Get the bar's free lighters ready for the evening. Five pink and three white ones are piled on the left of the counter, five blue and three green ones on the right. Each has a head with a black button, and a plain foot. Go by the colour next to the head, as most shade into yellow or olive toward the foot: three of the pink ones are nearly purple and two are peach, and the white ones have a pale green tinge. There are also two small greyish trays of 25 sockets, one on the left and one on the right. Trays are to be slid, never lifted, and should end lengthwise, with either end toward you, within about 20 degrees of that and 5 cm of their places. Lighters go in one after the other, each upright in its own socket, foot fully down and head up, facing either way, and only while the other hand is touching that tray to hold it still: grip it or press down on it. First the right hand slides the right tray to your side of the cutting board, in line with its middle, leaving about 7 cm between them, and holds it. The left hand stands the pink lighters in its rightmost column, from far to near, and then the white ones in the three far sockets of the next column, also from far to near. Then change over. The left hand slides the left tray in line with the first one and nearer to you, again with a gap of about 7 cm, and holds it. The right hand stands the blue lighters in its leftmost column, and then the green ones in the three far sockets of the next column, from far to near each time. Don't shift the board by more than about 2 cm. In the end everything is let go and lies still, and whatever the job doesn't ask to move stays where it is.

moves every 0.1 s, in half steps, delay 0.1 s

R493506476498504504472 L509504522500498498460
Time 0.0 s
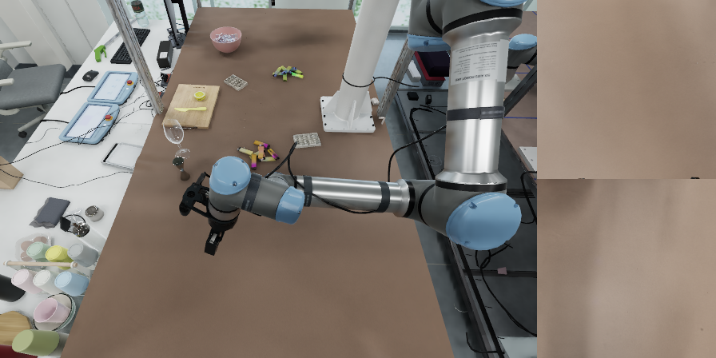C556 R507705725507599510485491598088 L467690323478598500527506596087

R489512454498506510472 L517510543500498498460
R475524405497514518472 L537518591500494496460
R466534365495520528490 L552526630500492494490
R456544329495524534487 L565532666500490492468
R452550307495528540500 L574536688500488490483
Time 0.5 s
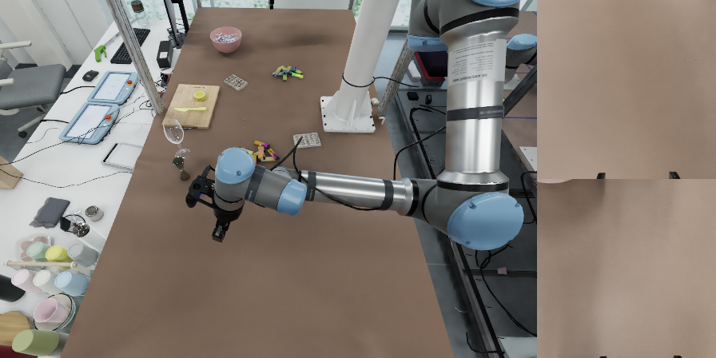C556 R504708715501600509491491599059 L471692333480598500525505597052

R449552292495530542500 L581540699500488490493
R447552286495532544500 L583540705500488488493
R447552282495532544500 L585540707502488488500
R447554280497532546500 L585540709502488490500
R445554278499532546500 L587540709502488490500
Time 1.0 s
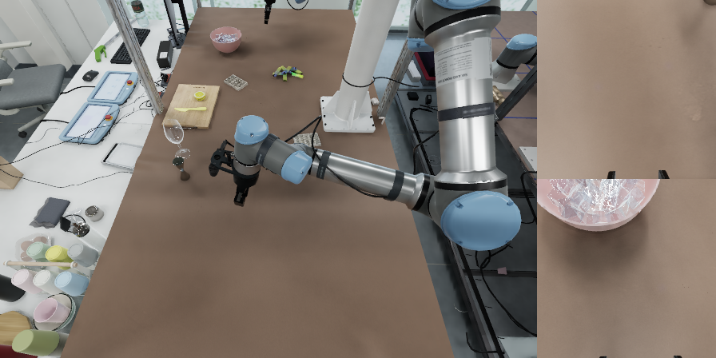C556 R496716686481598510508492599059 L483698362486599499520504598040

R445552278499532546500 L587542711502488490500
R445552278501534546500 L587542711502488490500
R447552278503534546500 L587542711502488490500
R447552278505534546500 L585540711502486490500
R447552278509534544500 L585540711502486488500
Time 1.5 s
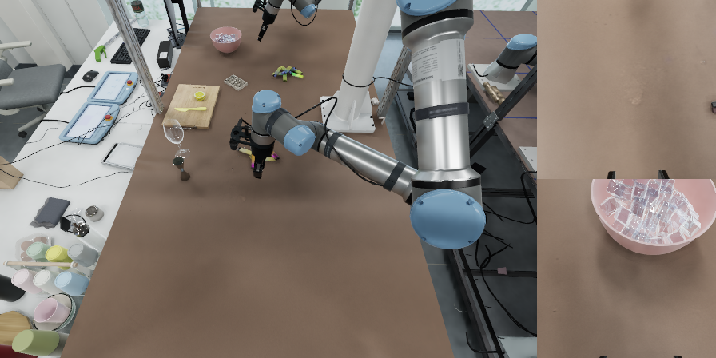C556 R487725653461591516527494596059 L495705394491600499513502599040

R449552280511534544500 L585540711502486488500
R449552282513534544500 L587540713502488488500
R449552282515532544500 L580538697502488490500
R449552282515532544500 L576534684502490492500
R449550282517532541500 L561526646502492494500
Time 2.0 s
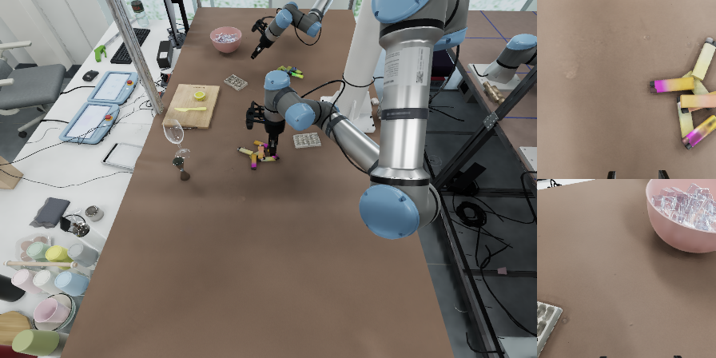C556 R479733621446579530545497589059 L508711425497600499507501600040

R451550281519534541500 L548520615502494494500
R453544295519532537500 L530512575
R458540311519530533500 L520506547
R467530347517522527500 L509504526
R474522381513518522500 L504502512
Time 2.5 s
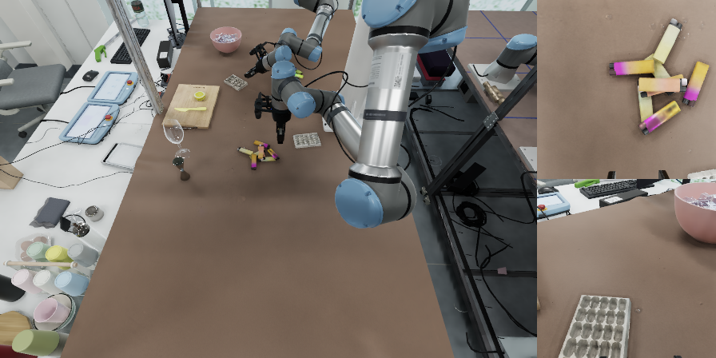C556 R471741590438563547560499580059 L514714441500600500504500600040

R483514420508512514500 L502502506
R490508452504506508500
R495504474
R498502486
R500500494
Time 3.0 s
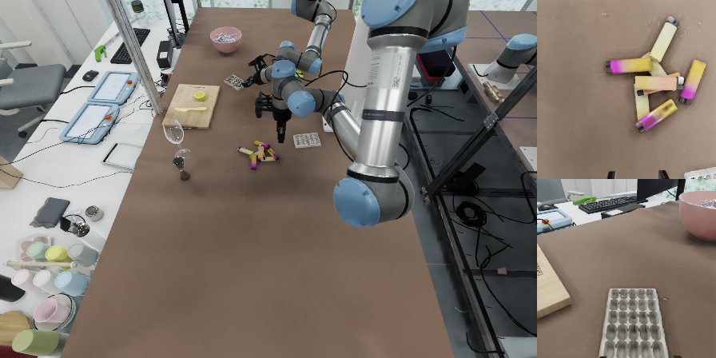C556 R469743578437556554565500576059 L515714442501600500503500600040

R500500496
hold
hold
hold
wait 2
R486520510500502500528 L501504518
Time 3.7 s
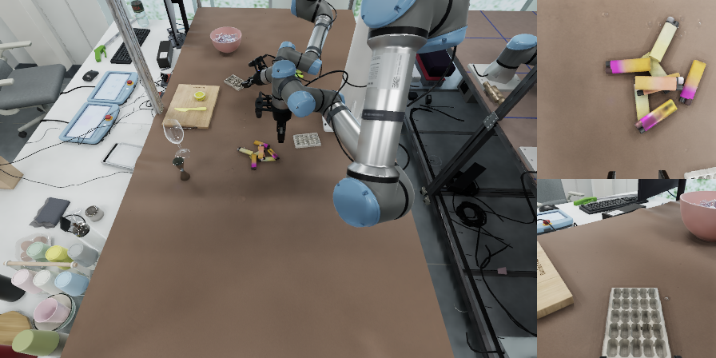C556 R469743578437556554565500576059 L515714442501600500503500600040

R475542523500504500528 L501510536
R463554531500504500528 L502518568
R455558539500504500528 L503526594
R455548539500504500514 L504530610
R457538537 L504532616
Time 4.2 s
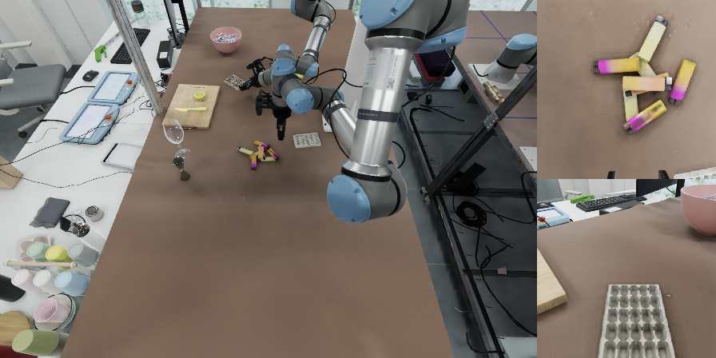C556 R465749581438556555566500575088 L515716449501600500504500600040

R467524529 L505528602
R477514519 L505522584
R484506511500500500460 L504514558
R490502506500500500460 L503508536
R494500504500500500460 L501504520
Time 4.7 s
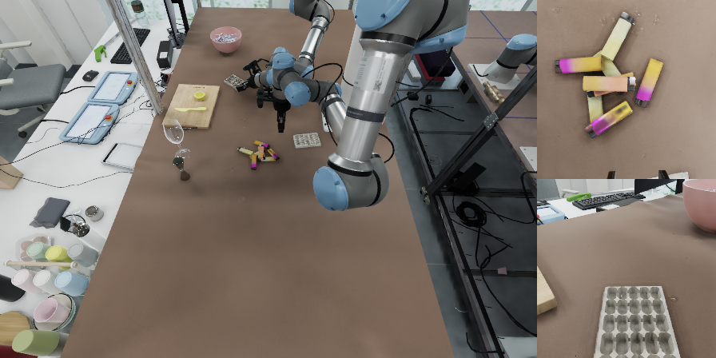C556 R461753584438556555566500575087 L515720463501600500504500600040

R496500502 L500502510
R498500502500500500468 L500502504
R498500502500500500468
R500500502500500500468
hold
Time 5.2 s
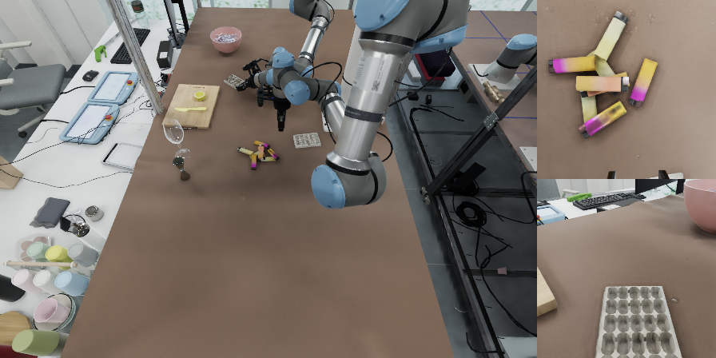C556 R461753585438556555566500575078 L515720465501600500503500600040

hold
R502496498496500496490 L492506502500482510500
R502494494494500492490 L484512505501464518500
R507494478494492492490 L466526511495428536500
R511496462494484494490 L450536516490398550500
R520496435496472494490 L439544518478372561500
R527498411496460496490 L431550520468356567500
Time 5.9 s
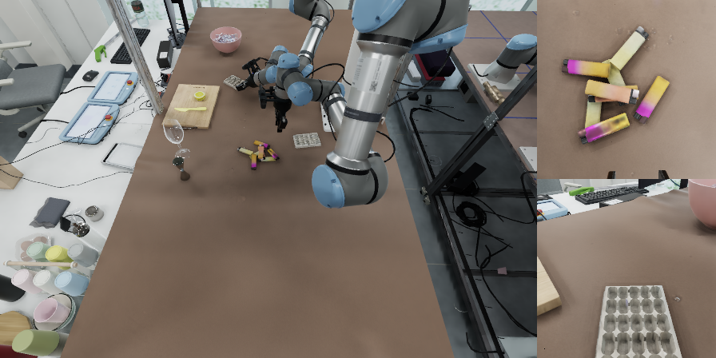C556 R461752583438559552564500576078 L512723466488599496478502597040

R534498391498452496490 L429552520456346565500
R536498381498446496490 L429552520446342562500
R538500375498442496490 L435546520440352552500
R540500371498442496490 L443540518437362540500
R540498369498440498490 L454526515447390528500
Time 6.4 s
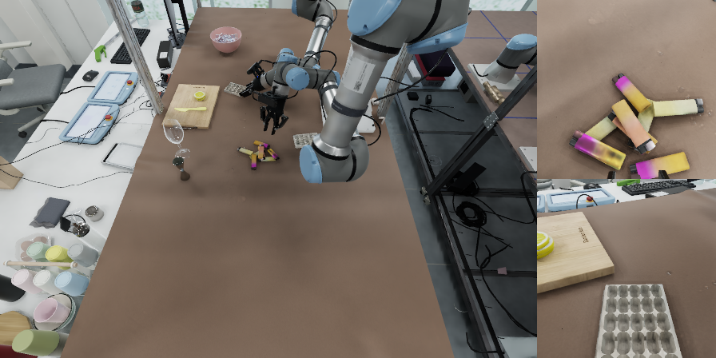C556 R465752567429561535544500590078 L501733468477587457414503551040

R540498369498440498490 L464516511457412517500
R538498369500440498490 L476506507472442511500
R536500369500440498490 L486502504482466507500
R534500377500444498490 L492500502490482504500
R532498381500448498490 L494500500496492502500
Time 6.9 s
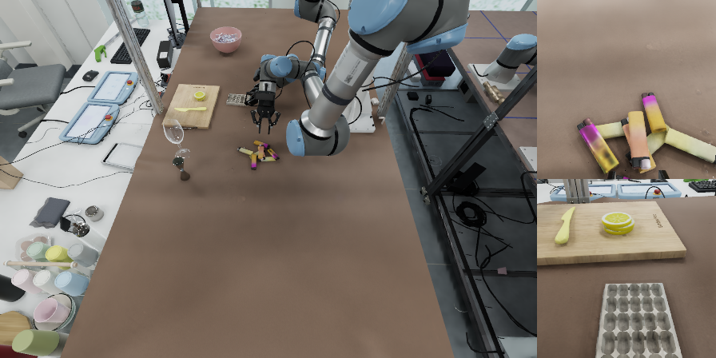C556 R470752548423563511514500599078 L497736470493574433401500511040

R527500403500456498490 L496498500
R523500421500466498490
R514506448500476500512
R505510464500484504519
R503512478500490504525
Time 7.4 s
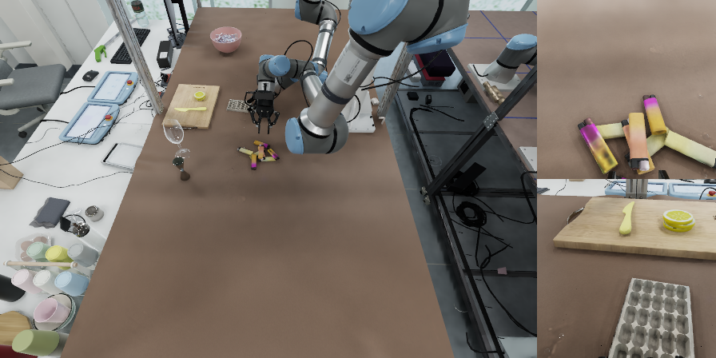C556 R473752535423563495493500600058 L496736470494573432400500508040

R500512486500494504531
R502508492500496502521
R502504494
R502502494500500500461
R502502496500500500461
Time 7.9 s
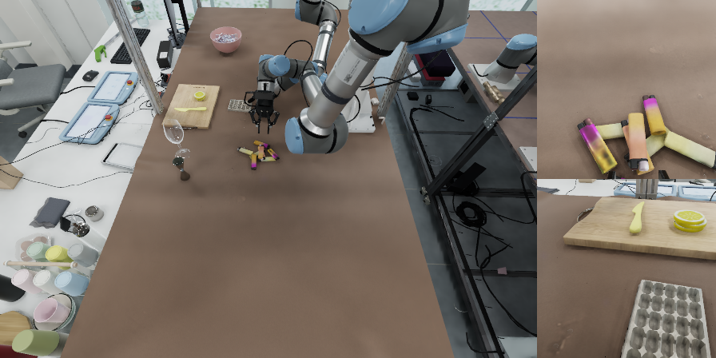C556 R473753533422562492490500599086 L496736470494573432400500508040

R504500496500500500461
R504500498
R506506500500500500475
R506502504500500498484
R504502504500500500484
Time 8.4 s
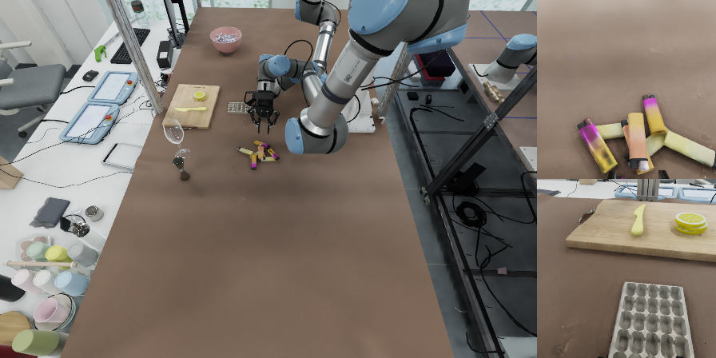C556 R473753532421561492490500599063 L496736470494573432400500508040

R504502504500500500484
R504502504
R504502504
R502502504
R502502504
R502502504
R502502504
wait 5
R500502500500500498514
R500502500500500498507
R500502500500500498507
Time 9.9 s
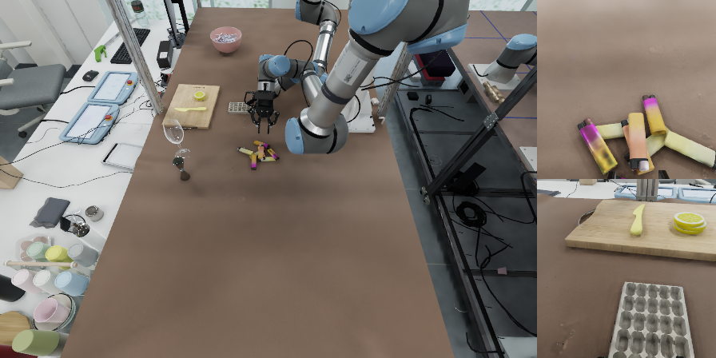C556 R474753533421561492490500599063 L496736470494573432400500508040

R500502500500500498507
hold
hold
hold
hold
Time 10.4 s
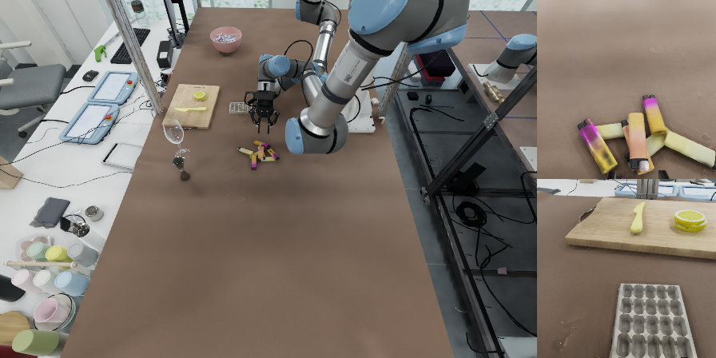C556 R474753533422562492489500599069 L496736470494573432400500508040

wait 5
R496496500
R496494500
R496484500
R496476500
R498470500
R498466502
R498474506500508502506
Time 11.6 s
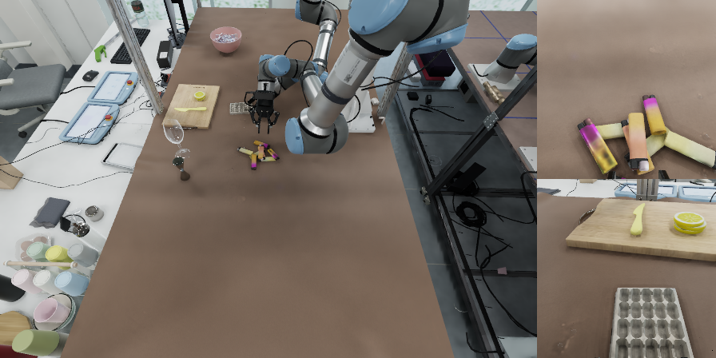C556 R474751533422562492489500599069 L496736470494573432400500508040

R496482510500516502506
R497490516500524502518
R497494518500528502518
R500494510500522502513
R500494506500516502512
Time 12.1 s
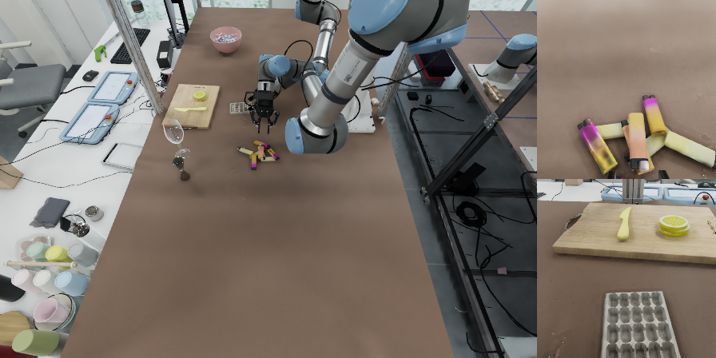C556 R474749535422562499498499600080 L496736470494573432400500508040

R500494500498510500500
R498494498
R498494496
R498494494
R498496494
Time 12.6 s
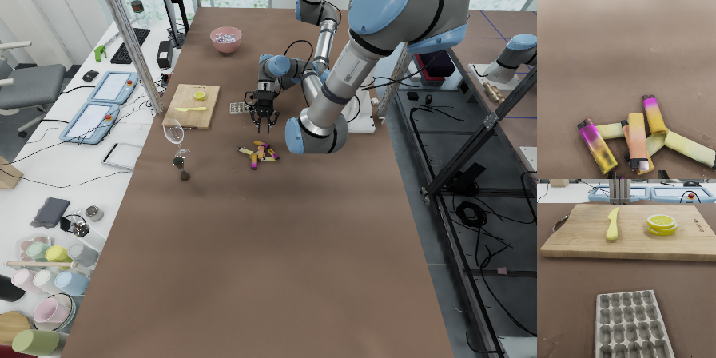C556 R474749536422562503504500600087 L496736470494573432400500508040

R498496496
R498498498
hold
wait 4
R504510504502488502500
R510518508502474502500
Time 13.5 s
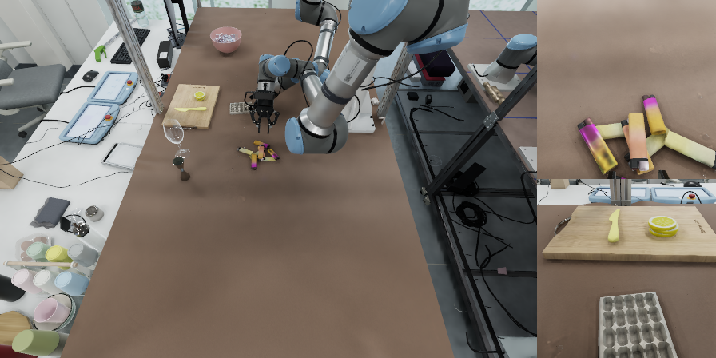C556 R474748535421562502503501600087 L496736470494573432400500508040

R506530508502476500500
R502538506502480500500
R500532504500488500500
R498522502500494500500
R498514502500498500460
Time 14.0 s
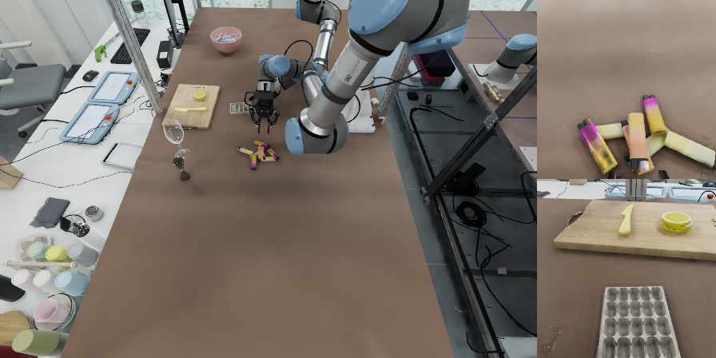C556 R474752536421562495493500600087 L496736470494573432400500508040

R498508502500500500460
R500504502500500500460
hold
R500500492500496500468
R499500484500492500468
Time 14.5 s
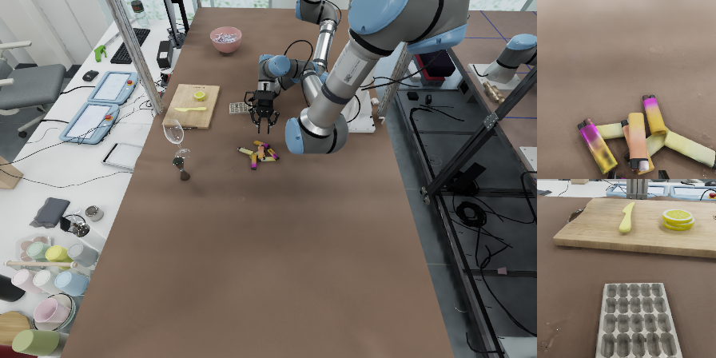C556 R474753536421561494493500600078 L496736470494573432400500508040

R497500480500490500468
R497500478500490500490
R497500482500492500490
R500500488
R500500494
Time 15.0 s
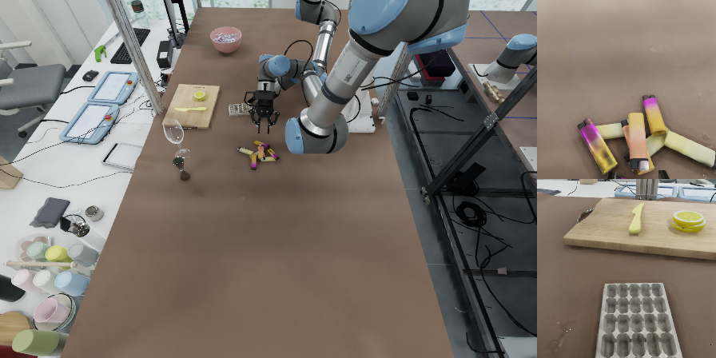C556 R474753534421561491489500599078 L496736470494573432400500508040

hold
hold
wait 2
L495512484
L493524468
L488540450
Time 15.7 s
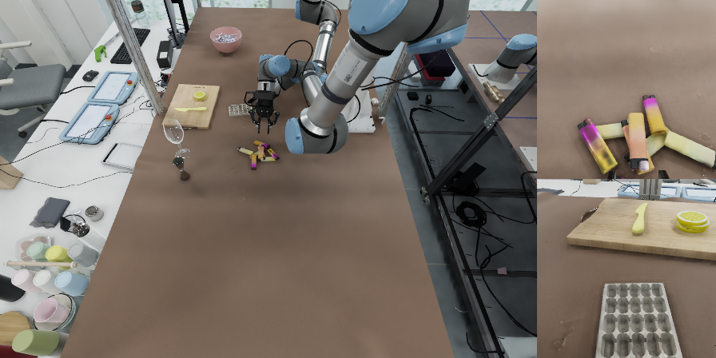C556 R474753533422561490488500599078 L496736470494573432400500508040

L484554434
L486560442
L488564450
L493554466
L495544476
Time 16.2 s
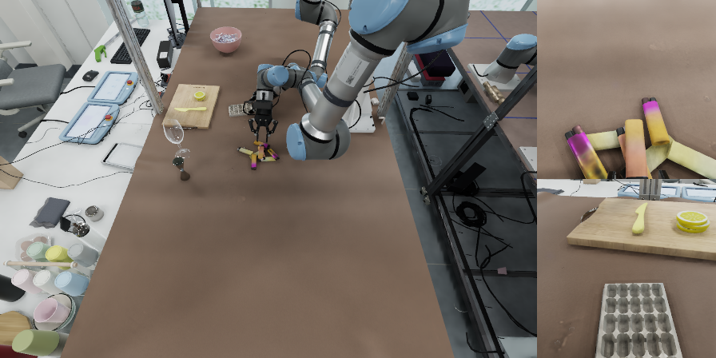C556 R474753533422561490487500599078 L494743463494573432400500508040

L497528484
L500518490
L500512494498500500460
L502508496498500500460
L502506496498500500460
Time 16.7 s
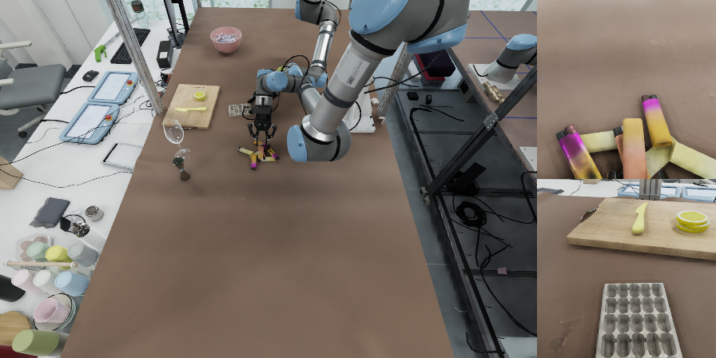C556 R474753533422561490488500599078 L494747460494573432400500508040

L502504498
L502500500500500500475
L502498500500500500478
L500476504512500498478
L498454506526500497478
L477438541550498496490
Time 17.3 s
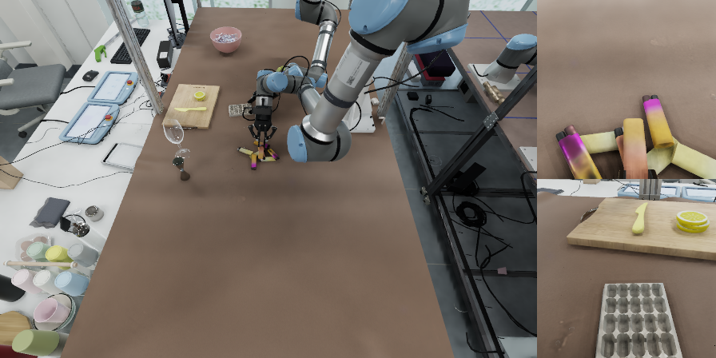C556 R474753533422561490488500599078 L494747460494574432400500508022

L454428574570494496490
L432434618584490495490
L413442651594488495490
L400450673600486497490
L390454686602486499490
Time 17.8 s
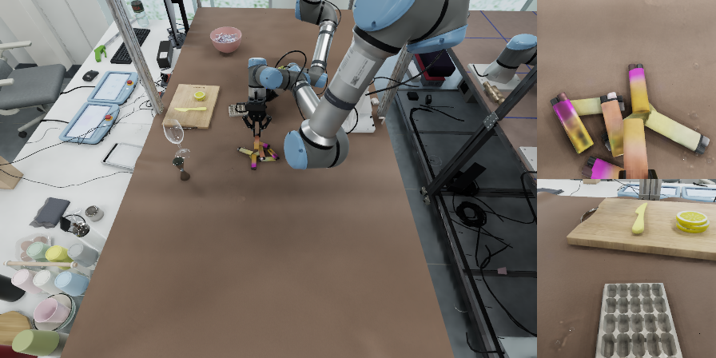C556 R474753533422561490488500599078 L487739473498593462400500504022

L386456690602484501490
L384456694602484503490
L384454694604484505490
L384452694604486505490
L388454686600486507490
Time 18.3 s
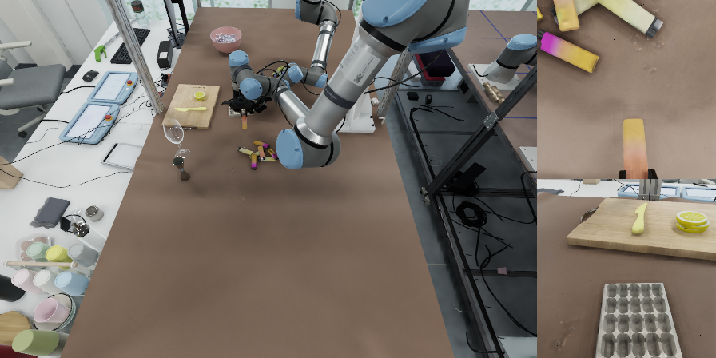C556 R474753533422561490488500599078 L470734502498599515400499495021

L394456680596486507490
L413472655578490505490
L430488636560492506490
L451504606540496503490
L469514581524496503490
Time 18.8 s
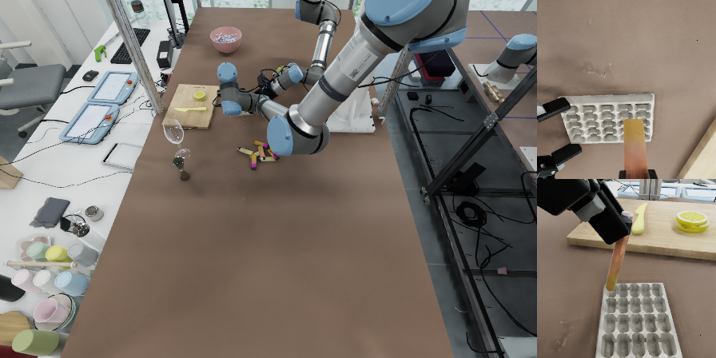C556 R474753533422561490488500599078 L455731528493582556401500488021

L484516557512498502490
L493510534506500502490
L497506520
L498500512
L500498508
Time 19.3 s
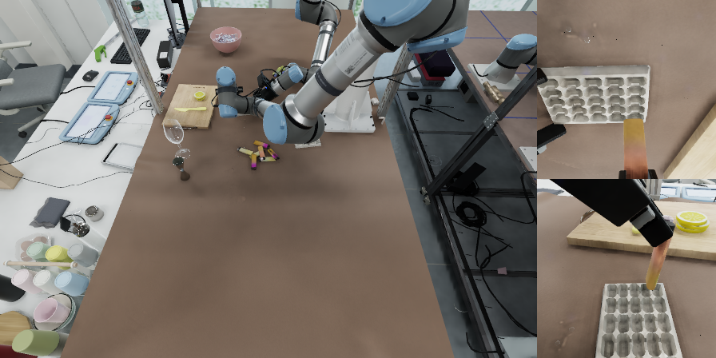C556 R474753533422561490488500599078 L452733535491578562401500487021

L500496506
L500496504
hold
hold
hold
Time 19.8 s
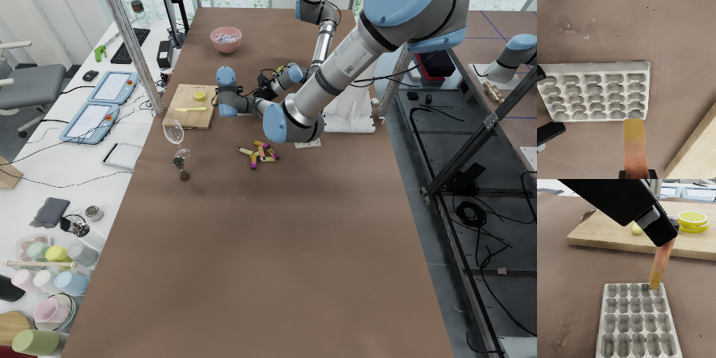C556 R474753533422561490488500599078 L452732536491578563401499487021

hold
L498504500498492500490
L498510500496486502490
L496512506496486502490
L496516506498490502490
L498514506498494502490
L498512506
L498512504
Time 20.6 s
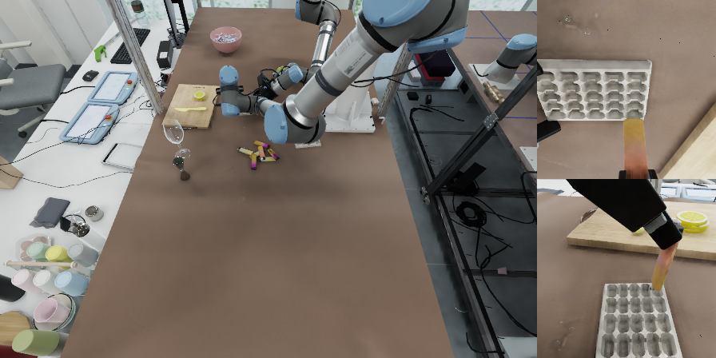C556 R474753533422561490488500599078 L452734537487578561402498482021

L500512504
L500512500
L500514498
L500512500
L500512500
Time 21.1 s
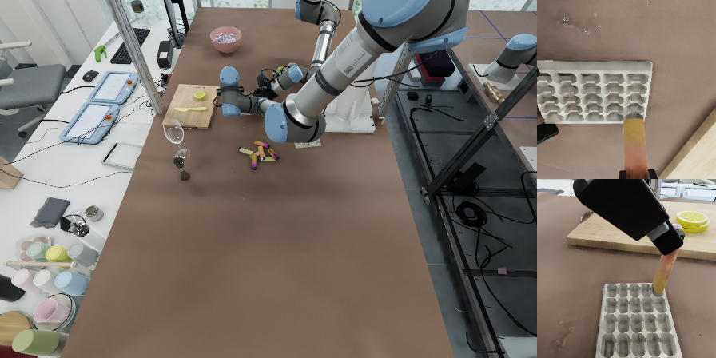C556 R474753533422561490488500599078 L451735538487578561402498481021

L500510502
L498510502
L498510500
L498512498
L498512498
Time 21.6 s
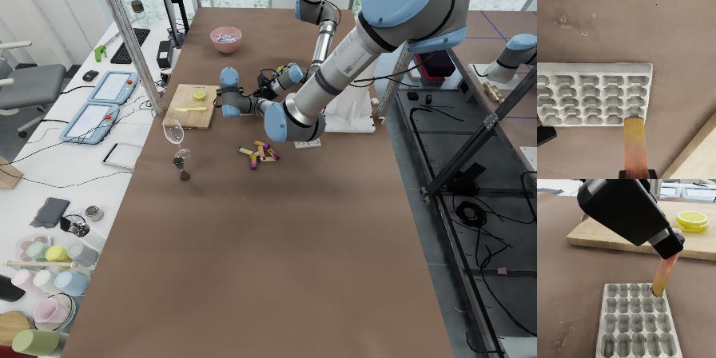C556 R474753533422561490488500599078 L451736538487578561402497482021

L500508498
L500506498
L500504498
L500504498
L500504498
L500504498
L500504498
hold
L500506494508500500514
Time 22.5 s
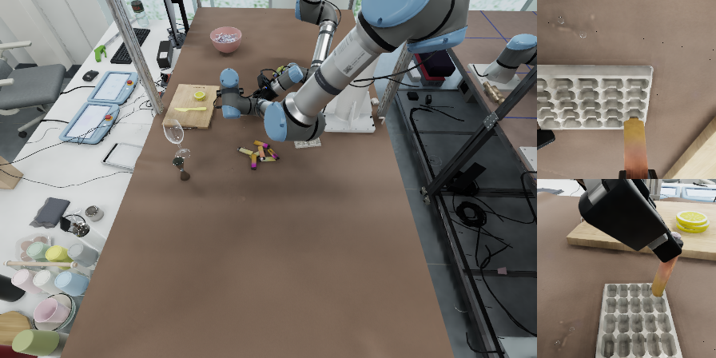C556 R474753533422561490488500599078 L451737538487578561402498481021

L500508490514500502510
L500508490514500502510
L500506492510500502510
L503492478506500502500
L507480462
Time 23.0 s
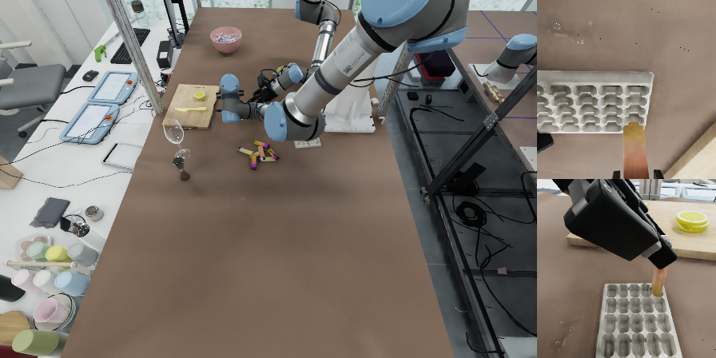C556 R474753533422561490488500599078 L451739537486575565402498481031

L512458436500502500505
L515436413498506500505
L532444383480544499505
L549458360462580499505
L561478352446610506500
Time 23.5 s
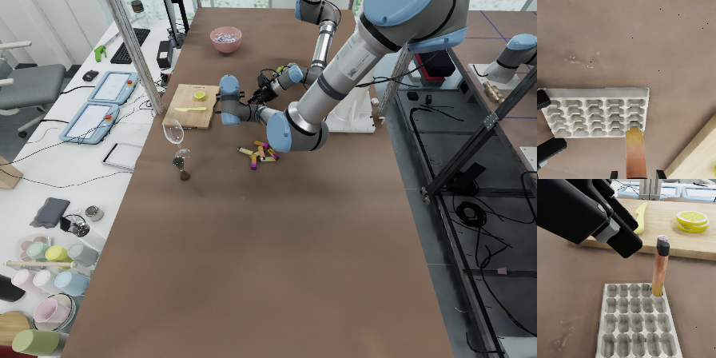C556 R474753533422561490488500599078 L454734527490577563401498487036

L554486378452598506500
L556492380450606510500
L547494406462586507500
L553500392457600519500
L558502376453616528500
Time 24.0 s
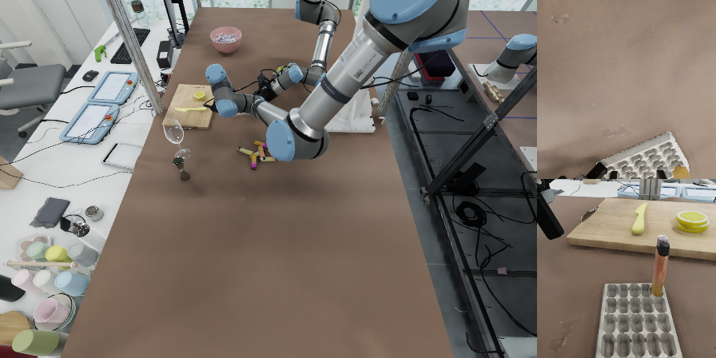C556 R474753533422561490488500599078 L462733508514591540408497538036

L565506358451634544500
L573510346450648554500
L579510337456658565500
L579510331462664573500
L579508333475666581500
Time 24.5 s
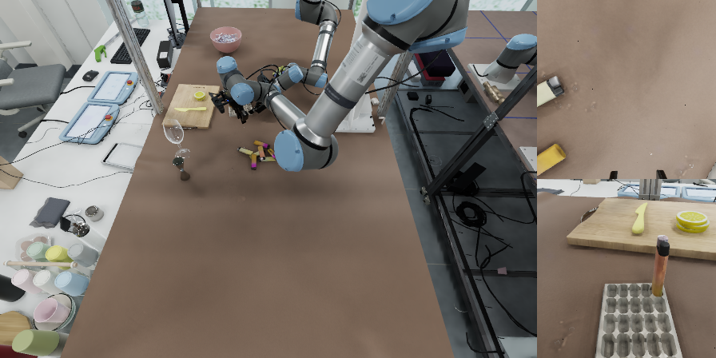C556 R474753533422561490488500599078 L471735488507599509452496588036

L577506337489664582500
L575504345505662584500
L575500349519662581500
L577498351535660577500
L581496351546660571500
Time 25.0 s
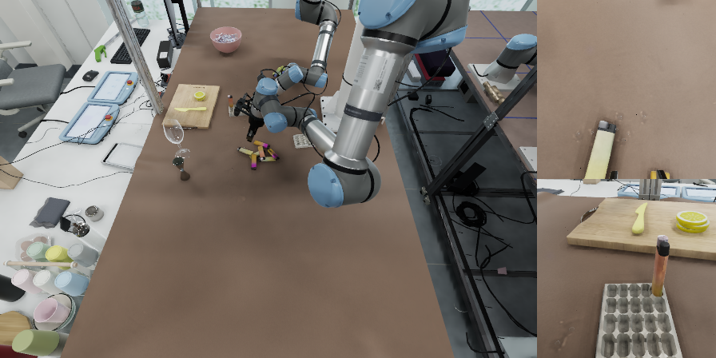C556 R474753533422561490488500599078 L482739464472595515538497593036

L580494361552648558500
L580498363556642550500
L568496378551622538500
L561494394545602531500
L545494420533572521500
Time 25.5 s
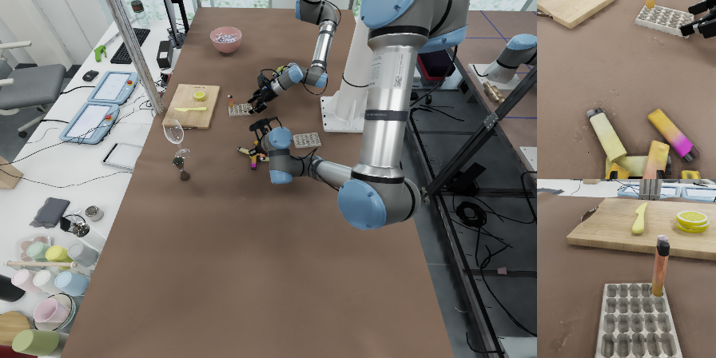C556 R474753533422561490488500599078 L491739447473579556588497547036

L530492447520546513500
L517494471512524508500
L508494486506512504500
L502494494504506502500
L500494498
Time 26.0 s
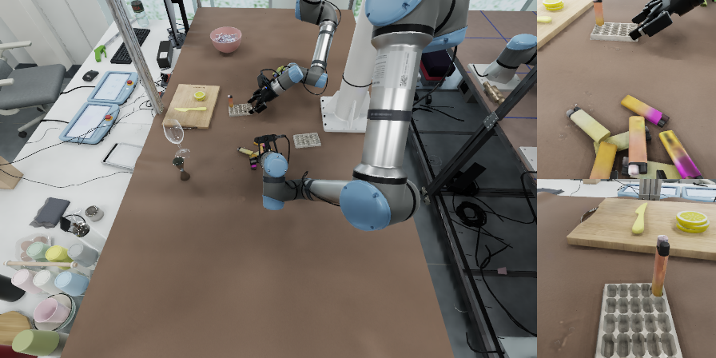C556 R474753533422561490488500599078 L496739439484570570597499523036

L500496500
hold
hold
hold
hold
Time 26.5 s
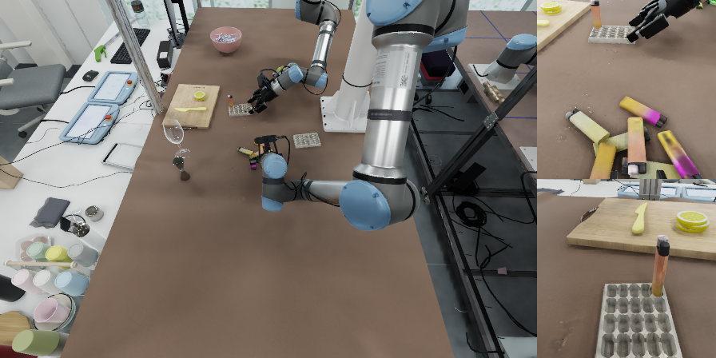C556 R474753533422561490488500599078 L496739439484569570598500522036

L499512516
L499524532500502500500
L502540550
L502554562
L502560554
L501562544
L501552530
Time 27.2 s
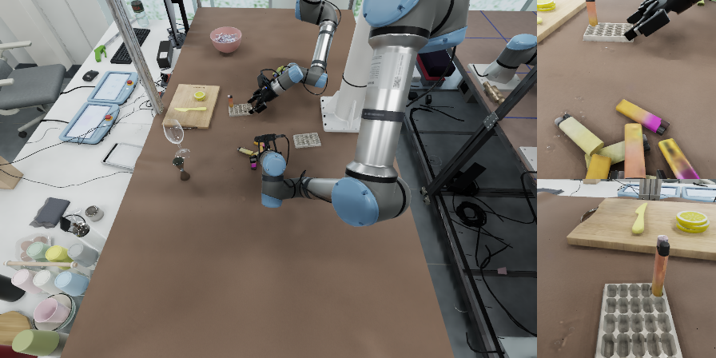C556 R474753533422561490488500599078 L496744445485569571598500521036

L501542520
L502528512
L502518508
L502510504500502500463
L502506502500502500463
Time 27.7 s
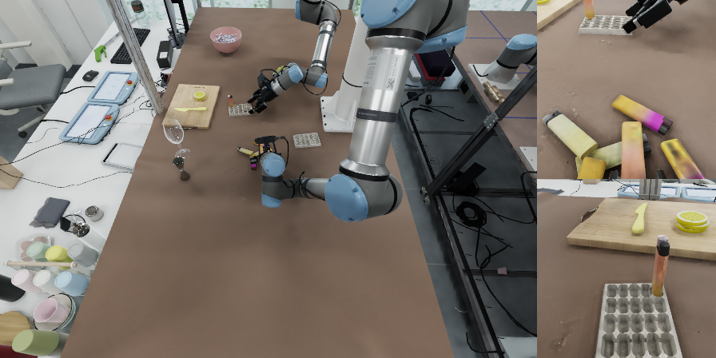C556 R474753533422561490488500599078 L496750448485569571598500521036

L502504500500502500463
L502502500
L502500500500502500478
L502500500500500500478
L500476500486498496478
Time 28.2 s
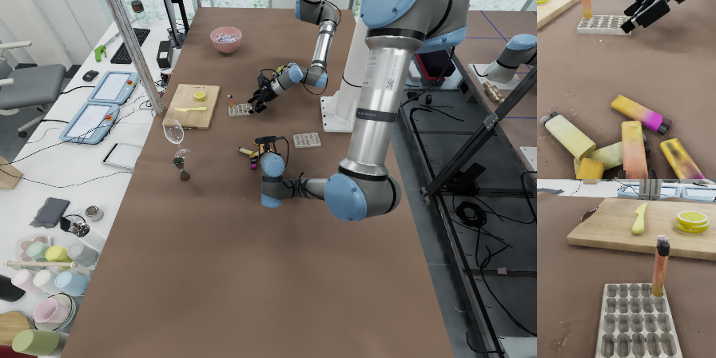C556 R474753533422561490488500599078 L496750449485569571598500520022

L498454500474496495490
L485440525456466485490
L472432549441436480490
L456442577433402468490
L449452596431376460490
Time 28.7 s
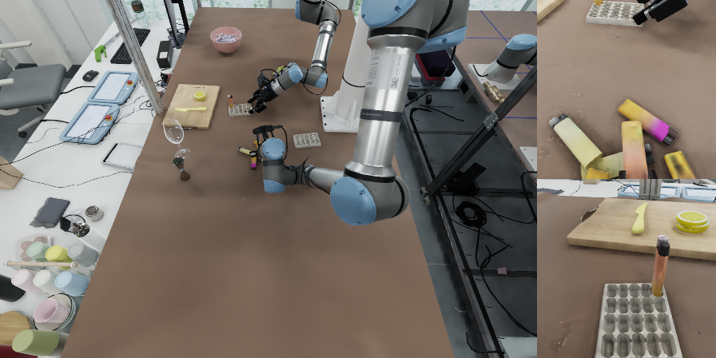C556 R474753533422561490488500599078 L494745452482580557595499531022

L446460610434358448490
L442464622438344440490
L438464634446332428490
L439462642453324419490
L437458648467322413490
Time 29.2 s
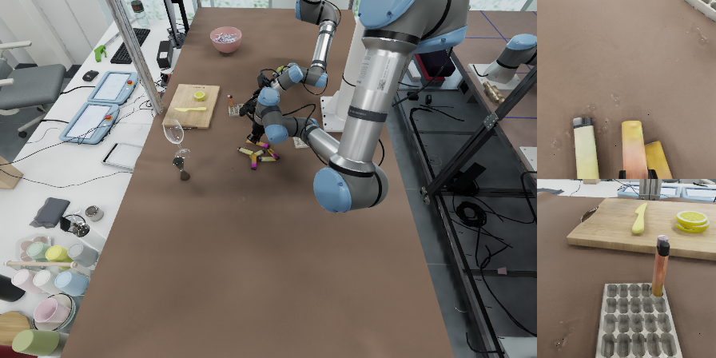C556 R474753533422561490488500599078 L486742467482597517557496582022

L437458648481324411490
L437456648499330412490
L435458648513334416490
L433462648529338421490
L433466640538350433490
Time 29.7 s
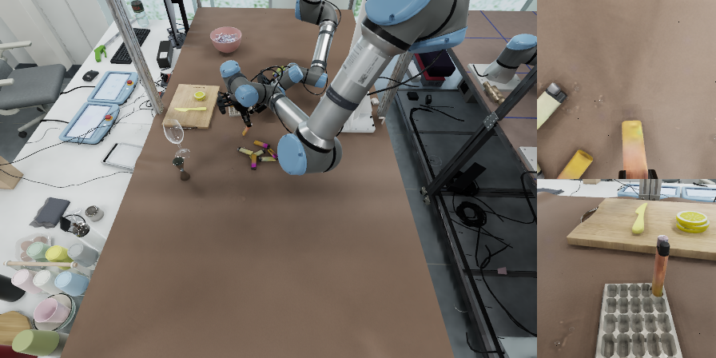C556 R474753533422561490488500599078 L477737489520597511467496594022

L446470610534380447490
L449474602541388457490
L461476581537406465490
L457478585543404471490
L464480571539418477490
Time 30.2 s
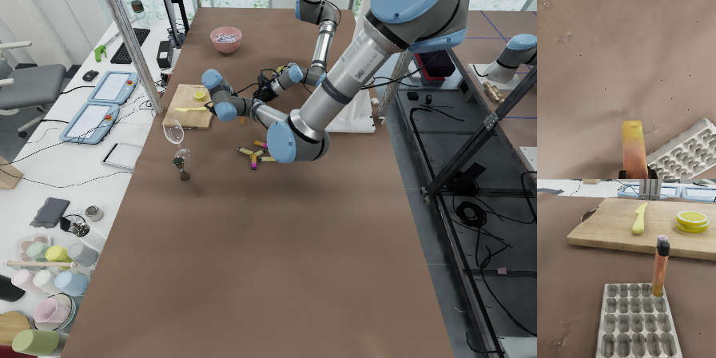C556 R474753533422561490488500599078 L468734508526585546415498552022

L457478585549404480490
L451476600558390484490
L453488608556398490490
L456498612552408494490
L467508595540436497490
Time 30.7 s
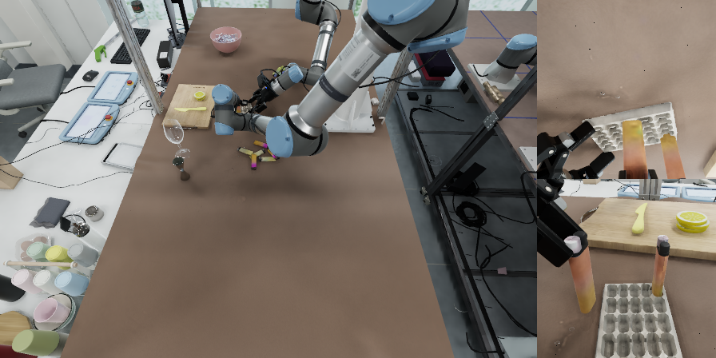C556 R474753533422561490488500599078 L462732519504570571400497508022

L477518581526458497490
L486516554516476497490
L493512534508488500490
L497506520504494500490
L498502512
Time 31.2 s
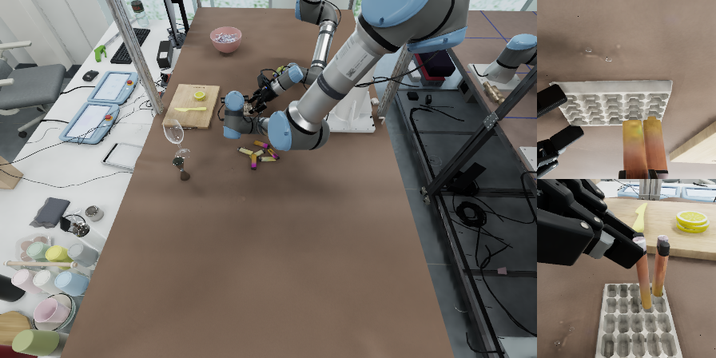C556 R474753533422561490488500599078 L458734530488560579401499485022

L498500506
L500500504
hold
hold
hold
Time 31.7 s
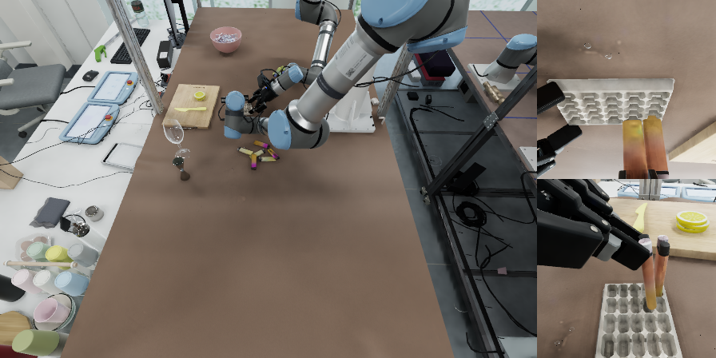C556 R474753533422561490488500599078 L458735531487560579401499484022

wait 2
L500500512500500504490
L499500524500502506490
L499500524500502506490
L499502522
L498506512
L498508506
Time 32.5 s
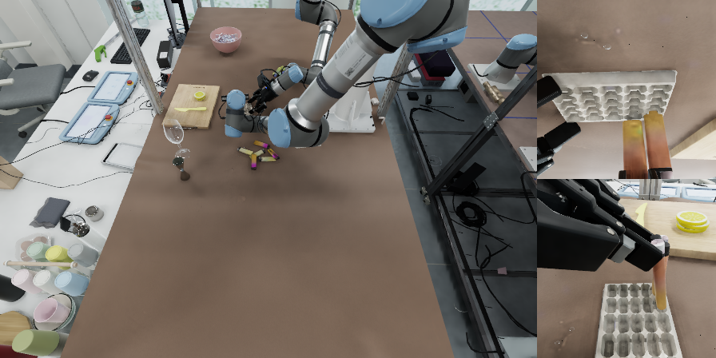C556 R474753533422561490488500599078 L458735534486559579401497485022

L498510500
L498510498
L500510496
L500510496
L500510496
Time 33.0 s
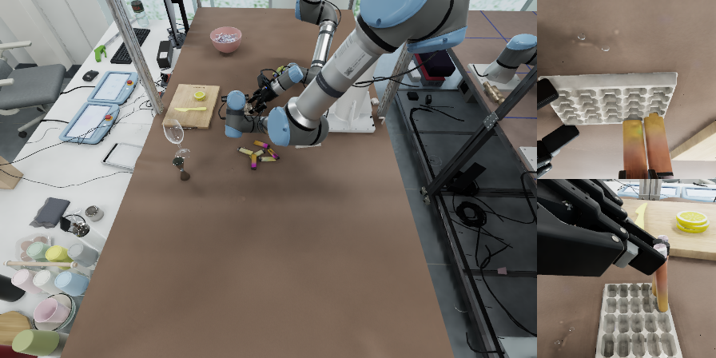C556 R474753533422561490488500599078 L458736534486559579401497485022

L500508496
L498510498
L498512500
L498510500
L498508500
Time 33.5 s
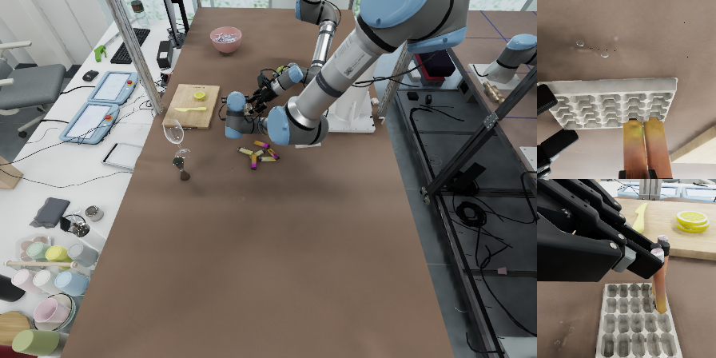C556 R474753533422561490488500599078 L458737534486559579401497485022

L498504500
hold
hold
hold
L500506500500500502514
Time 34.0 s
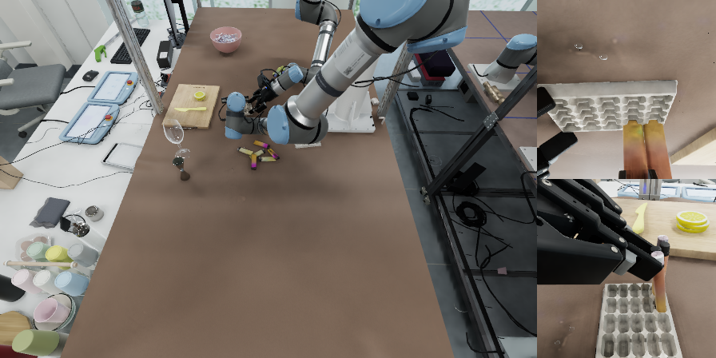C556 R474753533422561490488500599078 L458738534486559579401497485022

L500508500500500502509
L500508500500500500509
L498508498500498500509
L503496480
L505482464
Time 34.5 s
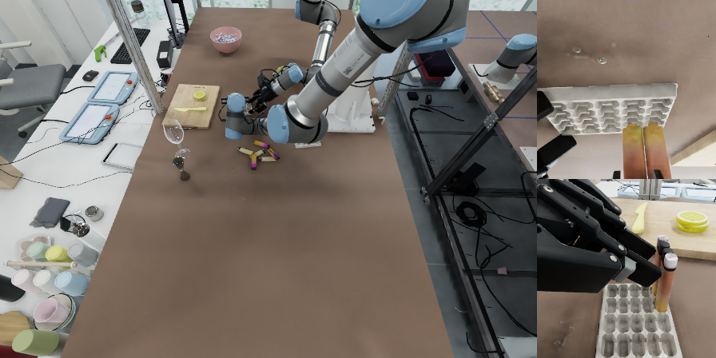C556 R474753533422561490488500599078 L457739534485559579401496485031

L514458434498504500506
L517438407496508498506
L542446377474546499506
L569462354454582499506
L585482347438608506500
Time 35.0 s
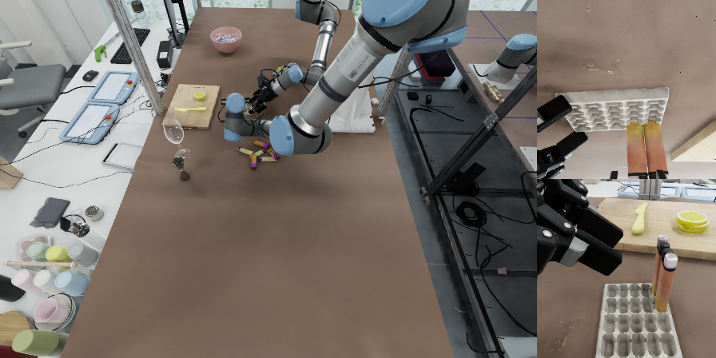C556 R474753533422561490488500599078 L460733524491562578400496491036

L578490369446598506500
L576494377446600510500
L565494400458582507500
L567498398457588517500
L559498410465578517500
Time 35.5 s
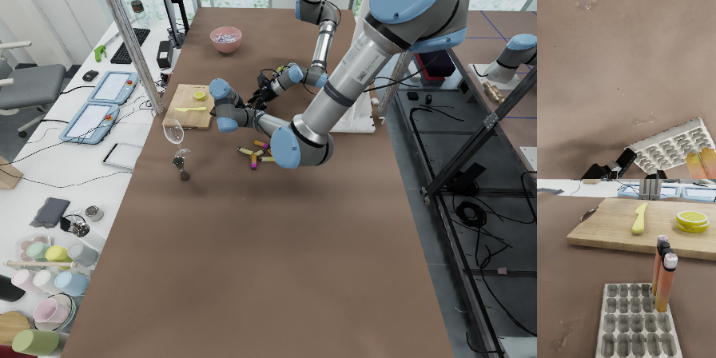C556 R474753533422561490488500599078 L471733505521582553409496542036

L569502394459592525500
L559500410467578521500
L572506390463596535500
L584508371462614547500
L595510353464634563500
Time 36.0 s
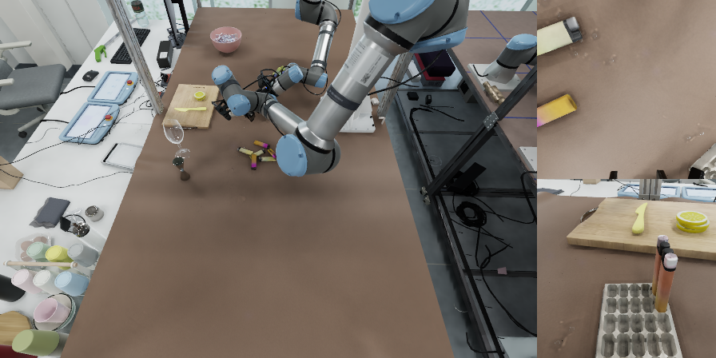C556 R474753533422561490488500599078 L480733492526593524437497578036

L601508339466648575500
L605506333479656585500
L605504333491660588500
L605500337507662590500
L605498343521662587500
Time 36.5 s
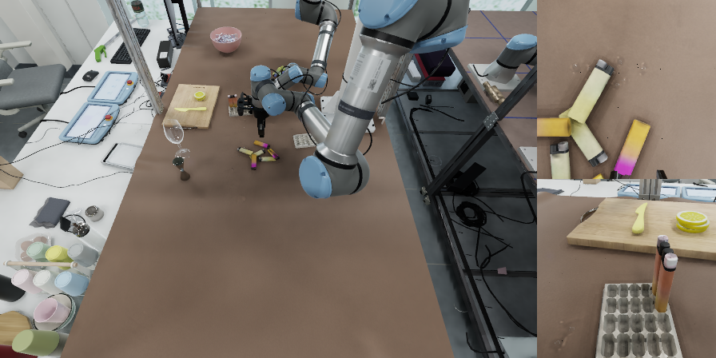C556 R474753533422561490488500599078 L495737468495600502510499599036

L599494357533650577500
L596490367540640569500
L579488391538612551500
L565490410533590539500
L546492434523560525500
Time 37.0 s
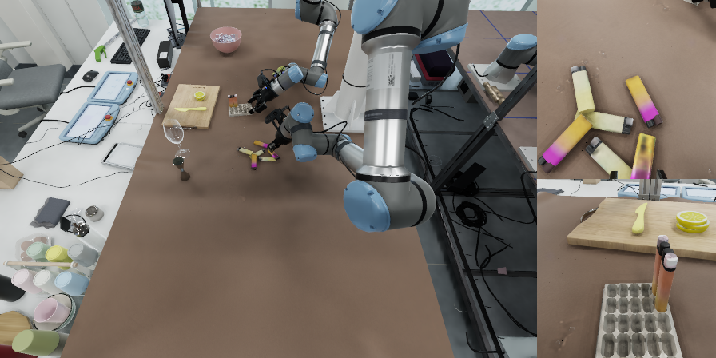C556 R474753533422561490488500599078 L509737448470590532576502565036

L529494457515536516500
L517496475508520508500
L510498486504510504500
L506500492
L504500494
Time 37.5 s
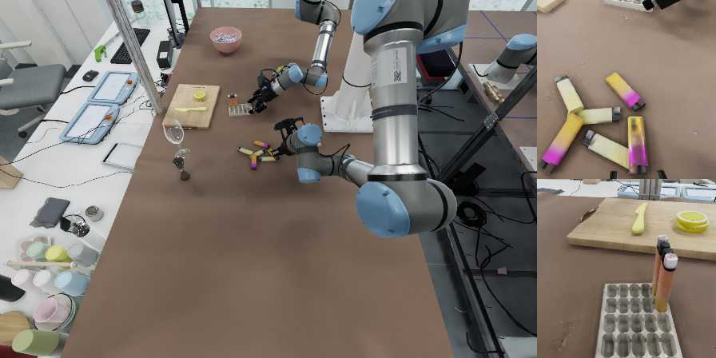C556 R474753533422561490488500599078 L514737442470584546587505549036

L502500496
hold
hold
hold
hold
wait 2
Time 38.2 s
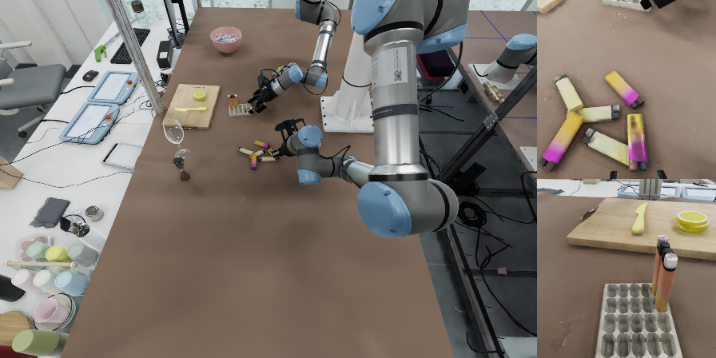C556 R474753533422561490488500599078 L514737441470584546588505548036

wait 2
L498498504
L494514514
L489530526500498500500
L485552535
L483570541
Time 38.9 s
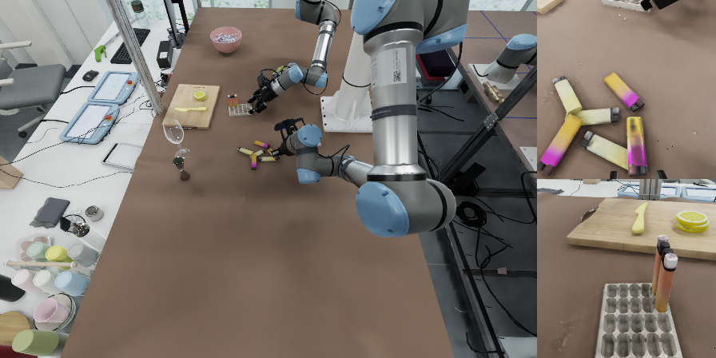C556 R474753533422561490488500599078 L513738443470584546587505548036

L485574535
L487572528
L491560518
L494546510
L496532504
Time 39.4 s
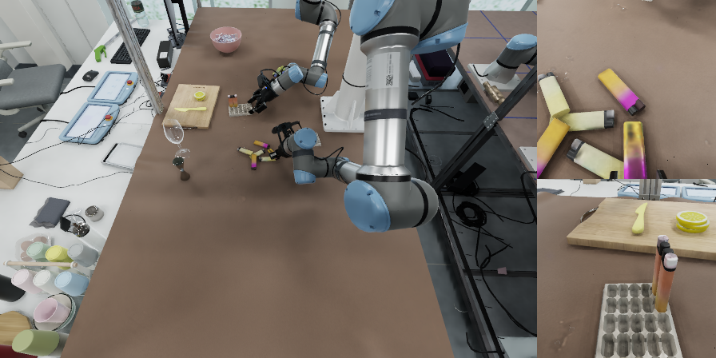C556 R474753533422561490488500599078 L511747448470584546587505549036

L498520502
L498512500500498500463
L500506498500498500463
L500504498500498500463
L500504498
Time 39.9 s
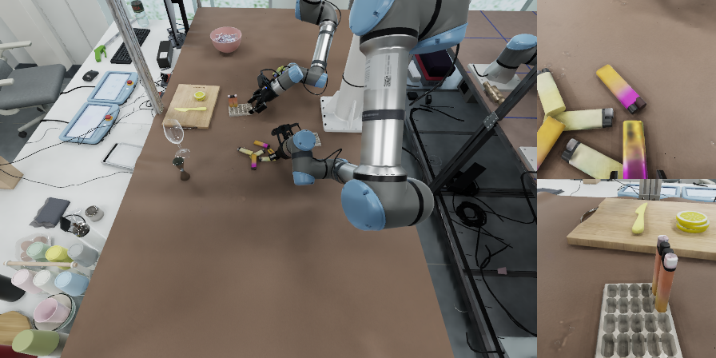C556 R474753533422561490488500599078 L511750449470584546587505549029

L500502496500500500478
L500500496500500500478
L500478498488498494478
L498454500478494487490
L481434527463464471490
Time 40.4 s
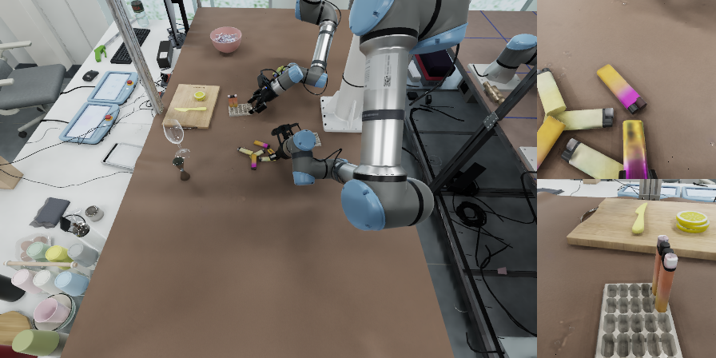C556 R474753533422561490488500599078 L511750449470584545587505550022

L464418555453434462490
L445418590450398448490
L432420614450372440490
L422424633456352429490
L415426647463338421490
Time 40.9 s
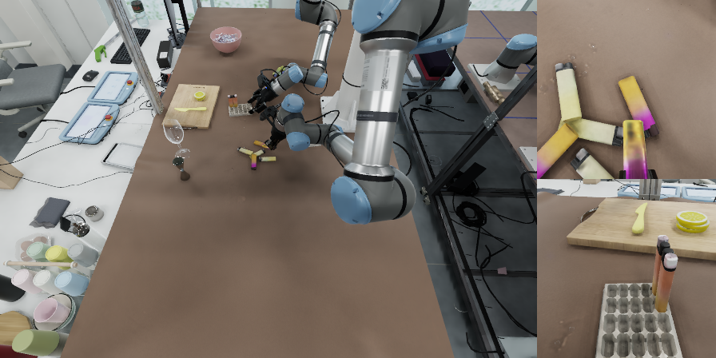C556 R474753533422561490488500599078 L505742457479596516566502575022

L409428659475330415490
L409432663487328412490
L407438667503330414490
L405446669517332415490
L405458665532340425490
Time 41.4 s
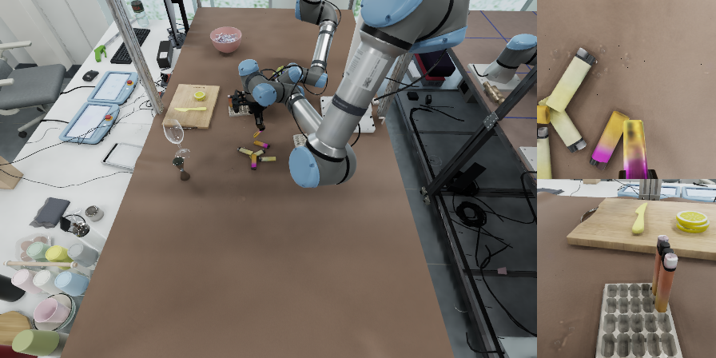C556 R474753533422561490488500599078 L492734480518598503486500599021

L424468629530376443490
L430476616534388453490
L445482588531412461490
L445488590535412469490
L452488576533422473490
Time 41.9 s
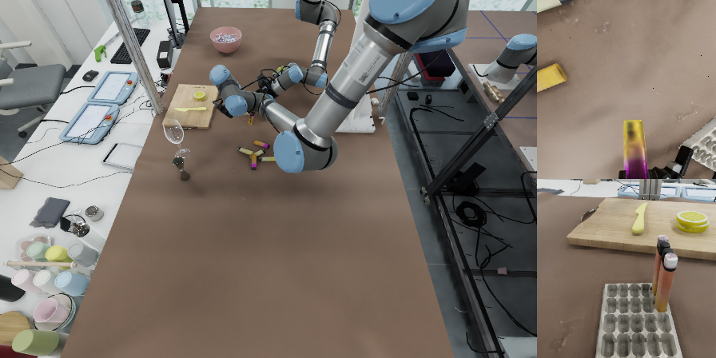C556 R474753533422561490488500599078 L481731501533587537426499568021

L447492588541412477490
L454490576537422481490
L443492592548406484490
L436494610558392486490
L436504616556400492490
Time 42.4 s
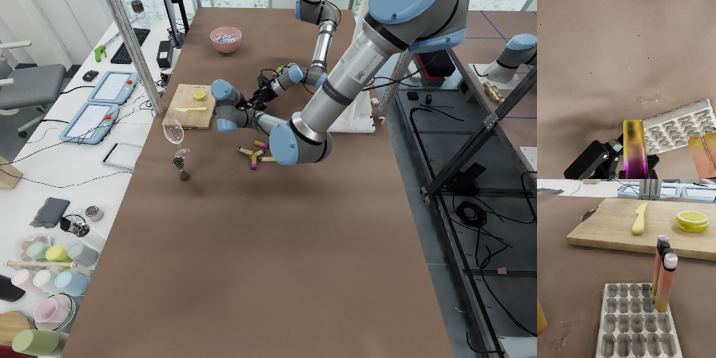C556 R474753533422561490488500599078 L472730513518575564404499529021

L442512618552412494490
L457518599538438497490
L471524581524462499490
L484520555514478500490
L491514534508490500490
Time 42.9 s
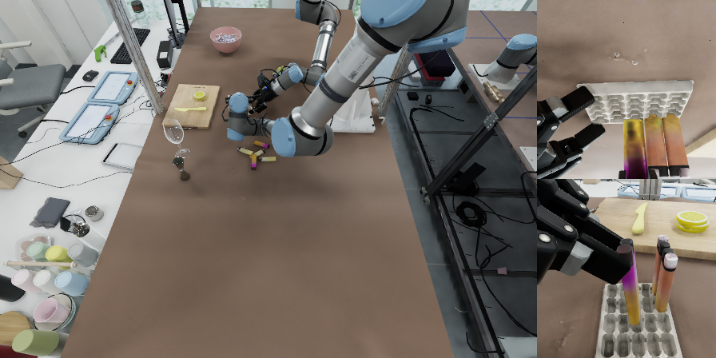C556 R474753533422561490488500599078 L464733529489558581401499488021

L497508520504496500490
L498502510
L500500506
L500498504
hold
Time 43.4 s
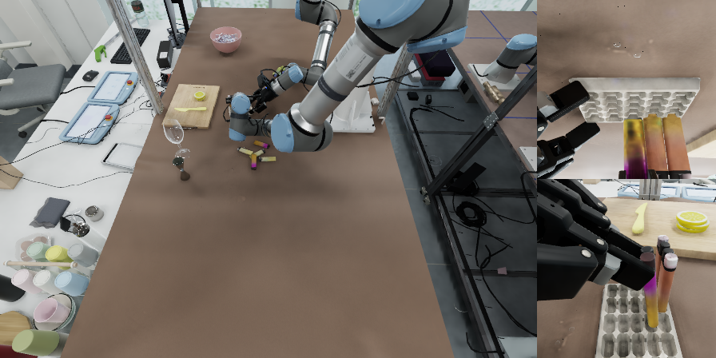C556 R474753533422561490488500599078 L464735532487556582401500484021

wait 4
L500500512500496500490
L501502524500492500490
L499504524500492500490
L499504522500492500490
L498506514
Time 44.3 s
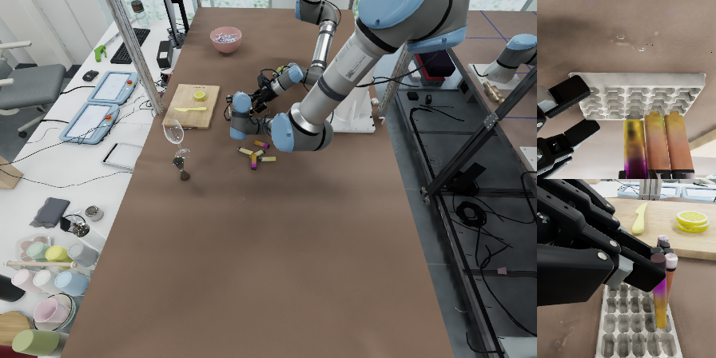C556 R474753533422561490488500599078 L464735534485556582402500482021

L498508508
L498510504
L498512500
L500512498
L500510496
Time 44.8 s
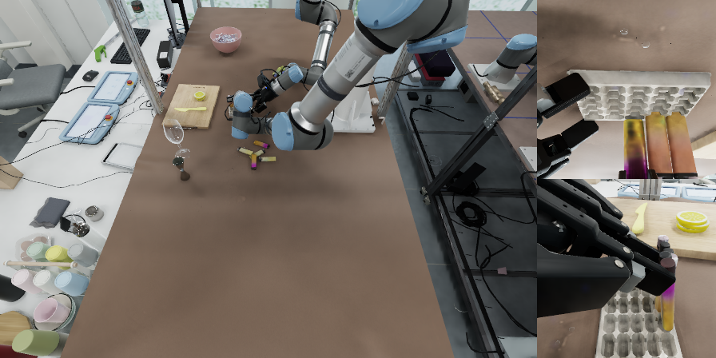C556 R474753533422561490488500599078 L463736536484556581402499481021

L500508496
L500508494
L498510496
L498512500
L498512500
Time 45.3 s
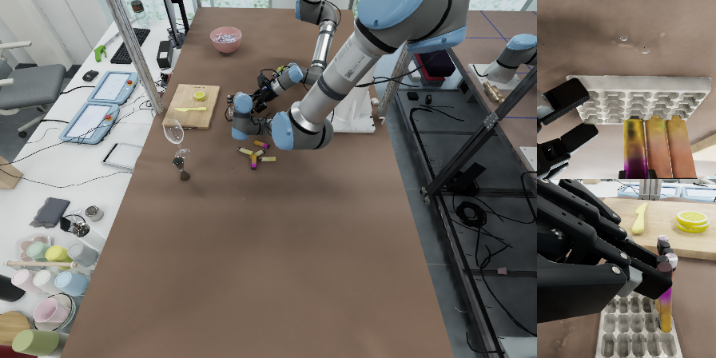C556 R474753533422561490488500599078 L463737535484556581402499481021

L498508500
L498506500
L500504500
hold
hold
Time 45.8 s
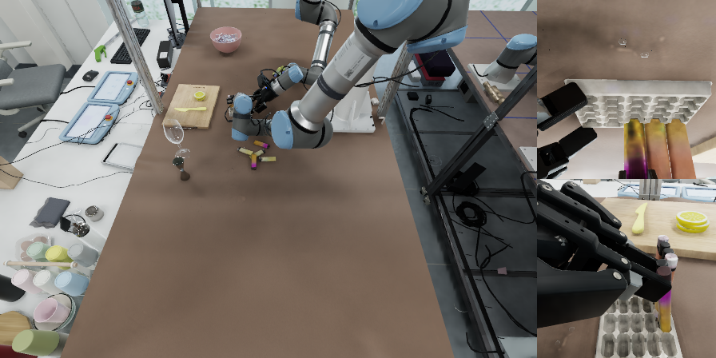C556 R474753533422561490488500599078 L463738535484556581402499481021

hold
hold
L500506500500500500514
L498508500500500500509
L498508500500502500509
L498506498500500500509
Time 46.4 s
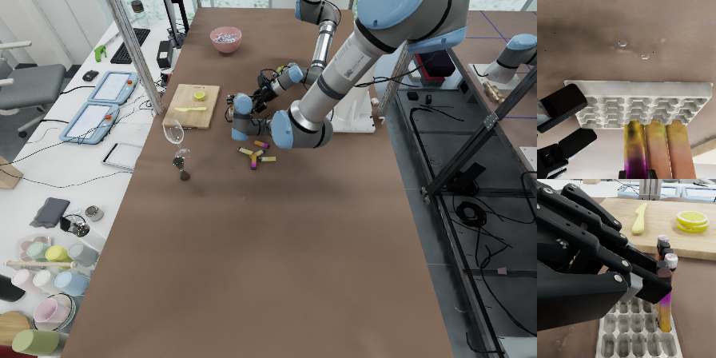C556 R474753533422561490488500599078 L463739535484556581402499481024

L501492480
L505478464
L512456436498504500506
L515436409494508500506
L542446389468542499506
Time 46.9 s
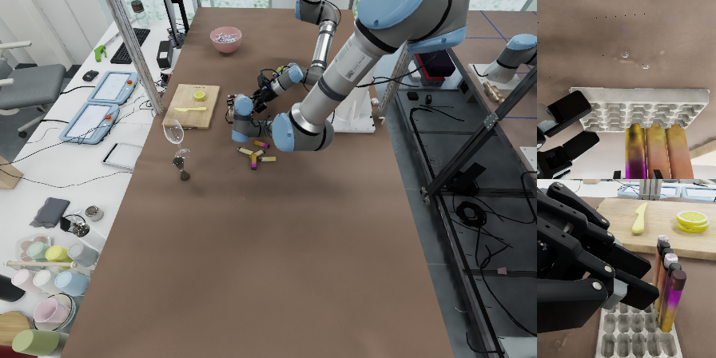C556 R474753533422561490488500599078 L464738532484556581402500481030

L568464372440576500506
L582486371420598507500
L575494392430590506500
L575498400430592510500
L563498416444576510500
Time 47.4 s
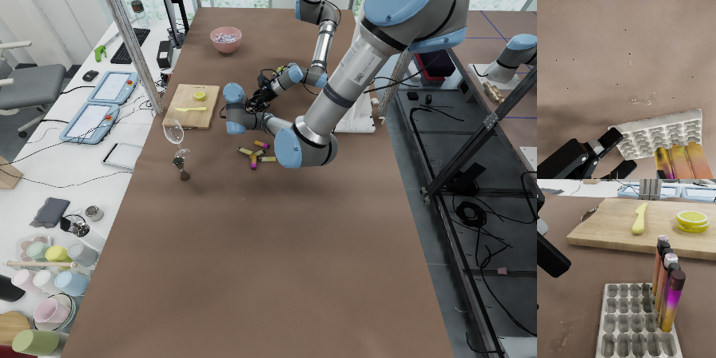C556 R474753533422561490488500599078 L473734515508578562401497516036

L569504410437588524500
L556502426451570522500
L567508412441586532500
L579512397436602548500
L588516381430618564500
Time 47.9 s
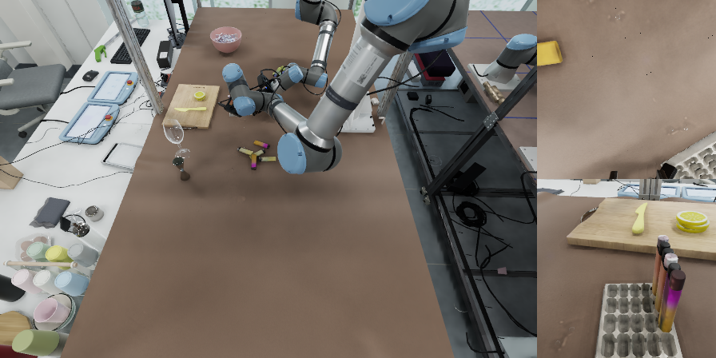C556 R474753533422561490488500599078 L482736503517594530417497555036

L596516371435630582500
L598514365441638594500
L598510367455640606500
L596506371470642613500
L588500385488632608500
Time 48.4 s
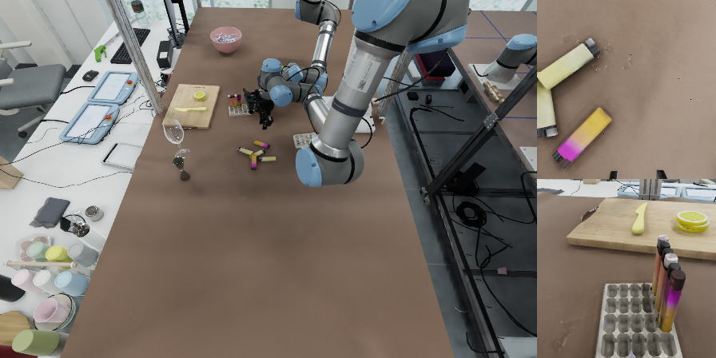C556 R474753533422561490488500599078 L496741484481598498471497596036

L585496399499622602500
L569490420509596582500
L556488436512574564500
L537488455509546542500
L521492469507528524500
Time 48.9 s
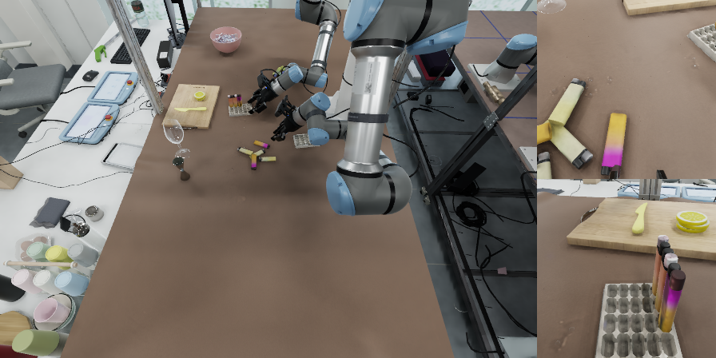C556 R474753533422561490488500599078 L508742471442579521532499595036

L509494482502514512500
L504496490502506506500
L502498494
hold
hold
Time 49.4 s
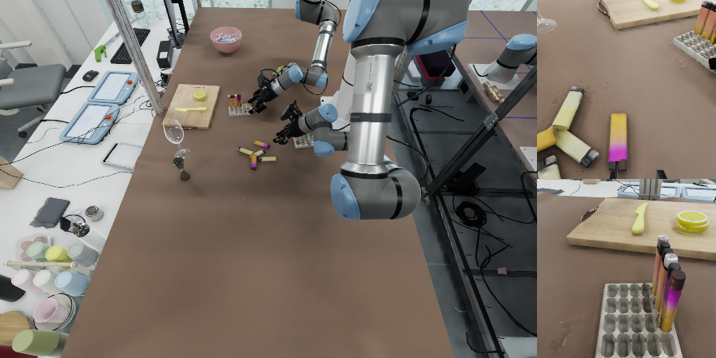C556 R474753533422561490488500599078 L510741468438573527540500592036

hold
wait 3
L482512501
L466526501
L446542502
L434556504
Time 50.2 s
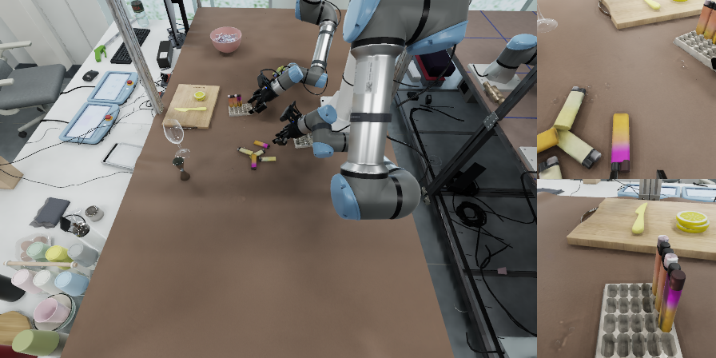C556 R474753533422561490488500599078 L509742467438573527540500592036

L440560506
L452562506
L466552505
L478542505
L486528504
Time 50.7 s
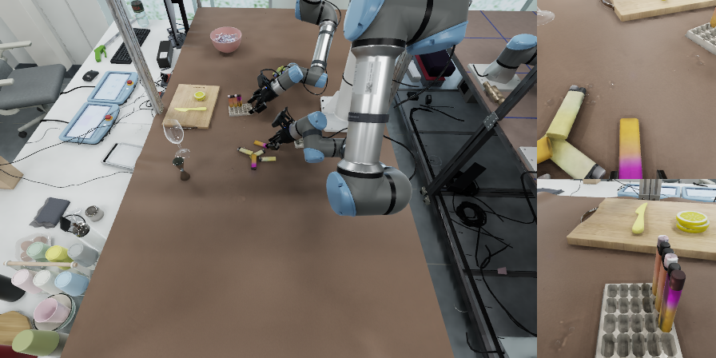C556 R474753533422561490488500599078 L501752468438573527540500592036

L492516504
L496508502500500500463
L496502502500500500463
L498500502500500500463
hold
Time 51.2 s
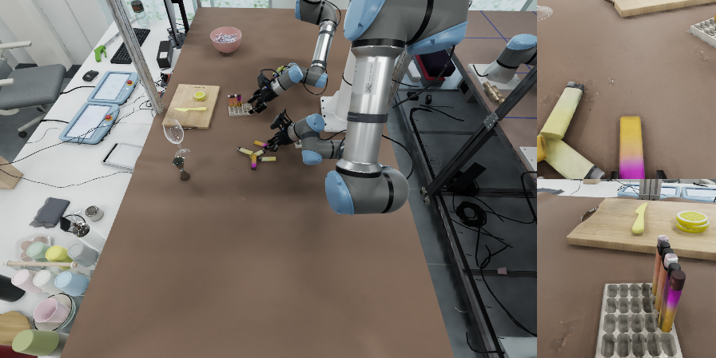C556 R474753533422561490488500599078 L500753468437573527540500592029

L502500500500500500477
L502498500500500500478
L500476502494498488478
L500454502489496476490
L489438524484472452490
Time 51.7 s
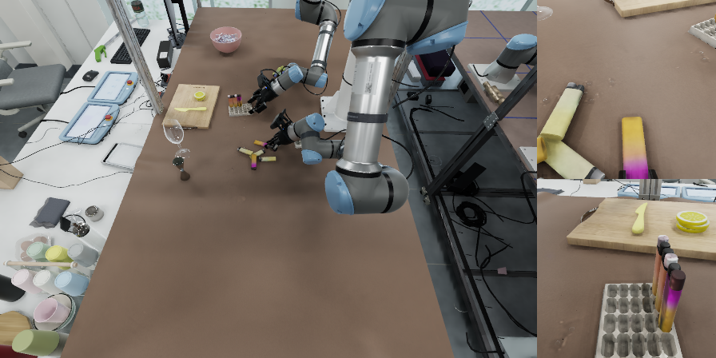C556 R474753533422561490488500599078 L500753468438574527540500592022

L478428547480446433490
L462434575485416414490
L453438598489390404490
L448442612501374398490
L444444624511364396490
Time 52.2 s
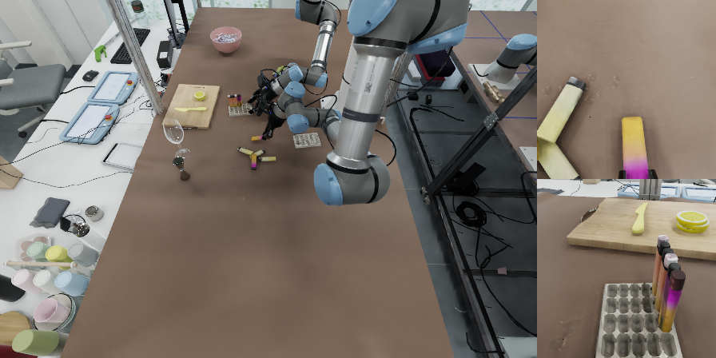C556 R474753533422561490488500599078 L495746477464593505510498599022

L440446632527360397490
L437444640539358401490
L433444644555360408490
L429444646567360418490
L428448638574370432490
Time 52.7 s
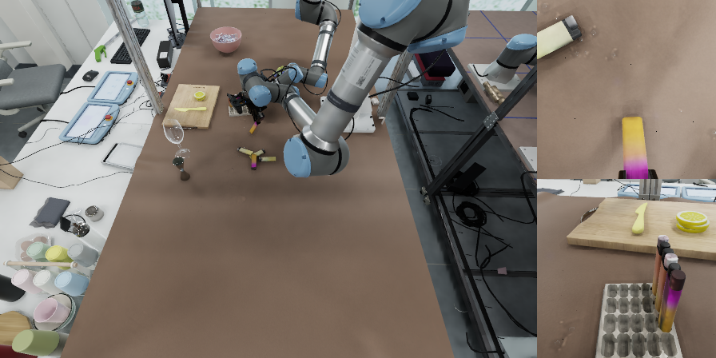C556 R474753533422561490488500599078 L487740497512598513440497580022

L445456606562396450490
L445460602569398458490
L460466577555420468490
L455466586565414476490
L449464596573404482490
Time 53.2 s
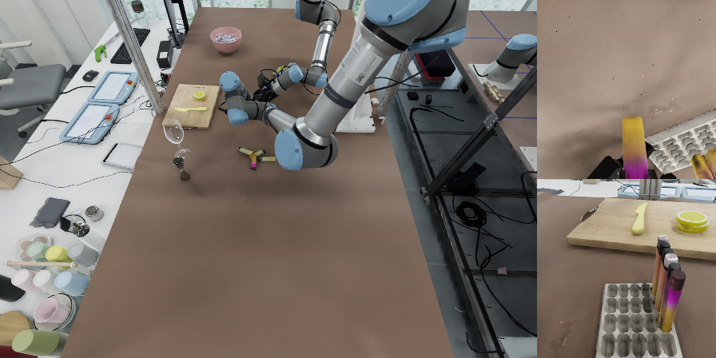C556 R474753533422561490488500599078 L478734514517583553406497533022

L451478604570412490490
L457490607564422494490
L469504593548444496490
L478514577532464497490
L488514552518480497490
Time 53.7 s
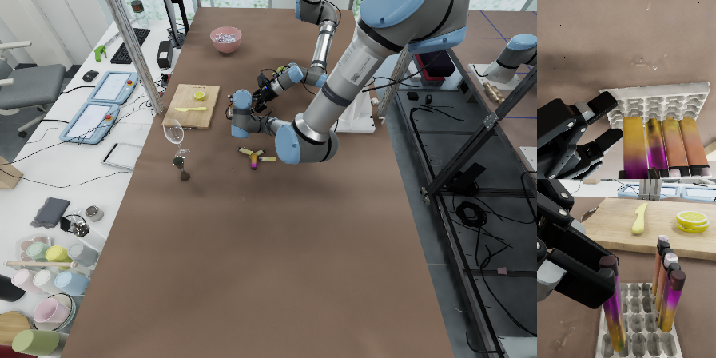C556 R474753533422561490488500599078 L470732528492561579400498491022

L495512534510490500490
L499506520
L500502512
L502500506
L502500504
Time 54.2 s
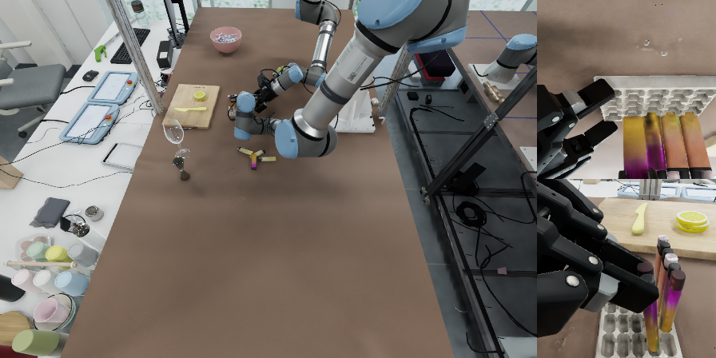C556 R474753533422561490488500599078 L469734533487557581401499484022

hold
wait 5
L498500512502502502490
L499502526504502506490
L499504528504502506490
L499506524504502506490
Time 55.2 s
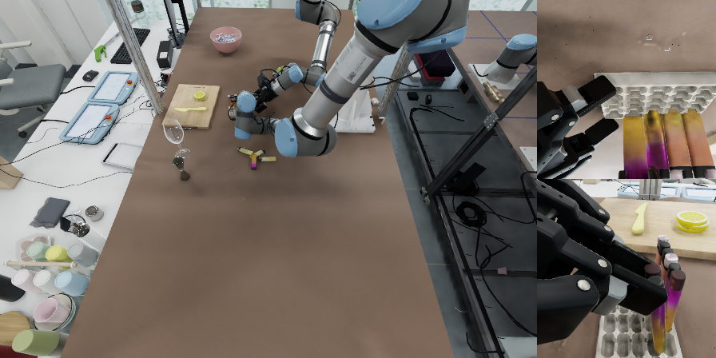C556 R474753533422561490488500599078 L469734535487555582401499485022

L499508516
L498510508
L498510502
L498510498
L500510496
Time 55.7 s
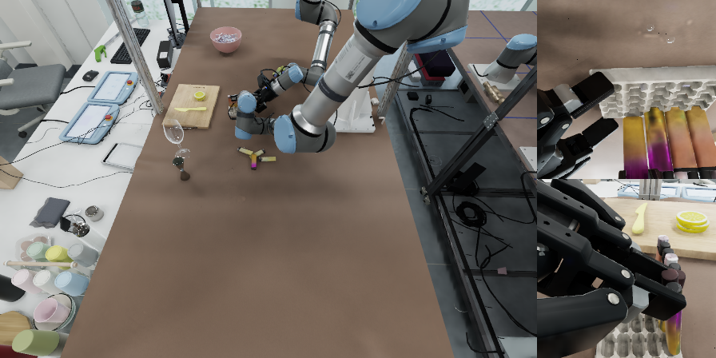C556 R474753533422561490488500599078 L469735537486554583401497485022

L500510496
L500508496
L500508496
L498508498
L498512500
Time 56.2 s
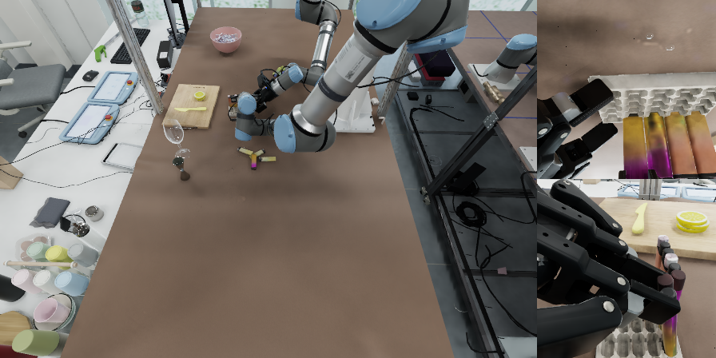C556 R474753533422561490488500599078 L469737536486554583401497485022

L498510502
L498506502
L498504502
hold
hold
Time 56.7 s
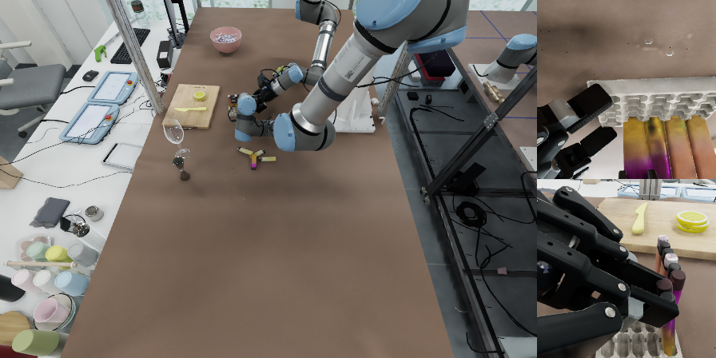C556 R474753533422561490488500599078 L469738536486554583401497486022

hold
hold
L500504500500500500514
L500508500500500500509
L500508498500500500509
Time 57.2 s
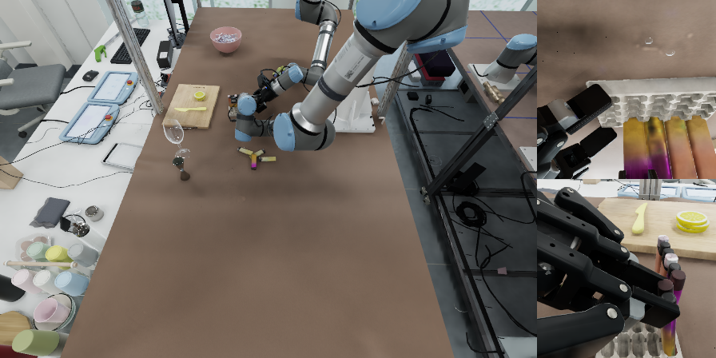C556 R474753533422561490488500599078 L469738537486554583401497486022

L500506498500500500509
L503494480
L507480464
L512456432498504500506
L513436404494510498506
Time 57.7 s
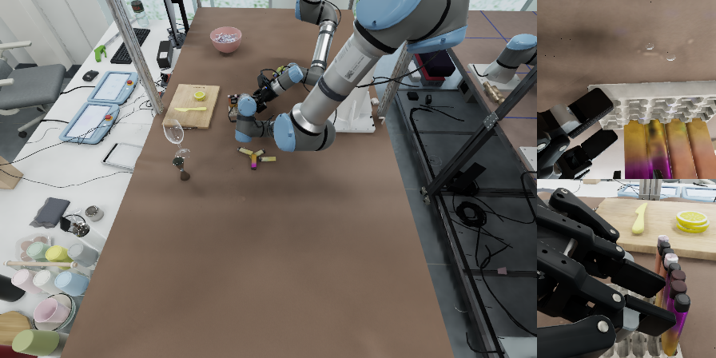C556 R474753533422561490488500599078 L469738535486554583401497486030

L518446371474550499506
L525464347456588501506
L527486337442614508500
L524492361448606508500
L520496373452602510500
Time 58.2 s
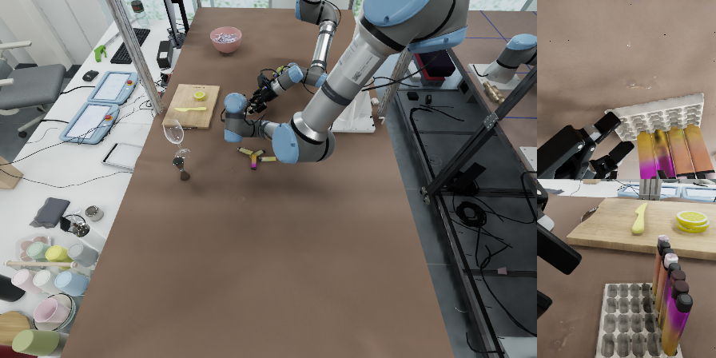C556 R474753533422561490488500599078 L472733517509567573401495516036

L519492393462588509500
L515498399464588515500
L517498403469582517500
L515502397467590525500
L517502401471582523500
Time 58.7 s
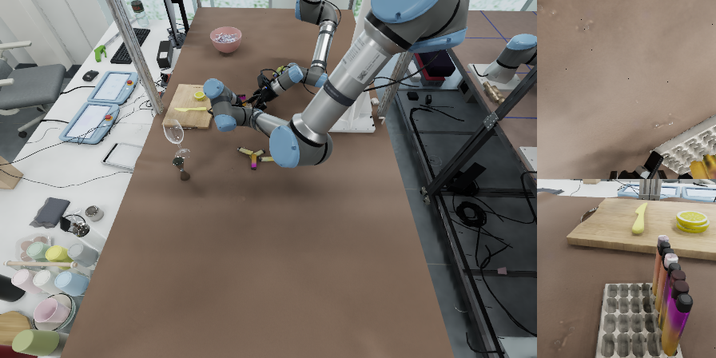C556 R474753533422561490488500599078 L474734500533584543424497564036

L518504377467604537500
L519508355466626549500
L521510335470646563500
L526512321474662573500
L524512313487670580500
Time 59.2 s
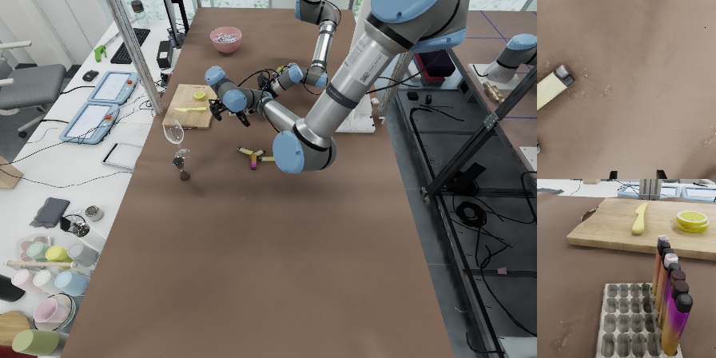C556 R474753533422561490488500599078 L476735484529595515465496593036

L522510311497674584500
L520508319515672584500
L520506325529672581500
L523504331544670573500
L527502333556670564500
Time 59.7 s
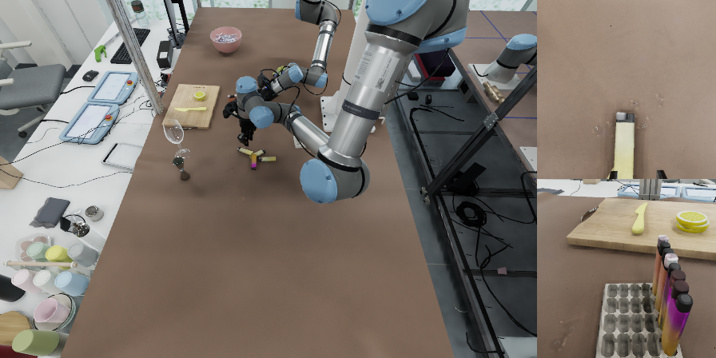C556 R474753533422561490488500599078 L479739454489599510561499579036

L529500343562658552500
L527500349563648540500
L528500371555624528500
L524500391547600518500
L521498421530568513500
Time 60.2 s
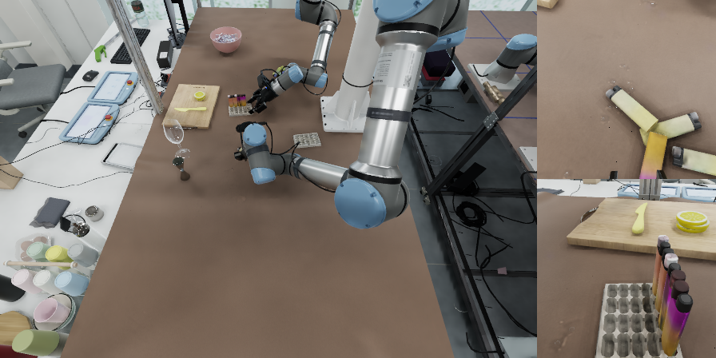C556 R474753533422561490488500599078 L482740436489588545597501522036

L514496450518540507500
L507496472510522504500
L504496486506510502500
L502498492
L500498496
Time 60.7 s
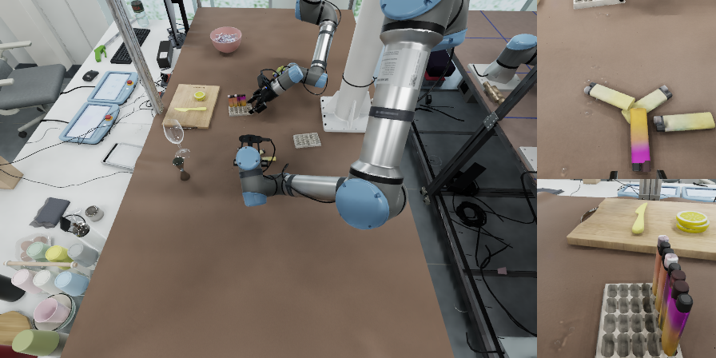C556 R474753533422561490488500599078 L484740428497583556600504500036

hold
hold
hold
hold
hold
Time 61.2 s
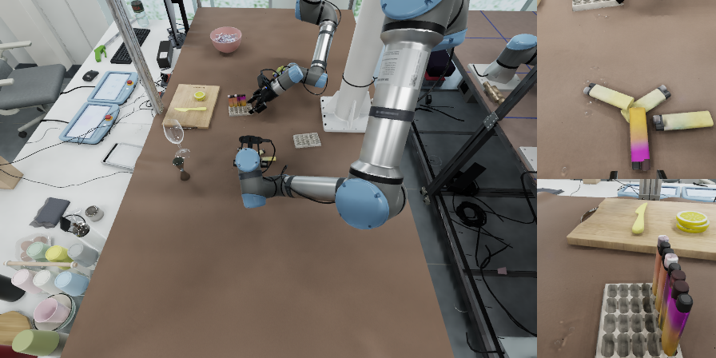C556 R474753533422561490488500599078 L484739427497582557600504499036

L502516514
L507530528
L509552544500496500500
L514568554
L512572548
L509572538
L507558526
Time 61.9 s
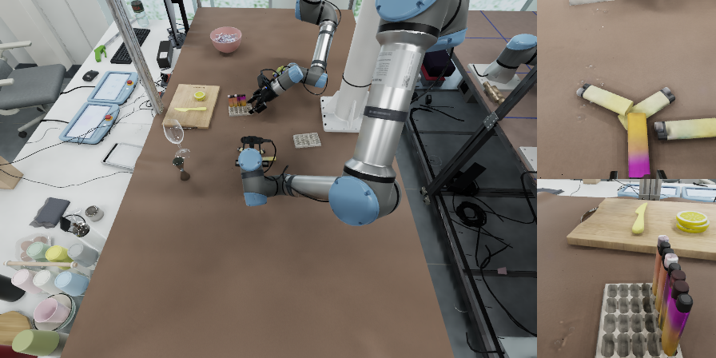C556 R474753533422561490488500599078 L485747433496582557600504501036

L505546518
L502530510
L502520506
L502512504500500500463
L502506502500500500463
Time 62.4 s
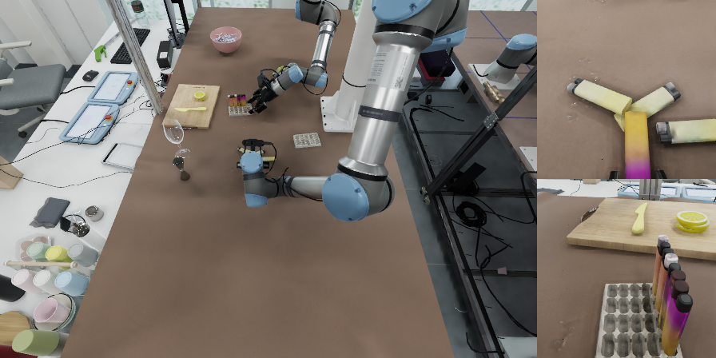C556 R474753533422561490488500599078 L485753436496582557600504501036

L502504502500500500463
L502502502
L502500502500500500478
L502500502500500500478
L498474500498496498478
L494448500496492498490
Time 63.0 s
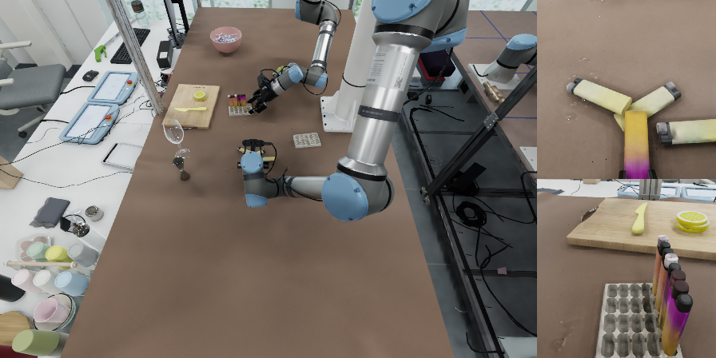C556 R474753533422561490488500599078 L485753436496582557600504501022

L462448503486456492490
L428454504474420489490
L420486505472410487490
L422512503474412487490
L446532500482438489490
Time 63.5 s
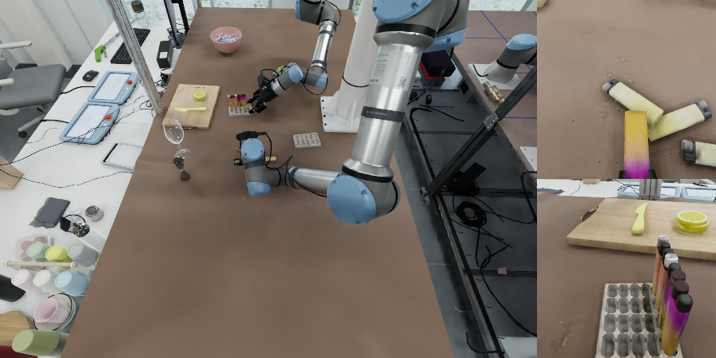C556 R474753533422561490488500599078 L479748437486587547596501526022

L466542499488460492490
L480532501494478496515
L490524500496490498515
L496514498498496500515
L498506500500498500515
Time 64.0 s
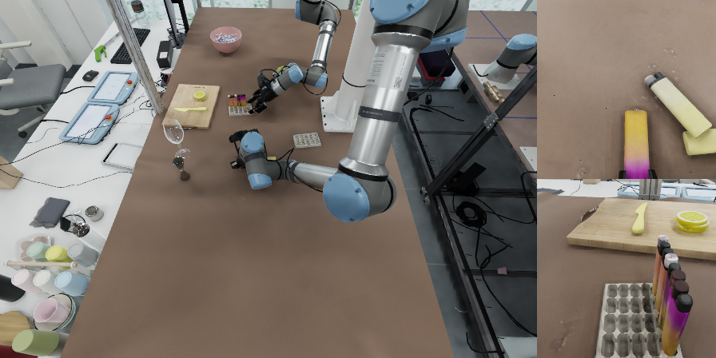C556 R474753533422561490488500599078 L473753437481591538589500546024

L500488498504498502509
L500470496510500506500
L504466490529500515500
L505466484547500524500
L505472482549500526500
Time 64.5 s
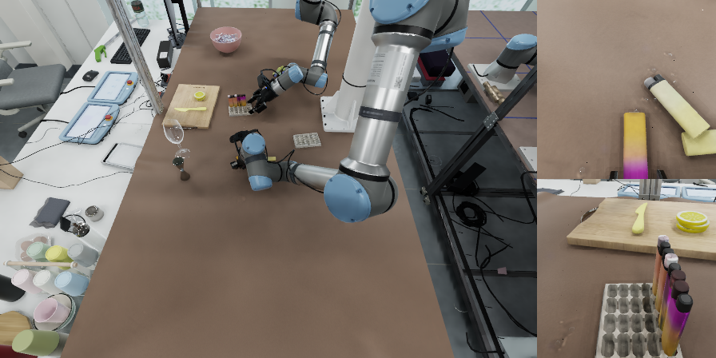C556 R474753533422561490488500599078 L474751437478588542588500547036

L509480480547500524500
L509486484535500517500
L508490488522500511500
L504494492512500506500
L502496496506500504500
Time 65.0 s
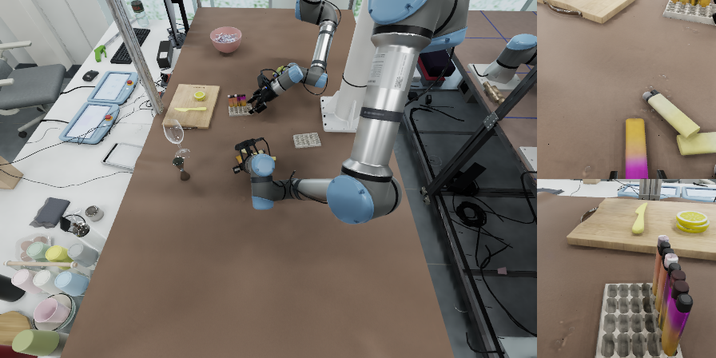C556 R474753533422561490488500599078 L474749435469575559588500547036

hold
hold
hold
hold
hold
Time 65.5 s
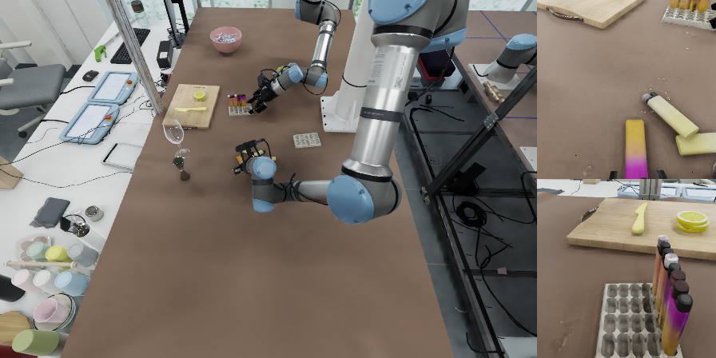C556 R474753533422561490488500599078 L475748434468573560588500547036

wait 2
L496514510
L493528520500502500500
L491536522
L491538522
L493528516
L494518512
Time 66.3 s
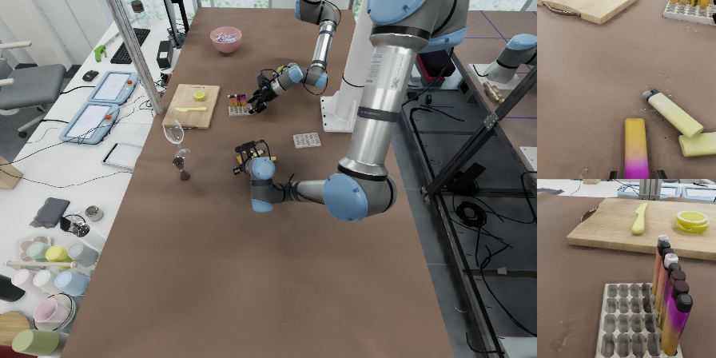C556 R474753533422561490488500599078 L474752436469573560589500546036

L496510508500502500463
L498504506500502500463
L500502504500502500463
hold
L502500498500500498478
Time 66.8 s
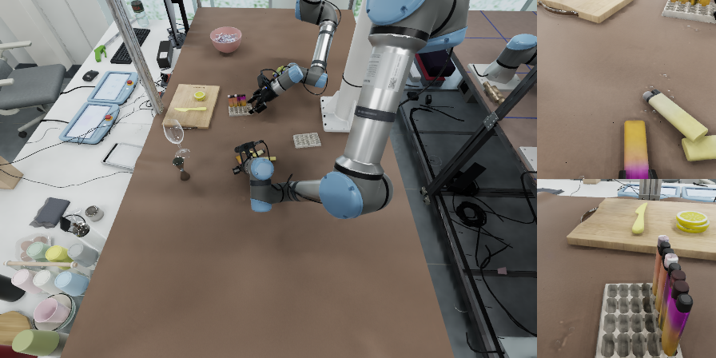C556 R474753533422561490488500599078 L473753438469573561589500546022

L502498496500500498478
L502474498486496492478
L502450498474494487490
L501436526463458475490
L498428554457422467490
L497436584459382459490
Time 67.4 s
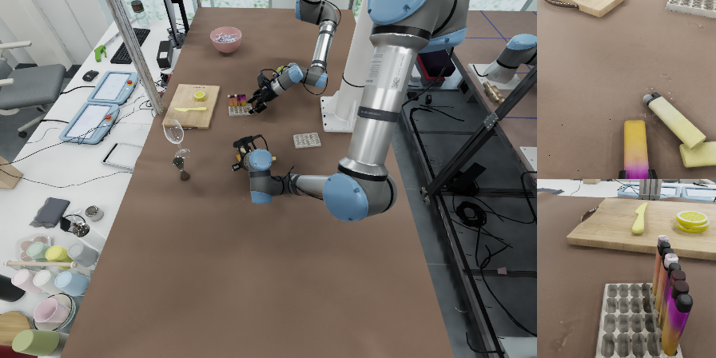C556 R474753533422561490488500599078 L473750439470580553586499550022

L501448606463354455490
L504454620468336451490
L504458632474322449490
L507458640484316442490
L509458648494312440490
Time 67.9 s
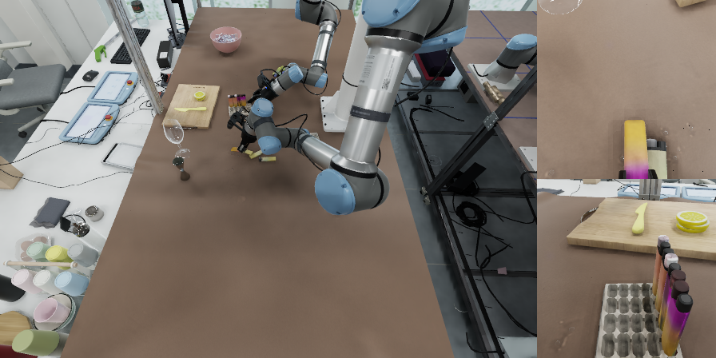C556 R474753533422561490488500599078 L471744455469594514533497594022

L509456658508316432490
L505458664522322427490
L502456672542332423490
L498456682559340420490
L494456684578356427490
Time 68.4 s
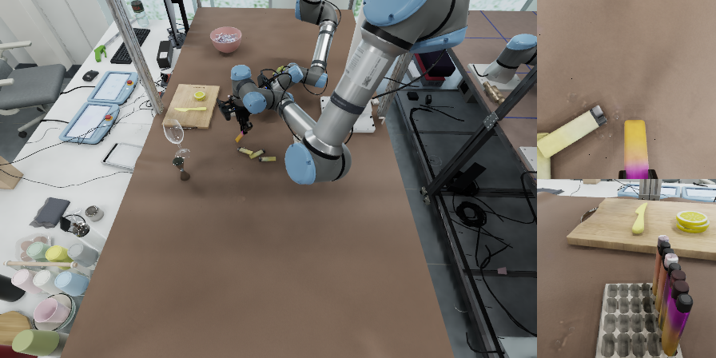C556 R474753533422561490488500599078 L473739480500600505442496581022

L495460646568390444490
L495462640577400453490
L498466610565422464490
L498466616575422474490
L499470590563438480490
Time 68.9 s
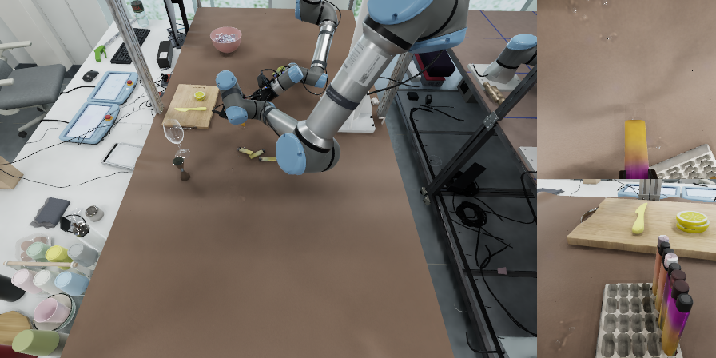C556 R474753533422561490488500599078 L471735503512589545405497532022

L500468614578426485490
L498482616574432490490
L494492624570436494490
L493506606554452496490
L493516588536468499490
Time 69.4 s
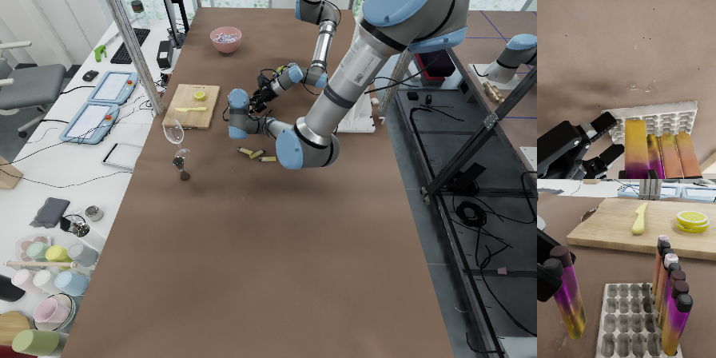C556 R474753533422561490488500599078 L470732521495566575400498496022

L496516558522482499490
L497512534510492500490
L499506518506496500490
L500502506
hold
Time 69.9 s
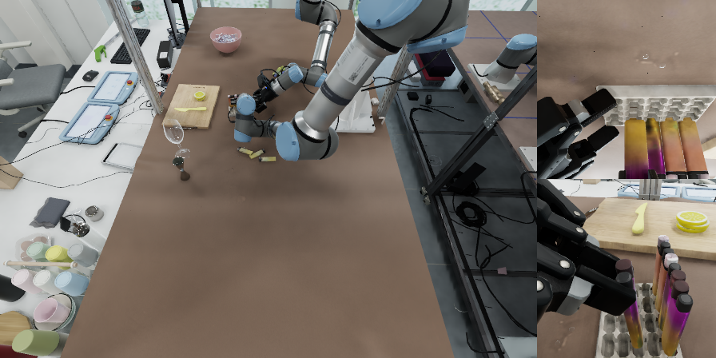C556 R474753533422561490488500599078 L470735530488557582401499485022

hold
hold
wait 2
L516504511502502500490
L531506525504504500490
L535510539506504498490
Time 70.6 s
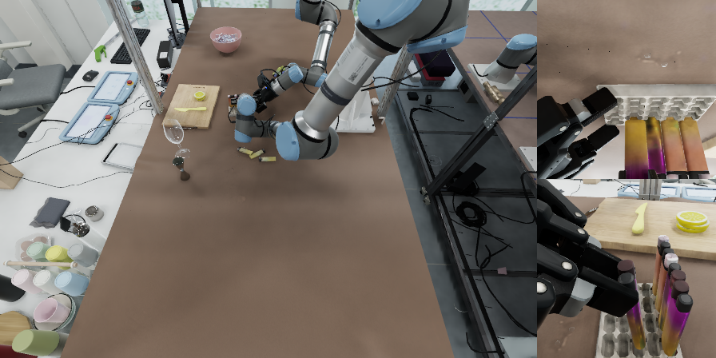C556 R474753533422561490488500599078 L470735530487556582401500485022

L534510547506504498490
L523508539
L515506530
L507504518
L502502510
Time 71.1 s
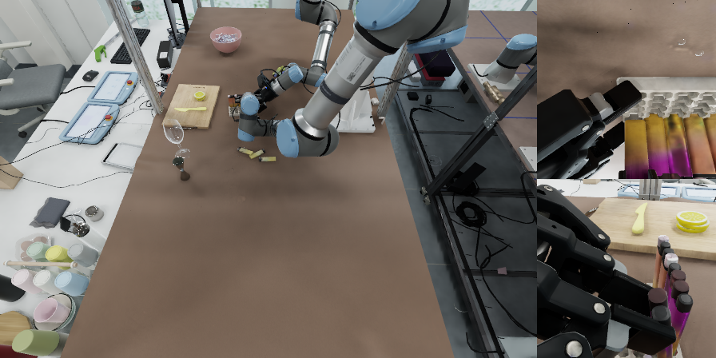C556 R474753533422561490488500599078 L475736535489554584401501487022

L500500506
hold
hold
hold
hold
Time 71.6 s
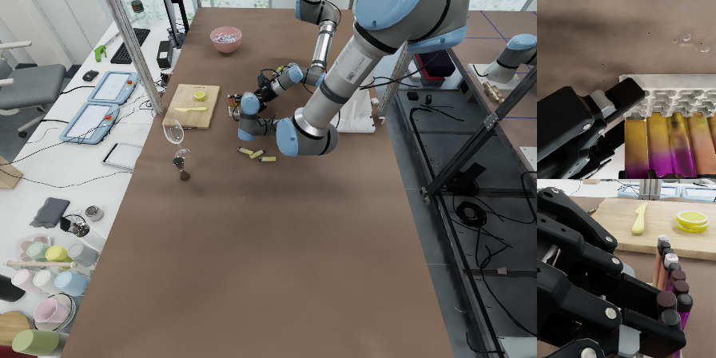C556 R474753533422561490488500599078 L475736537489553584401501487022

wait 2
L500504504
L500506508498500502490
L500508508
L500508506
L500510502
L500508500
L500508498
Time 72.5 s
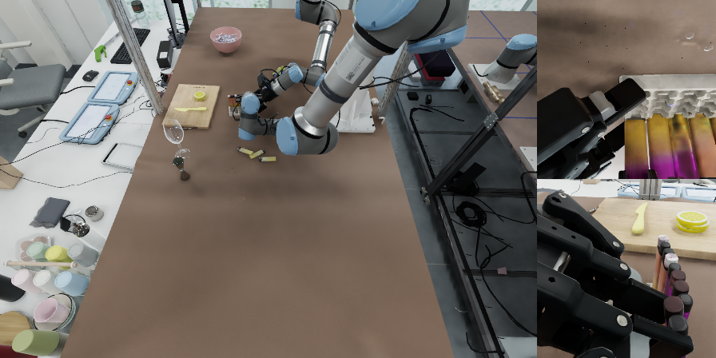C556 R474753533422561490488500599078 L475737537489554583401500487022

L500506496
L498508498
L498512500
L498510500
L498508500
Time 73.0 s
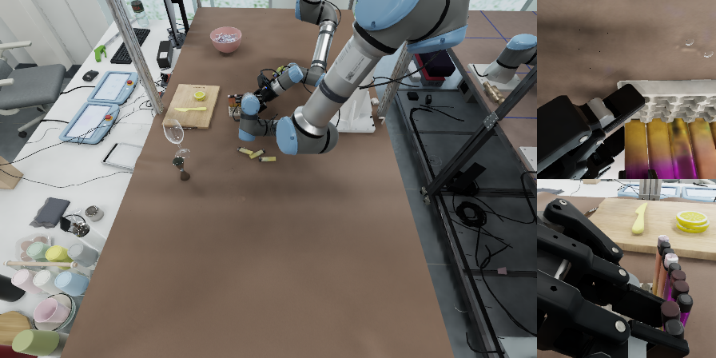C556 R474753533422561490488500599078 L475738537489554583401500487022

hold
hold
hold
hold
hold
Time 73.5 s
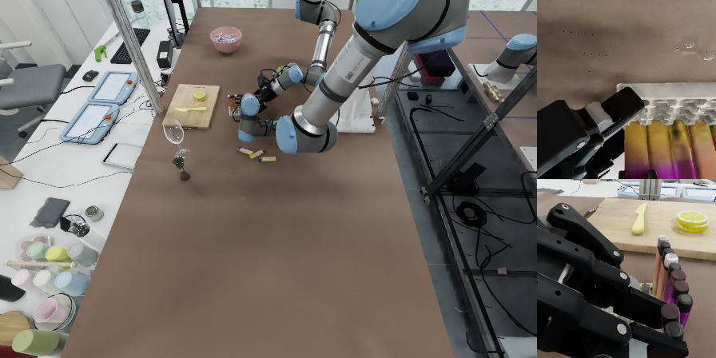C556 R474753533422561490488500599078 L474739537489554583401500487022

L500504500500500500514
L500508500500500500509
L500506500500500500509
L500506500500500500509
L501494482
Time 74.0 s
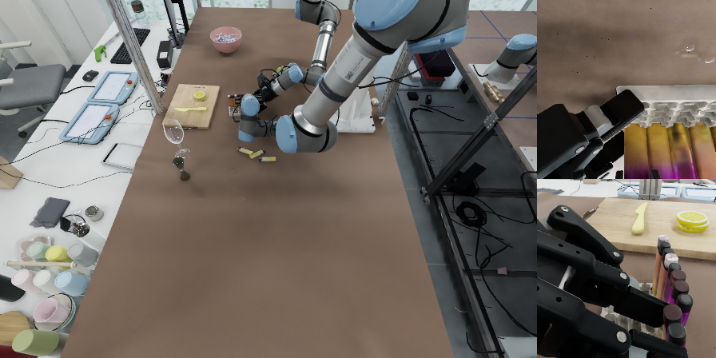C556 R474753533422561490488500599078 L474740537489554583401500487029

L505480468
L508458442498500500500
L509440418496498500500
L494448392470482493506
L493460400464478491506
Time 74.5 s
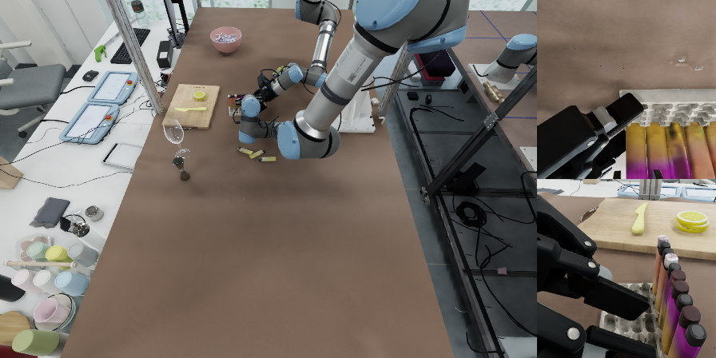C556 R474753533422561490488500599078 L475737531489555583401500487030

L482478383438464486506
L483488399444466488506
L476500383425456478500
L481502401437462480500
L474508383421452471500
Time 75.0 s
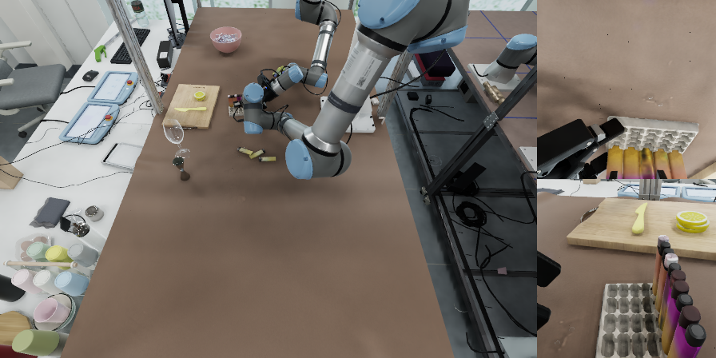C556 R474753533422561490488500599078 L473734516482577562404501470036

L479506403435460474500
L474510381421450459500
L469512361408440445500
L467514341398432427500
L464512325391424413500
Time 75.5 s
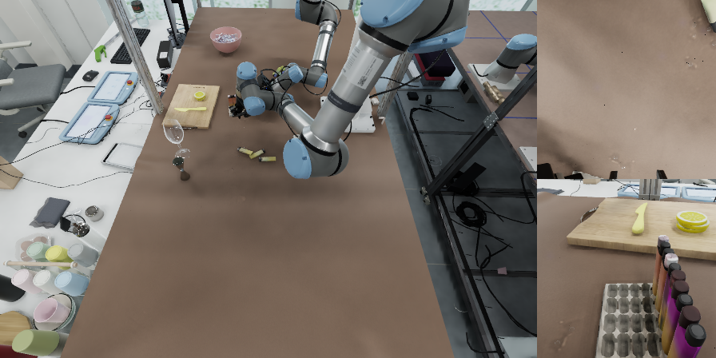C556 R474753533422561490488500599078 L469737499488597521415501448036

L468510329401424409500
L473502341411428407500
L480494377433440422500
L485490406452452438500
L490488442471468459500
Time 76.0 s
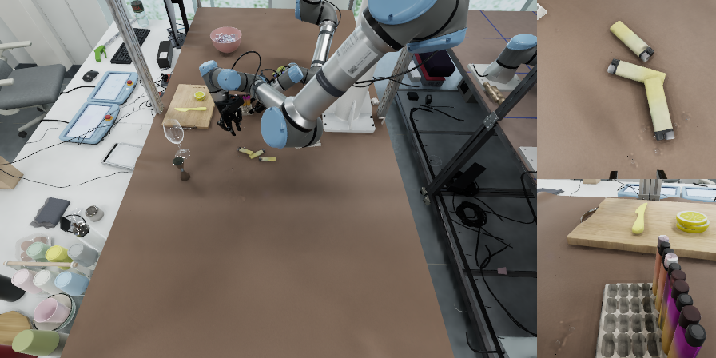C556 R474753533422561490488500599078 L464741475533591475440500420036

L493490466483480477500
L495492482492488488500
L496494492496494494500
L496494496
L496496498
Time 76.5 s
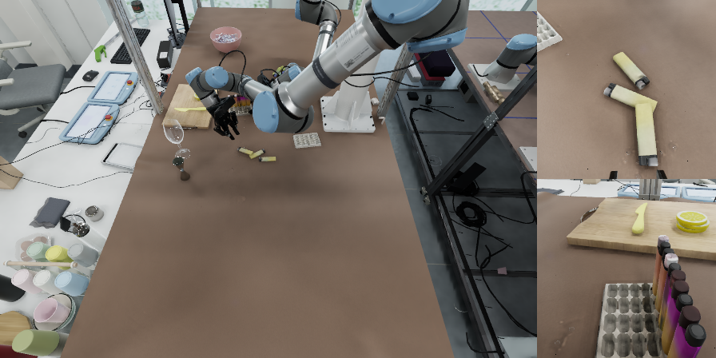C556 R474753533422561490488500599078 L464740469548583471449499414036

L496496500
L498496500
hold
hold
hold
hold
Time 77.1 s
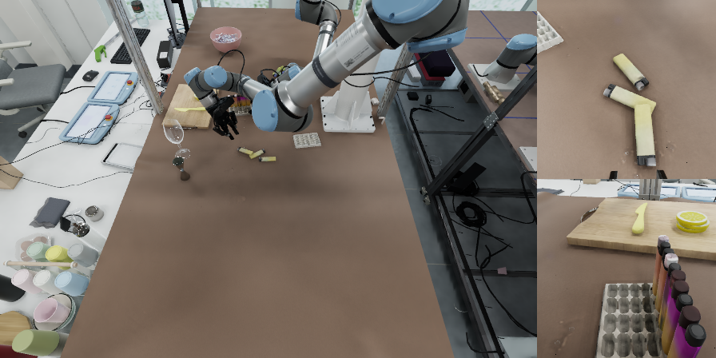C556 R474753533422561490488500599078 L463740469549582471449499414036

hold
hold
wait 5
L510516488500498500500
L519530473
L531550457500494500500
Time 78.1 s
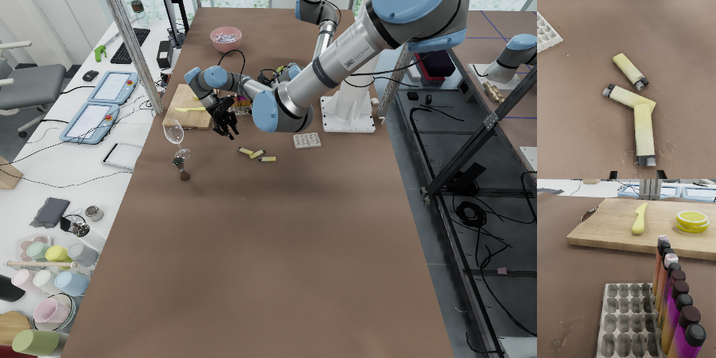C556 R474753533422561490488500599078 L463740468548582471449499414036

L538564447500492500500
L535568455500494500500
L531570465
L521558479
L516546487
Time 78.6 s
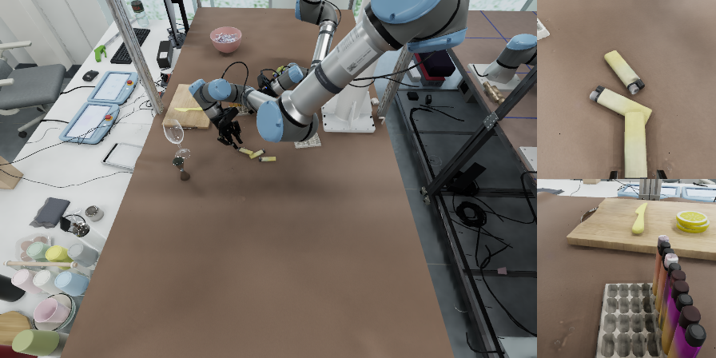C556 R474753533422561490488500599078 L468749462549583472452499412036

L510532492
L506520496
L504510498500498498463
L502506500500498498463
L502504502500500500463
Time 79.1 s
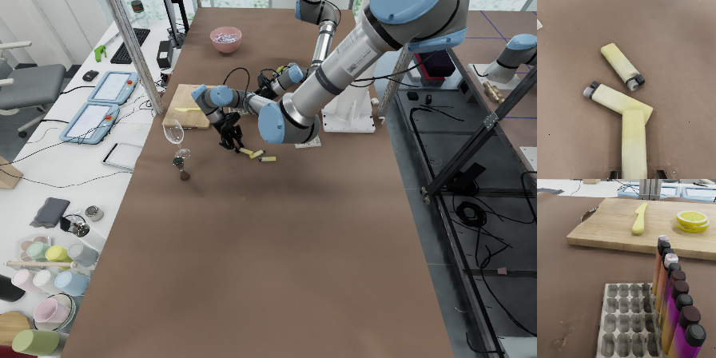C556 R474753533422561490488500599078 L469753460549582472452499412036

L502502502
L502492504500500500478
L502492504500500500478
L502468502502506500478
L500444502502512502490
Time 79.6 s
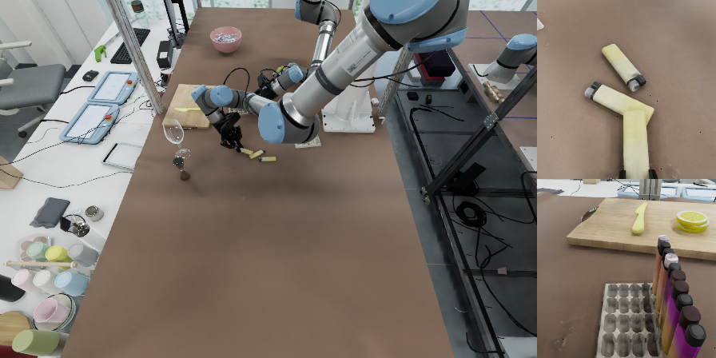C556 R474753533422561490488500599078 L469753460550582472452499412022

L498444496506552508490
L494450492512590514490
L494468490519622517490
L498484492523642517490
L496508496520626513490
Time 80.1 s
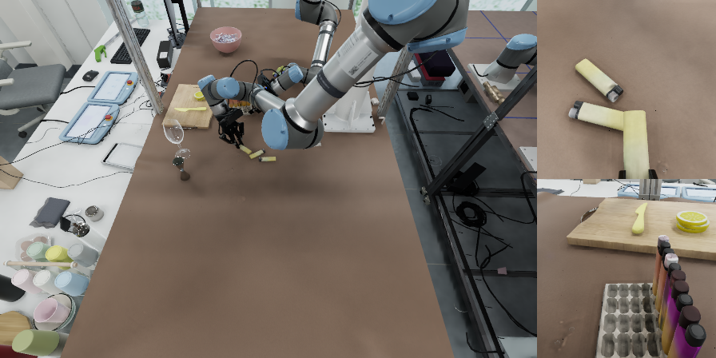C556 R474753533422561490488500599078 L469747460535586463427500431022

L496526498516604509490
L498538500510570506490
L498544502506542504490
L500534502504522502515
L500524502502510500515
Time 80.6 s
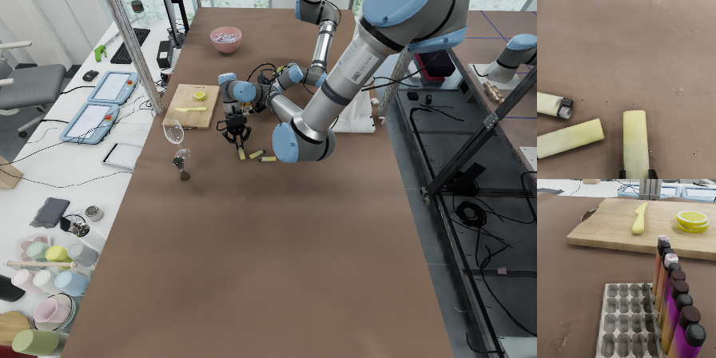C556 R474753533422561490488500599078 L468750459511590458403500474022

L500514500502504500515
L500508498500502500515
L500488500496502498509
L500472502490502498500
L498468510468500493500
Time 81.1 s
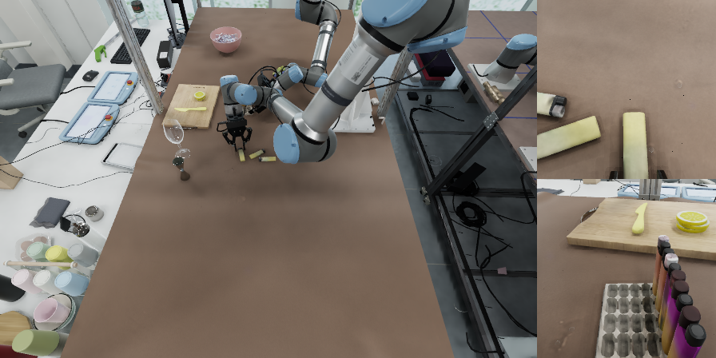C556 R474753533422561490488500599078 L468752459510590458403500477037

L497466520450500488500
L497474522446500488500
L497478520448500488500
L499484516462500491500
L498488512476500495500
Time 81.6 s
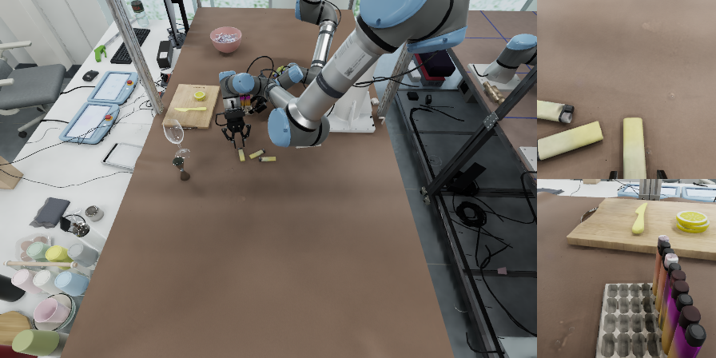C556 R474753533422561490488500599078 L468749461514579440403500477037

L500492508486500496500
L500494506494500498500
L500496504
L500496504
hold
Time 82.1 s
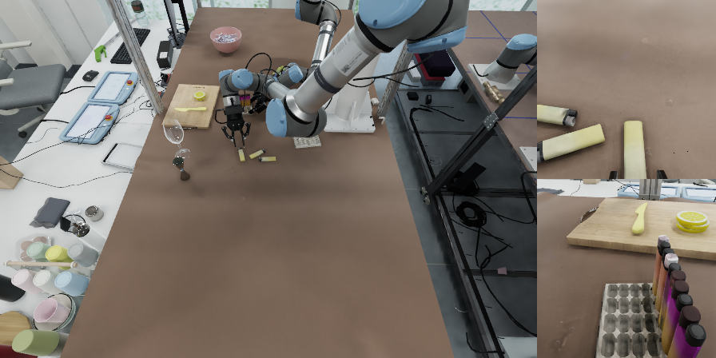C556 R474753533422561490488500599078 L468748462516573434403500477037

hold
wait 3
L502516490
L503532482
L505540480500502500500
L507544476
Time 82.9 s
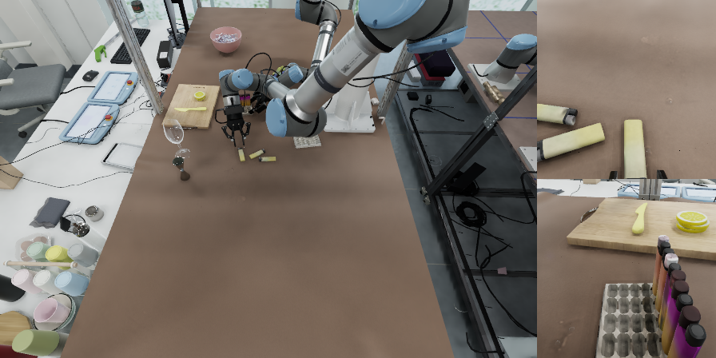C556 R474753533422561490488500599078 L468749462515573434403500477037

L505534482
L504524486
L502516490500500500463
L500510492500500500463
L500506494500500500463
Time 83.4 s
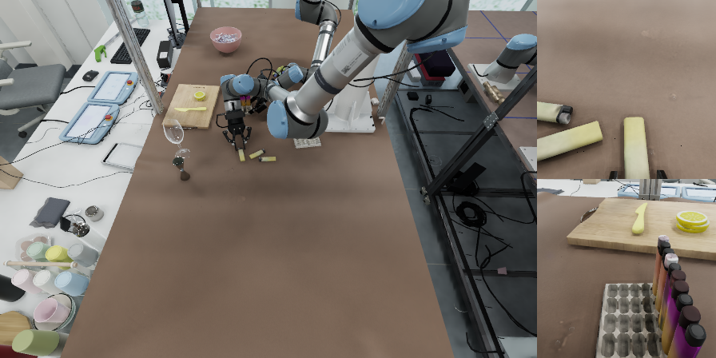C556 R474753533422561490488500599078 L468753460515573434402500478037

L502504494
L502500496498500500478
L502498496500500500478
L500478500512500502478
L500458504524500505490
L491438540554500512490
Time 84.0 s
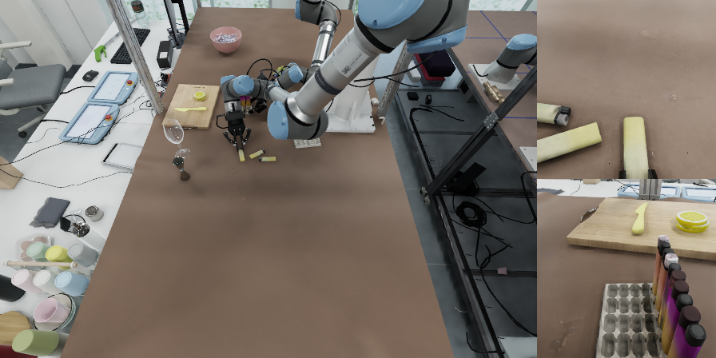C556 R474753533422561490488500599078 L469753459515574434402500478022

L478420577581502519490
L468422625607504525490
L459424663625506528490
L454426690637506528490
L453426704643508527490
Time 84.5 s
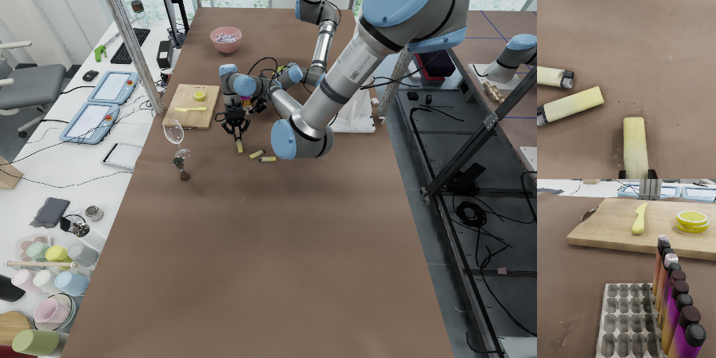C556 R474753533422561490488500599078 L465745472506596472402499479022

L453426706643508527490
L465436659611508520490
L467440655609508520490
L476450619587506515490
L474452627591506515490
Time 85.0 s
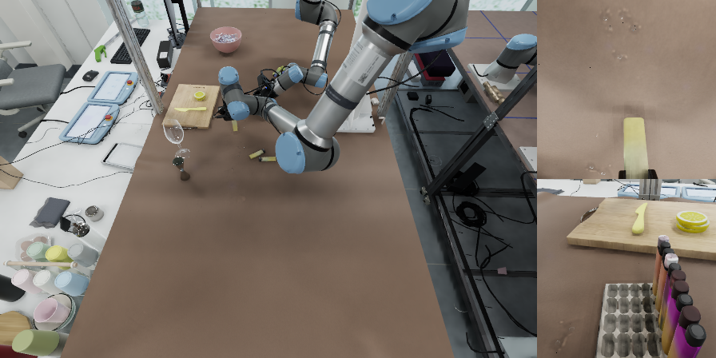C556 R474753533422561490488500599078 L459737500493593535402499482022

L470450635597506515490
L476458611578504513490
L479476605566504510490
L483492601554504508490
L487506586536502505490
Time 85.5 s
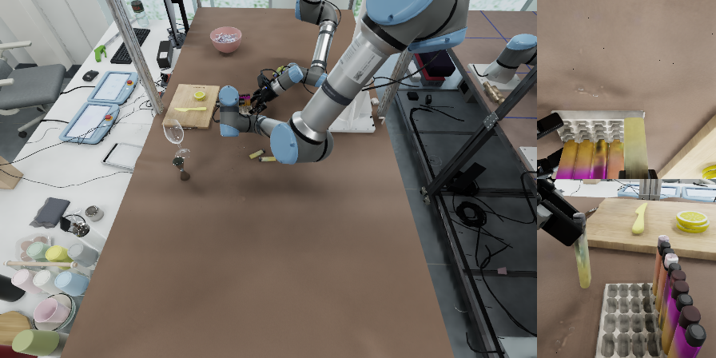C556 R474753533422561490488500599078 L454732517488570571401499484022

L488516574524502503490
L494514552514502502490
L495508534508500502490
L497502520
L498498512
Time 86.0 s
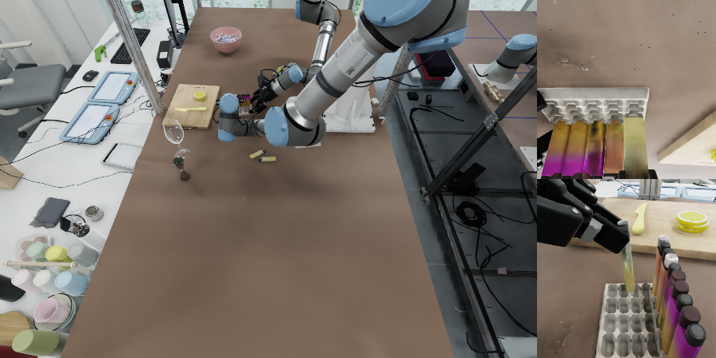C556 R474753533422561490488500599078 L453734527488560579401500485022

L498498508
L500496506
L500496506
L500496504
hold
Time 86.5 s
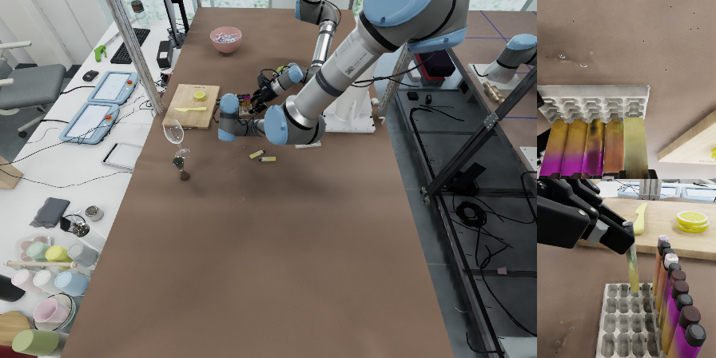C556 R474753533422561490488500599078 L453734528487559579401499484022

hold
hold
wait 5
L498504510502500500490
L497504522504500502490
L497506524
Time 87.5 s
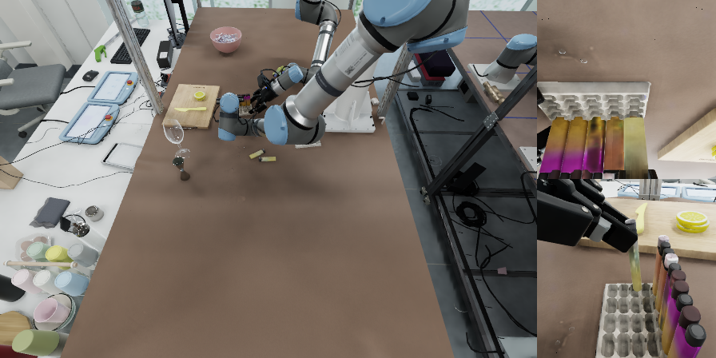C556 R474753533422561490488500599078 L453734528487559580401499485022

L499506524
L499508516
L500510510
L500510504
L500512502
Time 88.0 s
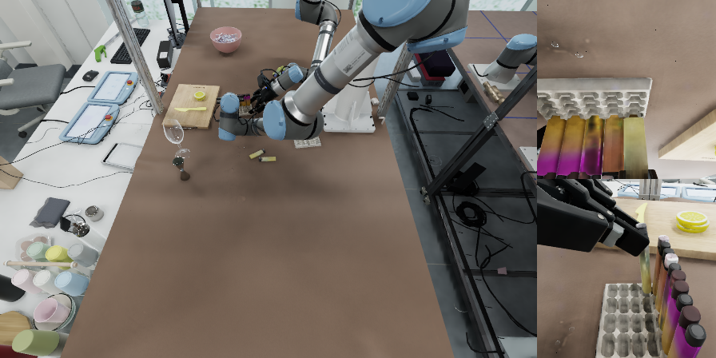C556 R474753533422561490488500599078 L452735531487558581401499485022

L500510500
L500510498
L500508498
L500508498
L500510500
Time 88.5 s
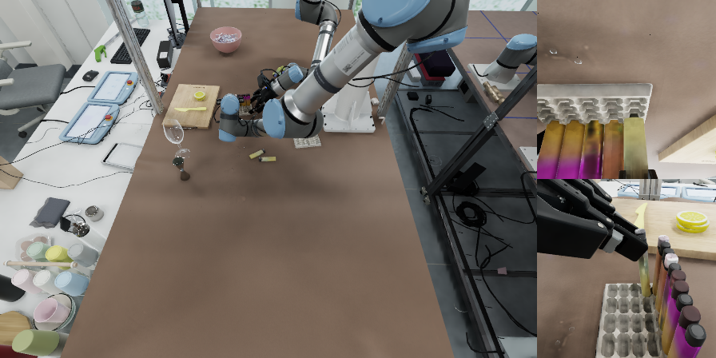C556 R474753533422561490488500599078 L452736531487558581401499485022

L498512502
L498510502
L498506502
L500504502
hold
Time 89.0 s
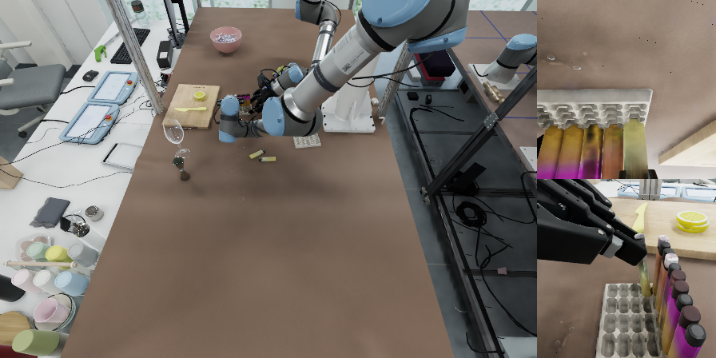C556 R474753533422561490488500599078 L452738531487558581401499485022

hold
hold
hold
hold
L500502502500500500514
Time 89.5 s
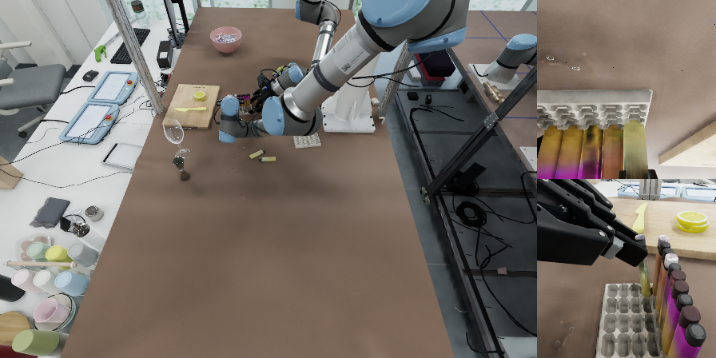C556 R474753533422561490488500599078 L452738531487558581401499484022

L498506502500500500509
L500506500500500500509
L500506500500500500509
L503492480
L505480462
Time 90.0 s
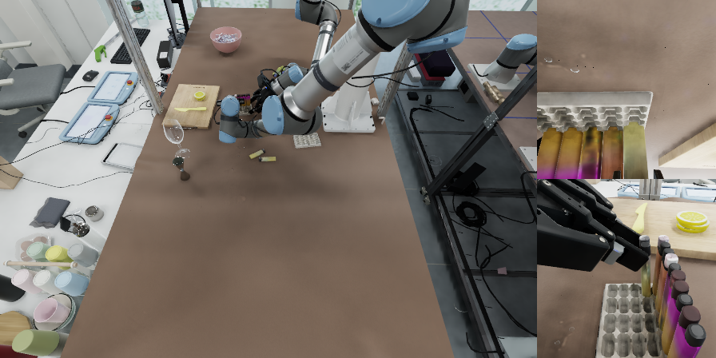C556 R474753533422561490488500599078 L452739531487558581401499484031

L514458430496504498506
L521438401490508498506
L544454385460526499506
L553466394454530497506
L569488392432544498500
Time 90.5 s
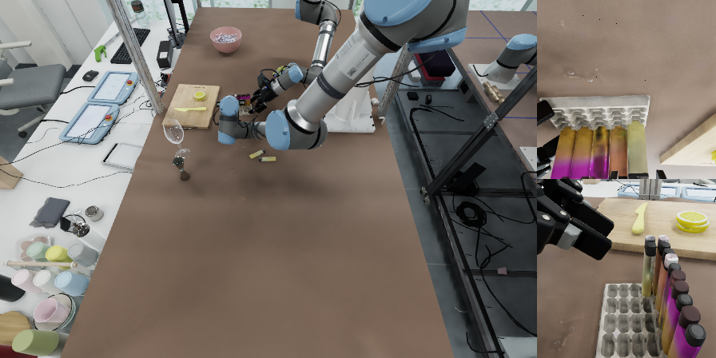C556 R474753533422561490488500599078 L455734521490562578401498489036

L571496404434544498500
L579506401422550503500
L577506405428548504500
L587512397416556511500
L581510405426550510500
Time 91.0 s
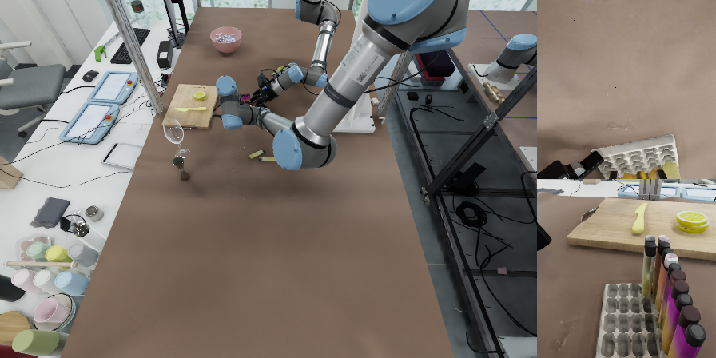C556 R474753533422561490488500599078 L465734508504586551401497513036

L600518385407562525500
L616522364391576538500
L631526346378586558500
L641524329370596572500
L635516334381594582500
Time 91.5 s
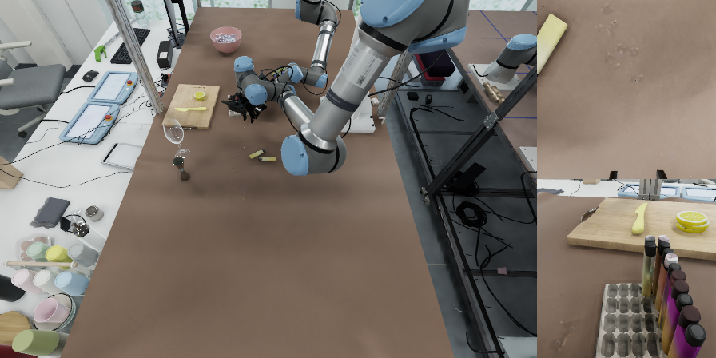C556 R474753533422561490488500599078 L480739491497600502411496546036

L623508346393590586500
L598500379418576577500
L575496410438560564500
L550494444461540543500
L529494469479524527500
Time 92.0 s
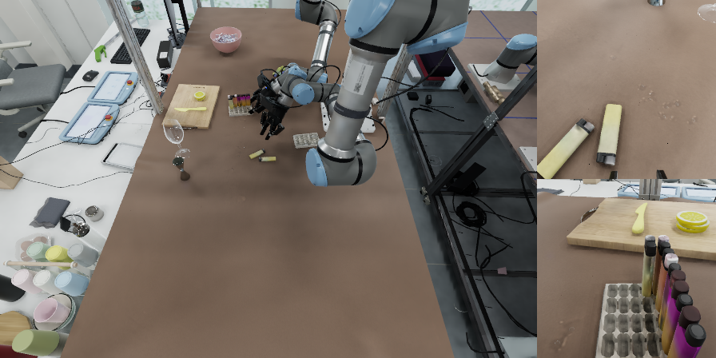C556 R474753533422561490488500599078 L497742470451579464440500580036

L515496483490514514500
L508498492496506506500
L504498496
hold
hold
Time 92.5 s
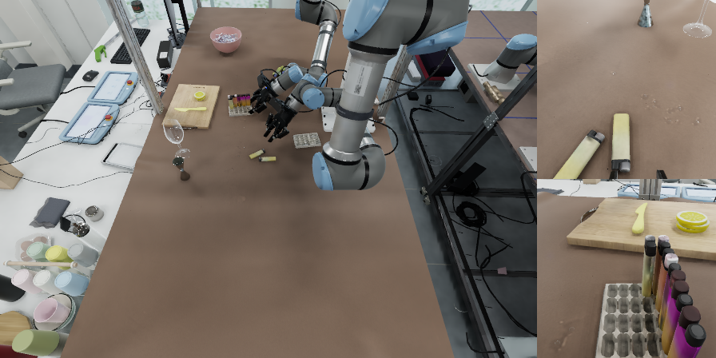C556 R474753533422561490488500599078 L500741467442572463447500585036

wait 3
L489512484
L479524471
L467542455
L458556441
L462564449
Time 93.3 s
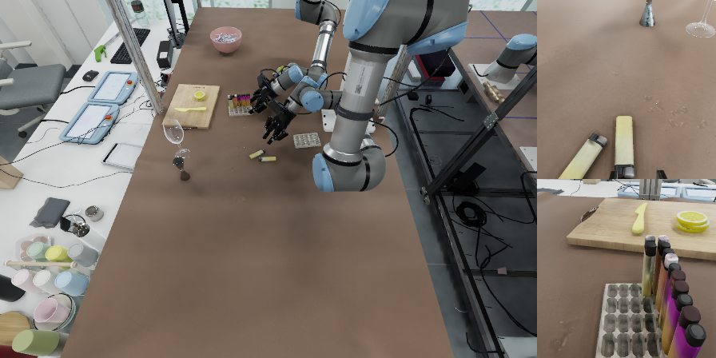C556 R474753533422561490488500599078 L498743464442572463447500585036

L467566459
L477556473
L483544483
L490530488
L494518492
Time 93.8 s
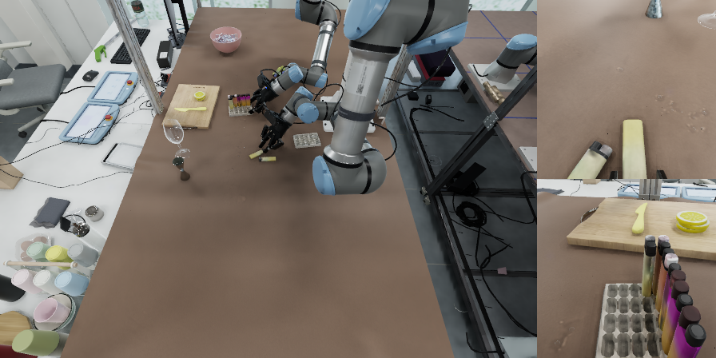C556 R474753533422561490488500599078 L494752459442572463447500585036

L496510494498502502463
L496506496498502502463
L496504498498502502463
hold
L500502500500500500478
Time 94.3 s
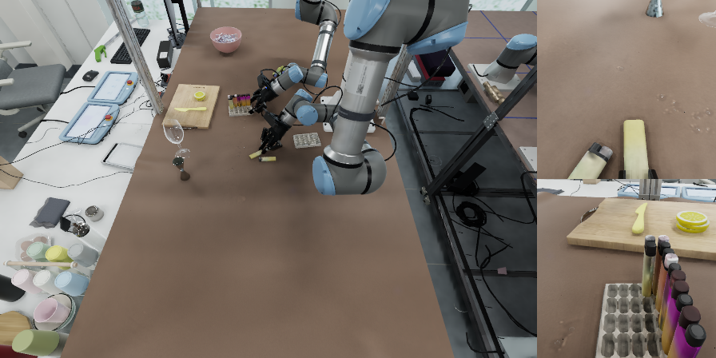C556 R474753533422561490488500599078 L493753458441572463447500585022

L502500500500500498478
L502476504508498486478
L500454506515496473490
L481436545536476449490
L459422583556458430490
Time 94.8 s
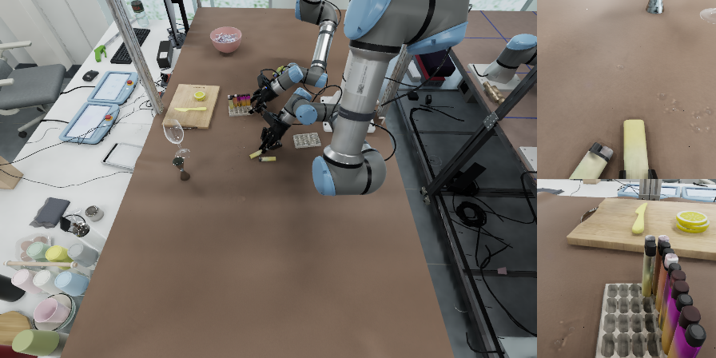C556 R474753533422561490488500599078 L493752458445575464446501584022

L436426630577436417490
L419428669593418411490
L406432693609408414490
L397430707619402420490
L393430708624404434490
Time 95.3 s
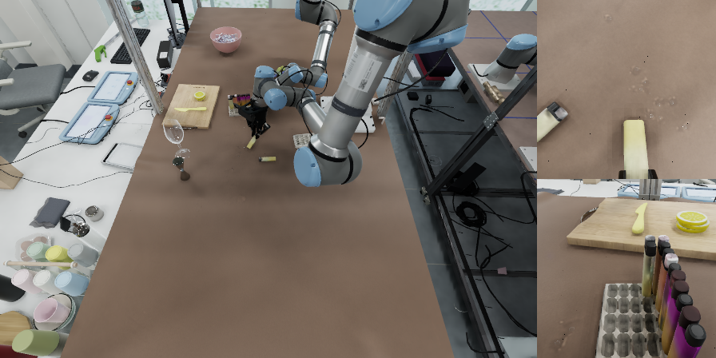C556 R474753533422561490488500599078 L484744477489599490421498561022

L413438661600426451490
L419442645597432463490
L439452608575448472490
L436456612581444481490
L449462592568454486490
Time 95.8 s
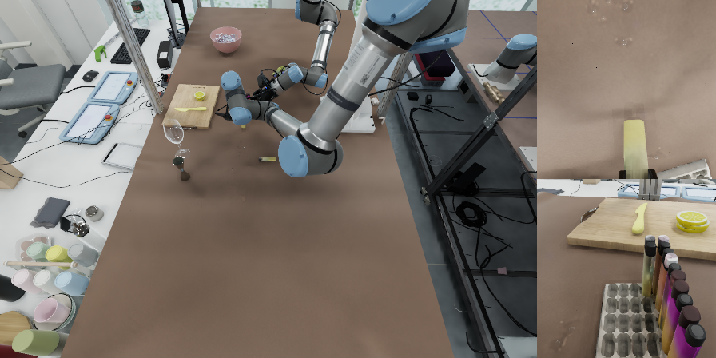C556 R474753533422561490488500599078 L471737502507590543402497521022

L438460610580444491490
L449466588564456494490
L453478594560458498490
L459492597554464500490
L467508587540474501490
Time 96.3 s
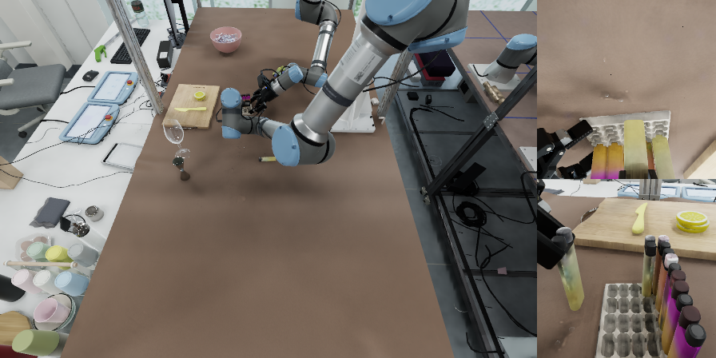C556 R474753533422561490488500599078 L462733517495569572400498495022

L477518579528482501490
L486516556516490499490
L493510536508496500490
L497504522
L498500512
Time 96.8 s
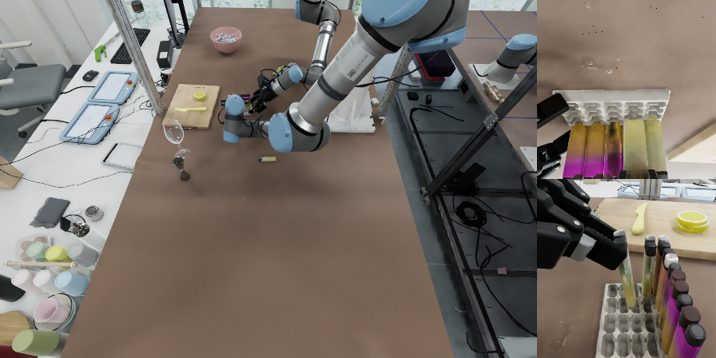C556 R474753533422561490488500599078 L458735527488558580401499485022

L500498508
L500498506
L500498504
hold
hold
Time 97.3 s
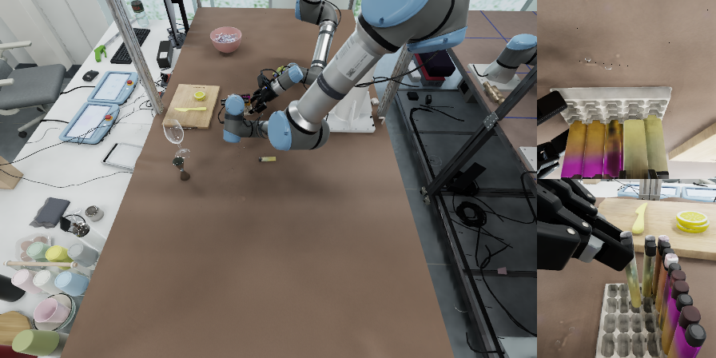C556 R474753533422561490488500599078 L458735528488558581401499485022

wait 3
L500500512502502500490
L501502526504502500490
L499504526
L499506524
L498508514
L498510508
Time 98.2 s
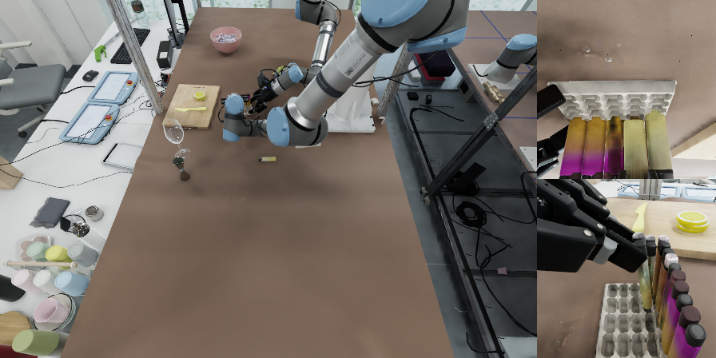C556 R474753533422561490488500599078 L458735531489557582401499486021

L498510502
L498512500
L500510498
L500510496
L500508496
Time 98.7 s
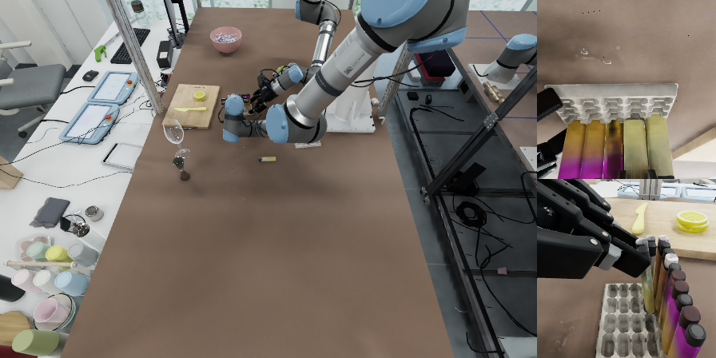C556 R474753533422561490488500599078 L458737531489557582401500487021

L500508496
L498510498
L498512500
L498510500
L498508502
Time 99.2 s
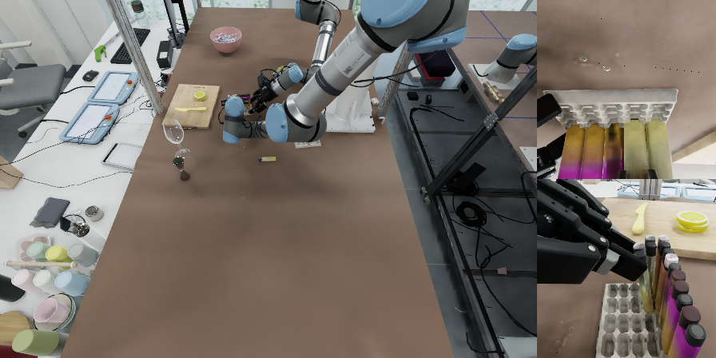C556 R474753533422561490488500599078 L458738531489556582401500486021

L498504502
hold
hold
hold
hold
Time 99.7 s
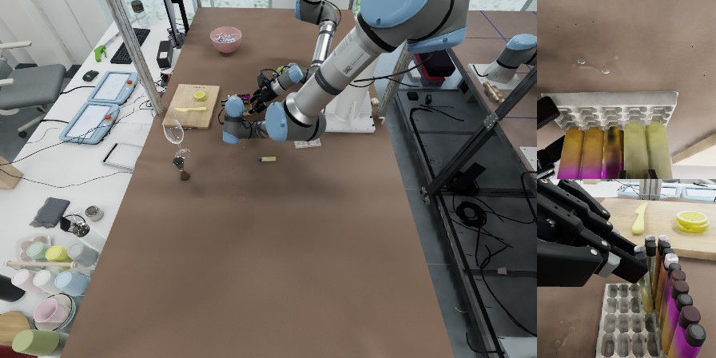C556 R474753533422561490488500599078 L458738531489556582401500486021

L500504500500500500514
L500508500500500500509
L500508500500500500509
L500506498500500500509
L503494480
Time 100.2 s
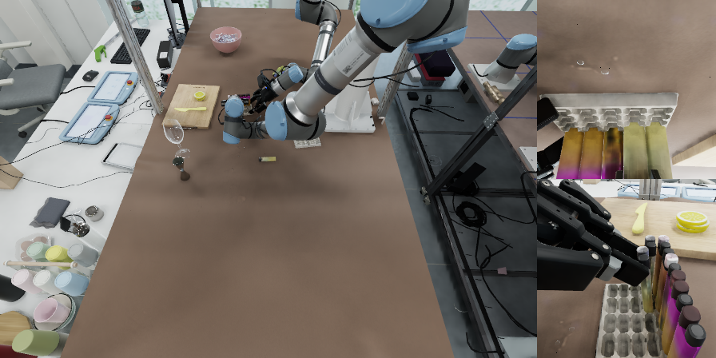C556 R474753533422561490488500599078 L458739531488556582401500486029

L505480462
L512456428498496498506
L517436397494492498506
L534448363476462493506
L536460379474460493506
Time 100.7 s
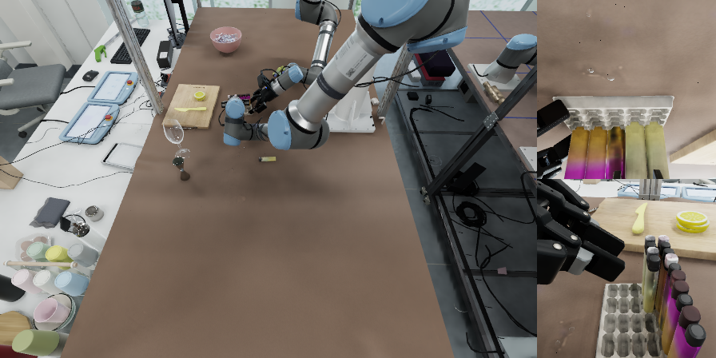C556 R474753533422561490488500599078 L459736525488557581401500485033

L553480352456432485500
L575498331443412474500
L590508305433392464500
L603514285428380450500
L611516272430372440500
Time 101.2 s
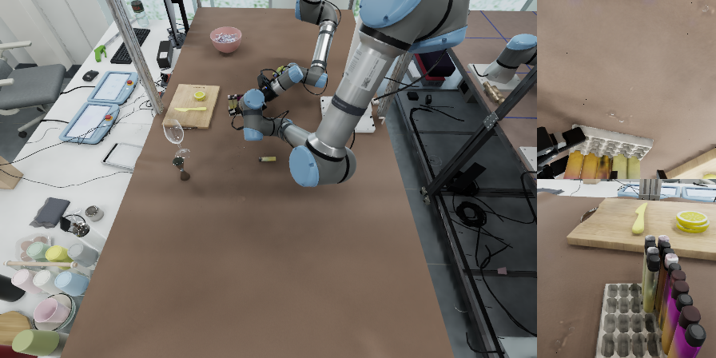C556 R474753533422561490488500599078 L467734503469576557414502450036

L616516264438366428500
L620516260443362422500
L615514276457370419500
L607512294469378421500
L587508337480400437500
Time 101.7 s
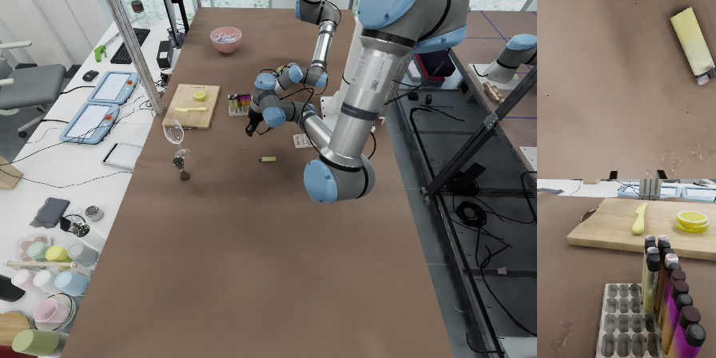C556 R474753533422561490488500599078 L483738470481598510465502406036

L568504374488422448500
L545502418495448466500
L526498451497468480500
L513498474500482490500
L506498486500492496500
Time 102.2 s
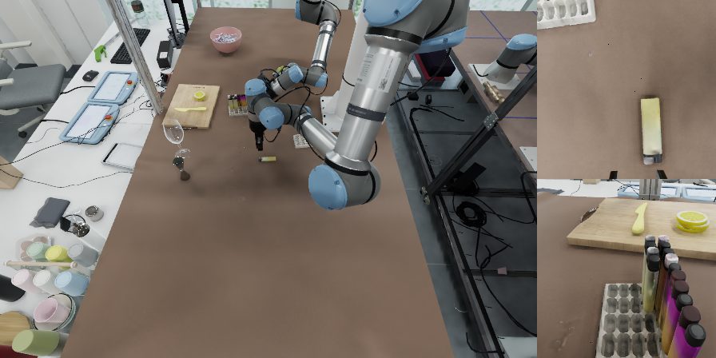C556 R474753533422561490488500599078 L493739452504600500503500400036

L502496492
L500496494
L500496496
hold
hold
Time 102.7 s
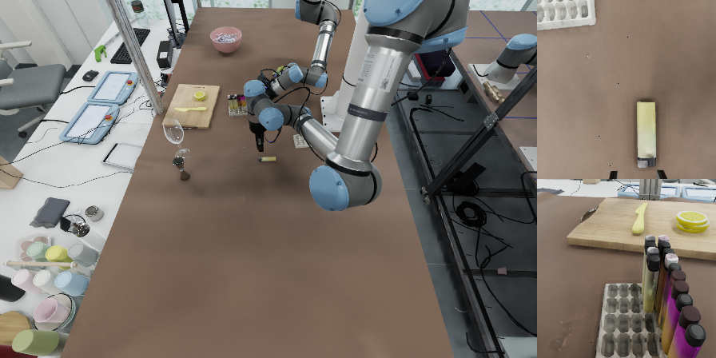C556 R474753533422561490488500599078 L494738451505600500506500400036

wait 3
L502522494
L506542486
L507566478
L511586472
L511588478
L509584484
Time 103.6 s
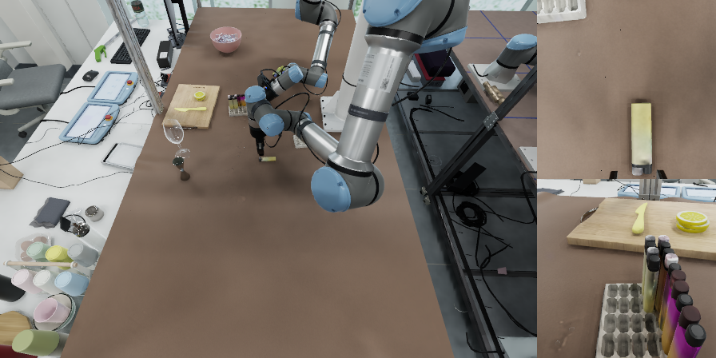C556 R474753533422561490488500599078 L494744448505600500505500400036

L508568490
L506554494
L504536498
L502522500
L502512500500500498463
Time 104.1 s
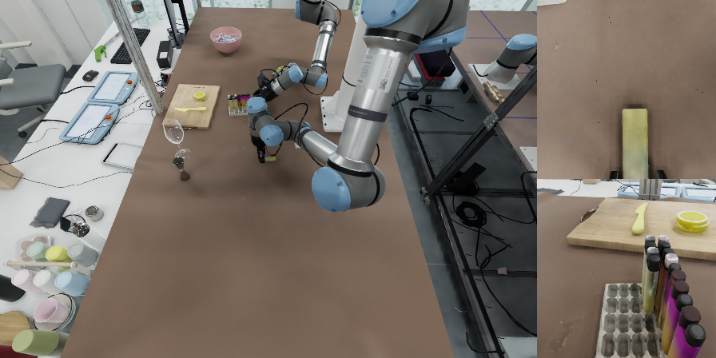C556 R474753533422561490488500599078 L495754447505600500505500400036

L500508502500500498463
L502506502500500498463
L502504502
L502502498500500500477
L502494496500500500478
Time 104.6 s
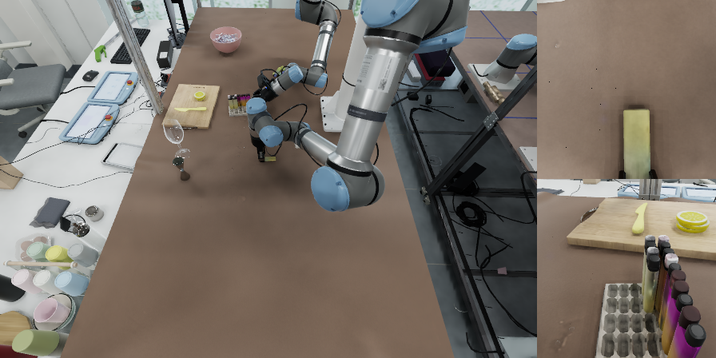C556 R474753533422561490488500599078 L495755447505600500505500400022

L502472496500502500478
L502452498500506500490
L503444516500542500490
L501444532500576500490
L502458548500612500490
L502472562500640500490
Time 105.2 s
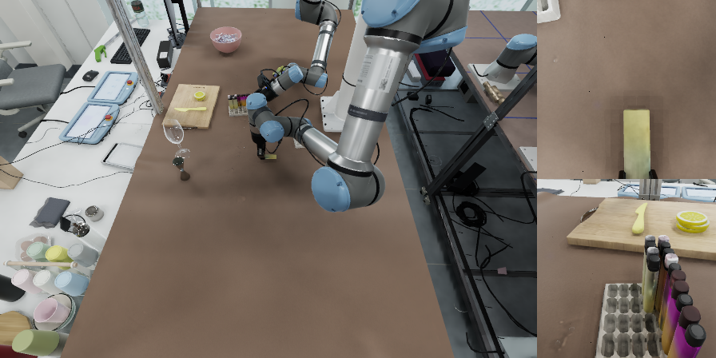C556 R474753533422561490488500599078 L495749448506600499491500400022

L504484570500656502490
L504492574500664500490
L504494572500658500490
L504496568500650500490
L504516554500618500490
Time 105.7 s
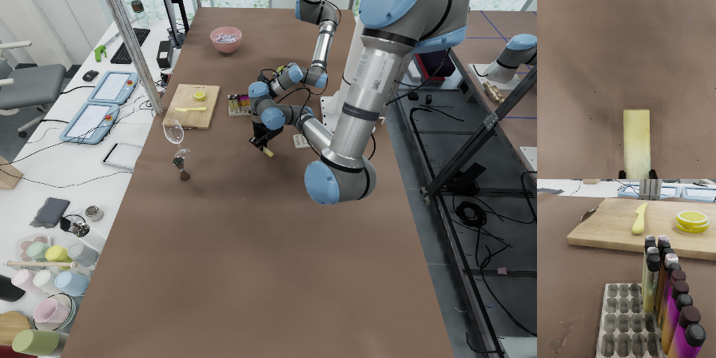C556 R474753533422561490488500599078 L496747458504600496423500436022

L503534538500588500490
L501542524500556500490
L500544514500532500490
L500532508500516500515
L500522504500508502515
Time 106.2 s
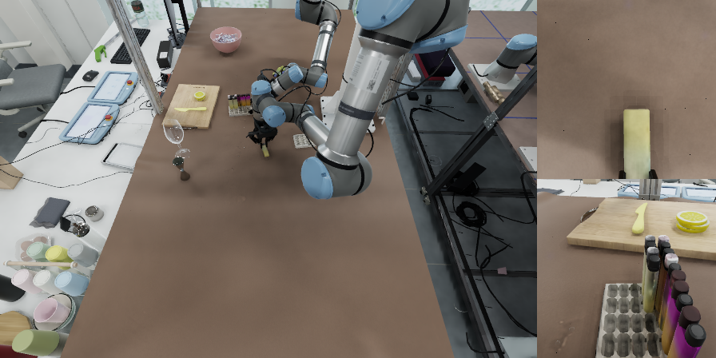C556 R474753533422561490488500599078 L496751464502600494403500475022

L500512502500504502515
L500504502500502502515
L500486502494500498509
L500470502486500496500
L498468508454500490500
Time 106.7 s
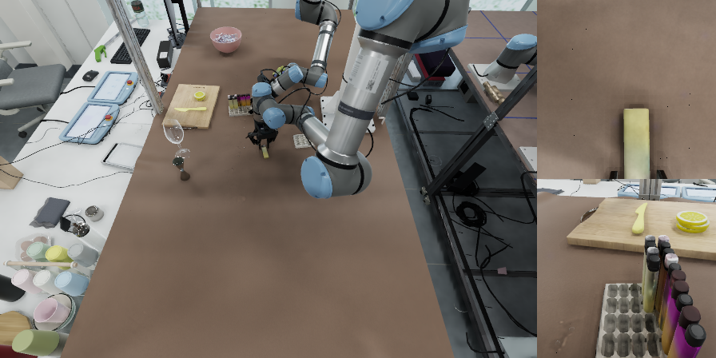C556 R474753533422561490488500599078 L496753464502600494403500477036

L496466514423500482500
L495470516403500479500
L499474518391500476500
L501474516405500477500
L502474514419502481500
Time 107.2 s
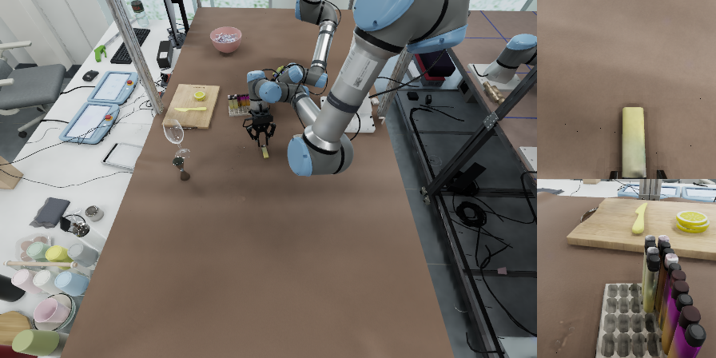C556 R474753533422561490488500599078 L495751466510590457403500477036

L502478510446502486500
L502484508468502491500
L500488504482500495500
L500494502492500498500
L500496502
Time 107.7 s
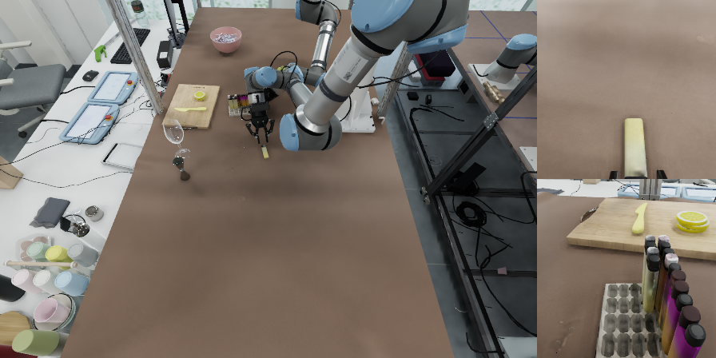C556 R474753533422561490488500599078 L495748467515574434403500478036

hold
hold
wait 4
L502516490
L503530478
L505540474
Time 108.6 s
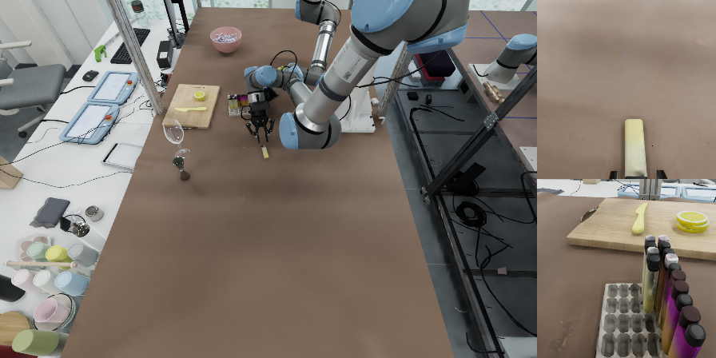C556 R474753533422561490488500599078 L495748467515573433403500478036

L505542472
L505534478
L504524486
L502514490500502500463
L500508494500502500463
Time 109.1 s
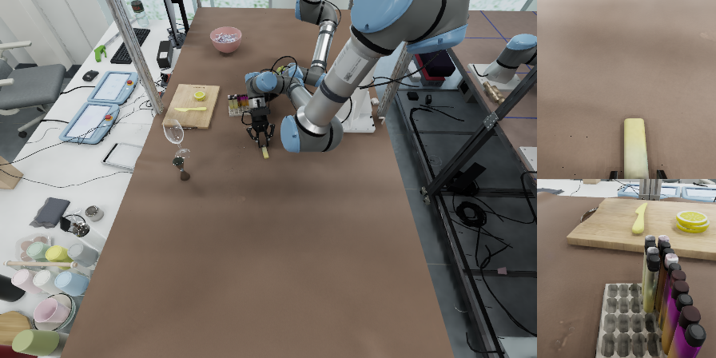C556 R474753533422561490488500599078 L496753464515573434403500478036

L500506494500500500463
L500504496
L500500498500500500478
L500500498500500500478
L500478500512500502478
L498456504524500505490
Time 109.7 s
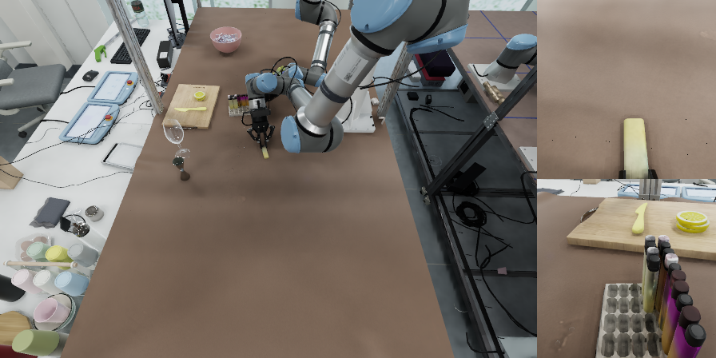C556 R474753533422561490488500599078 L496753464515573434402500478022

L479438539556502512490
L458424573583502517490
L436426618609504522490
L419428651627506528490
L408430675639506529490
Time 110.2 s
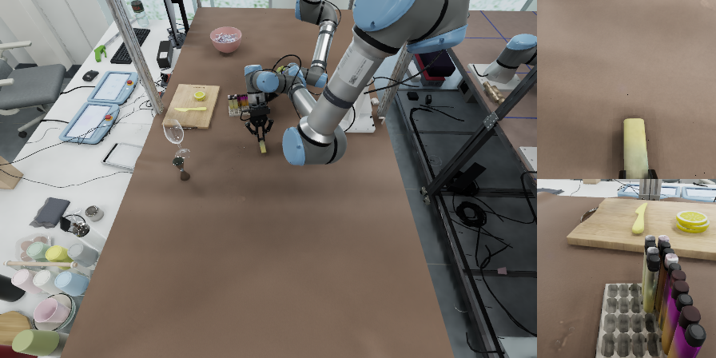C556 R474753533422561490488500599078 L492747472509591460402500479022

L402430689645508529490
L402430689643508527490
L423440649613506520490
L423444645613506520490
L440454612591506515490
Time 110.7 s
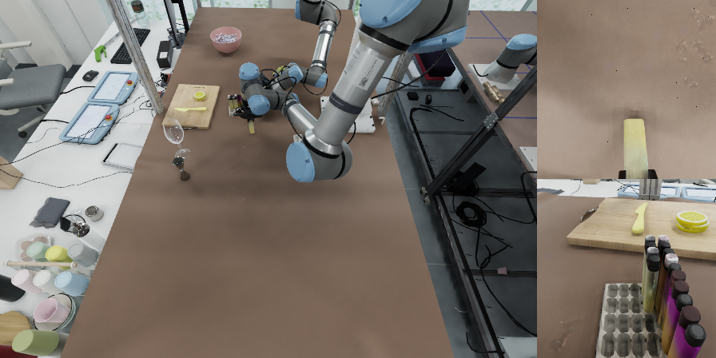C556 R474753533422561490488500599078 L477738500494595531402499482022

L436454618595506517490
L434454626599506517490
L445462604582506513490
L453476598568504510490
L459492591556504508490
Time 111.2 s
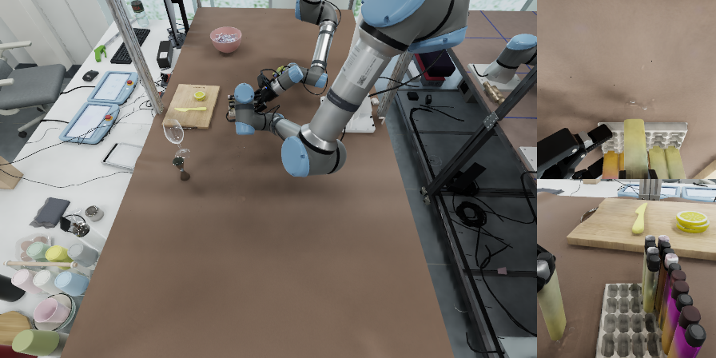C556 R474753533422561490488500599078 L469733516489573568401499484022

L467506579538502507490
L478518571526502503490
L488518550514500502490
L493512532508500502490
L497508518
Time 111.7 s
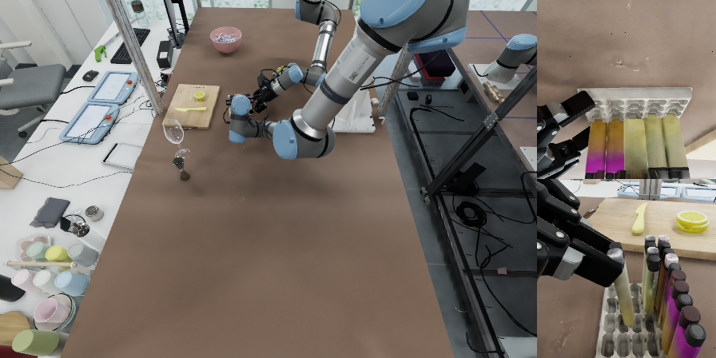C556 R474753533422561490488500599078 L464734527487557581401499485022

L498504510
L498500506
L498500504
hold
hold
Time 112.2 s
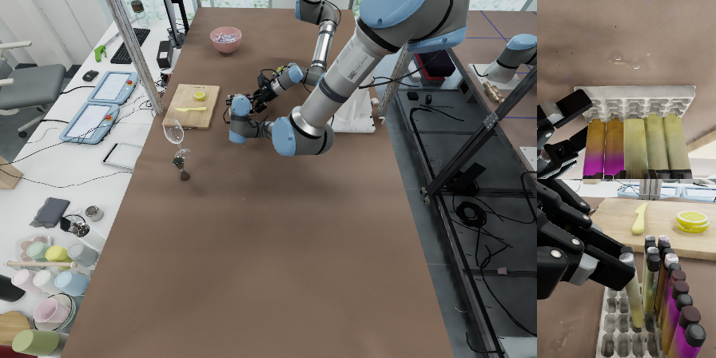C556 R474753533422561490488500599078 L464735529487556582401499485022

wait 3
L500500512502500498490
L501500524
L501502524
L501504522
L500508512
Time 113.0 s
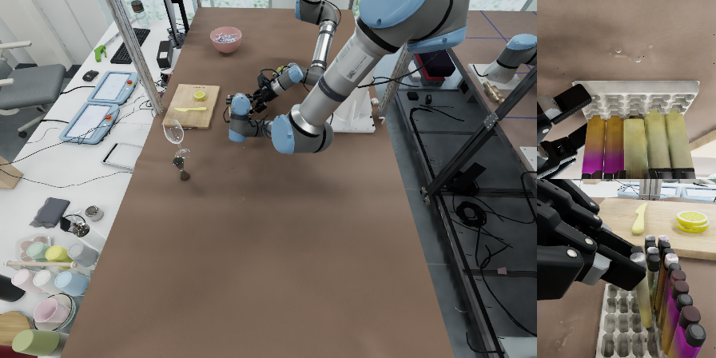C556 R474753533422561490488500599078 L464735531487556582401500485022

L498510506
L498510502
L500510498
L500510498
L500510496
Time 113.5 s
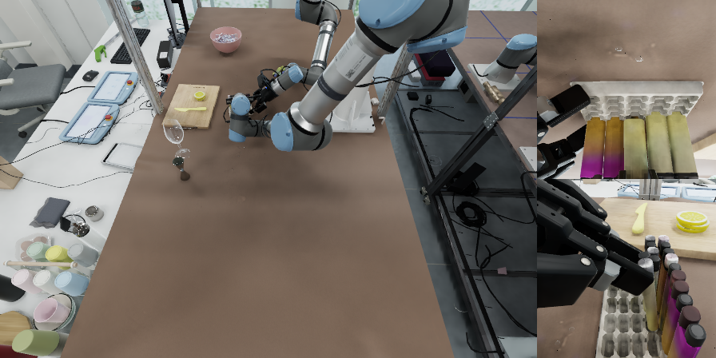C556 R474753533422561490488500599078 L464736532488556582401500485022

L500508496
L500508496
L500508498
L498512500
L500512500
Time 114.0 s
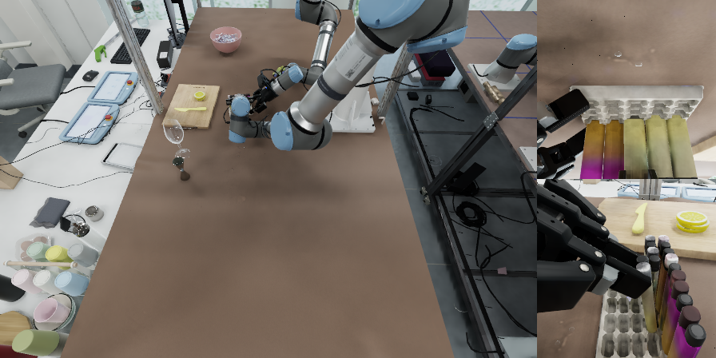C556 R474753533422561490488500599078 L464737532488555582401500485022

L500508500
L500504500
hold
hold
hold
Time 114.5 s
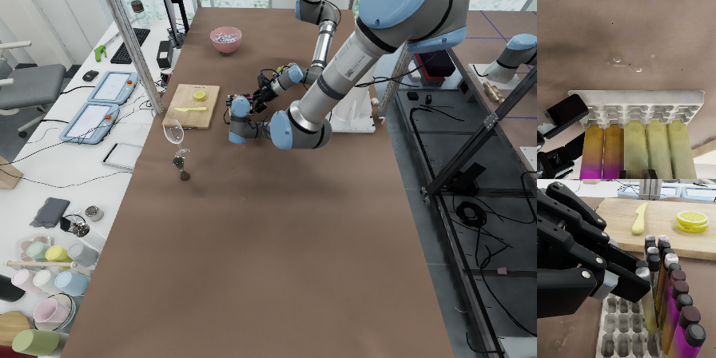C556 R474753533422561490488500599078 L464738532488556582401500485022

L500504500502500500514
L498508500502500500509
L498508500502500500509
L500506500500500500509
L503494482
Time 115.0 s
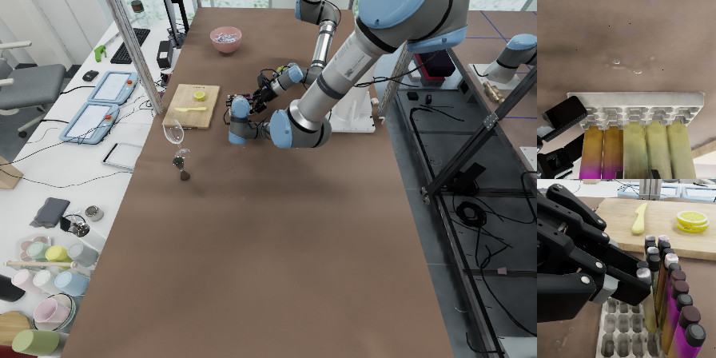C556 R474753533422561490488500599078 L464739532488555583401500485029

L505482464
L514458436498504500540
L519438411498506500540
R500500500500500500514 L571448404488544500540
R500498500500500500509 L621466402478578501540
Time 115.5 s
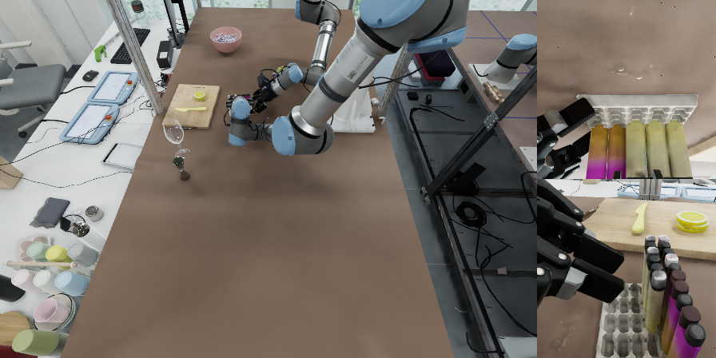C556 R474753533422561490488500599078 L465735526489556582401500487038

R500498500500500500509 L667490407468612505540
R500498500500500500509 L695506408462634509527
R520490501500500500507 L695512416460634513517
R520490501 L662508429468610513517
R540484505 L650506437470600515500
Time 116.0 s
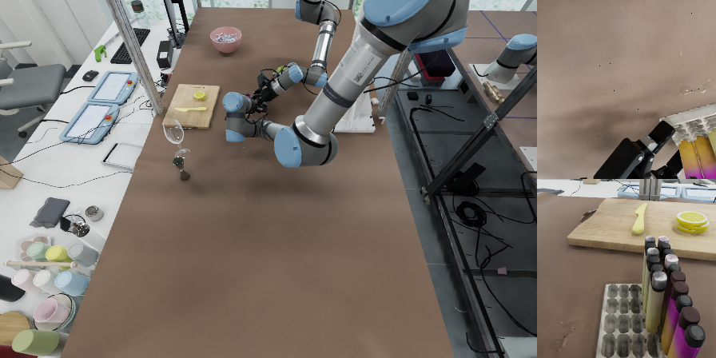C556 R474753533422561490488500599087 L488735513528570566408499540085

R536486503 L628504446476582513500
R550462506 L642510443469582527500
R540466505 L615508452475564525500
R552444506 L636514442467570539500
R577422530502502490460 L656518431458572559500
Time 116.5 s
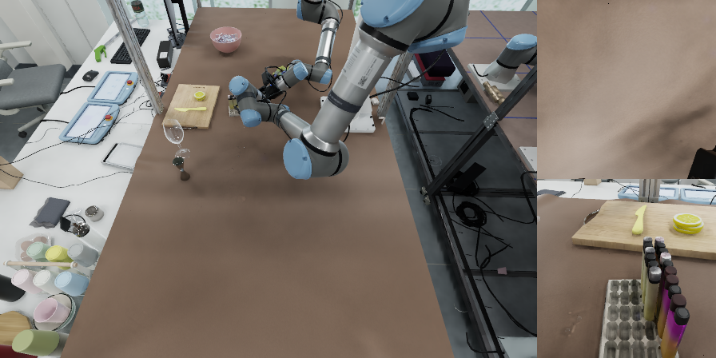C556 R480749534422561490488500599087 L508736505543582539434499575087

R602400551503504482460 L680522422451574580500
R627402586505506466460 L689522416445566602500
R605424577503506470490 L650510429457550587500
R615436598505508460468 L644506431459542597500
R584458575503506470483 L606498449473530579500
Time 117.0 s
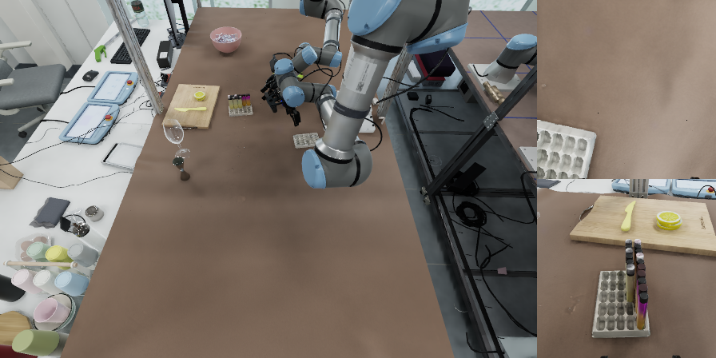C556 R494737542428569493489500599052 L534741496514599506464500593087

R601460593503506462493 L612502448471524593500
R576472572501504472493 L591496461480518577500
R597466589503506462500 L611500454477518597500
R576474570501506472500 L591496465483516579500
R597466589503506462500 L603498463483518591500
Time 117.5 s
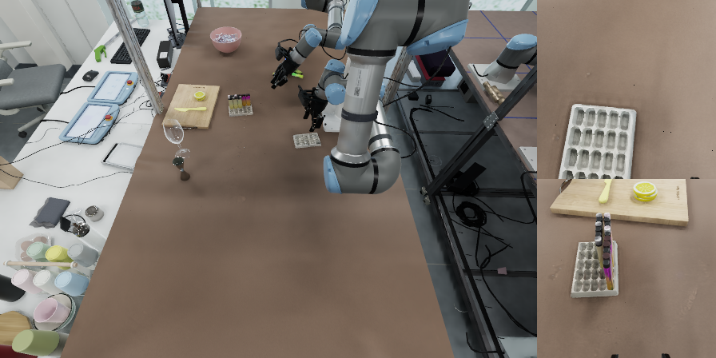C556 R507731554442581496492500600040 L550743488470595491475501597087

R616460606503508456500 L615498462483520599500
R636452626502510446500 L605498467485518591500
R653446641502510442500 L593500473489516578500
R659440651502512438500 L568496488494514554500
R663438653502512436500 L542496497497510532500
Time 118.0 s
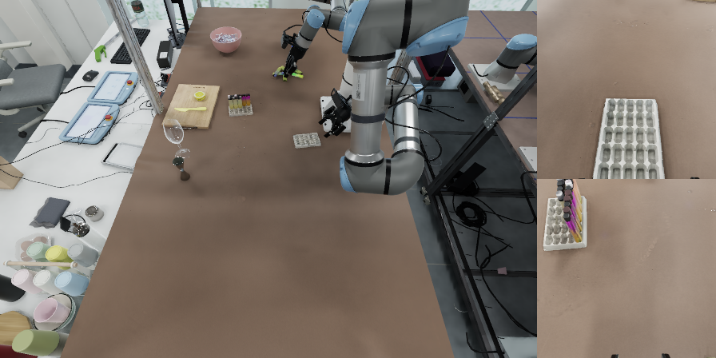C556 R525725571463593499497500600040 L565743481430570486482501598087

R655440645500512440500 L524498499499506518500
R644444633500510444500 L510498500500504508500
R616454606499508454500 L504500500
R591464583499506464500
R558476554499504476500
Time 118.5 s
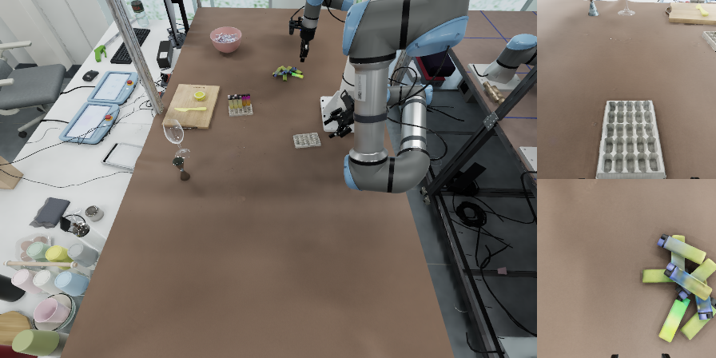C556 R548717592492600500502500600040 L569743481422562489486500599087

R535484531500502486500
R519490515500502494500
R508494508
R504498504
hold
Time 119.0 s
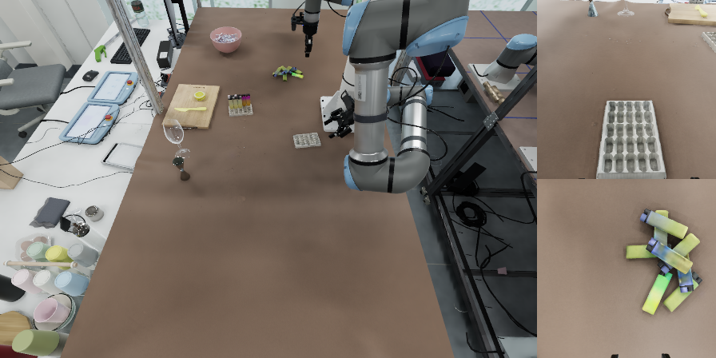C556 R553715597500600500503500600040 L569743481422562489486500599087

hold
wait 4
R499504518 L490512496
R499510536 L478528495
R500518568 L464546489
R501526594 L454560486
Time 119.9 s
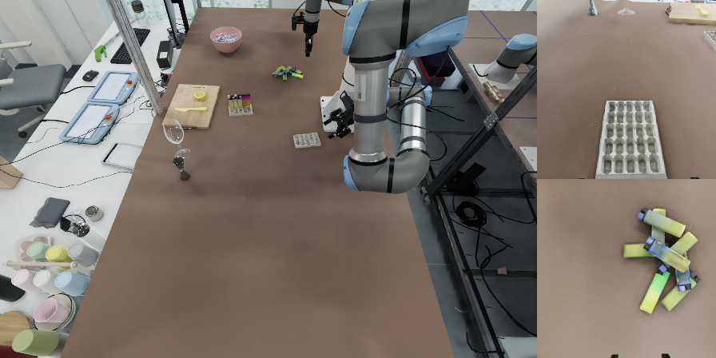C556 R554715599500600500504500600040 L568744481422562489486499599087

R504530610 L452556486
R504532618 L452546488
R503528602 L456534489
R503522586 L460526491
R502516558 L470518493
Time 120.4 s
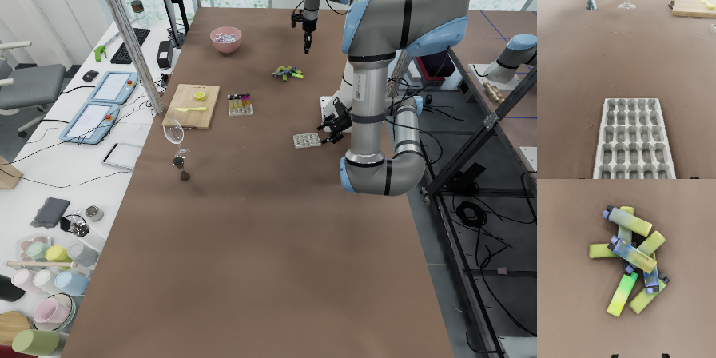C556 R554719613500600500503500600040 L561751479422562489486499599087

R501510536 L480512495
R501506520 L488506496498502500460
R500504512 L494504498498502500460
R500502506 L498502498498502500460
R500502504
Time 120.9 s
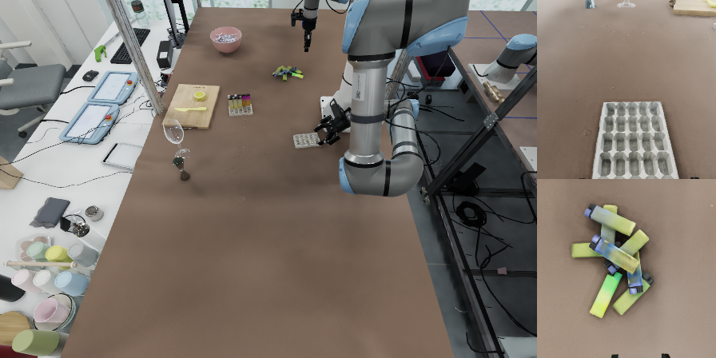C556 R554720619500600500503500600040 L558753479422562489486500599082

L500502498500500502468
L502502498500500502468
L502502498500500500468
hold
L504502498
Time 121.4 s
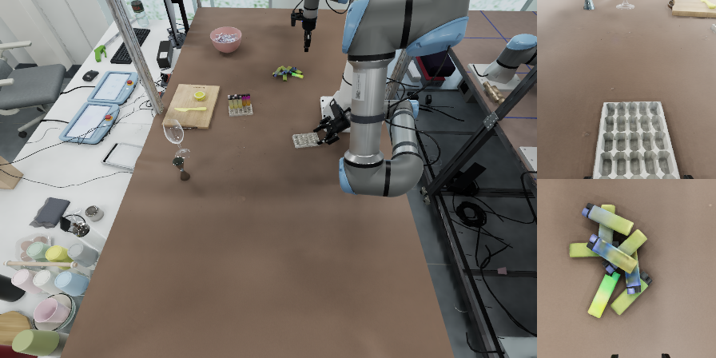C556 R554721619500600500504500600040 L558753479422562490486500599078

L504502498
L504502498
L504502498
L504502498
L504502498
L504502498
L504502498
L504502498
R490504494500516506493 L502498500500500496490
R480508489502532512493 L500496502500500490490
R457516475507568524493 L488496514500504490490
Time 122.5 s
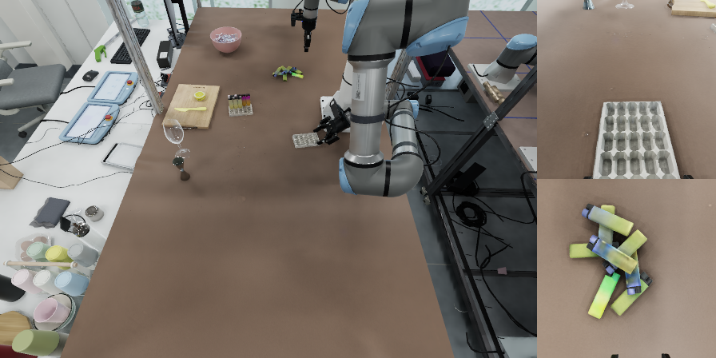C556 R554721619499600500505500600040 L558753479422562490487500599078

R439526466513598536490 L479496527500510492490
R423534458523624543500 L458496549502520494490
R414538455530640547500 L442496568502528496490
R410540451539650545500 L431498580502534496490
R408538449547654540500 L423496589500538496490
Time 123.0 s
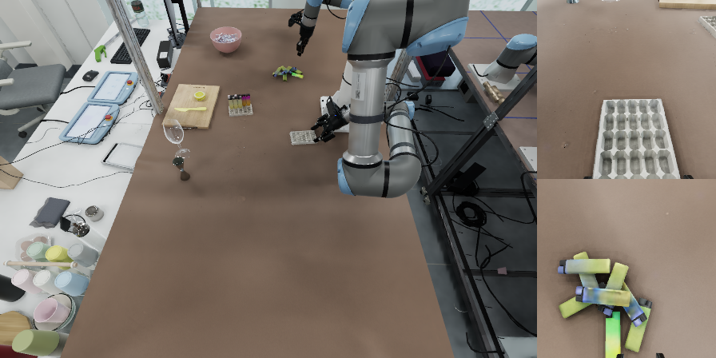C556 R545725614485598514554497584030 L553753484425565495494500600078

R408536449555656532500 L419496595500538496490
R406534447561658526500 L417496599500536496490
R410530445564658514500 L417496601500532496490
R410528443564658506500 L417496601500528498490
R418522447560646496500 L417496603500522498490
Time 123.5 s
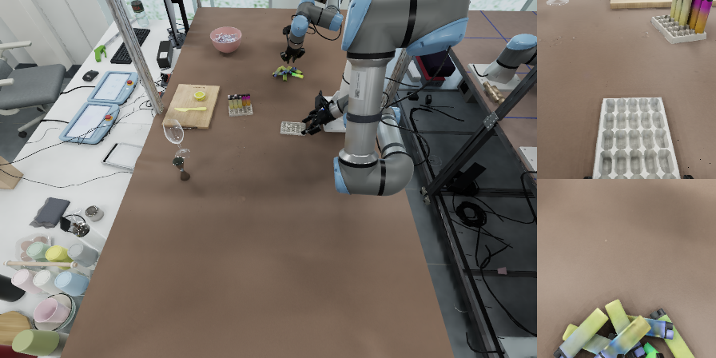C556 R531733607497587550598494516030 L541753498426567509513501599078

R424520448554634490500 L419496603502518498490
R441514458542606489500 L419498605502512496490
R453510466530584487500 L421498605500510496490
R469506477520554491500 L425498598500508496490
R480502487510534494500 L431498592500506498490
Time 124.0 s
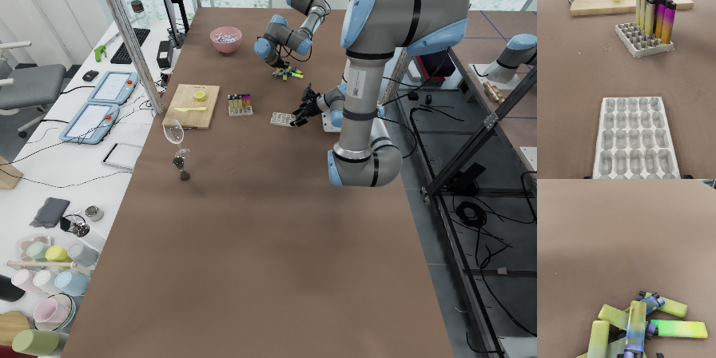C556 R521736600537571560588494453030 L529753513429568516522500598078

R490500492506518498500 L444496574
R494500498502510498500 L456496559
L471498541
L483502527
L491504516
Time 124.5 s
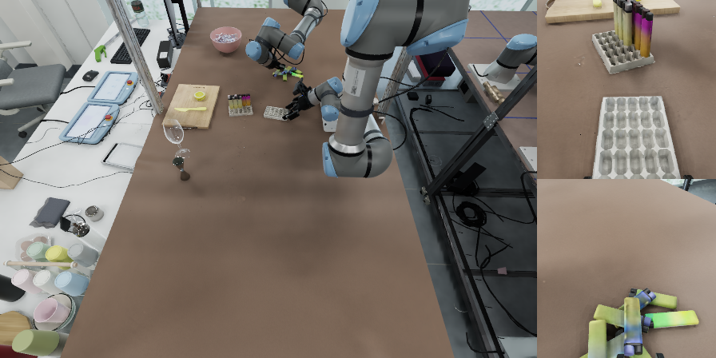C556 R519736598545568558582494443030 L521753523429569517524500597078

L496506510502500502490
L498506506502500502514
L498508504502500504507
L500508502500500504507
L502508502500500502507
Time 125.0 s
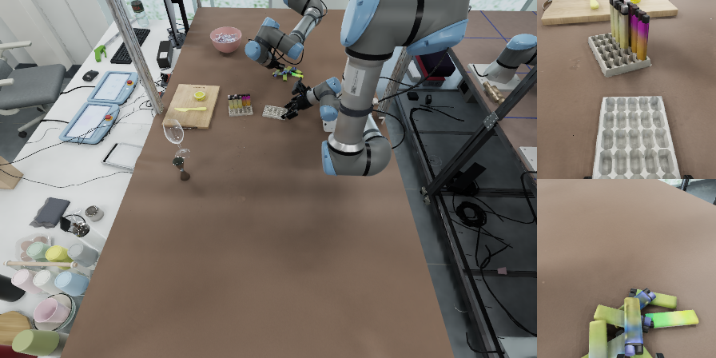C556 R519736599546568557581494442030 L519753525429568518524500597079

L502506502500500502466
L502502504500500500461
L502500504500500500461
L504500504500500500461
L504500504500500500468
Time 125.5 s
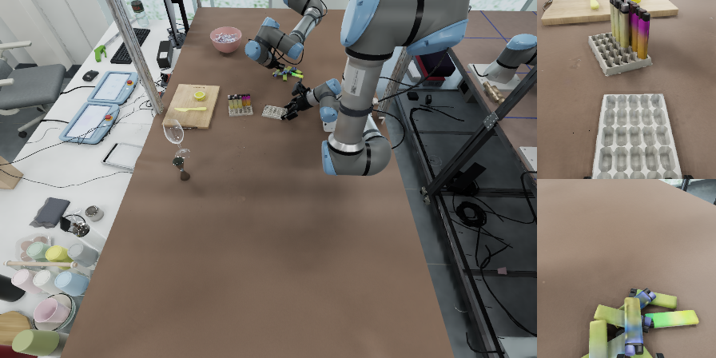C556 R519736599546568557582494443030 L519754525428567518524500597078

L504500502500500500468
L502500502500500500468
hold
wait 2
R510512512500498500507
R521522523500498500507
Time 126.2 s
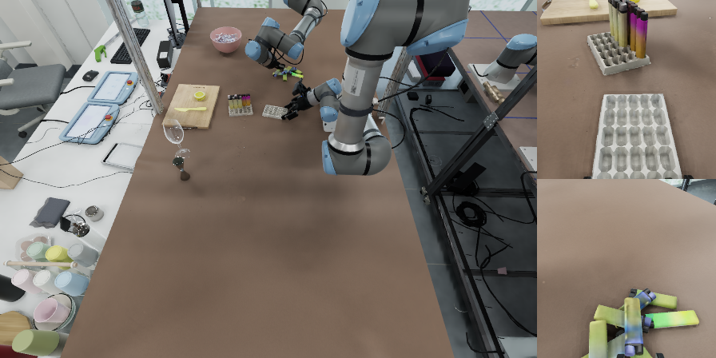C556 R519736599546568557582494443030 L520754525428567518524500597078

R531538535502498502507
R539550545502498502507
R535556541
R529558533
R519548523
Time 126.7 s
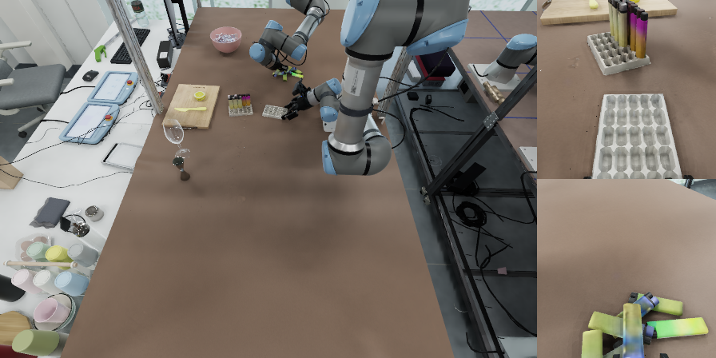C556 R524742604545568558582494444037 L520754525428567518524500597078

R513540516
R506526510
R504516506
R502508504500500500463
R500504502500500500463
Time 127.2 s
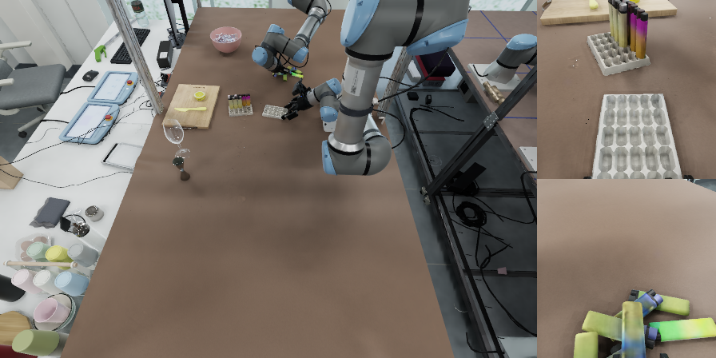C556 R526747606544568558583495444037 L520754525428567518524500597078

R500502502500500500463
hold
R500500500500500500477
R500498500500500500477
R498476496490500506477
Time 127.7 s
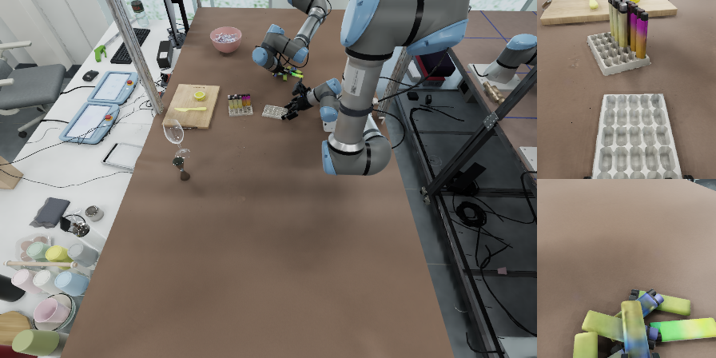C556 R526748606544568558583495444023 L520754525428567518524500597078

R498454494478500513490
R483438457459498527490
R467430421441494540490
R452436373428488548490
R439444338418484553490
R430450312412480555490
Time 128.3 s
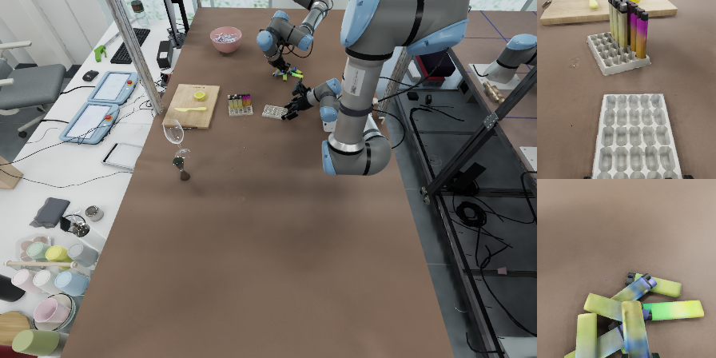C556 R523741598532585542585495447023 L520754525428567518524500597078

R427454296408478553490
R427456288406478551490
R427456286404476549490
R427456284401476547490
R427456286399476545490
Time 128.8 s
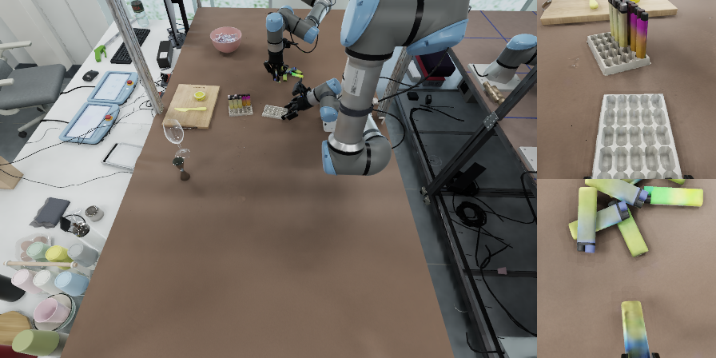C556 R511735568503600499591497459023 L520754525428567518524500597078

R431458294403476539490
R434460302407476535490
R444478330425480526490
R453492351441484520490
R466508387460490513490
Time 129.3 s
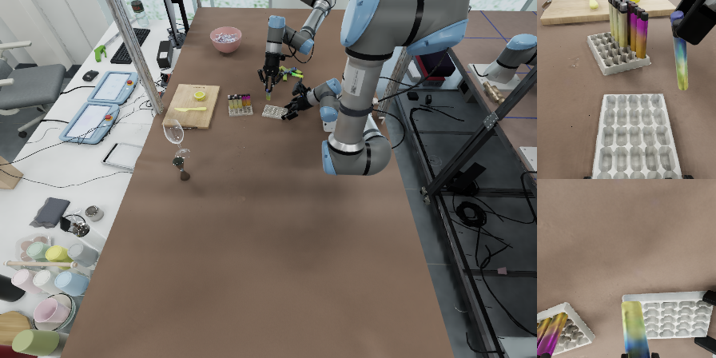C556 R501730538487587452596499472023 L520754525428567518524500597078

R475520413476494509490
R484518442486498504490
R491512464494498502490
R495506480
R498502488
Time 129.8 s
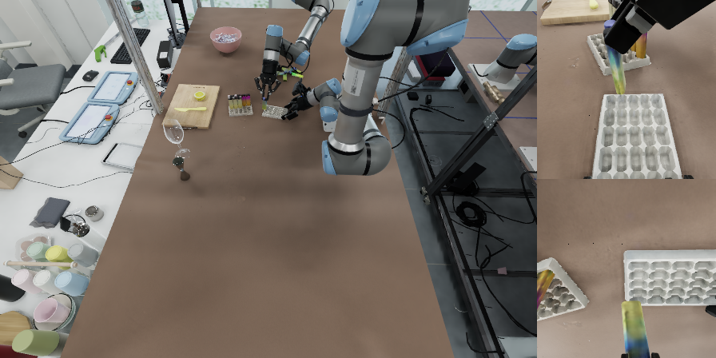C556 R497732526485579440597499475023 L520754525428567518524500597078

R500498494
R500498496
R500498496
hold
hold
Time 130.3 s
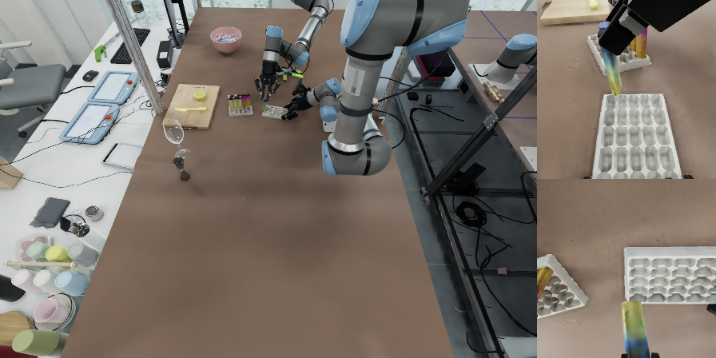C556 R497733525485579440597500476023 L520754525428567518524500597078

hold
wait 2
R504504496504494490490
R506508492507488478490
R504510490507490480490
R498508488507492484490
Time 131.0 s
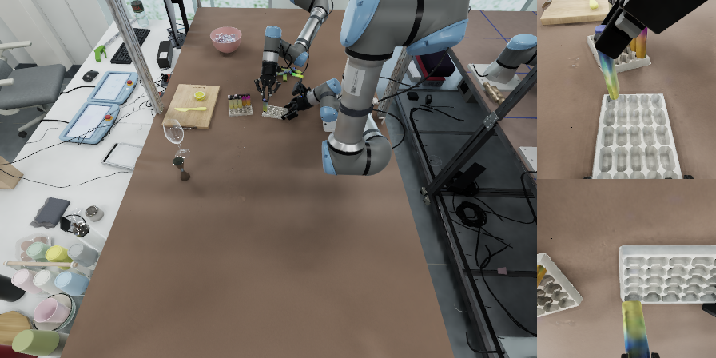C556 R498733524490580441597496478023 L520754525428567518524500597078

R496508490504496490490
R496508492
R496508496
R496510498
R496508500
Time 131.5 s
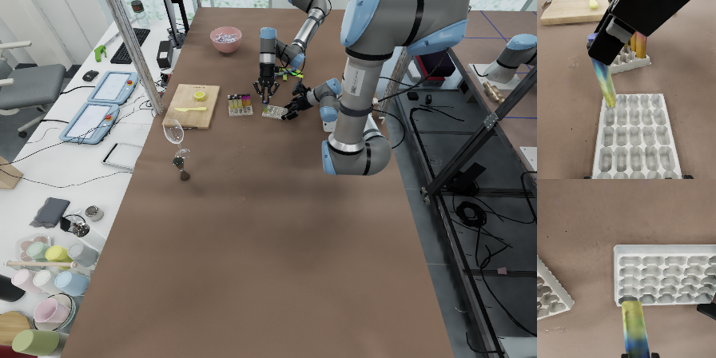C556 R498735522496581442598491481023 L520754525428567518524500597078

R496510502
R496510502
R498508500
R498508498
R498506496
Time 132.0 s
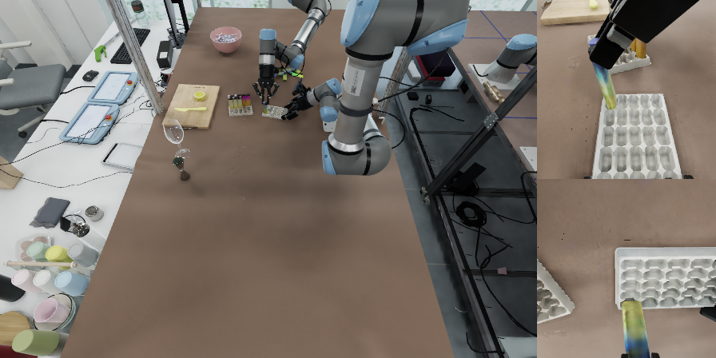C556 R498736522496581442598491481023 L520754525428567518524500597078

R498510498
R498512500
R500510500
R500508502
R500504500
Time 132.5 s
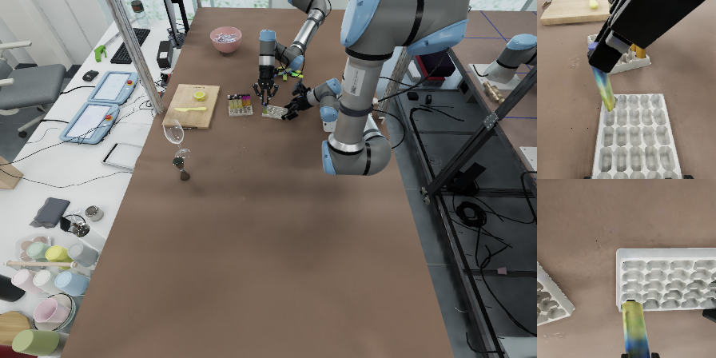C556 R497737522496581442598491481023 L520754525428567518524500597078

hold
hold
hold
R500506504494500502514
R502508508486500504509
R502508508488500504509
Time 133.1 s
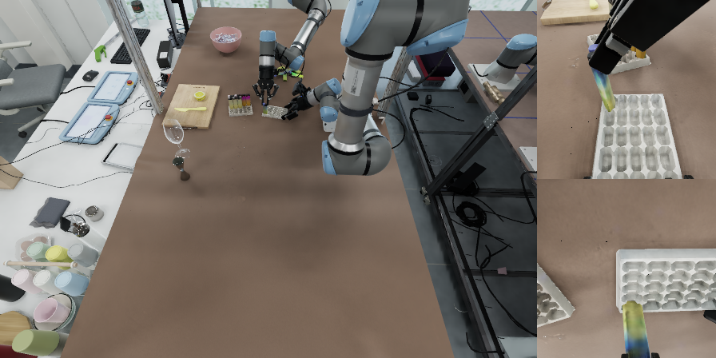C556 R497738522496581441598491480023 L520754525428567518524500597078

R502506510490500502509
R505494526494500502500
R507482544
R514458574504500500505
R519436597508502498505
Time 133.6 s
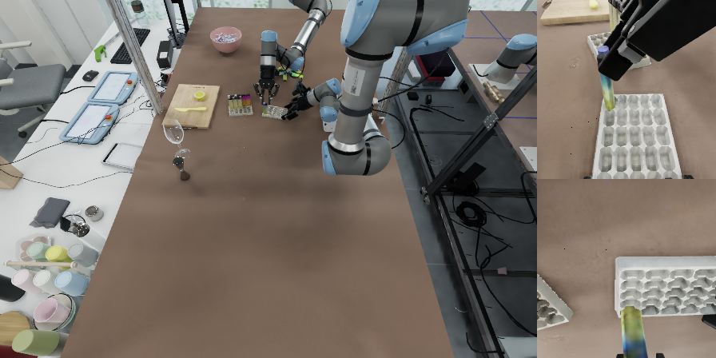C556 R498738524495578438598491481031 L520754525428567518524500597078

R518452633542506491505
R516466624548506490505
R517488646576508484500
R514496626570508486500
R517510648589510477500
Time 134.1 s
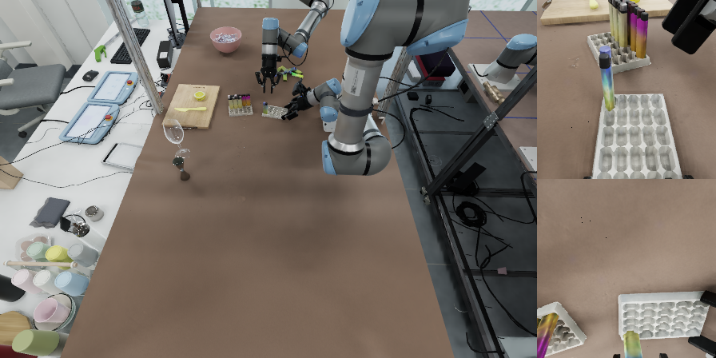C556 R501732541497589454597492477036 L520754525428567518524500597078

R514508624575508480500
R517512654597512473500
R520514679615514462500
R525518709635516454500
R527516715638518447500
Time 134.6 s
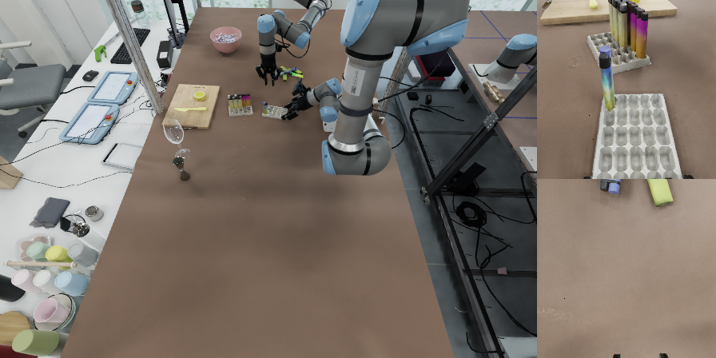C556 R503736562508600500594492468036 L520754525428567518524500597078

R527512715636518446500
R524502679612514450500
R521494639589512459500
R513490592557508472500
R506492554535506483500
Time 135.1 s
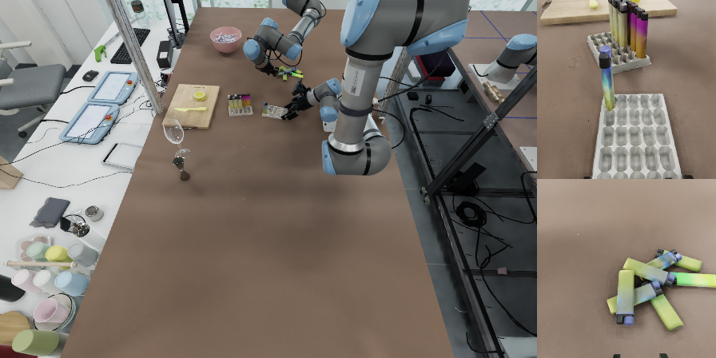C556 R507739591533576556589493456036 L520754525428567518524500597078

R501494530518504491500
R498494514510502496500
R496496508
R496496504
R496496504
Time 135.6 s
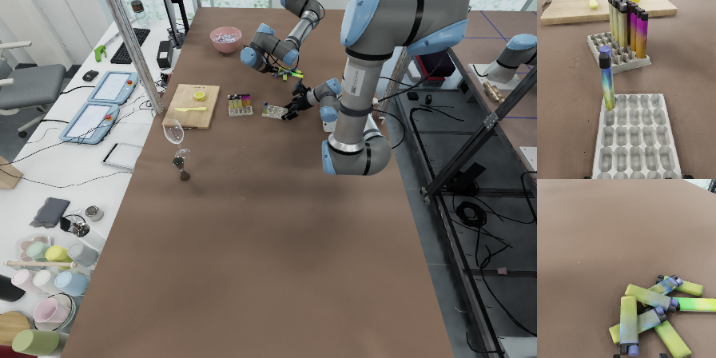C556 R508739596539567564588494453036 L520754525428567518524500597078

R498498502
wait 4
R506512514
R513524530
R519540545
R526552557
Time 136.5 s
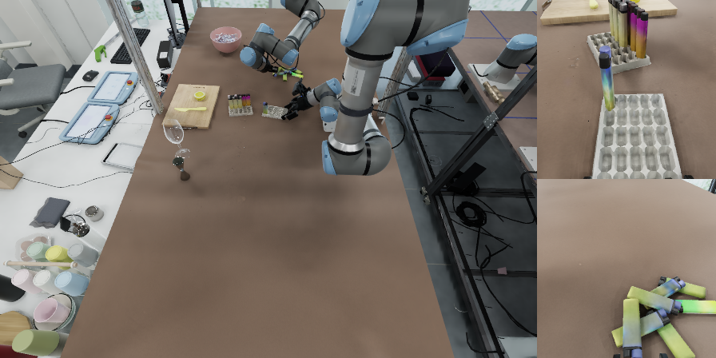C556 R508739597539567564588494453036 L520754525428567518524500597078

R526558549
R521560539
R517552527
R513544518
R510530512
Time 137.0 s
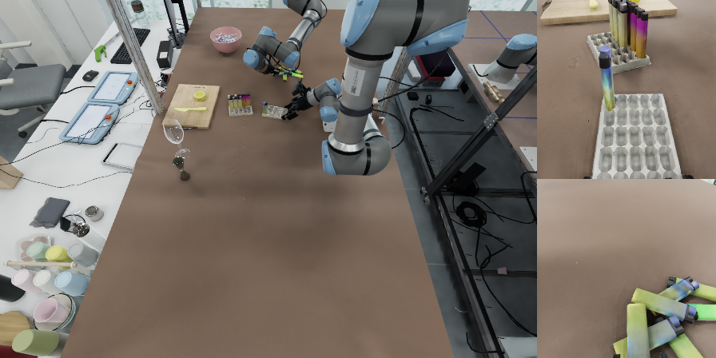C556 R511747604538567564588494453036 L520754525428567518524500597078

R508520506
R506512504500500500463
R504508502500500500463
R504506502500500500463
R504504500
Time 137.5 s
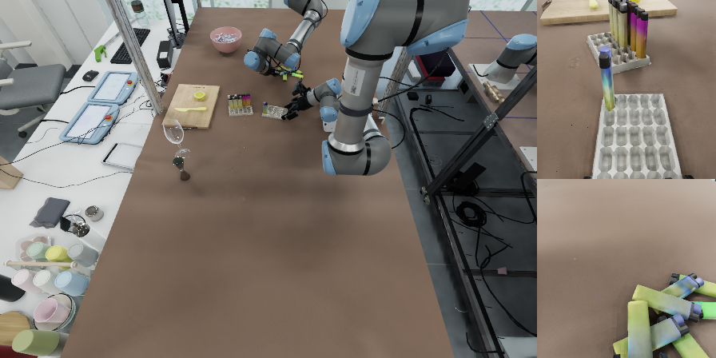C556 R511749605538567564588494453029 L520754525428567518524500597078

R504502500500500498478
R504500500500500498478
R502476496488500506478
R502454492476500513490
R496438450447498528490
R489428408419496543490
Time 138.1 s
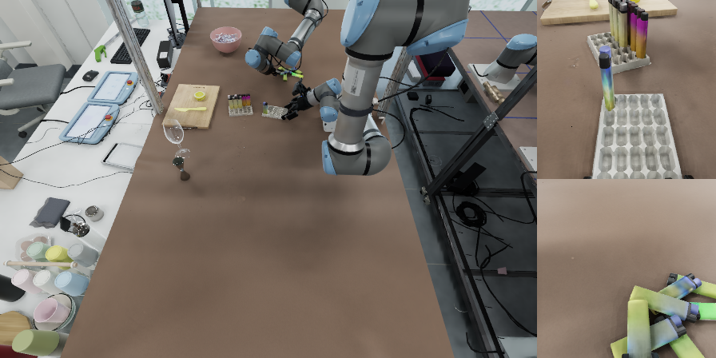C556 R512748604537570561588494454022 L520754525428567518524500597078

R483434356394492553490
R482440316378490560490
R481442289366488562490
R483442272360486563490
R486442268358484559490
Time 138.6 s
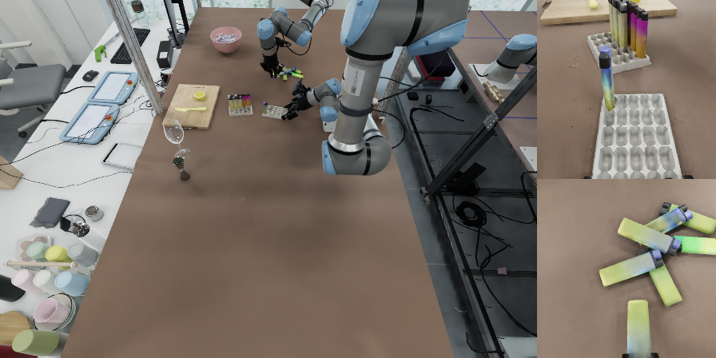C556 R509741584512598516592496460022 L520754525428567518524500597078

R492450316385488546490
R492450312381486544490
R495460358407490533490
R493462352403488533490
R493462342395488533490
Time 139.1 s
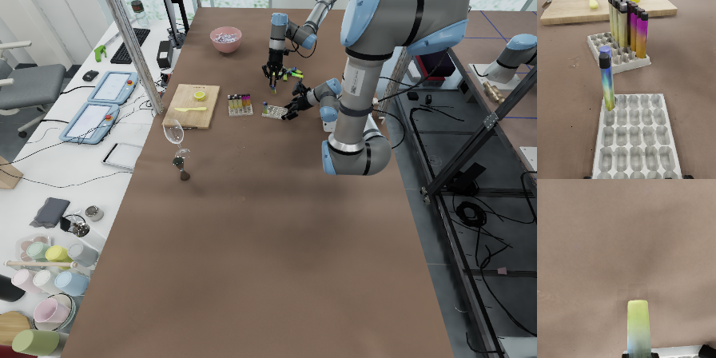C556 R507735555489590458595497469022 L520754525428567518524500597078

R489478346407488529490
R487490354419490525490
R488504382443492518490
R489516408464496511490
R492516440480498507490
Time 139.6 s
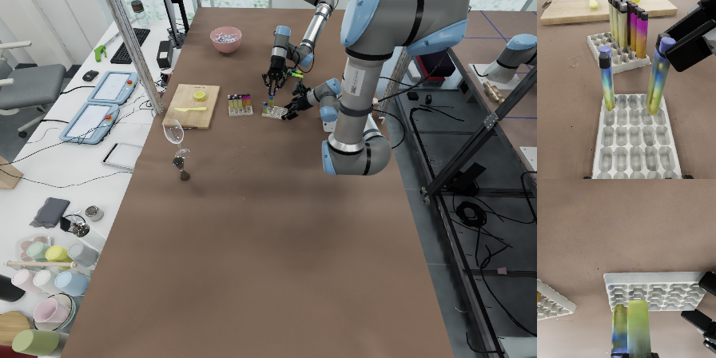C556 R505733534482561423597498476022 L520754525428567518524500597078

R495512462490500502490
R495506480
R496502488
R496500494
R498500496
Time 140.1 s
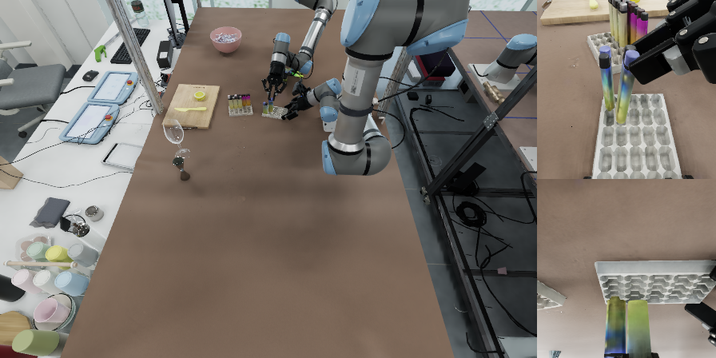C556 R505735528481556419597498476022 L520754525428567518524500597078

hold
hold
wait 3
R500498500504508502490
R500498498506516504490
R500498490506516504490
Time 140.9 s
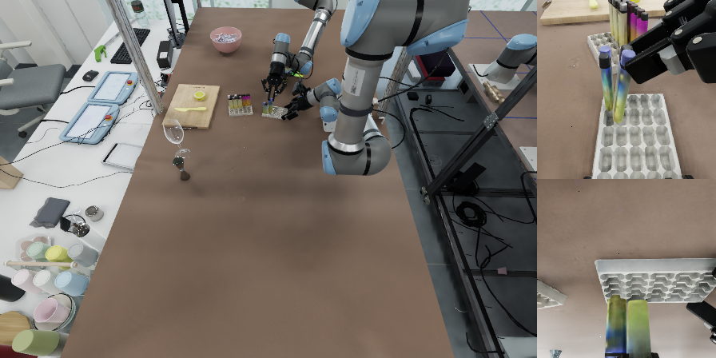C556 R504735528480556420597499475022 L520754525428567518524500597078

R497500482504512502490
R497500482502508502490
R497502484
R498502488
R498506494
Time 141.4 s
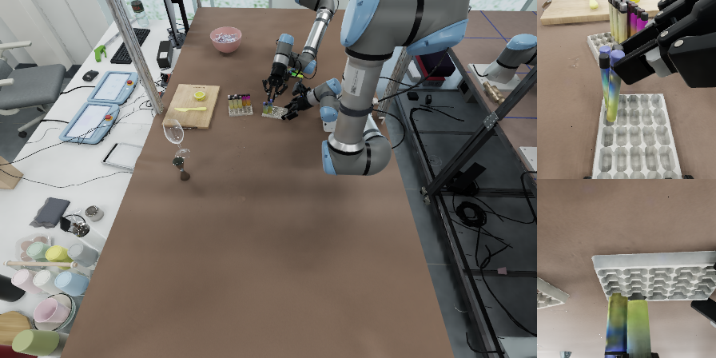C556 R504735526475557422595501470022 L520754525428567518524500597078

R498510500
R498512502
R500510502
R500510504
R500508504
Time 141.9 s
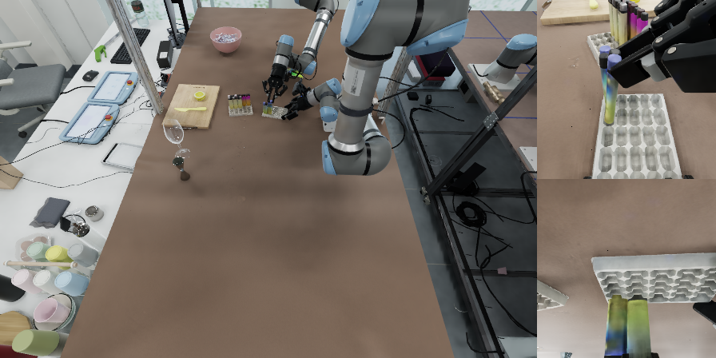C556 R504736525474557422595501469022 L520754525428567518524500597078

R500508504
R500508500
R500512498
R500512498
R500508498
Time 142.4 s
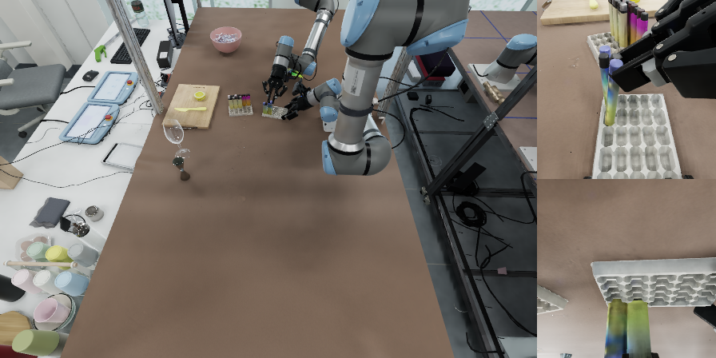C556 R504737525474557422595501469022 L520754525428567518524500597078

R500504498
hold
hold
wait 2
R500504500500500500514
R500508500500500500510
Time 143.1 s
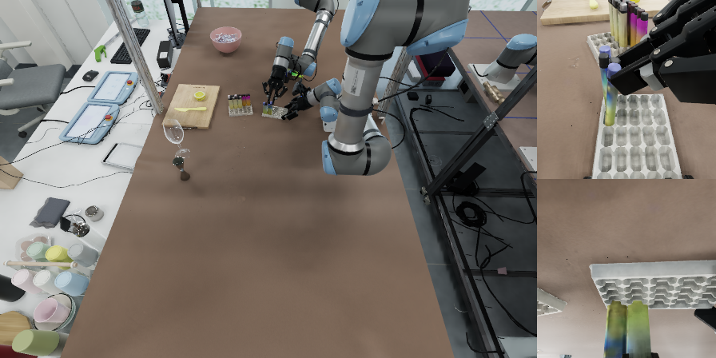C556 R504738525474557422595501469022 L520754525428567518524500597078

R500508500500500500510
R502506502500500500510
R505494518500500500505
R509480534
R514460560502498500500
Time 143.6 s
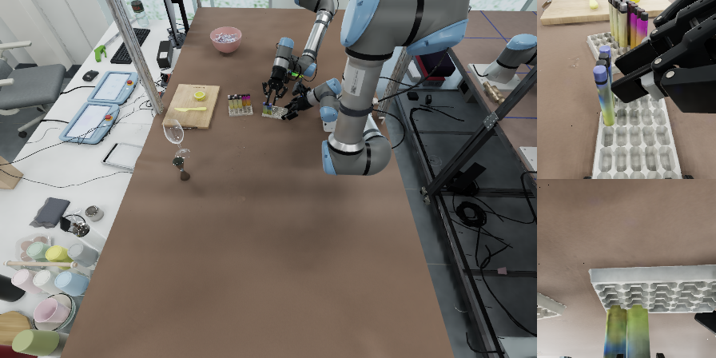C556 R504739526474557422595501469031 L520754525428567518524500597078

R519440581504496498500
R526448621534474493506
R535460655564452486506
R542482685594428489506
R544496699610414490506
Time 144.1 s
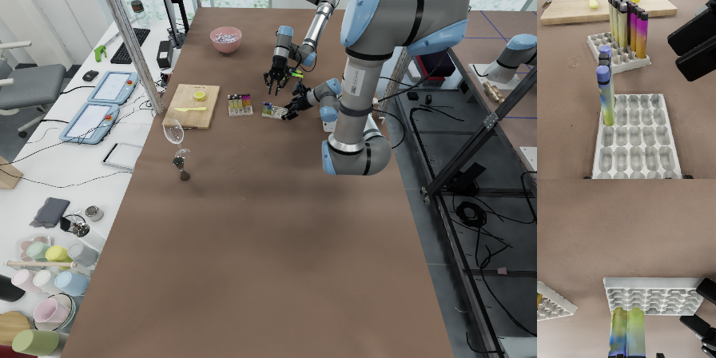C556 R507733539482567428598502478033 L520754525428567518524500597078

R539498665590426493500
R540500669592414503500
R540502679592402511500
R540506687589382525500
R540506695583366533500
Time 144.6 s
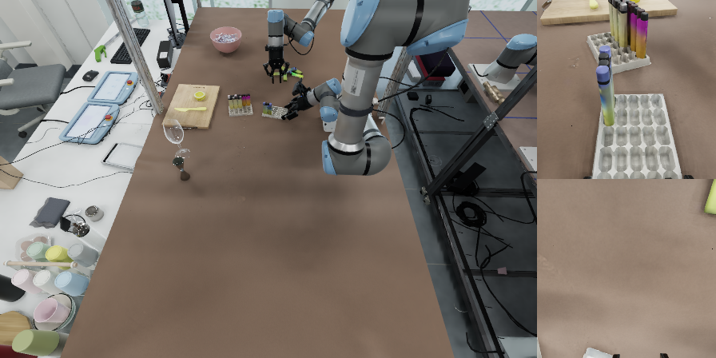C556 R513734565504595469597503523037 L520754525428567518524500597078

R540508693571352542500
R538508687560344546500
R532506669546352547500
R527506651533362545500
R520502617523388537500
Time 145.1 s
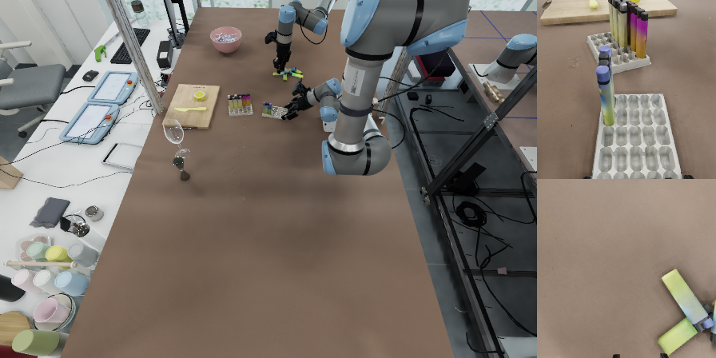C556 R519736593491600504554502584037 L520754525428567518524500597078

R515500590515412530500
R510498558509444520500
R505496534504466512500
R503496518502482508500
R502496508500492504500
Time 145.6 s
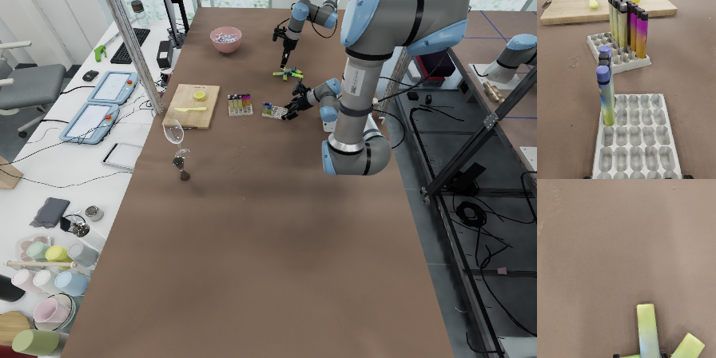C556 R521737606475597505514499599037 L520754525428567518524500597078

R500496504
R500498500
hold
hold
hold
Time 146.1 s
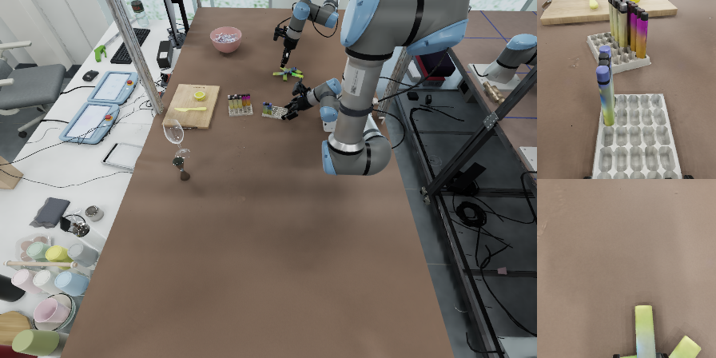C556 R521737606473596504512499599037 L520754525428567518524500597078

R496518506
R490538514
R487562520
R483578527500498500500
R483580523
R487578516
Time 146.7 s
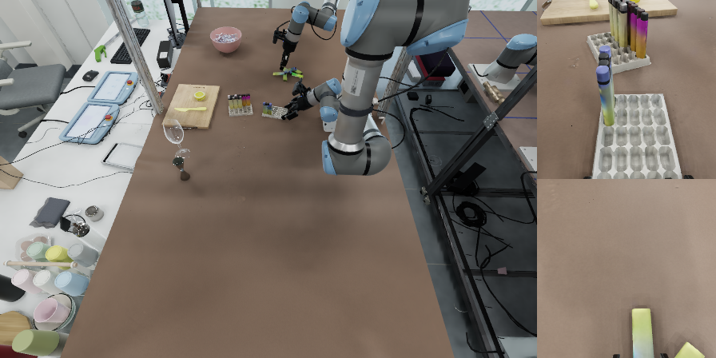C556 R520742608473596504511500599037 L520754525428567518524500597078

R490562510
R492548506
R496532502
R498520500
R498512500500500500463
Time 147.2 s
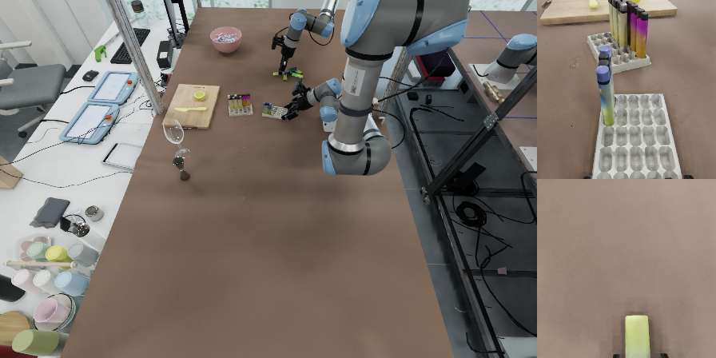C556 R518751610473596503511500599037 L520754525428567518524500597078

R498506500500500500463
R498504500500500500463
hold
R500500500500500500478
R500498500500500500478
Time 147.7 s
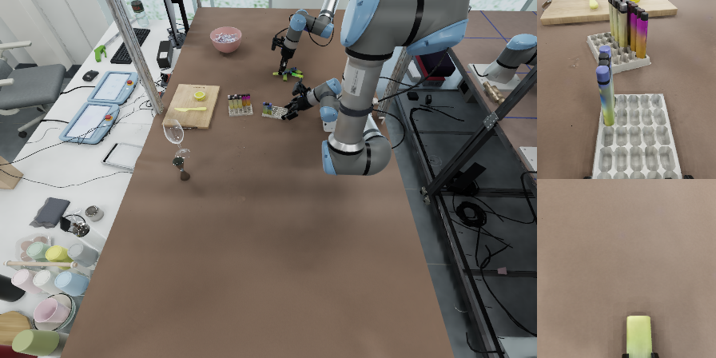C556 R518752610473596503511500599022 L520754525428567518524500597078

R498476500502504500478
R496454500502508502490
R468450501502544510490
R442454502505580518490
R422472503509608524490
R410486503511624526490
R424512502511606524490
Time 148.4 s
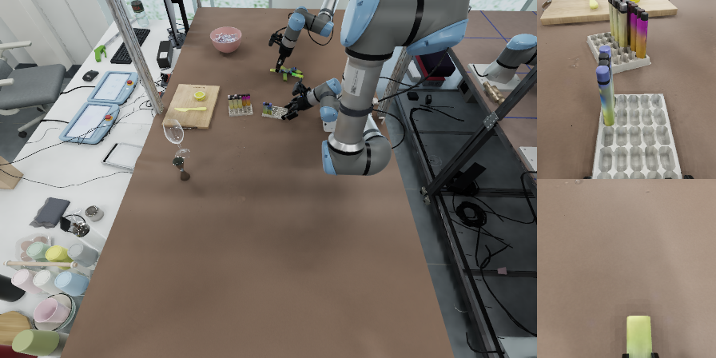C556 R513747609470595513537499593022 L520754525428567518524500597078

R438534504511586518490
R460542503508556512490
R476544503506532508490
R486532502504518504516
R492520504502508502516
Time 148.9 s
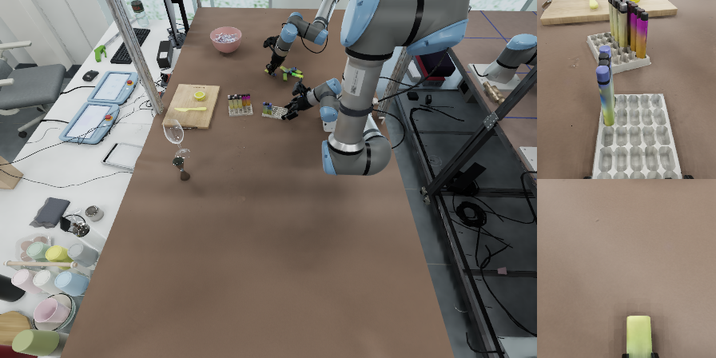C556 R504751610471591530571500570022 L520754525428567518524500597078

R498510502500504500516
R500504502500502500516
R504486498504500504510
R506472494506500506500
R521466479523500521500
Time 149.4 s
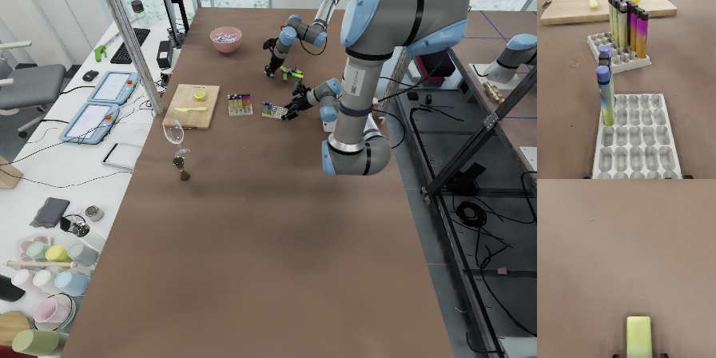C556 R504753610471590531573500568038 L520754525428567518524500597078

R533466463537500535500
R537474461541500539500
R537478461539500539500
R527484471529498527500
R517490481519498517500
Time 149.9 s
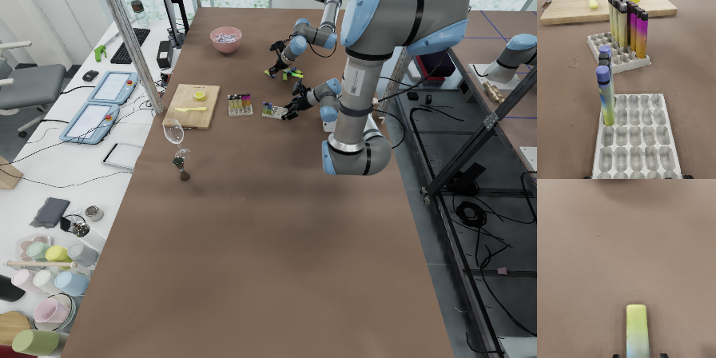C556 R508749606458579545573500568037 L520754525428567518524500597078

R510494490510498510500
R504496496504500504500
hold
hold
hold
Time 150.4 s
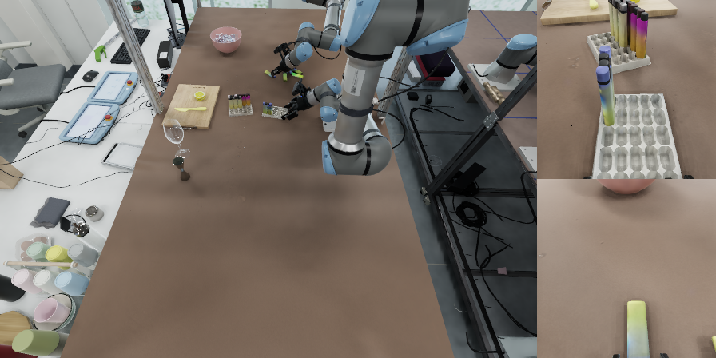C556 R509748604454573550573500568037 L520754525428567518524500597078

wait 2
R494514508
R486528514
R485534517
R485538519502502500500
R488530512
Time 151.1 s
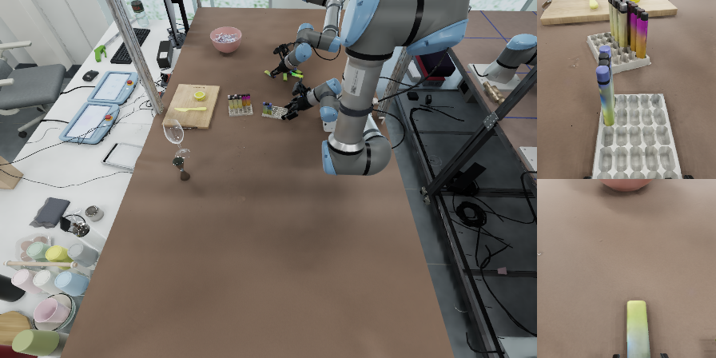C556 R508750605454574550573500568037 L520754525428567518524500597078

R492520508
R494512504500500502463
R496506502500500502463
R498502502500500502463
hold
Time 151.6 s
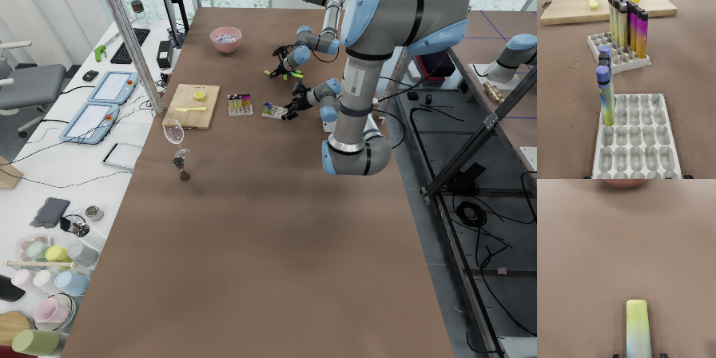C556 R507753606454573550574500568030 L520754525428567518524500597078

R500498502500500500478
R500498502500500500478
R502474496490502488478
R504450492477502479490
R506434446453520460490
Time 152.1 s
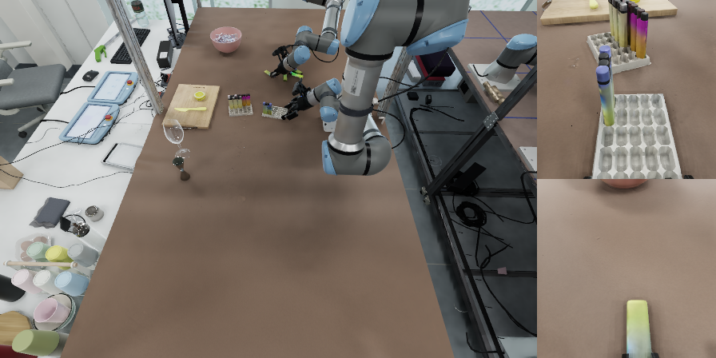C556 R507753606455574550574500567022 L520754525428567518524500597078

R509424402430536446490
R513428347406554437490
R516432303388568434490
R515434275374576438490
R514434261366582444490
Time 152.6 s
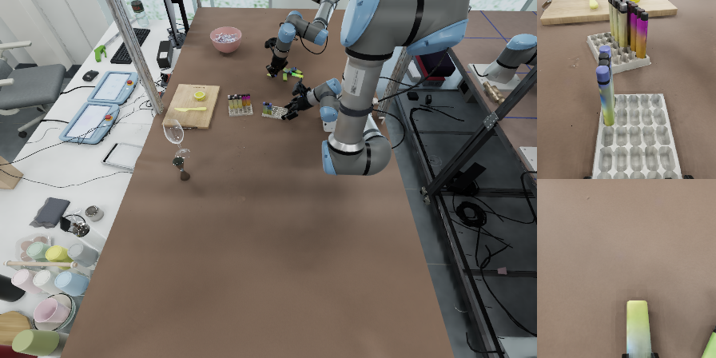C556 R509744591485596523587501550022 L520754525428567518524500597078

R512434259363580456490
R510444316393562467490
R510446326395560475490
R510460376421544483490
R507458360412550493490
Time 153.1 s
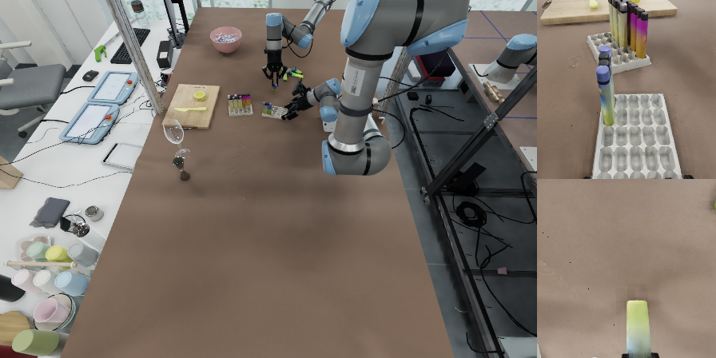C556 R510737558503592462599502511022 L520754525428567518524500597078

R511458344402558499490
R505472342408554503490
R503482346418548505490
R500498376442534502490
R497512402462522501490
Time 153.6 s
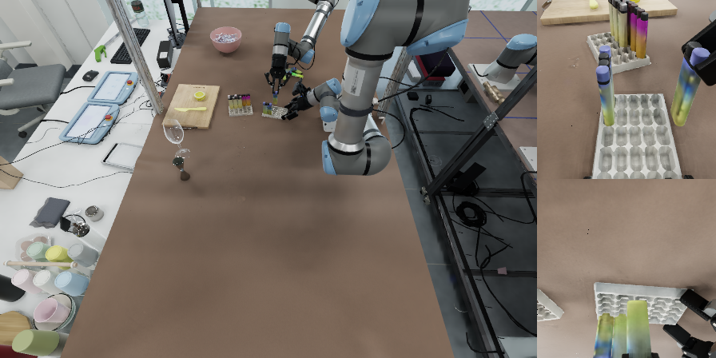C556 R510733536487566426599501484022 L520754525428567518524500597078

R498514434478512501490
R499510458490506500490
R499506476
R500502486
R500500492
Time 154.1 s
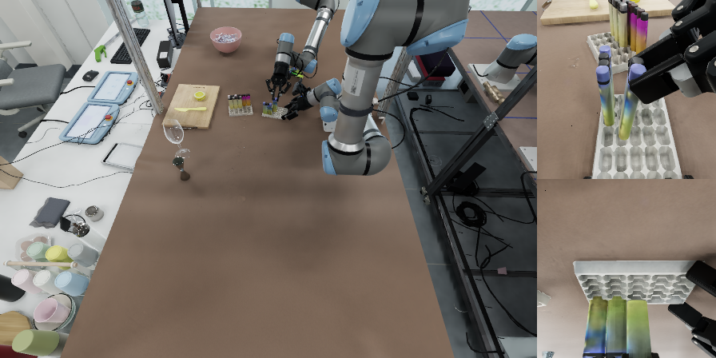C556 R510735527481557420597499477022 L520754525428567518524500597078

R502498494
R502498496
hold
hold
hold
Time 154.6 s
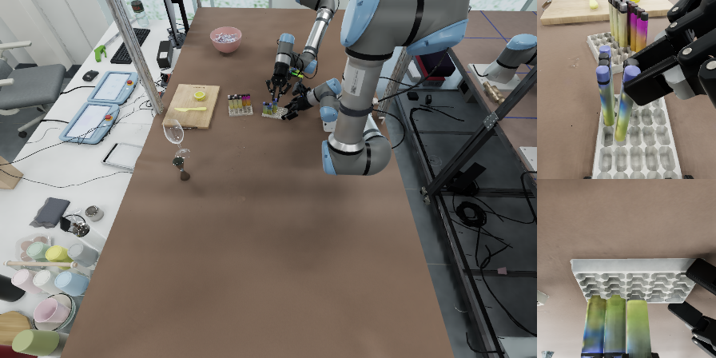C556 R510735526481557420597499477022 L520754525428567518524500597078

hold
R500500500500494504490
R500500498500488506490
R498500488500488506490
R491500478500490504490
R491502478500494502490
R491504482
R494506490
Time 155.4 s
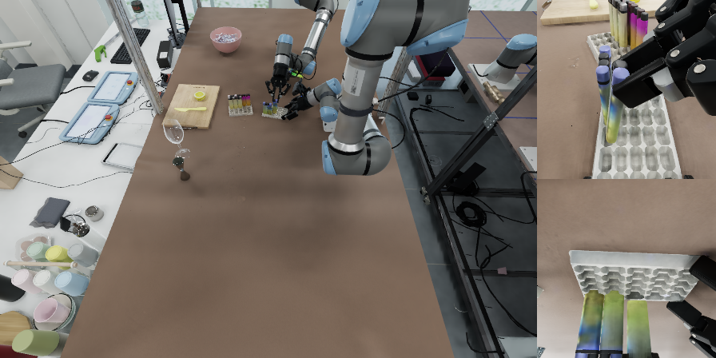C556 R510735524484556419598501481022 L520754525428567518524500597078

R494508496
R494510500
R496510504
R496510504
R496510506
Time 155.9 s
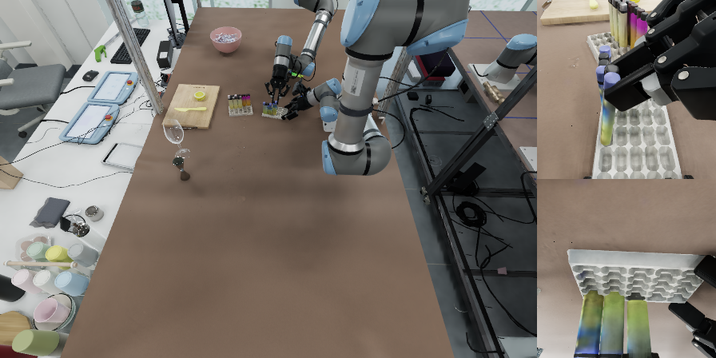C556 R510736523485556419598501482022 L520754525428567518524500597078

R498508506
R498508506
R498510502
R498512500
R498512498
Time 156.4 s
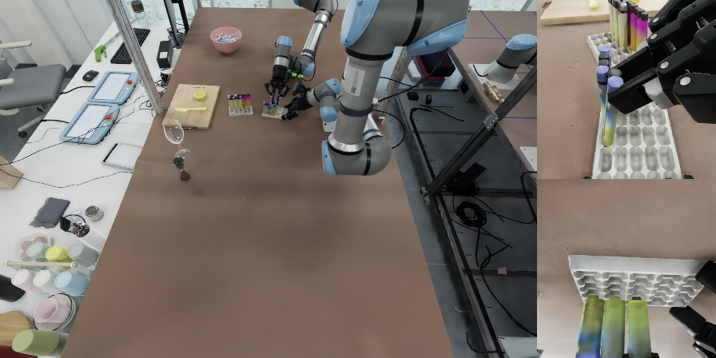C556 R509737523485556419598501482022 L520754525428567518524500597078

R500510498
R500508498
R500506500
R500506502
R500504502
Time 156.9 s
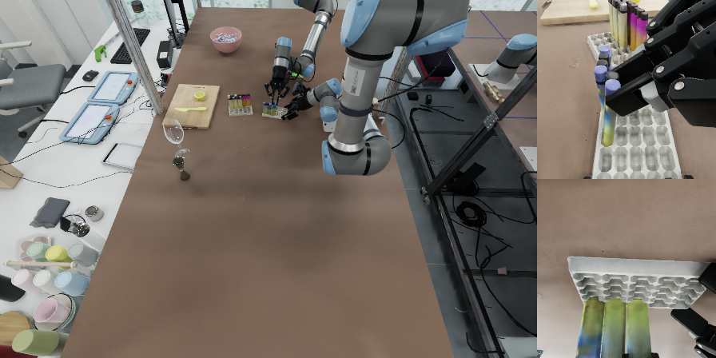C556 R509738523484556419598501482022 L520754525428567518524500597078

R500504502
R500504502
R500504502
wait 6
R500504500500500500514
R502508500500500500510
R502506500500500500510
R502506500502500500510
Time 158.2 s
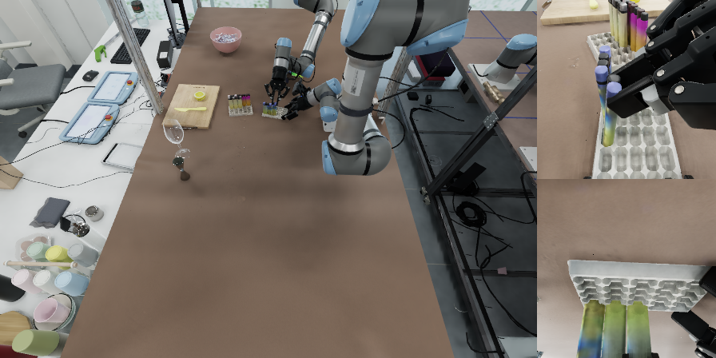C556 R509739523484556419598501482024 L520754525428567518524500597078

R505492518500500500505
R507478534
R514454564502498500505
R521434585506496500505
R534446627544478495505
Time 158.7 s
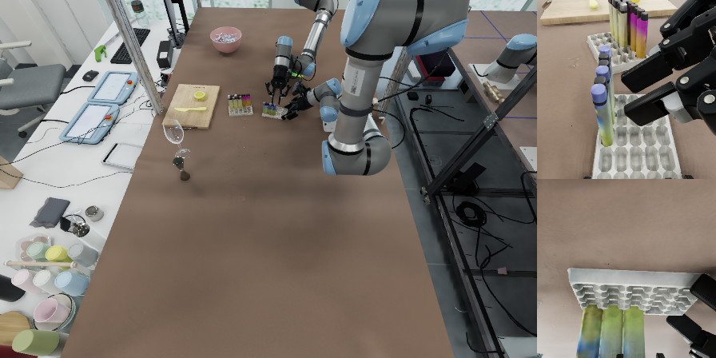C556 R511738527485557419598501482031 L520754525428567518524500597078

R545466653574462492505
R542480637576462492500
R547494645592454493500
R540496621576462496500
R544504631588456499500
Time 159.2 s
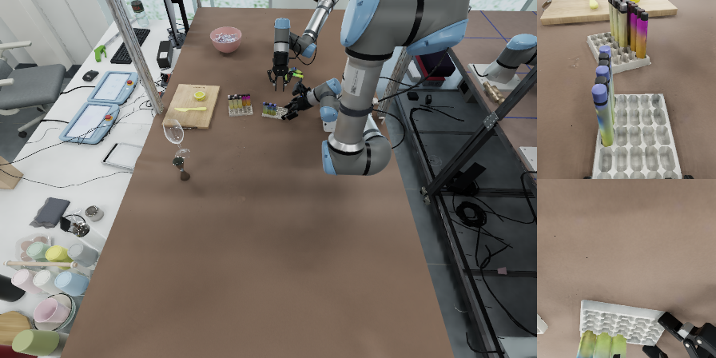C556 R516734546498581441600501499036 L520754525428567518524500597078

R538502611574462502500
R544506635592452509500
R536504609574460510500
R544506635595448517500
R551508658611438530500
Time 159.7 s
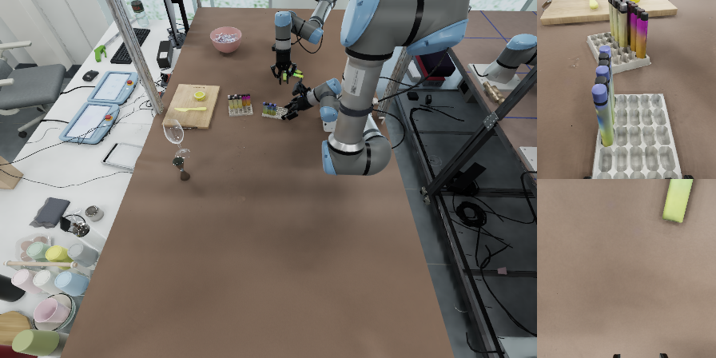C556 R522736564505598481598499521036 L520754525428567518524500597078

R556510684627428542500
R556508688628426552500
R552502682622424558500
R539496645598436551500
R530492609575448544500
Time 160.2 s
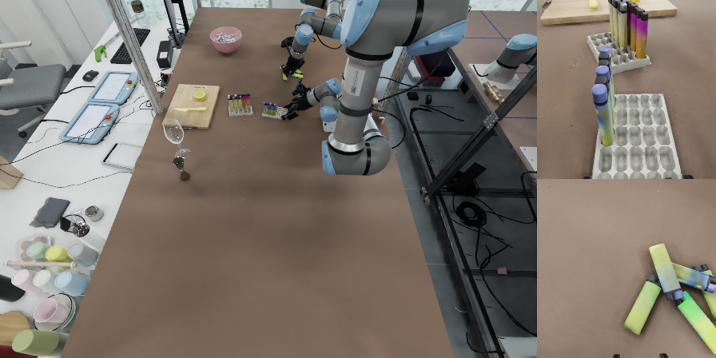C556 R531739591480589540586496551036 L520754525428567518524500597078

R516492568547464530500
R509492538527478519500
R505496518512488512500
R500496506506494506500
R500498502
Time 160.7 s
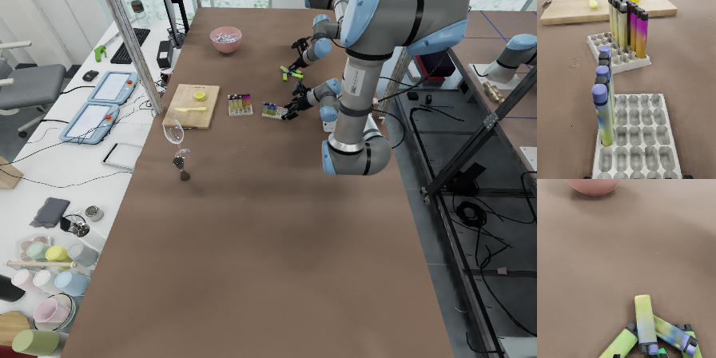C556 R534739602459572556576493564036 L520754525428567518524500597078

hold
hold
hold
hold
hold
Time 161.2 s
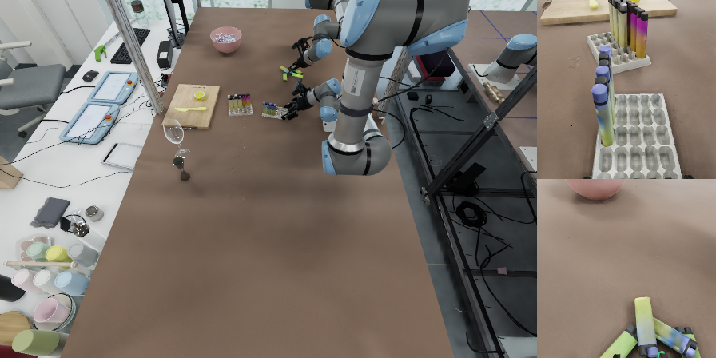C556 R534739602458571556576494565036 L520754525428567518524500597078

R496512514
R493522530500498500500
R488540550
R484552567500496500500
R482560559
R484562549
R487552532
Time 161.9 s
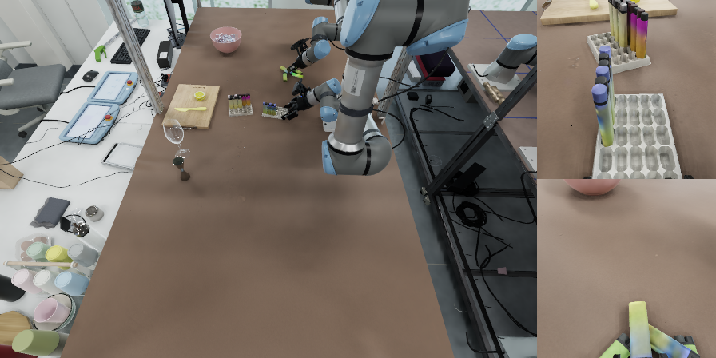C556 R533744609457571555575494566036 L520754525428567518524500597078

R491542522
R492528514
R496518508
R496510506500500500463
R496506504500500500463
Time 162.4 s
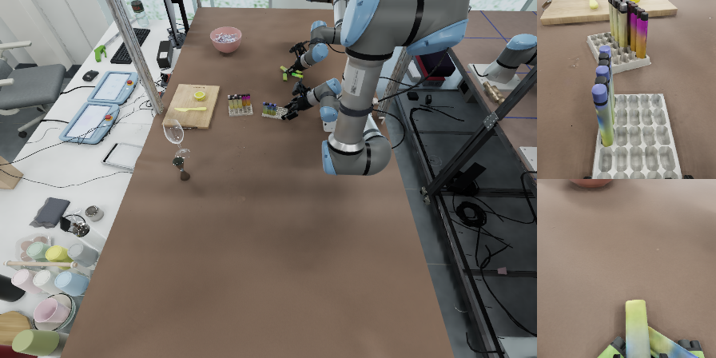C556 R531750612456571555574494567036 L520754525428567518524500597078

R498502504500500500463
hold
R498500502500500500478
R500498502500500500478
R500476498492502490478
R500454494481502481490
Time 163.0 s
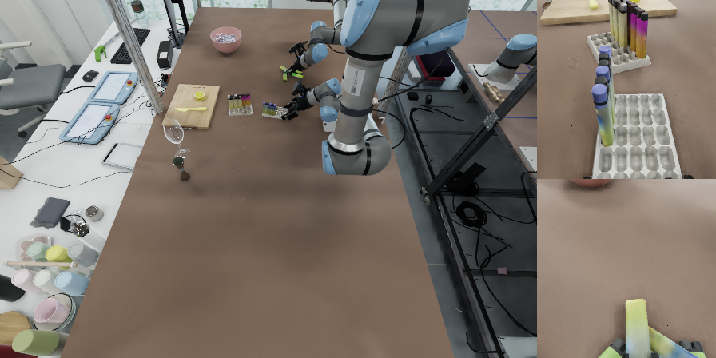C556 R531750612456571555574494567022 L520754525428567518524500597078

R496438452457518465490
R491430410436532452490
R483438360416550445490
R476444319402562441490
R469450289390570446490
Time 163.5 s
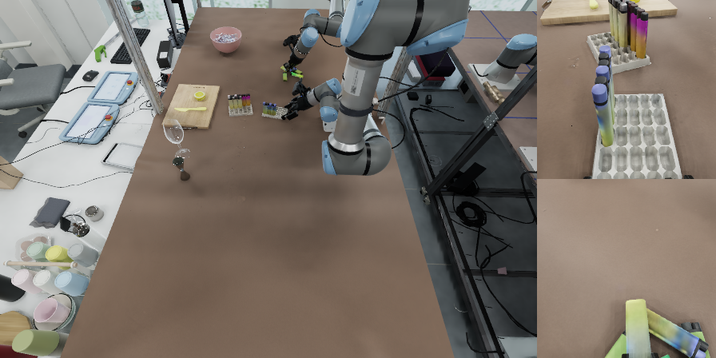C556 R530743604478589540581494558022 L520754525428567518524500597078

R465452273384574450490
R460454269379576460490
R458452267377576466490
R458450269375576476490
R459450273373574484490
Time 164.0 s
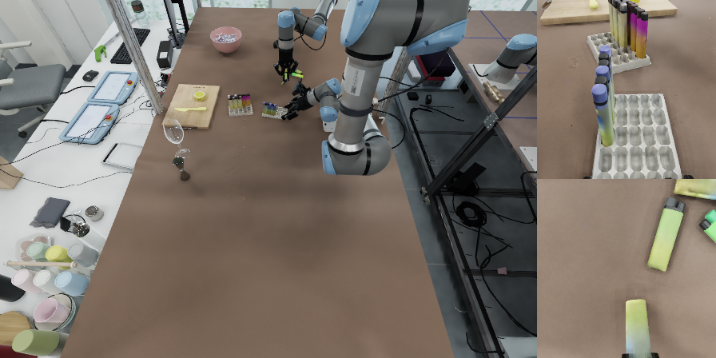C556 R525738571505598483597499523022 L520754525428567518524500597078

R461452281376572494490
R461454285376572502490
R468470305394562505490
R472484327412550505490
R480500365438536504490
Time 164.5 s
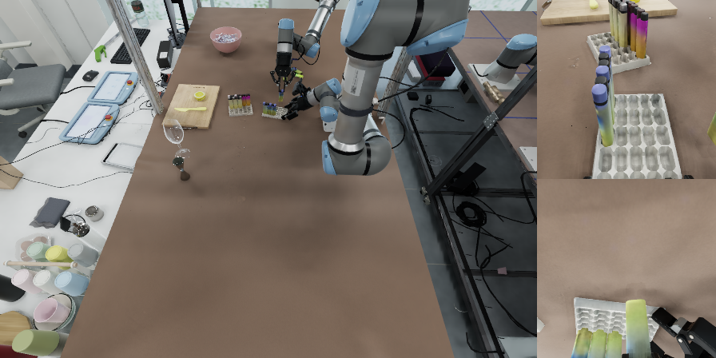C556 R518733540491573432599502489022 L520754525428567518524500597078

R487514398460522501490
R492514434478512501490
R497512458488506500490
R499506476
R502502486
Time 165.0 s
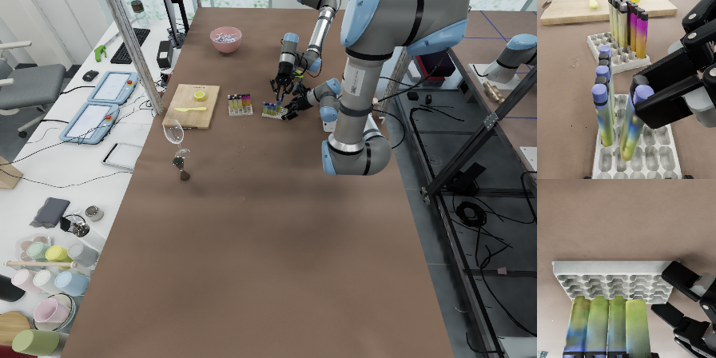C556 R515734526481557420597499477022 L520754525428567518524500597078

R504500492
R504500494
R504500494
R502500496
hold
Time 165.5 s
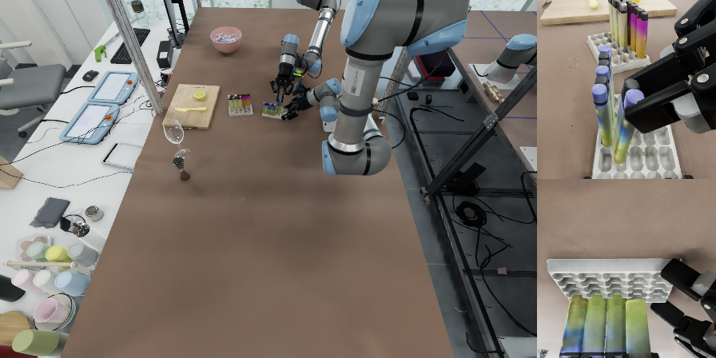C556 R515735525481556419597499476022 L520754525428567518524500597078

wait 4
R500498500504512496490
R500498496506524492490
R498498488506524492490
R495500480504518494490
R495500480502512498490
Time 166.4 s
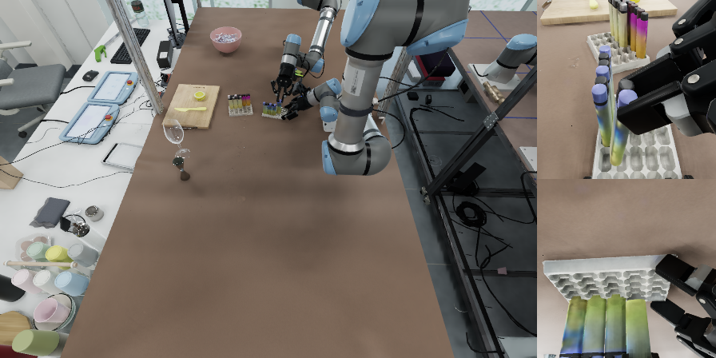C556 R515735524477558422595497470022 L520754525428567518524500597078

R495500482
R498502488
R498506494
R498510498
R500512500
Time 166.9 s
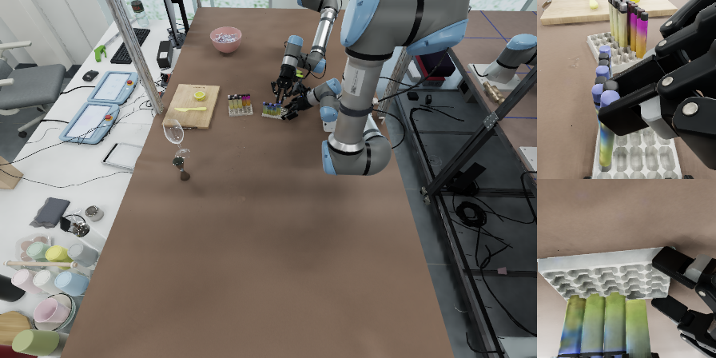C556 R515735522474558423594497466022 L520754525428567518524500597078

R500510502
R500508502
R500508504
R502506502
R502508500
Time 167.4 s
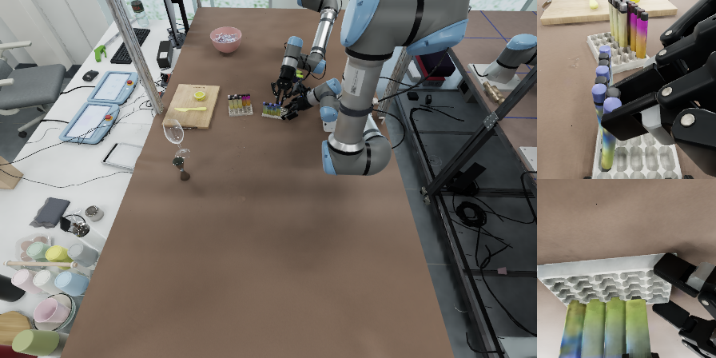C556 R515736522474558423594497466022 L520754525428567518524500597078

R502512498
R500510498
R500508498
R500504498
hold
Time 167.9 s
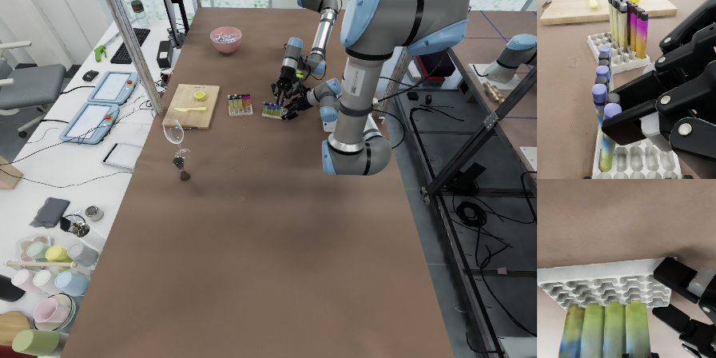C556 R515737522474558423594497466022 L520754525428567518524500597078

hold
hold
hold
R500504500500500500514
R500508498500500500509
R500508500500500500509
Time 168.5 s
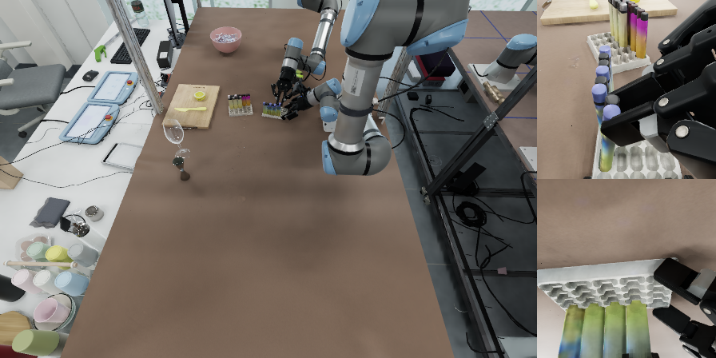C556 R515738522474558423594497466022 L520754525428567518524500597078

R500506500500500498510
R505494518500500500505
R507482534
R514460560502498500500
R519440581
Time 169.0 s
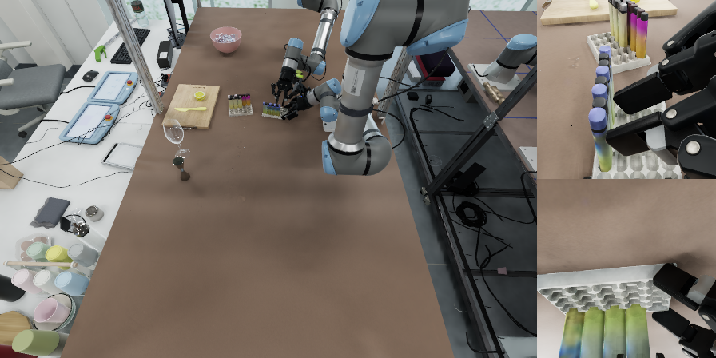C556 R516738523474558423594497466031 L520754525428567518524500597078

R534448621534474491506
R549460654564452484506
R564480682595430481506
R570494694613420482506
R561496664596432487500
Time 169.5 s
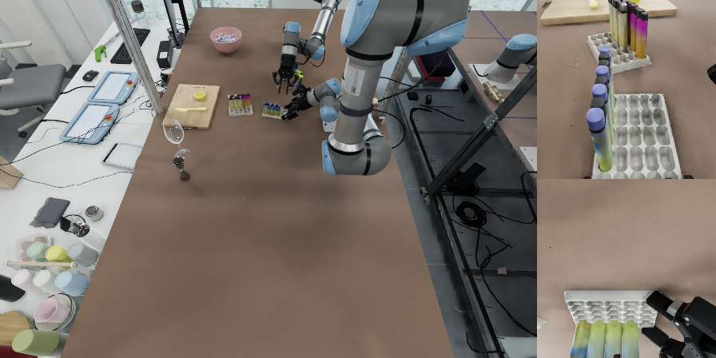C556 R521733541489576435598499482036 L520754525428567518524500597078

R564500674602422497500
R568504686608408506500
R571506700609390520500
R573506710609374530500
R575506714597360543500
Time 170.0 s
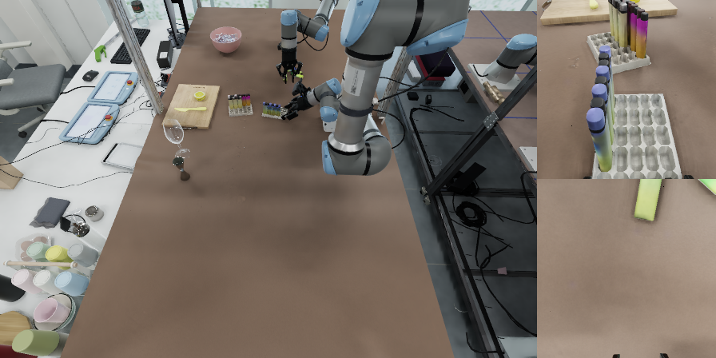C556 R530735566505599484597499524037 L520754525428567518524500597078

R571504710586350549500
R565502702568344556500
R560502690554338560500
R551500668538348559500
R547496649526360557500
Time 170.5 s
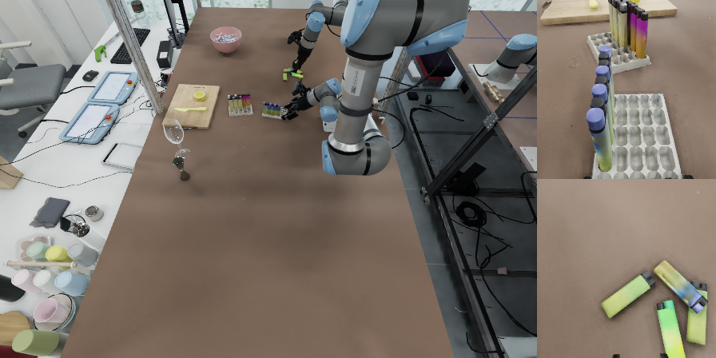C556 R542738598474595520552497585037 L520754525428567518524500597078

R536492615515388546500
R527490587509414538500
R516490558505444524500
R509494536502466514500
R505496520500482508500
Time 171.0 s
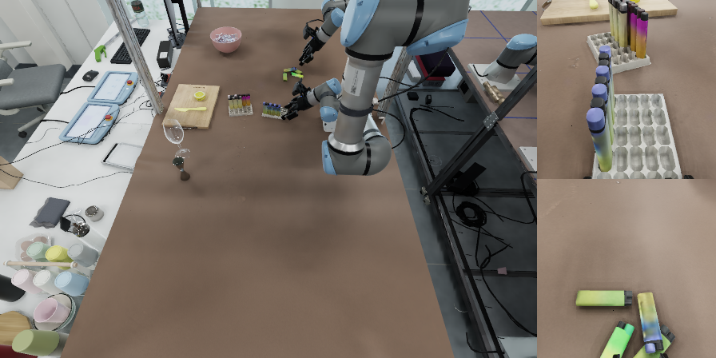C556 R547737614446584505500494600037 L520754525428567518524500597078

R500498510500492504500
R500498506
R498498504
hold
hold
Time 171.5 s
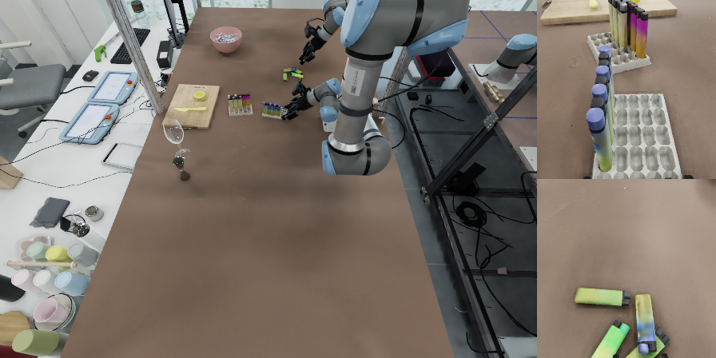C556 R548737616444583502494494600037 L520754525428567518524500597078

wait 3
R486514504
R474530513
R461550519
R451564524
R455570519
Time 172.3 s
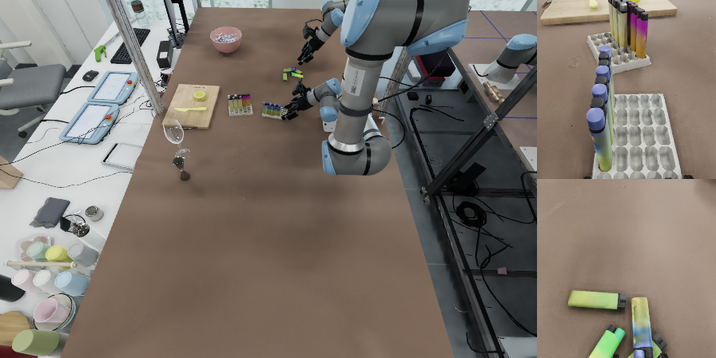C556 R545740618444583502495494600037 L520754525428567518524500597078

R462570513
R474558507
R484546503
R492530500
R496518500
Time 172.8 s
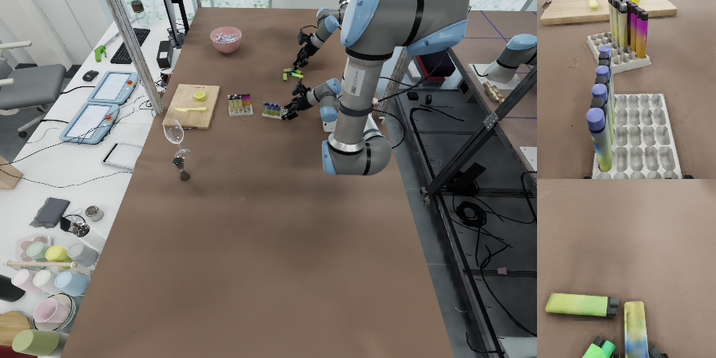C556 R540749620444583502495494600037 L520754525428567518524500597078

R498510498500500500463
R498504498500500500463
R500502498500500500463
hold
R500500498500498500478
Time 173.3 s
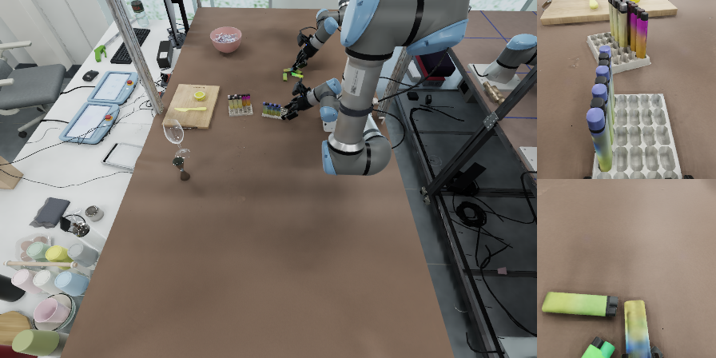C556 R539751620444583502495494600022 L520754525428567518524500597078

R500498500500498500478
R500474496500502486478
R500448494501508472490
R491428454497542454490
R481414417492576440490
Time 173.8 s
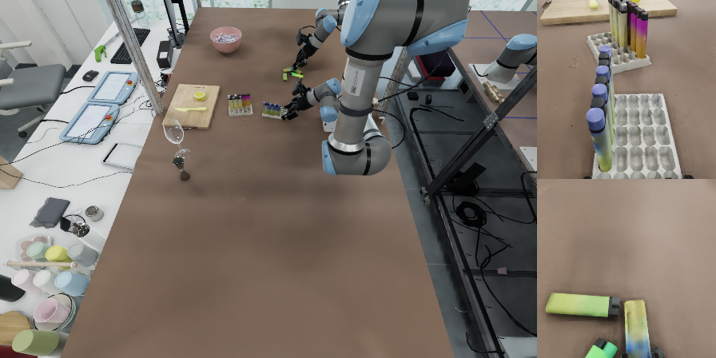C556 R539748619448585503495494600022 L520754525428567518524500597078

R472414367482616435490
R462412329474644433490
R456416303460660431490
R449420286450668432490
R445434274432662434490
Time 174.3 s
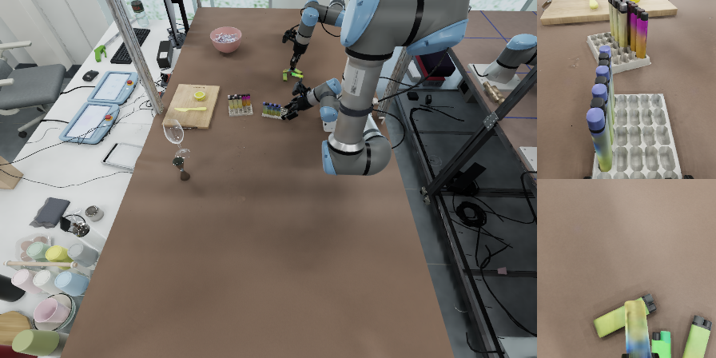C556 R535738599484598512550498587022 L520754525428567518524500597078

R440444264418656439490
R438458264400638447490
R450470318417602463490
R452478325409590471490
R466484375429564480490
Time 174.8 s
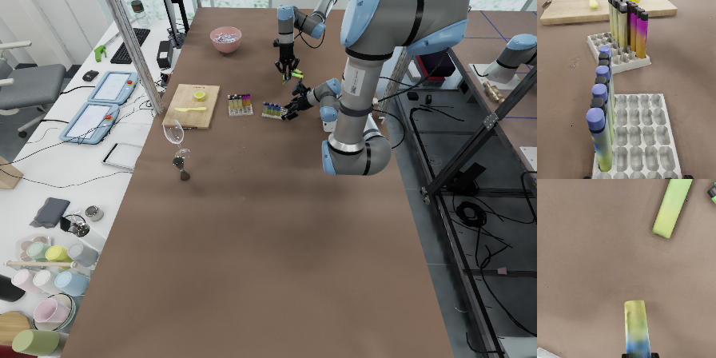C556 R526731565508595470596500527022 L520754525428567518524500597078

R461490359416566489490
R457492341404572497490
R459506341410566503490
R463514347418558505490
R472522379442540504490
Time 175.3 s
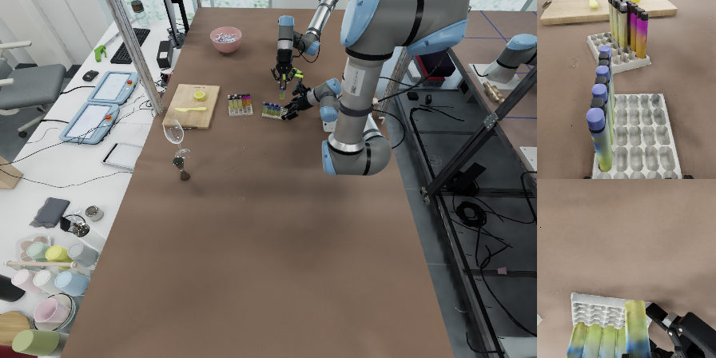C556 R519731542493573431600501491022 L520754525428567518524500597078

R481530405462526501490
R488524438478514501490
R495518462490508500490
R497510480494504500490
R500506490
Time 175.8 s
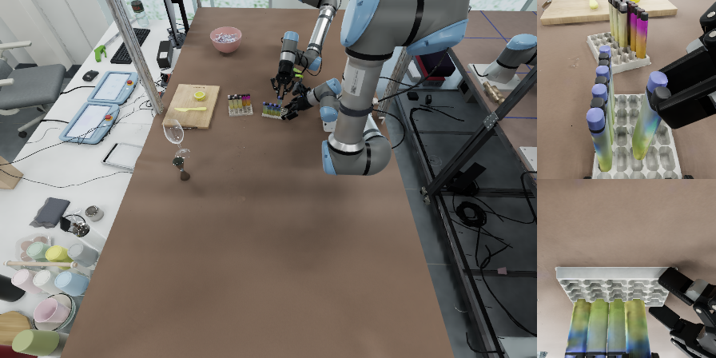C556 R516734529482557420597499478022 L520754525428567518524500597078

R502504496
R502502498
hold
hold
hold
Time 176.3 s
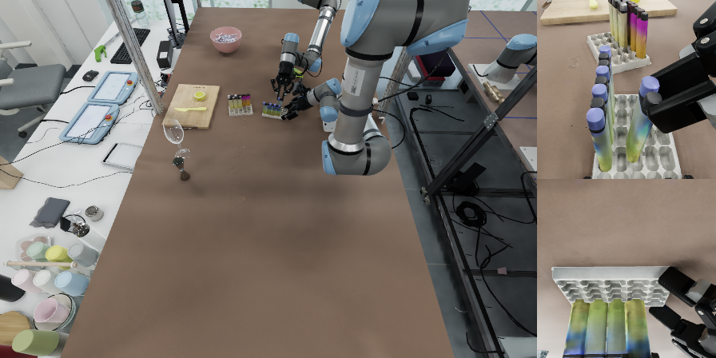C556 R516735528482556419597499477022 L520754525428567518524500597078

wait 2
R516500487502502498490
R531500475502502496490
R533500463502504496490
R529502455
R519500461
R511500474
R505500484
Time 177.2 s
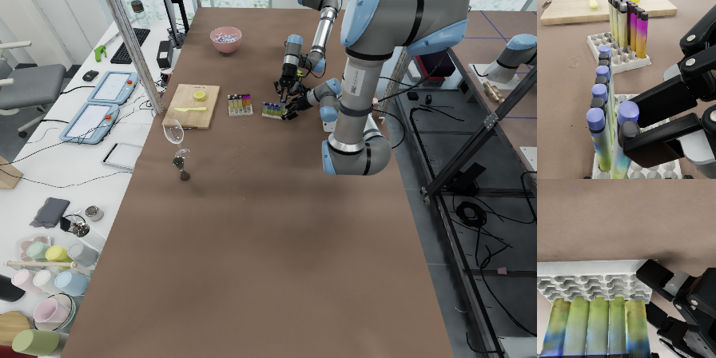C556 R520735523481557420597497475022 L520754525428567518524500597078

R502500492
R500500496
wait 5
R500504498
R498506494
R498508494
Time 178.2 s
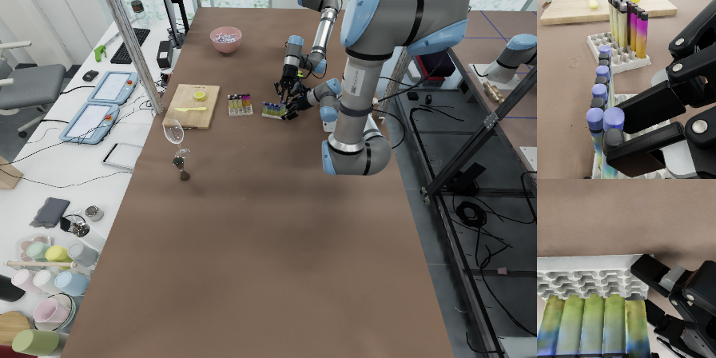C556 R521735522481557420597497475022 L520754525428567518524500597078

R498508494
R500508498
R500506500
R502506502
R502506502
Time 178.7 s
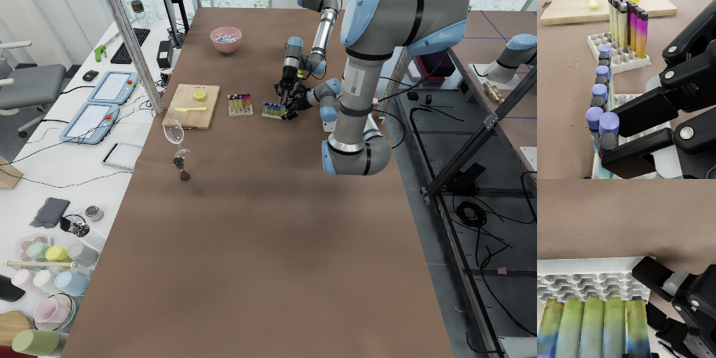C556 R520736521481557420597497475022 L520754525428567518524500597078

R502510500
R502512498
R502510498
R502506498
R502504500
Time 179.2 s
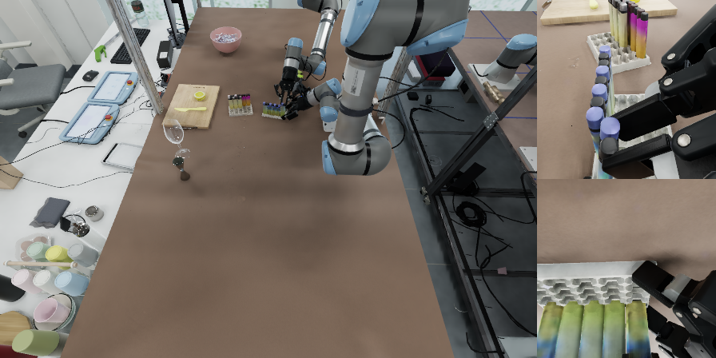C556 R520737521481557420597497475022 L520754525428567518524500597078

hold
hold
hold
R502506500502498498514
R502510500502498498510
R502508500502498498510
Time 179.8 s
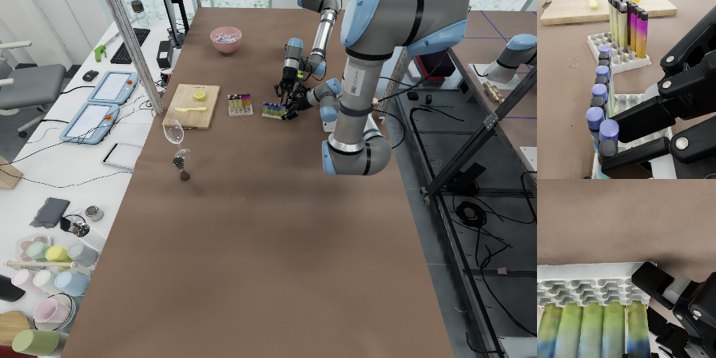C556 R520738521481557420597497475022 L520754525428567518524500597078

R502508500502500500510
R503494518500500500505
R507480534
R512456564502504500505
R517436587504506500505
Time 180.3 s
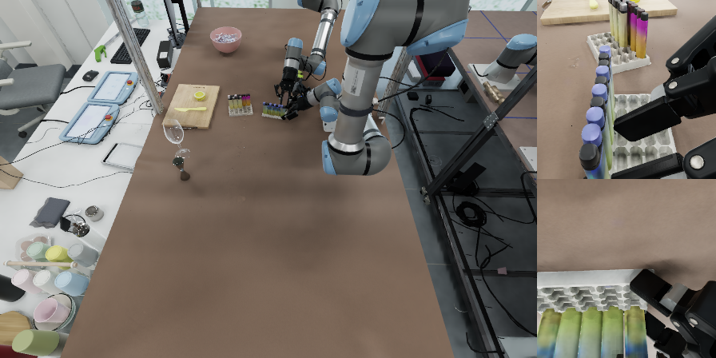C556 R521738523482558421597497476031 L520754525428567518524500597078

R516446630530538489505
R513462666553570478505
R512486692573600460500
R513500712584620447500
R515508724584630431500
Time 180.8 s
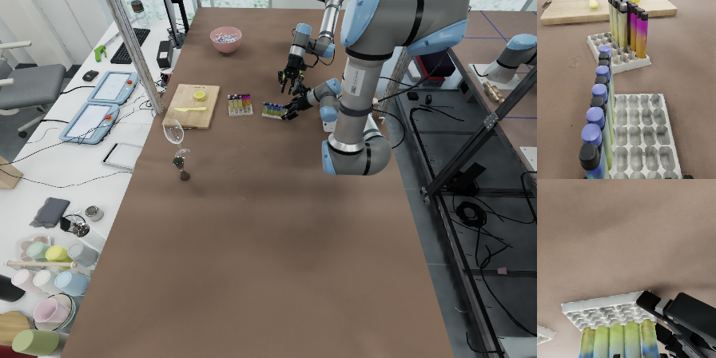C556 R524733541471573439588495452036 L520754525428567518524500597078

R518510732579636419500
R522512737569642404500
R522512741559646394500
R524508733540648387500
R525506723524646383500
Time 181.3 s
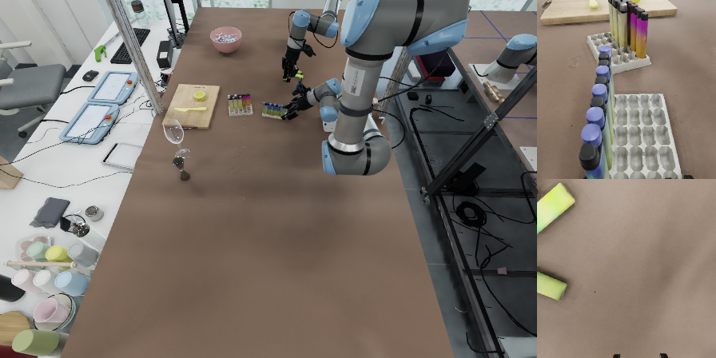C556 R526737575487599490536495407036 L520754525428567518524500597078

R522504697504636390500
R520504679493626398500
R515500642485602420500
R510498610484580440500
R504496572487552462500
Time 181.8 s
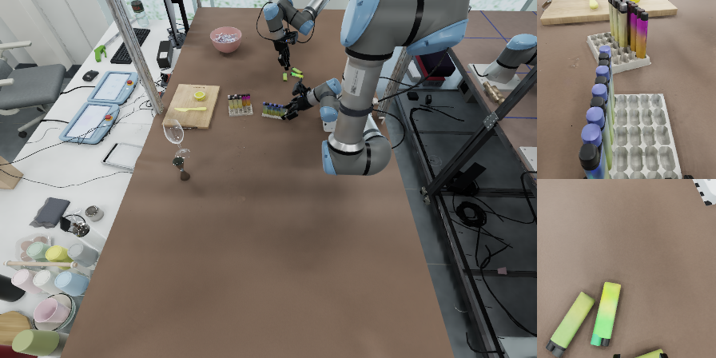C556 R530739604535593486466499406036 L520754525428567518524500597078

R501496544491532478500
R499496524496516488500
R498496512498508494500
R498498506
R498498504
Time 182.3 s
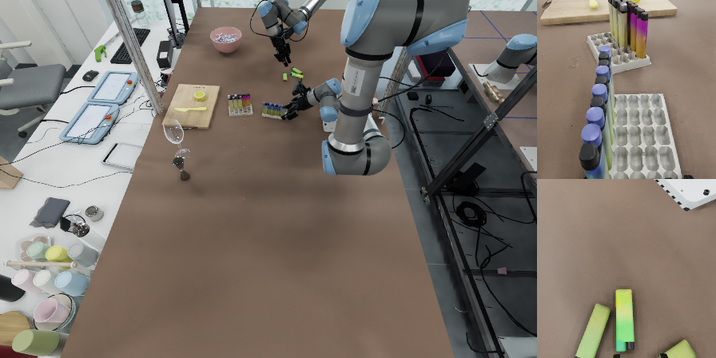C556 R530738611543587475450500413036 L520754525428567518524500597078

hold
hold
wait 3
R512518496496498492500
R524536493491496484500
R540558489485494476500
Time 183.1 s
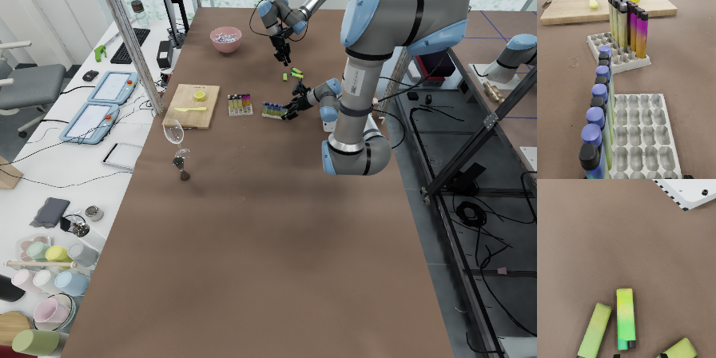C556 R530739611544586475449500414036 L520754525428567518524500597078

R552574484483492469500
R548578486485494474500
R540576487489496480500
R528562491494498488500
R518548491496498494500
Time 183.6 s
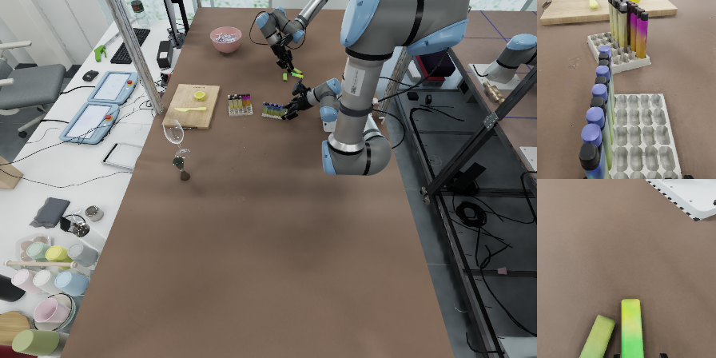C556 R536749610555578470452500412036 L520754525428567518524500597078

R512530494
R508518496
R506510496500500498463
R504506498500500498463
R502502498500500500463
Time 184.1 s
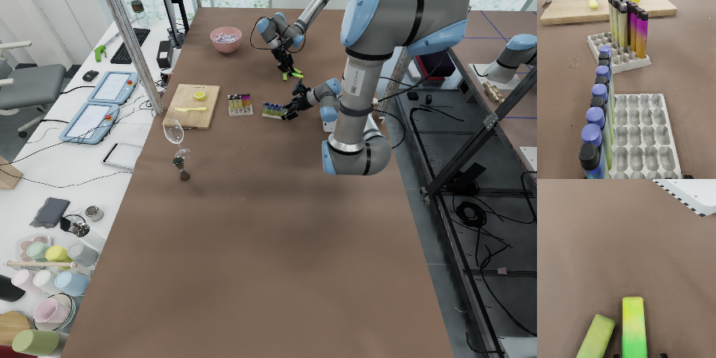C556 R538753609556577469452500412036 L520754525428567518524500597078

R502502498
R502500498500500500477
R502498498500500500478
R500476496506498512478
R496452494513496526490
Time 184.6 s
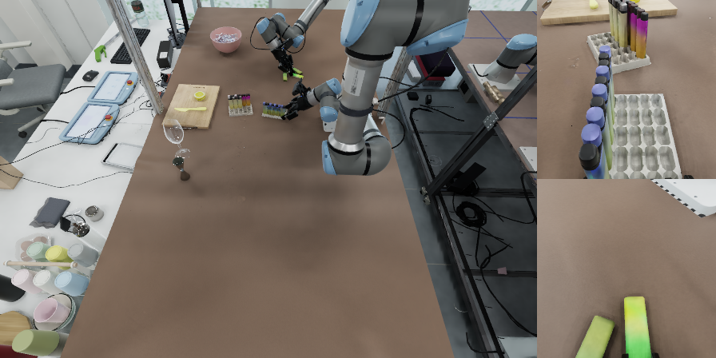C556 R538753609556577470452500412022 L520754525428567518524500597078

R477436463522470551490
R458428431528444571490
R434432390525414593490
R417438361521390605490
R405440337508376614490
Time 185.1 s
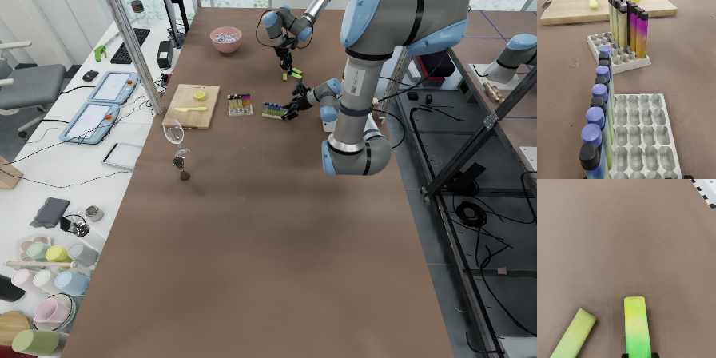C556 R533746601536592487471498404022 L520754525428567518524500597078

R398444321496368618490
R394444311478366617490
R394444303462364615490
R397442297443364608490
R399442297429364600490
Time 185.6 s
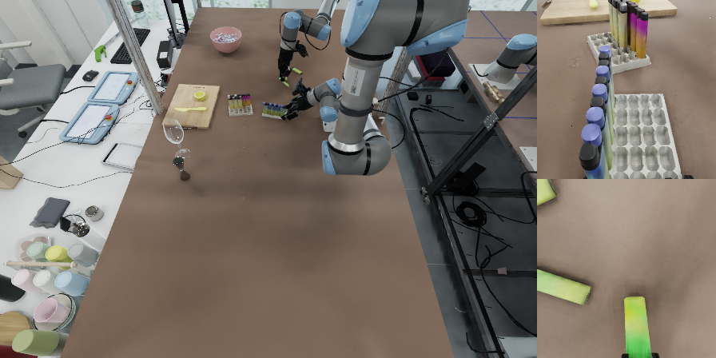C556 R518740574483598488541496409022 L520754525428567518524500597078

R406446305419370587490
R410448313410372575490
R421462332418392557490
R431478350429408542490
R448496382449434530490
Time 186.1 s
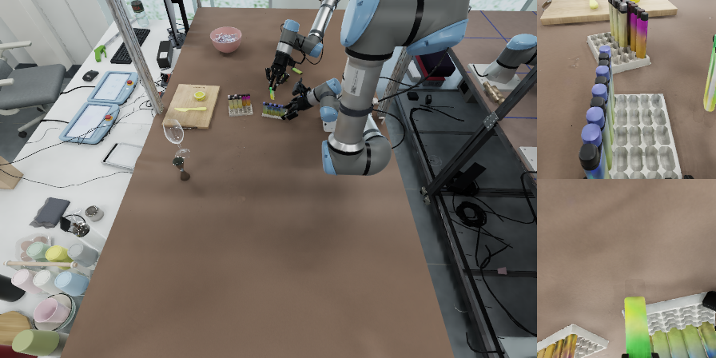C556 R505734545471572436589495454022 L520754525428567518524500597078

R463510411467458519490
R476512445482476511490
R485510466490488506490
R491504482496494504490
R494500492
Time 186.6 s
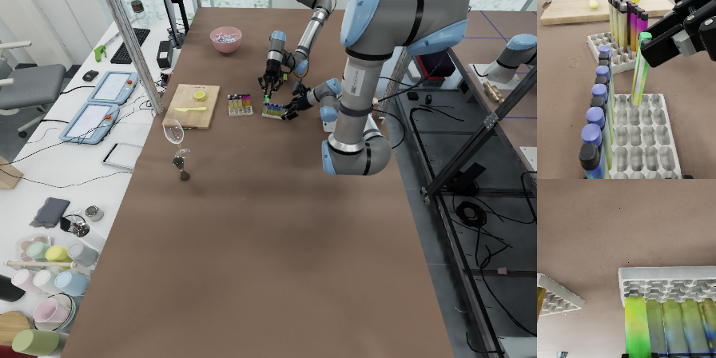C556 R500735532482556419597498477022 L520754525428567518524500597078

R494498498
R496498500
R496498500
hold
hold
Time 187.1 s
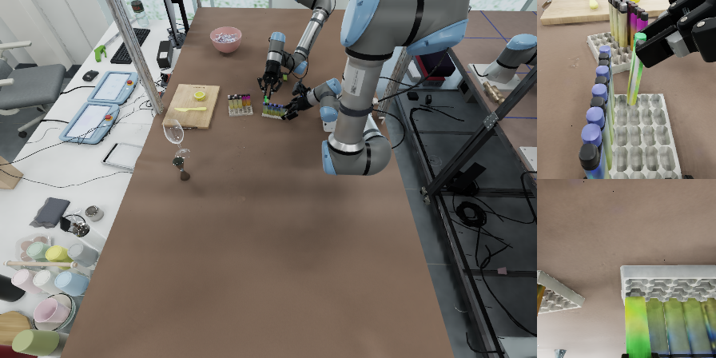C556 R499735531482555419597499477022 L520754525428567518524500597078

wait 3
R500498490498504496490
R499496482498508494490
R499496480498508496490
R499500480498506496490
R502502486
R502506492
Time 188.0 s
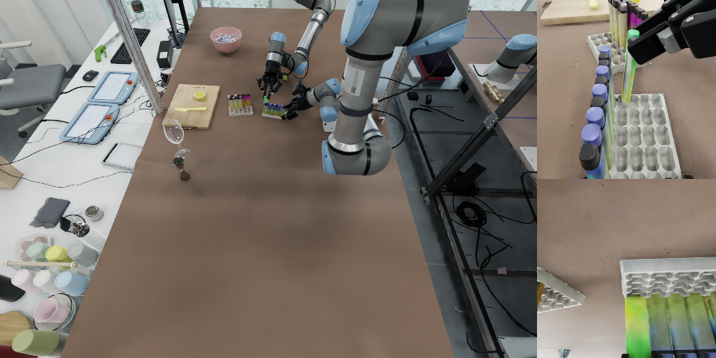C556 R498734530480555419597497475022 L520754525428567518524500597078

R504510496
R504512500
R504512500
R504510502
R504510502
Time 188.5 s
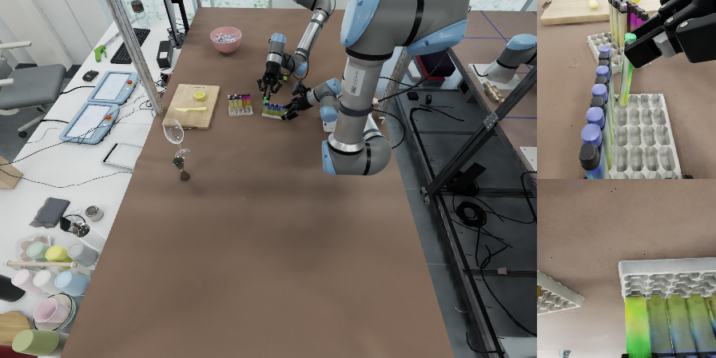C556 R498735529480555419597497474022 L520754525428567518524500597078

R504508500
R504510498
R504514496
R504512496
R502510498
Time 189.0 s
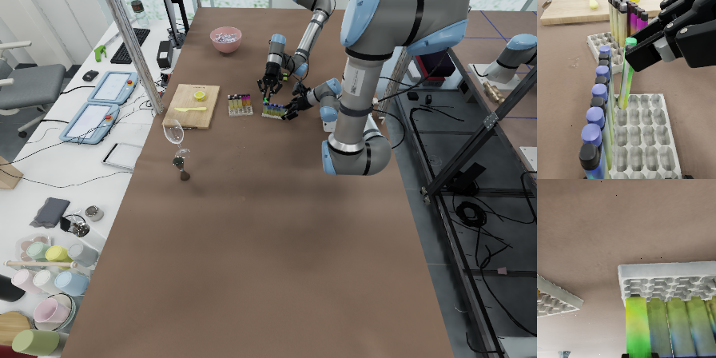C556 R499736529480555419597496474022 L520754525428567518524500597078

R502506498
R502504498
R502502498
R502502498
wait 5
R502504500500500500514
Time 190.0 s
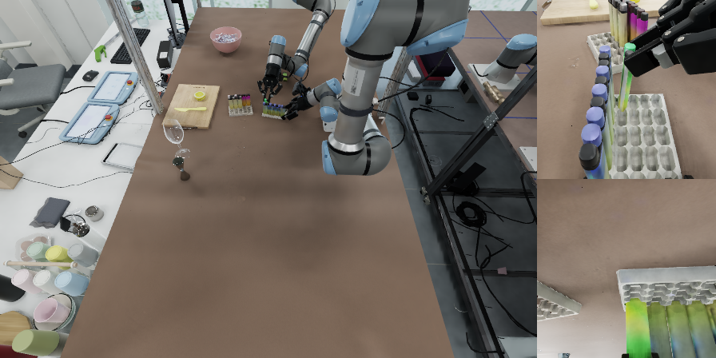C556 R499738529480555419597496474022 L520754525428567518524500597078

R502508500500500500509
R502506500500500500509
R502506500500500500509
R505494518500500500505
R507482538
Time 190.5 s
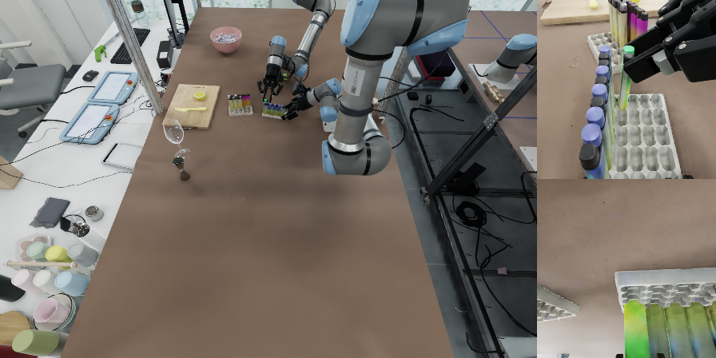C556 R499738529480555419597496474031 L520754525428567518524500597078

R514460566502504500506
R519440591506506500506
R528452631532538489506
R537468665555568478506
R546492691575598460500
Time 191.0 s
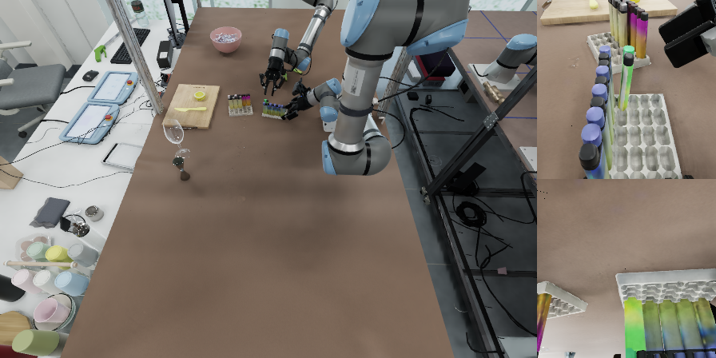C556 R502733539477558422595496469036 L520754525428567518524500597078

R557508708584616445500
R563516722584626429500
R570520730581634415500
R574520738571640402500
R580520740560644390500
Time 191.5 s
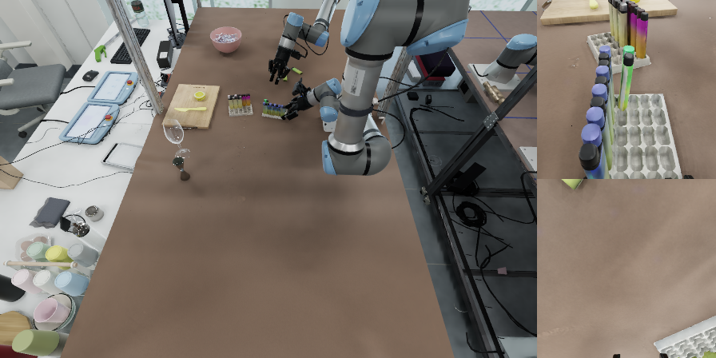C556 R509735566469589467563494423037 L520754525428567518524500597078

R580518740544648381500
R581516727526646379500
R579512716504644378500
R575514708488642380500
R566510688473632393500
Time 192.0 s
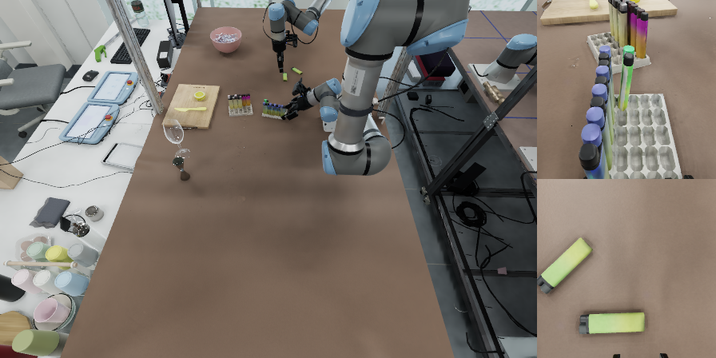C556 R521739601518598494489496401037 L520754525428567518524500597078

R560506672463622403500
R547502641464596427500
R540498615466574443500
R529496583477548463500
R520496555487528478500
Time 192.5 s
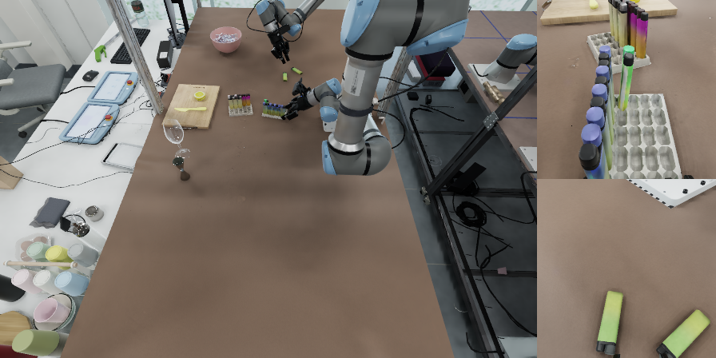C556 R529741623546578458434498425037 L520754525428567518524500597078

R513496534494514488500
R507498520498506494500
R502498512
R502498508
R500498506
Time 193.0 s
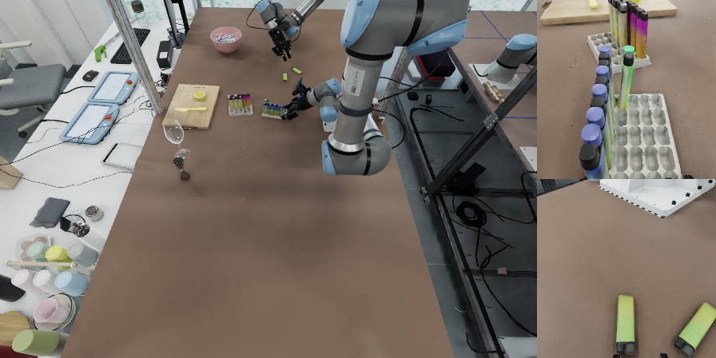C556 R531741628547573451428500431037 L520754525428567518524500597078

hold
hold
hold
hold
hold
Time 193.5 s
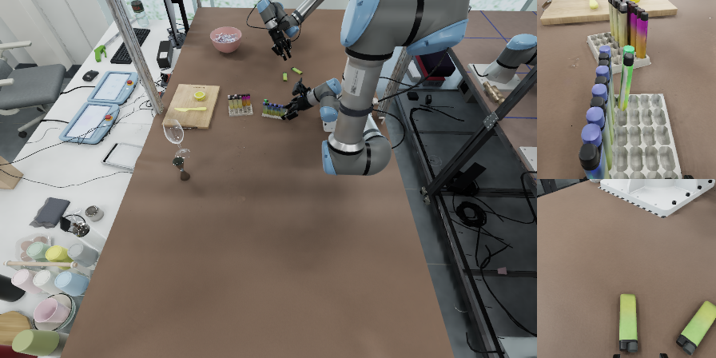C556 R531741629547573451427500431037 L520754525428567518524500597078

hold
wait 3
R516514489
R529528481
R547544472
R559558466
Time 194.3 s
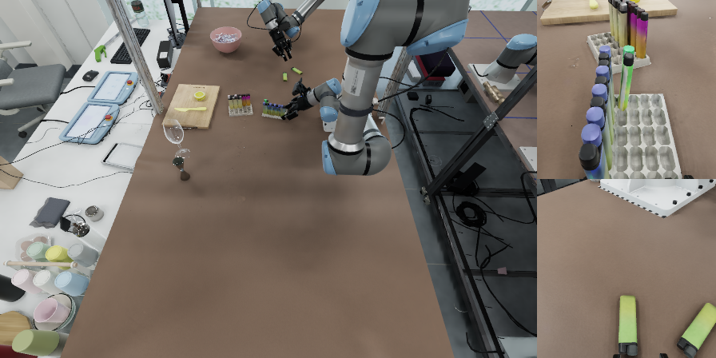C556 R532742627547573451428500431037 L520754525428567518524500597078

R553564468
R543566473
R529556481
R518546487
R512530492
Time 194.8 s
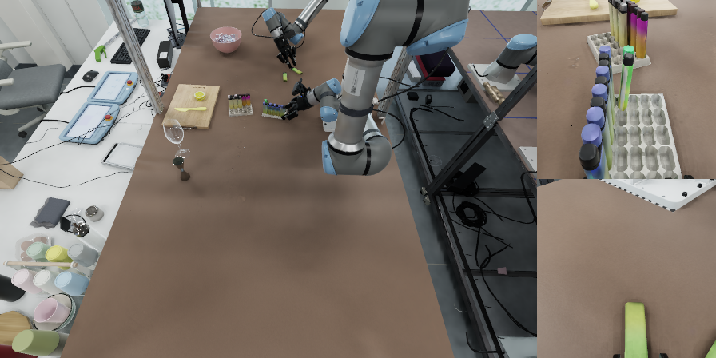C556 R539751623547573451428500431037 L520754525428567518524500597078

R506518496
R504510498500502500463
R502506500500502500463
R502504500500500500463
hold
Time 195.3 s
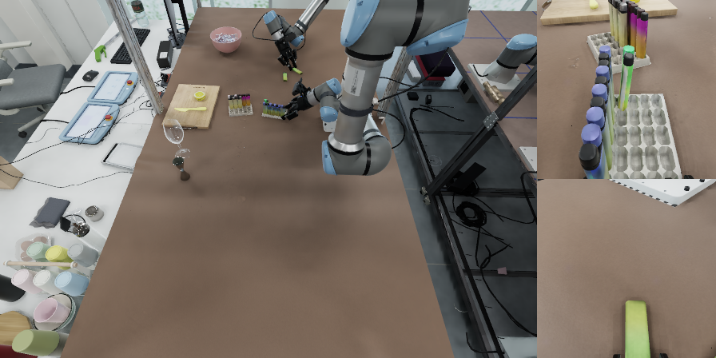C556 R540753622547573450427500431030 L520754525428567518524500597078

R500500500500500500478
R500498500500500500478
R500476500510498508478
R498454498519496517490
R485442468531476533490
R487446466529472533490
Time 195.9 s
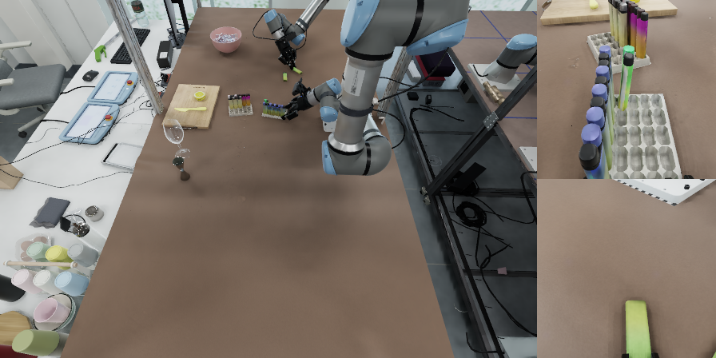C556 R539751622545576453428500431022 L520754525428567518524500597078

R474444437540448547490
R461448401542420563490
R448452368545394577490
R437452342537376591490
R430452326531364599490
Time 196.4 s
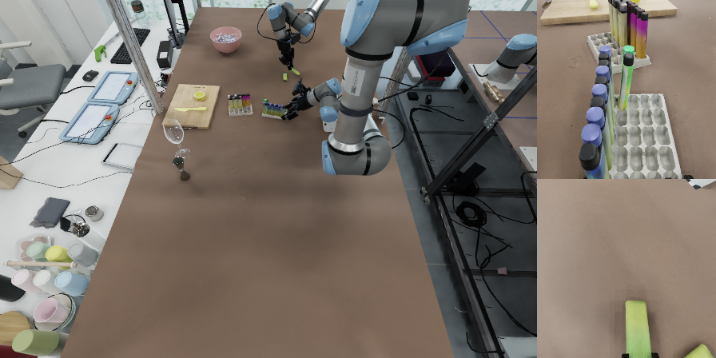C556 R534745609530594481452497412022 L520754525428567518524500597078

R426452314515360604490
R422452304501358606490
R419452297483358607490
R419450291467358603490
R423450288451360598490
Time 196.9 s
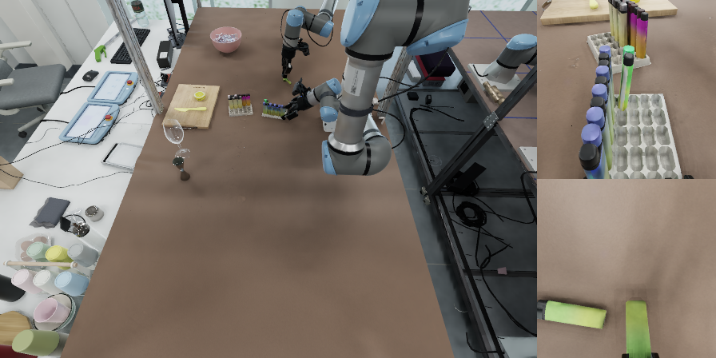C556 R522739581483598492526496404022 L520754525428567518524500597078

R425452290439360590490
R429454296426366576490
R434454306420370565490
R443470332430392548490
R451486354441412536490
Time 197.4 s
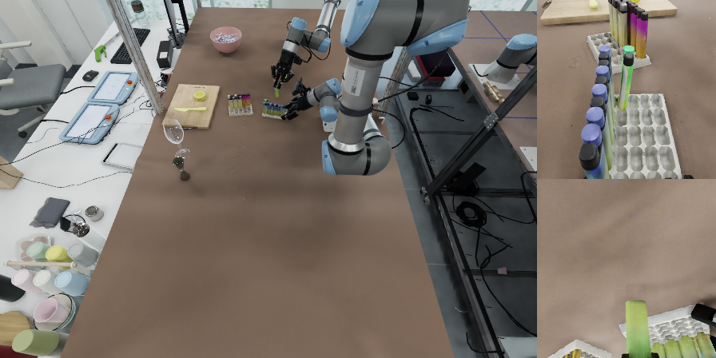C556 R511734549468575443584495446022 L520754525428567518524500597078

R464504389459440523490
R473516417474464515490
R482516447486480508490
R489512468494490504490
R493506484498496502490
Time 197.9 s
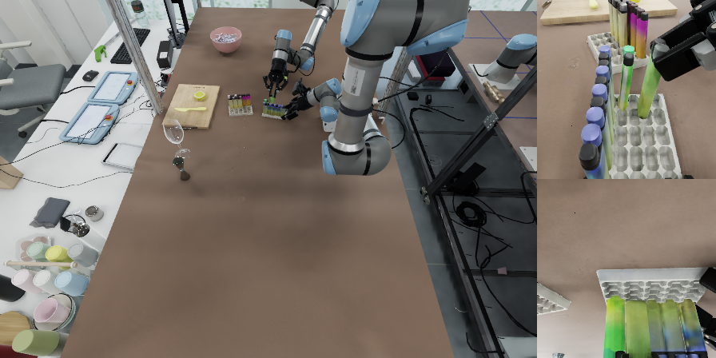C556 R506734532481557420597498475022 L520754525428567518524500597078

R496502494
R496500498
hold
hold
hold
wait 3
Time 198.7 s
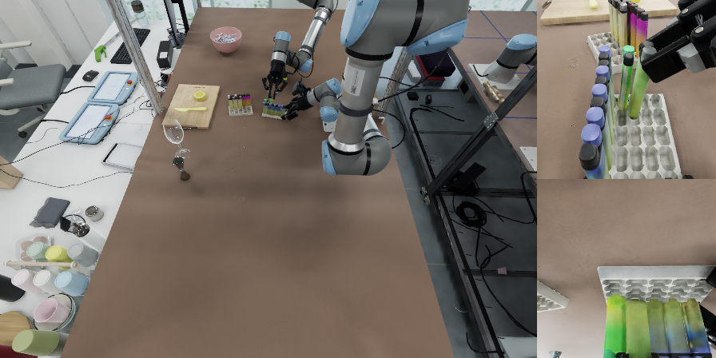C556 R505735531481557420597499477022 L520754525428567518524500597078

hold
R500502488498496500490
R495502478496494500490
R495504476496494500490
R495504478
R498506486
R498508494
R500510498
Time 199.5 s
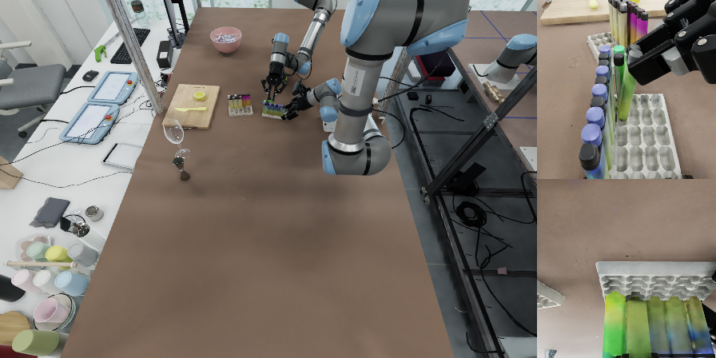C556 R505735528483556419598498479022 L520754525428567518524500597078

R500510500
R500510502
R500508502
R502508502
R502508502
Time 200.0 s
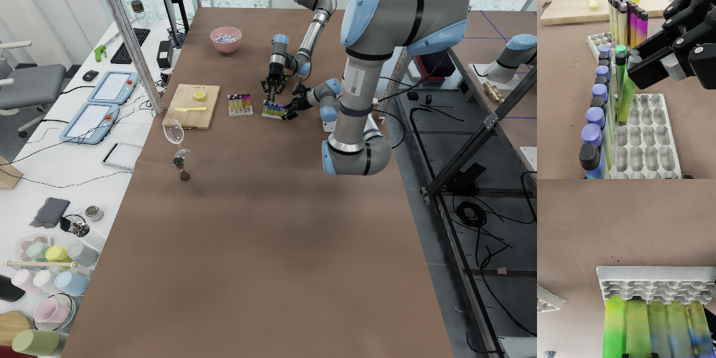C556 R504737528484555418598498479022 L520754525428567518524500597078

R502510500
R502512496
R502512496
R502508496
R502506498
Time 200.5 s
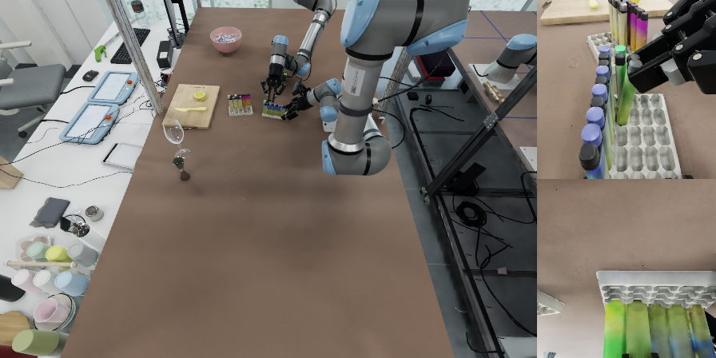C556 R504738528484555418598498479022 L520754525428567518524500597078

R502504498
R502504498
R502504498
R502502498
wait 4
R502504500500500500514
R502508500500500500510
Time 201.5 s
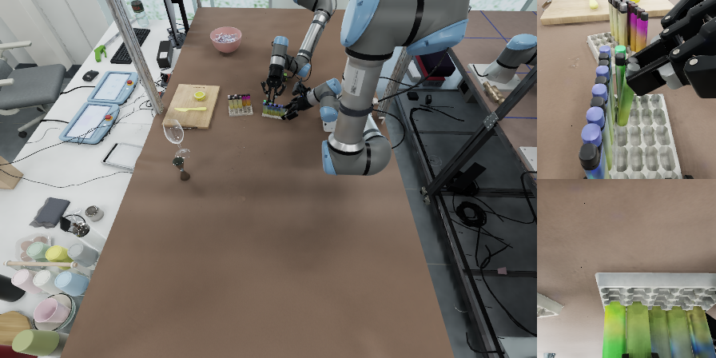C556 R504738528483555418598499479022 L520754525428567518524500597078

R502506500500500500509
R502506500500500500509
R505494518500500500505
R507480536
R512458562502502500500
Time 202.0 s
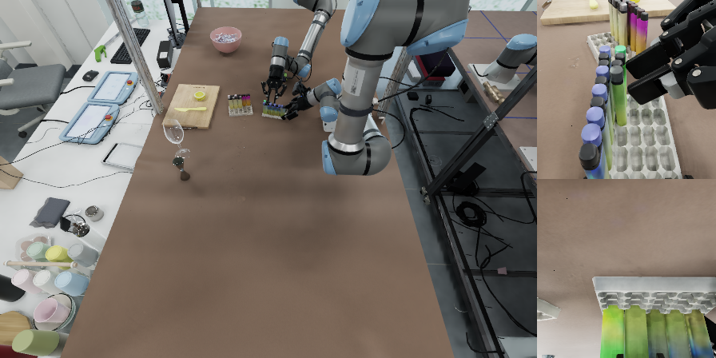C556 R505739528484556418598498479031 L520754525428567518524500597078

R517438584504504498500
R516446614524540491506
R518460635541576483506
R521482651557608470506
R525498659567630460506
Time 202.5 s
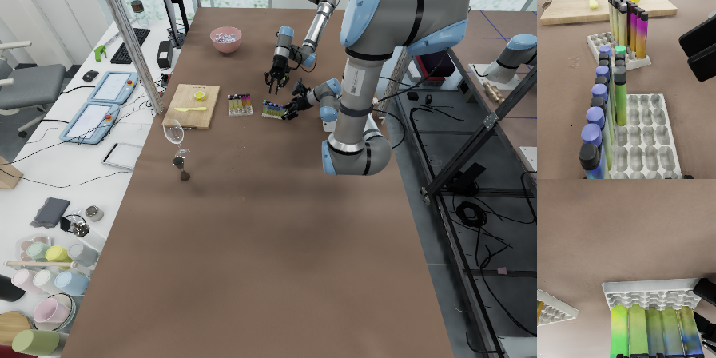C556 R507733541475563426594497466033 L520754525428567518524500597078

R527504667566640448500
R530508669562646438500
R532510671552650426500
R534512673543654419500
R536510671527656411500
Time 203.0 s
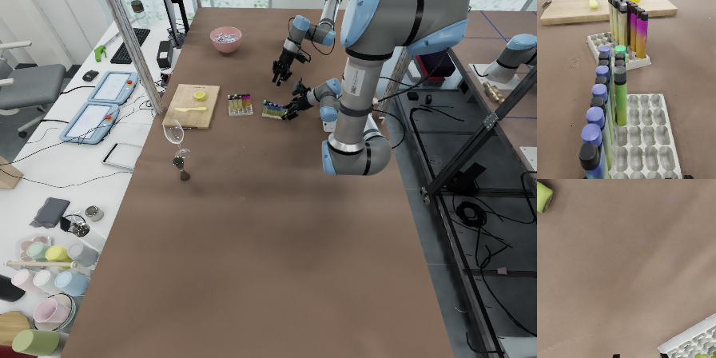C556 R512735564464590475548495413037 L520754525428567518524500597078

R535508665515658409500
R537508657497656408500
R537508651483656411500
R535510649467654415500
R533510647455654419500
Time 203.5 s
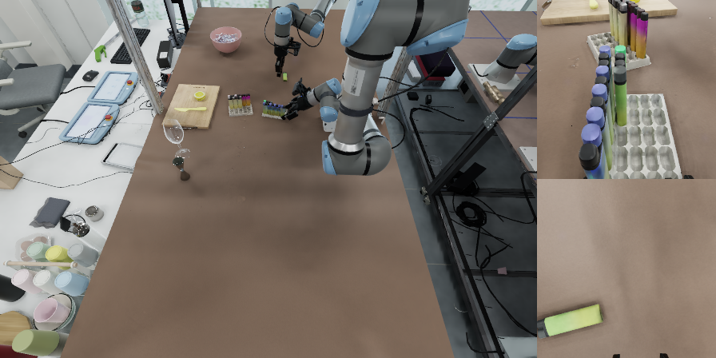C556 R518738590506600494459497409037 L520754525428567518524500597078

R526508637444646432500
R522504613452614450500
R521502607449606460500
R519500589459582469500
R519502589453584476500
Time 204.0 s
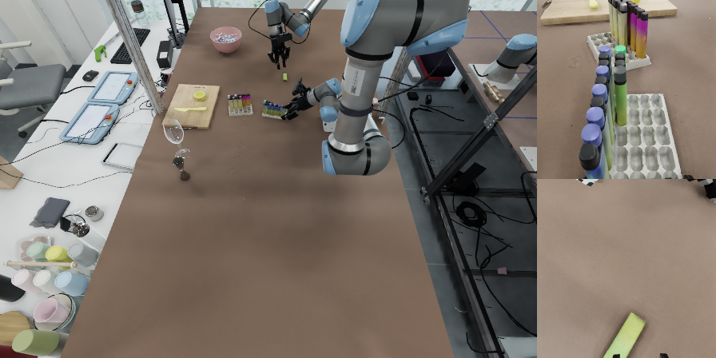C556 R521740606519591462413498451037 L520754525428567518524500597078

R519502591449588480500
R515502582454580486500
R512500572460570491500
R512498550470548495500
R507496532482530497500
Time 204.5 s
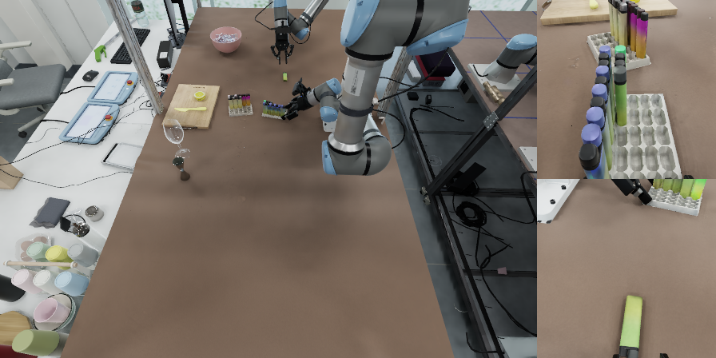C556 R523741617505577437400499491037 L520754525428567518524500597078

R503496520490516498500
R500498510494508498500
R500498506
R500498504
hold
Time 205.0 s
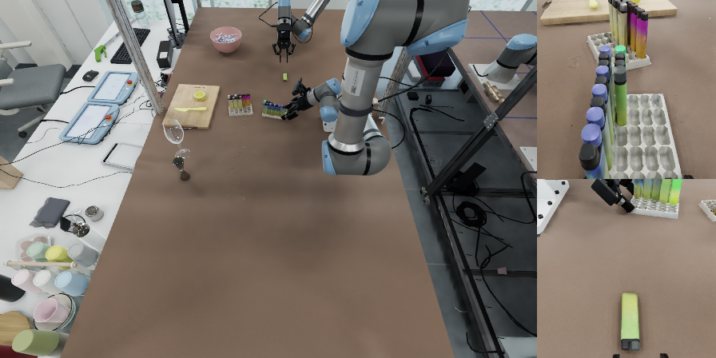C556 R524741620500573432400500500037 L520754525428567518524500597078

hold
hold
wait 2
R501514484
R505526466
R508544444
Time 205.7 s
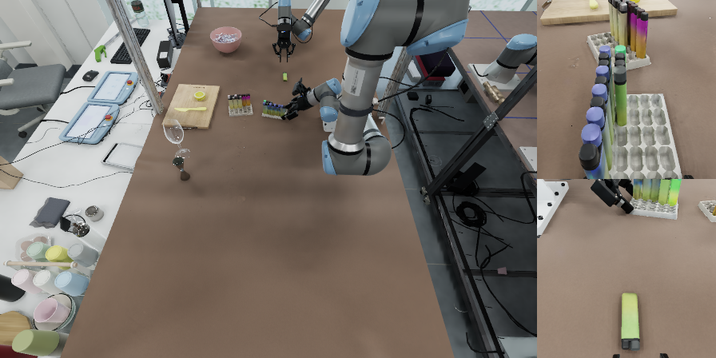C556 R524741620500573431400500501037 L520754525428567518524500597078

R512558428
R512564434
R508566446
R507556462
R505544474
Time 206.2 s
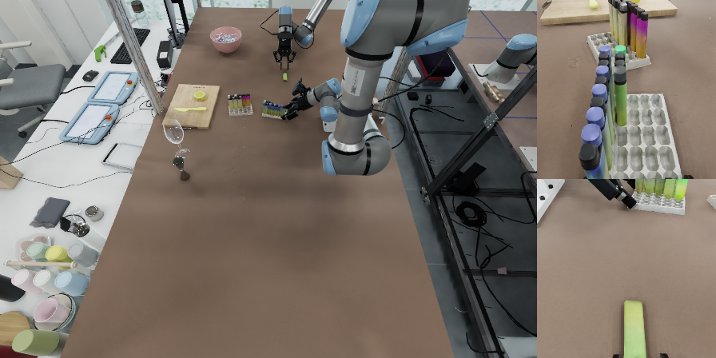C556 R525749612500573432400500501037 L520754525428567518524500597078

R503530484
R502518490
R502510492500500500463
R500504494500500500463
R502502494500500500463
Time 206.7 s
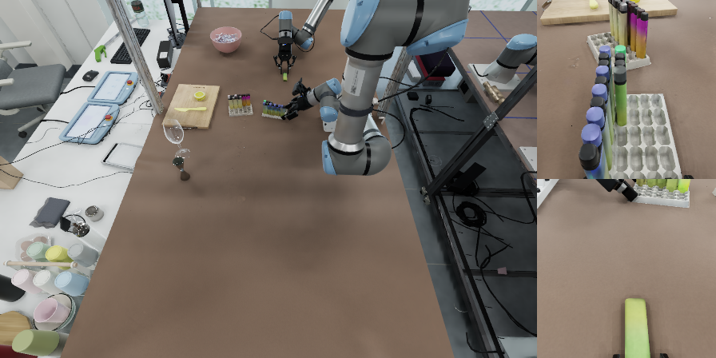C556 R525754610500573432400500501037 L520754525428567518524500597078

R502502496
R502500496500500500477
R502498498500500500478
R502474496514496500478
R500450496530494499490
R497438472548464504490
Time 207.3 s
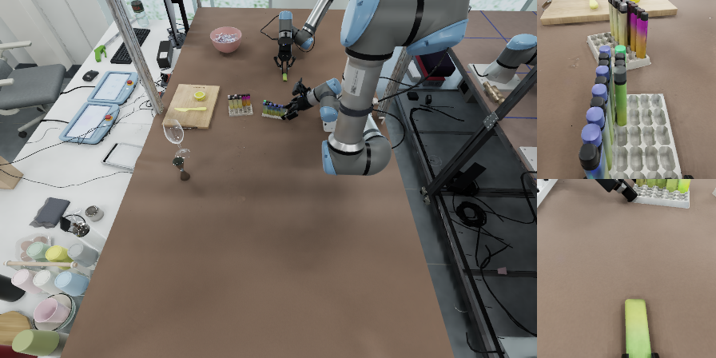C556 R525752609500575434400500500022 L520754525428567518524500597078

R495444472544464505490
R495448454552440508490
R497458460542446507490
R492462434551418516490
R487464412559392524490
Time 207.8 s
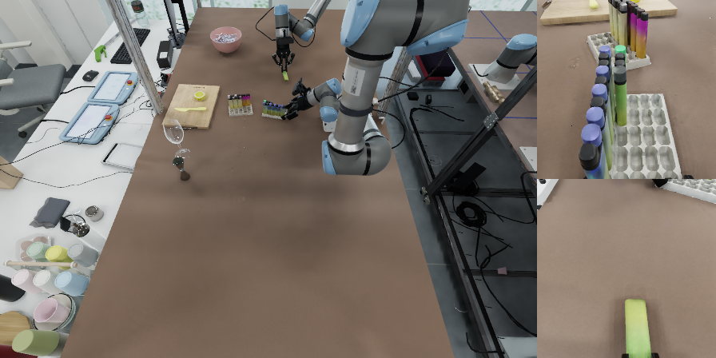C556 R524746604509588454402499479022 L520754525428567518524500597078

R482466391563368538490
R480464375568348550490
R478462367562336564490
R477458361556330574490
R473458355543328583490
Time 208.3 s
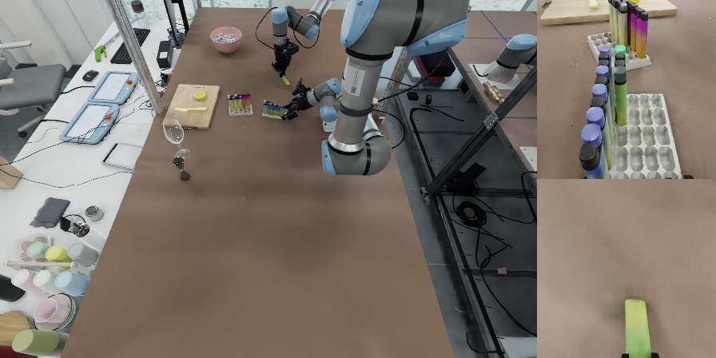C556 R521742588506599489435496424022 L520754525428567518524500597078

R473456353531330589490
R471458347511334592490
R471458345495336592490
R473456341475338589490
R475460345463338585490
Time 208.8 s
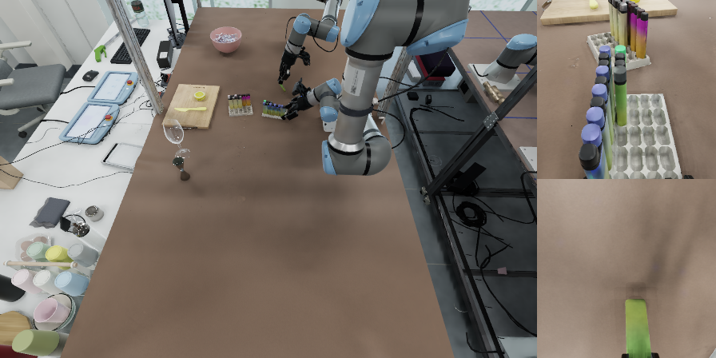C556 R516737565467594489522496402022 L520754525428567518524500597078

R479460349448342576490
R481460355438344568490
R482474365440366552490
R480484371441384540490
R483500395457416527490
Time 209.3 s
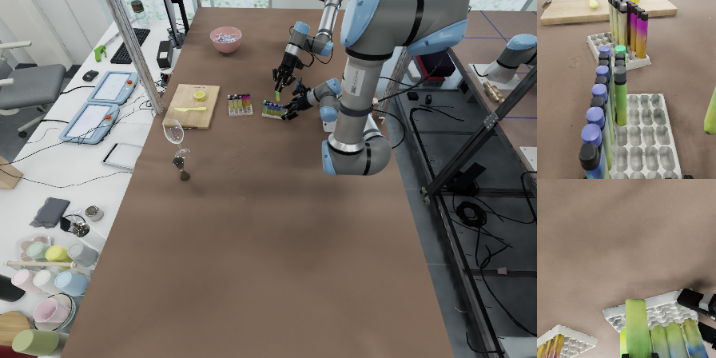C556 R513733542466571438585496448022 L520754525428567518524500597078

R485512416471444517490
R490514446484470511490
R493510468492484506490
R495506484496492504490
R496502492
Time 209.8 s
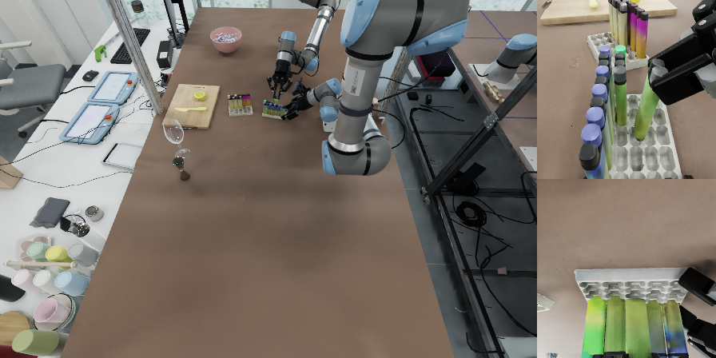C556 R511734530481557420597499475022 L520754525428567518524500597078

R496500498
hold
hold
hold
hold
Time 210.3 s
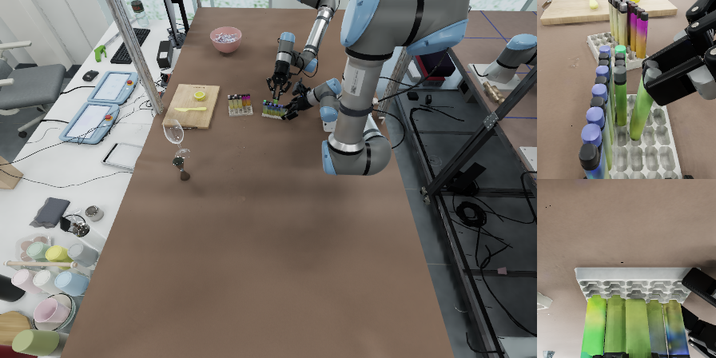C556 R511735530481557420597499477022 L520754525428567518524500597078

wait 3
R500500486500496498490
R495500474500492498490
R495502474500492498490
R495504476500492498490
R498506486
R498508492
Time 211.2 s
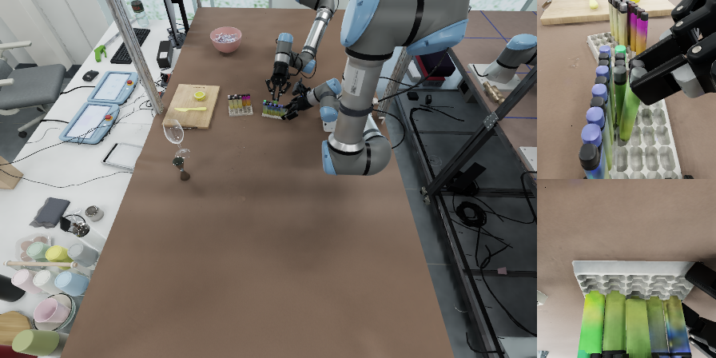C556 R510735527484557419598499480022 L520754525428567518524500597078

R498510498
R500510500
R500510502
R500508504
R500508504
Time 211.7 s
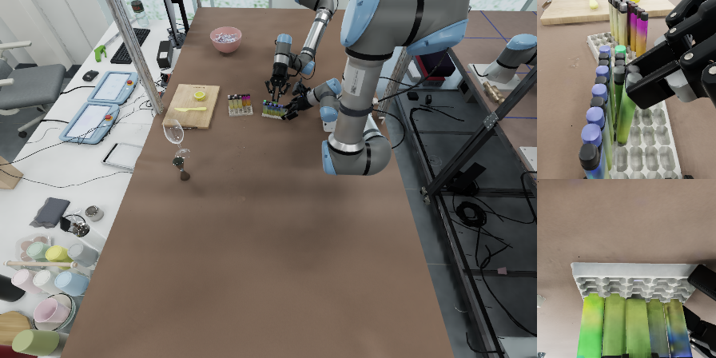C556 R510736527485557419598498481022 L520754525428567518524500597078

R502508502
R502510500
R502514498
R502512496
R502510496
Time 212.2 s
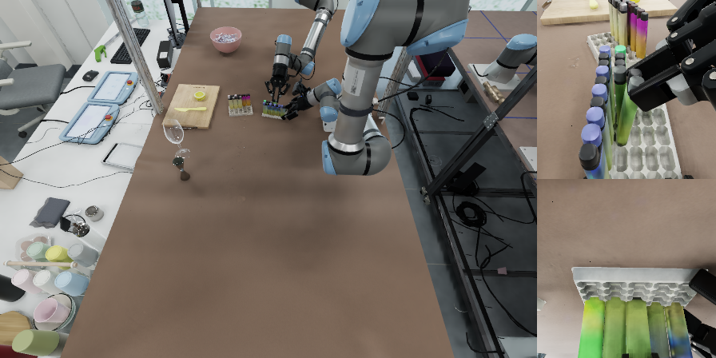C556 R510737527485556419598498481022 L520754525428567518524500597078

R502508498
R502508498
R502506500
R502506500
R502504500
R502504500
R502504500
R502504500
R502504500
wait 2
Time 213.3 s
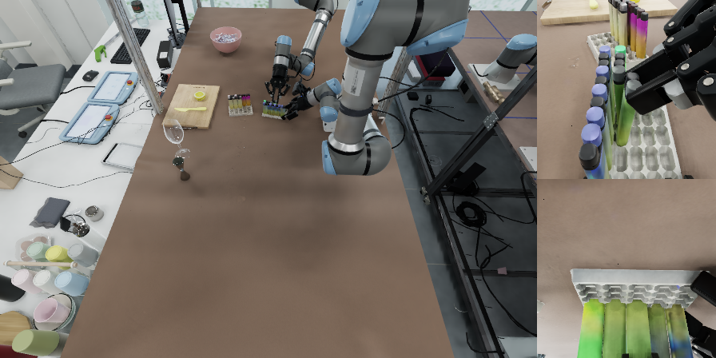C556 R510738526485556419598498481022 L520754525428567518524500597078

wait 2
R502504500500500500514
R502508500500500500509
R502508500500500500509
R502506500500500500509
R507492516500500500505
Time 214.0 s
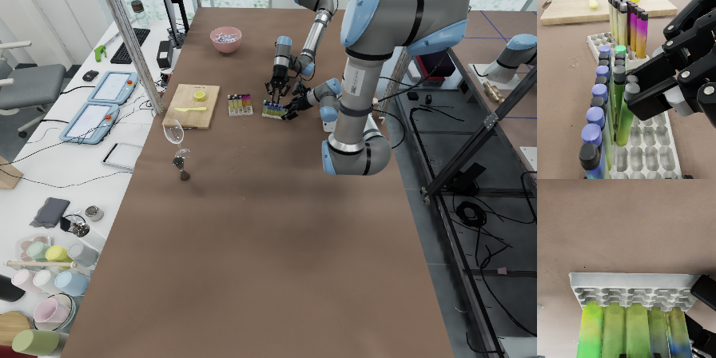C556 R510739527485557419598498481029 L520754525428567518524500597078

R507478534
R514454560
R517434582
R516416610512500498529 L500498500500500500514
R514404632524500495529 L500496500500500500509
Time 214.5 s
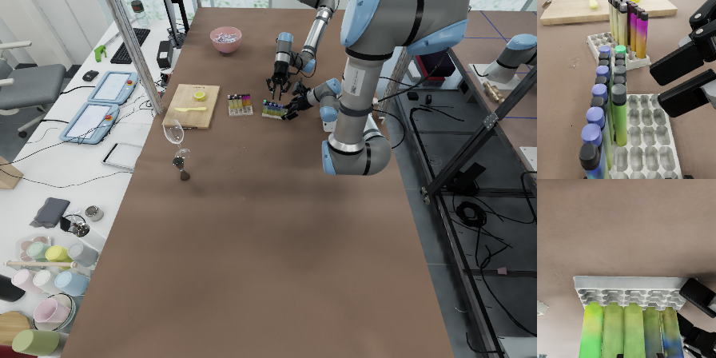C556 R512735533485557419598498481031 L520754525428567518524500597078

R511404642534500493529 L500496500500500500509
R509406646540500493528 L500496500500500500509
R506420624536500493514 L518486493500500492507
R505434600530500495500 L536474487497500484500
R504454568520500495500 L535446461493500472500
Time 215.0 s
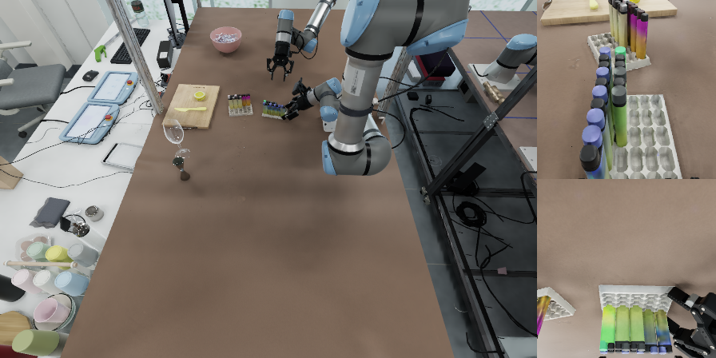C556 R514723552487570430598498481060 L520754525429568517524500597087

R501470540512500498500 L528422437491500464500
R501482522506500500500 L511402412491500458500
R500488510 L494386392489500456500
R498492506 L491398402491500462500
R498494502 L489412414493500468500
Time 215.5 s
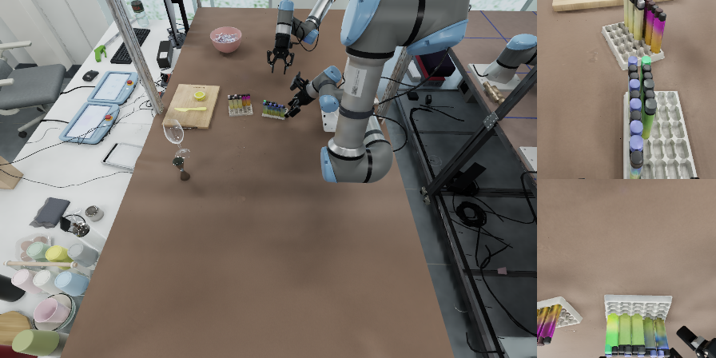C556 R514719559488575435598498481060 L523742515442580514524500597087

R498494502 L494440442495500478500
R498496500 L495462464498500486500
L497480480498500494500
L498490490
L498494496
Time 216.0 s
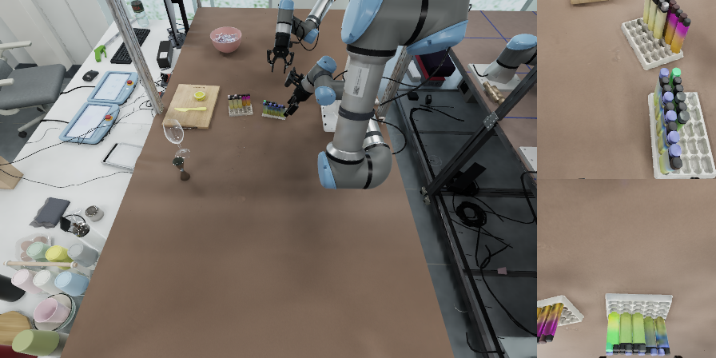C556 R514718559488575435598499481060 L522734507451587512524500597087

L498496498
hold
hold
hold
hold
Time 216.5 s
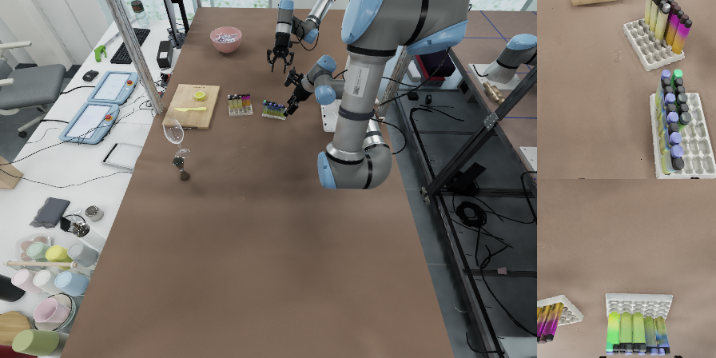C556 R514718559488575435598499481060 L522733506451587512524501597087

hold
hold
hold
hold
hold
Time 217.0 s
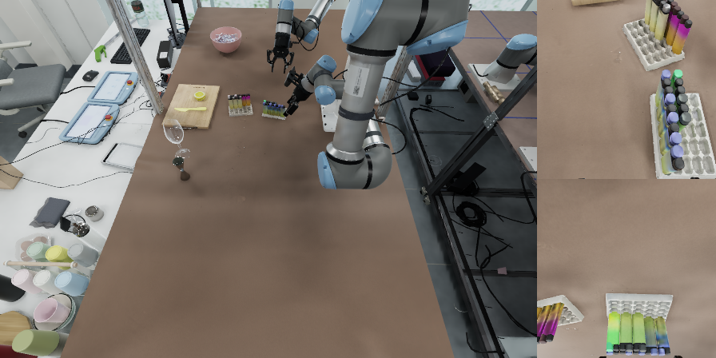C556 R514718559488575435598499481060 L522733506451587512524501597087

hold
hold
hold
hold
hold
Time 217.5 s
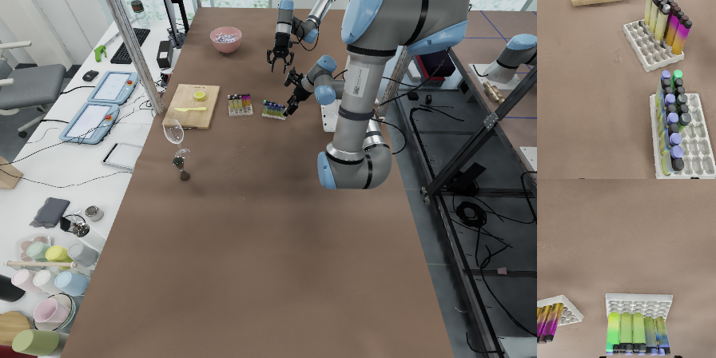C556 R514718559488575435598499481060 L522733506451587512524500597087

done
